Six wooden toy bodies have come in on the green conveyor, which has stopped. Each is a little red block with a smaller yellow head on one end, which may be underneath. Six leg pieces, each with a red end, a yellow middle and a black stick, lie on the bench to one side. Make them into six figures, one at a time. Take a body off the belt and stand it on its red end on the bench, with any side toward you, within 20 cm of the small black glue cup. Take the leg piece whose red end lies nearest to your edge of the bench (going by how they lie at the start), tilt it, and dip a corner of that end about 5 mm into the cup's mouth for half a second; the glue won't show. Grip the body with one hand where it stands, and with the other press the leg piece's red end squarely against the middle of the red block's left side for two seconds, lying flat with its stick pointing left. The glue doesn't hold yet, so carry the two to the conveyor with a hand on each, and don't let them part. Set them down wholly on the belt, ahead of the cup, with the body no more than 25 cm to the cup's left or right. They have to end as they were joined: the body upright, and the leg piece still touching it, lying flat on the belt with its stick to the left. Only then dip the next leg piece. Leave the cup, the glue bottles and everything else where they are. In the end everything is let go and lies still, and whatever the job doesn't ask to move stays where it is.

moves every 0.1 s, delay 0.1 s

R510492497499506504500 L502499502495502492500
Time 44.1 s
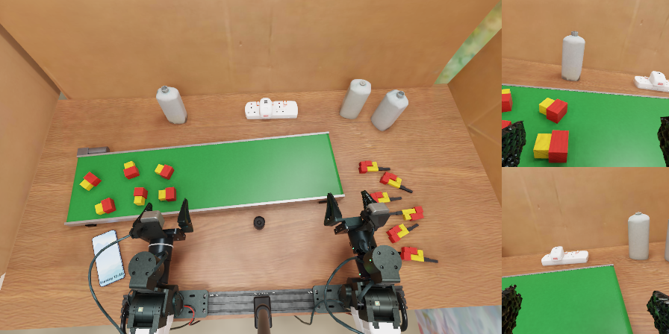C567 R559668304485503599598515514095 L440673299496510599599488505096

R520483495498511507500 L505499505491504485500
R518477495500510507500 L505496504492504486500
R513471496505508505500 L506490502498504489500
R506481498504504503500 L505488501501503493500
R504486498503503502500 L504490501501502496500
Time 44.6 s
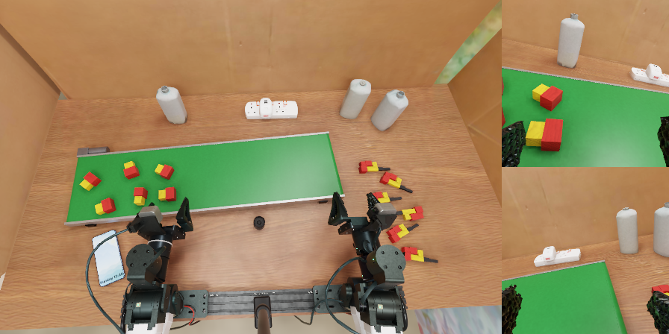C567 R563667303492507599598520507095 L441675300500520598598478504096

R503486498503502501500 L502490501502501497500
R503486498503502501500 L502490500502501498500
R502488499503502501500 L501491500
R502493499 L500494500
R502496500 L500498500
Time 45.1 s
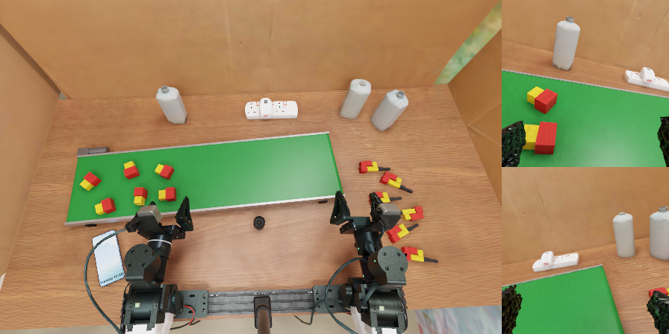C567 R564664303494505600598521505095 L441673300502518598597476503096

R500497500
hold
hold
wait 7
R509503498496505503500 L500501503495500493500
R518505497492510507500 L500501505490500485500
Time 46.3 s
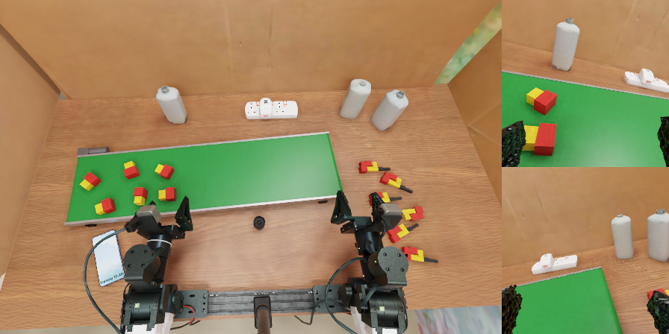C567 R564663303495505600598522504095 L441673300502519598597475503096

R536514492483519512500 L492502510481495476500
R551522489476527516500 L486502513474491469500
R560528482472533521462 L481504515470487464460
R562531478471536523462 L481504516470483461460
R561531472472537526482 L482504516471480460476
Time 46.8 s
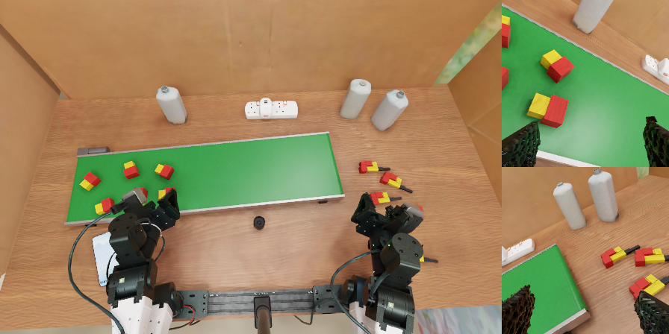C567 R582672298523538589587533463067 L434677304501554584582452530065

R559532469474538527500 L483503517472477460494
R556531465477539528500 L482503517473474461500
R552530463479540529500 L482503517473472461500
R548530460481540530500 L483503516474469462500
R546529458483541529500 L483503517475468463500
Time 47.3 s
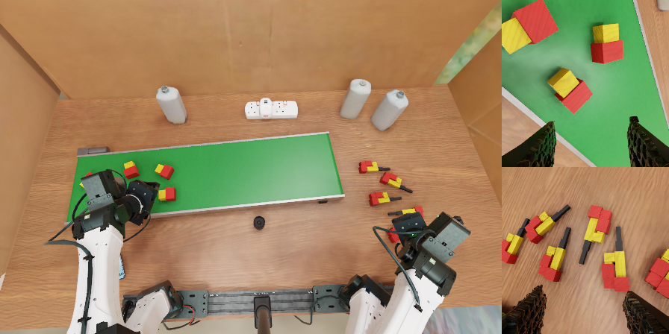C567 R608687284538581544536531412058 L426683309515585551535447577051

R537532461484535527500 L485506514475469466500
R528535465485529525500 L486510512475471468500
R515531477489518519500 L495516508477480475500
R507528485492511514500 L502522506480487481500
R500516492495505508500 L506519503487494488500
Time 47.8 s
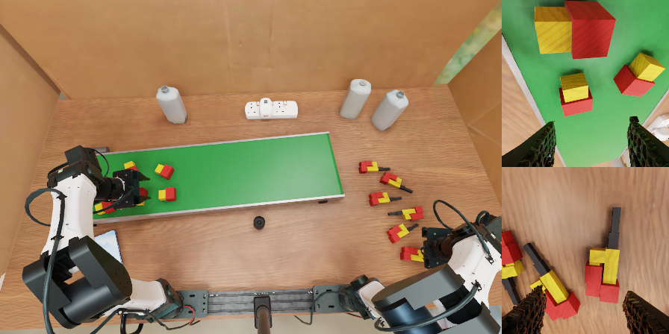C567 R622702272516598511490513401058 L420689313537590525488478597051

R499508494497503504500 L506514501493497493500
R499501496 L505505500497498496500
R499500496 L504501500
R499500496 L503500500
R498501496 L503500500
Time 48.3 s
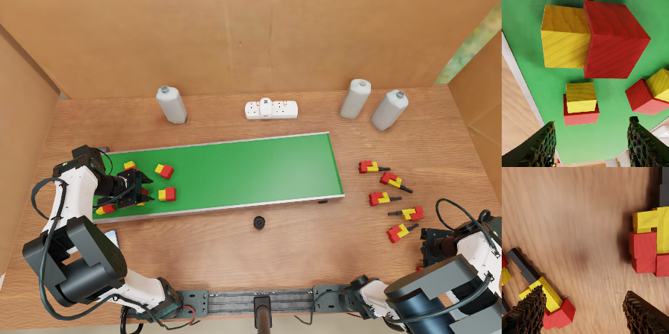C567 R622705271512599508487510401058 L420693314542589519484487598051

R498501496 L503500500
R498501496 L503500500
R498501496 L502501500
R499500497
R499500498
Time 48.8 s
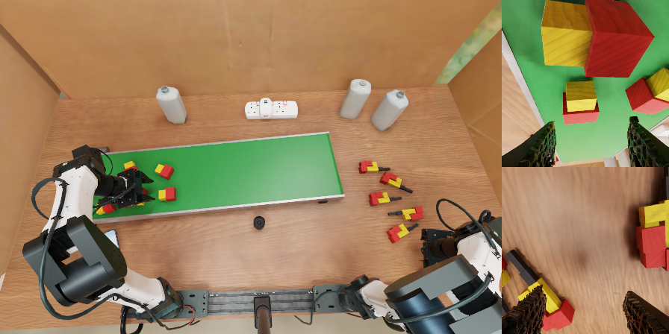C567 R622705270512599507486509401058 L421693314543588519482488598051

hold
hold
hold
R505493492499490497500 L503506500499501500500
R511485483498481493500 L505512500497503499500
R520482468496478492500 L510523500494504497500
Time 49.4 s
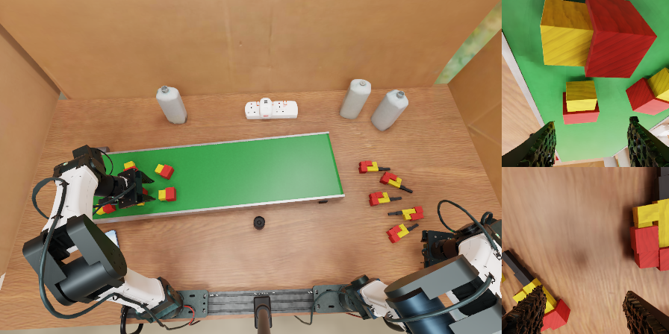C567 R622705268511599506487508401058 L421694314544588518482489598051

R526480459496479492500 L513531499492505496500
R524491463496485496500 L512528500493505497500
R519503473496490500500 L509523499495504498500
R509511488497493503500 L505513500497503499500
R504514496498495504500 L502507499
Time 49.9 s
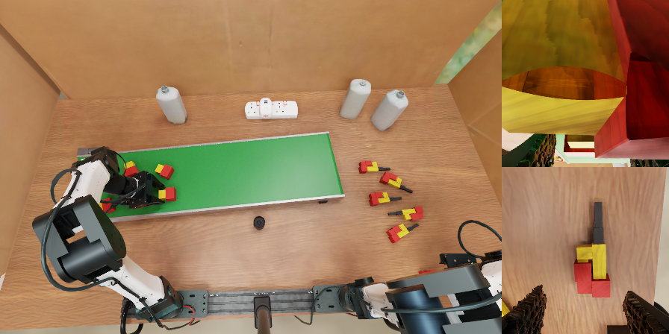C567 R630702253513599503500503400058 L425704314549587507487499599051

R504507501500496501500 L501503500
R504502501501497499500
R505500502501497498500
R504499502501497498500
R504499502
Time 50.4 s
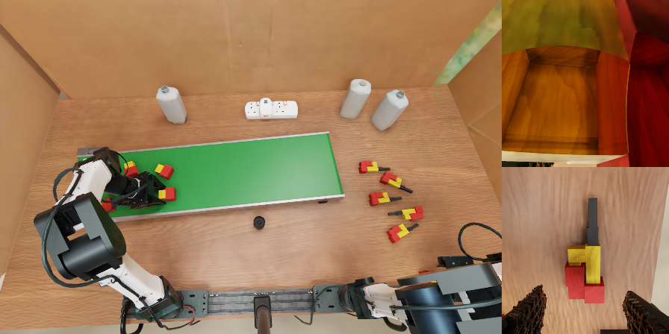C567 R630705252510599502502502400058 L426705313550586506487501599051

R503499502
R503500502
R502500502
hold
hold
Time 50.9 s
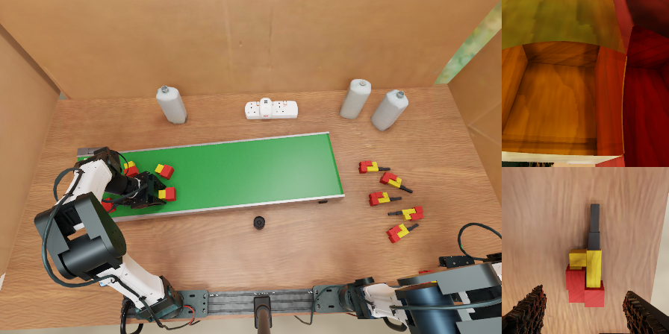C567 R631705253512599503504502400058 L426705314550587506488501599051

hold
R499507502500500503500
R498513503499500505500
R498524503499500508500
R499531502499500509500
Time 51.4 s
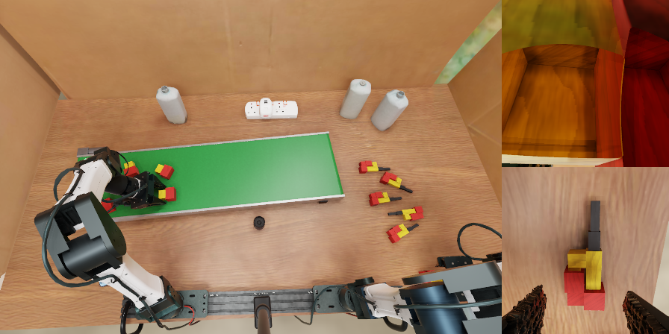C567 R631707252508600502504502400058 L426705314550587505488500599051

R499529502499500508500
R499524502499500507500
R500513502499500503500
R501506502
R501501501
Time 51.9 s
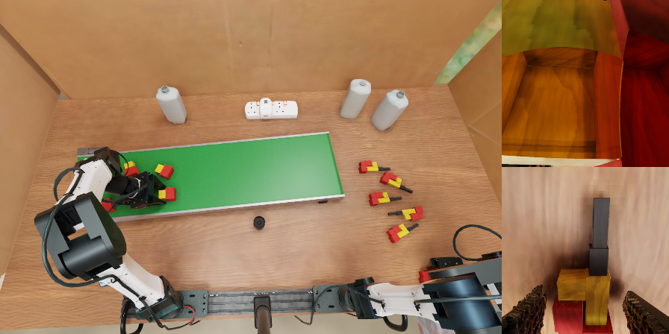C567 R631717252499600500504500400058 L426705314549587505488500599051

hold
hold
hold
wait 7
R500500501500501500464 L500500500500500500463
R500500501500501500464 L500499500500500500463
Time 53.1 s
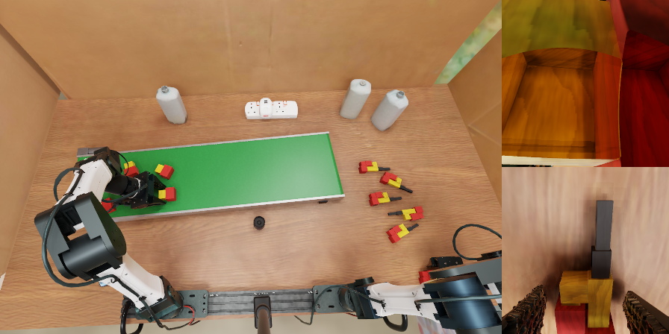C567 R631717253499600500504500400048 L426705314549587506488500599041

R500497500501500500483 L500497500501500500483
R501495500501500499487 L500495500502500501487
R501487500501499496487 L500487500504500502487
R500479500501499494487 L501479500506500502487
R488475503501484493490 L508474495513509504490
R475476506501470494490 L516471489518517504490
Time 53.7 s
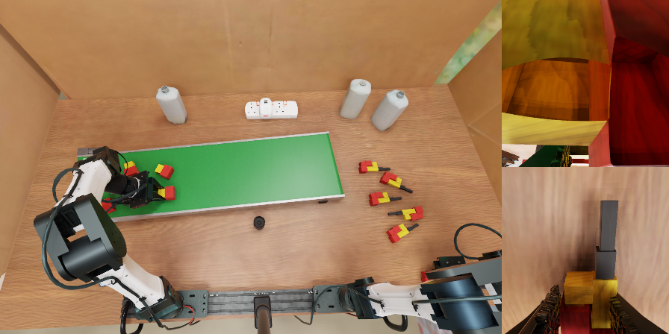C567 R632714253503600501505501400035 L426703314548587508489497599028

R459486511500455497490 L529479480523528505490
R450495514500446500490 L537487476526535505490
R448500516499441500490 L544494473528541505490
R448502516499439500490 L546496473530543504490
R448502516498439499490 L548497473531544503490
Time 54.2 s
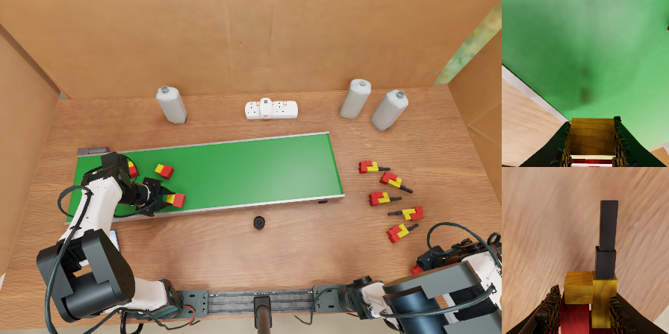C567 R619708259508600505557499418035 L437698308545588517528469591028

R448503515498439499490 L548497472531544503490
R449503515498440499490 L548498472531544503490
R449503514498441499490 L548498471532544502490
R449504514498441499490 L547499470532544502490
R450504512498442499490 L547500469531543501490
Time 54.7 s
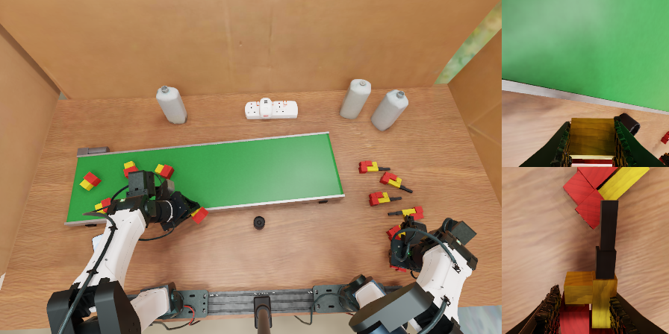C567 R600707268507599509598495483035 L456698299550583525571444543028

R451505510497442498490 L546500470531543501490
R452505509497443498490 L546501469531542500490
R454504510497443496490 L546501469532542500490
R456503510497443495490 L545502468532541499490
R456503510497444495490 L543503468531540499490
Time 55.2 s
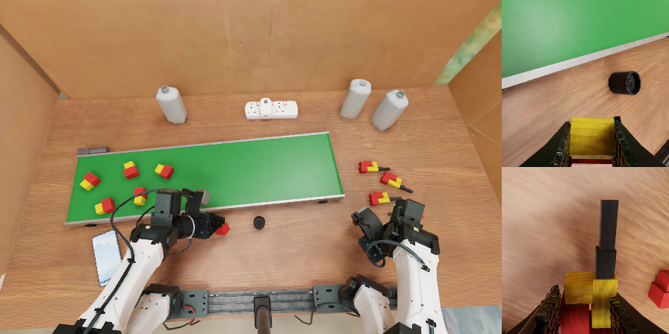C567 R581706278503599513581490558035 L475698291562573528578444473028

R458501510497444494490 L541504467531539499490
R460501509497446494490 L539507467529537498490
R462499511499447494490 L537510466527536498490
R465497513502450495490 L534510467525534498490
R467497513503451495490 L532510468525533498490
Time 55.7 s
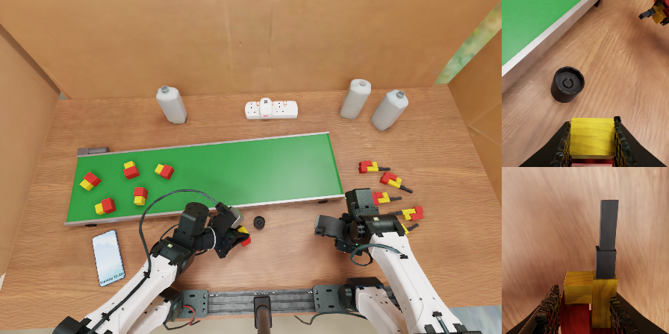C567 R561707282499599510519490598035 L493698282577560523549468419028

R469497511502453496490 L530507471525530496490
R470497509502455496490 L529505472524529496490
R474502507501460496490 L524511475519524497490
R477506506499465496490 L520515478515521497490
R486513503496476496490 L511521482506514500490
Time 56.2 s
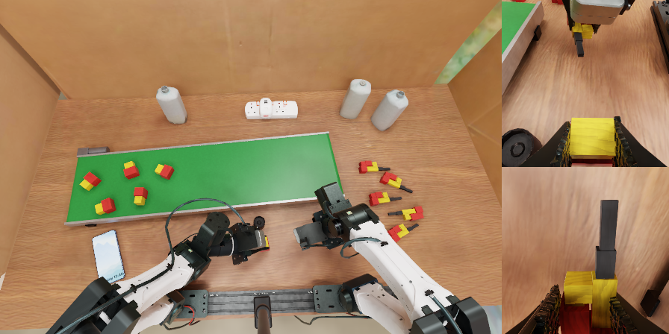C567 R548707286496599510462489592035 L508699275587549513515499401028

R492518502494484496490 L505523484500509502490
R497515500495491497490 L501515488499506501490
R499510500497495498490 L499509491499504500490
R500503501499497499490 L499503493499503499490
L498502492
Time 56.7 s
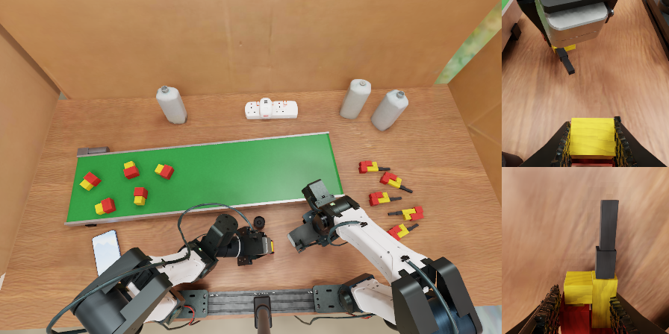C567 R545713286498600503448497585035 L511705273587550508507503400028

L498501492
L498500492
L498500492
L498500492
L498501493
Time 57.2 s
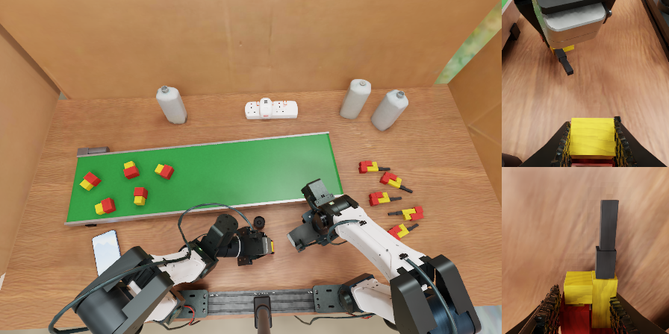C567 R545713287498600503447497585035 L511705273587549507506503400028

L498500495
L499500497
hold
hold
hold
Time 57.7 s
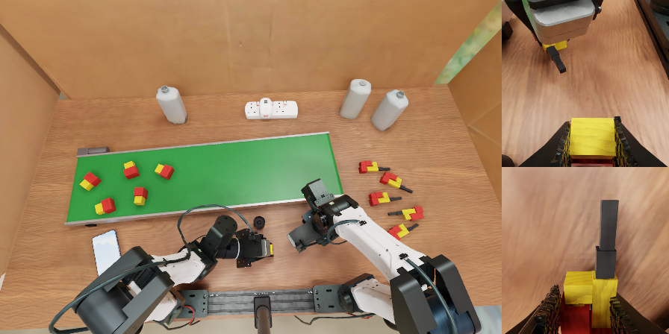C567 R545713287498600503446497584035 L511706271587549504504501400028

hold
R501504500499501499490 L503501506502498502490
R501508499498501499490 L506503512504497504490
R501513499497501498490 L507509511503498506490
R501517500496501498490 L507513510501498506490
R502514499497501499490 L505512508500498505490
R502510498 L504507508501498503490
R501504498499501500528 L501504504500499502528
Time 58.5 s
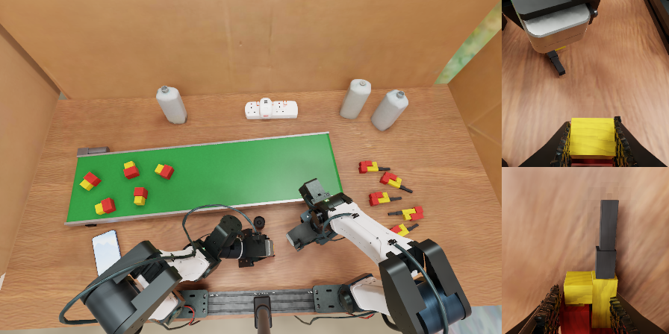C567 R545717287500600500446500584035 L512709272585553504504502400028

R501502496498500499528 L498505499498500502528
R502499496499501499518 L498501500499499501517
R502497499501501500500 L499497502500499500500
R501488500504501502500 L494489504501497500500
R501480501507501503500 L490481505501496500500
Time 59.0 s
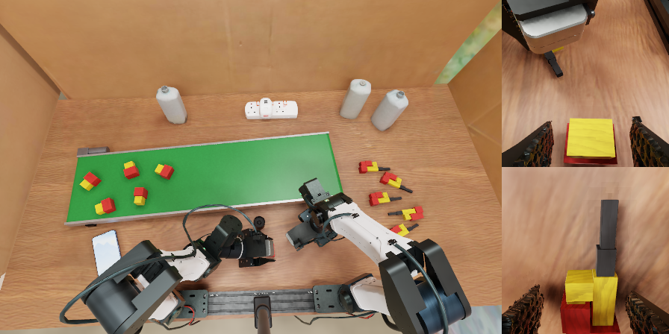C567 R545717288499600501446499584062 L512709271584553504504501400055

R496462501512502509500 L482464512502488499500
R492451501515502515500 L475453521503481499500
R492450501510508522500 L481461526499473504500
R493455501503514528500 L490477527493467509500
R500470505491523533500 L523489530491465513500
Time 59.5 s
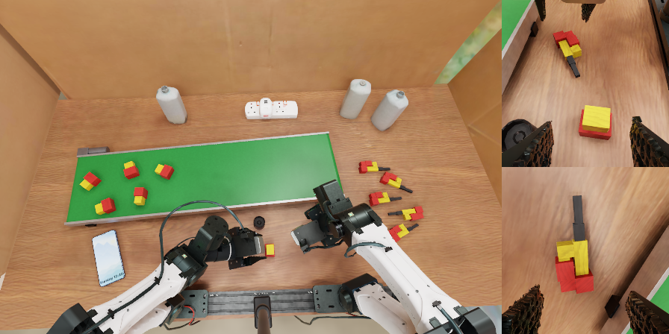C567 R544700289486597518453478585062 L504696273581556516519501402055

R504479509483530538500 L550492533493465513500
R507481513482533543500 L569498533496468512500
R507478516485535545500 L571508531497469511500
R509474518491536545500 L556517524500477508500
R512473519494537544500 L541526518500484507500
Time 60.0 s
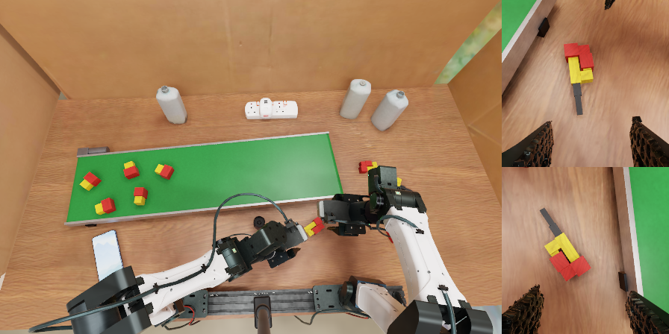C567 R553692294453587515506487599062 L529697277564571528542498409055

R513480515497530535500 L521523516501489504500
R513485512500523526500 L514514514502492501500
R506488508501514517500 L509501513503493499500
R500491505501508512500 L507498510502494499500
R496493503500504508500 L506497509502495499500
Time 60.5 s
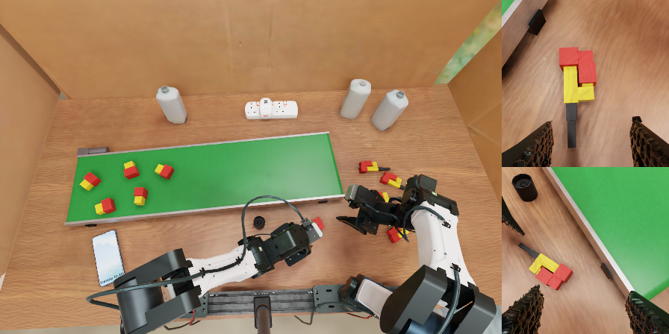C567 R560688298436571531541497591062 L536705280558574533549500413055

R496495502500503507500 L505497509502495499500
R497496502499503506500 L505497508501495500500
R497497501499503506500 L504498508501496500500
R498497501499503505500 L503498506501496500500
R498498501500502503500 L501500504
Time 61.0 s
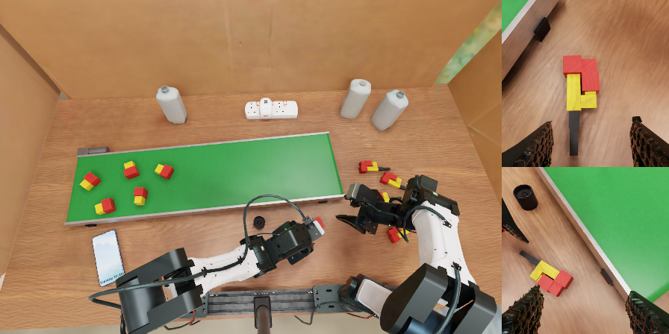C567 R560687299434568532543499590062 L537704281558573535551501414055

L500500502
hold
hold
hold
R500502499
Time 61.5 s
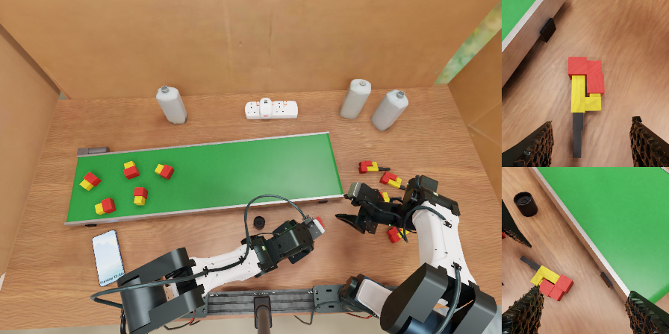C567 R559686299432566533544500590062 L537705282557573537553501415055

R500502499
R500501498
R500501498
R500501499
L501506503
L502512506
R500501498 L506522510501500499500
L509528511502500498500
L509528510502500498500
L507525509501500498500
L504514507
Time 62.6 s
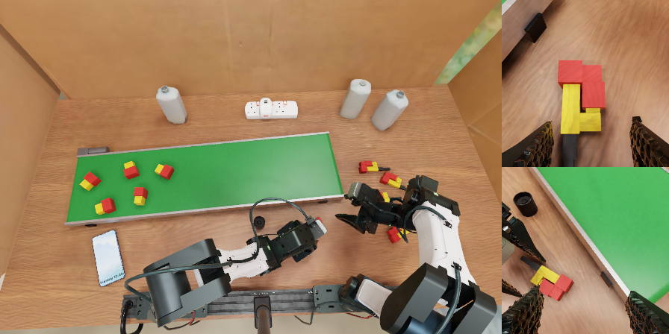C567 R559686299432566533545501590062 L542713284560570538553500415055

L502506506501500499500
L501500505
L501499505
L499501504
L499501504
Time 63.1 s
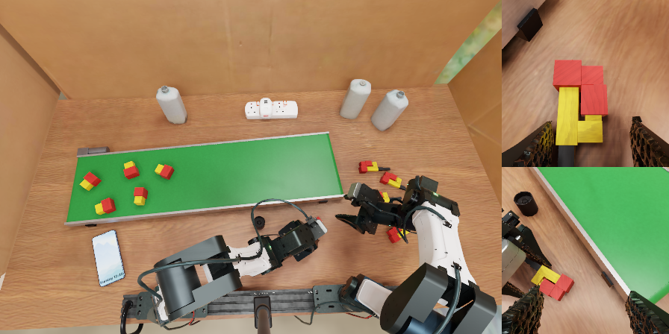C567 R559686299432566533544501590062 L543715285561570538553500415055

L499501504
L499501504
L499501502
hold
hold
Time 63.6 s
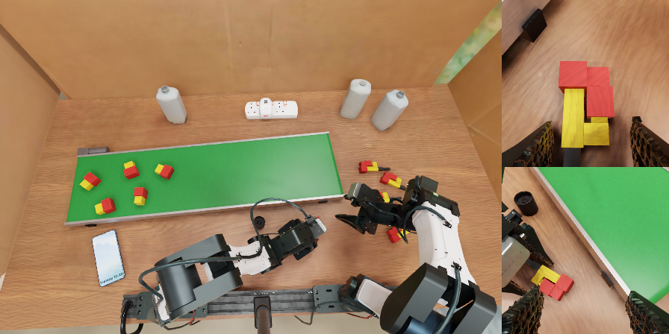C567 R559686299432566533544501590062 L543715286561569539554501416055

hold
L499500500500500500463
L499500500500500500463
L500497500501500499483
L500495500501500499486
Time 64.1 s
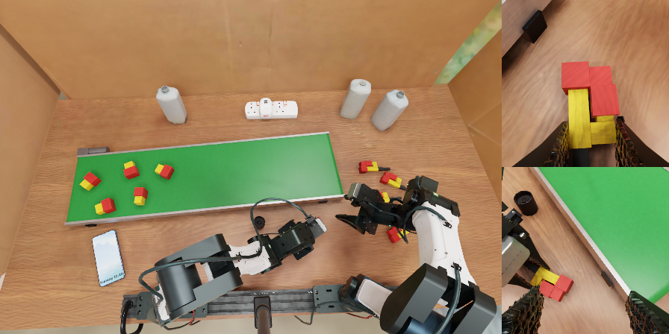C567 R559686299433566533544500590062 L543715286561569539553501415032

L500485501501500498487
L499475501501500496487
L495459500497504496490
L492444499492507495490
L475442503485506498490
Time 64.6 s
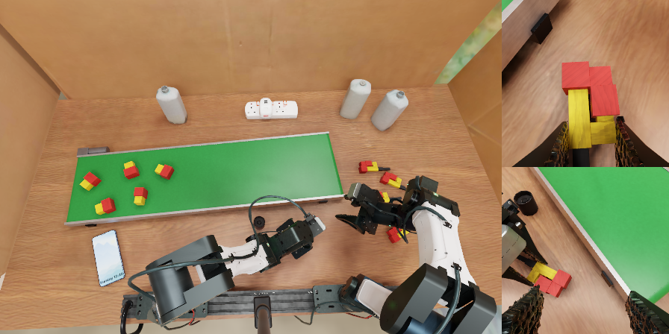C567 R559686299433566533544500590062 L540712286559572537553500415032

L463444507479504499490
L449447505475501500490
L445447501472500499490
L446448496473497496490
L450449495475495494490
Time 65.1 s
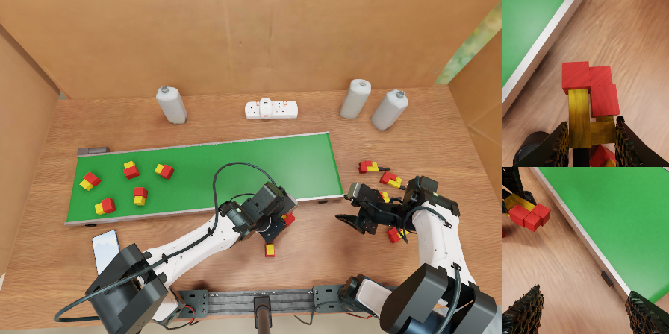C567 R559686299433566533544500590062 L515697290548587511560477423032

L460471491477494497490
L469491491478494500490
L484505491483497502490
L494511494488499502490
L501506495494500500490
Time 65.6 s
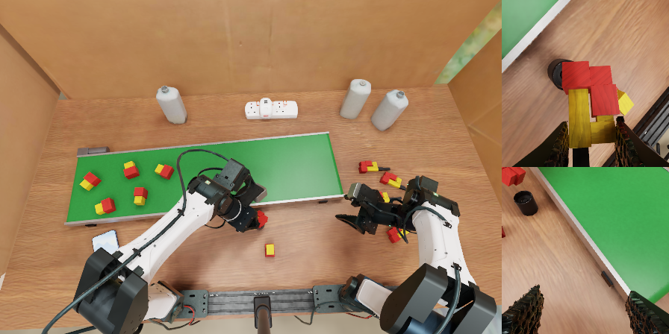C567 R559686299433566533544500590062 L497692288543590488570459441032

L503499497497500498490
L502496497
L502496496
L502496496
L502496496
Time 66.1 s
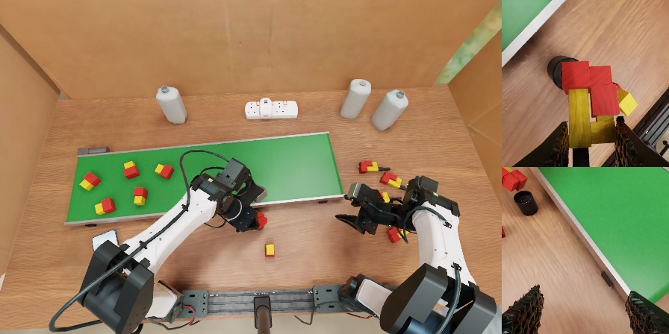C567 R559686299433566533544500590062 L497694288542589486570458442032

L502497497
L501497498
L501498499
L500498499
hold
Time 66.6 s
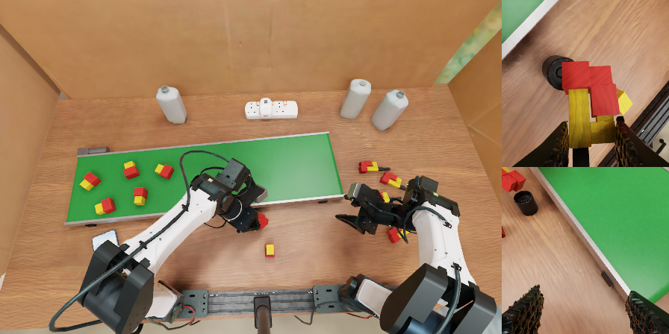C567 R559686299433566533544500590062 L498693287544589484569456443032

hold
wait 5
L500503501500502501490
L501509501500504501490
L501515501498504502490
L500521500496504503490
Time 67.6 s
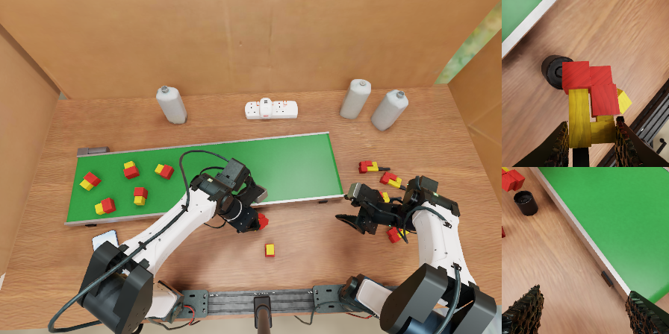C567 R559686299433566533544500590062 L498693287544589484569456442032

L500520499496503504490
L500515500497502503490
L500510501
L501508501
L501508501
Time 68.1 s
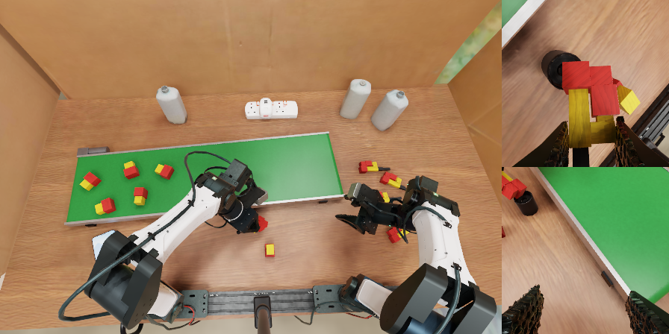C567 R559686299433566533544500590062 L498697286541589480569455443032

L500508501
L500508501
L500507500
L500504501
L500502501
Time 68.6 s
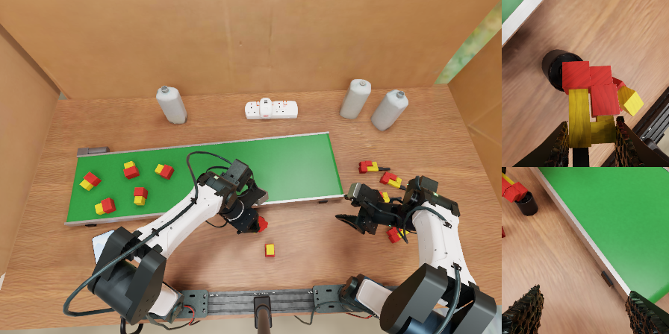C567 R559686299433566533544500590062 L498698286540589479569455443032

hold
hold
hold
hold
R493506496498498499500 L500497500501500499490
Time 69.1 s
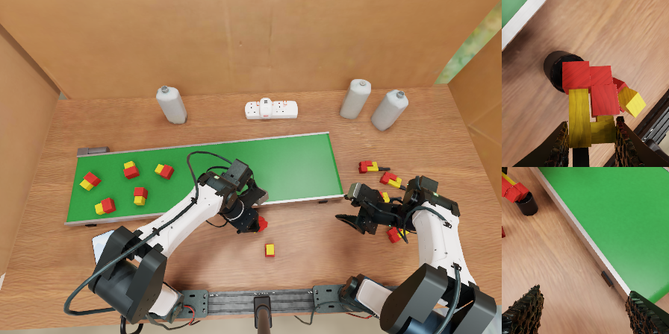C567 R559686299433566533544500590062 L497699287540589479569456442032

R485512491497496498500 L500495500
R471521484495493498500 L500485500504500497490
R460527481494490498500 L500476500507500495490
R452533475493488499500 L498467493513506490490
R448535472493488499500 L496463484517511487490
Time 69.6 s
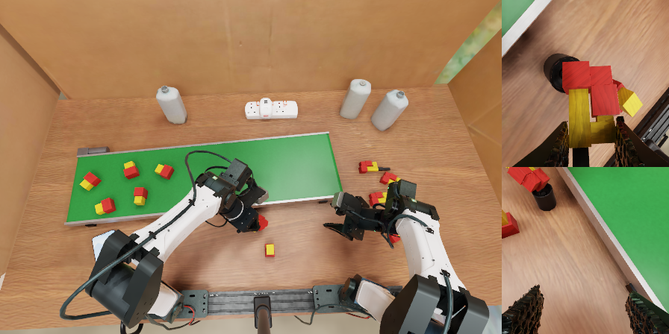C567 R549693293431568524534501594062 L498695287542589483567457440032

R448534468493488499500 L490482468521523483490
R449532466493488500500 L487502458524531480490
R455531464493489500500 L483530449526537480490
R459531463492490500500 L482546446528539480490
R467526467492492500500 L482552448526535484490
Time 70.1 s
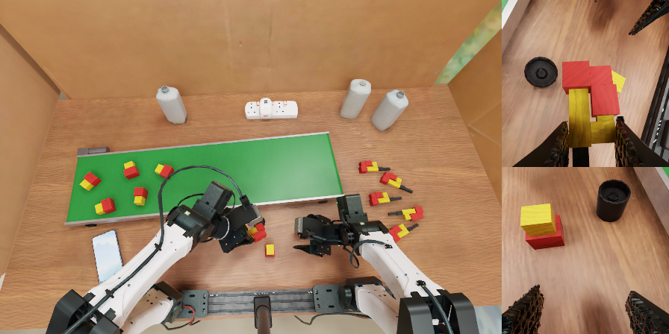C567 R527707280428569506508500600062 L494694277559580498536471411032

R472522471492495499500 L483550452524531486490
R476519480493497499500 L488541464518523489490
R477516487494498499500 L491536472511517492490
R479514493495500499500 L500521491507511494490
R480512495497500499500 L506511503504507496490
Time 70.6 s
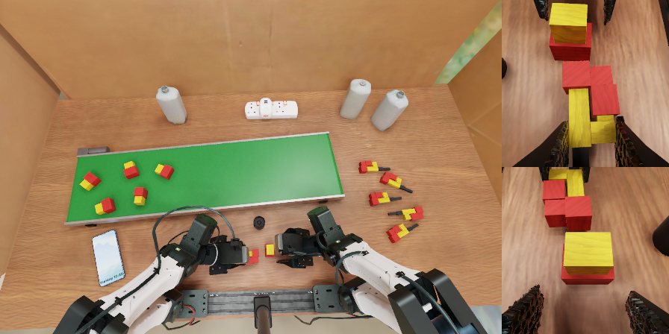C567 R515714271426567497496500600062 L489713266570571501503498400032

R484509496497501499500 L508504508502504496490
R487506497496501499500 L508501509500503497490
R491504499497501500500 L506499506500501497490
R493502501 L503499503
R495501502
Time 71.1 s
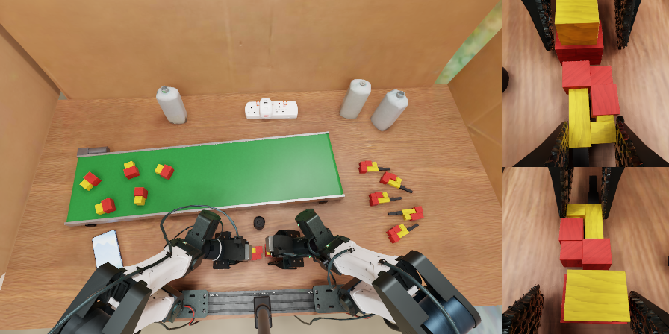C567 R509716271425566496494500600062 L492715270572570500498502400032

R496501501 L500500498
R496501502 L500499498
R496501502 L500499498
R496500502 L500499498
R496500502 L500499497
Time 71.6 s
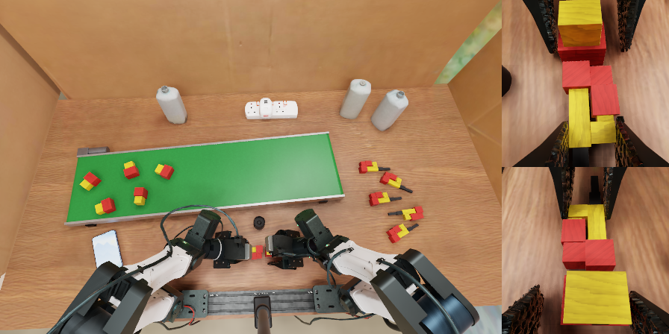C567 R509716270426567495495501600062 L492715270572569501499502400032

R497499503 L500499497
R497499503 L500500497
R497499503 L500500498
R498499503 L500500498
R499499502 L499501498
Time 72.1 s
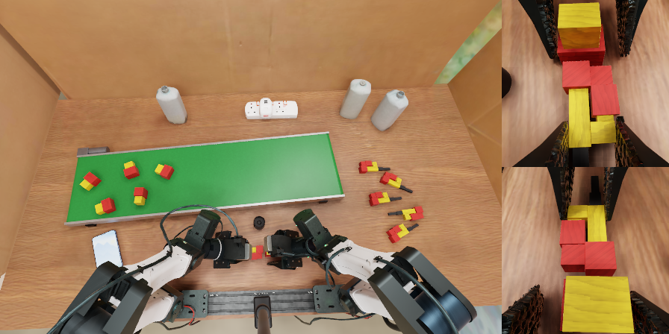C567 R508717270426567495495502600062 L492715270573569500498502400032

R499499502 L499501498
L499501498
hold
hold
hold
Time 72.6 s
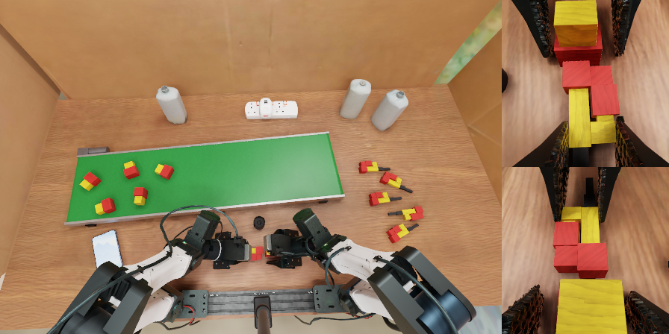C567 R508716271426567495495501600062 L492715269573569499498501400032

hold
R500499500500500500462
R500499500500500500462 L500500501499500501490
R500499500500500500481 L501504501498498502490
R500500500500500500487 L503508501497496503490
R499498501501500501487 L508507502498497503490
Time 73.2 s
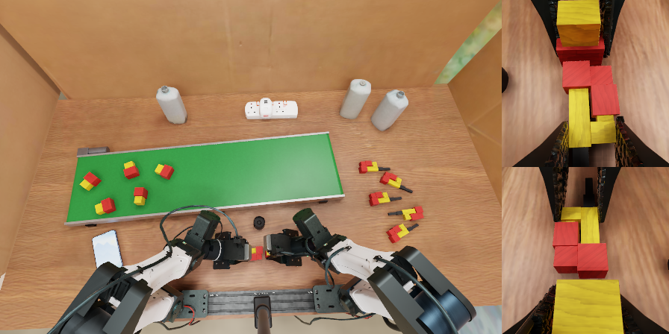C567 R508716271426567495495501600037 L493715270573568500500501400032

R498497503501500501487 L510508499498499504490
R500499501 L507507497498500503490
R500500498500499501490 L505508496499501503490
R499498500 L506507498500501503490
R497496502501499501490 L507505500501502503490
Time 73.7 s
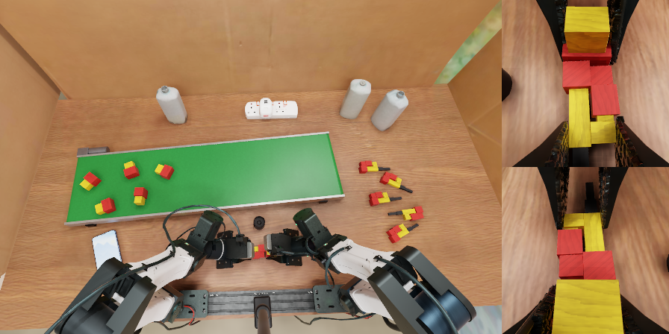C567 R508717271426567496496502600037 L494715270573568502502500400032

R498498500 L505506498500502503490
R499500498500499501490 L503508496499502504490
R498498499 L505506498500502503490
R496496502501499502490 L506505500501502503490
R498498500 L505506498500502503490
R499500497500499501490 L503508496499502504490
R498498499 L504507498500502503490
R496496501501499502490 L506505500501502503490
R498498500 L505506498500502503490
R499500498500499501490 L503508496499502504490
R498498499 L505506498500502503490
R496496501501499502490 L506505500501502503490
R498498500 L505506498500502503490
R499500497500499501490 L503508495499502504490
R498498499 L504507498500502503490
R496497501501499502490 L506505500501502503490
R495492504503499503490 L507499501502502502490
R494487505504499503490 L508494502503502501490
R492477507505499504490 L508485503504502501490
R490467509506499505490 L508477504504502499490
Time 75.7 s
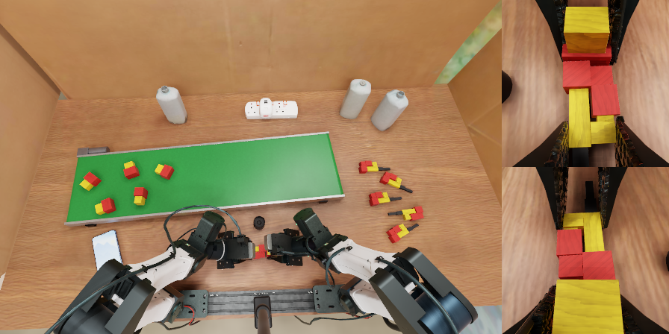C567 R509716271426568496496501600037 L495715270572569502502500400032

R490456510507497507490 L509463509506504497490
R491448509507495508490 L510454510506506495490
R492452516506494508490 L510456518505506496490
R493458523504493507490 L509462525504507496490
R493468536504494507490 L509472537503506496490
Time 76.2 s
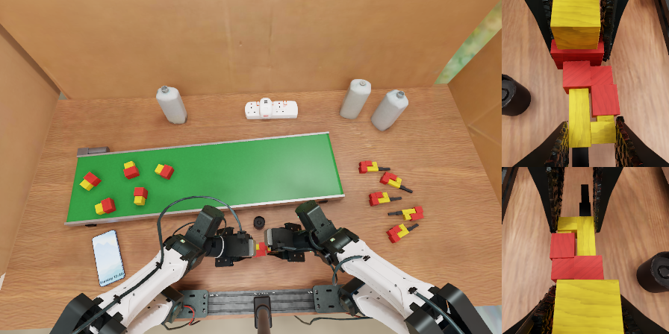C567 R508704275427568497495500600037 L495704272571570501501500400032

R494476545503494507490 L509480545503506496490
R494483551503495507490 L509487551503506496490
R494486553504495507490 L509490554503506496490
R494489554504495507490 L509492554503506496490
R495490553503495506490 L509492555503506496490
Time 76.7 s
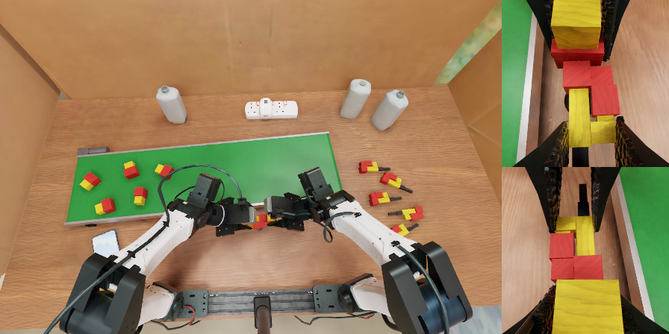C567 R509699295427568497496500600037 L495699293571570502503500400032

R496490553503496506490 L509493555503506497490
R496491554503496506490 L509493556504506496490
R496492554503496506490 L509494556504505496490
R496493554503496506490 L508495555503505496490
R497494553502497506490 L509496554503505497490
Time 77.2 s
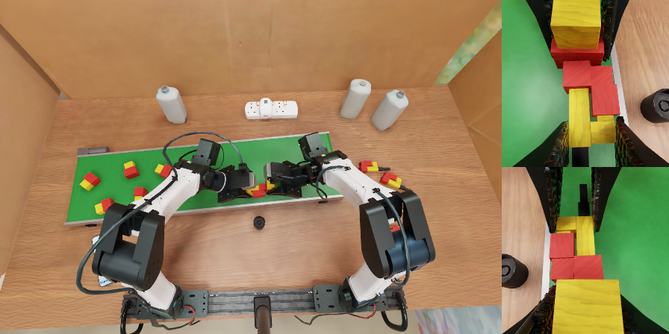C567 R509698320427568497495499600037 L495698317571570502503500400032

R497494553502497506490 L509496555503505496490
R498496552502498505490 L509497555502505496490
R498498552502498505490 L509499554502505496490
R499505545500498505490 L509505548502504497490
R498511539499498505490 L508510542502504497490
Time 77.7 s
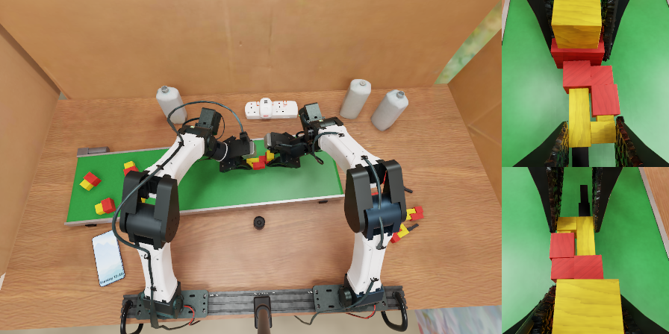C567 R509698343426567498495498600037 L495698340571570502502501400032

R498515527499498504490 L504515528501504497490
R498516518500498504490 L500517519500504497490
R498516506498499502490 L500512510500503497490
R499515498496500501490 L502509507501503498490
R499511496496500501490 L502505504501503498490
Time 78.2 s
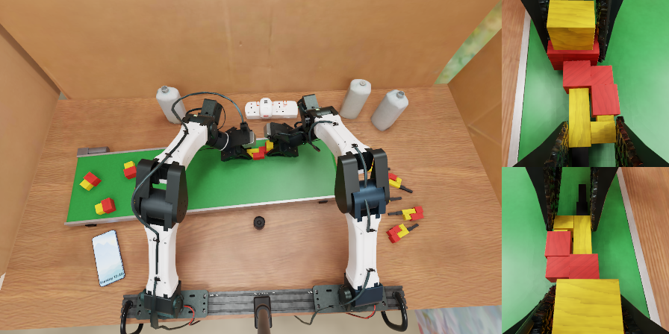C567 R509704353426567497495498600037 L495703350572570501501500400032

R499508496497500501490 L502504504501502498490
R499508497497500501490 L502504503
R499508496497500501490 L502504502
R499508497497500501490 L502504502
R499508497497500501490 L502504502
R499507497 L502504502
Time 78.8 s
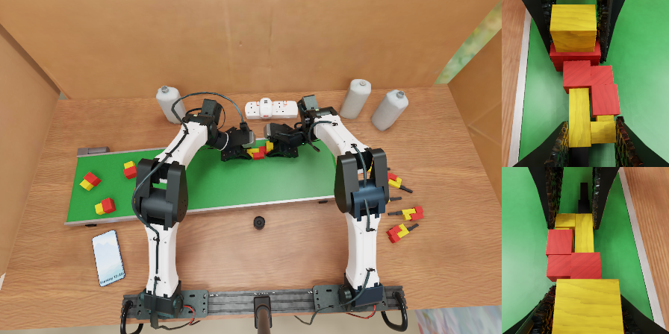C567 R509704353426567497495499600037 L495703350572569500500500400032

R499504497 L502502502
R499501498 L502499502
R499501498 L502499501
R499501498 L502499500
R499501498
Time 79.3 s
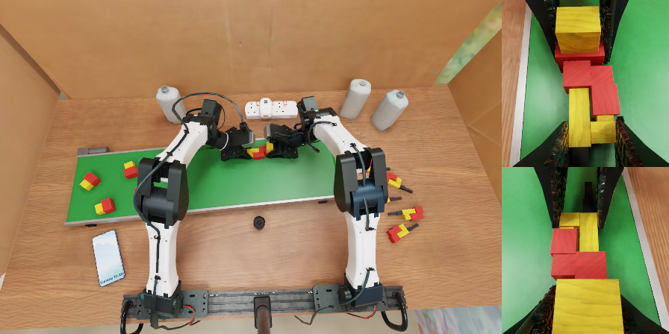C567 R509706353426567496495500600037 L495704351573568500499501400032

R499501498
R499501498
R499501498
R499501498
R500501498
R500501498
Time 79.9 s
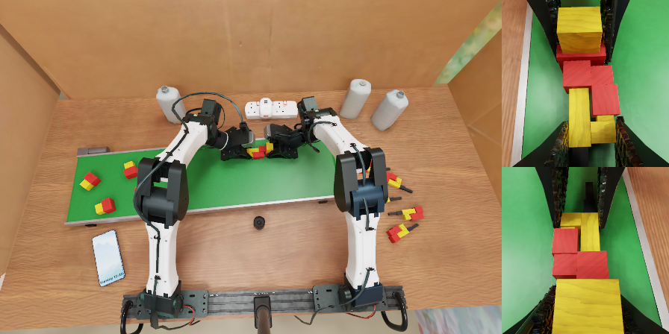C567 R509706353425567496495501600037 L495704351573568500499501400032

R500501498
hold
hold
hold
R500501499500500499528 L500500500500500501528
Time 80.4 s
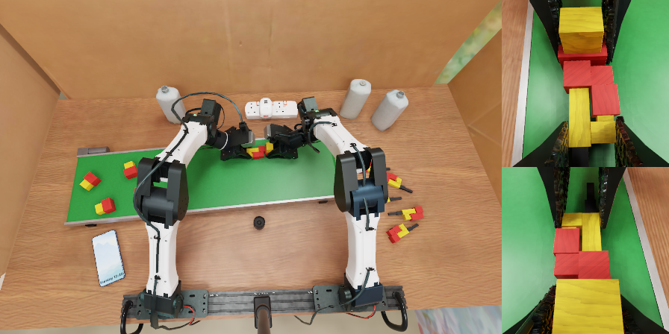C567 R509706352425566496495501600037 L495704351573568500500501400032

R500501499500500499528 L500500500500500501528
R501493501502500499518 L499494500501500501517
R502487503504500498500 L499490499502500501500
R503476503505500499500 L499479498504500501500
R503465502507500499500 L499468496505500501500
R503444501511500500500 L492459491500494504500
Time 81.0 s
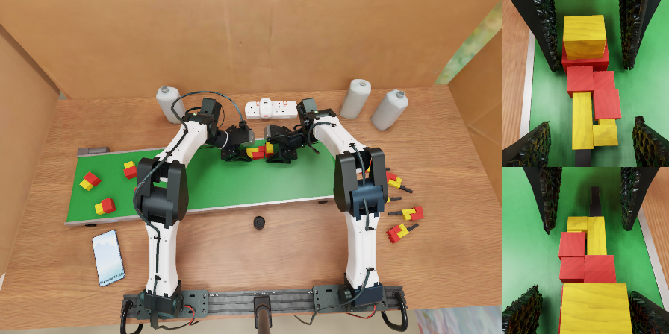C567 R508705351424565494495503600064 L496703351574567501499502400058

R502425501515500500500 L486452487495487506500
R514427495509510496500 L473458486487475509500
R527440489501519492500 L462470487479465511500
R548465479490532488500 L452485487471456513500
R563482476484542486500 L443494490468449513500
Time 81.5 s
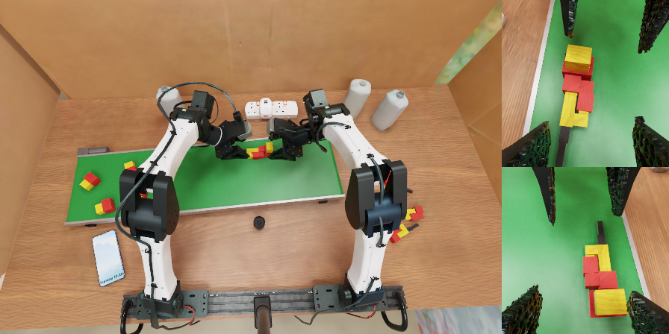C567 R511687345426567501503501600064 L491688347570571506520490402058

R579494473480550486500 L440498490467445513500
R584497471479553486500 L440498489468443512500
R584498470479554488500 L441496488470442511500
R584499469480555488500 L441496487471441511500
R584500467480556489490 L440496487473440510500
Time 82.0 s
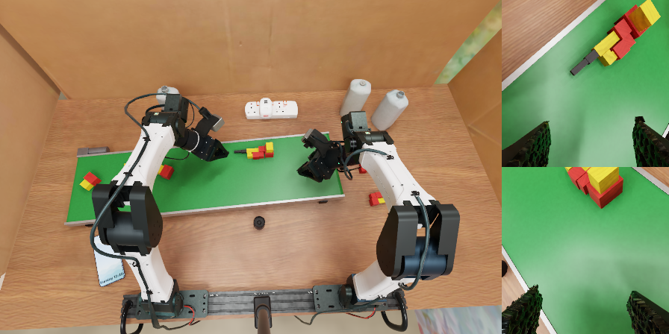C567 R539688330443581518559525577064 L470687344554583515574462445058

R584501465480556490490 L440497487474440510500
R584502464480556490494 L439496487476439510500
R583502462480556490500 L439495487478438510500
R583503460480556490500 L439491489482437510500
R583503459481556490500 L438487490484436509500
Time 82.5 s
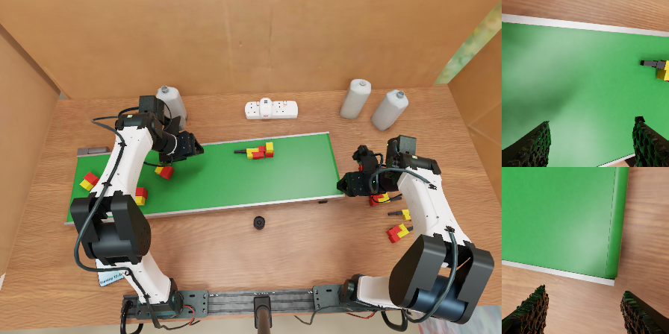C567 R570692315466592521594533509054 L450686341536592519590461520058

R586502461482556489500 L438489489486436509500
R587500462482556489500 L437491489487436510500
R586500460482555489500 L444498490487444510500
R586501461482554489500 L451505490487452509500
R574505468483544492500 L465514492488468507500
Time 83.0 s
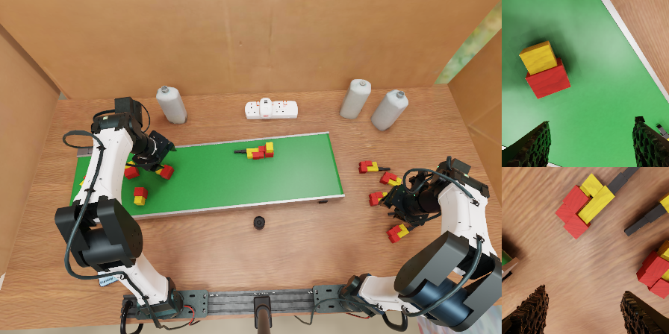C567 R600697299484598512574520436054 L431685337518597517553476581058

R562510473484535495500 L476524493488481505500
R541514483488521498500 L485523493490490505500
R527514490491510499500 L488515494493494505500
R519504496495504497500 L488505495496496506500
R518496499498502495500 L488503495497497506500
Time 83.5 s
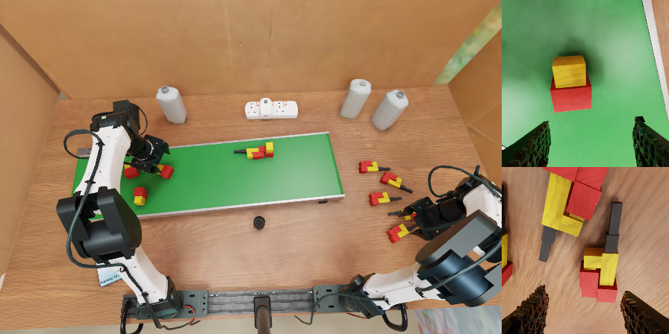C567 R614706290481598499546508412054 L427691336516598510537485592058

R519490500499501493500 L488503496498497506500
R519490500499501492500 L488503496498497506500
R519490500499501493500 L488503495497497506500
R518490500499501493500 L488503495497497506500
R514492499499501494500 L489503496498497505500
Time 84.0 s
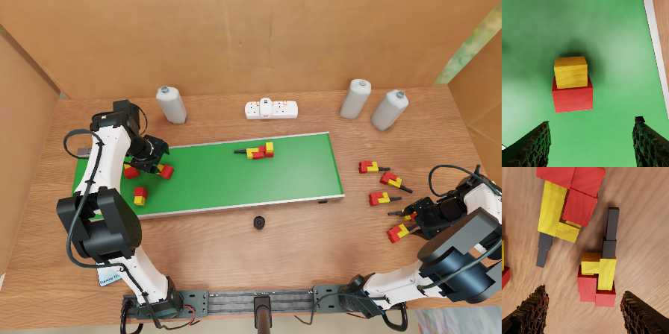C567 R616706290482598498546507411054 L426691336515599509536486592058

R508496498499500496500 L492502497499498504500
R504497499 L496502498499499503500
R503497500 L499501498
R502497501 L500501498
R501498501 L501501499
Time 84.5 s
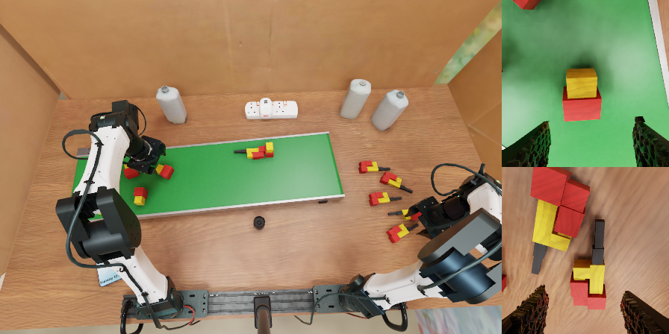C567 R619705290486599497546503411054 L423691335510599508535489593058

R500498501 L502501499
R500498501 L502501499
R500498501 L502501498
R500498501 L502501499
R500498501 L502501499
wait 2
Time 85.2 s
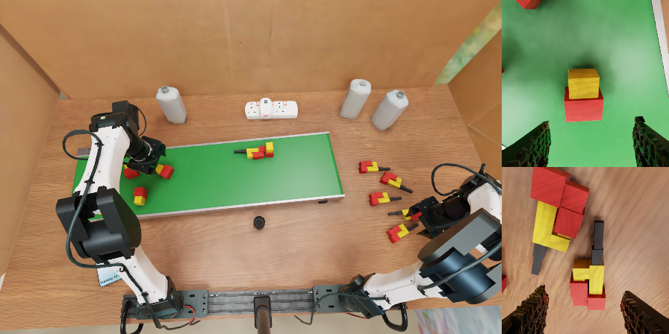C567 R619705290486599497545503411054 L423692335510599507535490593058

hold
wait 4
R499507500499500502500 L501506500499500499500
R498513499498500504500 L501512500497501499500
R496525498495500506500 L503525500494501498500
R494537496492500509500 L503536500491501498500
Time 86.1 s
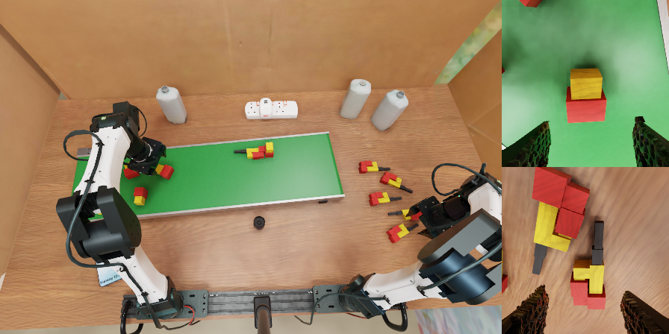C567 R619705290486599497545503411054 L423693334510599506535491593058

R492539495492500510500 L503535500492501498500
R494534497493499508500 L502528500493501499500
R496523499496499505500 L501515501497501499500
R497516500497499503500 L500508502
R498512500 L500504502
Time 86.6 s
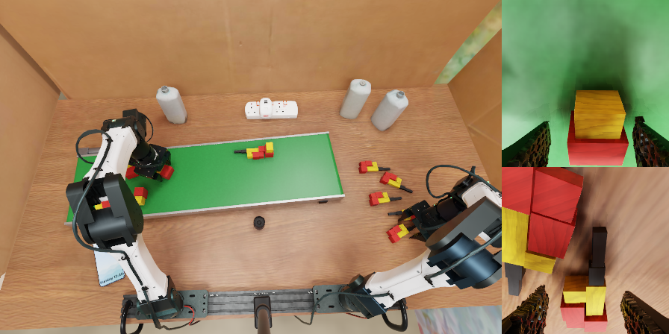C567 R617714288478597490545501411054 L424704333512599496535500594058

R498511500 L500503502
R498511500 L500503502
R498511500 L500503502
R498509499 L500503502
R498505499 L500503502
R499502500 L500503501
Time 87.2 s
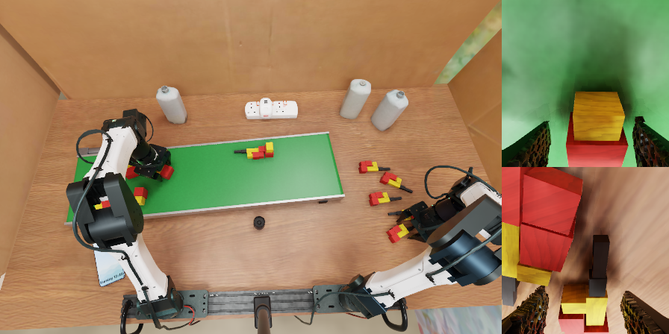C567 R617716288476597488545500411054 L424704333512599496535500594058

L500501501
hold
hold
hold
hold
R499500500500500500464 L501499501500500500465
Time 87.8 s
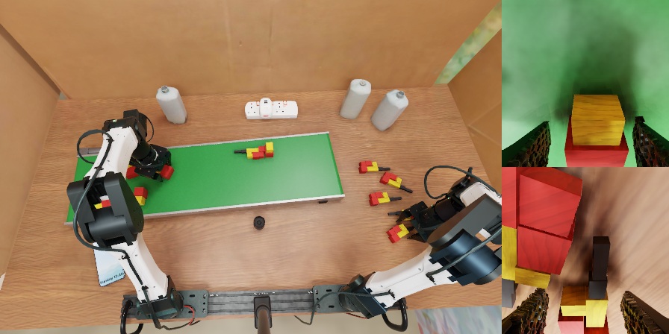C567 R617717288476596488545500411054 L424705334512599496535500594058

R499500500500500500464 L500499501500499500465
R499498500501500500483 L500497502501499500484
R500495500501500499487 L500495502502499501487
R500486501503500497487 L501486501503500501487
R501477501504500495487 L501477500505500501487
R493466498506490494490 L509474490505501501490
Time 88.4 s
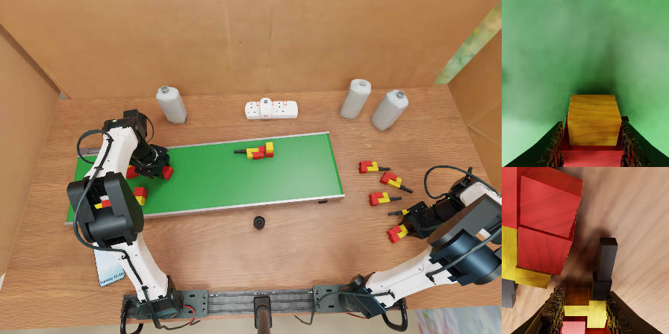C567 R617716288477597489545500411031 L424705334512599496535500594038

R483460494506481493490 L516471480506501501490
R464468490505466494490 L531476466507504499490
R452480488503457495490 L541483457506505498490
R442491487500449496490 L548491448504506498490
R439496487500446496490 L549496445504506499490
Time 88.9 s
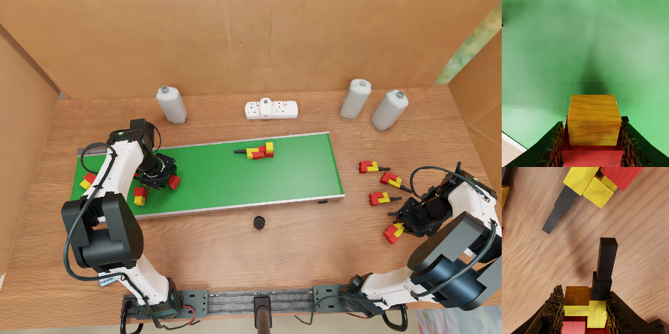C567 R605705288487599491573503432031 L434700322513599499542495591038

R438499488500444496490 L549499444504505499490
R440499488501445496490 L547500444503504499490
R441500489501445496490 L547501444502503498490
R442500489501446495490 L547502444502502497490
R443501489501446496490 L546502445502502497490
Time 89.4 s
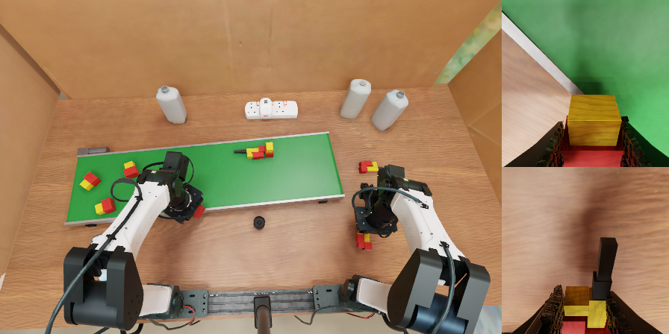C567 R577705285499599486600501503031 L455702298514599500554492584038

R444501489501447496490 L545502446501501497490
R447500494502450496490 L541503450501501497490
R448499498502453496490 L538504453500500497490
R455501498501458496490 L532507460499501499490
R459503498500463496490 L528511466497501501490
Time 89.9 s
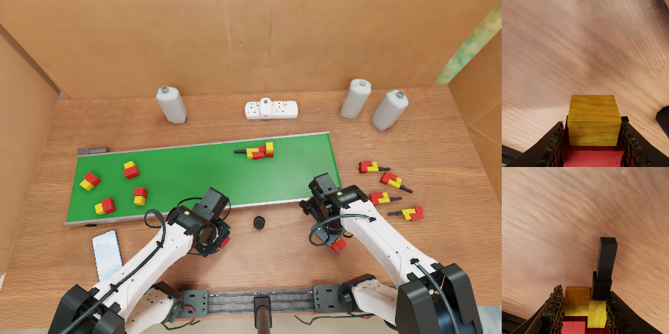C567 R551705282511599492571498570031 L475704277517598500565489575038

R470510500499474496490 L519515476497500503490
R480516500497483495490 L512519483496500505490
R492516501496492495490 L503517491496498505490
R498512502497497496490 L499513497497497504490
R500504504 L497507499499497503490
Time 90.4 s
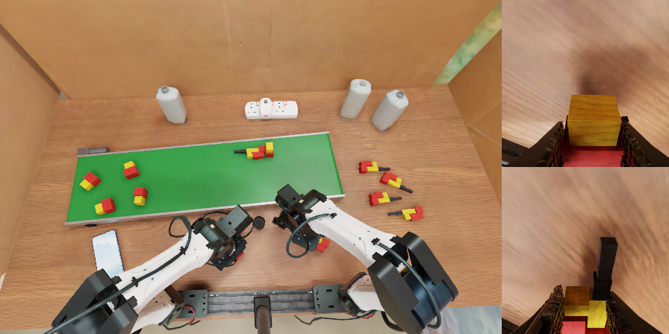C567 R541712280519598490547500588031 L483710270515599494569494572038

R500500504 L497504499
R500498504 L497501500
R500498504 L497501500
R500498504 L497501500
R500498504 L497501500
R500498504 L497501500
R500498503 L498500499
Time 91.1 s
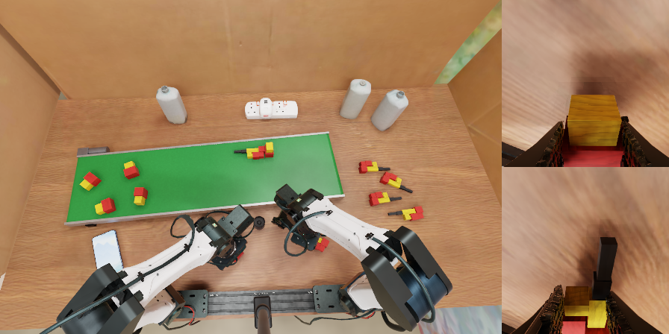C567 R541713281520597489547500588031 L483711270514599493568495573038

R500499502 L498500499
hold
hold
hold
L501498501
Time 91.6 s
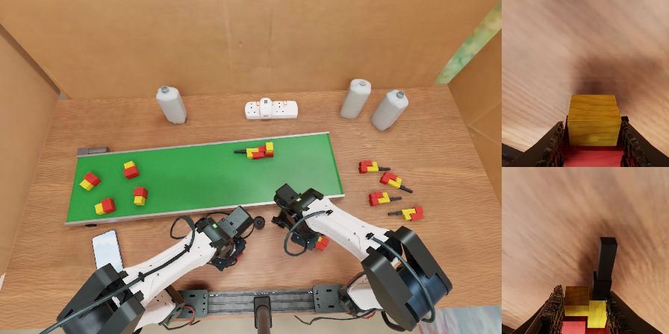C567 R541713281520597490546499589031 L482712269513599494567496574038

hold
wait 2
R500504499499498499490 L499503500499500501490
R500508499497497499490 L498508501498500502490
R501513498496497498490 L498513501497500503490
R501516498495498497490 L497519500496500504490
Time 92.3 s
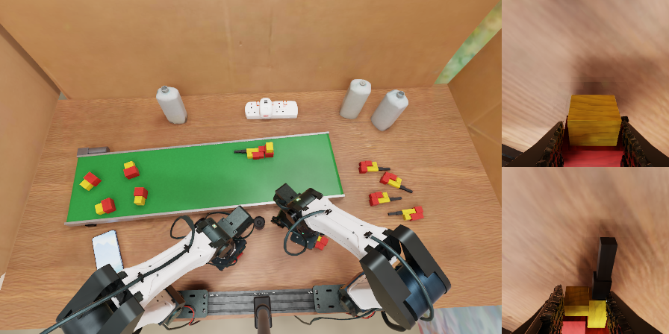C567 R540714282520597490545500589031 L483712270513599494567496574038

R501512497497499498490 L497515499497500503490
R502507497 L496511498497500503490
R502502497499500499528 L497505498498501502528
R502500497499500499528 L499503498498501502528
R501496498500500500518 L499500500499501501517
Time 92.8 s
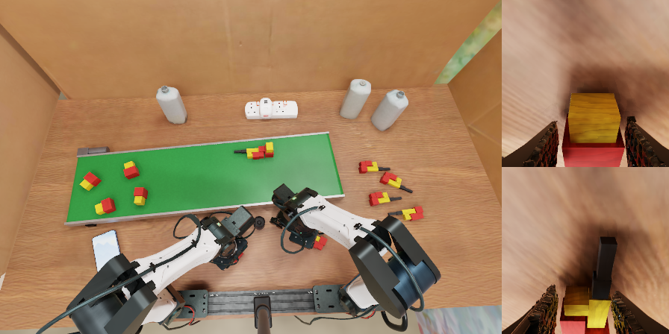C567 R540717282522597488544501590049 L483716270511599492567499574056

R500493499502500501500 L499498502500500500500
R497482501506499504500 L499492503502499498500
R495471502510499507500 L500486504504500496500
R490459499509494517500 L499475504507499493500
R486453497506490525500 L497468503508499492500
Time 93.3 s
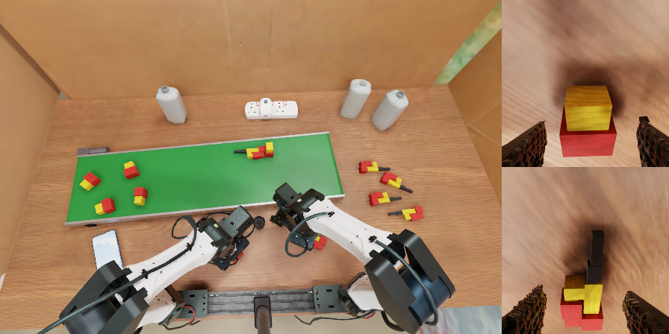C567 R539710284516599497543496590058 L483712270514599495567494574064

R494460500500488534500 L500462500507502486500
R502469505494488540500 L504459498505507481500
R515474513498490545500 L503467500498507478500
R519472520505491550500 L502476503492507477500
R529463527521495548500 L500494504485505481495
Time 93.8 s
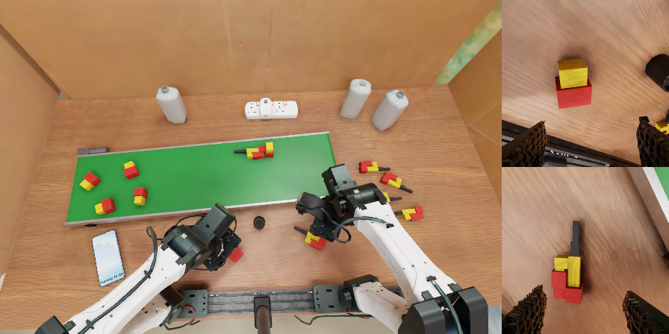C567 R546697289475597500543511590058 L481698272533594504563475574064

R535456533533500545500 L500506504482504484495
R537460527534504535496 L504512501483504490500
R535466521531507527500 L507513499486504494500
R521478513522505516500 L509506500492503495500
R509487507514502509500 L507502503496502496500
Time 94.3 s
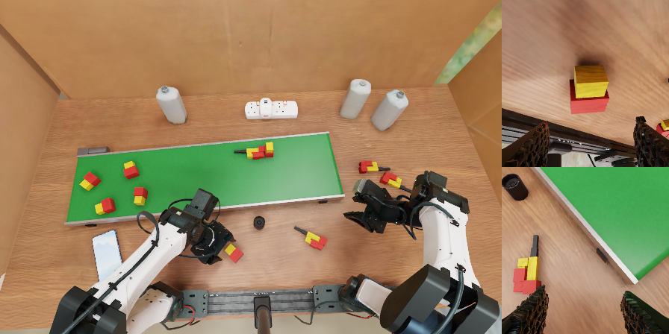C567 R567685299441574532552504585055 L479704271541589483561487578060

R499491504508500506500 L506498505499501496500
R497494503504500506500 L506497506500501496500
R495495502502500506500 L506496506500501496500
R495496502501501506500 L505496505500501497500
R496496501501501506500 L505497506500501497500
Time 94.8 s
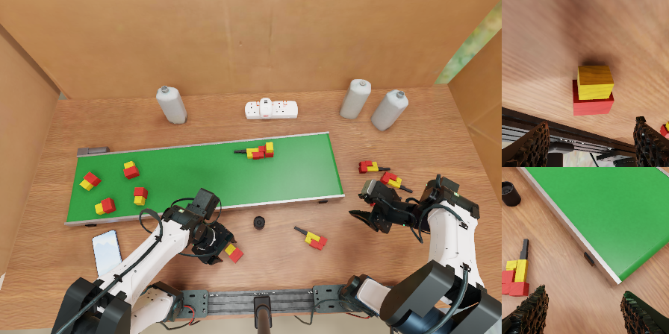C567 R569684300439569538552498586055 L479704270542589480561488578060

R496496501501501506500 L505497506500501497500
R496496501501501505500 L504497505
R497497501 L503497503
R498498500 L502498502
hold
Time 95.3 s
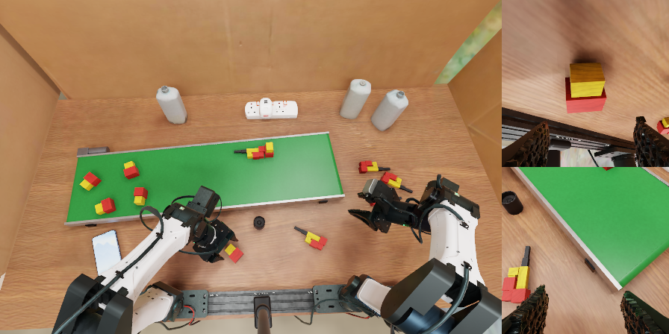C567 R568683301436566539552500585055 L480704272544588480562487578060

hold
hold
hold
L501506498498501501500
L502512495496502502500
L505523492492504504500
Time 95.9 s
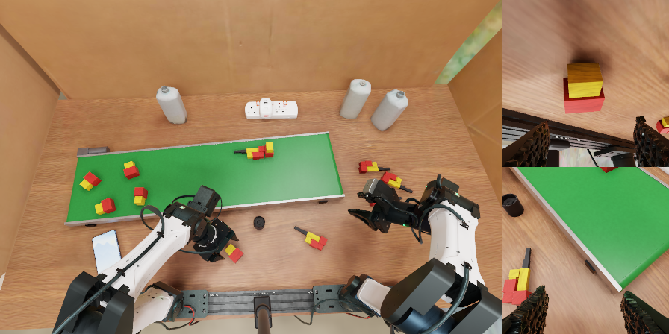C567 R567682301436565540552500585055 L480705272544587479562488578060

L507530489491506505500
L507529488491506505500
L506523490494505504500
L504513493497503502500
L502506495
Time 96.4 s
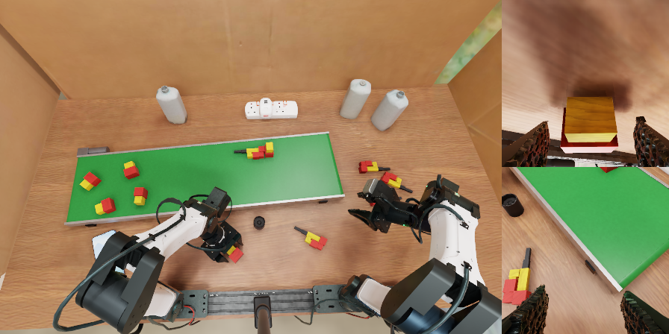C567 R567682301436565540552500585055 L483715270539587468567498575060

L500502496
L500502496
L500502496
L500502496
L499501497
L499501498
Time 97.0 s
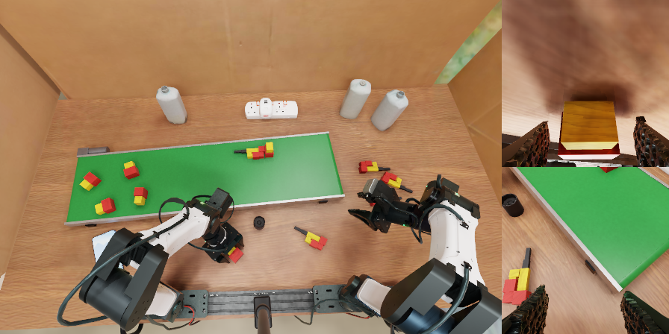C567 R567682301436565540552500585055 L484716270538587467568498574060

L499501498
L499501498
L499501498
L498501498
L498501498
L498501499
L498501499
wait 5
L500500500500500500464
L500500500500500500464
L501497501501500500483
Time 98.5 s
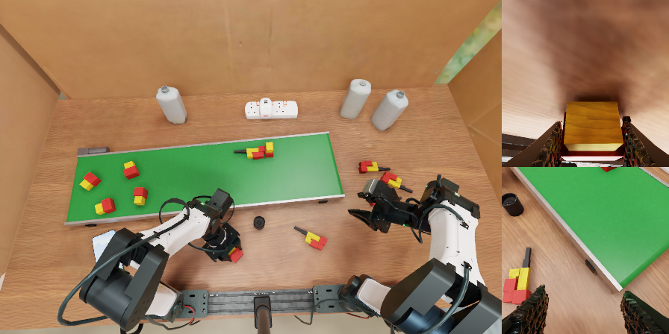C567 R567682301436566540552500585055 L483716269537587467568499574039

L501495502502500499487
L502487502505501497487
L502480503507501496487
L503475498514511490490
L504477492519521486490
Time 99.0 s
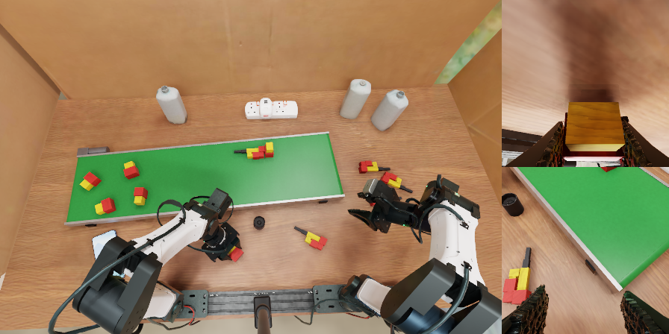C567 R567682301436566540552500585055 L484713270539587471568494573038

L509483491526533482490
L516488494531540479490
L520491497535543477490
L521492497537545477490
L521491496539546478490
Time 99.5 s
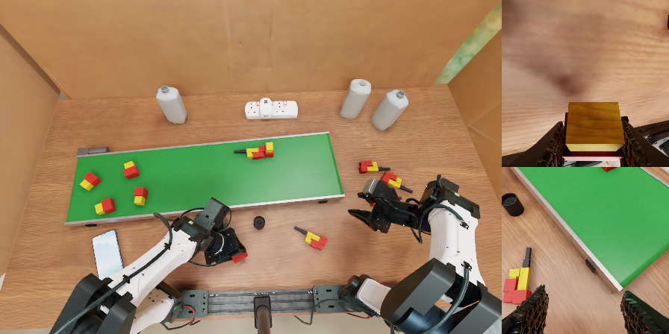C567 R567682300436566539552500585055 L488709269550586486583457534038

L522491495540546480490
L522491495542545481490
L521492495543544482490
L519495494543543484490
L519497493542543485490
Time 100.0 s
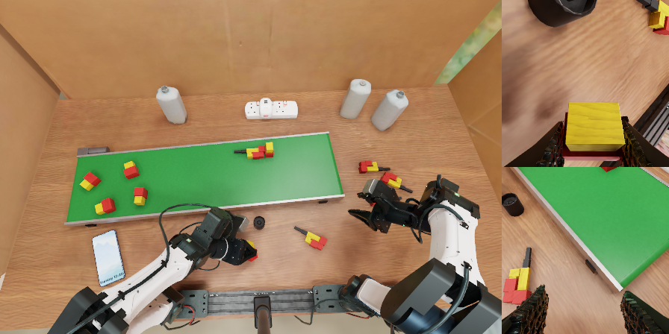C567 R567682300436566539552500585055 L496707270566575501570439462038

L519497493542541486490
L518498492542539487490
L517497491541535488490
L516496491540533489490
L517496494536529490490
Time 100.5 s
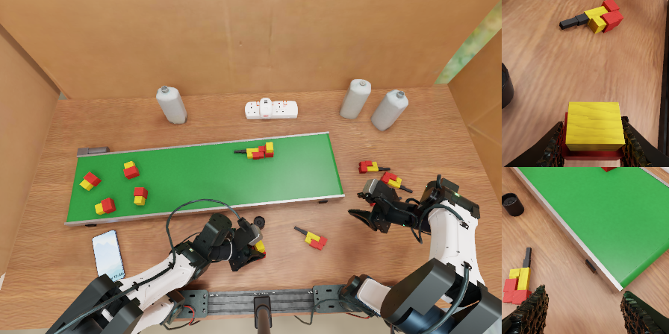C567 R567682300436566539552500585055 L504706271580560507532468411038

L517496496533525491490
L514504497524519493490
L511511496516514496490
L507513496508510499490
L505509496504507499490
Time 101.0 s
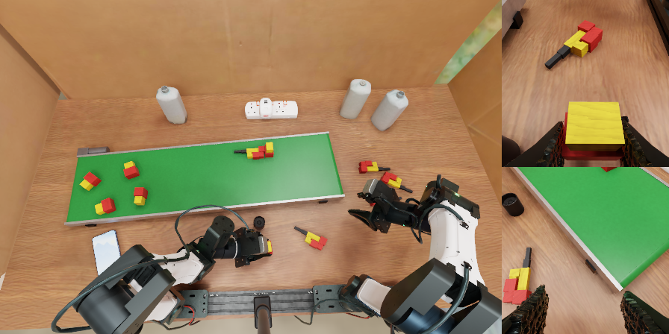C567 R567682300436566539552500585055 L509708273586550508510498401038

L505501497503506498490
L505498497502505498490
L505496497502505498490
L505496498502504498490
L505495498502504497490
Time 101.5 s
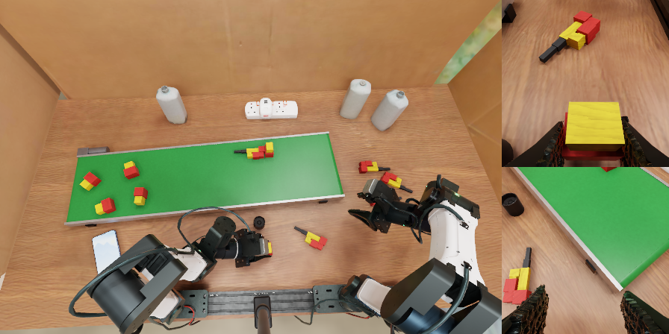C567 R567682300436566539552500585055 L509710272586551507509500400038

L505495498502504497490
L504495498502504498490
L504496499502503498490
L503497501
L503497502
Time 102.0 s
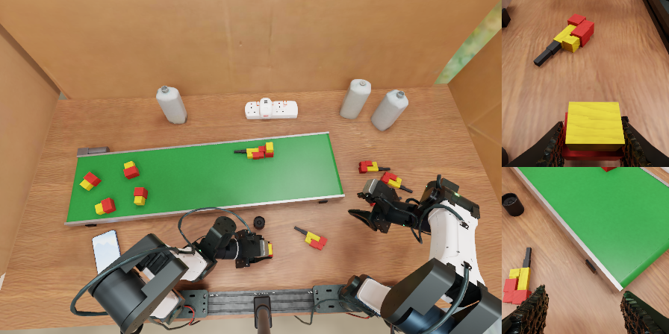C567 R567682300436566539552500585055 L510710271587549505505501400038

L502498502
L501499501
hold
hold
hold
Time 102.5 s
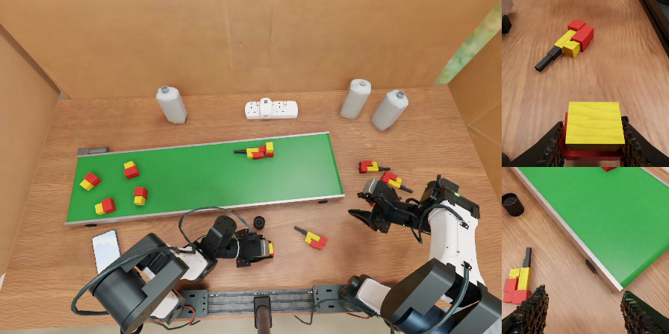C567 R567682300436566539552500585055 L510709272587548505504502400038

hold
L499506500498499502490
L498511500497499502490
L498515501498499502490
L499515503
L498511502
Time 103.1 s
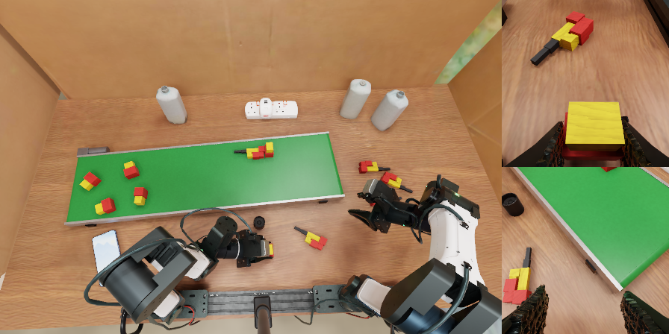C567 R567682300436566539552500585055 L510712272587549504504500400038

L499505502
L498502501500499501524
L498501501500499501524
L497496503501498501516
L497491506502497500500
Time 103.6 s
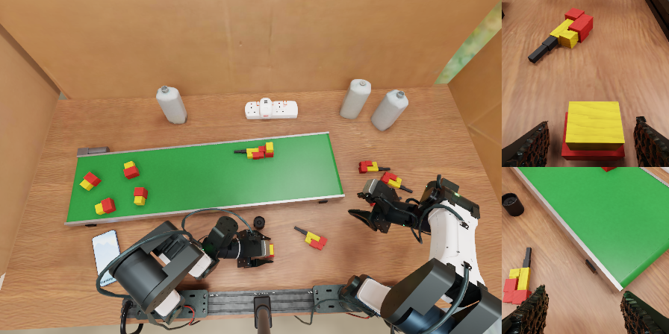C567 R567682300436566539552500585054 L511714272587549503504500400060

L493481508502495499500
L488475508501494500500
L478466507501491501500
L471461506501489500500
L479459508505493501500
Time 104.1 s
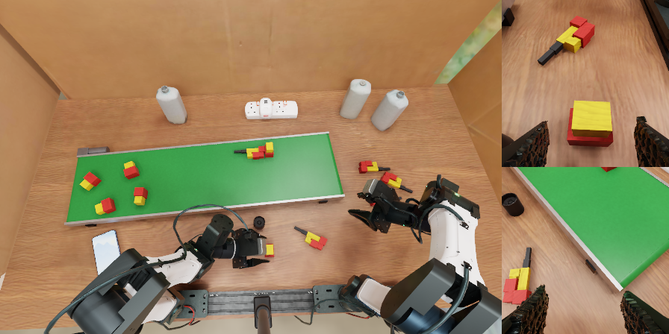C567 R567682300436566539552500585054 L506705272586551506508498400061

L487464508506498504500
L515470517509511506500
L539471527513521507500
L560484532513529508500
L568498528511534509500
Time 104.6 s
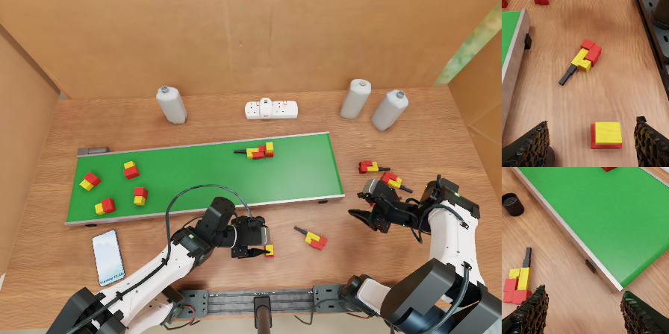C567 R567682300436566539552500585054 L510692278581559500499502400061

L565509525507532508493
L559516520504529506493
L540526507501521505500
L525531497499515504500
L510522493498508503500
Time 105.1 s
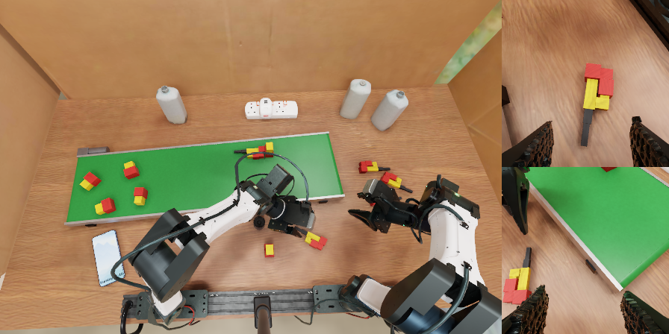C567 R567682300436566539552500585054 L535699286567569474463501407054

L504513495499504501500
L502503499
hold
hold
hold
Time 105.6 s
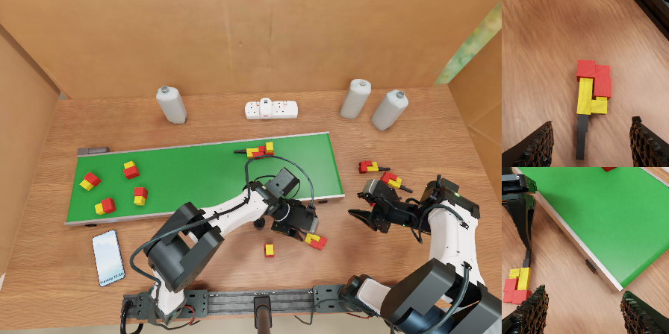C567 R567682300436566539552500585054 L536704285564570470459499409054

L503506497499502500500
L505512495
L509521492499504500500
L511527491499504500500
L510527491499504500500
L509522493500503500500
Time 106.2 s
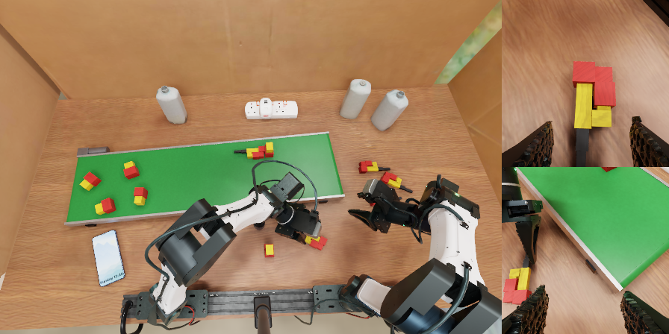C567 R567682300436566539552500585054 L540711283564570467455499411054

L506512496
L504505499500501499500
L502501501
hold
hold
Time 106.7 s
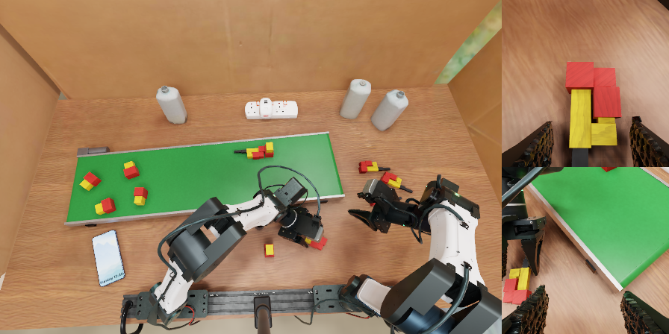C567 R567682300436566539552500585054 L542715281564569466453500412054

hold
L499501500500500500464
L499500501500500500464
L499497501501500500483
L500495501501500500487
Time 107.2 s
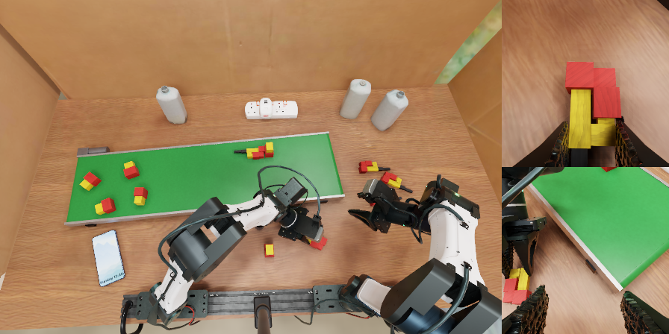C567 R567682300436566539552500585054 L542715281564569466452500412032

L499484503502499499487
L498474506502498498487
L481467510498486506490
L466460514495475513490
L446454520491463521490
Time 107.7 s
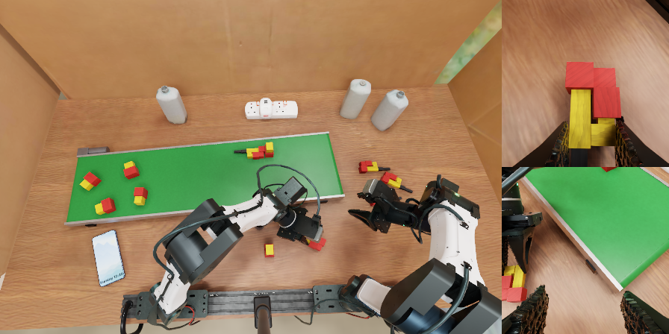C567 R567682300436566539552500585054 L539711281562571466456496410032

L432457523486456526490
L425458525485453527490
L424459526485452527490
L429467521485457526490
L436472519486461525490
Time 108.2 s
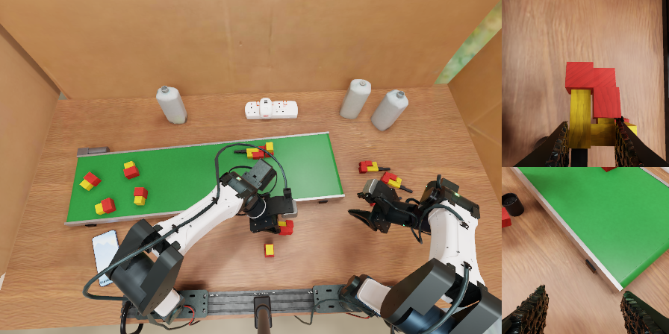C567 R567682300436566539552500585054 L512694287548585477511468406031

L455487512488473520490
L469499506489482515490
L483506503492490510490
L490512501494494507490
L493509501497496505490
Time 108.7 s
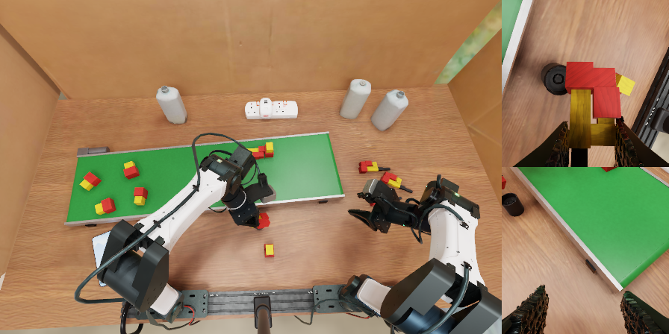C567 R567682300436566539552500585054 L498691289536589472542458420031

L494504502499497504490
L494501502500497504490
L494501502500497504490
L494501502500497503490
L494501502500497503490
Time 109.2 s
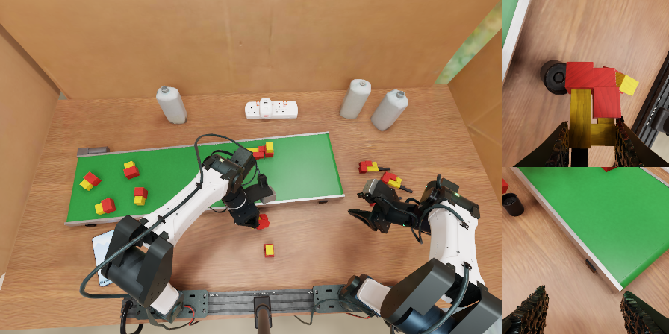C567 R567682300436566539552500585054 L498693289535589471543457421031

L494500502500498503490
L496500501
L498500501
hold
hold
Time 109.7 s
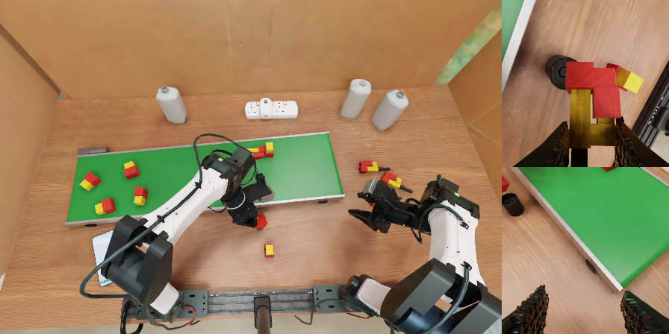C567 R567682300436566539552500585054 L496693290533590471546458422031

hold
L500504500499500500490
L500509501498499501490
L500515501496500502490
L500518500495500503490
L500514499496500502490
L501508500
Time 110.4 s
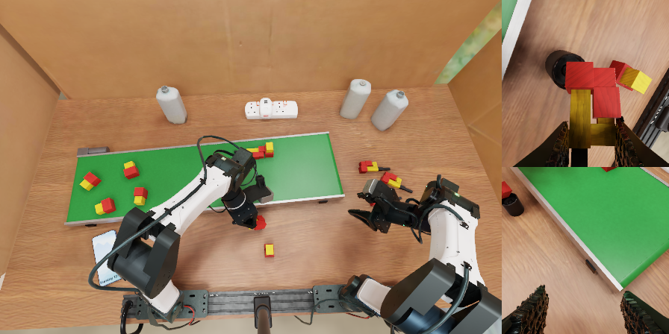C567 R567682300436566539552500585054 L496697289530589467548456424031

L501504501
L501503501
L501503500
L501503500
L501503500
L500502499
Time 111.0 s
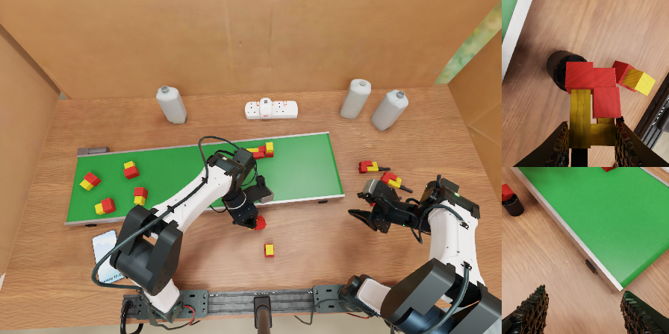C567 R567682300436566539552500585054 L496698289530589467548456425032

L500502499
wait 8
R492506496498498499500 L500498498
R483512491496497499500 L500495499501500499490
R467523485494492498500 L500486499504500498490
R456530482493489499500 L500476499506500496490
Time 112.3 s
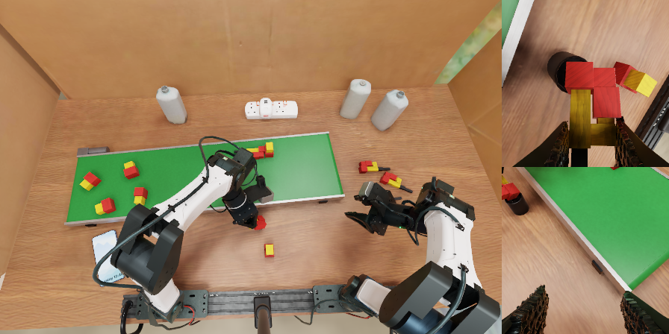C567 R564685298435566537550501587054 L496698290530589467548456425032

R447536476493486499510 L500466492511503490490
R444538473493485500510 L500460484514506485490
R443537468493485500506 L497475472518511479490
R444536465493486500500 L496493465521515476490
R449533463493487500500 L491516454523518475490
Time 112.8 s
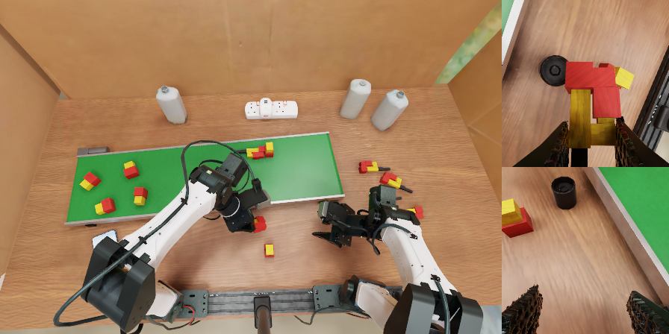C567 R541699288429569518525501597064 L495691285543588480538462416032

R454531463493488500500 L489529450525520475490
R463529465492490500500 L487535451524519478490
R469528466491492499500 L488536455523517481490
R473523475492495499500 L490534465517514486490
R475520481492498498500 L491534471512511491490
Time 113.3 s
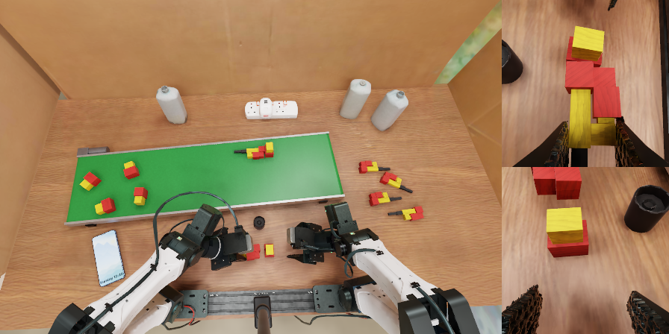C567 R522711274427568501502500600064 L490706267565576498512487402032

R476517488493500498500 L496526486508507494490
R478517491494501497500 L500519495506505496490
R480513494494502498500 L507507510505503497490
R482510497496501499500 L512498520505502497490
R486506500498501500500 L510497519504501499490
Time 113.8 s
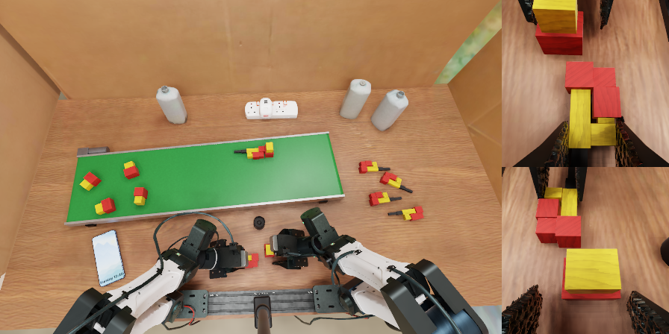C567 R511715271425567496495500600064 L490715264572570501505497400032

R489504500499500500500 L508498518504500500490
R493502500 L505498514504499500490
R496503500 L503498511504499501490
R498502501 L501498509504499501490
R498502501 L501498509504499501490
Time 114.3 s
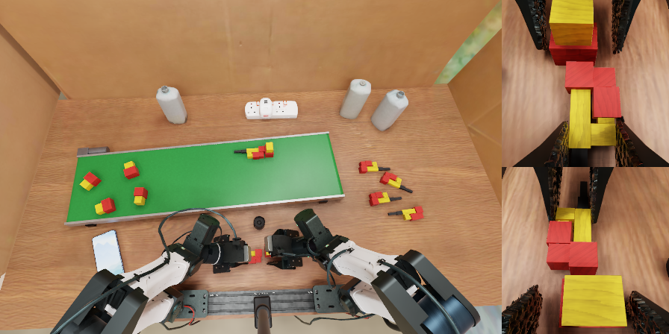C567 R508715271425566496494500600064 L492715267573568501504497400032

R498502501 L501498508504499501490
R498502501 L501498508503499501490
R498501502 L501498507503500501490
R499500502 L501498506
R498499502 L501498503
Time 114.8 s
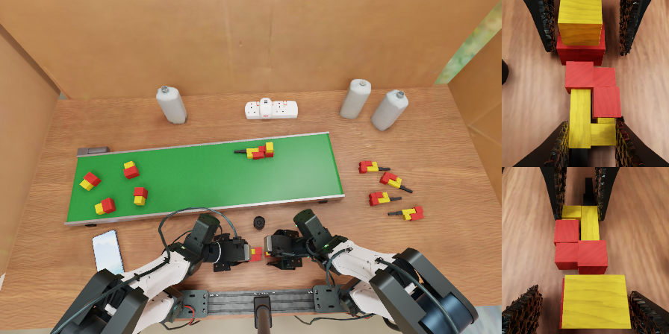C567 R508716270425566495495501600064 L492715269572569503505500400032

R498499502 L501498500
R498499502 L501498499
R499499502 L501498499
R499498502 L501498499
R499498502 L501498499
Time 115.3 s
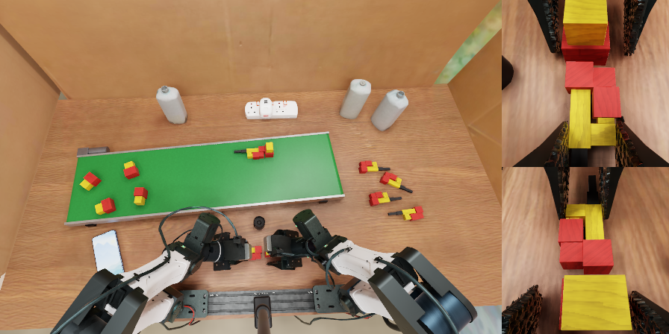C567 R508716270426567495495501600064 L492715270571570504505501400032

R499498502 L501498499
L502498499
L501498500
L501499500
hold
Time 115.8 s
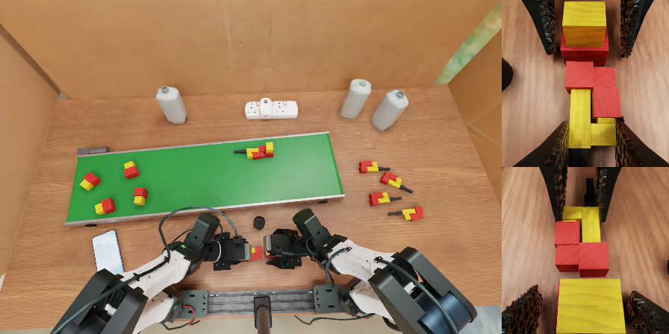C567 R508716271425566496495501600064 L492715269572569503504500400032

hold
hold
R500500500500499500460
R500500500500499500460 L500500500500499501490
R500500499500499500480 L501505500498497502490
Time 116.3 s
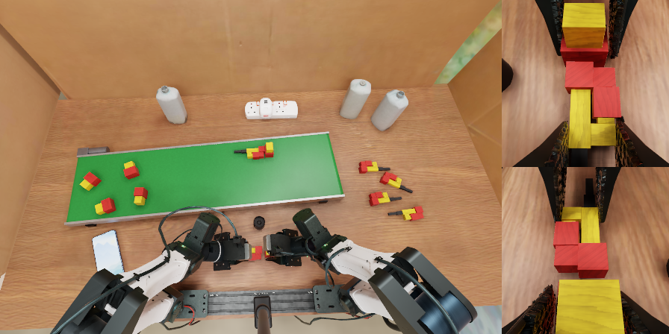C567 R507716271425566496495500600041 L492715269572569503504500400032

R500501498499499500487 L503509500498495503490
R499499500500500500487 L506509501498496503490
R498498502500500501487 L508508498497497504490
R499499500 L505508496497498503490
R501501498499500500490 L504508494498500503490
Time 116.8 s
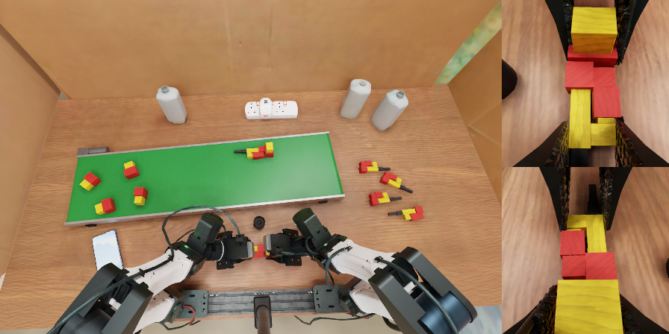C567 R508716271425567496495501600037 L494715271572569505507500400032

R498499500500500500490 L505506496
R496497502501499501490 L506504498500501502490
R498499500 L504505496
R499501497500500500490 L503507494499501503490
R498499499 L504505496500501502490
R496498502501500501490 L505504498
R497499499500500500490 L504506496
R499501497 L502508493499501503490
R498499500 L504506495
R496498501501499501490 L505504498500501502490
R497499499500499501490 L503506496
R499501497500499500490 L502508493499501503490
R497499499 L503506495
R496498502501499501490 L505504498500501502490
R497499500500499501490 L503506496
R499501497 L502508493499501503490
R497499499 L503506495
R496498501501499501490 L505504497500501502490
R494493503502499502490 L506499499501501501490
R493488505503499503490 L506493500502501500490
R492478507505499504490 L507484501503501500490
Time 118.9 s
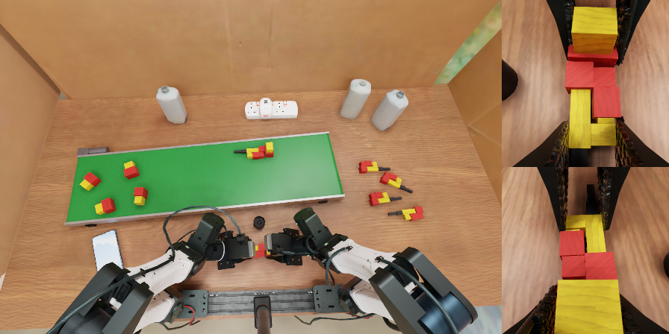C567 R508716272426567496495501600037 L495715271572569506508500400032

R490469508506499505490 L507476502503501498490
R490456509507497506490 L508463503504503496490
R490447509507495507490 L508456503504505495490
R491451518507494507490 L508459511502506496490
R492458526505494507490 L507467519501506497490
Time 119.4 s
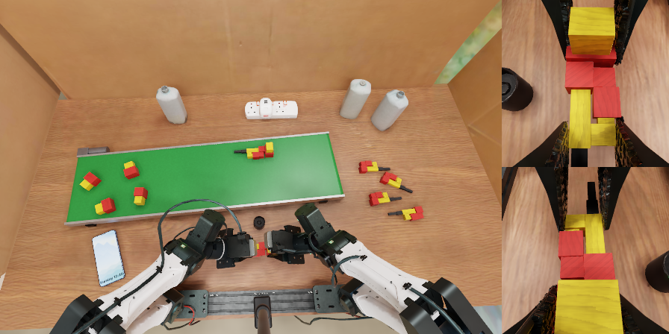C567 R508706272427568496494500600037 L495705272570571506507502400032

R493468539504495507490 L508477532500506496490
R494476547504495506490 L508485539500505496490
R494483553504495506490 L508492545500505496490
R494486555504495507490 L508494547500505497490
R495489556504496507490 L508497548500505497490
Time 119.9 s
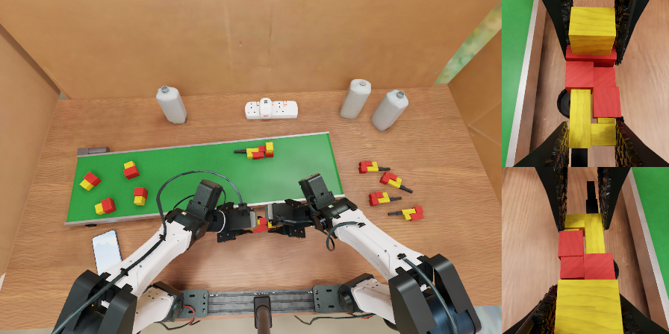C567 R509699291427568496495500600037 L495698290570571507508502400032

R496490555503496506490 L508498548500505497490
R496491555503496506490 L508498548500505497490
R496491556503497506490 L508498549500504497490
R496493555503497505490 L508500548500504497490
R497495554502497505490 L508502547500504497490
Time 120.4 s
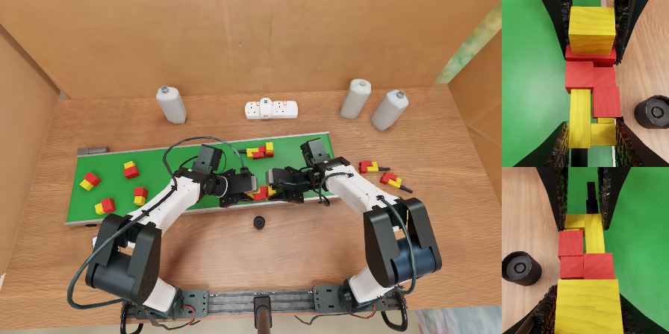C567 R510698315426567497494499600038 L496697314570571507507502400032

R497501548501498505490 L507508541499504497490
R497506542501498505490 L507514535499504497490
R497511529500499504490 L504517523498503497490
R497513521500499504490 L500519514498502498490
R497513508498500502490 L499515505497502498490
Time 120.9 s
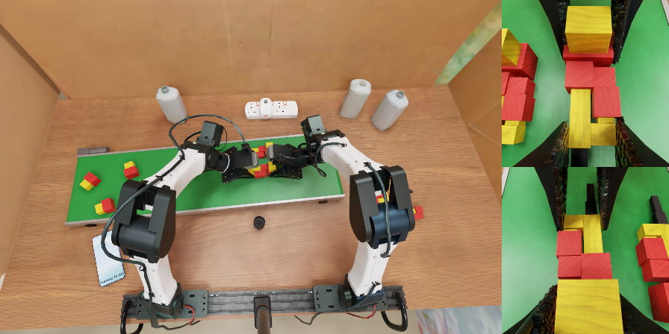C567 R510702334426567497494498600037 L497701332571570507506503400032

R496513501497500501490 L499512500497502499490
R497508498 L501508498498501499490
R498506499 L501505498
R498505499 L501505498
R499505499 L501505498
R499505500 L501505498
R499505500 L501505498
R499504499 L501505498
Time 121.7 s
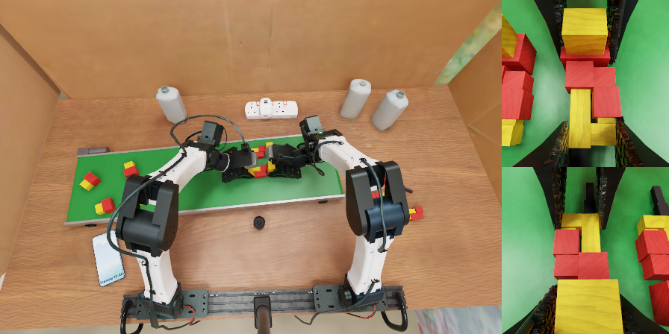C567 R510705335426567496494499600037 L497703333571570505505502400032

R499502499 L501504498
R499502499 L501503498
R499502499 L501503498
R499502499 L500503498
R499502498 L500502498
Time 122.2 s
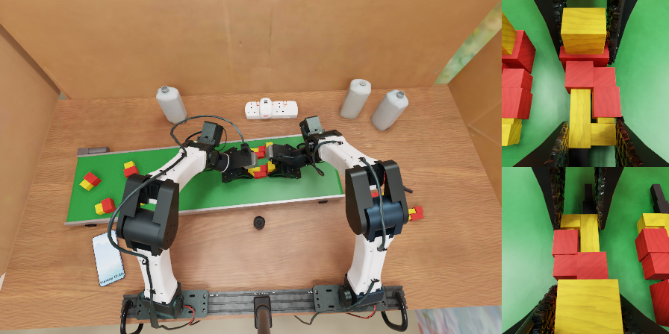C567 R510705335425566496495500600038 L497704333572569505505501400032

R499502498 L500502498
R500502498 L500502498
R500502498 L499502498
R500502498 L499501499
R500502498 L499501499
R500502498 L500501499
R500502498
R500501498 L500501499
R500501498
R500501498500500499520 L503501498499501500490
R500501498500500499520 L506501497500502500490
R500495499501500500514 L506501498
R500486502503500500500 L505501499
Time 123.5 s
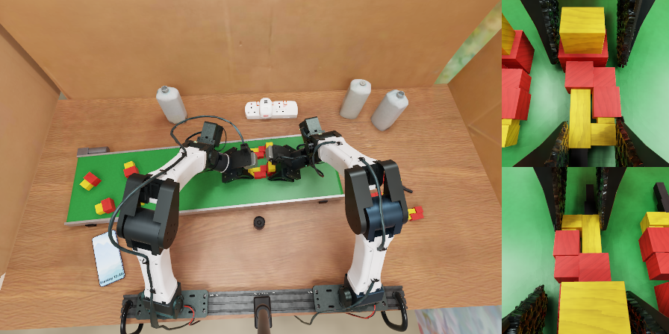C567 R510706334425566495494501600056 L497704333573569504505500400032

R500475502505500500500 L503501500501501501528
R500464502508500501500 L501501502501500501528
R500443502513500502500 L502495501503501501517
R500425502518500503500 L503487501504501500500
R512431498511510499500 L503479501506501500500
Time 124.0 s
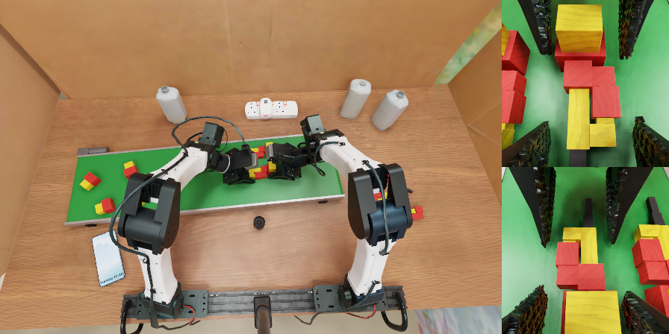C567 R510699335424565499494496600056 L497705332573569503504500400059

R524446494502520496500 L502472502507501499500
R545471488489533493500 L496462500507497499500
R561487486481543491500 L491454498507493500500
R574496486477551490500 L479454494506486500500
R577499485476554491500 L468459493504479501500
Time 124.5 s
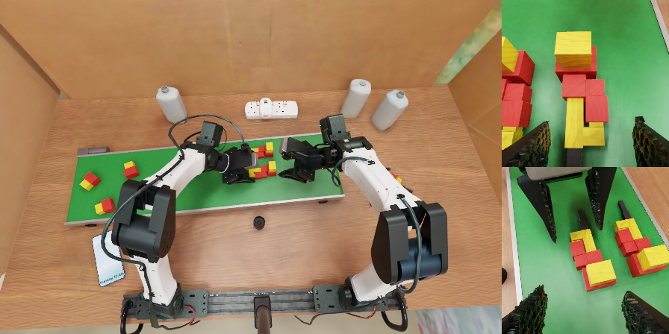C567 R521685329430569515523502597056 L497698330574567507505504400059

R578501483476556492500 L452472489502470500500
R578502482477556494500 L439482488501463500500
R578502481478557495500 L431489483499459498500
R578502480479558495500 L429492483499458497500
R577502479480558495500 L429493483500458496500
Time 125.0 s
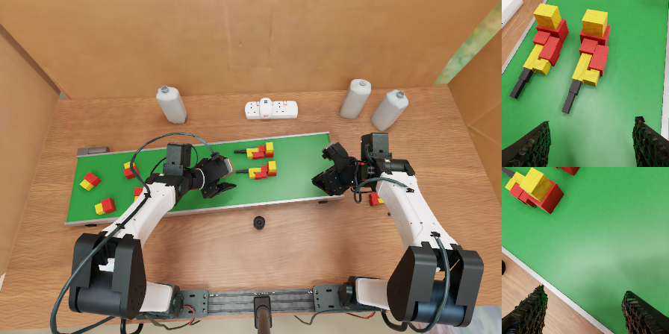C567 R550689321452582530579527555056 L478691323567564536541508409059

R578502477481559495500 L429493483501458495500
R579503478482559496500 L429494482502458494491
R579504478483560496500 L429494481503458493491
R579502478485560495500 L430495480503459492500
R580500477485561495500 L430495480504460492500
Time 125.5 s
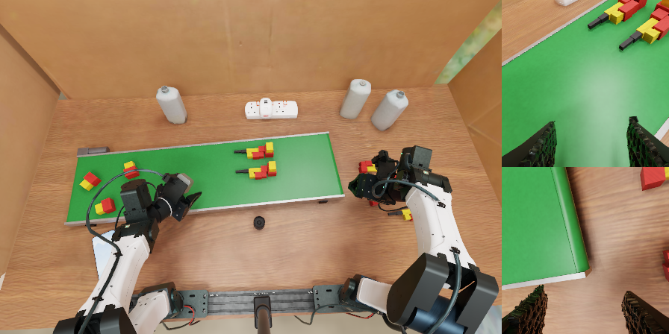C567 R579692314477592532593531479056 L450690313544558569582505443050

R581501476486562495500 L432495480505462491500
R582499477487562494500 L434494479506463490500
R582496478489560492500 L437499480505465489500
R582496477489559491500 L440504481504467490500
R571502481490549493500 L450506490504476493500
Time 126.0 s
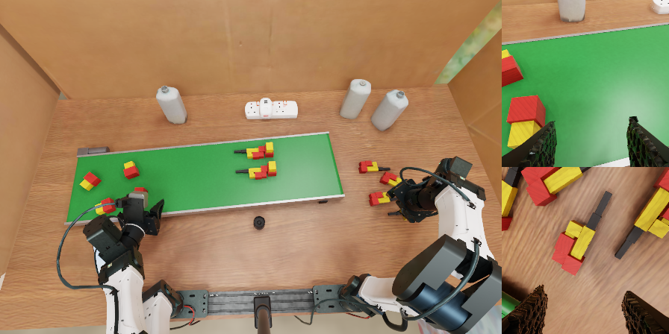C567 R607698305498598521551520416056 L422690304509549587600498491050

R560507486491540495500 L459506499504483496500
R540511491492524497500 L474506507503491498500
R528511495494513498500 L484507510502496499500
R520502498496506496500 L491503506
R519494500498504494500 L495500503
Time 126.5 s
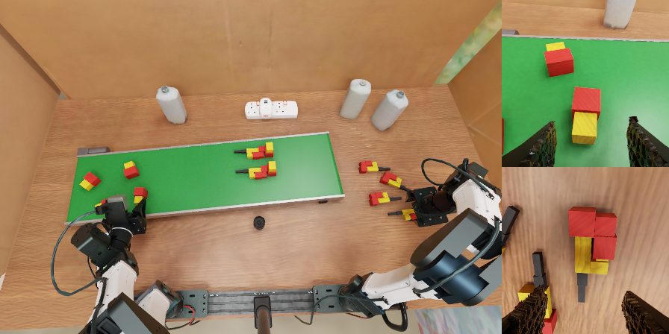C567 R620707300499600508516508402056 L409693306496545589600495507050

R519487501500503492500 L496495501
R519486501500502492500 L495495501
R518487500500502492500 L495495501501497501500
R518487500500502492500 L496495501
R515489500500502493500 L495495501
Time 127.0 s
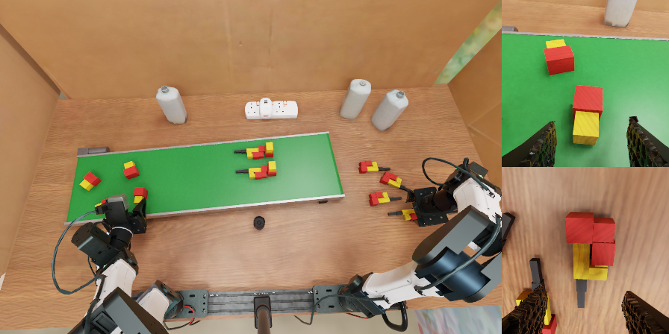C567 R622707300500600507514507401056 L409694306496545589600494507050

R510491500500501495500 L495495500501498502500
R506493500501501497500 L495496500
R503495500 L497497501
R501496501 L498498501
R500496501 L498498500
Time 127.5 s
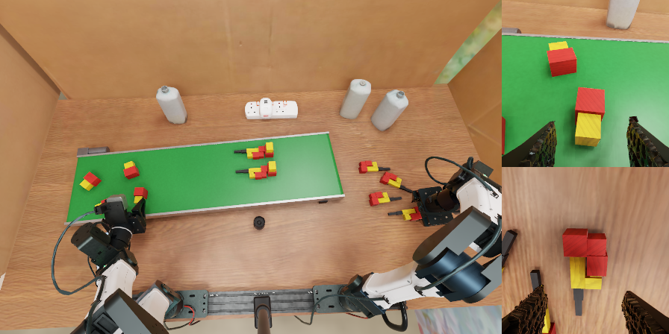C567 R625706300505600506513505401056 L408693306495544590599494508050

R500497501 L499498500
R499498501
hold
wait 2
R498507500499499502500 L501507504499501499500
R498514500497500503500 L502514507498502499500
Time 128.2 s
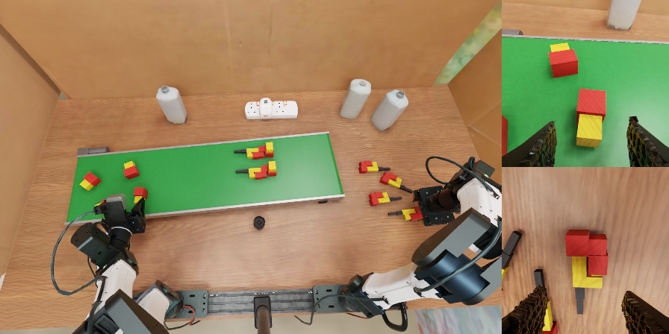C567 R625704300506600507513506401056 L408693306494544590600495509050

R498527499495500505500 L502524514499504499500
R497539499493500507500 L503530520501506501500
R496541498493499508500 L504528519502505501500
R496535497494499507500 L505522515502505502500
R497523498496499504500 L503512509501503501500
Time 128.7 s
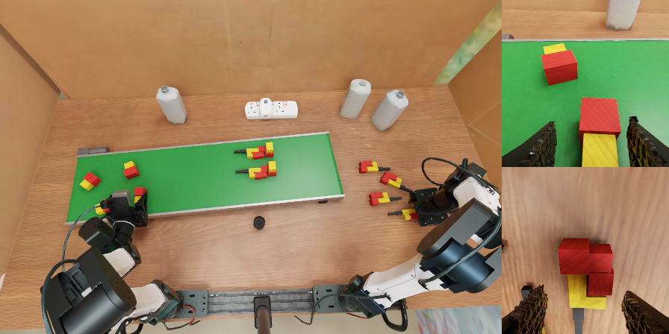C567 R625713301502600504512503401056 L406700313497539592600499504050

R497516498497499503500 L503508505500502501500
R496513497497499503500 L502503503
R495512497497499503500 L502503502
R495512497497499503500 L502504502
R495512497497499503500 L502504502
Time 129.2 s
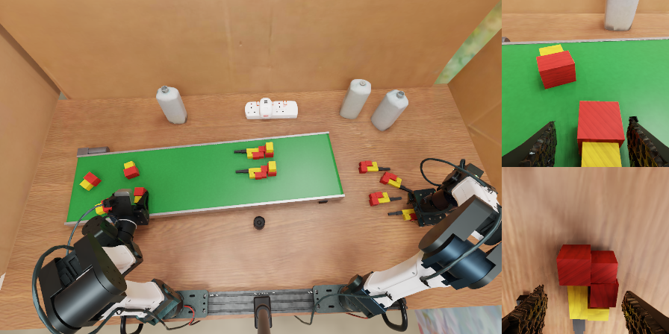C567 R626715301502600503512503401056 L406701315498537593600500502050

R496511497497499503500 L502504502
R497507498498500502500 L502503501
R498503499 L501502500
L501501500
hold
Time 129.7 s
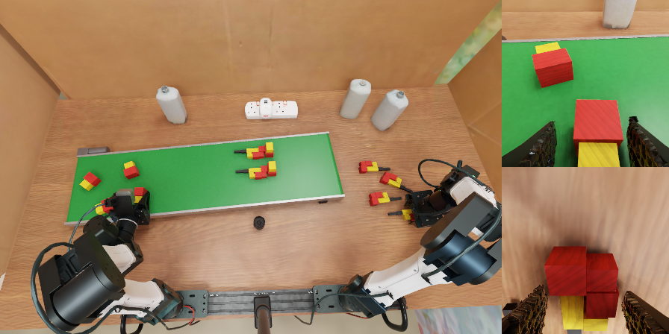C567 R625717300499600501512501401056 L407702315498538592600500502050

hold
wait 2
R500500499500500500465 L500500500500500499464
R500500499500500500465 L500500500500500499464
R500498500500500500483 L500496500501500500483
R500497500500500500488 L499492501502500501487
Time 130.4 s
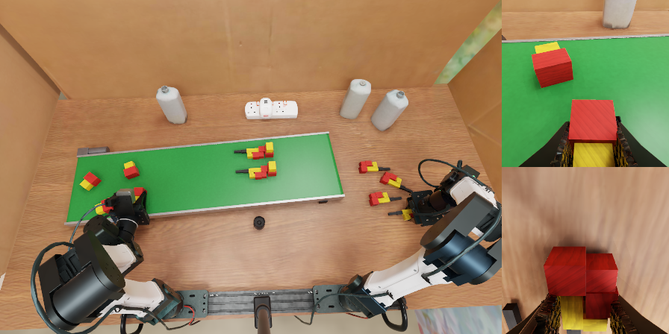C567 R625717300499600501512501401035 L407702315498538592600501501028

R500492500501500499488 L500483501503500502487
R501486501502500498487 L500474501505500504487
R499480502503499497490 L505461502506504508490
R496475503504499496490 L511457501505507510490
R488474500505499496490 L523464497500511509490
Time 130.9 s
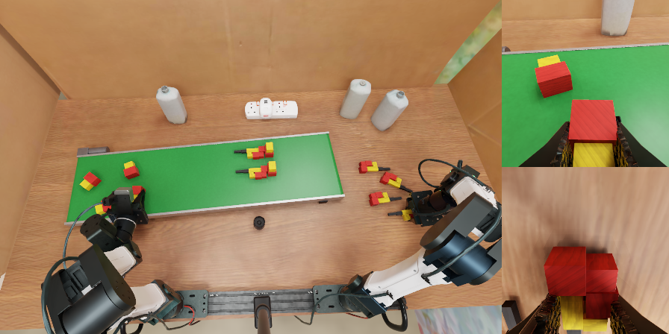C567 R625716300499600501512501401035 L408696314499537593600503500028

R477478495504499497490 L531473493496514507490
R464484491503499498490 L539486487488515505490
R458487492503499499490 L540490485485515506490
R453489493504498499490 L546492483481516509490
R452491494505498499490 L550494482478517510490
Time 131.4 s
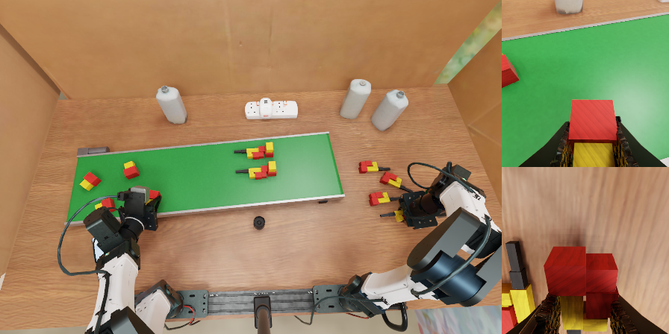C567 R613710297502600504516503401035 L425693308516557580598499480028

R450493494505499499490 L558499478474519512490
R449494494505499500490 L562504476472520513490
R449495493505500501490 L566504475474523519490
R450496492505500501490 L568504476476524522490
R451496493505500502490 L569504476480526526490
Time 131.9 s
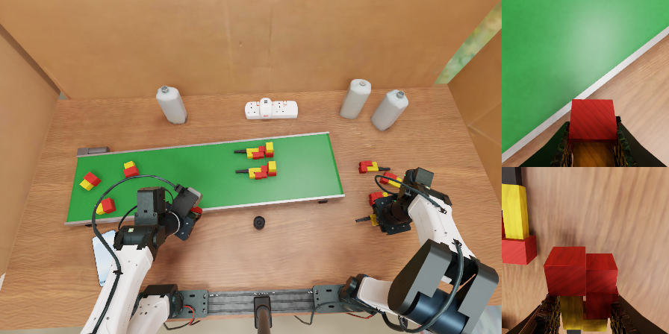C567 R593708294503600507523506403035 L458696295531588537581496442028

R452497493505500502490 L569505477483528528490
R455497493504500502490 L566507478488528529490
R457498492503500503490 L564507480492529529490
R464502494500500503490 L559507481496529528490
R469506495498500502490 L556507483499530527490
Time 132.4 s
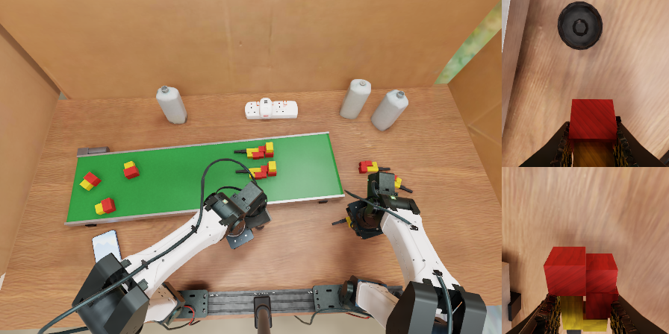C567 R574707293501599513530512405035 L491700282503600501540500408028

R477511495496500502490 L547511484500526524490
R483514493494500501490 L541514485500522522490
R491516493494501501490 L523520488499514518490
R495515495495501500490 L512525490498508514490
R498512496496501500490 L500518496498503509490
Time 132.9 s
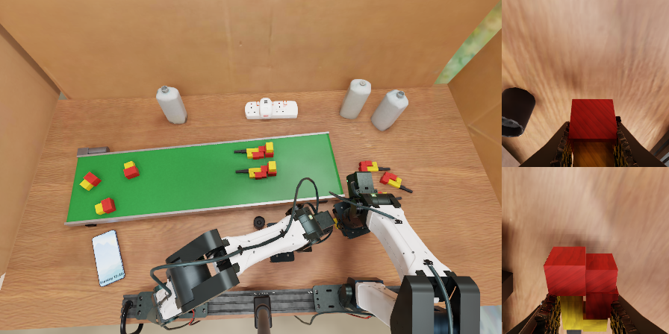C567 R566710293499600507532507406035 L510707272471596499506501400028

R499508496 L497510500499500505490
R500504497 L498502502
R500502497 L498499502
R500502498 L498499502
R500502498 L498500502
R500502498 L498500502
R500502497 L498500502
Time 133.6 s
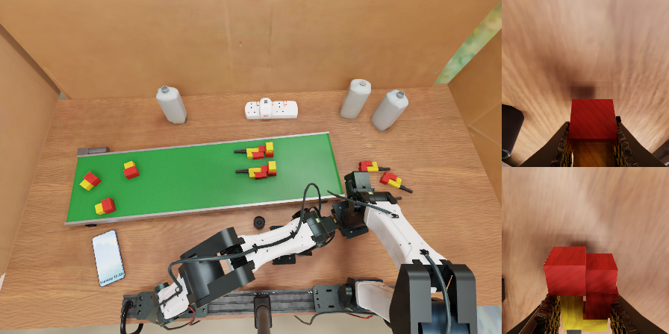C567 R566712292499600505532505405035 L510711271467594498505500400028

R500502497 L497500502
R500501498 L497499501
L498500501
hold
hold
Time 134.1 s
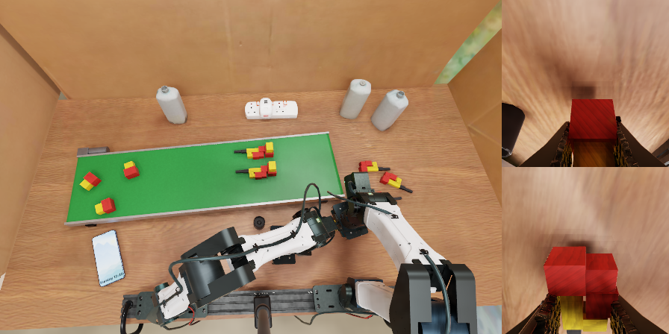C567 R566713292499600504531504405035 L510711272466594499505500400028

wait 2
R501504499499500500490 L500504500500500501490
R501509499497501500490 L500508500500500502490
R502514498496501500490 L500513500
R502516498495501500490 L501515500499500502490
R502511498496501500490 L501510501
R502506498 L501506500
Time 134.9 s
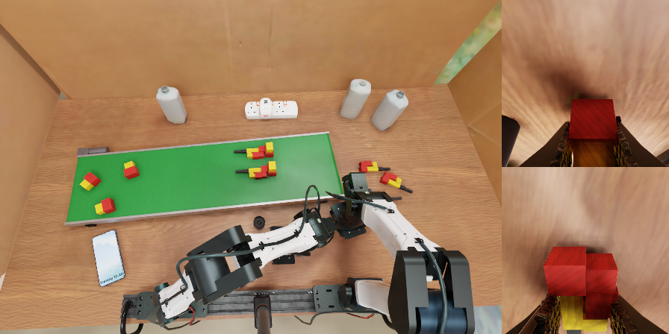C567 R566717292499600502531502405035 L509715272463593498504499400028

R501501499499500500528 L503501500501500499528
R500499499499500500528 L502500500501500499528
R501496501501501500518 L502500501501500498517
R502492502503501500500 L502500501
R502480503507501499500 L502500501
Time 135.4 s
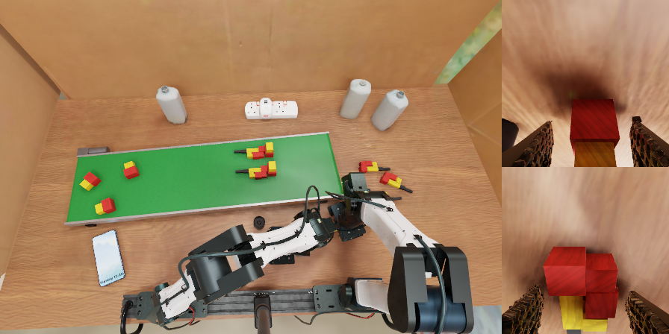C567 R566717292499600501531502405062 L509715272462593498504499400054

R502470503511501499500
R499453506518492501500 L503494501501500497500
R495442509522483503500 L503488500501500496500
R495449508519469503500 L505479500502500494500
R496459510514459502500 L507471500503500491500
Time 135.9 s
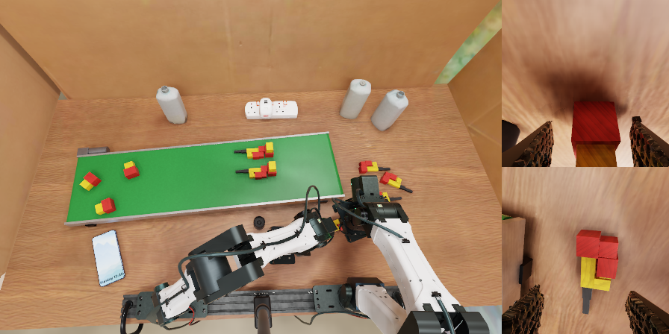C567 R566702293498598521538520410062 L510715272463593498504500400054

R500469512509451501500 L510457500505501486500
R501473513509445501500 L511448499506501484500
R502475515511442501500 L513452495505498481500
R501476515513440501500 L514462491502495479500
R502475516518440501493 L525480495500491476500
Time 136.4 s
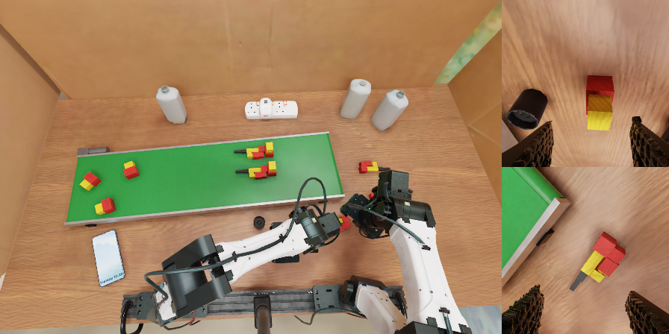C567 R569694294484596522578526443062 L514699273481598506505507400054

R502475517521440501493 L533493499499489473500
R503474516525441501500 L542510505497487471500
R503474517528442501500 L545519508495487470500
R503473518533443500500 L545516513494487469500
R503472518536444499500 L544512514494488469500
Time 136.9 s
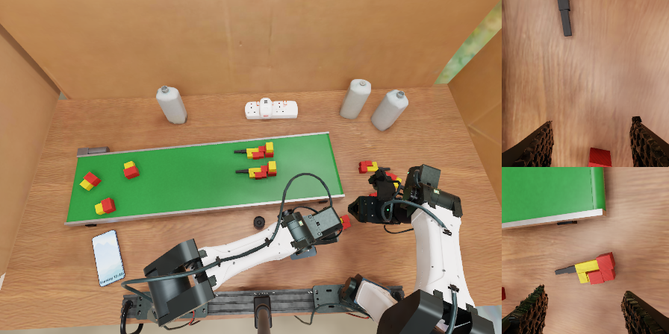C567 R572688297467591525594532508056 L535700279525596513520508402054

R503472517539447497500 L540510512495492472500
R504472517542449496500 L537513511496494475500
R504475514539457496500 L527517509498497483500
R504478512536465497500 L519520507499499489500
R503483510526477498500 L510518503499500495500
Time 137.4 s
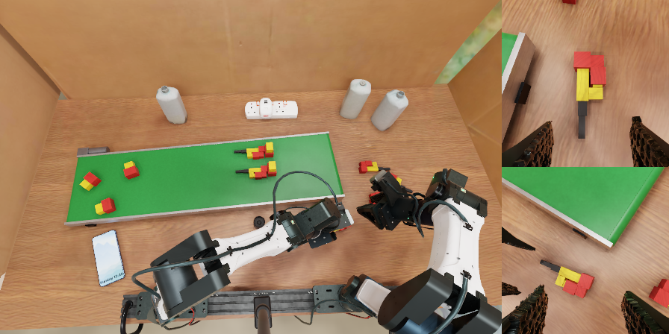C567 R575683300452581534573515567056 L555700288561577521531501405054

R503487508517486499500 L505515500498501498500
R501488508511492500500 L500511497
R501489507508496501500 L499508497
R501488507506498502500 L498506497
R501488507506499503500 L498506497
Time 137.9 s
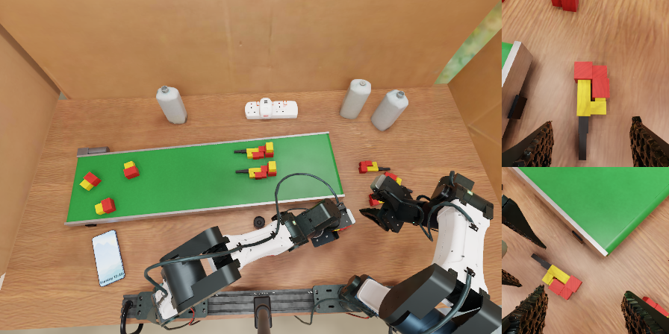C567 R576682300450578537561502579056 L557703289563575522531502405054

R501488508505500503500 L498506497
R501488508505500503500 L498506497
R500491506504500503500 L497506497
R499494504503500502500 L497506498
R499497502 L498504498
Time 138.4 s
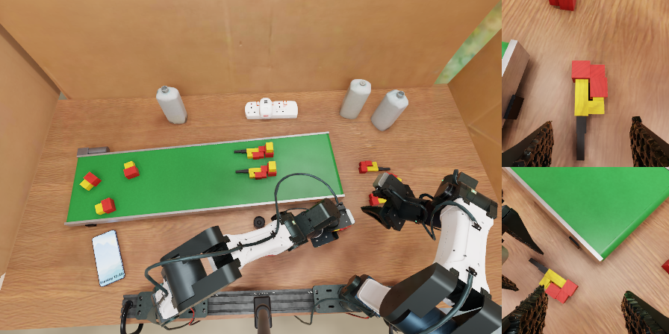C567 R576680301448576540561500579056 L557704289564575520530500405054

R500498501
hold
hold
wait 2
L503506500
L505513499
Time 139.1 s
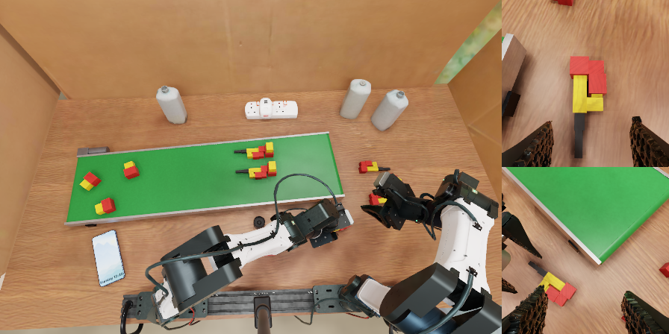C567 R576679302447575541561500579056 L557705288564575519530499405054

L509524500501501499500
L513530501502501498500
L512528502502501497500
L509523502502501498500
L506511501
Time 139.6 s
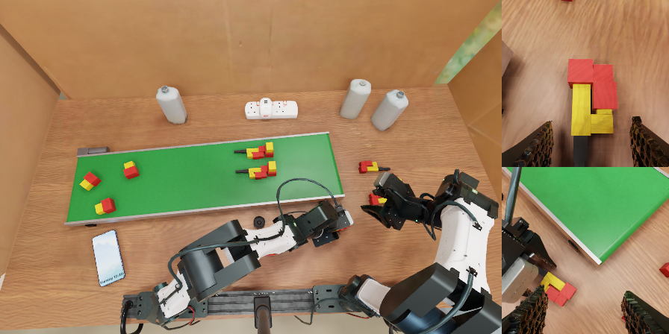C567 R576679302447575541561500579056 L562714290567571521530499405054

L504503501501501499500
L504498500
L504497499
L503498498
L503498499
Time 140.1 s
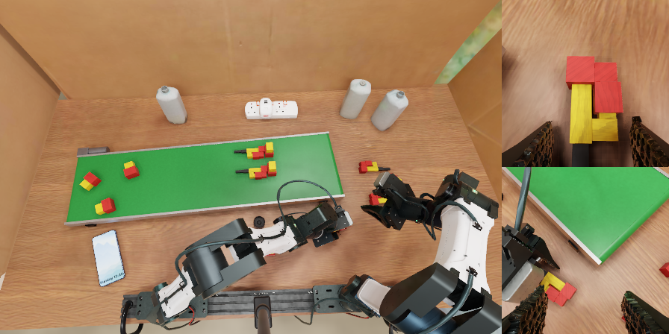C567 R576679302447575541561500579055 L562716291568570521530499405054

L503498499
L503498499
L503498500
L502498500
L502498501
L502498501
L502498501
L502498501
L502498501
L502498501501500499464
L501498501501500500464
L501496500501500500483
L500494501501499499487
L499483503501499498487
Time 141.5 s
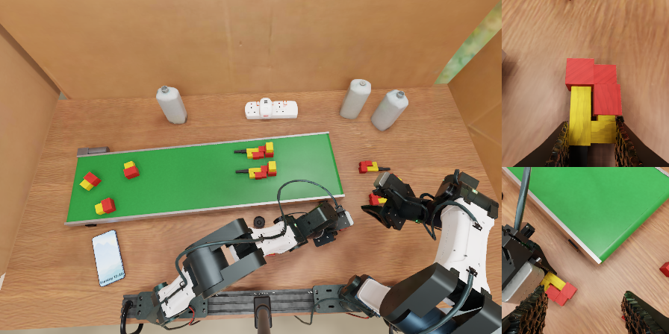C567 R576679302447575540561500579055 L563716291568570521530500405031

L499471504502498497487
L485461502499498499490
L473450500496498500490
L454446499491496502490
L436452499487494506490
L425461497484494509490
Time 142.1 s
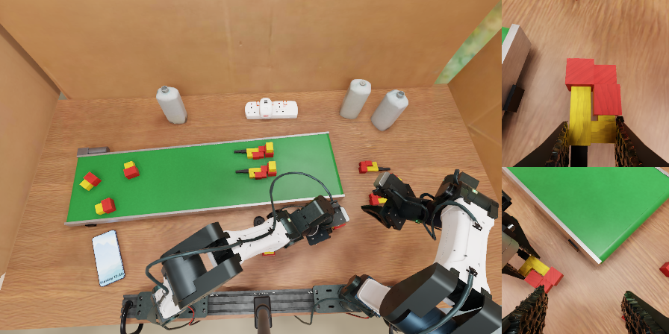C567 R576679302447575540561500579055 L552705290562576517532495405031

L424464496482495508490
L428461498482494505490
L431458500483494502490
L434461499483494501490
L437463500484493500490
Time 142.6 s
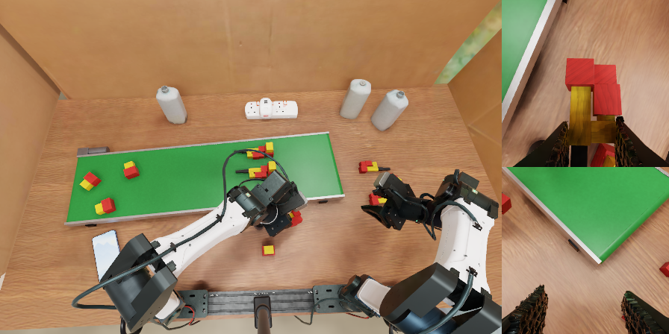C567 R576679302447575540561500579055 L518693290546589500546476415031

L448479499483493501490
L457495497482493503490
L474508494485496503490
L487517494487497504490
L495512494492499502490
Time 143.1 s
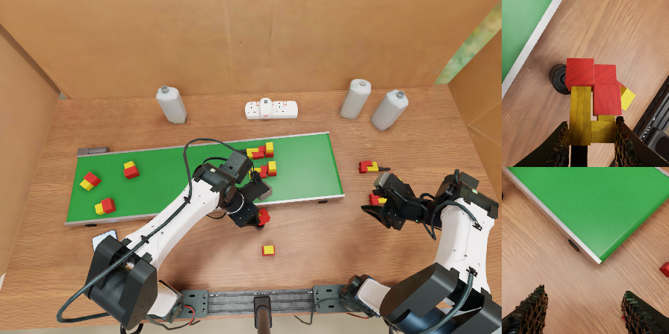C567 R576679302447575540561500579055 L498690290539590482558461429031

L497505495495499501490
L498498496
L498498496
L499498497
L499498497
L499498498
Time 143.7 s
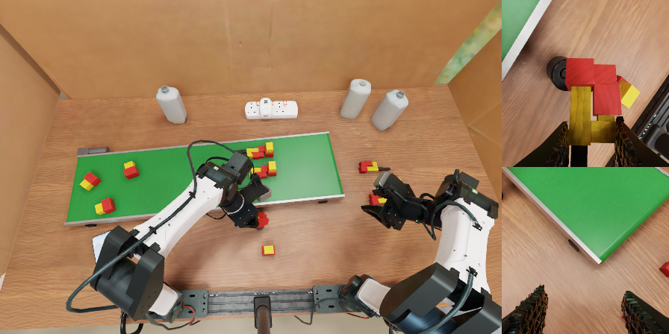C567 R576679302447575540561500579055 L497693289538590478559458431031

L499499499
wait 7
L499504499499500501490
L499509499498500502490
L498515499496500503490
L498521499494500504490
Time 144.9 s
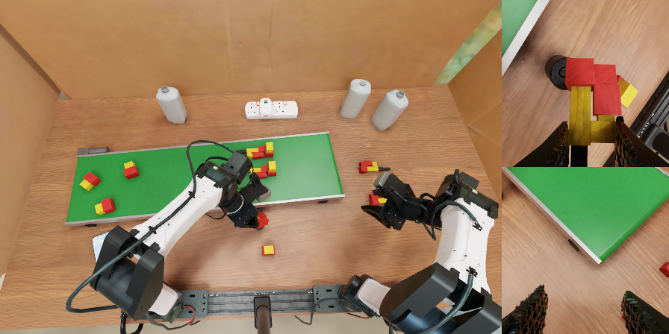C567 R576679302447575540561500579055 L497693289538590477559457432031

L498520498494500504490
L498515498496500503490
L499509499
L499508499
L498508499
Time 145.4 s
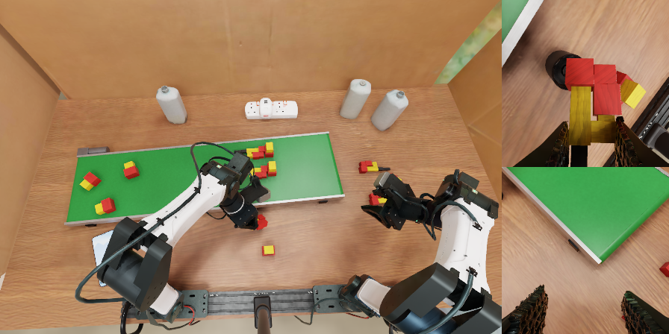C567 R576679302447575540561500579055 L496697288536589473561456434031

L498508498
L499508499
L499507498
L499505499
L499503500
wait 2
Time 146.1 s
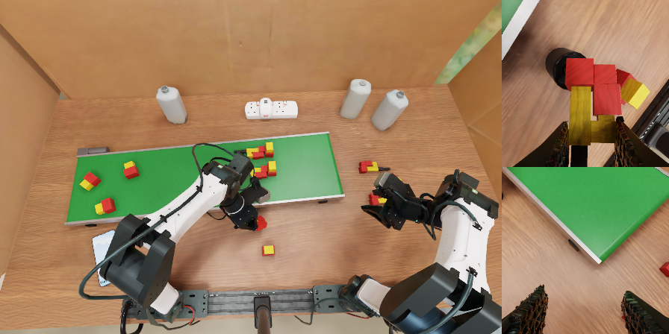C567 R576679302447575540561500579055 L496698288535589471561455435031

hold
hold
hold
hold
L500501500
hold
L500501500
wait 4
R490508493499496499500 L500497500
R480515485498492497500 L500495500501500499490
R461527474496488498500 L500485500504500497490
R447535468494485499500 L501476500507500496490
R438540463494483500500 L499465494512504491490
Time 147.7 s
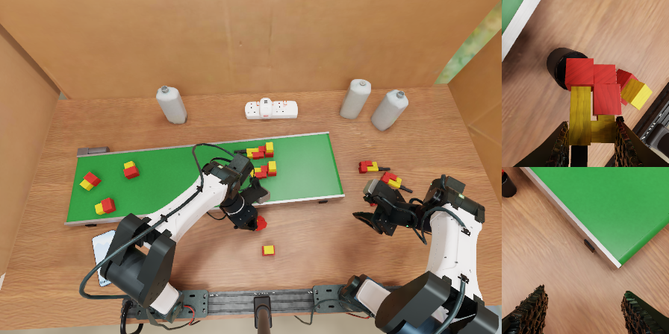C567 R568684297445576534554501584055 L496698288535589472561456434031

R435542461493483501500 L497458489517507486490
R435543460492483501500 L494473476522516481490
R436544460492484501500 L492490467525523476490
R442543460491485500500 L487519457527528476490
R447542460490486500500 L485537453529529476490
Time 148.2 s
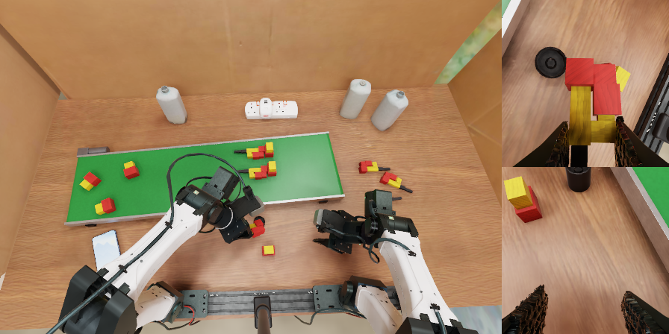C567 R541700282438577514523500597055 L493692281550586490543465417031

R456537465490489499500 L485544453527527480490
R462534469491491499500 L486542456525525483490
R468530475492495498500 L491535468519519487490
R472527479492497497500 L494530476514515490490
R474522486493500497500 L504515496510510492490
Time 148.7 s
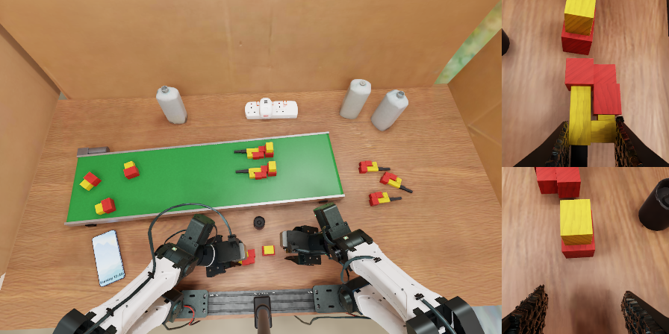C567 R521712273435576500499500600055 L486712265566575501513491401031

R475520491495501497500 L511504510508507494490
R478514494496502498500 L513497516506504495490
R481511496496501499500 L511497515504503497490
R487506498498501500500 L507497513503501499490
R490502501500500501500 L505497511
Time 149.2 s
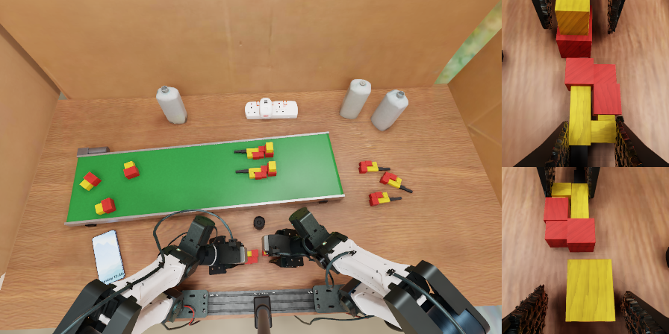C567 R510716271435576496495501600055 L489716267571570503506498400031

R493500502 L503497508
R496501501 L503497508
R497501501 L502497508
R497501501 L502497508
R497501501 L502497507
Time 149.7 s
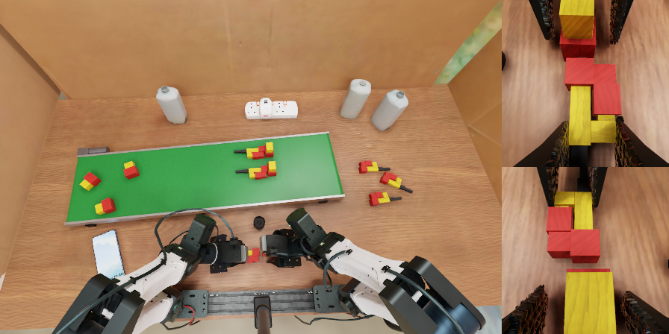C567 R508716271434575496495500600055 L489716268571570502505498400031

R497501501 L502497507
R498500501 L502497505
R498500501 L502497503
R498499502 L502497500
L502497499
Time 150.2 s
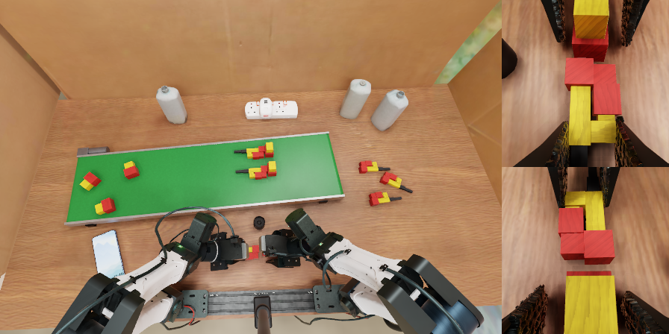C567 R508716271434575496495501600055 L489716270570571505507501400031

L502498499
L502498500
L501498500
L501498499
L501498498
L501499498
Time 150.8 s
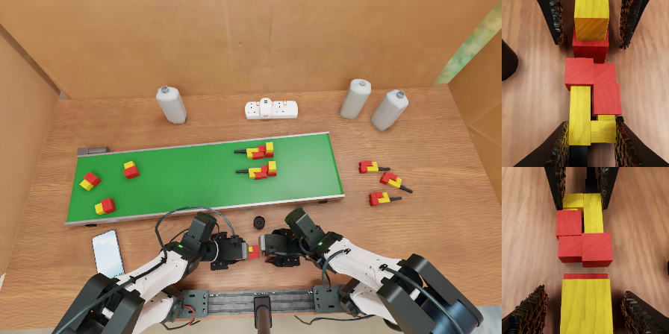C567 R507716271434575496495500600055 L490715270570571505506500400031

hold
hold
hold
R500500499500500500460
R500500499500500500460 L500500500
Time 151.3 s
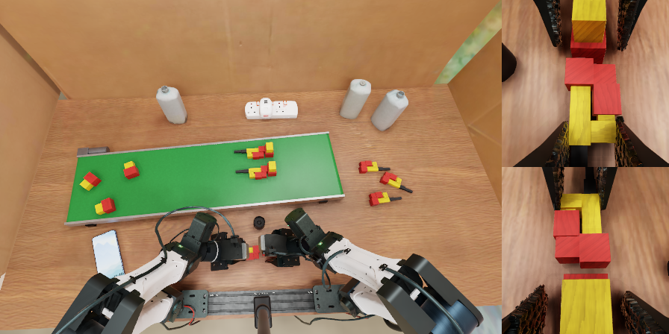C567 R507716271434575496495500600045 L490715270571570504506500400031

R500500500500500500480 L501504501499498501490
R500500500500500500487 L503508502497496503490
R499499501500500500487 L506509501497497503490
R498498502500500501487 L508509500497498503490
R500500500 L506507500498498503490
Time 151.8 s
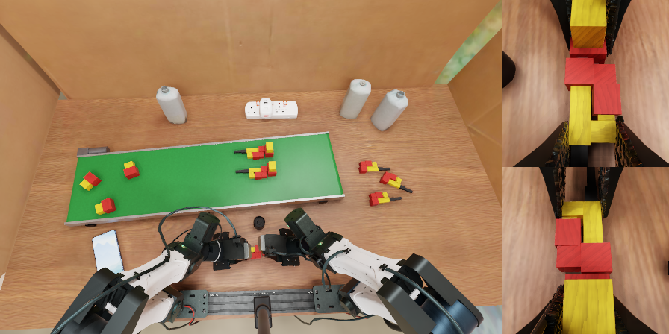C567 R507716271434575497495500600027 L491716270571570504506500400031

R501501497499499500490 L505507498498499503490
R499500499 L506505500500499502490
R497498501501499501490 L507503502
R499499499500499501490 L505505500
R500501497499499500490 L503507497499500503490
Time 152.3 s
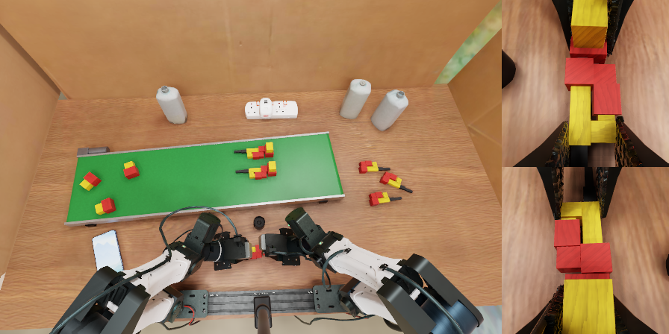C567 R508716272434575497496500600027 L492716270571570505507500400031

R498500498 L504506499
R496498500501499501490 L506504502500500502490
R498499499500499501490 L504505500
R500501496 L503507498499500502490
R498499498 L504505500
R497498500 L506503502501500502490
R498500498 L505504500500500502490
R500501496 L503507498
R498500498 L504505500
R497498500 L506503502501500502490
R498499498 L504505500500500502490
R500501496 L503507497
R498499498 L504505499
R497498500 L505503502
R494492503502499502490 L506498503502500501490
R492487505503499503490 L507493505503500500490
R492478506504499504490 L508484505503500500490
R491470506504499505490 L508476505503500498490
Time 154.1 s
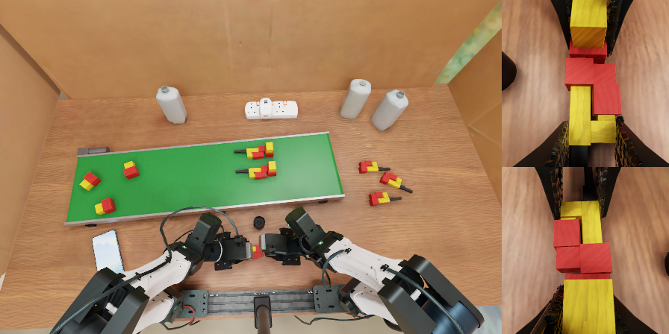C567 R508716272435576497496500600027 L492715270570571506507501400031

R490457508505498506490 L507462506504503496490
R489450509505497507490 L507454506505506494490
R485454515503496506490 L502457514505507494490
R482460520501495506490 L498464519504508495490
R475470532501495506490 L492474531503507495490
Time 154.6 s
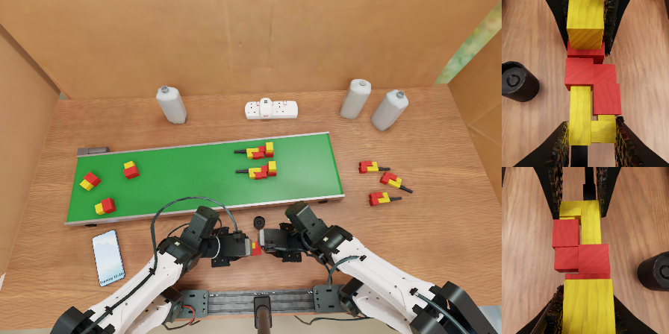C567 R507704274436577497495500600027 L491703273569572506505503400031

R471477539501496506490 L487482540503506495490
R469484544500496506490 L484489545503506495490
R469487546500496506490 L483492547503506495490
R469489546500496506490 L482495548503506496490
R469490546500496506490 L481496548503505496490
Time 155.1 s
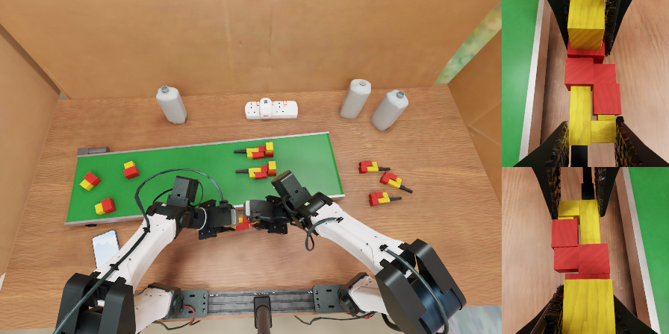C567 R497700293436577498496499600027 L481699291569572506507501400031

R469490546500496505490 L481497548503505496490
R469491546500496505490 L480497548503504496490
R470491546500497505490 L481498548503504496490
R470492546500497505490 L481499548502503496490
R471493546499497505490 L481500548501503496490
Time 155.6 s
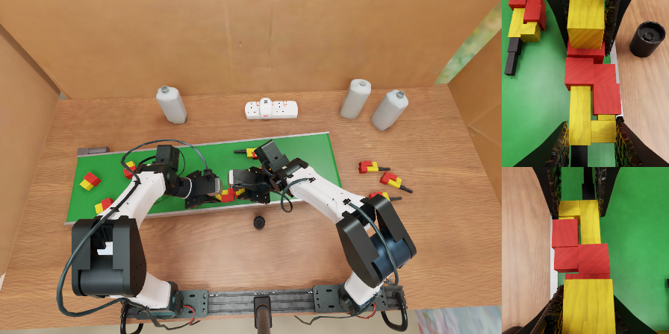C567 R486699315435576498496498600027 L470698313568573506506503400031

R471493546500497505490 L481501548501503496490
R471494546500497505490 L480502548501503496490
R471494546500497505490 L480502547501502496490
R472498544499497505490 L481506545500501496490
R474503541499497504490 L482510542499501496490
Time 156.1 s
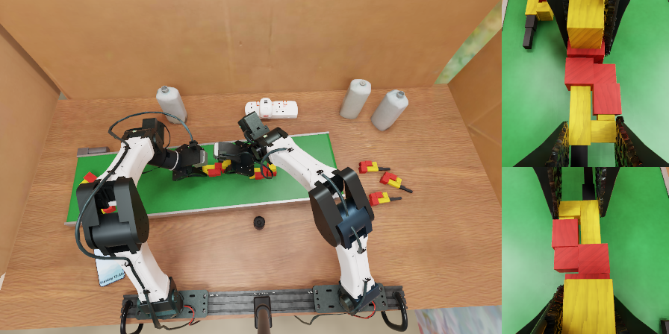C567 R474698336435576499496498600027 L458697334569573507506504400031

R479510532499497504490 L485517533498501496490
R483515524499497503490 L487521525498501496490
R490514513498497503490 L492520514497501496490
R494511508499497503490 L495518507497501496490
R498510501498498501490 L499513502498500497490
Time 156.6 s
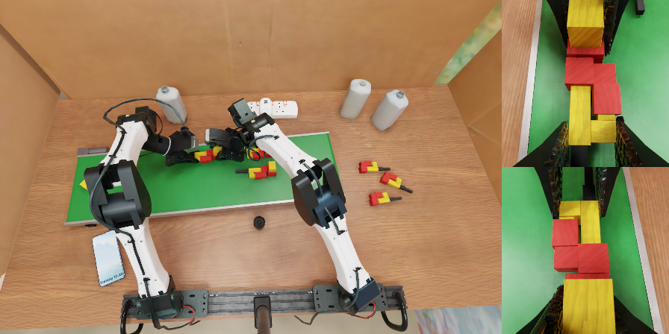C567 R467703348434575498495498600027 L451702346569572506505503400032

R500510498497499500490 L501510501498500497490
R501508497 L502508500498500497490
R501507497 L503508500498500497490
R501507497 L503508500498500497490
R501507497 L503508500497500497490
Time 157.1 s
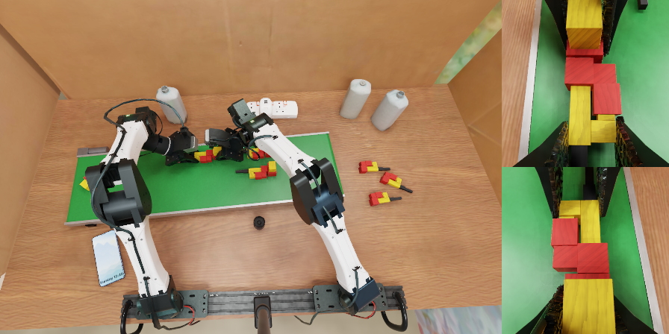C567 R466704349434575498495498600027 L451703347570572505505503400032

R501507497 L502507499498500498490
R500505497 L501505499
R500503497 L501502499
R499502497
R499502497
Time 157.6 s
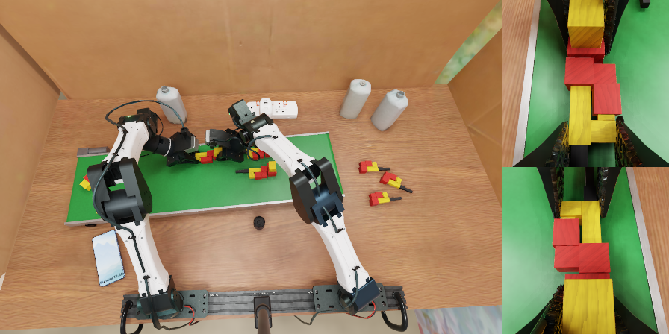C567 R467705349434575497495499600027 L451705347571570505505502400032

R499502498
R499501498
R499501498
R499501498
R500502498
R500501498
R500501498
R500502498
R500501498500500500528 L500501499499500500528
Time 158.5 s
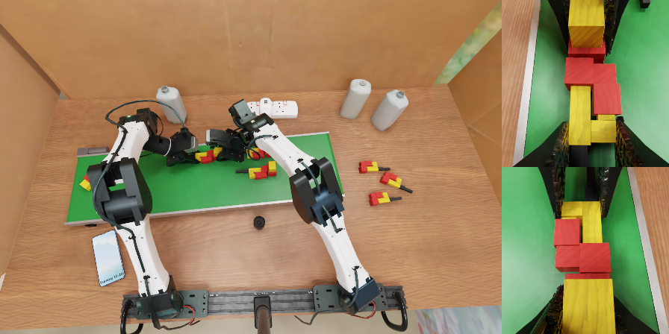C567 R467705348434575496495500600027 L451705347571570505505502400032

R500501498500500500528 L500500499499500500528
R500494499501500500518 L499496500501500501518
R502487502 L498492500
R502475503504501501500 L498485500503500502500
R502463505507501502500 L498479500504500502500
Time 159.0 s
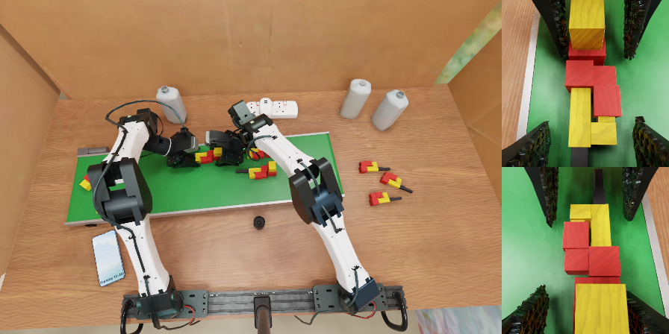C567 R466706347433574494494503600054 L451704347572569505505501400059

R501442506511502504500 L498468498506499502500
R501421506514502506500 L498456498507499503500
R514420503509511504500 L494452494504495505500
R527431501502520501500 L490455491499491508500
R550457496492533497500 L483465490493484511500
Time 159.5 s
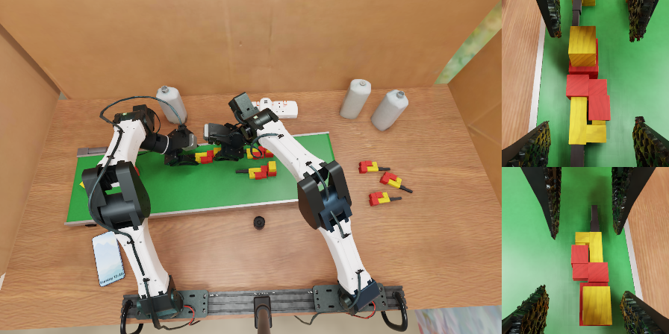C567 R467690346430572499496497600054 L451696346571570507506504400059

R567476496484543495500 L475473492488478513500
R585489495479550494500 L465482494484471515500
R591492496478554495500 L458488494482466516500
R592493493478555496500 L455491493480463517500
R591494491478556496500 L454492493481461517500
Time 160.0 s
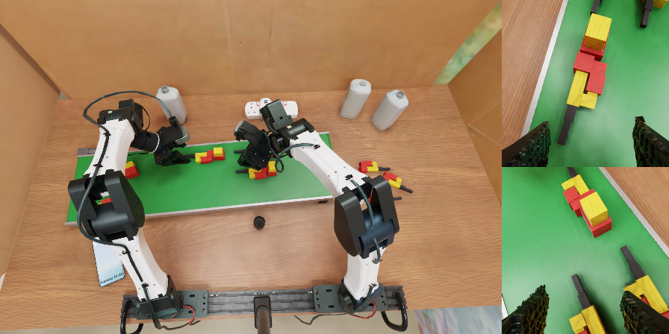C567 R493687338439578511543522587054 L443691344560579512533489406059

R591495490479556497500 L453490494482459517500
R592497489479556498500 L452489493483458517500
R592499486478556498500 L451487492485457516500
R592500486479555498500 L451486491487456516500
R591501485480555498500 L450483490489455516500
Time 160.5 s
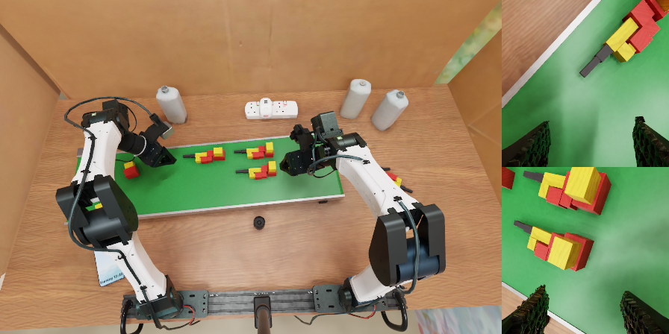C567 R528690332452586519586541530054 L428692342540590514574477437059

R591501483481555498500 L450481491491455517500
R592502485480555498500 L450479490493455517500
R593503487480555498500 L450478489494454517500
R594503486481555498500 L449477488496454516500
R594503486481554498500 L449476487497453516500
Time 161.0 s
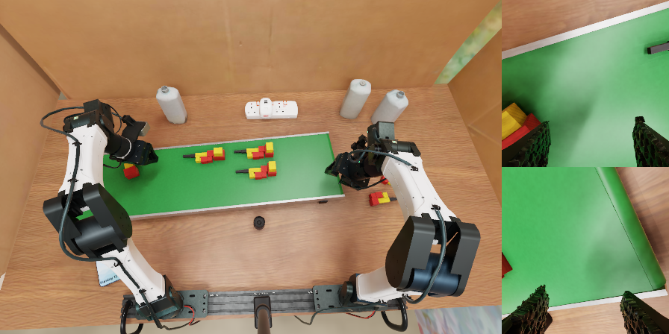C567 R563693324464591518579540455054 L413689339519597516598484485059

R594503486481554497500 L453481486497457515500
R594504485481553497500 L457486486497461514500
R584508485481546498500 L466496488496470511500
R574512485482540500500 L473503489495477509500
R551517489485526500500 L480507491495486507500
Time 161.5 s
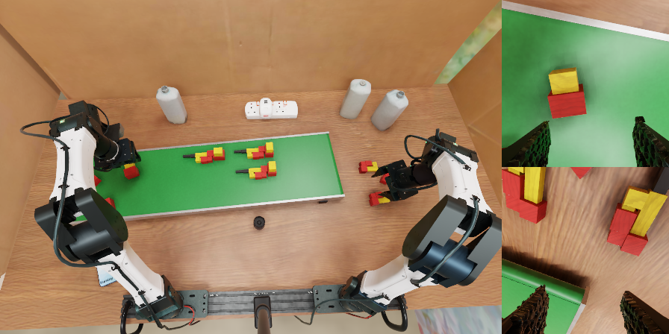C567 R596698318469594513529523407054 L400688336502599514596494528059

R533519493488515500500 L485512493495491505500
R519513496492507498500 L487511494495495504500
R514506498495503496500 L488508495496496504500
R513498499497502494500 L489502495497497505500
R514496499498502494500 L489499496498497506500
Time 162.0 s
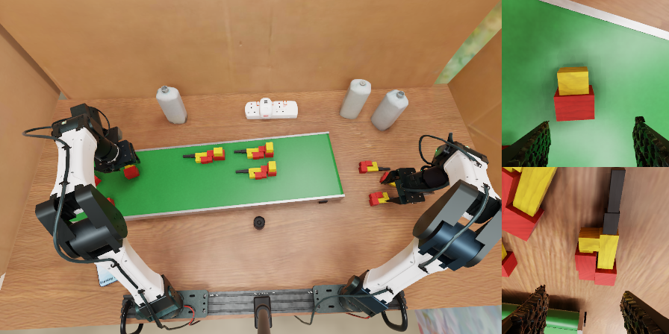C567 R603706316464593506513511402054 L399692335502599511594495535059

R514496498498502494500 L489498496498497506500
R514496498498502494500 L489498496498497506500
R513496499498501493500 L491498496499497505500
R513496499498501493500 L493498497500498503500
R511497498499501494500 L496498498
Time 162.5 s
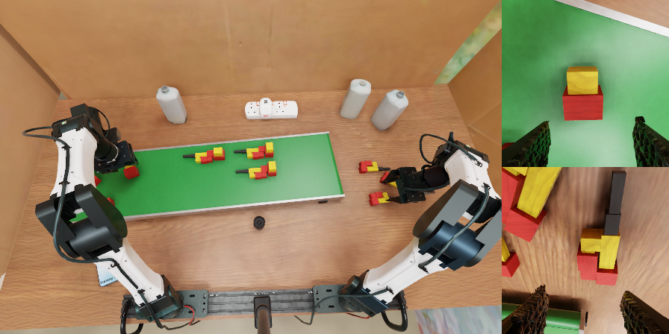C567 R604705316465593506513511401054 L397692334498600509593499536059

R508498498499501496500 L498498499
R505498499 L500498500
R504497500 L501497501
R502497500 L501497500
R501498500 L501497501
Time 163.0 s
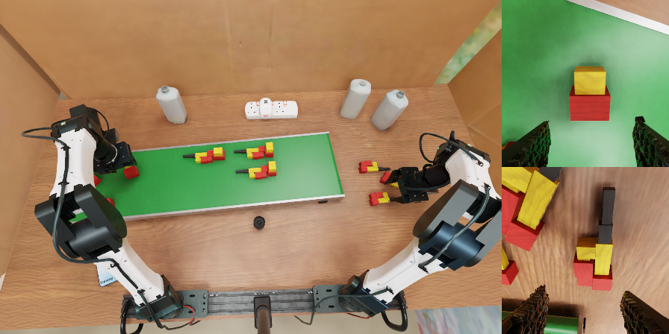C567 R606705315469595504513509401054 L396693334497600509593500537059

R500498500 L501496501
R500498501 L501496501
R500498501 L500496501
R500498501 L500496501
R500498501 L500496501
R500498501 L500496501
R500498501 L500497500
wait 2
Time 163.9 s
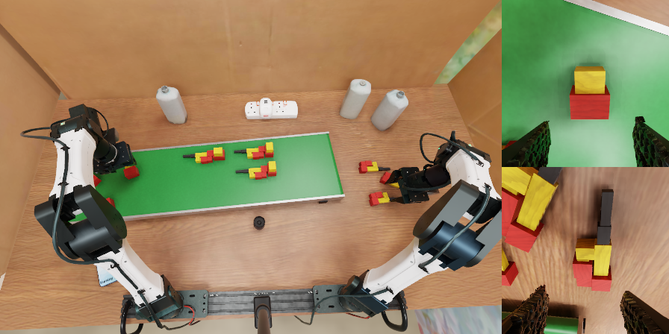C567 R606705315469595504512509401054 L396692334496600509593500537059

hold
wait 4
R498507500499499501500 L500507500498500500500
R496513501497498502500 L500514500496500499500
R492525499494498504500 L500527500494500498500
R489536498492497506500 L500539500492500496500
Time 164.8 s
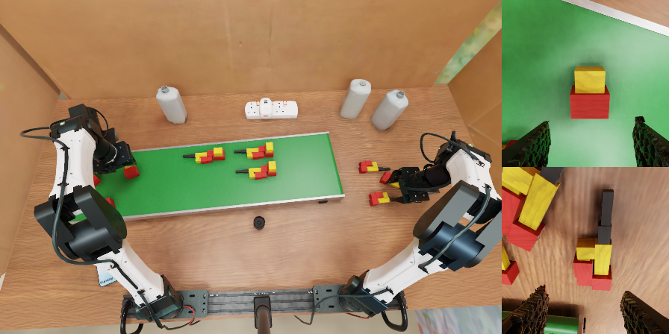C567 R606705315469595505512509401054 L396692334496599509593500537059

R489541497491498507500 L501544500491500496500
R488538496491497507500 L501542498491500496500
R491526496493498505500 L501529498493500497500
R493519498495498504500 L501521498495500498500
R494514499497498503500 L501517499496500498500
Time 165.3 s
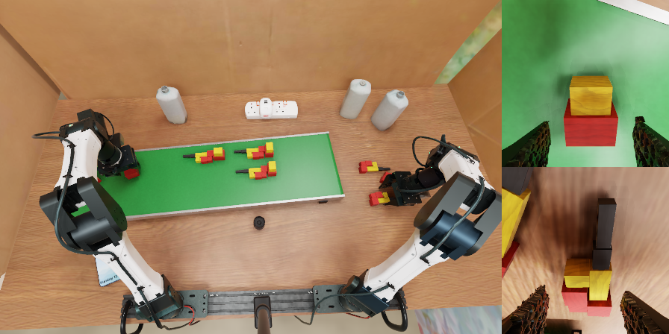C567 R604713314464593498513503401054 L396700334499600504593499537059

R494513499497498502500 L501516499496500498500
R494513498497498502500 L501516499496500498500
R494513498497498502500 L501516499496500499500
R495512498497499502500 L500512499497500499500
R496508498 L500505500
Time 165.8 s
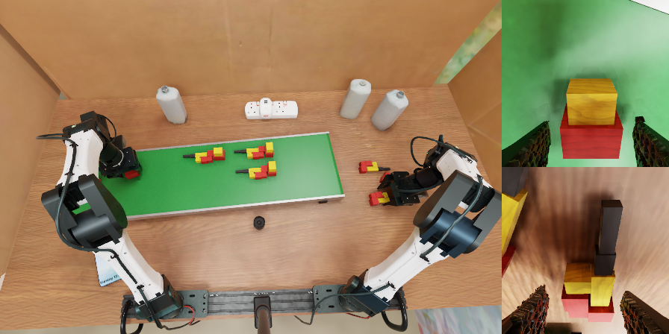C567 R604715315463593496514502401054 L396704333500600501593499537059

R498504499
hold
hold
hold
R499501499500500501468 L500500501500500500465
R499500499500500501468 L500499501500500500465
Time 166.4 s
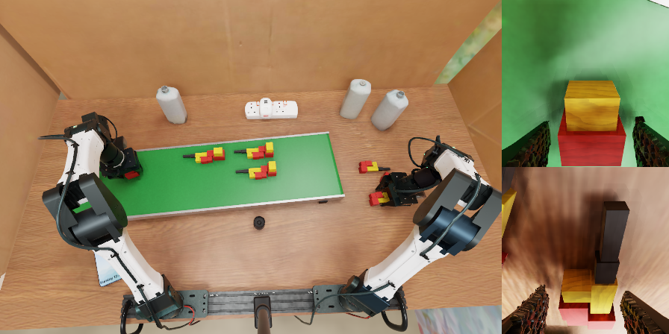C567 R603717314462593495514501401046 L396705333501600500593499537050

R499498499500500500484 L500496501501500501484
R500495499501500499487 L500494501502500501487
R500486500502499498487 L502484501503501502487
R499477500504498497487 L504474501505502502487
R492471491506484495490 L517468490506516502490
R484465481507469493490 L529463480508530503490
R473469474507455492490 L550469464508545502490
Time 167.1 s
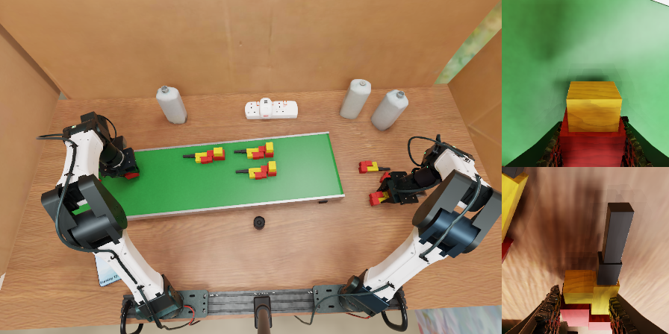C567 R602713314464593495521503402035 L398702332500600502594499533038

R467476472507447492490 L564479457507554502490
R463483469505442493490 L573491448505558501490
R462485469504440494490 L573496446504559501490
R463487469504440494490 L572499445504559501490
R464488470504440494490 L570501446505558501490
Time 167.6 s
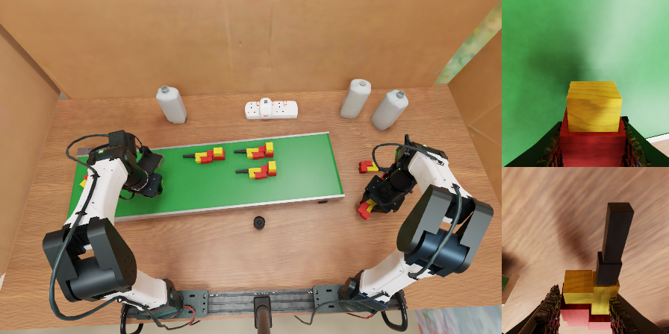C567 R585707303479596481578505438035 L423697313501600508595502469038

R465490470504441494490 L569503446505557501490
R465492471504441494490 L569505445505556501490
R466494473503442495490 L566508446505554501490
R466495474503443495490 L562510446504552501490
R468497476502446495490 L555511449504548502490
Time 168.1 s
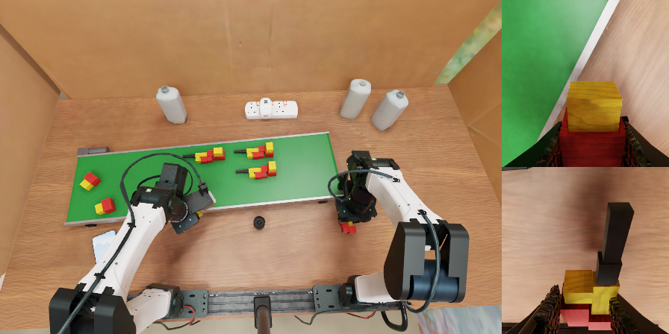C567 R566705291502597476599501513035 L453699292505599511548507413038

R469498476502448496490 L550511452504546503490
R471499479502452496490 L543515457502540503490
R473499481502454496490 L539518460500536504490
R475503485500461496490 L528524469497526505490
R478508487498466495490 L518529476495518507490
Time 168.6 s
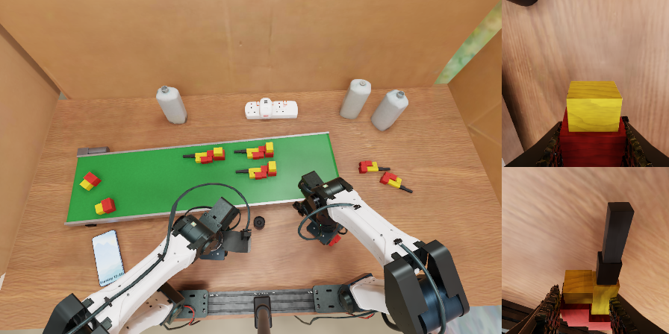C567 R551705281520597484568498574035 L476703275509599509491510401038

R486515490496477494490 L505526486495510507490
R494522491493486493490 L499520491496505505490
R501517494495494494490 L496511494498503503490
R503510497497498496490 L496506494
R504504498 L496503494
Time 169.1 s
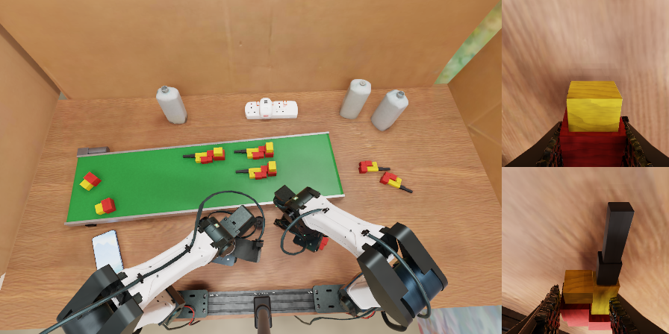C567 R544712279529594485546499589035 L480711273504600504481505402038

R503502499 L496503494
R503500499 L496503494
R503500499 L496503494
R503500499 L496503494
R503500499 L496503494
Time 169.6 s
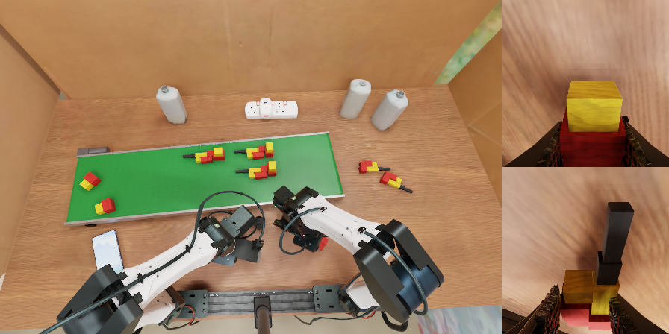C567 R544712279530594485546500589035 L480711272504600504480504402038

R503500499 L497502496
R503500498
R502500498
hold
L501498501
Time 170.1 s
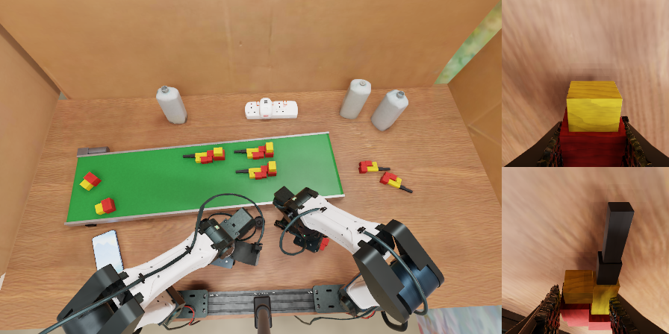C567 R545712278531594485546499589035 L479712271503600502478503402038

hold
hold
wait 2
R500503500500500500490 L500504500499499501490
R500508500498500499490 L499508500498499502490
R500512500497500498490 L498514501497499503490
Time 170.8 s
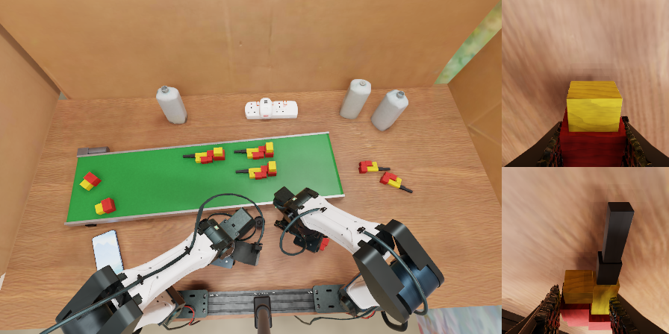C567 R545713278531594485546499589035 L479712271503600503478504402038

R500517499496500497490 L497519500496499504490
R500513499497500498490 L496516499496499504490
R501508498498500498490 L496511498497499503490
R501502498498500499528 L498505499498500502528
R501500498498500499528 L498502499499500501528
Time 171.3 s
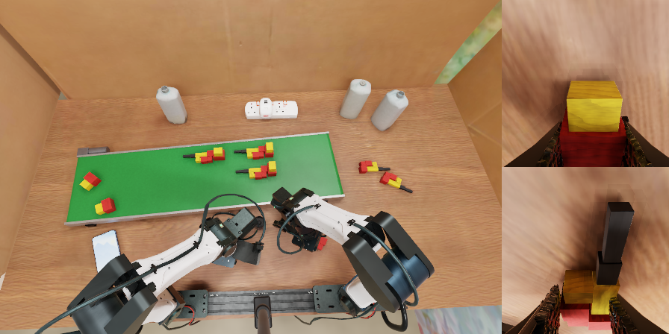C567 R545716279532593484546500589040 L479715271501600501478501402042

R500497500500500500518 L498500499499499501517
R498494501502500501500 L498498500
R495483503506499505500 L499492502502499498500
R493472504510498508500 L500485503504499496500
R486458504510494519500 L501473503507499492500
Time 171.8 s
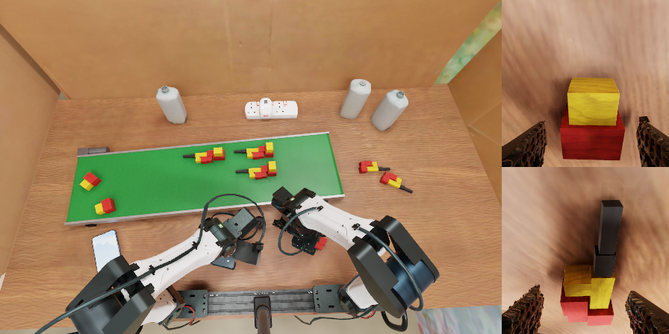C567 R544714280529595488545497589062 L479714271503600502478503402064

R480450504507490528500 L500466501509499490500
R488455508500489537500 L504458505513495492500
R495462514495488543500 L507455509514490495500
R507467523498490548500 L517465508512489505500
R512468528504491553500 L528473507511489513500
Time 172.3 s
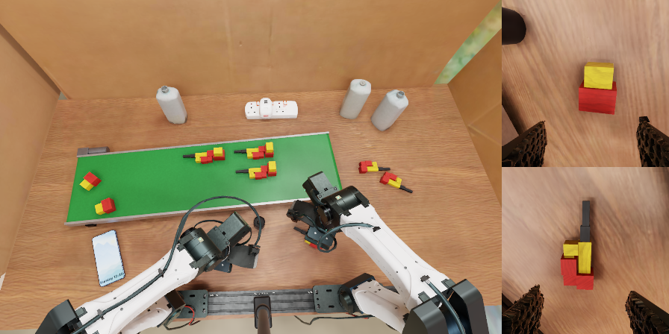C567 R545698284493600495544507589062 L480699271510598516480518404064

R521460536520495552500 L530493502507491523486
R526454544534498550500 L527508500505492528486
R530457540540503539492 L515518500503495527493
R533462535540507530492 L504522500501497523500
R523473524530506519495 L498517503501497515500
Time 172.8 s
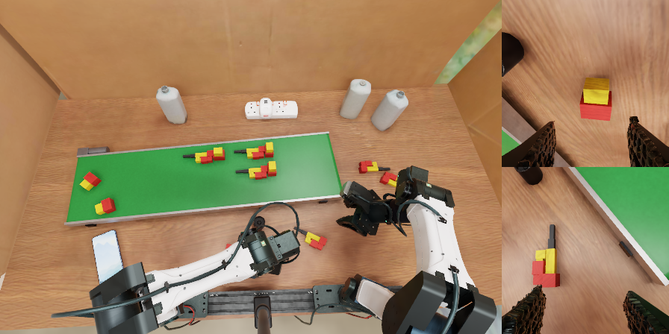C567 R562688295444580520549512587057 L490700268478596519474512404051

R515484515520504511500 L500511504501496508500
R504489510512501507500 L502504505502496503500
R500493507507501505500 L503501505502497501500
R498495506504500505500 L503501504501497501500
R498496504503501505500 L503501504
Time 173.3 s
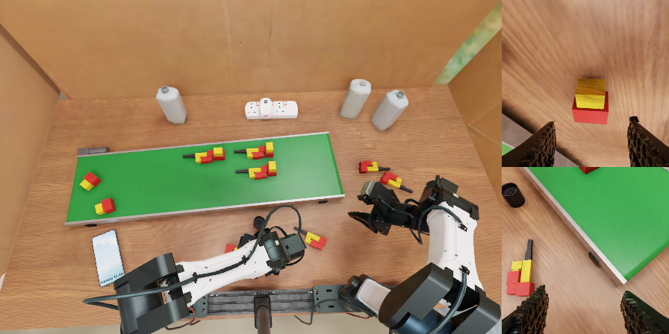C567 R568684299439570537552500586054 L488704268468593518474509404051

R498496504503501505500 L503501504
R498496504502501505500 L503501504
R498497503501501505500 L502500503
R499498502501501503500 L501500502
hold
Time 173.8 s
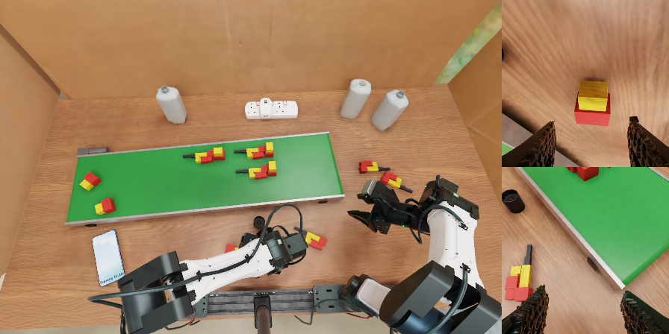C567 R567683300436567539552500585054 L489704269467593518475510404051

hold
hold
hold
hold
L498506501499500502500
L496512503498500505500
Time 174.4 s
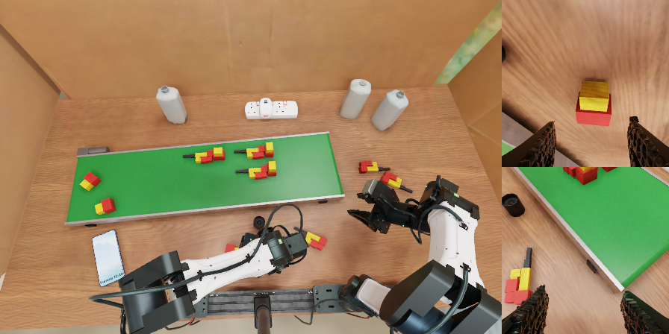C567 R567682300436566539553500585054 L489704269467593518475510404051

L491522504496498508500
L489528505495497510500
L490527504496498509500
L493523503497499507500
L496514502498500503500
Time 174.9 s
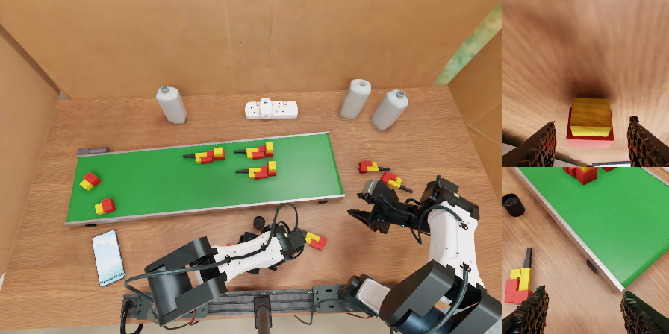C567 R567682300436566539553500585054 L485713270455588512478501402051

L498508502
L499503501
L499502501
L499502501
L499502501
L499502501
L498502500
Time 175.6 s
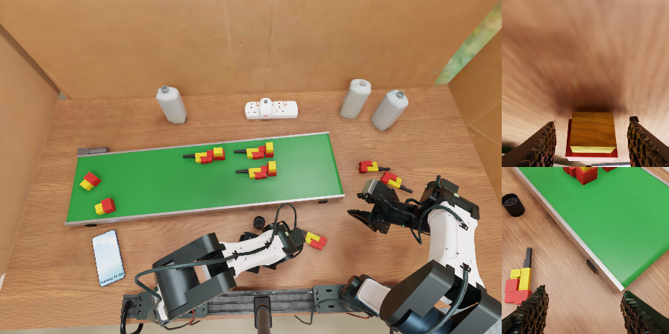C567 R567682300436566539553500585054 L485715270453588511479501402051

L498502500
L498501499
L497501499
L497501498
L497501498
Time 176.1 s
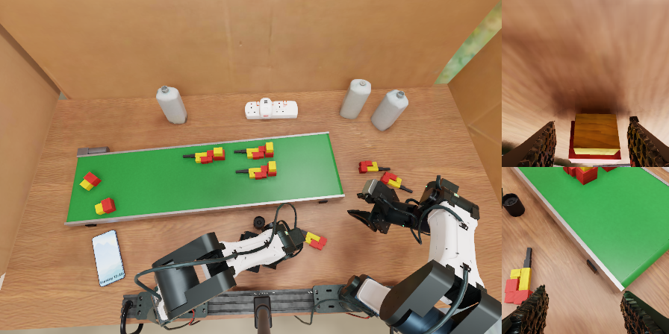C567 R567682300436566539553500585054 L485716270454588511478500402051

L498501499
hold
hold
hold
L499500499500500501463
L500500499500500501463
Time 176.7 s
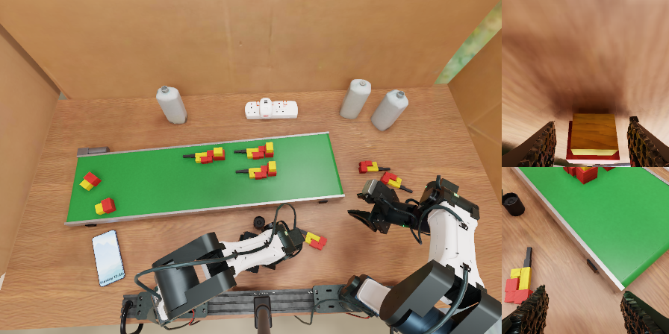C567 R567682300436566539553500585054 L485716270453588511478500402041

L500497500500500500483
L501495500501500499487
L502486500501499496487
L502478501502499494487
L507473491497493484490
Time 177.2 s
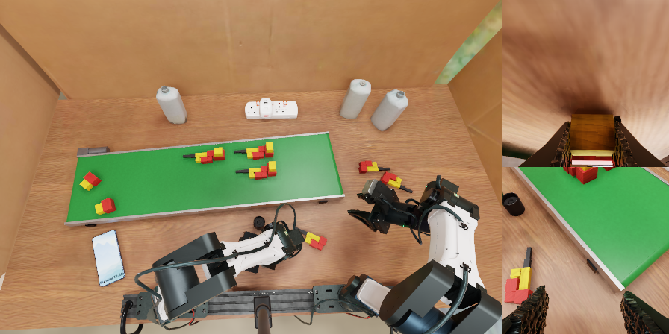C567 R567682300436566539553500585054 L484715270453588510478500402028

L512473481492487474490
L522479480488483462490
L532485483487480454490
L538487486487482449490
L540486486487485447490
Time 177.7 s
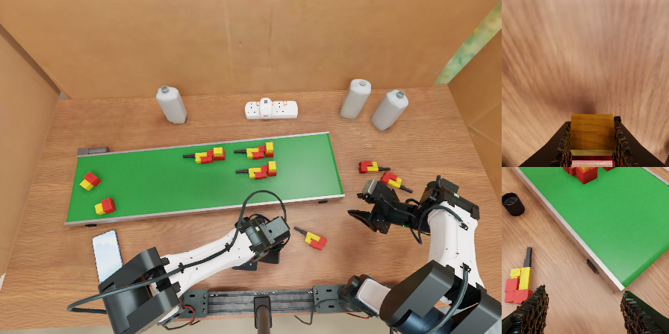C567 R567682300436566539553500585054 L490709269492600502496501400028

L539483487489490446490
L535481488490494446490
L529479488493498450490
L525479487496502455490
L519482486497505463490
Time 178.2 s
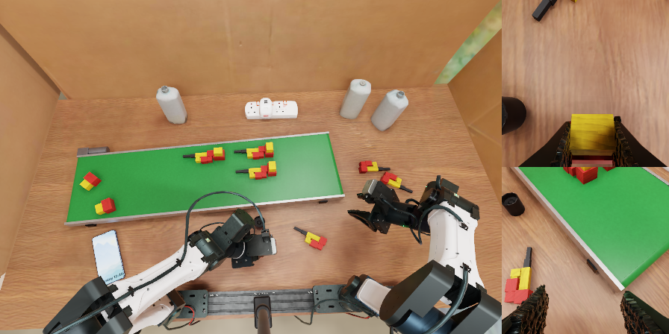C567 R567682300436566539553500585054 L504705271560580505509500400028

L513487486497506469490
L509491489498506476490
L507496491499506481490
L507502495498504489490
L507507499497503494490
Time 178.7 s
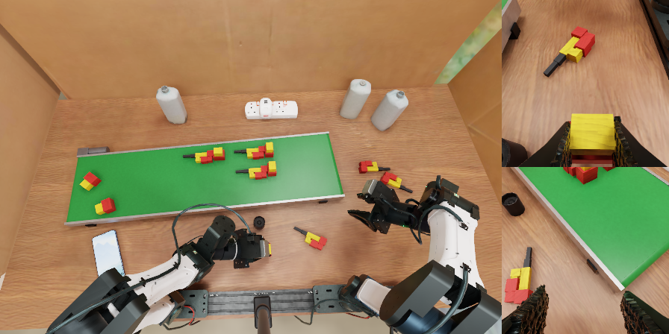C567 R567682300436566539553500585054 L509703271585552508506505400028

L506505500497502496490
L504501500498502497490
L503496498498502497490
L503494497499502497490
L504493497499502497490
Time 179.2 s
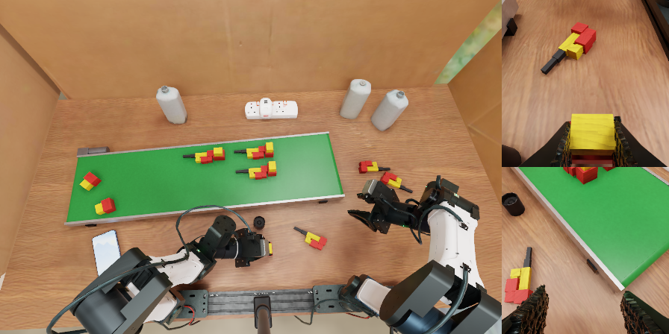C567 R567682300436566539553500585054 L510706272586550507506503400028

L504493497499502497490
L504493497499502497490
L504493498499502497490
L503494499499501497490
L503495500
L502496500
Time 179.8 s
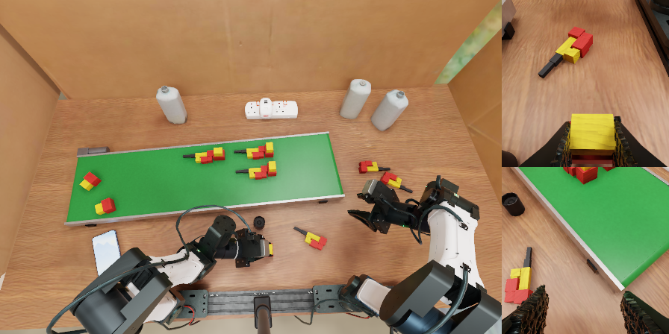C567 R567682300436566539553500585054 L510705271587549505505502400028

L501498500
hold
L500498501
L500498501
hold
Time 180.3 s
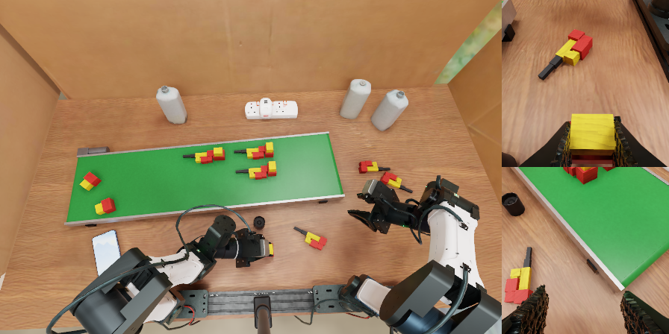C567 R567682300436566539553500585054 L510705271588548505505502400028

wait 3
L500505500500500501490
L500510500499500502490
L500516500498500502490
L499521500497500503490
L499517499498500503490
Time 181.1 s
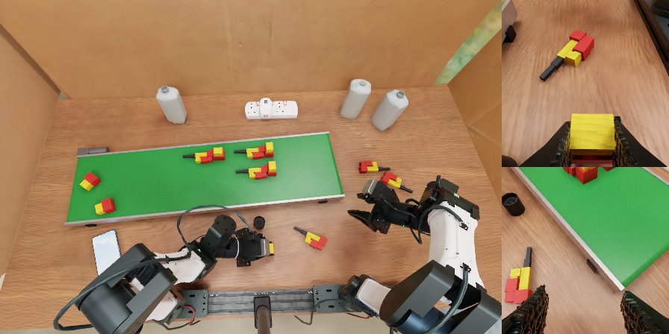C567 R567682300436566539553500585054 L511706272588547505505502400028

L499512498498500503490
L499505499500500502528
L499503500500500501528
L499499502501500501517
L499496503502499500500
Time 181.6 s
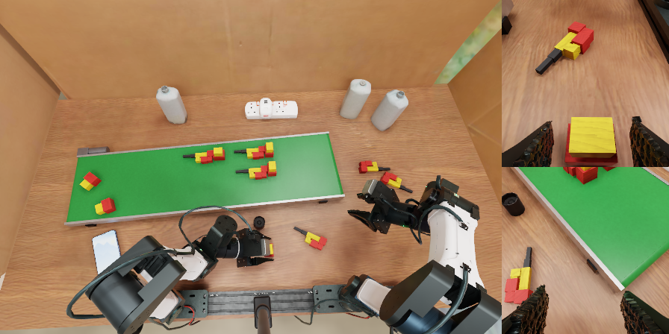C567 R567682300436566539553500585054 L511709272587549504505500400054

L496486504502498499500
L492480504502497499500
L484467506504494499500
L477458508506492498500
L485461509508497501500
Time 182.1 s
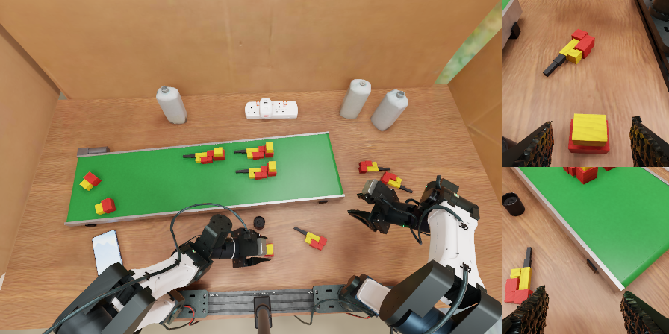C567 R567682300436566539553500585054 L507701272587549508508500400054

L496470509508504506500
L525481517509516510500
L548483527513526510500
L566495532512532510500
L570509529509535511500
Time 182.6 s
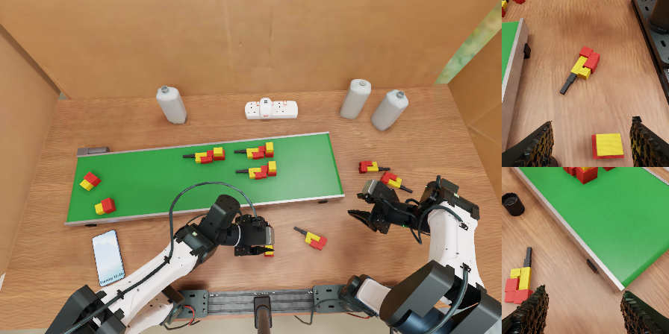C567 R567682300436566539553500585054 L513690278581559499495504400054

L563519522506531509500
L555527515503527507500
L535534504500518505500
L521536499498511504500
L508525496498506503500
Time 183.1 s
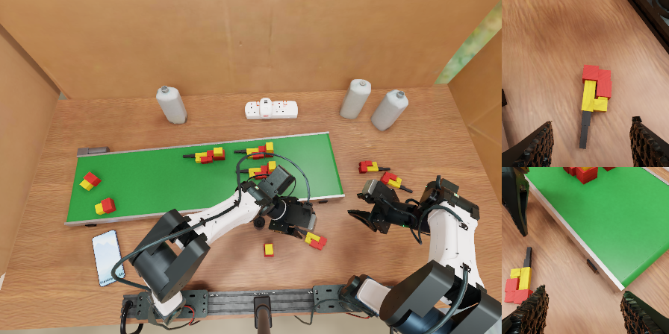C567 R567682300436566539553500585054 L535699286567569474463500407054

L505513497499504501500
L504505498500503500500
L504505498
L503505498
L503505498
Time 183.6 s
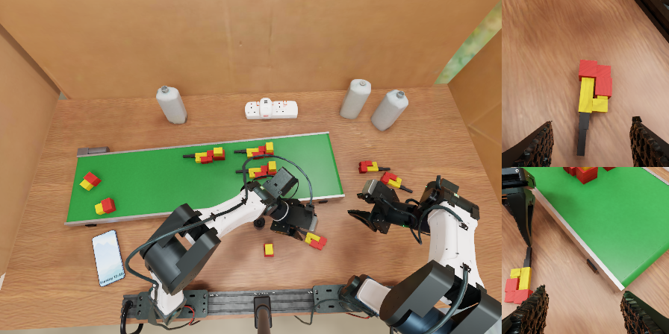C567 R567682300436566539553500585054 L536703285565570471461499408054

L502505498
L501505498
L500503499
hold
hold
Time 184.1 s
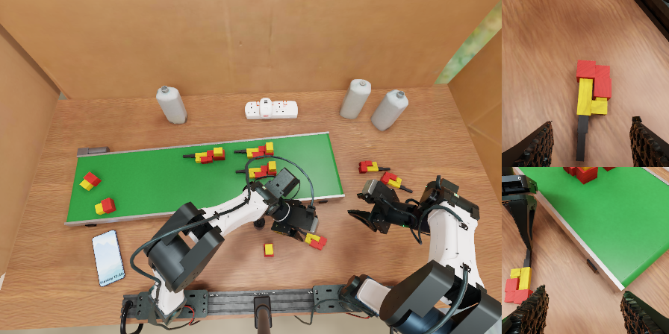C567 R567682300436566539553500585054 L536704285564570470459498409054

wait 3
L502506498
L504511496500501500500
L508521493500503500500
L510529491500504501500
L511528491500504500500
L510522494501503499500
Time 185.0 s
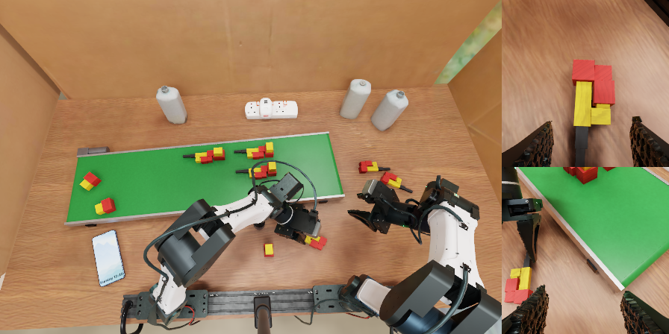C567 R567682300436566539553500585054 L539711282563570467456498410054

L508511498
L505504500
L503501501
L503499502
L502500501
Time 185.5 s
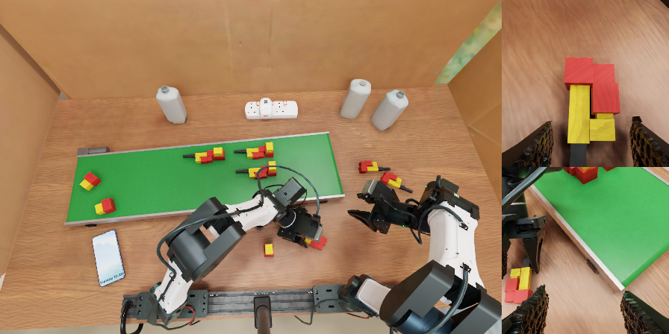C567 R567682300436566539553500585054 L541716281563570466454498411054

L502500501
hold
hold
hold
hold
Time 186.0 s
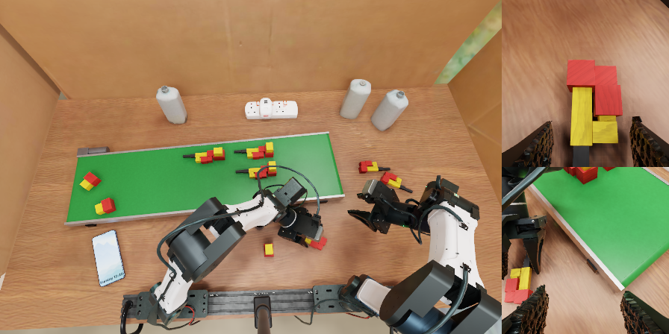C567 R567682300436566539553500585054 L542715282564570467454500411054

hold
L499500500501500500463
L500500500501500500463
L499498500501500500483
L499495500501500500487
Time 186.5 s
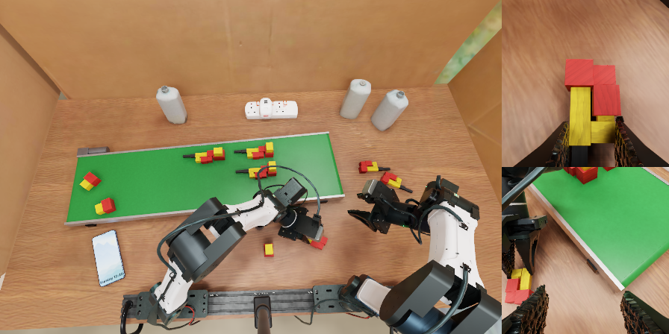C567 R567682300436566539553500585054 L542715282564569467454500411031

L498485503502499499487
L497474505503498497487
L482465510499487505490
L466458516495475512490
L447454520490464520490
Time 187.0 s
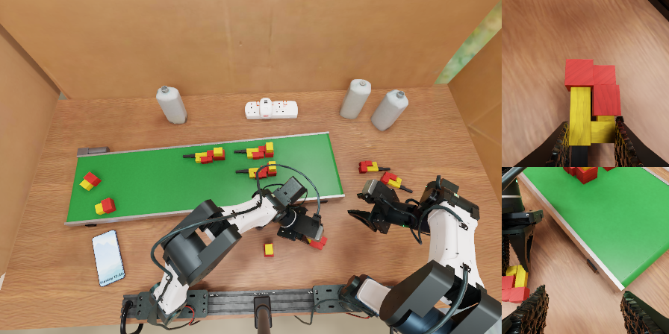C567 R567682300436566539553500585054 L540711281563571468457497410031

L433455526486456524490
L426456527485453526490
L425456527485453525490
L430465522485458525490
L437470521487462523490
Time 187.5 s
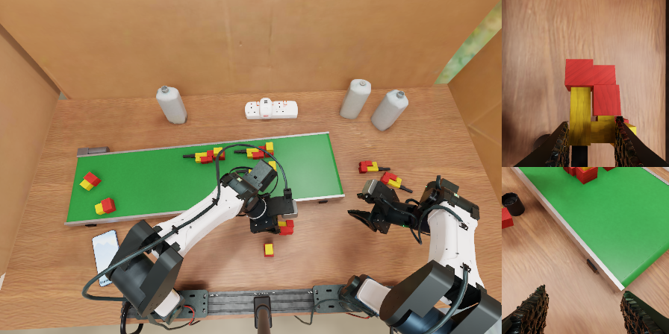C567 R567682300436566539553500585054 L512694287547586478512469406031

L455486513488473518490
L468499505488482514490
L484505502491491508490
L491510502494495506490
L495506503497496503490
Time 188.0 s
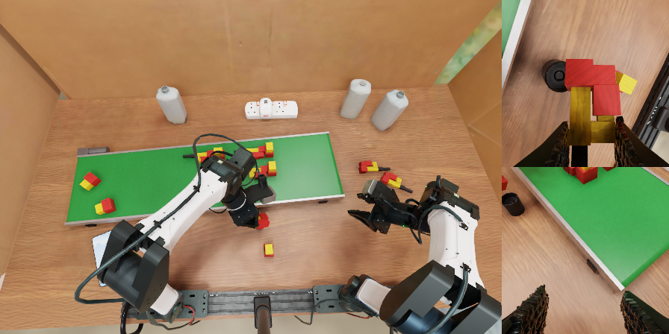C567 R567682300436566539553500585054 L497692289534590472543459420031

L495501503499497502490
L495498504500497502490
L496498504500497502490
L496498504500497502490
L495498503500497502490
L496499503
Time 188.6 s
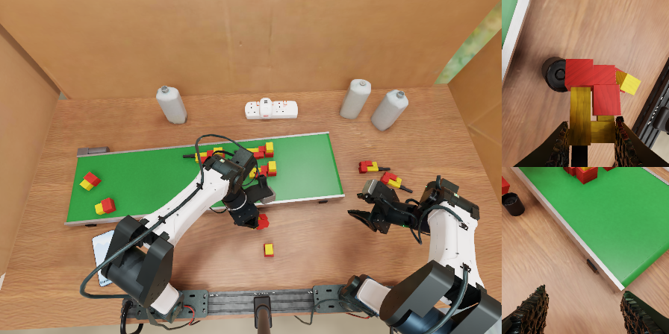C567 R567682300436566539553500585054 L497693289533590471545458421031

L497499502
L499499501
hold
hold
hold
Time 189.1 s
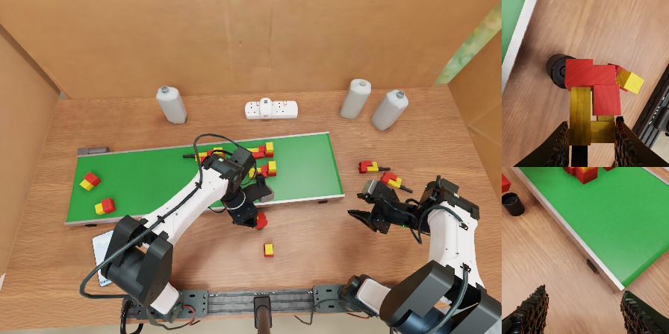C567 R567682300436566539553500585054 L496693290532590472547459422031

L500504500499500500490
L500508500498500501490
L499514500496500502490
L499519500495501503490
L499516500496501502490
L500510500
L501505501
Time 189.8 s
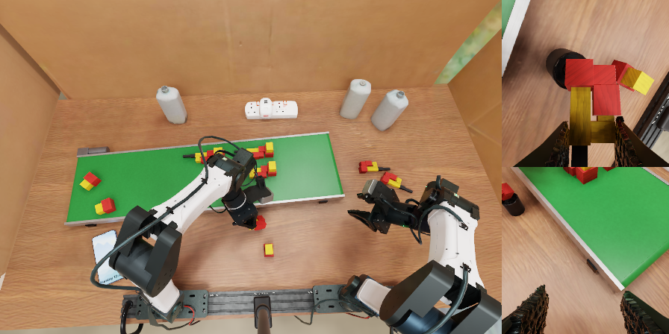C567 R567682300436566539553500585054 L495698289529590467549456425031

L501504500
L500503500
L500503500
L501504500
L500503500
L500503499
L500502499
hold
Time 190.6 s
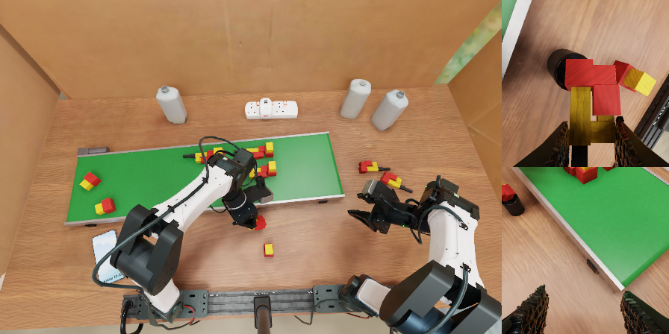C567 R567682300436566539553500585054 L495698289529590467549456424031

L500501498
hold
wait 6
R490507495497498500500 L500498499
R480514489495496499500 L500495499501500499490
R461527482493491499511 L500485500504500497490
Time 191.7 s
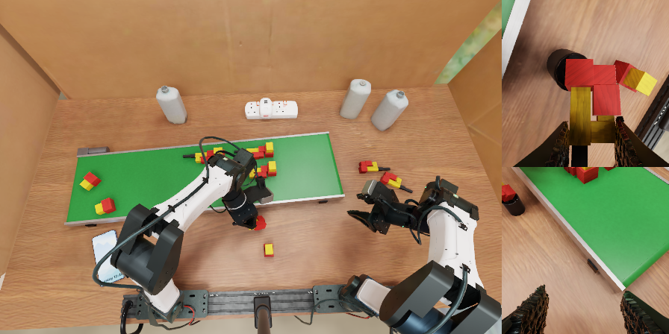C567 R566683299436566539552500586054 L495699289529590467548456424031

R447535477492487499511 L500476500506499496490
R438540470491484500506 L500464494511503489490
R437542466491484501500 L499458487515507483490
R439540462492484501500 L495473476519512477490
R441539459491484500500 L492491470523516474490
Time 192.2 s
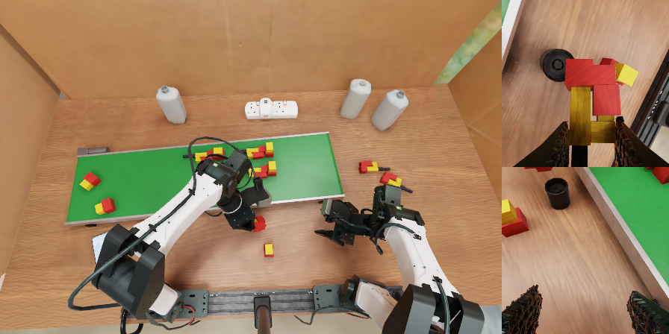C567 R542698289430569520527500596064 L495691286537589476541460418031

R449536458491486500500 L487517460523517475490
R457534458490488499500 L487533456524518476490
R466529464490492499500 L488541454521517480490
R472525470490495498500 L490541455519515483490
R475522479491499497500 L492536464514511488490
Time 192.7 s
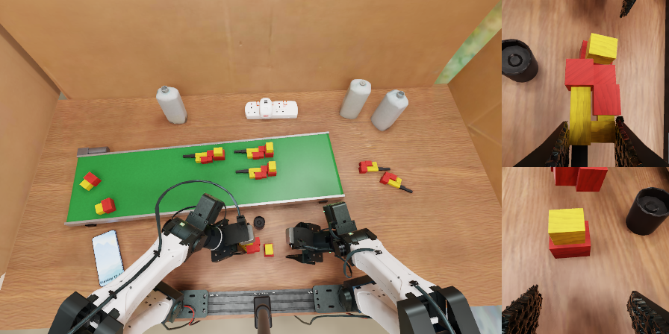C567 R521711274426568501501500600064 L489703271561579496514484402031

R475520486493500497500 L493533470510508492490
R476515493495501497500 L500522487507506494490
R478512497495501498500 L505512499505504495490
R484508499496501499500 L511502512504502496490
R488505500498501500500 L512497517503501497490
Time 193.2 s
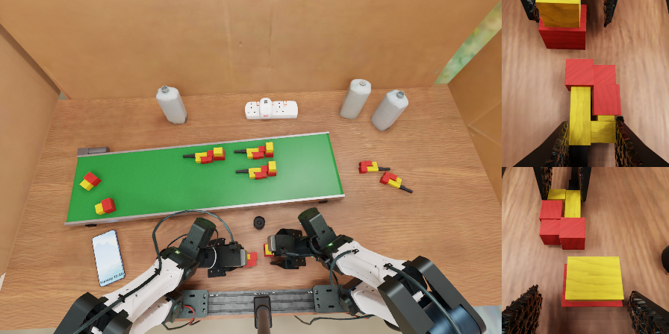C567 R510715271425566496494500600064 L488715265569573502505498400032

R492502502 L510497515
R495501502499501499500 L507497515
R498502501 L504497511
R498502501 L503497510503499500490
R498502501 L502497509503499500490
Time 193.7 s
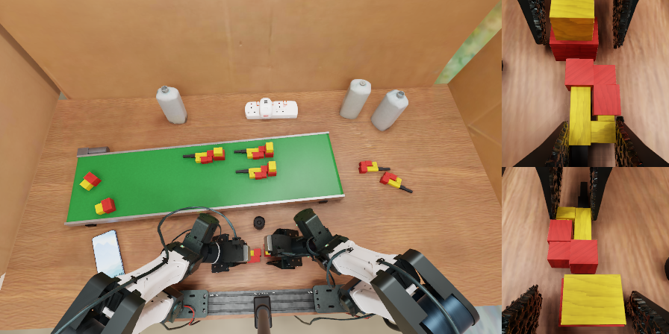C567 R508715271425566496494500600064 L491715268571571501503498400032

R498502501 L502497508
R498502501 L502497507
R498501502 L502497507
R498500503 L502497507
R498499503 L502497507
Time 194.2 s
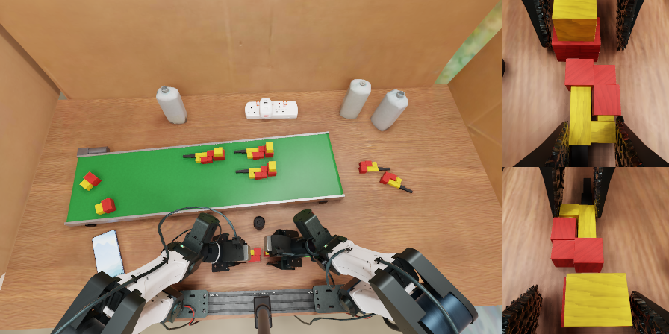C567 R508716271426567495495501600064 L491715268570571502504499400032

R498498503 L502497504
R498498502 L502498502
R498498502
hold
hold
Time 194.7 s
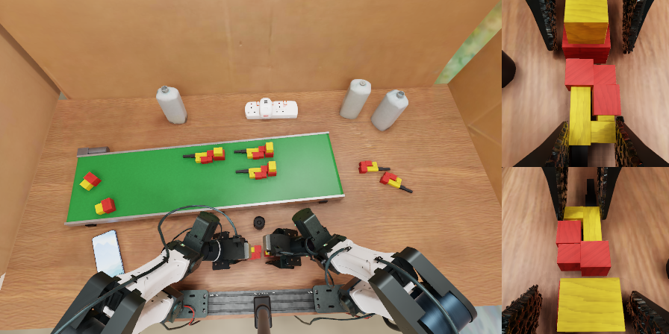C567 R507716271425567496495501600064 L491715270570571504505501400032

hold
hold
R500500500500499500460 L500499499499499500490
R500500500500499500460 L500500500
R500500499500499500480 L501504501498497502490
R501501499500499500487 L502508502497495503490
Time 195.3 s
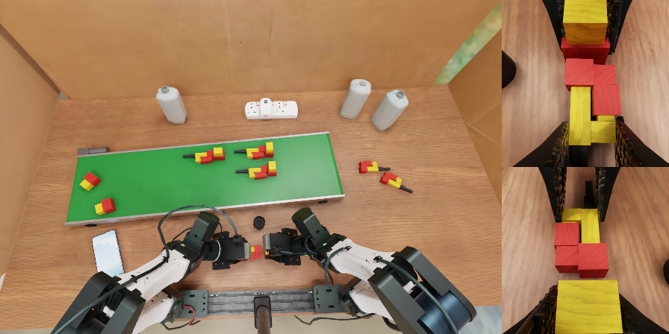C567 R507716272425566496495500600037 L491715270570571504505501400032

R500499500501500501487 L507507502498496503490
R499498502501500501487 L510505501499497502490
R500500500 L505506498499498503490
R501501497500499500490 L504507496499500503490
R499500498 L505505498501501502490
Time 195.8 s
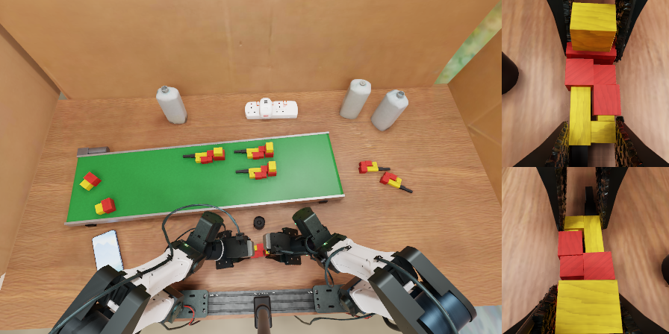C567 R507716272425566496496501600037 L493715271570571505508499400032

R497498501501499501490 L506503500
R499499498 L505504498
R500501496500499500490 L503505496501501502490
R499500498 L505504498
R497498500501499501490 L506502500502501501490
R498499498 L504504498501501502490
R500501496500499500490 L503506496
R498500498 L504505498
R497498500501499501490 L506503500
R498499498 L504504498
R500501496500499500490 L503505496
R498499498 L504504498
R497498500501499501490 L506503500
R498499498 L504505498
R499501496500499500490 L503506496
R498500498 L504504498
R497498500501499501490 L506502500
R495493502502499502490 L506497501503502501490
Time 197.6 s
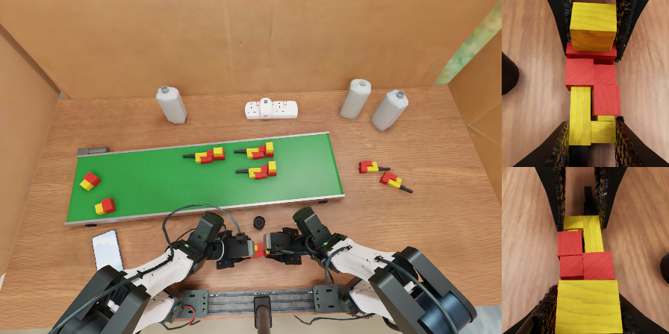C567 R508716272425567497496500600037 L493715271570571505509499400032

R494489504504499503490 L507492503504502500490
R493479505505499504490 L507484503504502500490
R491469506505498505490 L507476503504502498490
R490457509505498506490 L507462504506504495490
R489450510505498506490 L506454503506506494490
R485454516504499505490 L500456510506508494490
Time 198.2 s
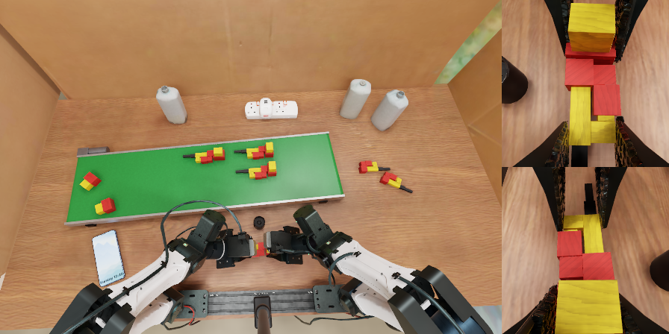C567 R508710272427568497496501600037 L494709271568573506507501400032

R482460523502499504490 L495462515505509495490
R475470533501499504490 L488473525505509495490
R470478540501499504490 L482481533505508495490
R467485545502498504490 L478489538504508495490
R465488547502498505490 L476492541505508495490
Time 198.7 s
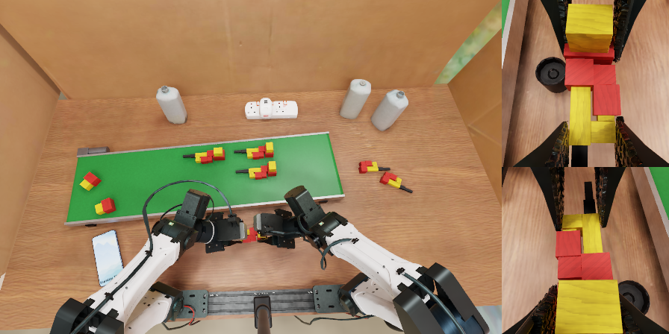C567 R500700283427569497496501600037 L486699282568573505507501400032

R465489548502499505490 L476494543505507496490
R465490547502499504490 L476495543505507496490
R466490547502499504490 L476495543505506496490
R466490548502498504490 L475496542505505496490
R466491546501498504490 L475497541504505496490
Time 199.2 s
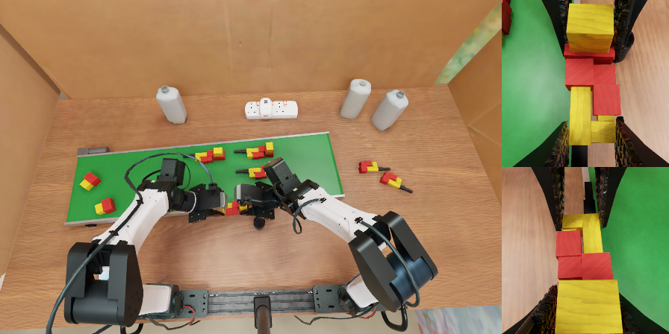C567 R487699304427568498497500600038 L473698302567574506507501400032

R466491546501498504490 L475497541503505496490
R467493545501499504490 L475499540502504496490
R467494545501499504490 L475501540502504496490
R471500540500499503490 L479506533501503496490
R474505535500499503490 L482511528500503496490
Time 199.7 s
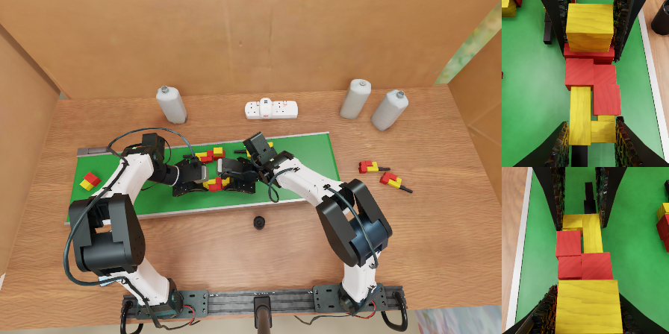C567 R473699323426568498496499600038 L459698322568574506506502400032

R482509525500499503490 L486514518499502496490
R487511518500499503490 L488516511499502496490
R493511507499498502490 L494512503499502497490
R496510500499498502490 L498508500499501497490
R498506498 L500503498
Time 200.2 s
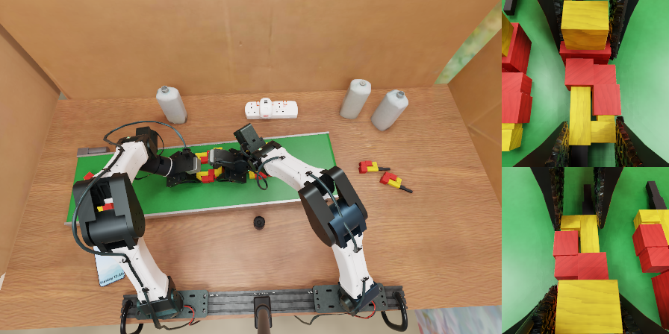C567 R468704331426568497496500600037 L453704329569573505505502400032

R499503498 L501502498
R499503497 L501502498
R499504497 L501502498
R499504497 L501502498
R499504497 L501502498
R500504496 L501502498
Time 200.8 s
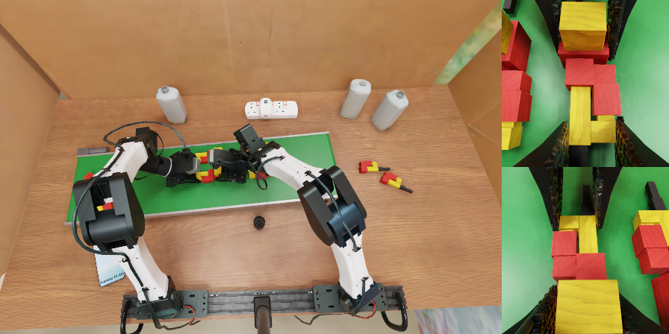C567 R467704331426567498496499600038 L453704329569572505505502400032

R500504496 L502502498
R501504496 L502502498
R501504496 L501501498
R500504496 L500501498
R500503497 L500501498
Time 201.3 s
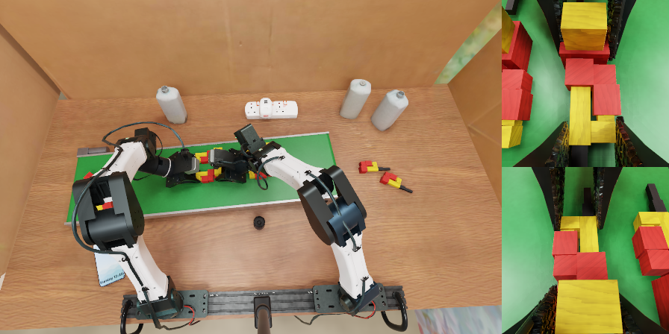C567 R467705331425566497495499600038 L453704329570571505505502400032

R500503498
R500502498
R501503498
R500502498
R500502498
R501502499
R501502499
R501502499
R501502499
R501502499
R500502499
R500502499499500499524 L503501499500501501490
R500502499499500499524 L506501499500502501490
R500494500501500500516 L507501499
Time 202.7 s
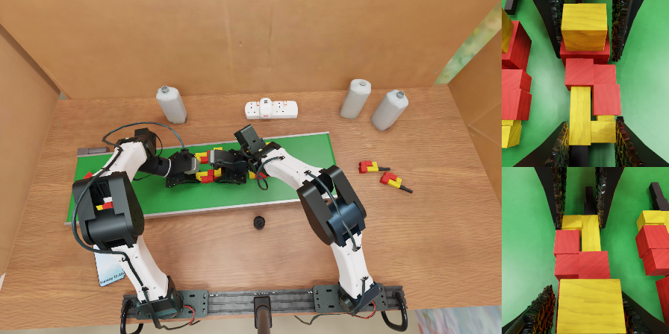C567 R467705330425566495494500600052 L453704329571571505505501400032

R501484504503501501500 L507501499
R501473504504501502500 L504501500500502501528
R501462504506501503500 L502501500500501501528
R504446502507503504500 L502495501502501501518
R505431502509505506500 L503488502504501501500
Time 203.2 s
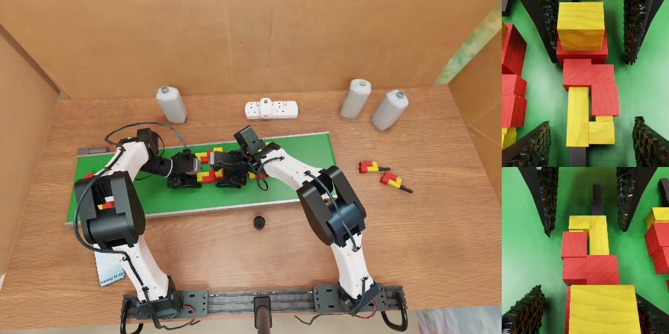C567 R468705329425566494494502600060 L454705329570571503504501400058

R514424507506513506500 L503477501506501502500
R524427511501522504500 L503466502509501502500
R546450512490534500500 L496455498506494503500
R564469512481544498500 L490450494502487505500
R579483514476552497500 L480458490492474504500
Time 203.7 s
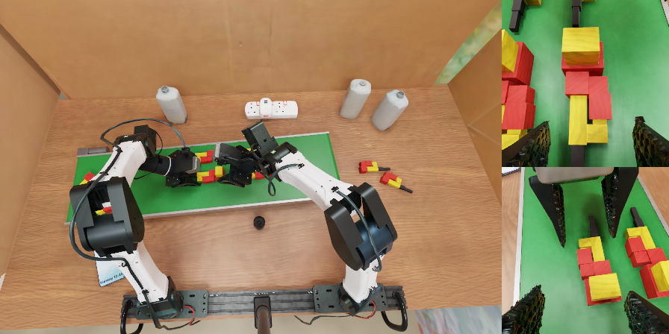C567 R475688326424565505512506599060 L454697328569572506505504400059

R582487514474555497500 L471467489483464502500
R582486513475556498500 L461480487474455500500
R582486514477557500500 L458488486470450498500
R583487513479558501500 L457491486469447497500
R584488512479558501500 L456490485469446496500
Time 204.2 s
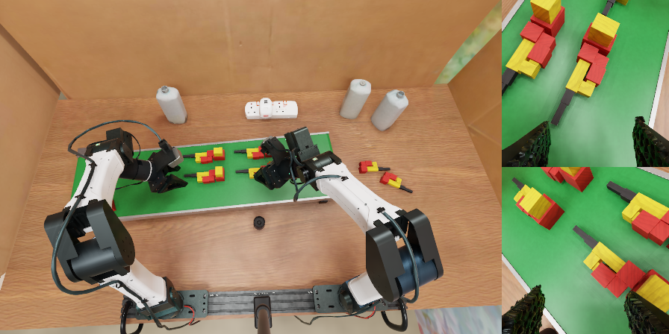C567 R507690327440577523569536563060 L442689323562576518549479415059

R584489511480559502500 L456489486469446495494
R584489511482559502500 L456489486470445494494
R584486513485560502500 L454487489473445494500
R585483516487560502500 L453483492475444494500
R586487514487560502500 L453486490474444493500
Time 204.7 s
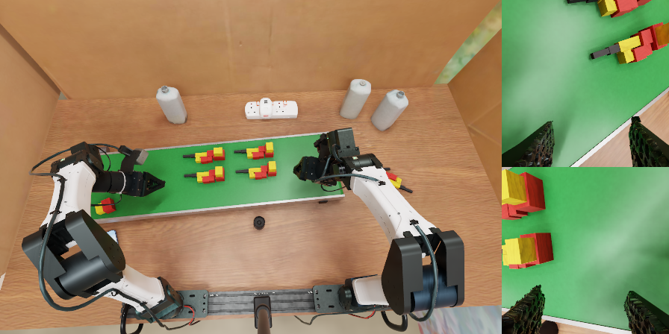C567 R539693328461587530589545488060 L424689317554580526584450479053

R587489513487561501500 L453490490473443492500
R588488515489561500500 L451490491474443492500
R589490514490561499500 L451491490474442491500
R591491512490562498500 L451492490475442491500
R592490511491562497500 L451493489475442490500
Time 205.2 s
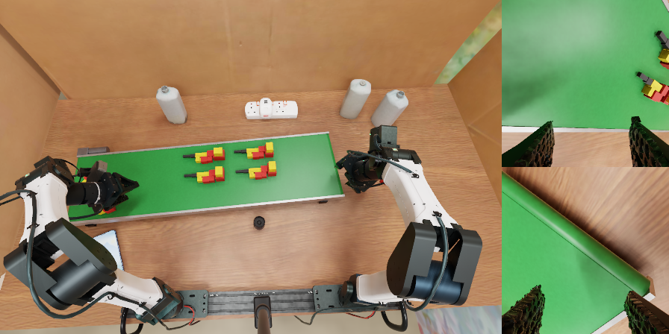C567 R570696328480594527552534421060 L406687311544584531565446554053

R594490510492563496500 L451495488476441489500
R595490508493563495500 L451495488477441489500
R590492507493558494500 L451495487477441489500
R585495506493553494500 L451494487478441489500
R567502505493539494500 L456498489481449489500
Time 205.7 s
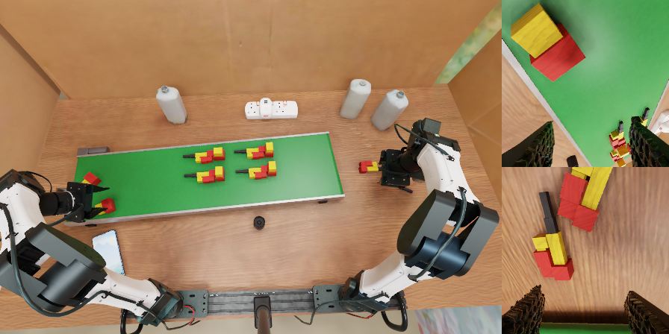C567 R602700329496599516483515403060 L388687305535588533501464593053

R552508504494527495500 L462503491483456489500
R534505504496516495500 L477511497487472491500
R525500505499510494500 L488516501490484492500
R521491506501506493500 L494512501494492496500
R520486506503504492500 L494506501496496499500
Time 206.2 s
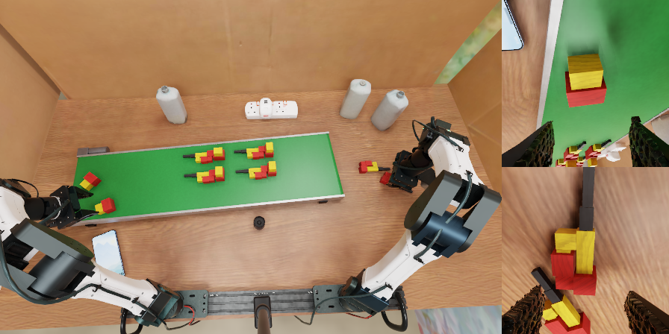C567 R613708328497600505458503409060 L379692303536588530459486590053

R520484507503504492500 L494499501499497502500
R520485505503504492500 L493497502499498502500
R520485505503504492500 L494497502499498503500
R519485505503504493500 L493496502500498503500
R517486505503503493500 L494496501500498503500
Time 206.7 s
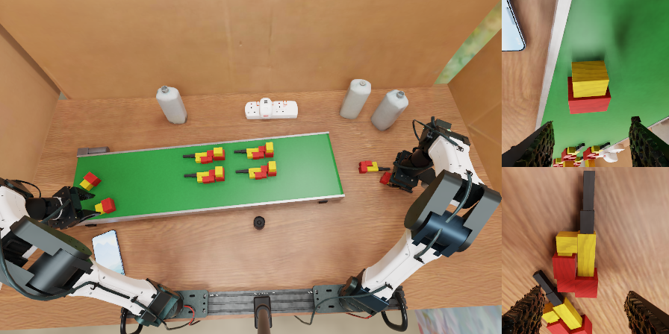C567 R614708329498600505457504410060 L379693303537588529457489590053

R512489504502502495500 L494496501500499503500
R506492502501501497500 L494496501500499503500
R503493502 L494496501
R501495501 L496498501
R500496500 L498498501
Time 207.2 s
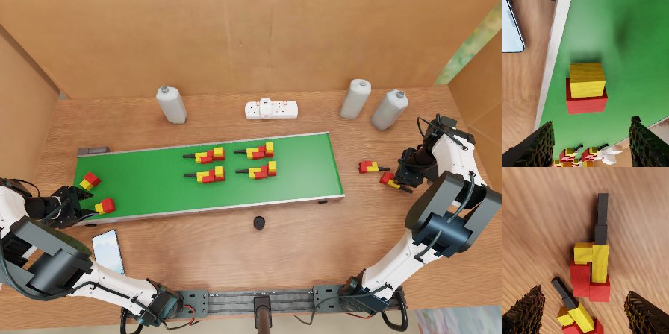C567 R617706330503600506455507411060 L378693303536589529456489589053

R500496500
R500497500
R499497501
R499497501
R499497501
R499497501
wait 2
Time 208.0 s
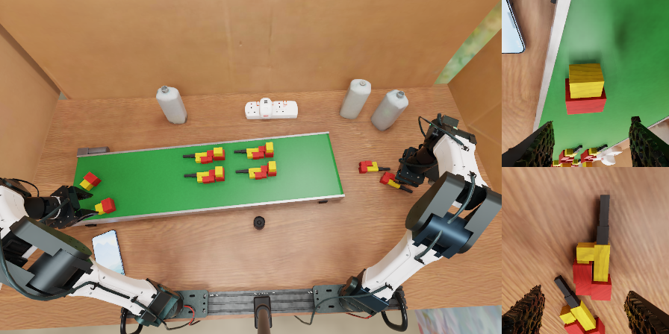C567 R618705330504600507455508411060 L378693303535589529456489589053

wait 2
R499508500499500501500 L502506501499501499500
R499514500498499502500 L503512502498501497500
R499527499496500503500 L507524503496502494500
R498539498494500504500 L510535504494503491500
R498545498493500505500 L513538503493503491500
R497545496492500505500 L513533503494503492500
R497533497494500504500 L510521500495502494500
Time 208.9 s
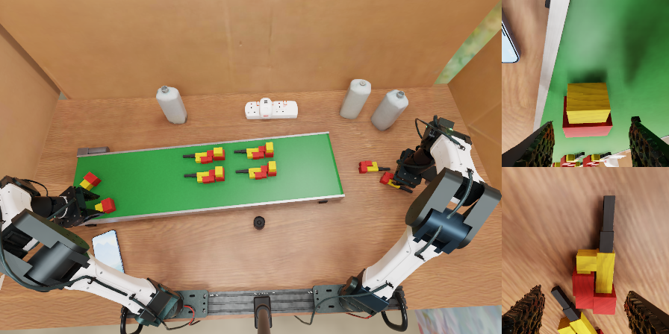C567 R618710330502600504455505411060 L379700304540588525457494590053

R498523498496500503500 L508515498496501495500
R498518499497500502500 L506512498497501496500
R498517499497500502500 L506510498497501496500
R498518498497500502500 L506510498497501496500
R498518498497500502500 L506510498497501496500
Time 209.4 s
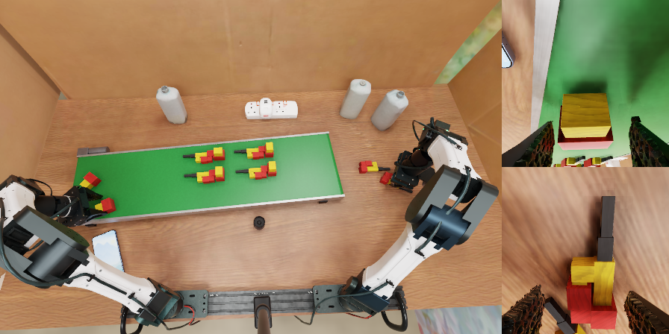C567 R618713330501600503455503411060 L380703305542588524458496591053

R497516497497500502500 L505508498497501497500
R498510498 L504504499
R499504498 L502501499
R499502499
hold
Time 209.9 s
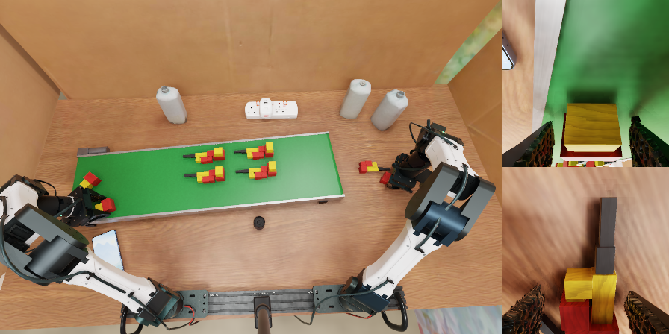C567 R618717330500600500455500411060 L381705304545587521459499591053

hold
hold
R499501499
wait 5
R499501499500500500462 L500500500501500500471
R499500499500500500462 L500500500501500500471
R500498499500500500481 L500494500501500501486
R500495498501500500487 L499489500502500502487
R499485500502499499487 L503483499505504504487
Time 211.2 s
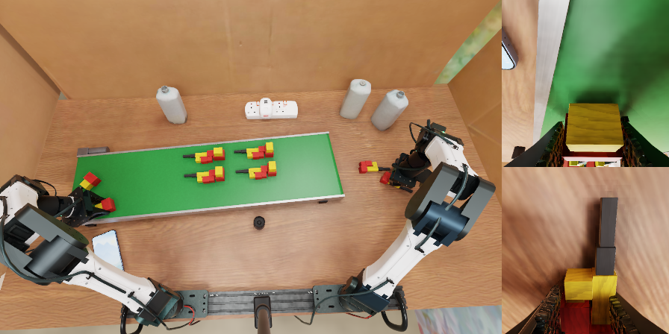C567 R618717330500600500455500411035 L382705304545587521459500591038

R497475501504498498487 L507478497508508506490
R489468495504482497490 L521472495515518510490
R481461488504466497490 L534469493521526512490
R472461485504451496490 L550476491526536514490
R465466485504442496490 L560485489529542515490
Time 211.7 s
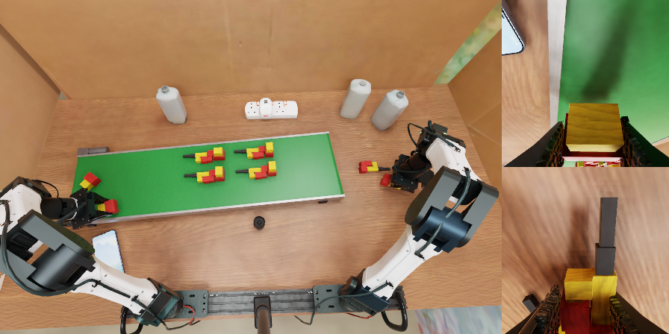C567 R615712327500600501469501405035 L388699302541588523475486596038

R461474483503438496490 L567493486530546515490
R461478483503436497490 L569495485531548515490
R462481484504435496490 L568496485532549514490
R463482484505435496490 L568496485533549513490
R462484484505434496490 L568497485534548511490
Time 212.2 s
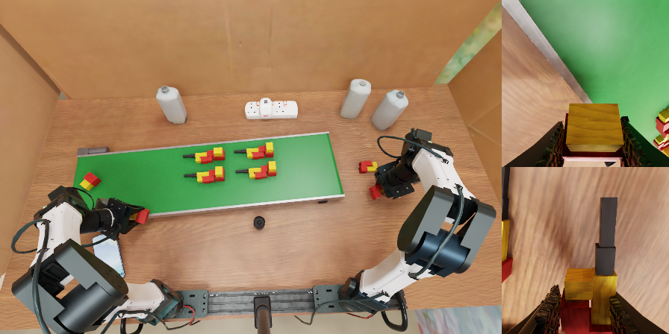C567 R599706318500600502541502409035 L415699296540587529535456583038

R462486484505434496490 L569498484534548510490
R462488484505435496490 L569498484534547509490
R461489483505435496490 L569499483534546507490
R461490483506435496490 L568499481533545505490
R461491484506435496490 L568500479532544503490
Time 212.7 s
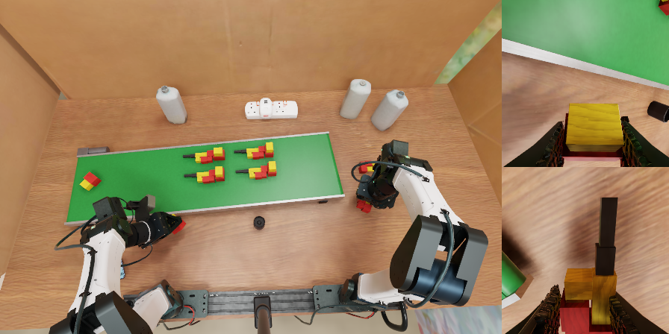C567 R584704309500600504594501465035 L442700289549580534578442525038

R462493483505436496490 L567501478532543502490
R462495483505436496490 L566503477531542501490
R462496483505438496490 L562505477529541501490
R462496483505439497490 L559507477528540502490
R464497483506441497490 L556509476526538501490
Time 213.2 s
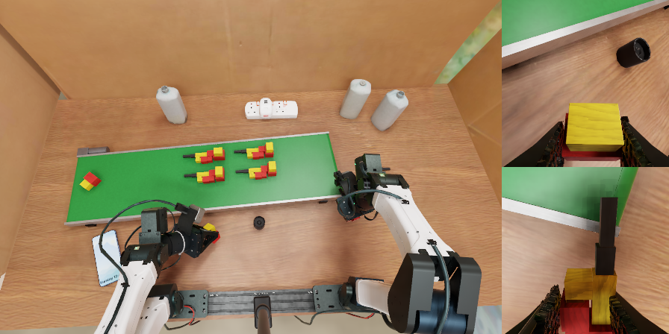C567 R568704300499600506591498542035 L470701282564569532574453452038

R466498484506443497490 L553512475525537500490
R467498484505446497490 L548512476523534499490
R468499485505449497490 L544512477522532499490
R470500486505452497490 L542507480523530498490
R472500486505453497490 L542503483524529496490
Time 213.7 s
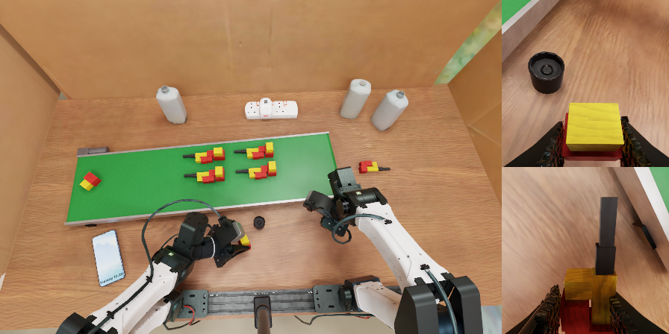C567 R554706293497600508543494590035 L494703276580557519537479409038

R475504489503459497490 L539505487521525495490
R478508492501464497490 L536507491518521495490
R485514495498476496490 L525511495511514497490
R492520495495486496490 L517513497506509498490
R498516497496493497490 L508509498503505499490
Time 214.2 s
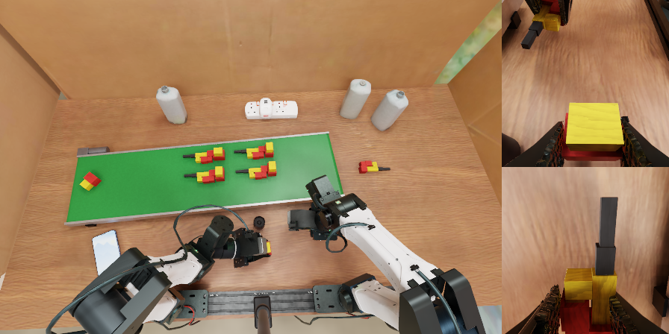C567 R545709289496600506500494600035 L509708272586550507509499400038

R500509500498496498490 L505503499502503498490
R500503501500496499490 L504495501503502497490
R500501501501497499490 L503494500503502497490
R500499501502497500490 L503494500503502497490
R500499501501497500490 L503494500503502498490
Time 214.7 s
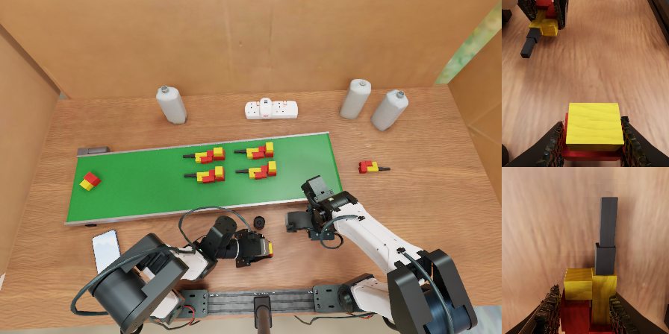C567 R544713289498600502497498600035 L510711272586551506507499400038

L503494499502502498490
L502494499502502498490
L502495500502502498490
L502495500
L502495500
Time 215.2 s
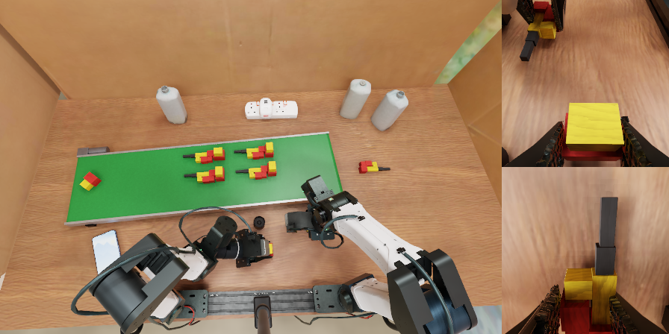C567 R544713289498600503495497600035 L510710272586550505506500400038

L501496500
L501497501
hold
hold
hold
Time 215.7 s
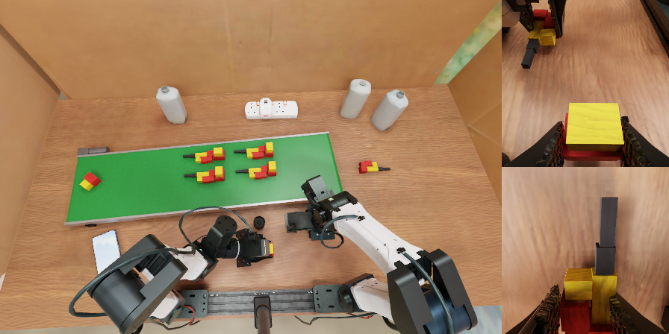C567 R544713289498600503494497600035 L511709272587549505505502400038

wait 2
R500504499499501499490 L498506500499499501490
R501508499498501499490 L498510499498499502490
R501513499497501498490 L498515499497499502490
R501518498495501498490 L497520499497499503490
R502515497495501498490 L497517498497499502490
R502510497496501498490 L497512498498500502490
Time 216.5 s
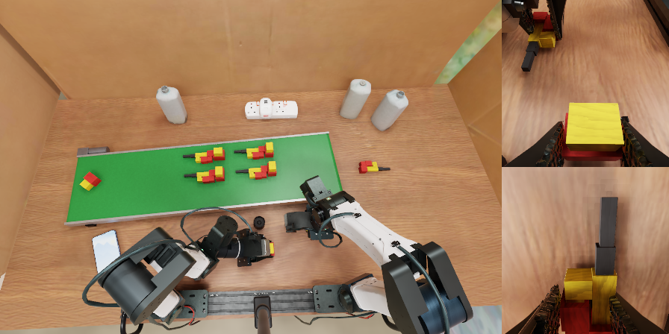C567 R544716289499600502494498600035 L511711272587549505505502400038

R501504498498501499528 L498507497498500502523
R500502499498501499528 L498504497498500502523
R500498500500501500518 L497499499499499501516
R500494501501501501500 L497492503501498499500
R499487502504501502500 L493483504501497499500
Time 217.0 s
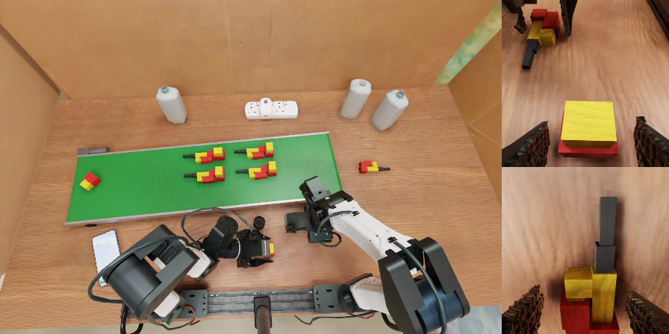C567 R545717289499600501494499600062 L511712272587549504504501400060

R499481502506501503500 L487480503499495501500
R496469501509500507500 L477471504499491501500
R492460500511499511500 L470467504499487501500
R491454502510499518500 L474474506497486504500
R490453503507499524500 L481485507494486508500
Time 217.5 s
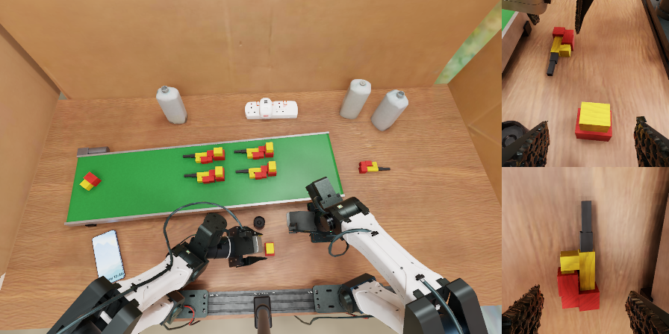C567 R544705290492599515495485599062 L504699273586550511512501401061

R496461508500503531500 L509497519493490512500
R499464514496506536500 L535495533497495512500
R505469516496510541500 L558499540499500514500
R508471518498512544500 L565509539499503517500
R511471519503515543500 L563515534500504515493
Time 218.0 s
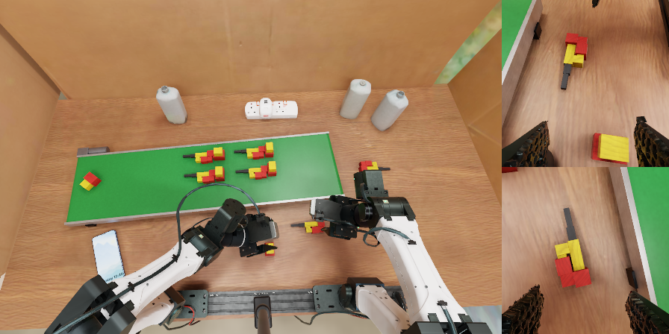C567 R550694292461591515518491598062 L515695281577563509514497401061

R514468523508517539500 L557523528500504513493
R514473520509515529500 L538530516500502510500
R514478518509512521500 L525532509500501506500
R507484513507506513500 L511524505500500504500
R502486511505503509500 L505516504500499503500
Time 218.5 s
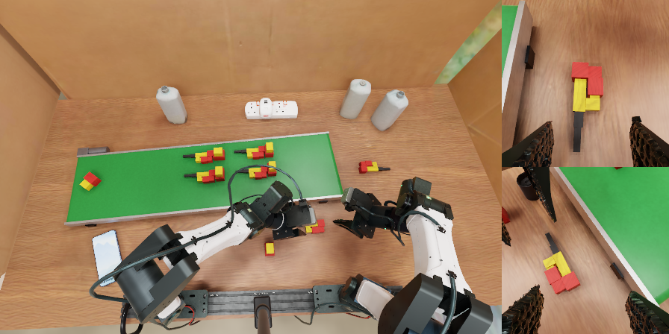C567 R558689296437572529542500591062 L534701289571571503508496400054

R499488509504501506500 L502510503
R500490509503501505500 L501509503
R501491509502501505500 L501509503
R501491508502501504500 L501509503
R500493507502501503500 L500508502
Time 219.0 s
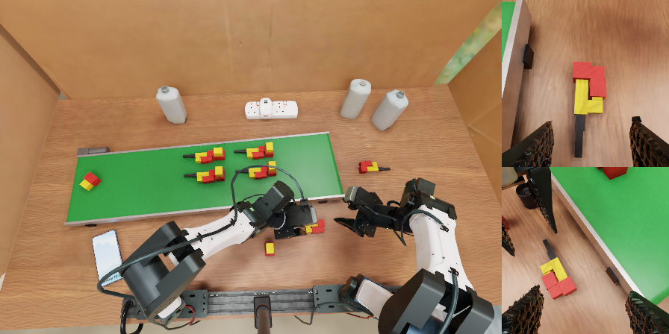C567 R559688297434568532543500590062 L535703289570571503508496400054

R500495504 L500505501
R500497502 L500502501
hold
hold
hold
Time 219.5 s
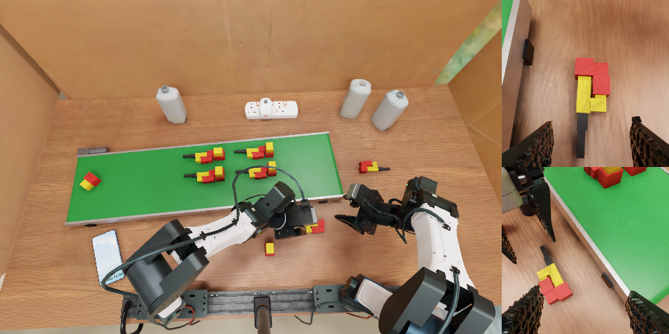C567 R558686299433566533544499590062 L535704290569572504509497400054

hold
L503507498
L505513498500501500500
L509525497500502500500
L512532497500503500500
L511529497500502499500
L510522498501502499500
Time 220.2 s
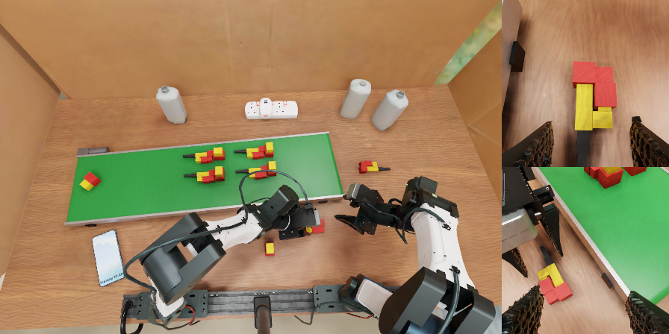C567 R558686299433566533544499590062 L540712290571571503506498400054

L506510500
L502505500501501499500
hold
hold
L498502498
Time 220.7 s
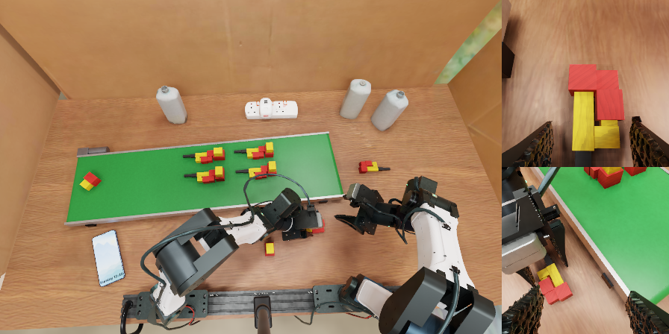C567 R558686299433566533544499590062 L542715290572569504505500400054

L498502498
L498502498
L498502498
L498502498
L498502498
L498502498
L498502498
L498502498
L498502498
L498501499
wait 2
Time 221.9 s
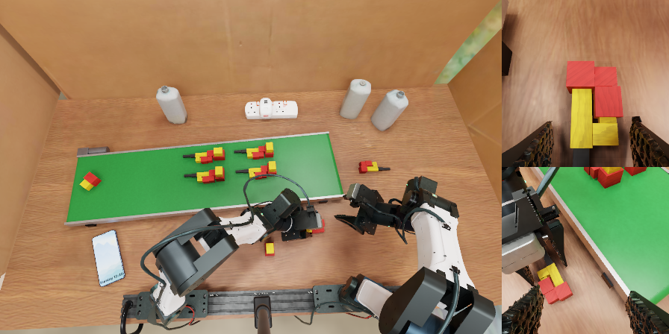C567 R559686299433566533544499590062 L542716290572569504505500400054

hold
L500499500499500500464
L500499500499500500464
L500496500500500500483
L501493501500500499487
L500482503501499498487
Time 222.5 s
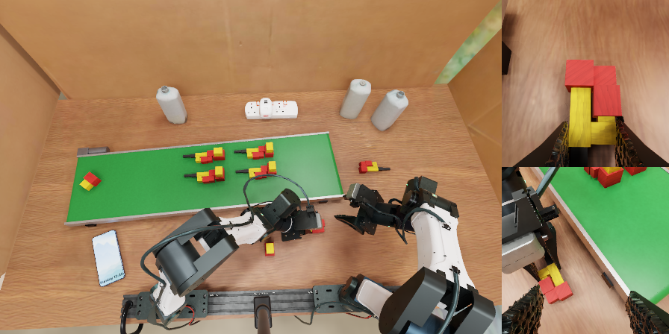C567 R559686299433566533544499590062 L542716290572569503505500400032

L500471506502498497487
L489457509497493498490
L481445513493488499490
L462441516485482503490
L449442516479478507490
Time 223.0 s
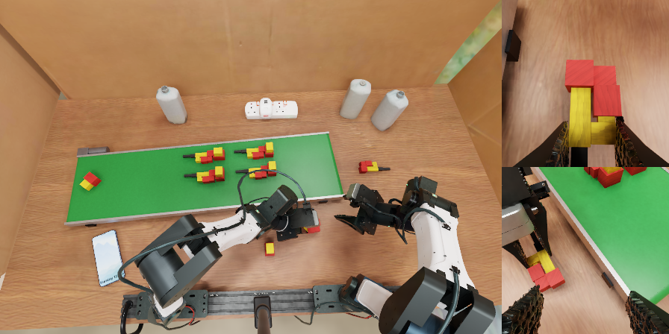C567 R559686299433566533544499590062 L535708289567574501510492401032

L442443515477475509490
L442442514479474510490
L446450509480476510490
L449459506482479510490
L464478503484484509490
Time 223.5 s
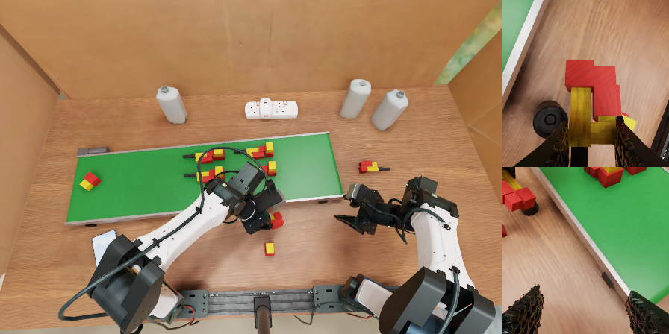C567 R559686299433566533544499590062 L505694289546588488546465418032

L476492501486489508490
L491500503492494505490
L498505505494496503490
L502502506498497501490
L502497507
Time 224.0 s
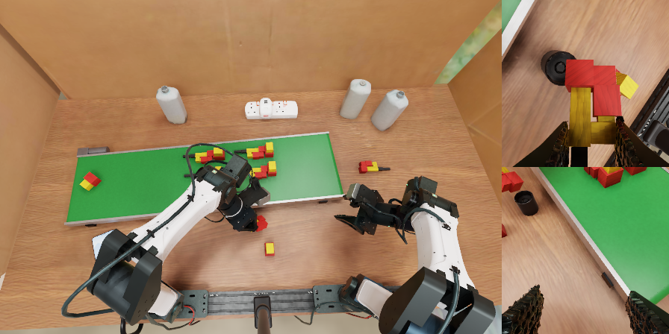C567 R559686299433566533544499590062 L496694287538590477557457430032

L502494507
L502494507
L502494507
L502494507
L502494506
L501496504
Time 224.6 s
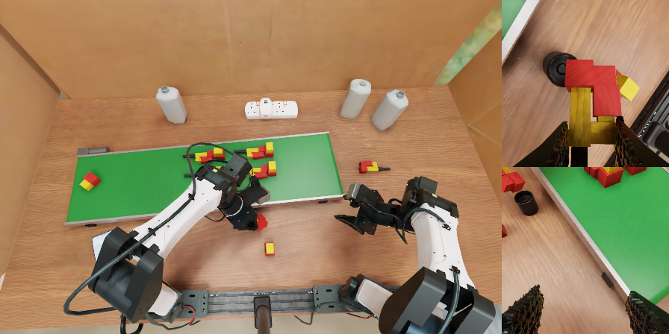C567 R559686299433566533544499590062 L496694288538590477558457431032

L501498502
hold
hold
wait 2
L500505500498500501490
L500510500497501502490
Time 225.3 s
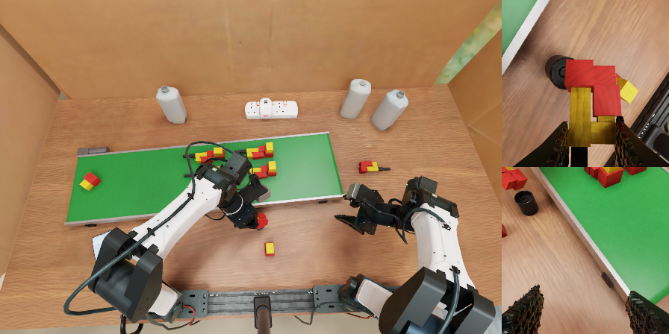C567 R559686299433566533544499590062 L497693289539590478559457432032

L500515500496500503490
L499518499495500503490
L499513499496500502490
L499509499497500502490
L500504500
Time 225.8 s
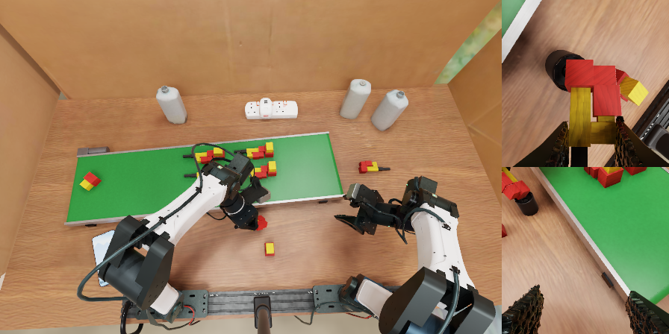C567 R559686299433566533544499590062 L496698288535589472561455434032

L500502501
hold
hold
hold
hold
hold
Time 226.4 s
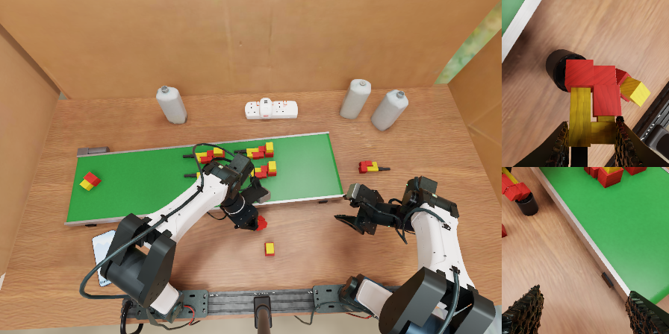C567 R559686299433566533544499590062 L496699288535589472561455435032

hold
R493507493498498499500 L500498500502501499490
R485513485496497499500 L500495500
R471523475494493499500 L500486499504501497490
R459530467493490499500 L500477500507500496490
R451535462493487499500 L499466494514505490490
R447538458492486499500 L497460488518510486490
R447539457493486500500 L492479472522519481490
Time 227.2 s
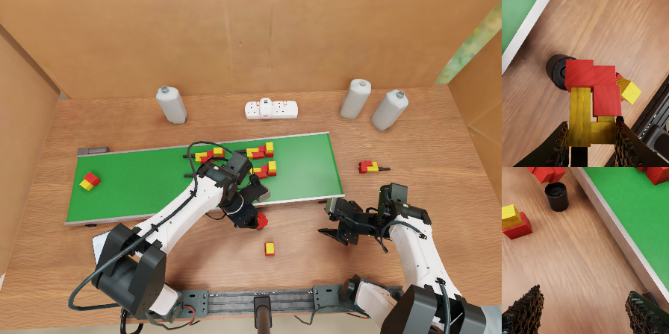C567 R545695289430569520530502595062 L496692288539589479558458431032

R449539457493487500500 L490502462525525478490
R455537460492488500500 L485531450526529479490
R461536461491490499500 L484546447528530480490
R469531469492493499500 L483551449527527483490
R474527473492495498500 L483550452524524486490
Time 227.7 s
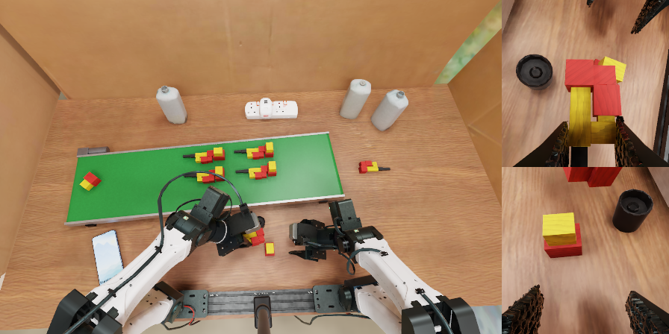C567 R523708276427568503504500600062 L493699275561579498526478406032

R478522481493497498500 L487542463518519490490
R479520486495499498500 L490537471512515494490
R482518489496500498500 L500522490508509495490
R485517490496500498500 L506512504505506496490
R489513491496500499500 L507506508503503497490
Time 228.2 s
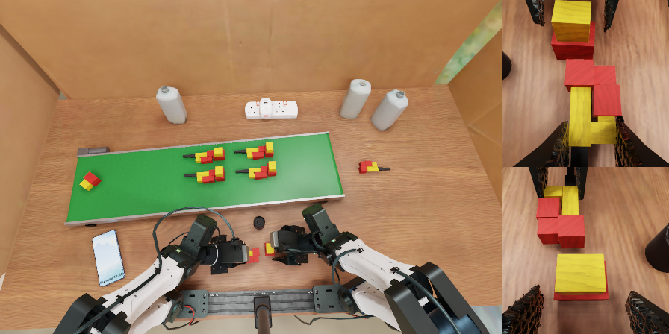C567 R511713273426567498496499600062 L490713268570571504507499400032

R491510492497499500500 L506505507501503499490
R495506493499499500500 L505501505
R498505494 L504500503
R500504495 L502499500
R501504495 L502499499
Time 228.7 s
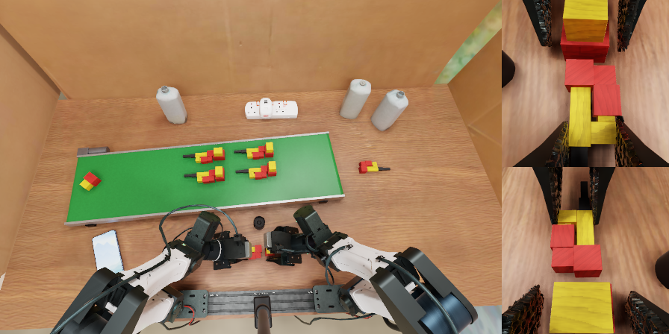C567 R508715273425566496495501600062 L492715270570571503506499400032

R501504496 L502498499
R501504496 L501498499
R502504495 L501498499
R502504495 L501498499
R502503497 L501498499
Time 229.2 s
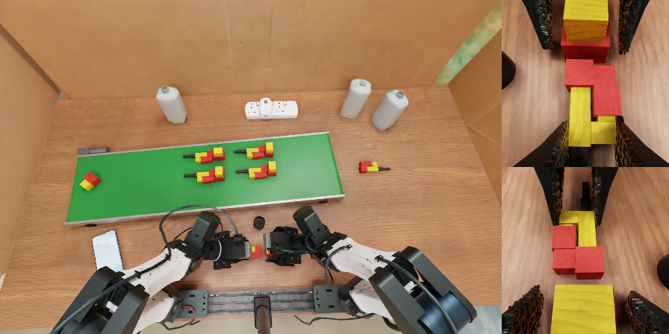C567 R507715272425566496495500600062 L492715270571571503505499400032

R501501499
hold
hold
hold
R500500499501499501462 L500500500500499500490
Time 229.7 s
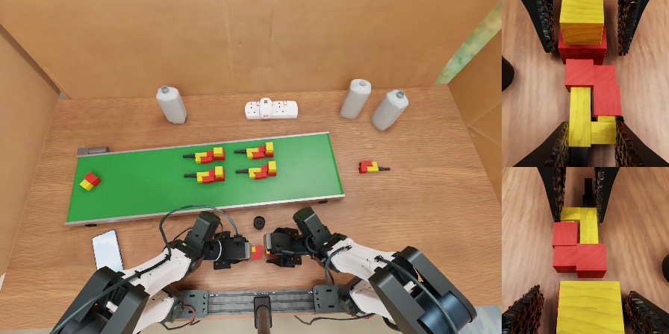C567 R508716272425567496495501600062 L492715270571570503504500400032

R500499500501499501462
R500500500500499500481 L502503502499497501490
R500500500500500500487 L504508503498495503490
R498498502501500501487 L508508502497496503490
R497497504501500501487 L510508499496497503490
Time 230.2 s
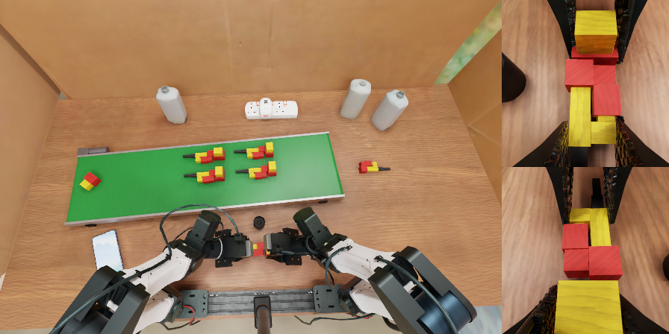C567 R508716272425566496495500600037 L493715272572569506505503400032

R499499501 L508507498497498503490
R500500499500499500490 L507505496
R499499501501499501490 L508503498
R496497503 L508501500500501501490
R498498500 L507503498
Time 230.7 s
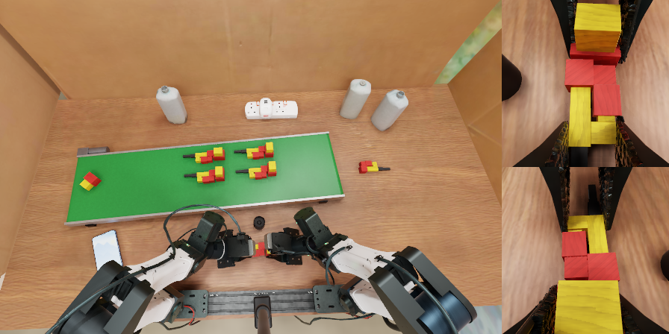C567 R508716272425566496496501600037 L494716272571570506508500400032

R499500498500499500490 L505505496499501501490
R497499500 L506503498
R496497502501499501490 L508502500500501501490
R497498500 L506503498
R499500498500499500490 L505505496499501502490
R497498500501499500490 L506503498
R496497502 L508501500500502501490
R497498500 L506503498
R499500498 L505505496499502502490
R497498500 L506503498499502501490
R496497502 L508501500500502501490
R497498500 L506503498
R498500498 L505505496499502502490
R497498500 L506503498500502501490
R496497502 L508501500
R494492504503499502490 L509496501501502500490
R493488506504499503490 L510490503503502499490
R492478508505499503490 L510481503503502498490
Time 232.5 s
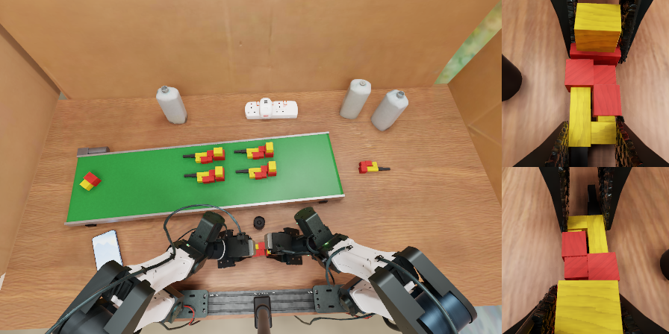C567 R508716272425566497496501600037 L494716272571570506508501400032

R490468509506498504490 L510473503503501497490
R489454512508496506490 L509461505504503496490
R488444514510494508490 L509455505504504495490
R490447521509494508490 L509458513502505496490
R491453528507494507490 L509465520501505497490
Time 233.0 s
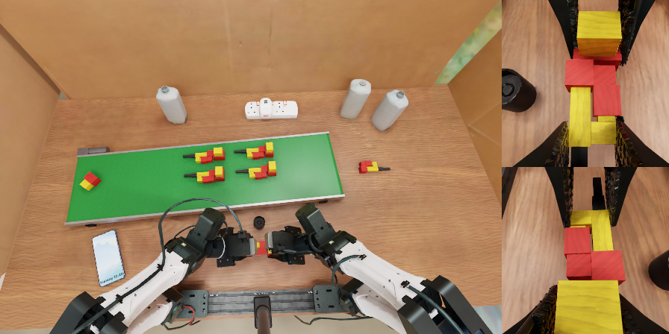C567 R509707272427568495494501600037 L495705272570571506506503400032

R492462543506495507490 L510474532500505497490
R493471551505495506490 L510482540500505496490
R494477557506495507490 L511489546500505496490
R495481560506496507490 L511493548500505496490
R496483560506496507490 L511495549500505496490
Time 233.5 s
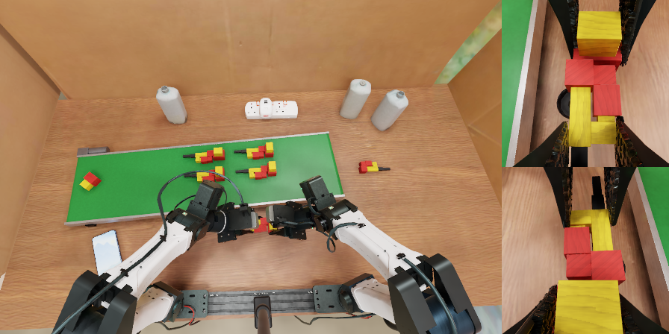C567 R510700289427568495495501600037 L496698290570571507508502400032

R496485560506496506490 L511497549500505497490
R496490556505497506490 L511502545499505497490
R497495552504497505490 L511506541499504496490
R496500540503498505490 L507512530499504496490
R496503532503498505490 L503515521498503497490
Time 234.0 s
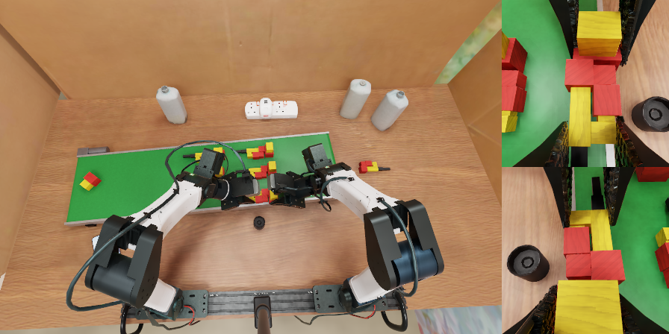C567 R511702311426568496495501600037 L497700311570571507507503400032

R496505518502499503490 L501515509498503498490
R496506511501499502490 L500513502498502498490
R496500506 L501509499
R497500506 L501507498
R499500506 L502507497497501499490
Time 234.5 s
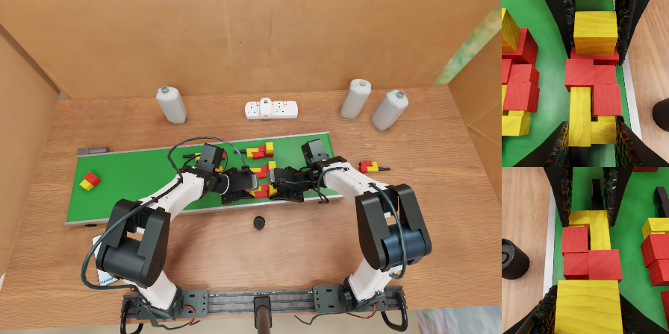C567 R511705315425566495494501600037 L497703315571570506506502400032

R499500506 L502508497497501499490
R499500506 L502507497497501499490
R498500506 L502507497497501500490
R499500506 L502506497
R499500505 L502503498
R500500504
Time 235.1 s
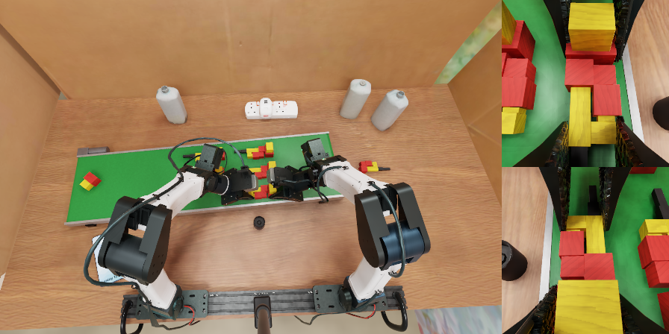C567 R510705316425566495494501600037 L497705315571570504506500400032

R500500503
R500500502
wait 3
L501501498
L501501498
hold
hold
R500500501500500500520 L503501497500501500490
R501500500500500500520 L506501497501502500490
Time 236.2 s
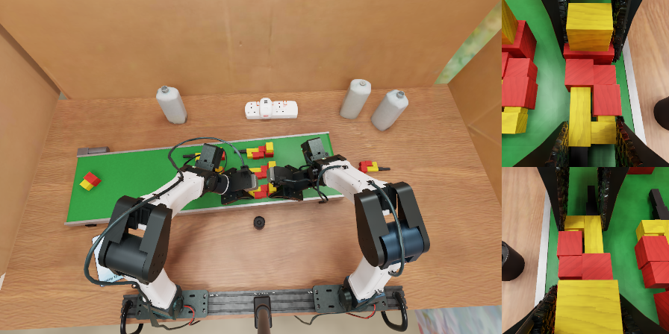C567 R510705317425566495494500600040 L497705315571570504506500400032

R500495499501500500514 L506501497
R499488498 L501501501
R500483497502500501500 L498501503502499500528
R500477497504500502500 L496501504502499500528
R499466494506500503500 L497495503502499500517
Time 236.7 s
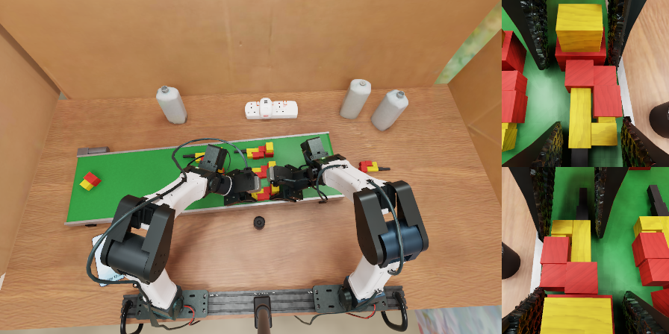C567 R510705318426567496494500600056 L499705314572569502503500400050

R499458491507499503500 L497488503504499500500
R500452488509499503500 L497477503507499499500
R501451487510499502500 L497465504509499498500
R509455490512500499500 L489453502513498497500
R516462493513501495500 L482448499515498495500
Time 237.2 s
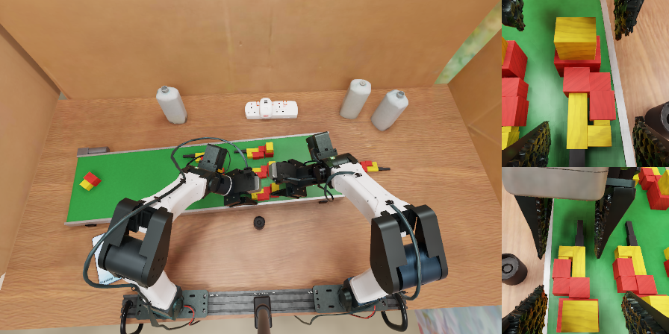C567 R511690317424565504495488599056 L499701313573568503502502400059

R528474500513502490500 L461456499514495495500
R538482506514504487500 L443469500511492496500
R550493513512506483500 L424483504507488497500
R557500514509506479500 L418490505506488497500
R561505516507506477500 L413493508506487497500
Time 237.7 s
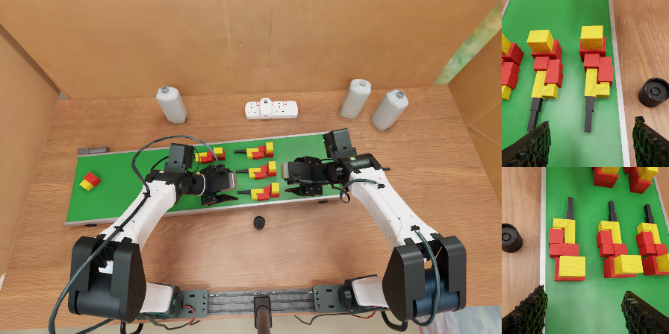C567 R524685319436575516497477597056 L481688314576563517513510401059

R562507517506505476500 L412494509507487497500
R563509516504505476500 L412493509507486497500
R563511515502504476500 L411494510508485498500
R564510514500504475500 L410495508508485497500
R564509514499503475500 L410495506507484497500
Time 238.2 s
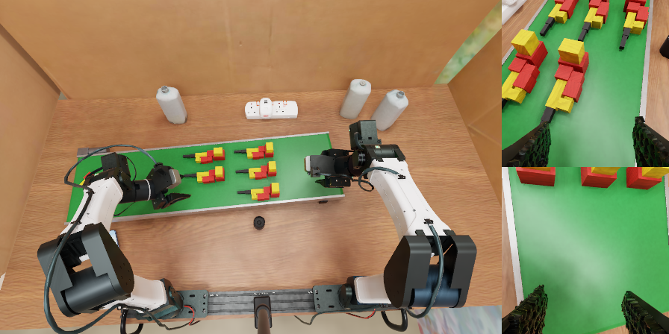C567 R549688327462589526499472596056 L444688315574559533538505408059

R564509513498503475500 L410496505507483497500
R564509512496503475500 L410495504507482497500
R564508512494503475500 L410494503507481496500
R564507512493502476500 L410495502507480495500
R563507512492502477500 L410494501506479494500
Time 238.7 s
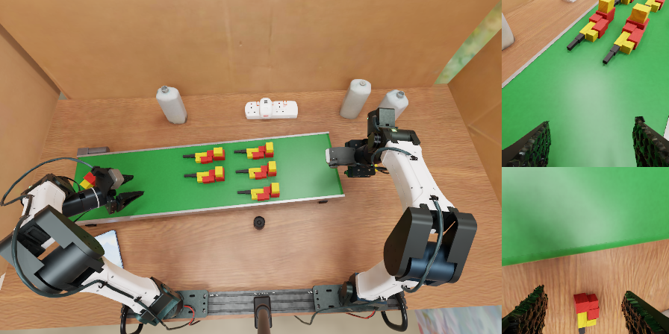C567 R573692336492597524496475597056 L407688317567551554562500422059

R562507511491502477500 L410494500505477493500
R555510509491501481500 L410494499505476493500
R548513507490501484500 L411494498504476492500
R535516503490501490500 L427500500503481493500
R523519501491501494500 L443507504503486495500
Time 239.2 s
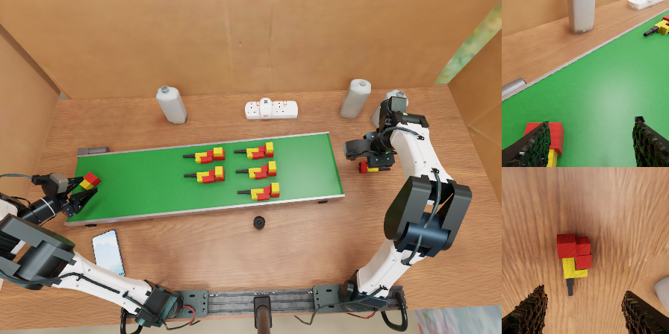C567 R594698343516598515495486599056 L370689318552541575582500443059

R512517498493500498500 L469512507502493497500
R507514496495500499500 L485514508501497499500
R504507495497500500500 L492507503
R503502495 L493501500
R502500495 L494497499
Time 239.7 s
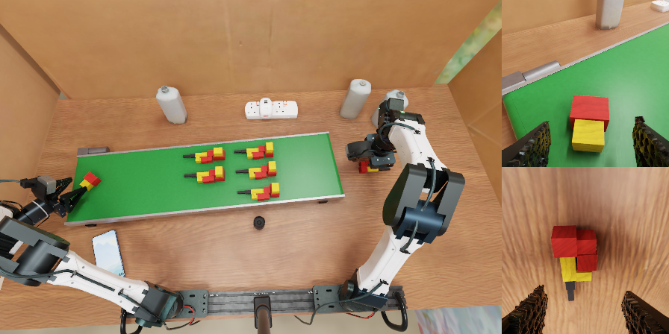C567 R598705344518598508495493600056 L360695321548538579586499449059

R502500496 L494496499
R502500495 L494497498
R502500496 L494496498
R502500496 L495497498
R501500497 L496498498
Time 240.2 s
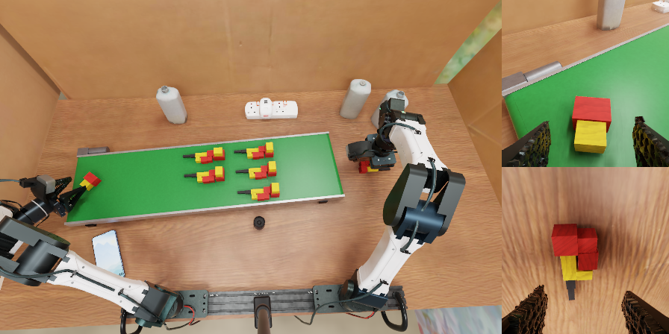C567 R599705344518598508495493600056 L360694321548538579586498449059

R500499498 L498498499
L499498499
L499498499
L499498499
hold
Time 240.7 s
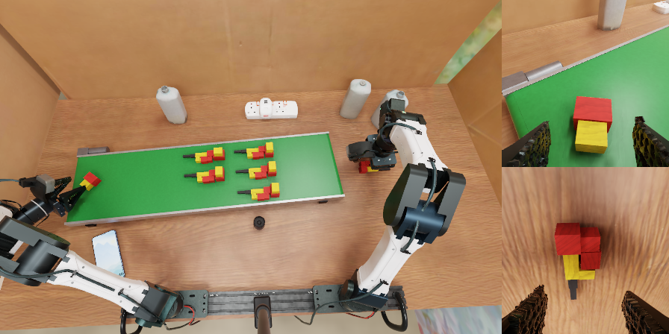C567 R599705343518598507495494600056 L360694321548538579586498449059

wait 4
R501506500499500500500 L502504503500501501500
R502512500498501500500 L505509506500502501500
R503524499496501501500 L512518512500505500500
R504533499494501501500 L517527516499506499500
R504533500495501501500 L519531518499507499500
R504527502 L518531515498506498500
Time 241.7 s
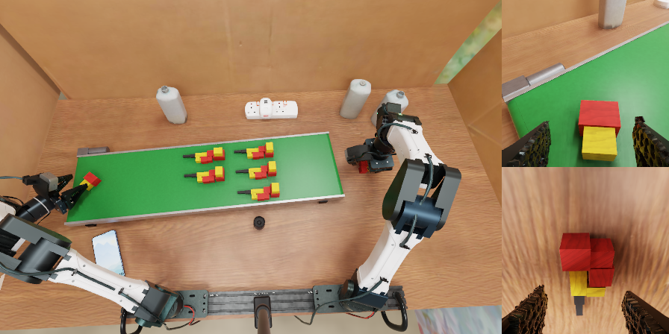C567 R599712342517598501496500600056 L360696324548538579585503447059

R503515503 L512524508498504497500
R502509502 L508517503498502498500
R501507500 L505513501
R501507499 L506511501
R501506499 L506511500498501497500
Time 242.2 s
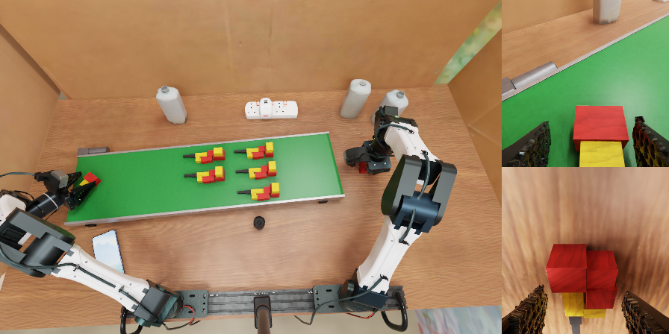C567 R600716343517598500496500600056 L363700327551538577583503444059

R501506500 L506511500498501497500
R500506500 L506511500499501498500
R500505498 L505509500
R500504498 L504506500
R500503498 L503504499
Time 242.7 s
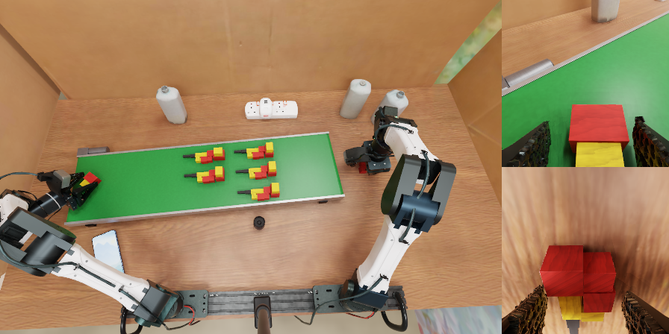C567 R600717343518598501496500600056 L364702328552538577582502443059

R499503497 L502503499
R499503497 L501502499
R499502497
R499502497
hold
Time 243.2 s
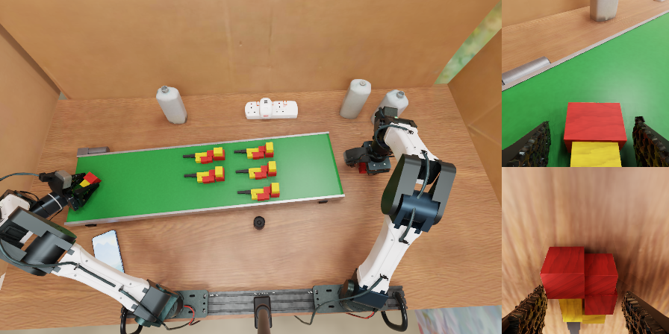C567 R600717343517598501496500600056 L364703328552538576582500443059

hold
hold
hold
hold
R500499501500500500466 L500499500500500500465
R500499501500500500466 L500499500500500500465
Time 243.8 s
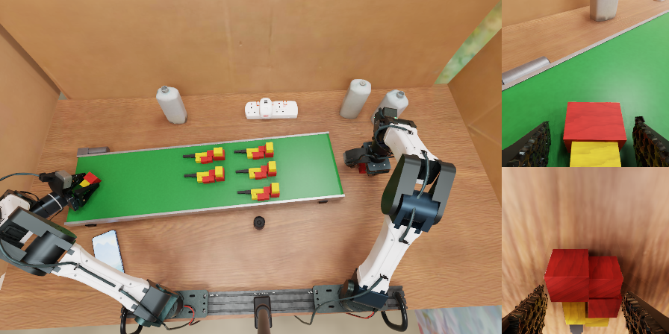C567 R600718342517598500496501600048 L364703327552538576582501443049

R500497501500500500483 L500497500500500500484
R500495501500500500487 L500494500500500501487
R500487502502500500487 L499484501501500503487
R501480504504500499487 L500473501502501504487
R494475499505507502490 L511471493496507510490
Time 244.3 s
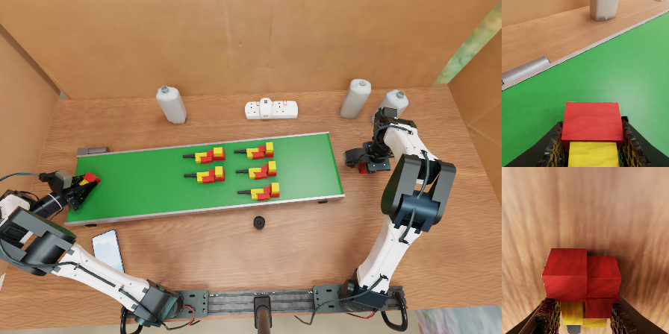C567 R600718342517598500496501600035 L364703327552538576582500443038

R486472494506514504490 L520468485491514516490
R481466489509524505490 L542469476482521514490
R478463488511532506490 L559472469476525510490
R473466484512539508490 L570478465471525509490
R468470482511543509490 L574484461468524509490
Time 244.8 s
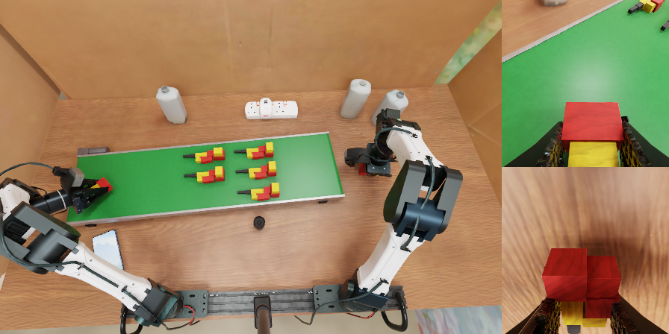C567 R598712337515599500519497598035 L383697319567554552569483429038

R465475478510546510490 L572487460468523513490
R465478477510548510490 L570488460469521517490
R466480475509549510490 L568491461471519521490
R467481474508549510490 L566493463473517524490
R468482474507549511490 L564495464477514528490
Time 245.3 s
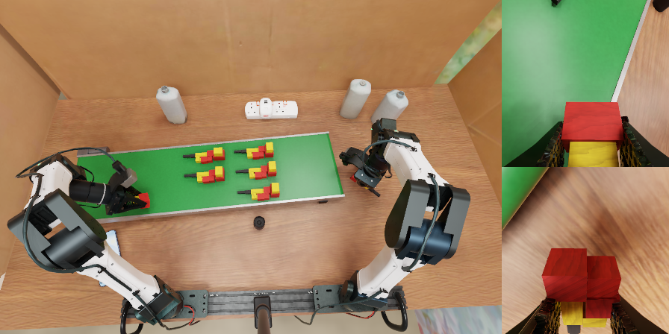C567 R587707325509600500567494574035 L417696305568574501545460420038

R468484474506549511490 L563497465480512530490
R469486473505549510490 L562497466485510533490
R469488472504549510490 L561499468489509534490
R470490471504549510490 L560500471496508534490
R471491471503549510490 L560501474501507534490
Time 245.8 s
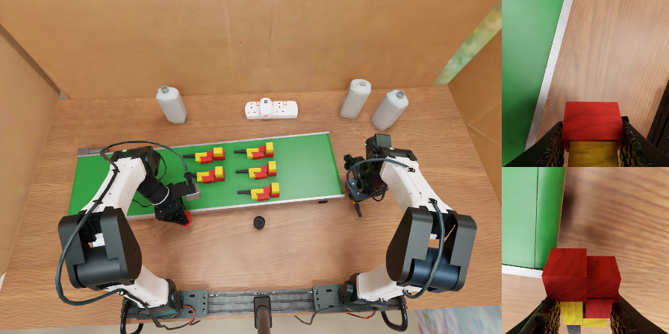C567 R578705311501600499597499524035 L450697292533589468534457416038

R472493472502547510490 L561501481507507532490
R474494474502545509490 L562501487511507530490
R475496475501543509490 L560501489515506526490
R477497476501541508490 L559501492518506523490
R479498478500538507490 L557501493521505519490
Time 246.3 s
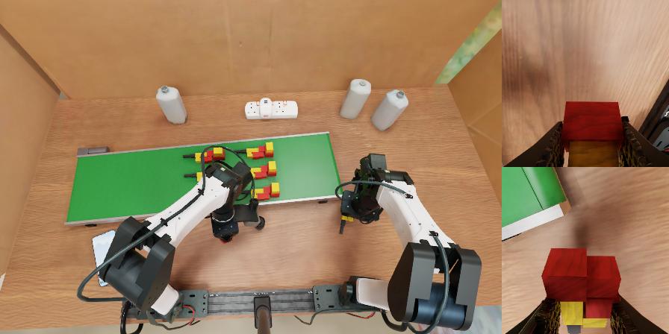C567 R570706297494600498595505470035 L480700280491595471522473406038

R481499479500535506490 L556501494522506516490
R485505484498529505490 L553502494522506513490
R489510488495523504490 L551504494520507511490
R492512495495515503490 L540510495515504508490
R493514498495508502490 L531515497510502505490
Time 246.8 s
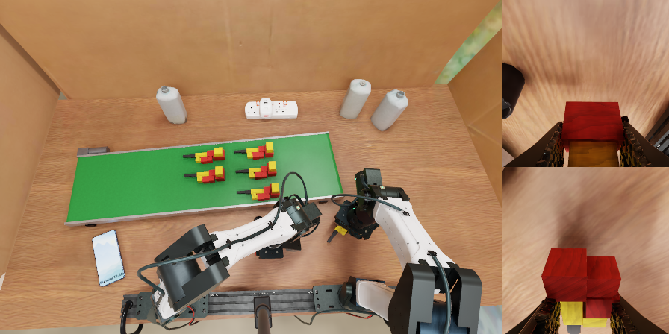C567 R566709288490599496578505437035 L504705272470595493505494400038

R494510501496504502490 L517512502506499503490
R495507502498502502490 L510508507505498502490
R496502504 L507500509506498500490
R496499504 L507496509506498498490
R495498503 L508494509506499498490
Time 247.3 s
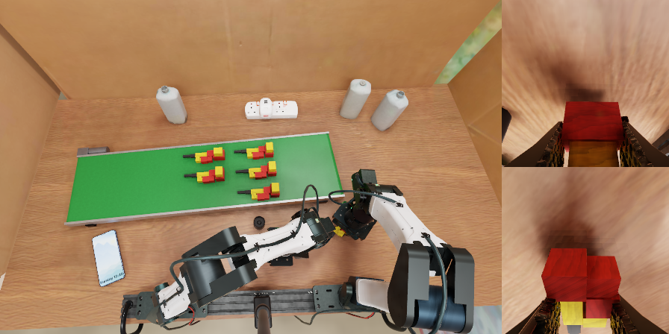C567 R566713288490599491575501434035 L508712270463593495504496400038

R495498503 L507493508505499498490
R495498503 L507493508505499498490
R496498503 L506493508505499498490
R496498503 L504494506504499499490
R497498503 L503495504503499499490
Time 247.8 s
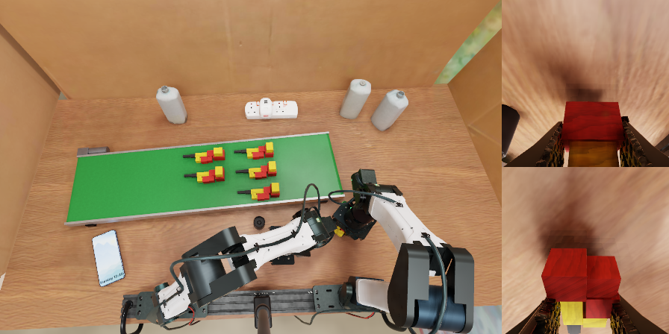C567 R566713288489599491575502433035 L509711271464593497504498400038

R498498502 L502496502
R499498502 L500497501
R500498502 L500497500
R500498502 L500498500
R500498502 L500498500
R500498502 L501498500
R500498502 L501498500
R501498502 L501498500
R501498502 L501498500
R501498502 L501498500
R501499502
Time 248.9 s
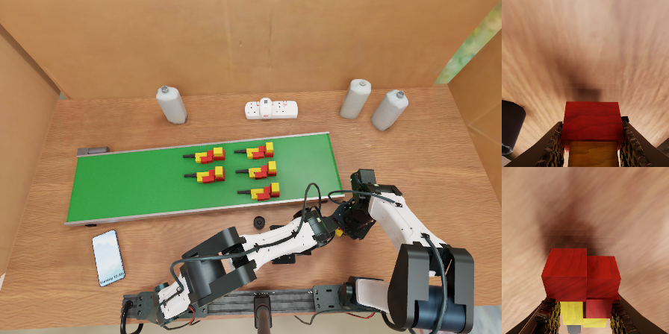C567 R565713288488599491574503433035 L509711272464593499505501400038

hold
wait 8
R500504500498500500490 L500505500
R501508499497500500490 L500509500499500502490
R501514499496500500490 L499515499
R501520498494500501490 L500520499499500503490
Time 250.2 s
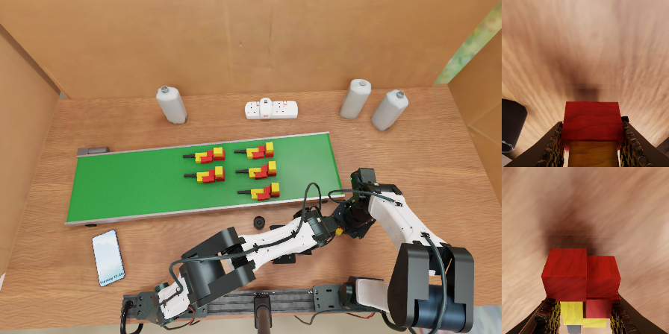C567 R565713289488599492574503433035 L510710272465594499505501400038

R501517496494500500490 L499520499499500504490
R501511494495500500490 L496519498498500505490
R500505496497499500528 L497515498498500504528
R499502496498499500528 L497511499499500503527
R500500497499499500518 L497511499499500503517
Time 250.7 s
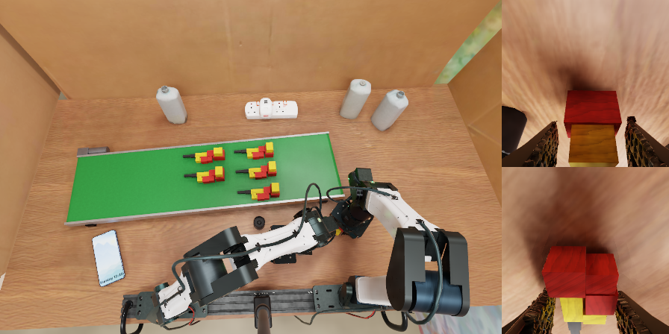C567 R565717290488599489575502433053 L510712272465594499505501400056

R502498498500500500500 L497511499499500503500
R502489499504500499500 L497511499499500503500
R503481501508501499500 L497511499499500503500
R503464504515496500500 L500501499500500500500
R502453505520492500500 L502490499501501497500
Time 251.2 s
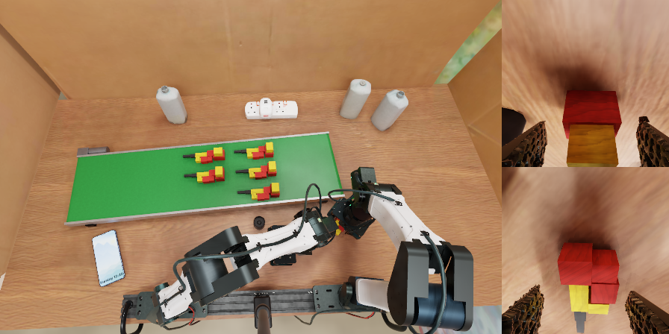C567 R565712292489599497575507434062 L510712272465593499505501400064

R501451506522480503500 L506471500504501491500
R500455507521470504500 L511454500506502485500
R501471506515460506500 L513446502511497480500
R502483505512454508500 L513448502514492479500
R503487507513450508500 L524474507518482478500
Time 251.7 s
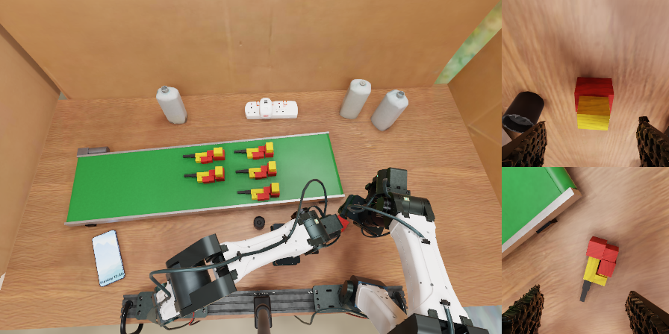C567 R568694294482596520588525459062 L515700273480598506505507400064

R502487508516448509500 L535497512521474476500
R501484510523447508500 L546514514520468472500
R501483511528448507500 L550520513518464468500
R501482511532450505500 L551514511514465465500
R501481511536452504500 L546513508510466465500
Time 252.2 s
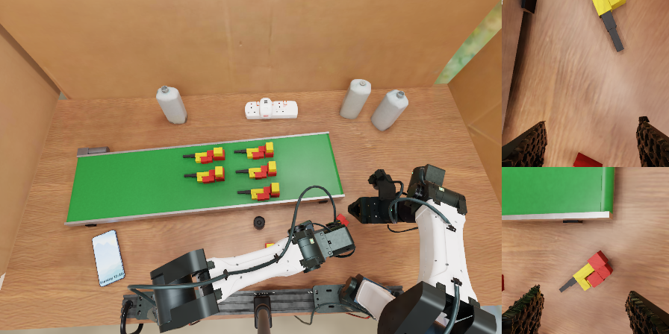C567 R573687298462589525592534518062 L539698278521592533542522412064

R501482511540455503500 L539515508506473470490
R500482510543457501500 L534518509503480475490
R501484510540464500500 L519522510501487486494
R503485510538472498500 L506524510501491494500
R502489508527482500500 L497519506500495500500
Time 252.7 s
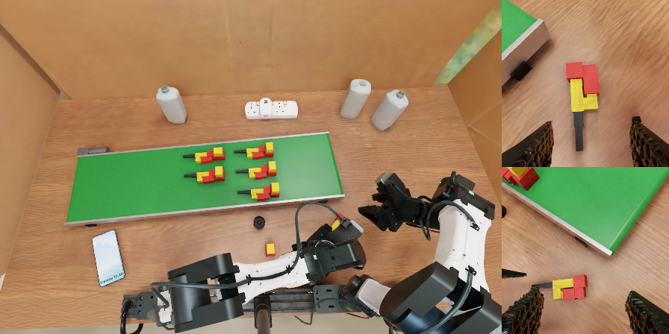C567 R576681300446575539570513570062 L560701281547573549569503428054

R499493505516489501500 L494513504500497502500
R496497503508494503500 L493508503500498502500
R496499502504497504500 L493508503501498502500
R497500501502499505500 L493508503501498502500
R497500500500500505500 L493508503500498502500
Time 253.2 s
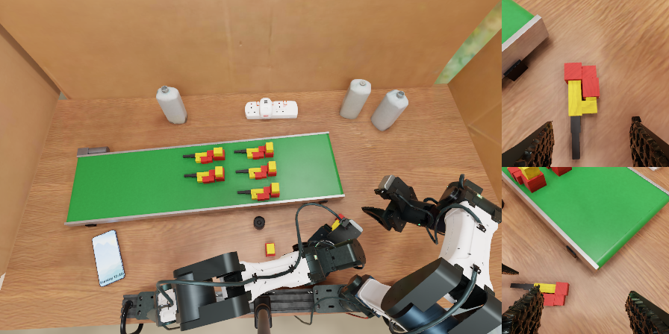C567 R577679302443568546560497580062 L560703282548573549570502429054

R498500500500501504500 L493508503500498502500
L494507502
L496506502
L497504501
R499502499 L499502501
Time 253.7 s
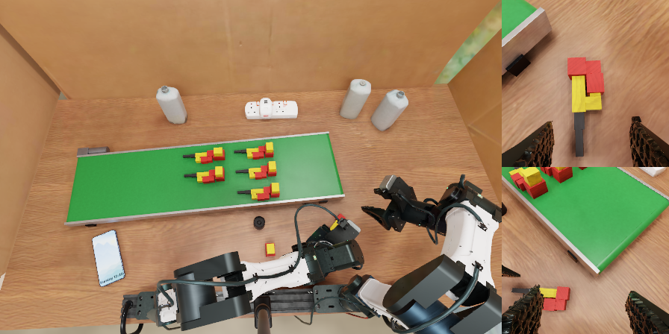C567 R577679302441566546561499579062 L559704282546574550571503430054

R499502499
R499502499
R499502499
R499502499
R499502499 L494494499499508503500
R499502499 L488489499497517505500
R499502499 L467483507496525508500
R499502499 L453470516495529508500
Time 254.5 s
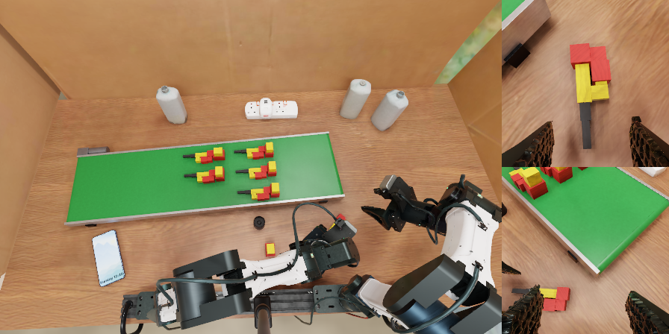C567 R576679302441566546561499579062 L555707282544578545567506426054

R499502499 L444460523496532504493
L442459523496535500493
L438463521498537496500
L439464519499538492500
L440463518503537486500
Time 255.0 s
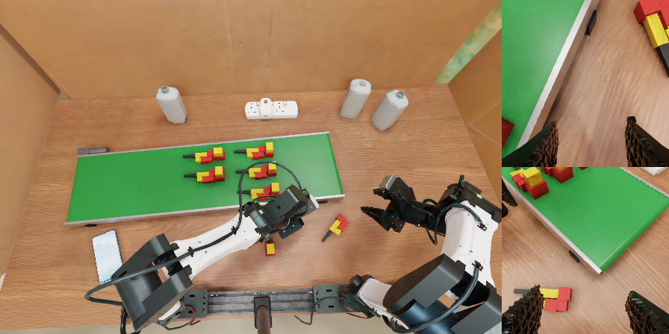C567 R576679302440566546561500579062 L525698297545585526545504411047

L442461519507537481500
L442466522510532479500
L443471525513527478500
L457484520510520481500
L471494516507514485500
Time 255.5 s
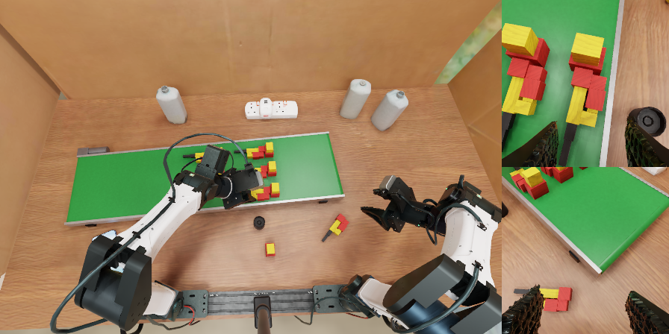C567 R576679302440566546561500579062 L494691313562576517524501403047

L493503506503512490500
L508504501502511493500
L511496500503508494500
L510490502504506494500
L508486502504505494500
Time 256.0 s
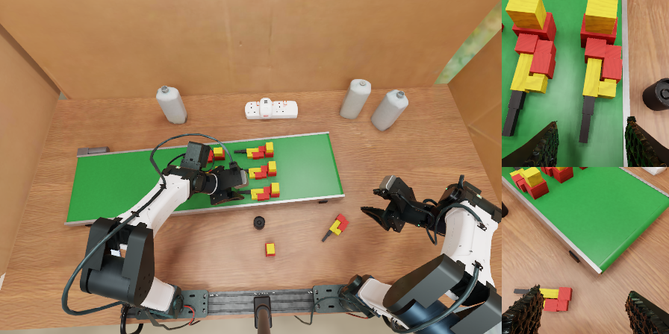C567 R576679302440566546561500579062 L488697315567573511516500401047

L508487501503504495500
L507487502503504495500
L507487502503504495500
L506488502503503495500
L504491501502502497500
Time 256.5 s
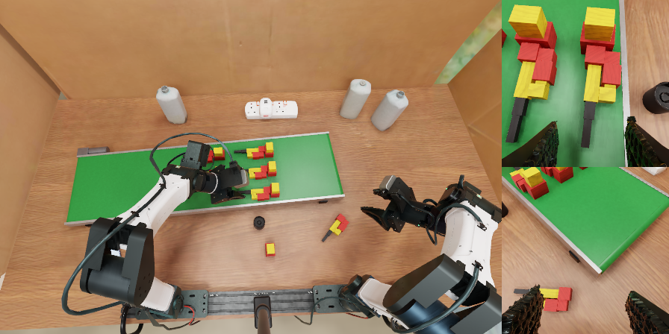C567 R576679302440566546561500579062 L489695315570571511514501401047

L502494500
L501495501
L500497501
L500498500
hold
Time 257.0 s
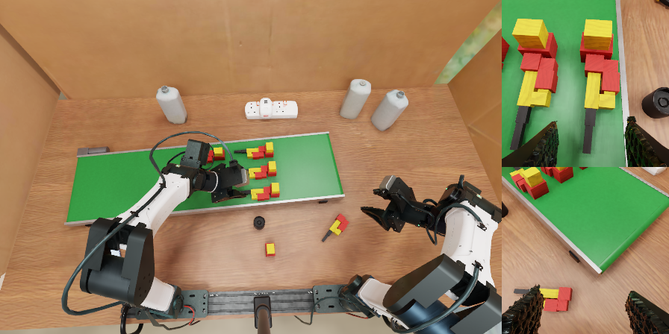C567 R576679302440566546561500579062 L490694315571569511513502401047

hold
R508500497490509497500 L504495499496492505500
R515500494480518495500 L507491499492484510500
R526495494473531492500 L527491490486477515500
R534488497470541489500 L543495484482473519500
R538482499473550487500 L558501478482470520507
R540480499477556487500 L563504479485467521507
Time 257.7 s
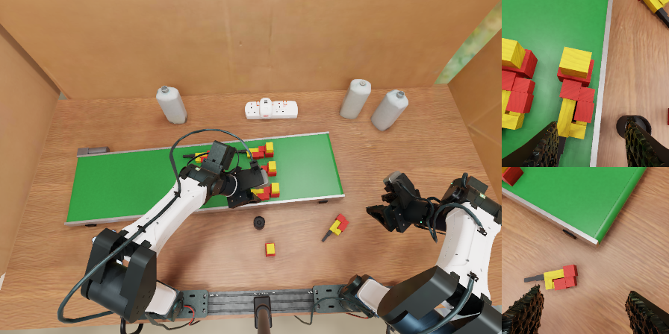C567 R582680299457581540581514557062 L504689308560579509524492403049

R538484495482561488500 L565510481489464520500
R537487493486563489500 L565516482493462519500
R535486493494563489500 L565518482498461515500
R535485494501563489500 L565518482503460512500
R529486497506552491500 L562522481505465509500
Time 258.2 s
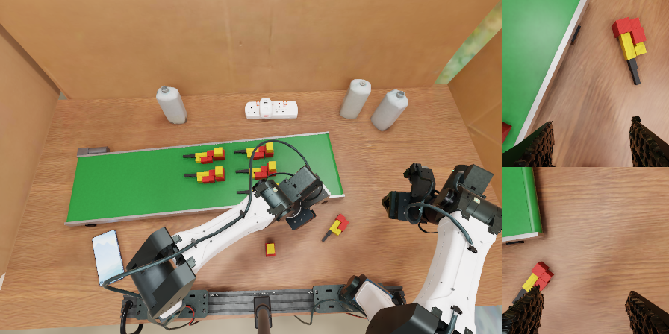C567 R594675299499592538599505490062 L537689294540591513551490415054

R523489499508542493500 L559526481507469506500
R515492500506526495500 L544534487506478505500
R508494500504515497500 L532541492504485505500
R505494500503507498500 L514536502503489505500
R504494501502504498500 L505529509503492504500
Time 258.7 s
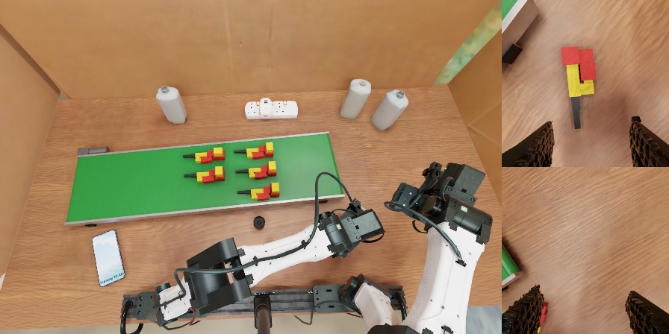C567 R600673300520589540588502452062 L560698282531592523568495427054

R503494501502502497500 L500517512504493502500
R503494501502502497500 L500511511504494501500
R503494501502501497500 L499511509503495502500
R503494501502501497500 L498511509503495502500
R502495501 L498511509503495503500
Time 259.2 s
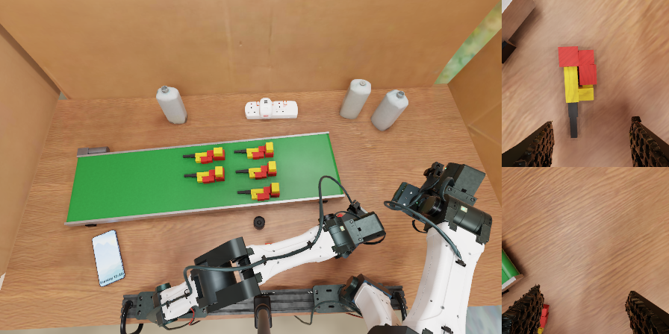C567 R600673300521589540587502450062 L561701282530592524570496429054

R501496501 L498512508503496503500
R501498500 L497511507503497502500
L497507505502498502500
L497504502
L496505500
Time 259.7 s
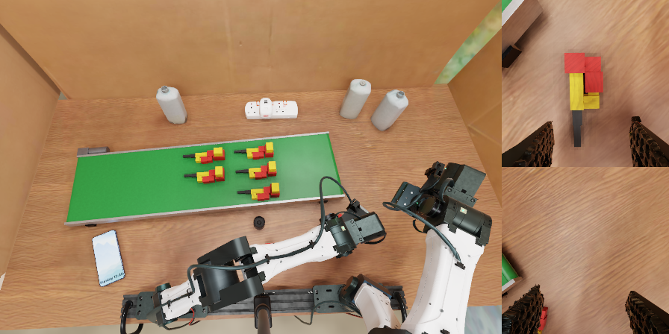C567 R601672300523588541586500450062 L561702284528592528572498431054

L497504499
L498502499
L498502498
L499502499
hold
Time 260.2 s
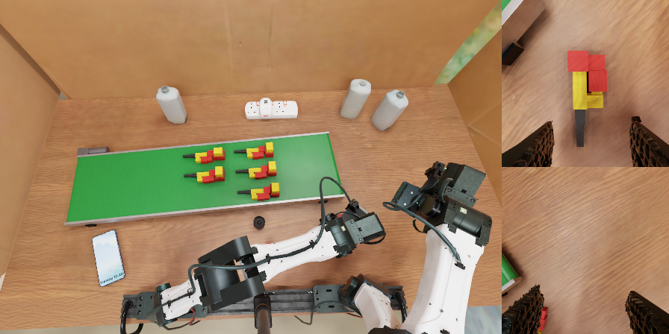C567 R601672300523588541586500450062 L561703285527592528573500431054

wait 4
L499507502499500500500
L499513504499499501500
L501524505
L503533507499499502500
L502532506
L503527505
L504512504
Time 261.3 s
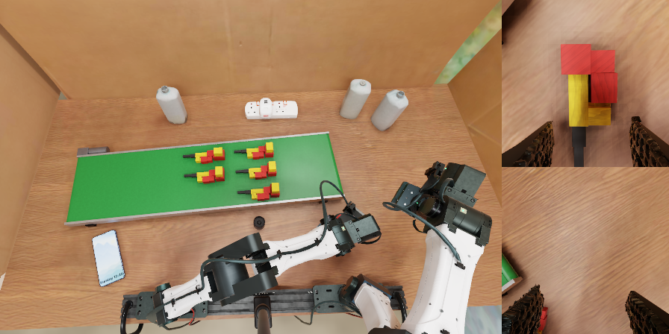C567 R601672300523588541586500450062 L562714285524593527573501432054

L504504503
L504499504
L504497504
L504497504
L505497504501500497500
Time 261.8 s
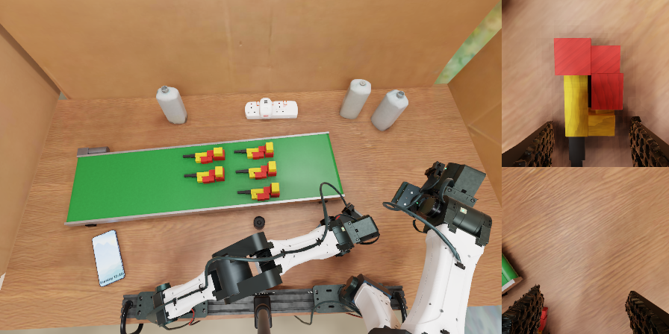C567 R601672300523588541586500450062 L562717285523594527573501432054

L503497503
L501498502
hold
hold
hold
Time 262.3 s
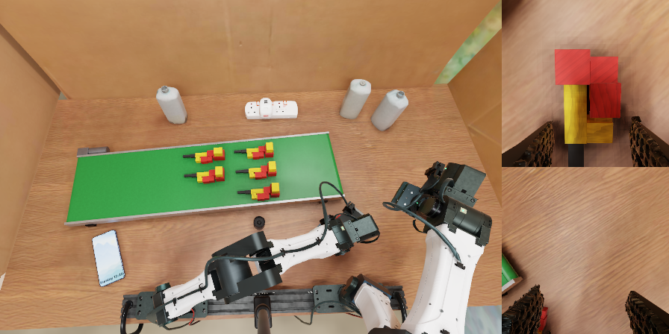C567 R601672300523588541586500450062 L563716286525593527573500432054

hold
L500499500500500500464
L499499499500500500464
L500496500500500499483
L500493500500500499487
L500482499501500497487
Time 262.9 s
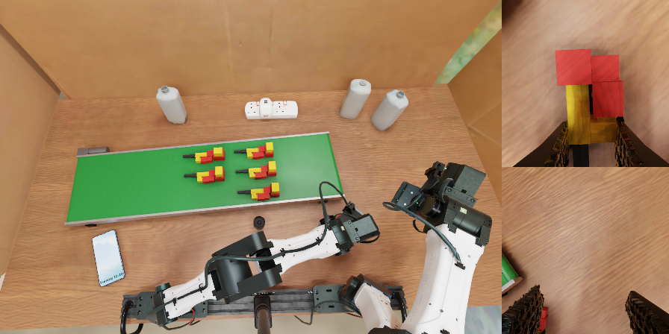C567 R601672300523588541586500450062 L563716286525593527573500432032

L501470499501499496487
L486457496500484494490
L474446495499468491490
L455446491499453490490
L442454489500445490490
L438478484501448493490
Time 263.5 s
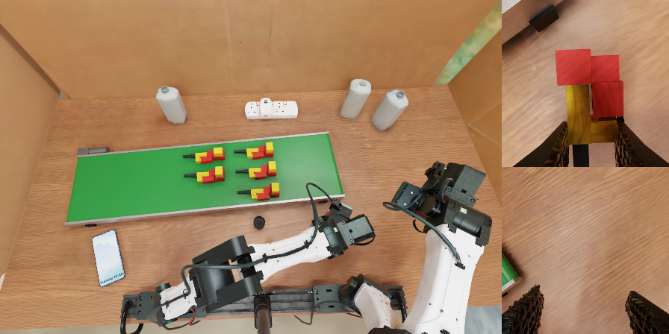C567 R601672300523588541586500450062 L551705285519593532590497456032

L440496484502453494490
L456516489502466498490
L470526494502477501490
L489519499502487500490
L496514500502493501490
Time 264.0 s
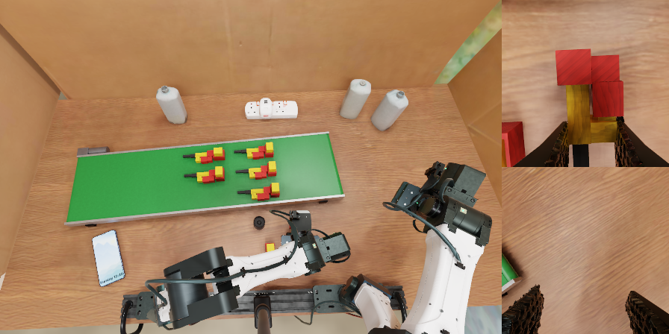C567 R601672300523588541586500450062 L531709279503593536600497500032

L499510500502496502490
L498507500502497502490
L499503499
hold
hold
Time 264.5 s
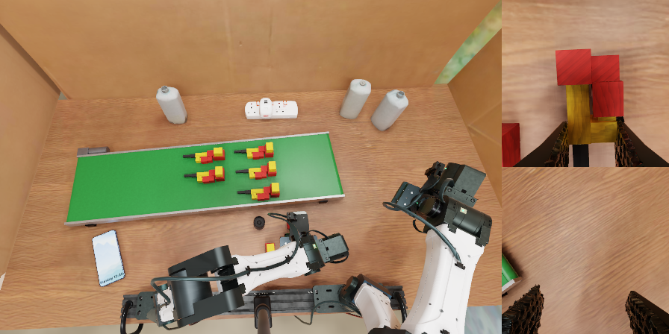C567 R601672300523588541586500450062 L530711279501593536600497504032

hold
hold
hold
hold
hold
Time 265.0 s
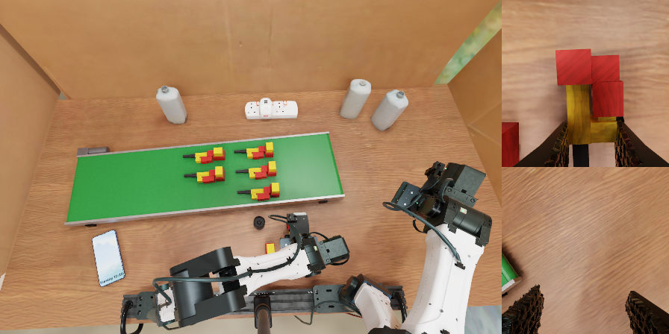C567 R601672300523588541586500450062 L530712279500593538600498505032

hold
L501504500500503502490
L501509499499506504490
L501514499499506504490
L502516499499505503490
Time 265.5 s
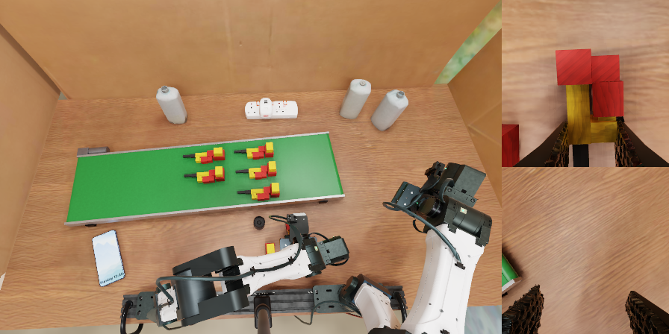C567 R601672300523588541586500450062 L529714279498593537600500504032

L503511499499503501490
L502506499
L501502499499502500528
L501500499499502500528
L501498499499502500517
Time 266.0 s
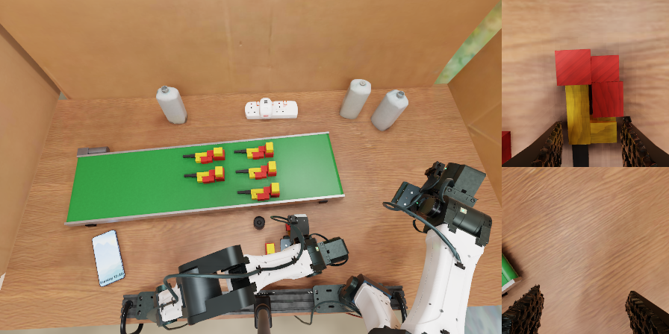C567 R601672300523588541586500450062 L530717279497593537600502503050

L501496499
L503485497500503498500
L505474496501503495500
L505459492501504493500
L506445491502505490500
L505454492502505491500
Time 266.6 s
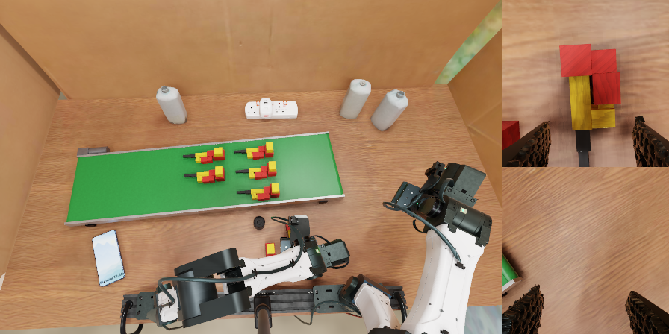C567 R601672300523588541586500450062 L530712277499593538600501501058

L503469494501504494500
L499485496500503498500
L499491498
L500490499
L500490499
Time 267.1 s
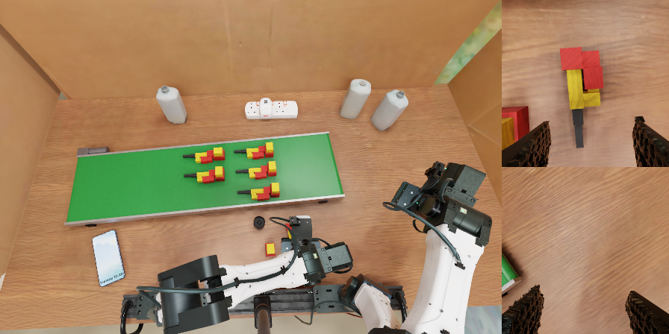C567 R601672300523588541586500450062 L531704276504592539600496499058

L500490499
L500490499
L501491499
L500494499
L499498499
L499501498
L499502498
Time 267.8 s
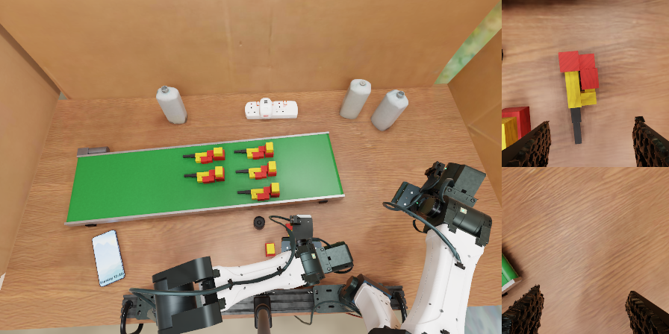C567 R601672300523588541586500450062 L531701276507591540600494497058

L499502499
L499502499
L499502499
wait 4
L498509503499495501495
L496519506498492502495
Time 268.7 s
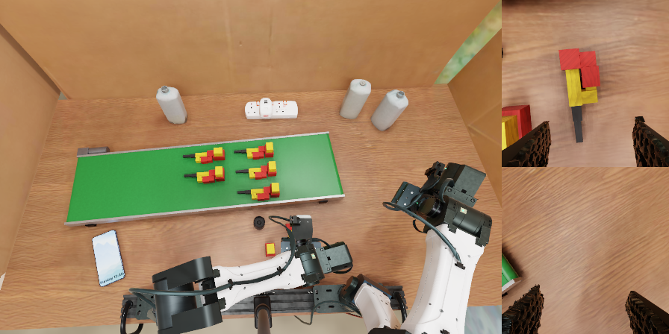C567 R601672300523588541586500450062 L531702275507592539600494497057

L495531509498491504500
L495542510497491506500
L495543512498492506500
L497537511498494504500
L499524508499496502500
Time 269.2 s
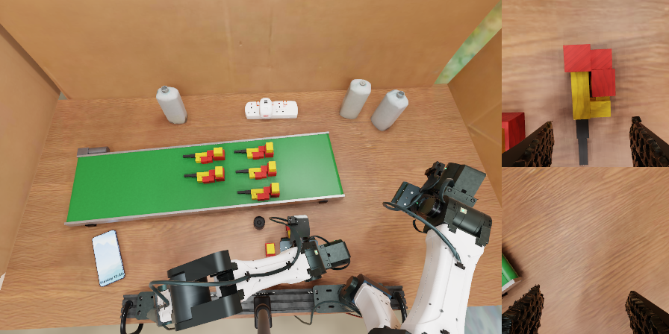C567 R601672300523588541586500450062 L530711277500593537600499503054

L499516505500497501500
L499512504500497501500
L498511504500497502500
L497511504500497502500
L498511504500497502500
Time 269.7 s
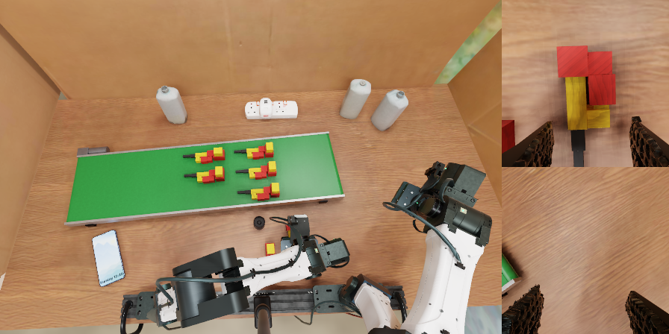C567 R601672300523588541587500450062 L530713278500593537600499503054

L498511504500497502500
L498511504500497502500
L498508504
L500502504
L502499503
L502499502
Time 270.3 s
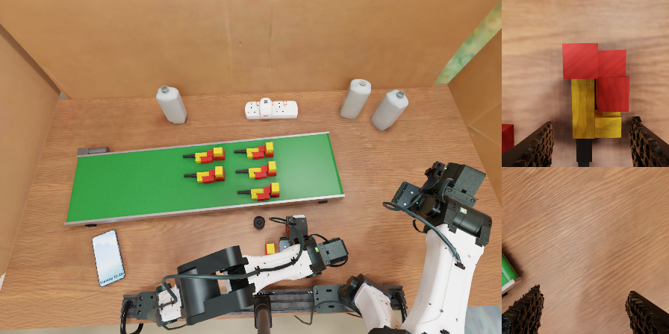C567 R601672300523588541586500450062 L529716278497593536600501506054

L502499502
L503499502
L502498501
L502498501
L502498501
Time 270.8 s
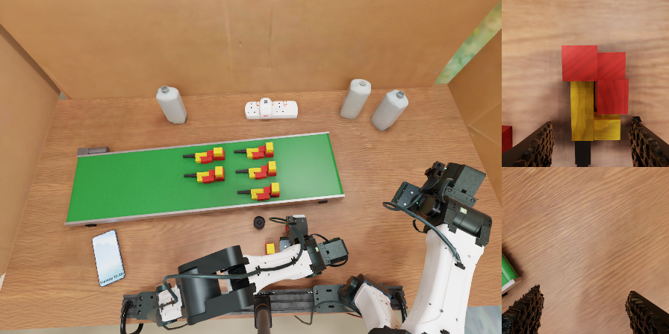C567 R601672300523588541587500450062 L529716278497593537600501506054

hold
hold
hold
hold
L499500500499500500464
L499500500499500500464
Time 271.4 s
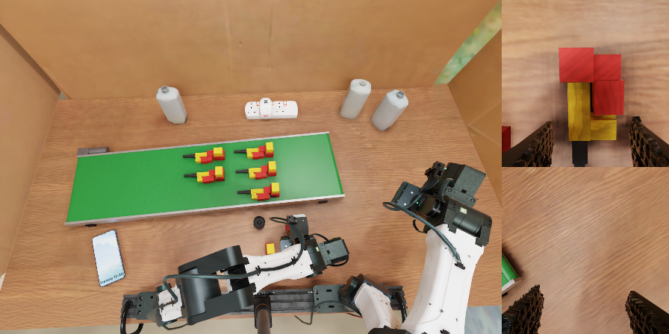C567 R601672300523588541587500450062 L530716279497593537600500506044

L500497500500500500484
L501495499500501499487
L502484499501501497487
L502474499501501495487
L504469499501502494490
L505466498502504494490
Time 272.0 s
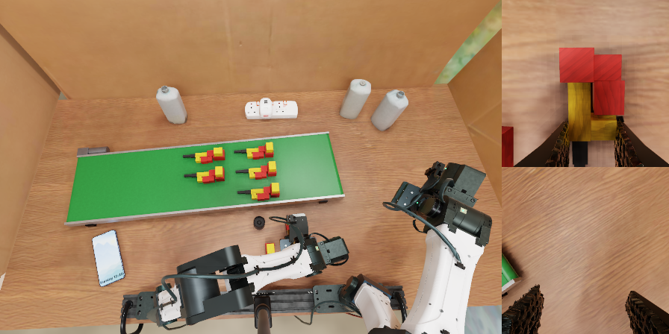C567 R601672300523588541587500450062 L530714279498593537600499506031

L504484498501504497490
L503502497499503500490
L501504497
L500504496
L501503496
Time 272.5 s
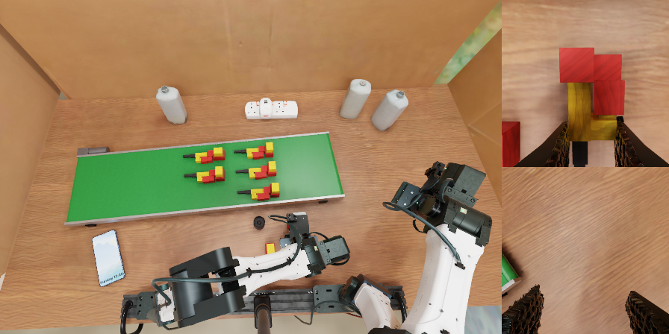C567 R601672300523588541587500450062 L530711279500592538600497506031

L501502497
L501502497
L501502497
L501501497
L501501498
hold
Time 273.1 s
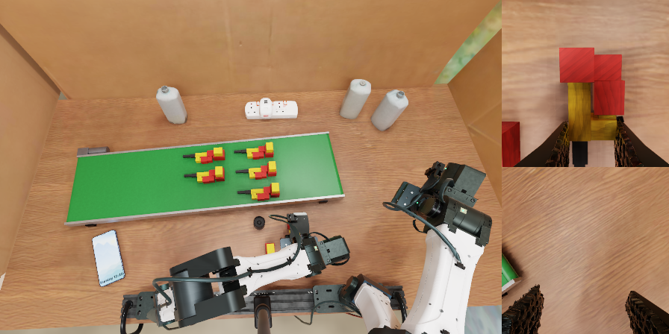C567 R601672300523588541587500450062 L530711279500593537600498504031

hold
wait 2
L500504498
L500509496500501502490
L499515496500500503490
L498518497500500504490
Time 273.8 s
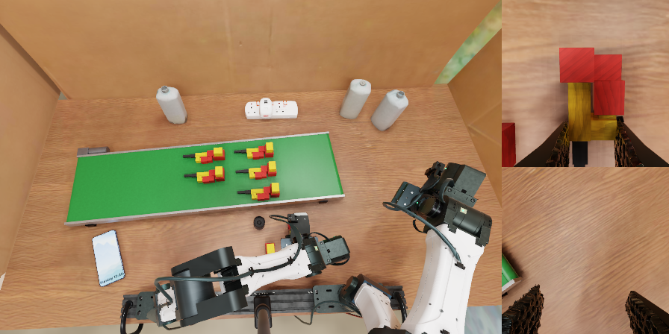C567 R601672300523588541587500450062 L530713279500593537600498504031

L499512497
L499506498
L499502499500500500528
L498500500500500500528
L498498499500500501518
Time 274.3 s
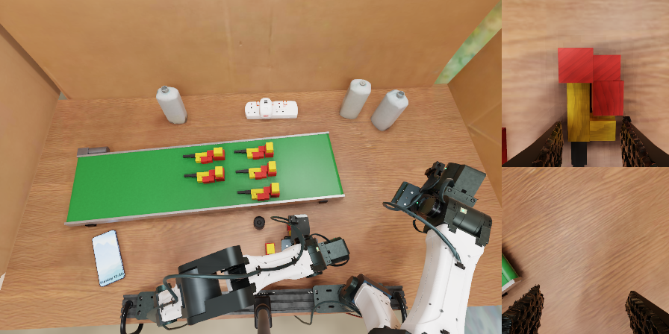C567 R601672300523588541587500450062 L531716279499593537600500504049

L498496497
L500485496501501498500
L502474495501501495500
L502460491502502493500
L502447489503503491500
L500456490502502493500
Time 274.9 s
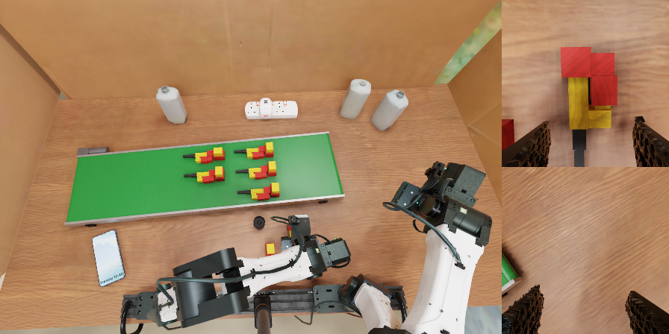C567 R601672300523588541587500450062 L531711277501593537600498502058

L497472493501501496500
L496486496
L498490497
L499490497
L499490498
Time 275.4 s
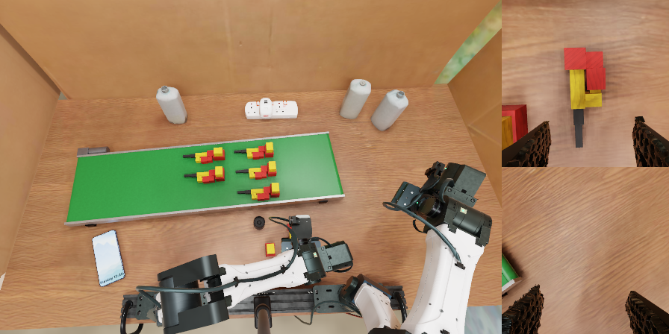C567 R601672300523588541587500450062 L531704276505592538600495501058

L499490498
L499490498
L500493498
L499497499
hold
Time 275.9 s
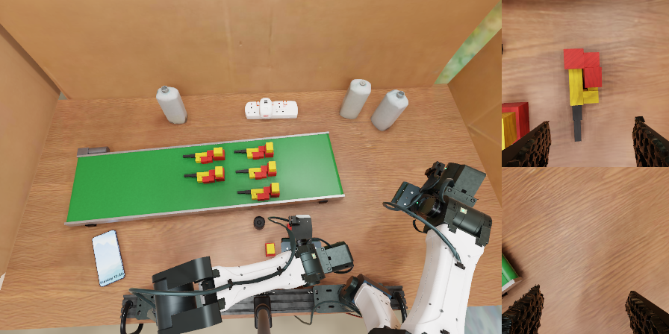C567 R601672300523588541587500450062 L531701275507592539600493500058

L498501500
L499501500
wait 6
L498511503500499502495
L496520506499499504495
L495532509499498507500
L495544510498498508500
L495546511498497508500
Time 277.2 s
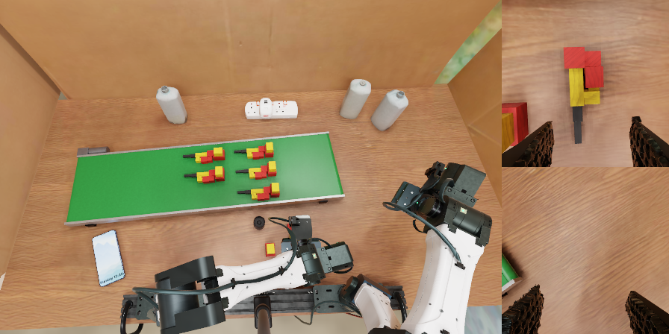C567 R601672300523588541587500450062 L531704276505592538600494501054

L495541511499498507500
L497528507499499505500
L498518505500500503500
L498512504
L497512504
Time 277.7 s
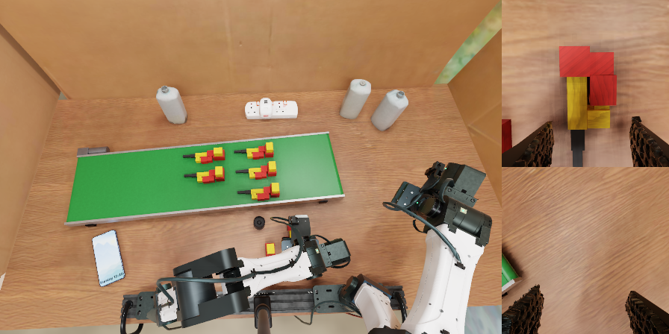C567 R601672300523588541587500450062 L531713278501593537600498503054

L496512503500500503500
L496512503500500504500
L496511503500500504500
L496510503500500503500
L498506503
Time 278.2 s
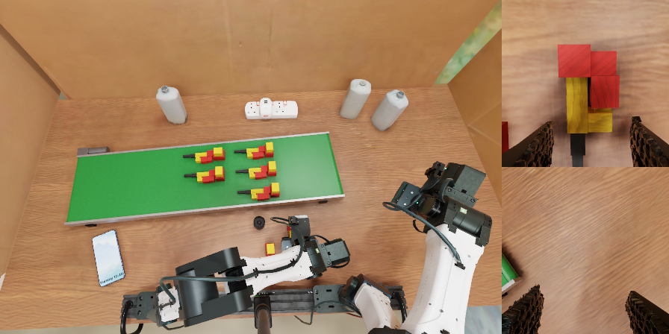C567 R601672300523588541587500450062 L531715278500593537600499503054

L499502503
L499502501
hold
hold
hold
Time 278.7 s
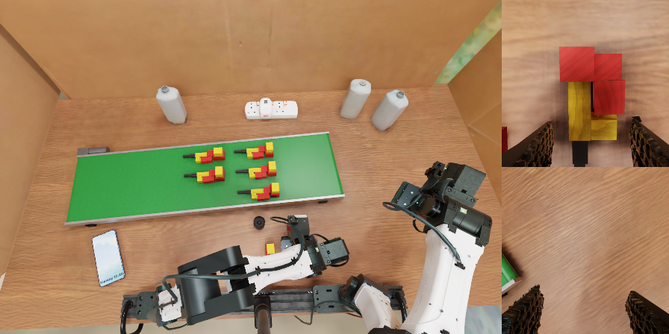C567 R601672300523588541587500450062 L530716278499593537600500504054

hold
L500499500500500500464
L500499500500500500464
L500497500500500500483
L500495500500500499487
L501484500501500497487
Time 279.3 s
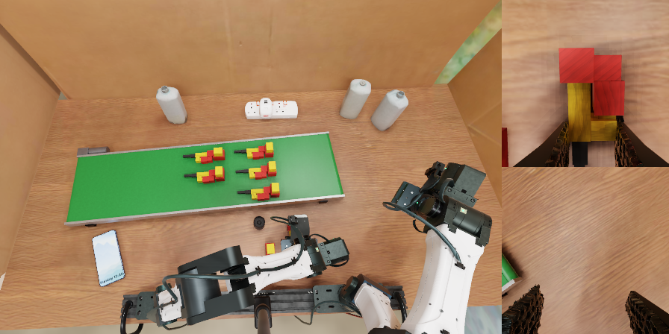C567 R601672300523588541587500450062 L530716279499593537600500503031

L502474500501500495487
L502469500501500494490
L502465500502499493490
L502481500501499496490
L500500500500500500490
L500503499
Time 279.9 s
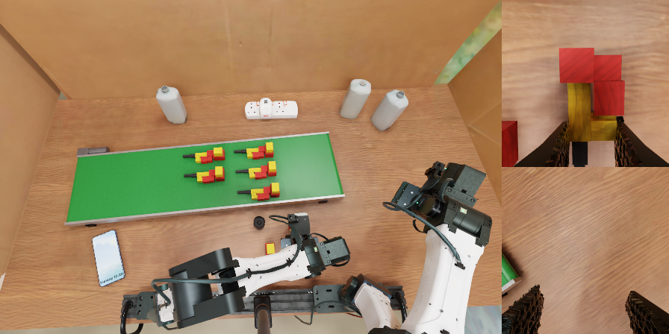C567 R601672300523588541587500450062 L531711279501592538600497503031

L499503499
hold
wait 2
L500503497
L500508495499501502490
L500514495
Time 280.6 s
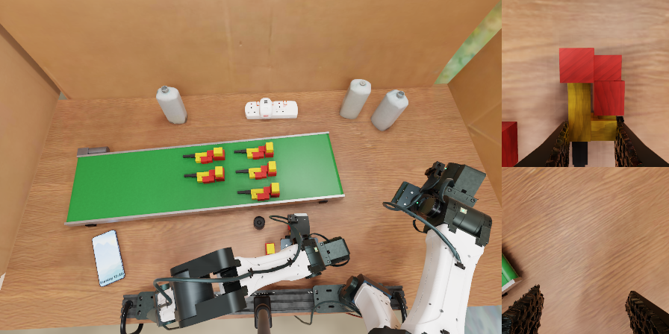C567 R601672300523588541587500450062 L530712279500593538600498503031

L500517497499500503490
L501512498
L502506498
L502502500500500499528
L501500501500499499528
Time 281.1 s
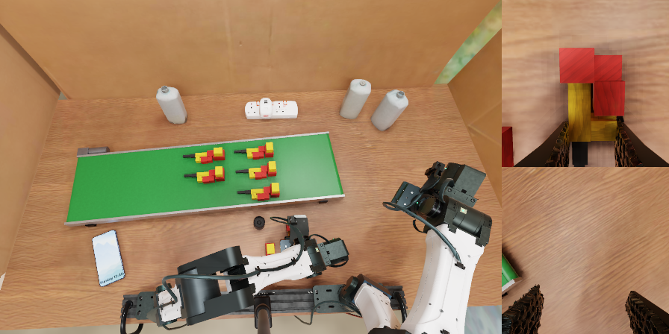C567 R601672300523588541587500450062 L530716278498593537600501503036

L501498499500500499518
L502495496
L503485494500501497500
L505474494501501495500
L505459491501502492500
L507445488502503489500
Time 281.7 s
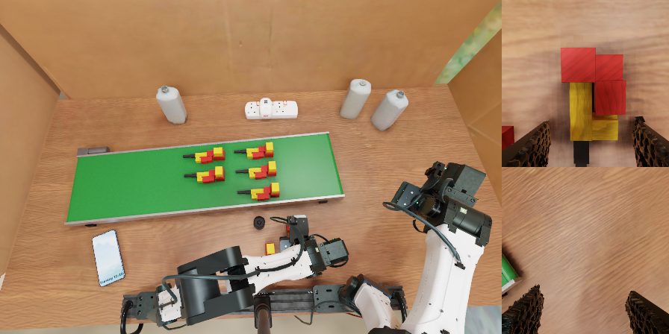C567 R601672300523588541587500450062 L529715278497593537600502503058

L506453490502503491500
L503469492501502494500
L502485495500501497500
L503488496500501497500
L504488496500501497500
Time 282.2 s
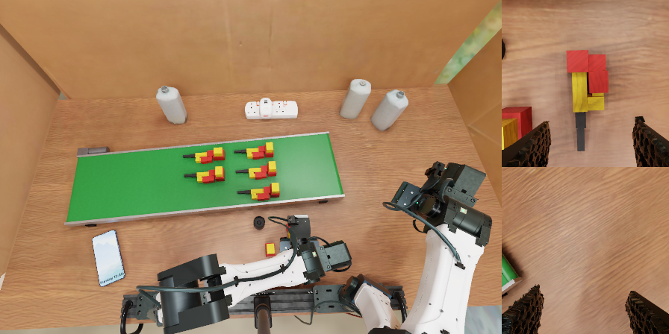C567 R601672300523588541587500450062 L530705276503592539600496501058

L504488496500500496500
L504488496500500496500
L504488496500501496500
L504488496500501497500
L503491497
L502496498
L503498500
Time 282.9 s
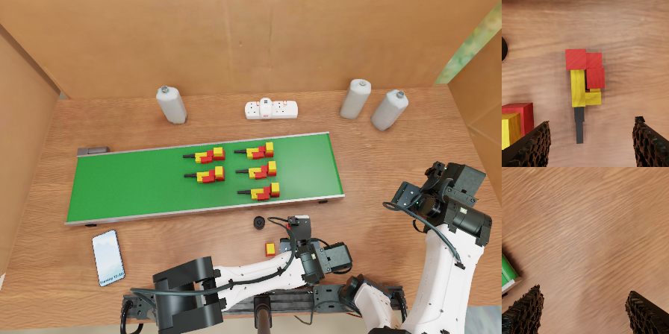C567 R601672300523588541587500450062 L530702275505592539600495500058

L503498500
L503498500
L502498500
L502498500
L502498501
L502498501
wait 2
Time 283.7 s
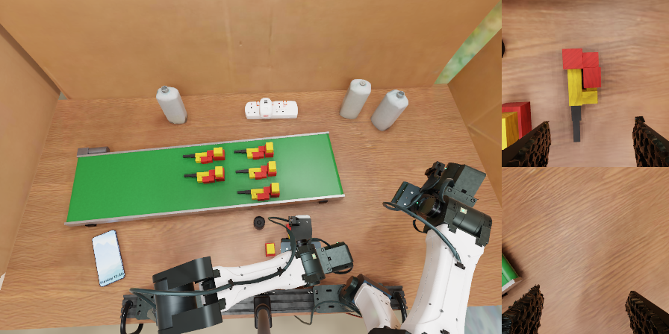C567 R601672300523588541587500450062 L531702275506592539600494500058

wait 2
R496499506499486502500
R491498513499471504500
R493495516500458505492
R494494516502449507492
R496492516508445507495 L498501502503498500500
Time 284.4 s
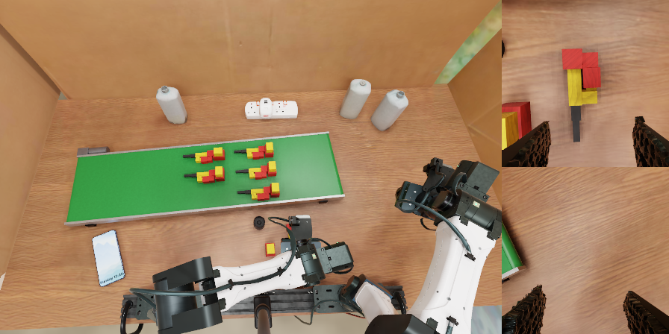C567 R601671302510590542596503471057 L531701275506592539600494500059

R497490517515443507500 L497502504505496500500
R497488517525445506500 L495506505510496502495
R498486518533448505500 L492511504514497505495
R497489516539456504500 L491513502517498505500
R497493513543464504500 L489515501519499506500
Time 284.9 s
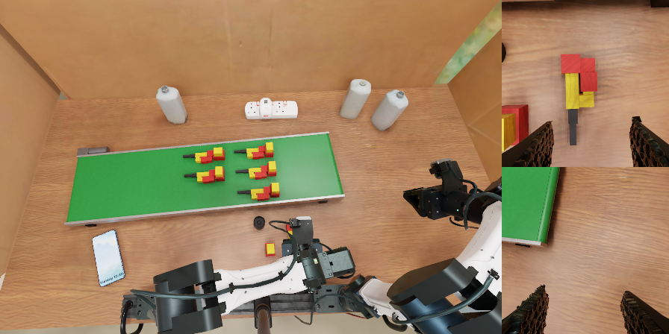C567 R603670304471581551594515531054 L531701275506589546600492501054

R499493509536475502500 L490514500517500506500
R500494507529484501500 L492513499514501506500
R498495506519491500500 L491513501510500506500
R496497504512495502500 L490515502507500506500
R495500502506498504500 L490516503504499506500
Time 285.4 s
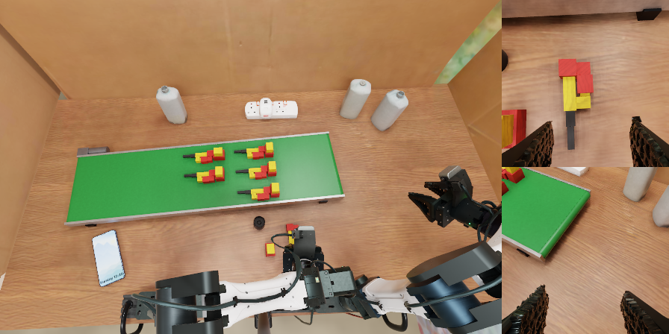C567 R605668306456561565582499557054 L532700274507581559600492498054

R495502501503499505500 L490517502503499506500
R496503500502500506500 L490517501503499506500
R496503500501501506500 L490517501502499506500
R496504500501501506500 L492514501502500505500
R497503500500501504500 L496507501
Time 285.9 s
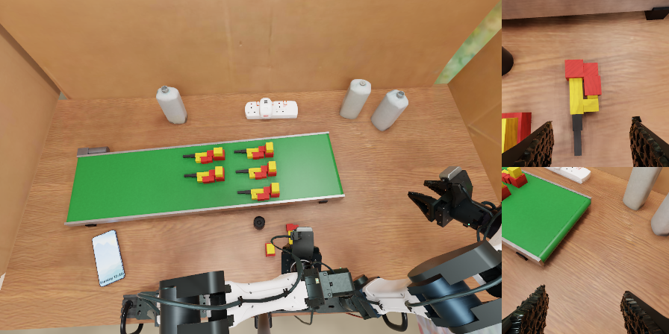C567 R605668307454558567581497558054 L530703274504579561600496498054

L499502500
L499501500
hold
hold
hold
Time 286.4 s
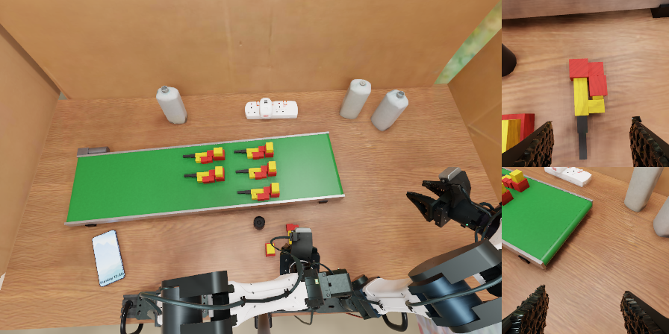C567 R604668307453556568581499558054 L529704274503579562600498498054

hold
L499506503499499501500
L498512507499498502500
L497522511499496502500
L497528514499496502500
L496527515499495503500
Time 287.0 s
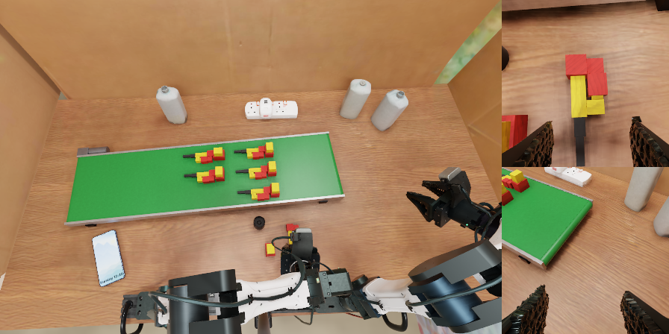C567 R604668307453556568582499558054 L530709275502579562600499499054

L496523513499496503500
L500512508
L503504505
L503499504
L504498504
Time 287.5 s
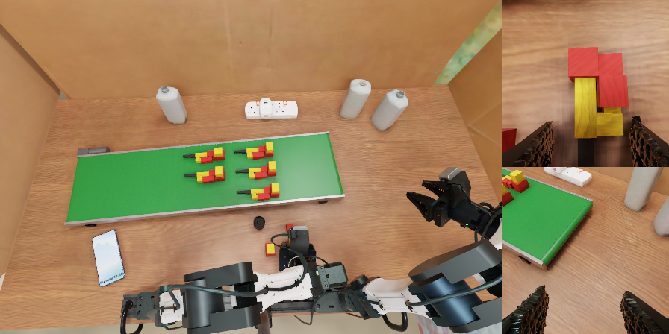C567 R604668307453556568582499558054 L528716278496579561600503502054

L504497504
L504497504
L504497504
L504497504
L504497504
L504497503
L503498502
L502499500
hold
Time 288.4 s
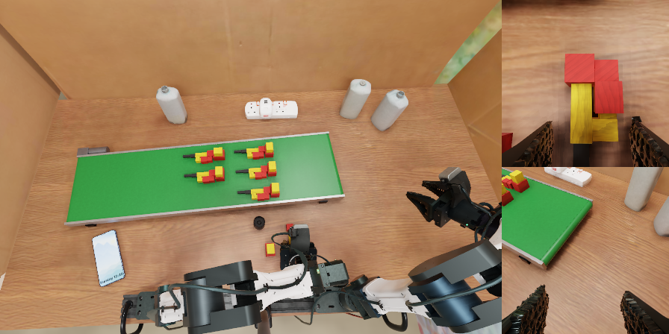C567 R604668307453556568582499558054 L529716279497579561600502503054

hold
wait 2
L500500500500500499464
L500500500500500499464
L500497500500500499483
L499495500500500499487
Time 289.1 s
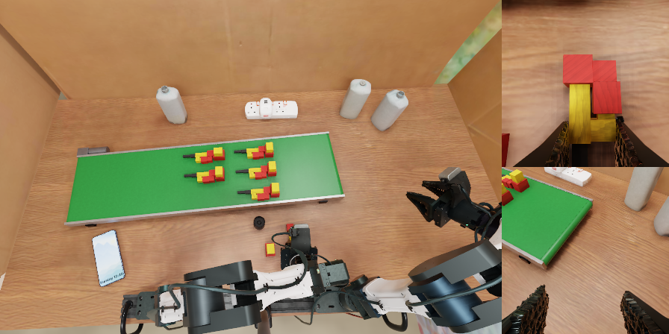C567 R604668307453557568582499558054 L530716279497579561600501504031

L499485500500500497487
L499474501500501495487
L495462494484512496490
L489454487469523498490
L473447490459533496490
L463445492455539491490
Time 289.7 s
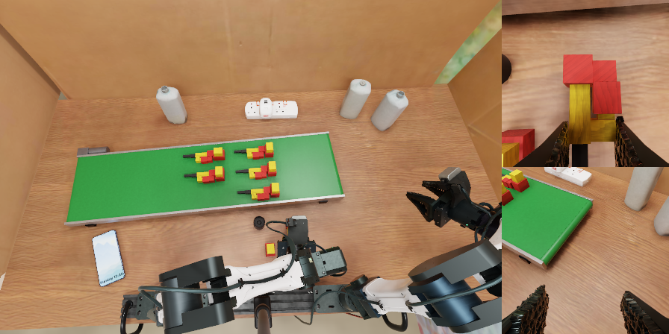C567 R604668307453557567582499558054 L527705280504588547600497497031

R500499500500500500511 L456448493460541480490
R500500500500500500511 L458451491466542469490
R500500500500500500505 L463469490475535468490
L468485491482528469490
L479506490486518480490
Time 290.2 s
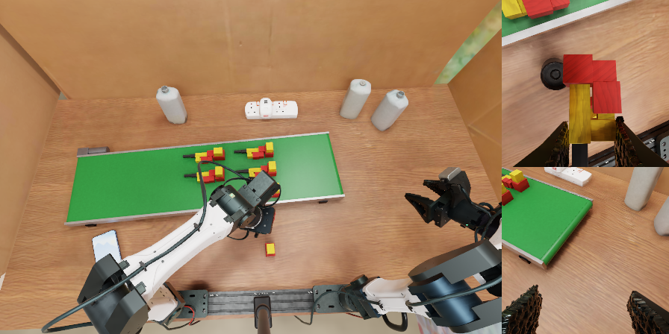C567 R604668307453557567582499558064 L504688288533594501592468476031

L486516490489511489490
L497513489493508494490
L502511489494506496490
L503505492497505496490
L502502492498504496490
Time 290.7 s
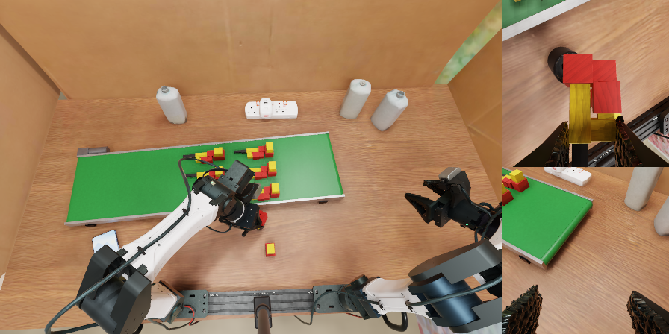C567 R604668307453557567582499558064 L499692287541590488586457473031

L502501492498504497490
L501501492498503497490
L501501493498503497490
L501501494498502497490
L501500496
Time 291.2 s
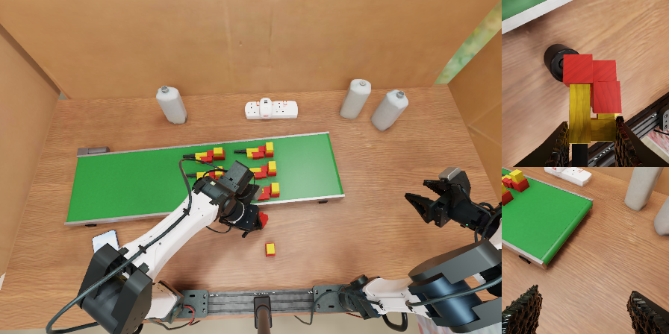C567 R604668307453557567582499558064 L499693286542589486585455472031

L501499498
hold
hold
hold
hold
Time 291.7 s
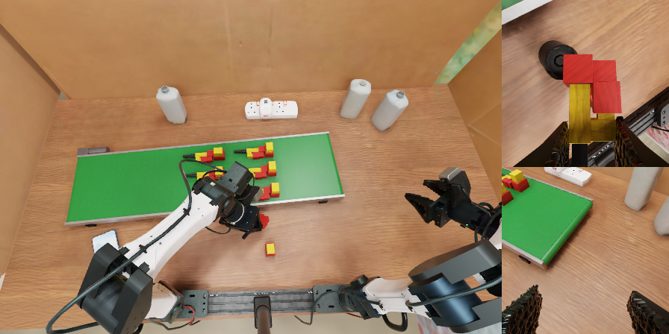C567 R604668307453557567582499558064 L499693285544588484584453471031

L500504500500501501490
L499508500499501502490
L499514499497501503490
L499519498495501505490
L498518498495501504490
L499513499497501503490
L499507500
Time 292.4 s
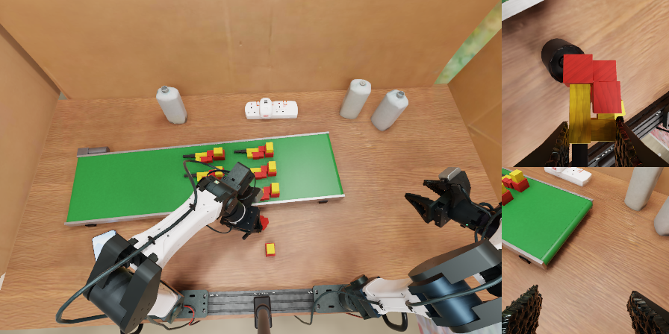C567 R604668307453557567582499558064 L499697285542589481585454472031

L499506500
L499505500
L499505500
L499505500
L499504500
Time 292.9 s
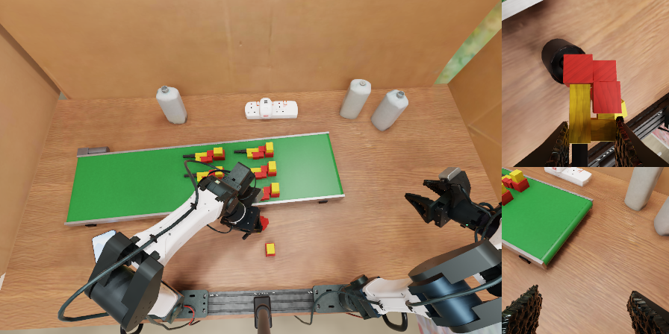C567 R604668307453557567582499558064 L499698285541589480585455472031

L499502500
hold
hold
R489503498500495498500 L500498501
R478506497501491496500 L500496501501500500490
R456515495499485496500 L500489501503500498490
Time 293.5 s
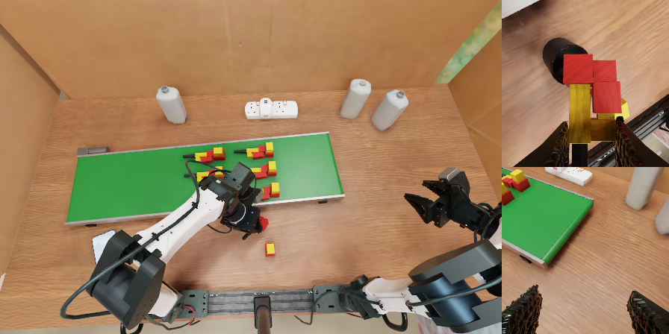C567 R603670306452557567581501558064 L499698285541589479585455472031

R439520495498481496500 L500482501506500497490
R428523494499479497500 L500471500511502494490
R426526492499480498500 L499462498515505491490
R424527488498481499500 L496466492519513489490
R425527484497482500500 L493474487522520489490
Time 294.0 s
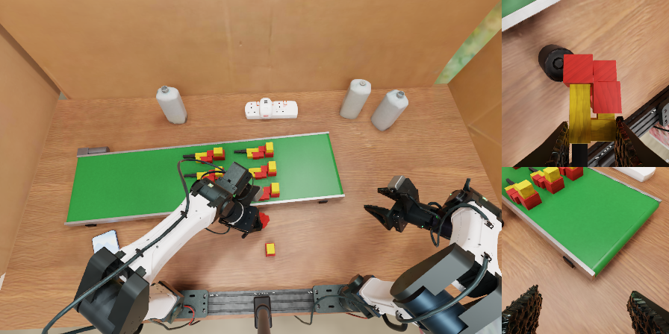C567 R576681303436559549563503578064 L499691285546588488581453465031

R427527479497483501500 L489493481525529489490
R428528476496483501500 L487507478528535490490
R430529471496483502500 L484521473529539491490
R433529468495484502500 L484527471530541492490
R440528465496484502500 L484530470529540492490
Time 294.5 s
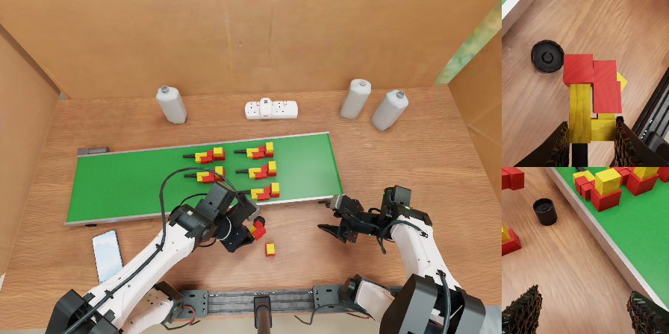C567 R544695293425560528536502593064 L493694278553585498556463426031

R445527464497484501500 L485531471529538493490
R454527465496485501500 L487530473526534493490
R461527465494486501500 L489528476523530494490
R470525468494489500500 L493525480517524496490
R475524470493490500500 L497524483511519497490
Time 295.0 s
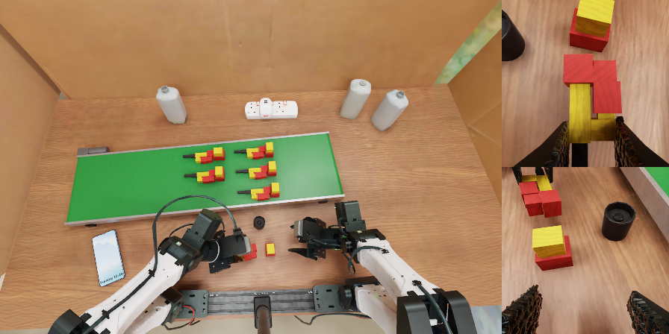C567 R523707278419559507510501600064 L487709267558581502518490402031

R477521478494493499500 L507513496508512496490
R478520485495495499500 L514506505506508496490
R478515493496497499500 L517500510503505496490
R479512497497499499500 L517500509501504497490
R482506499499499500500 L515498508501503498490
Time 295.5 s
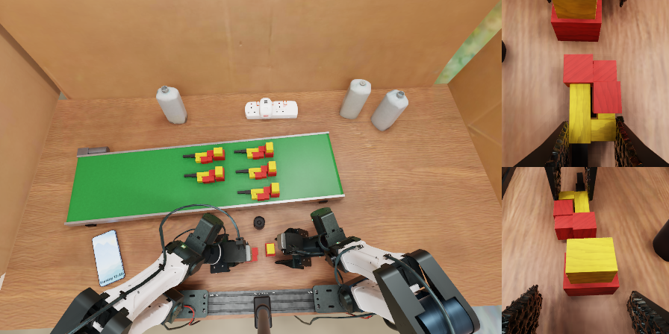C567 R513715272419558497497502600064 L488715268560580503506499400031

R485503499500498501500 L512497507501502498490
R491500500 L507497504
R494498501501499502500 L505497503
R495497503502499502500 L504497503
R496497501 L504497502
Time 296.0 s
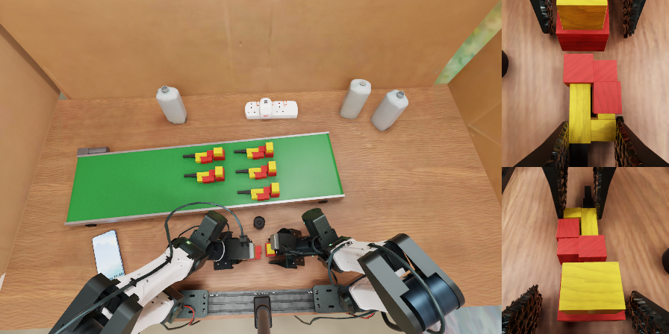C567 R509716272418557496496501600064 L491716269561579502504500400031

R496498500 L504497502
R496497500 L504497503
R496497500 L503497502
R497498500 L503497502
R498498501 L502497502
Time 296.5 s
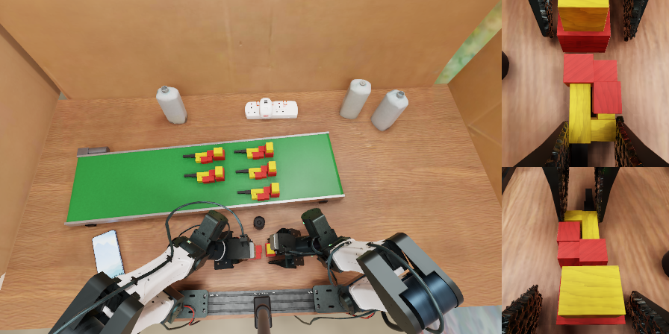C567 R509716271418557495495501600064 L491716270561579502504499400031

R498498501 L502497502
R499499501 L502498501
R499499501
R499499502
hold
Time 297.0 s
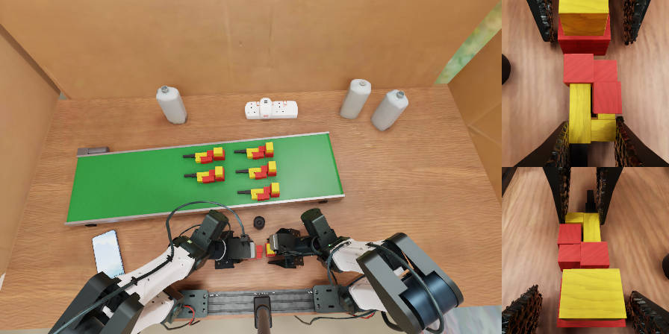C567 R508716271418557495495501600064 L491715270561579502504500400031

hold
hold
R499499501
R499499501
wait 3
R499499501500500500460 L500499501
R499499501500500500460 L500500501500499500490
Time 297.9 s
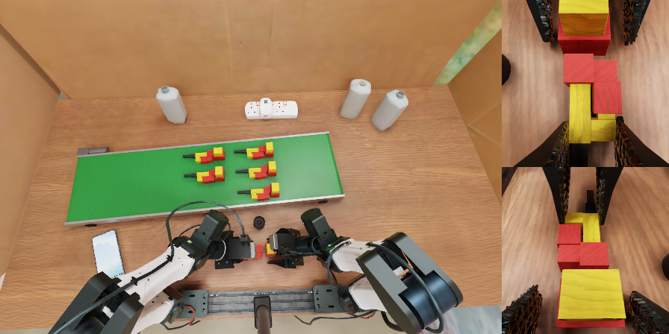C567 R508716272418557495495501600054 L491715270561579502504500400031

R500499501500500500481 L501503501500497501490
R500500500500500500487 L502508500499496503490
R499498502501500500487 L506508499499497503490
R498497504501500501487 L508508498498498503490
R499498501 L505507496498499502490
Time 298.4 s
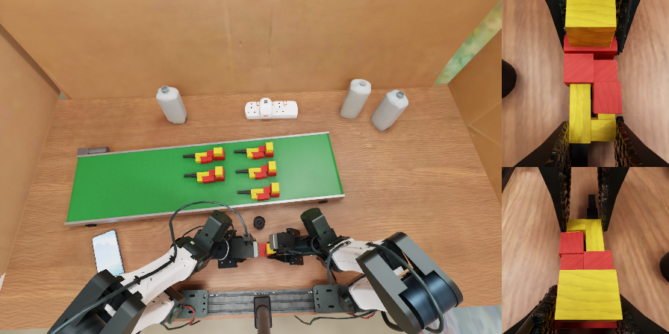C567 R508716272418557496495500600037 L494716271561579505505502400031

R500499499500500500490 L504507495
R498498501500499501490 L505505496
R497496503501499501490 L507503498500502500490
R498498501 L505505496500502501490
R499499498500499501490 L503507494499502501490
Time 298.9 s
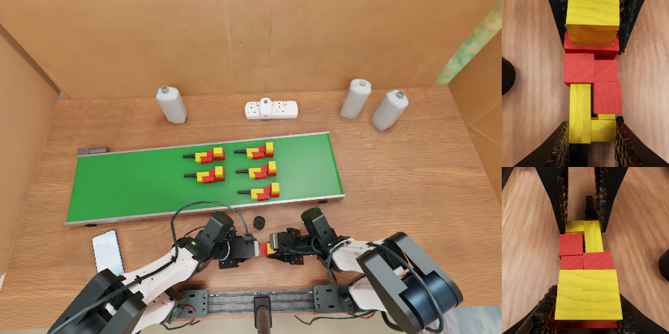C567 R508716272418557496495501600038 L494716271560580506508501400031

R498498500501499501490 L505505496
R497496503 L506503498500503500490
R498498500 L505505497
R499499498 L503507494499503501490
R498498500 L505505496500503501490
R497496502 L507503499501503500490
R498498500 L505505497500503500490
R499499498 L503506495499503501490
R498498500 L505504497500503500490
R497497502 L507502499
R498498500 L505504497
R499499498 L503506495500503501490
R498498500 L505504497
R497496502 L506503498500503500490
R496493504503499502490 L507497500502503499490
R495489505504499503490 L508492501503503498490
R494478507505499503490 L509483501503503498490
R492468510507499504490 L509475502503503497490
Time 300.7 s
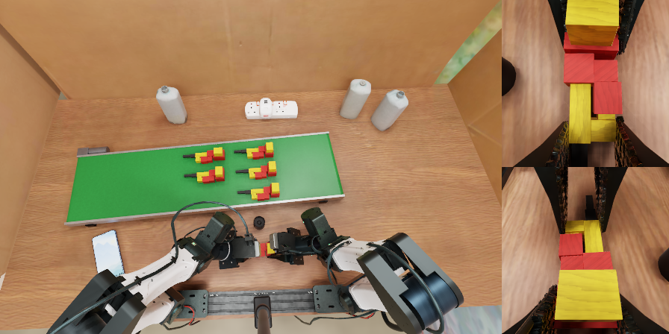C567 R509715272418557496496501600038 L494715271560580506507502400031

R490456512507500505490 L508462503504505494490
R489450512506500505490 L508455501503508493490
R484455516503500503490 L501457506503510493490
R480462521500500502490 L494462511503511493490
R470472530 L485473519502511494490
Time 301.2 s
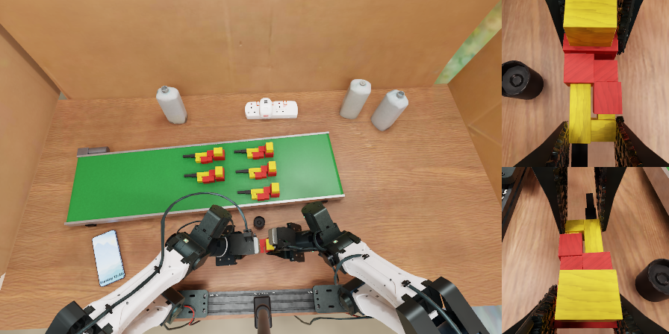C567 R507703274419558497496500600038 L492703274559581507506504400031

R464479536 L478482526503511494490
R460487541 L474490531502510494490
R458490543502501502490 L472494533502510494490
R458491543502501502490 L471496534503509494490
R458492543 L470497534503509494490
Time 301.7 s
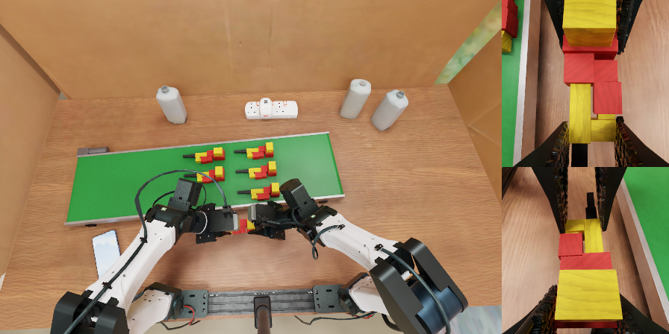C567 R492699289418558495495502600038 L478698288558581507506504400031

R458492543 L470498534503508494490
R457493543 L470499535502508495490
R459497540502500502490 L471503531501506495490
R460501538 L471507528500505494490
R467507530 L476513520499504494490
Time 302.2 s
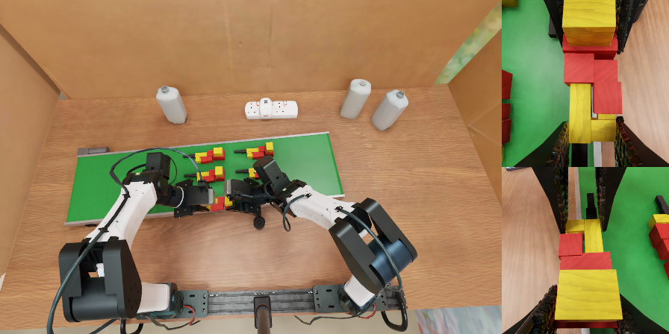C567 R476699306418557496495501600038 L461698305558581507506505400031

R474511525502500501490 L481516515498503494490
R484510517 L489515508498503495490
R490508513 L494513503498502495490
R496507505 L500509497497502496490
R500508501500500499490 L502507495497501496490
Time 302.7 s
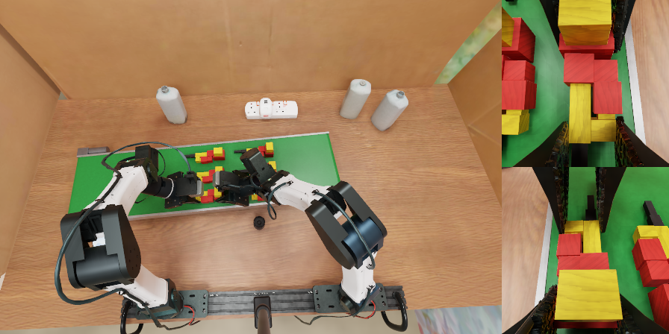C567 R468703313417556495494501600038 L454703312559581506505504400032

R502507499 L503506495497501496490
R501506499 L503505495497501496490
R501506499 L503505495497501497490
R501505499 L503505495497501497490
R501505499 L503505495497501497490
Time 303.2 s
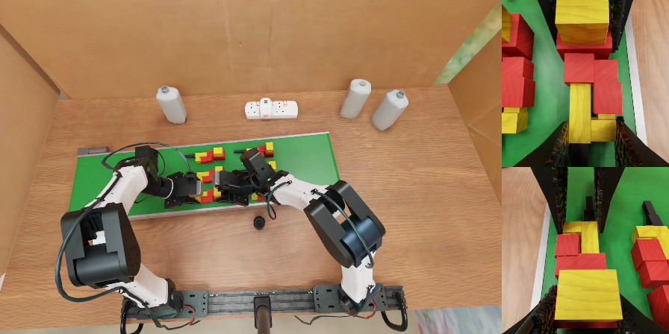C567 R468704313417556495494500600038 L453704312559581505505503400032

R501505499 L503503496498500497490
R501503500 L502502496499500497490
R501503500 L502502496
R501503500 L503502496
R501503500 L502502496
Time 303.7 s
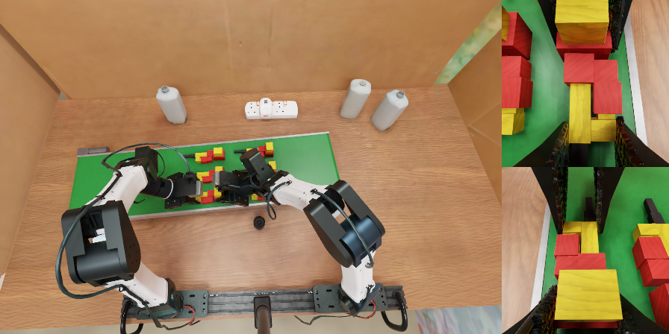C567 R468704313417556495494501600038 L453704311560580505504503400032

R501503500 L501502497
R501502500 L501502497
R501502500 L501501498
L500501498
L500501498
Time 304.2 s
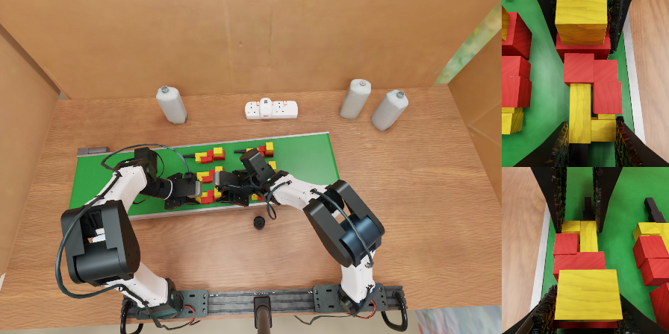C567 R468705313417556495494501600038 L453705311562579505505502400032

L500501498
L500501498
L500501498
L500501498
L500501498
hold
L500501498
R500501500500501500520 L500501499499501501524
R500501500500501500520 L500501498499501501524
R500494500501500501514 L499496501501500501516
R499486499502500502500 L497491505504500502500
R499475498503500503500 L497485505506500502500
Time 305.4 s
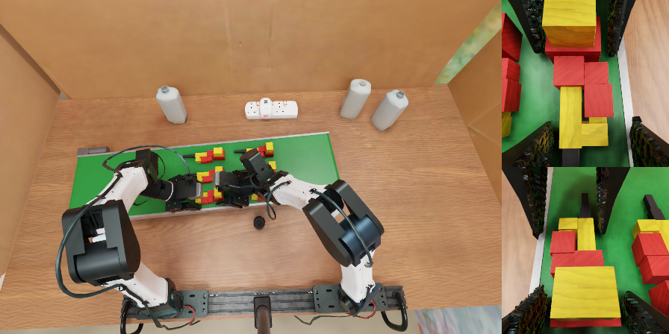C567 R468705313418557496495500600056 L454705309562578503505500400055

R499464496505499504500 L497479506508500503500
R499444494507499507500 L496467507512499504500
R499428493510499509500 L495458507515499504500
R506427502511501510500 L488456507516496504500
R513435509510504509500 L482457508516494505500
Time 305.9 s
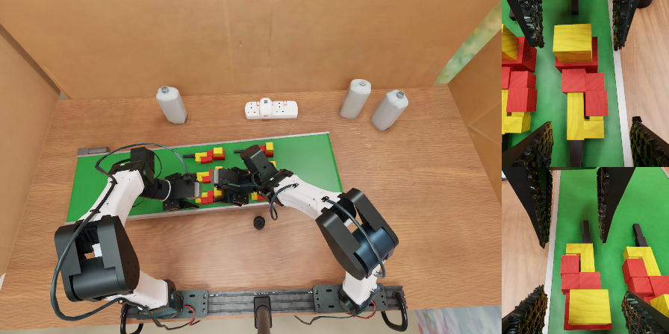C567 R468693313415553499495494600056 L454697309561579510504509401055

R526454525508508507500 L474469510512491504500
R536466539506512506500 L468478511510489503500
R534477537505511505500 L469486511507489503500
R525480528505508504500 L473488511506491503500
R512481514504504504500 L482488509505494503500
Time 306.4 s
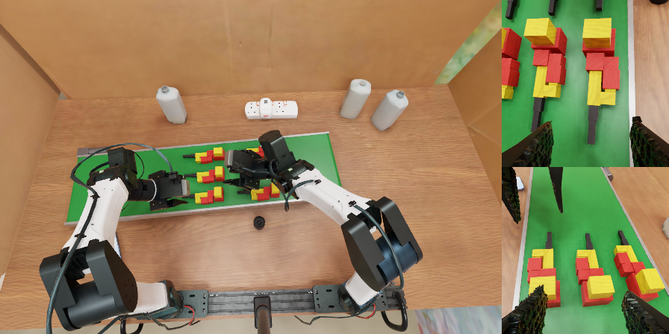C567 R478682325414549514508486599056 L446690311557579523515518403055

R506482506504501504500 L488488508505496503500
R503482502503500503500 L491488508505498503500
R503483502503500503500 L491488508505498503500
R503483502503500503500 L491488508506498503500
R503483502503500503500 L491488509506498503500
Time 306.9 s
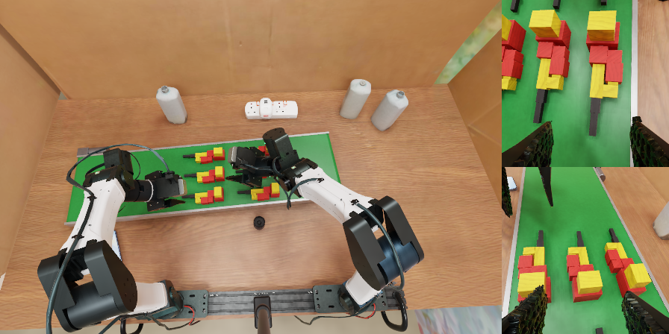C567 R479681327414548515509485598056 L444690311556579525517518403055

R502483501503500503500 L493489507505498502500
R501485499502500503500 L495491507504499502500
R499490499 L496494505503499502500
R499496499 L498497503
L499499501
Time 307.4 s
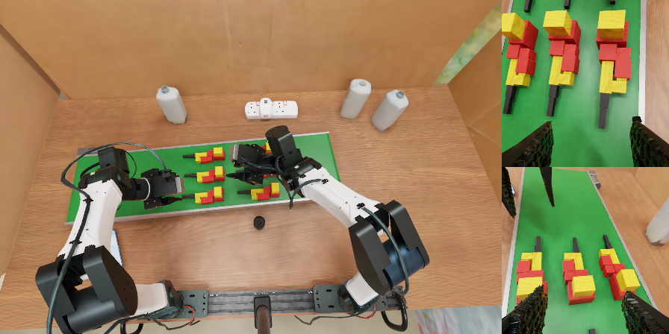C567 R479677327413545517510482598056 L443687313554579529518523404055

hold
hold
hold
hold
hold
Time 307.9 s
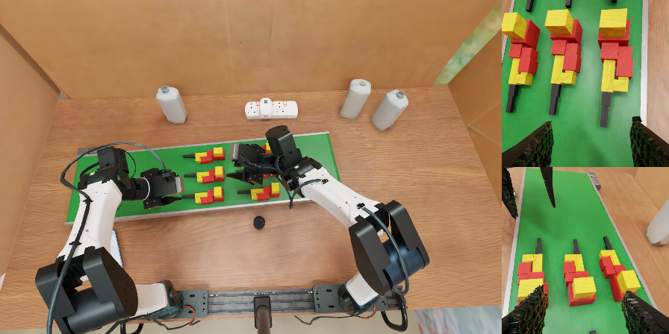C567 R479677327412545517510483598056 L442687313554579530518524404055

hold
hold
hold
hold
R501502500
hold
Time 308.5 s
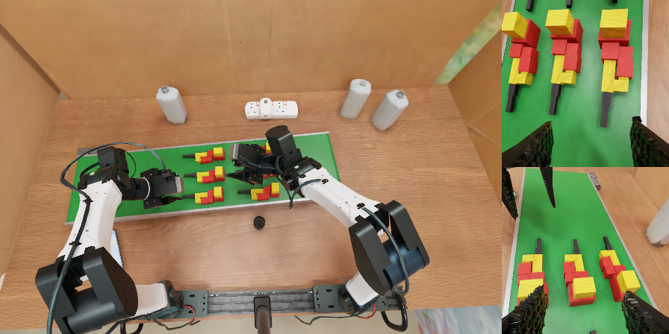C567 R479677327412545517510483598056 L442687313554579530518524405055

hold
hold
hold
hold
hold
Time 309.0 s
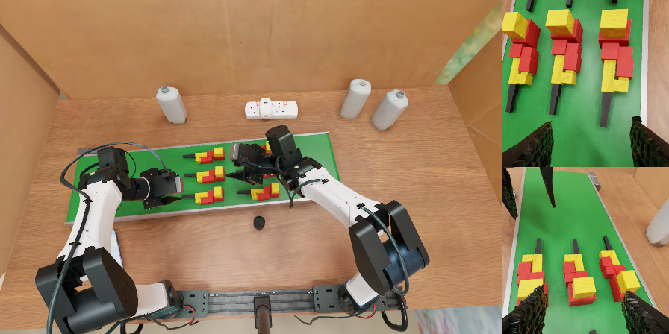C567 R479677327412545517510483598056 L442687313554579530518524405055

done
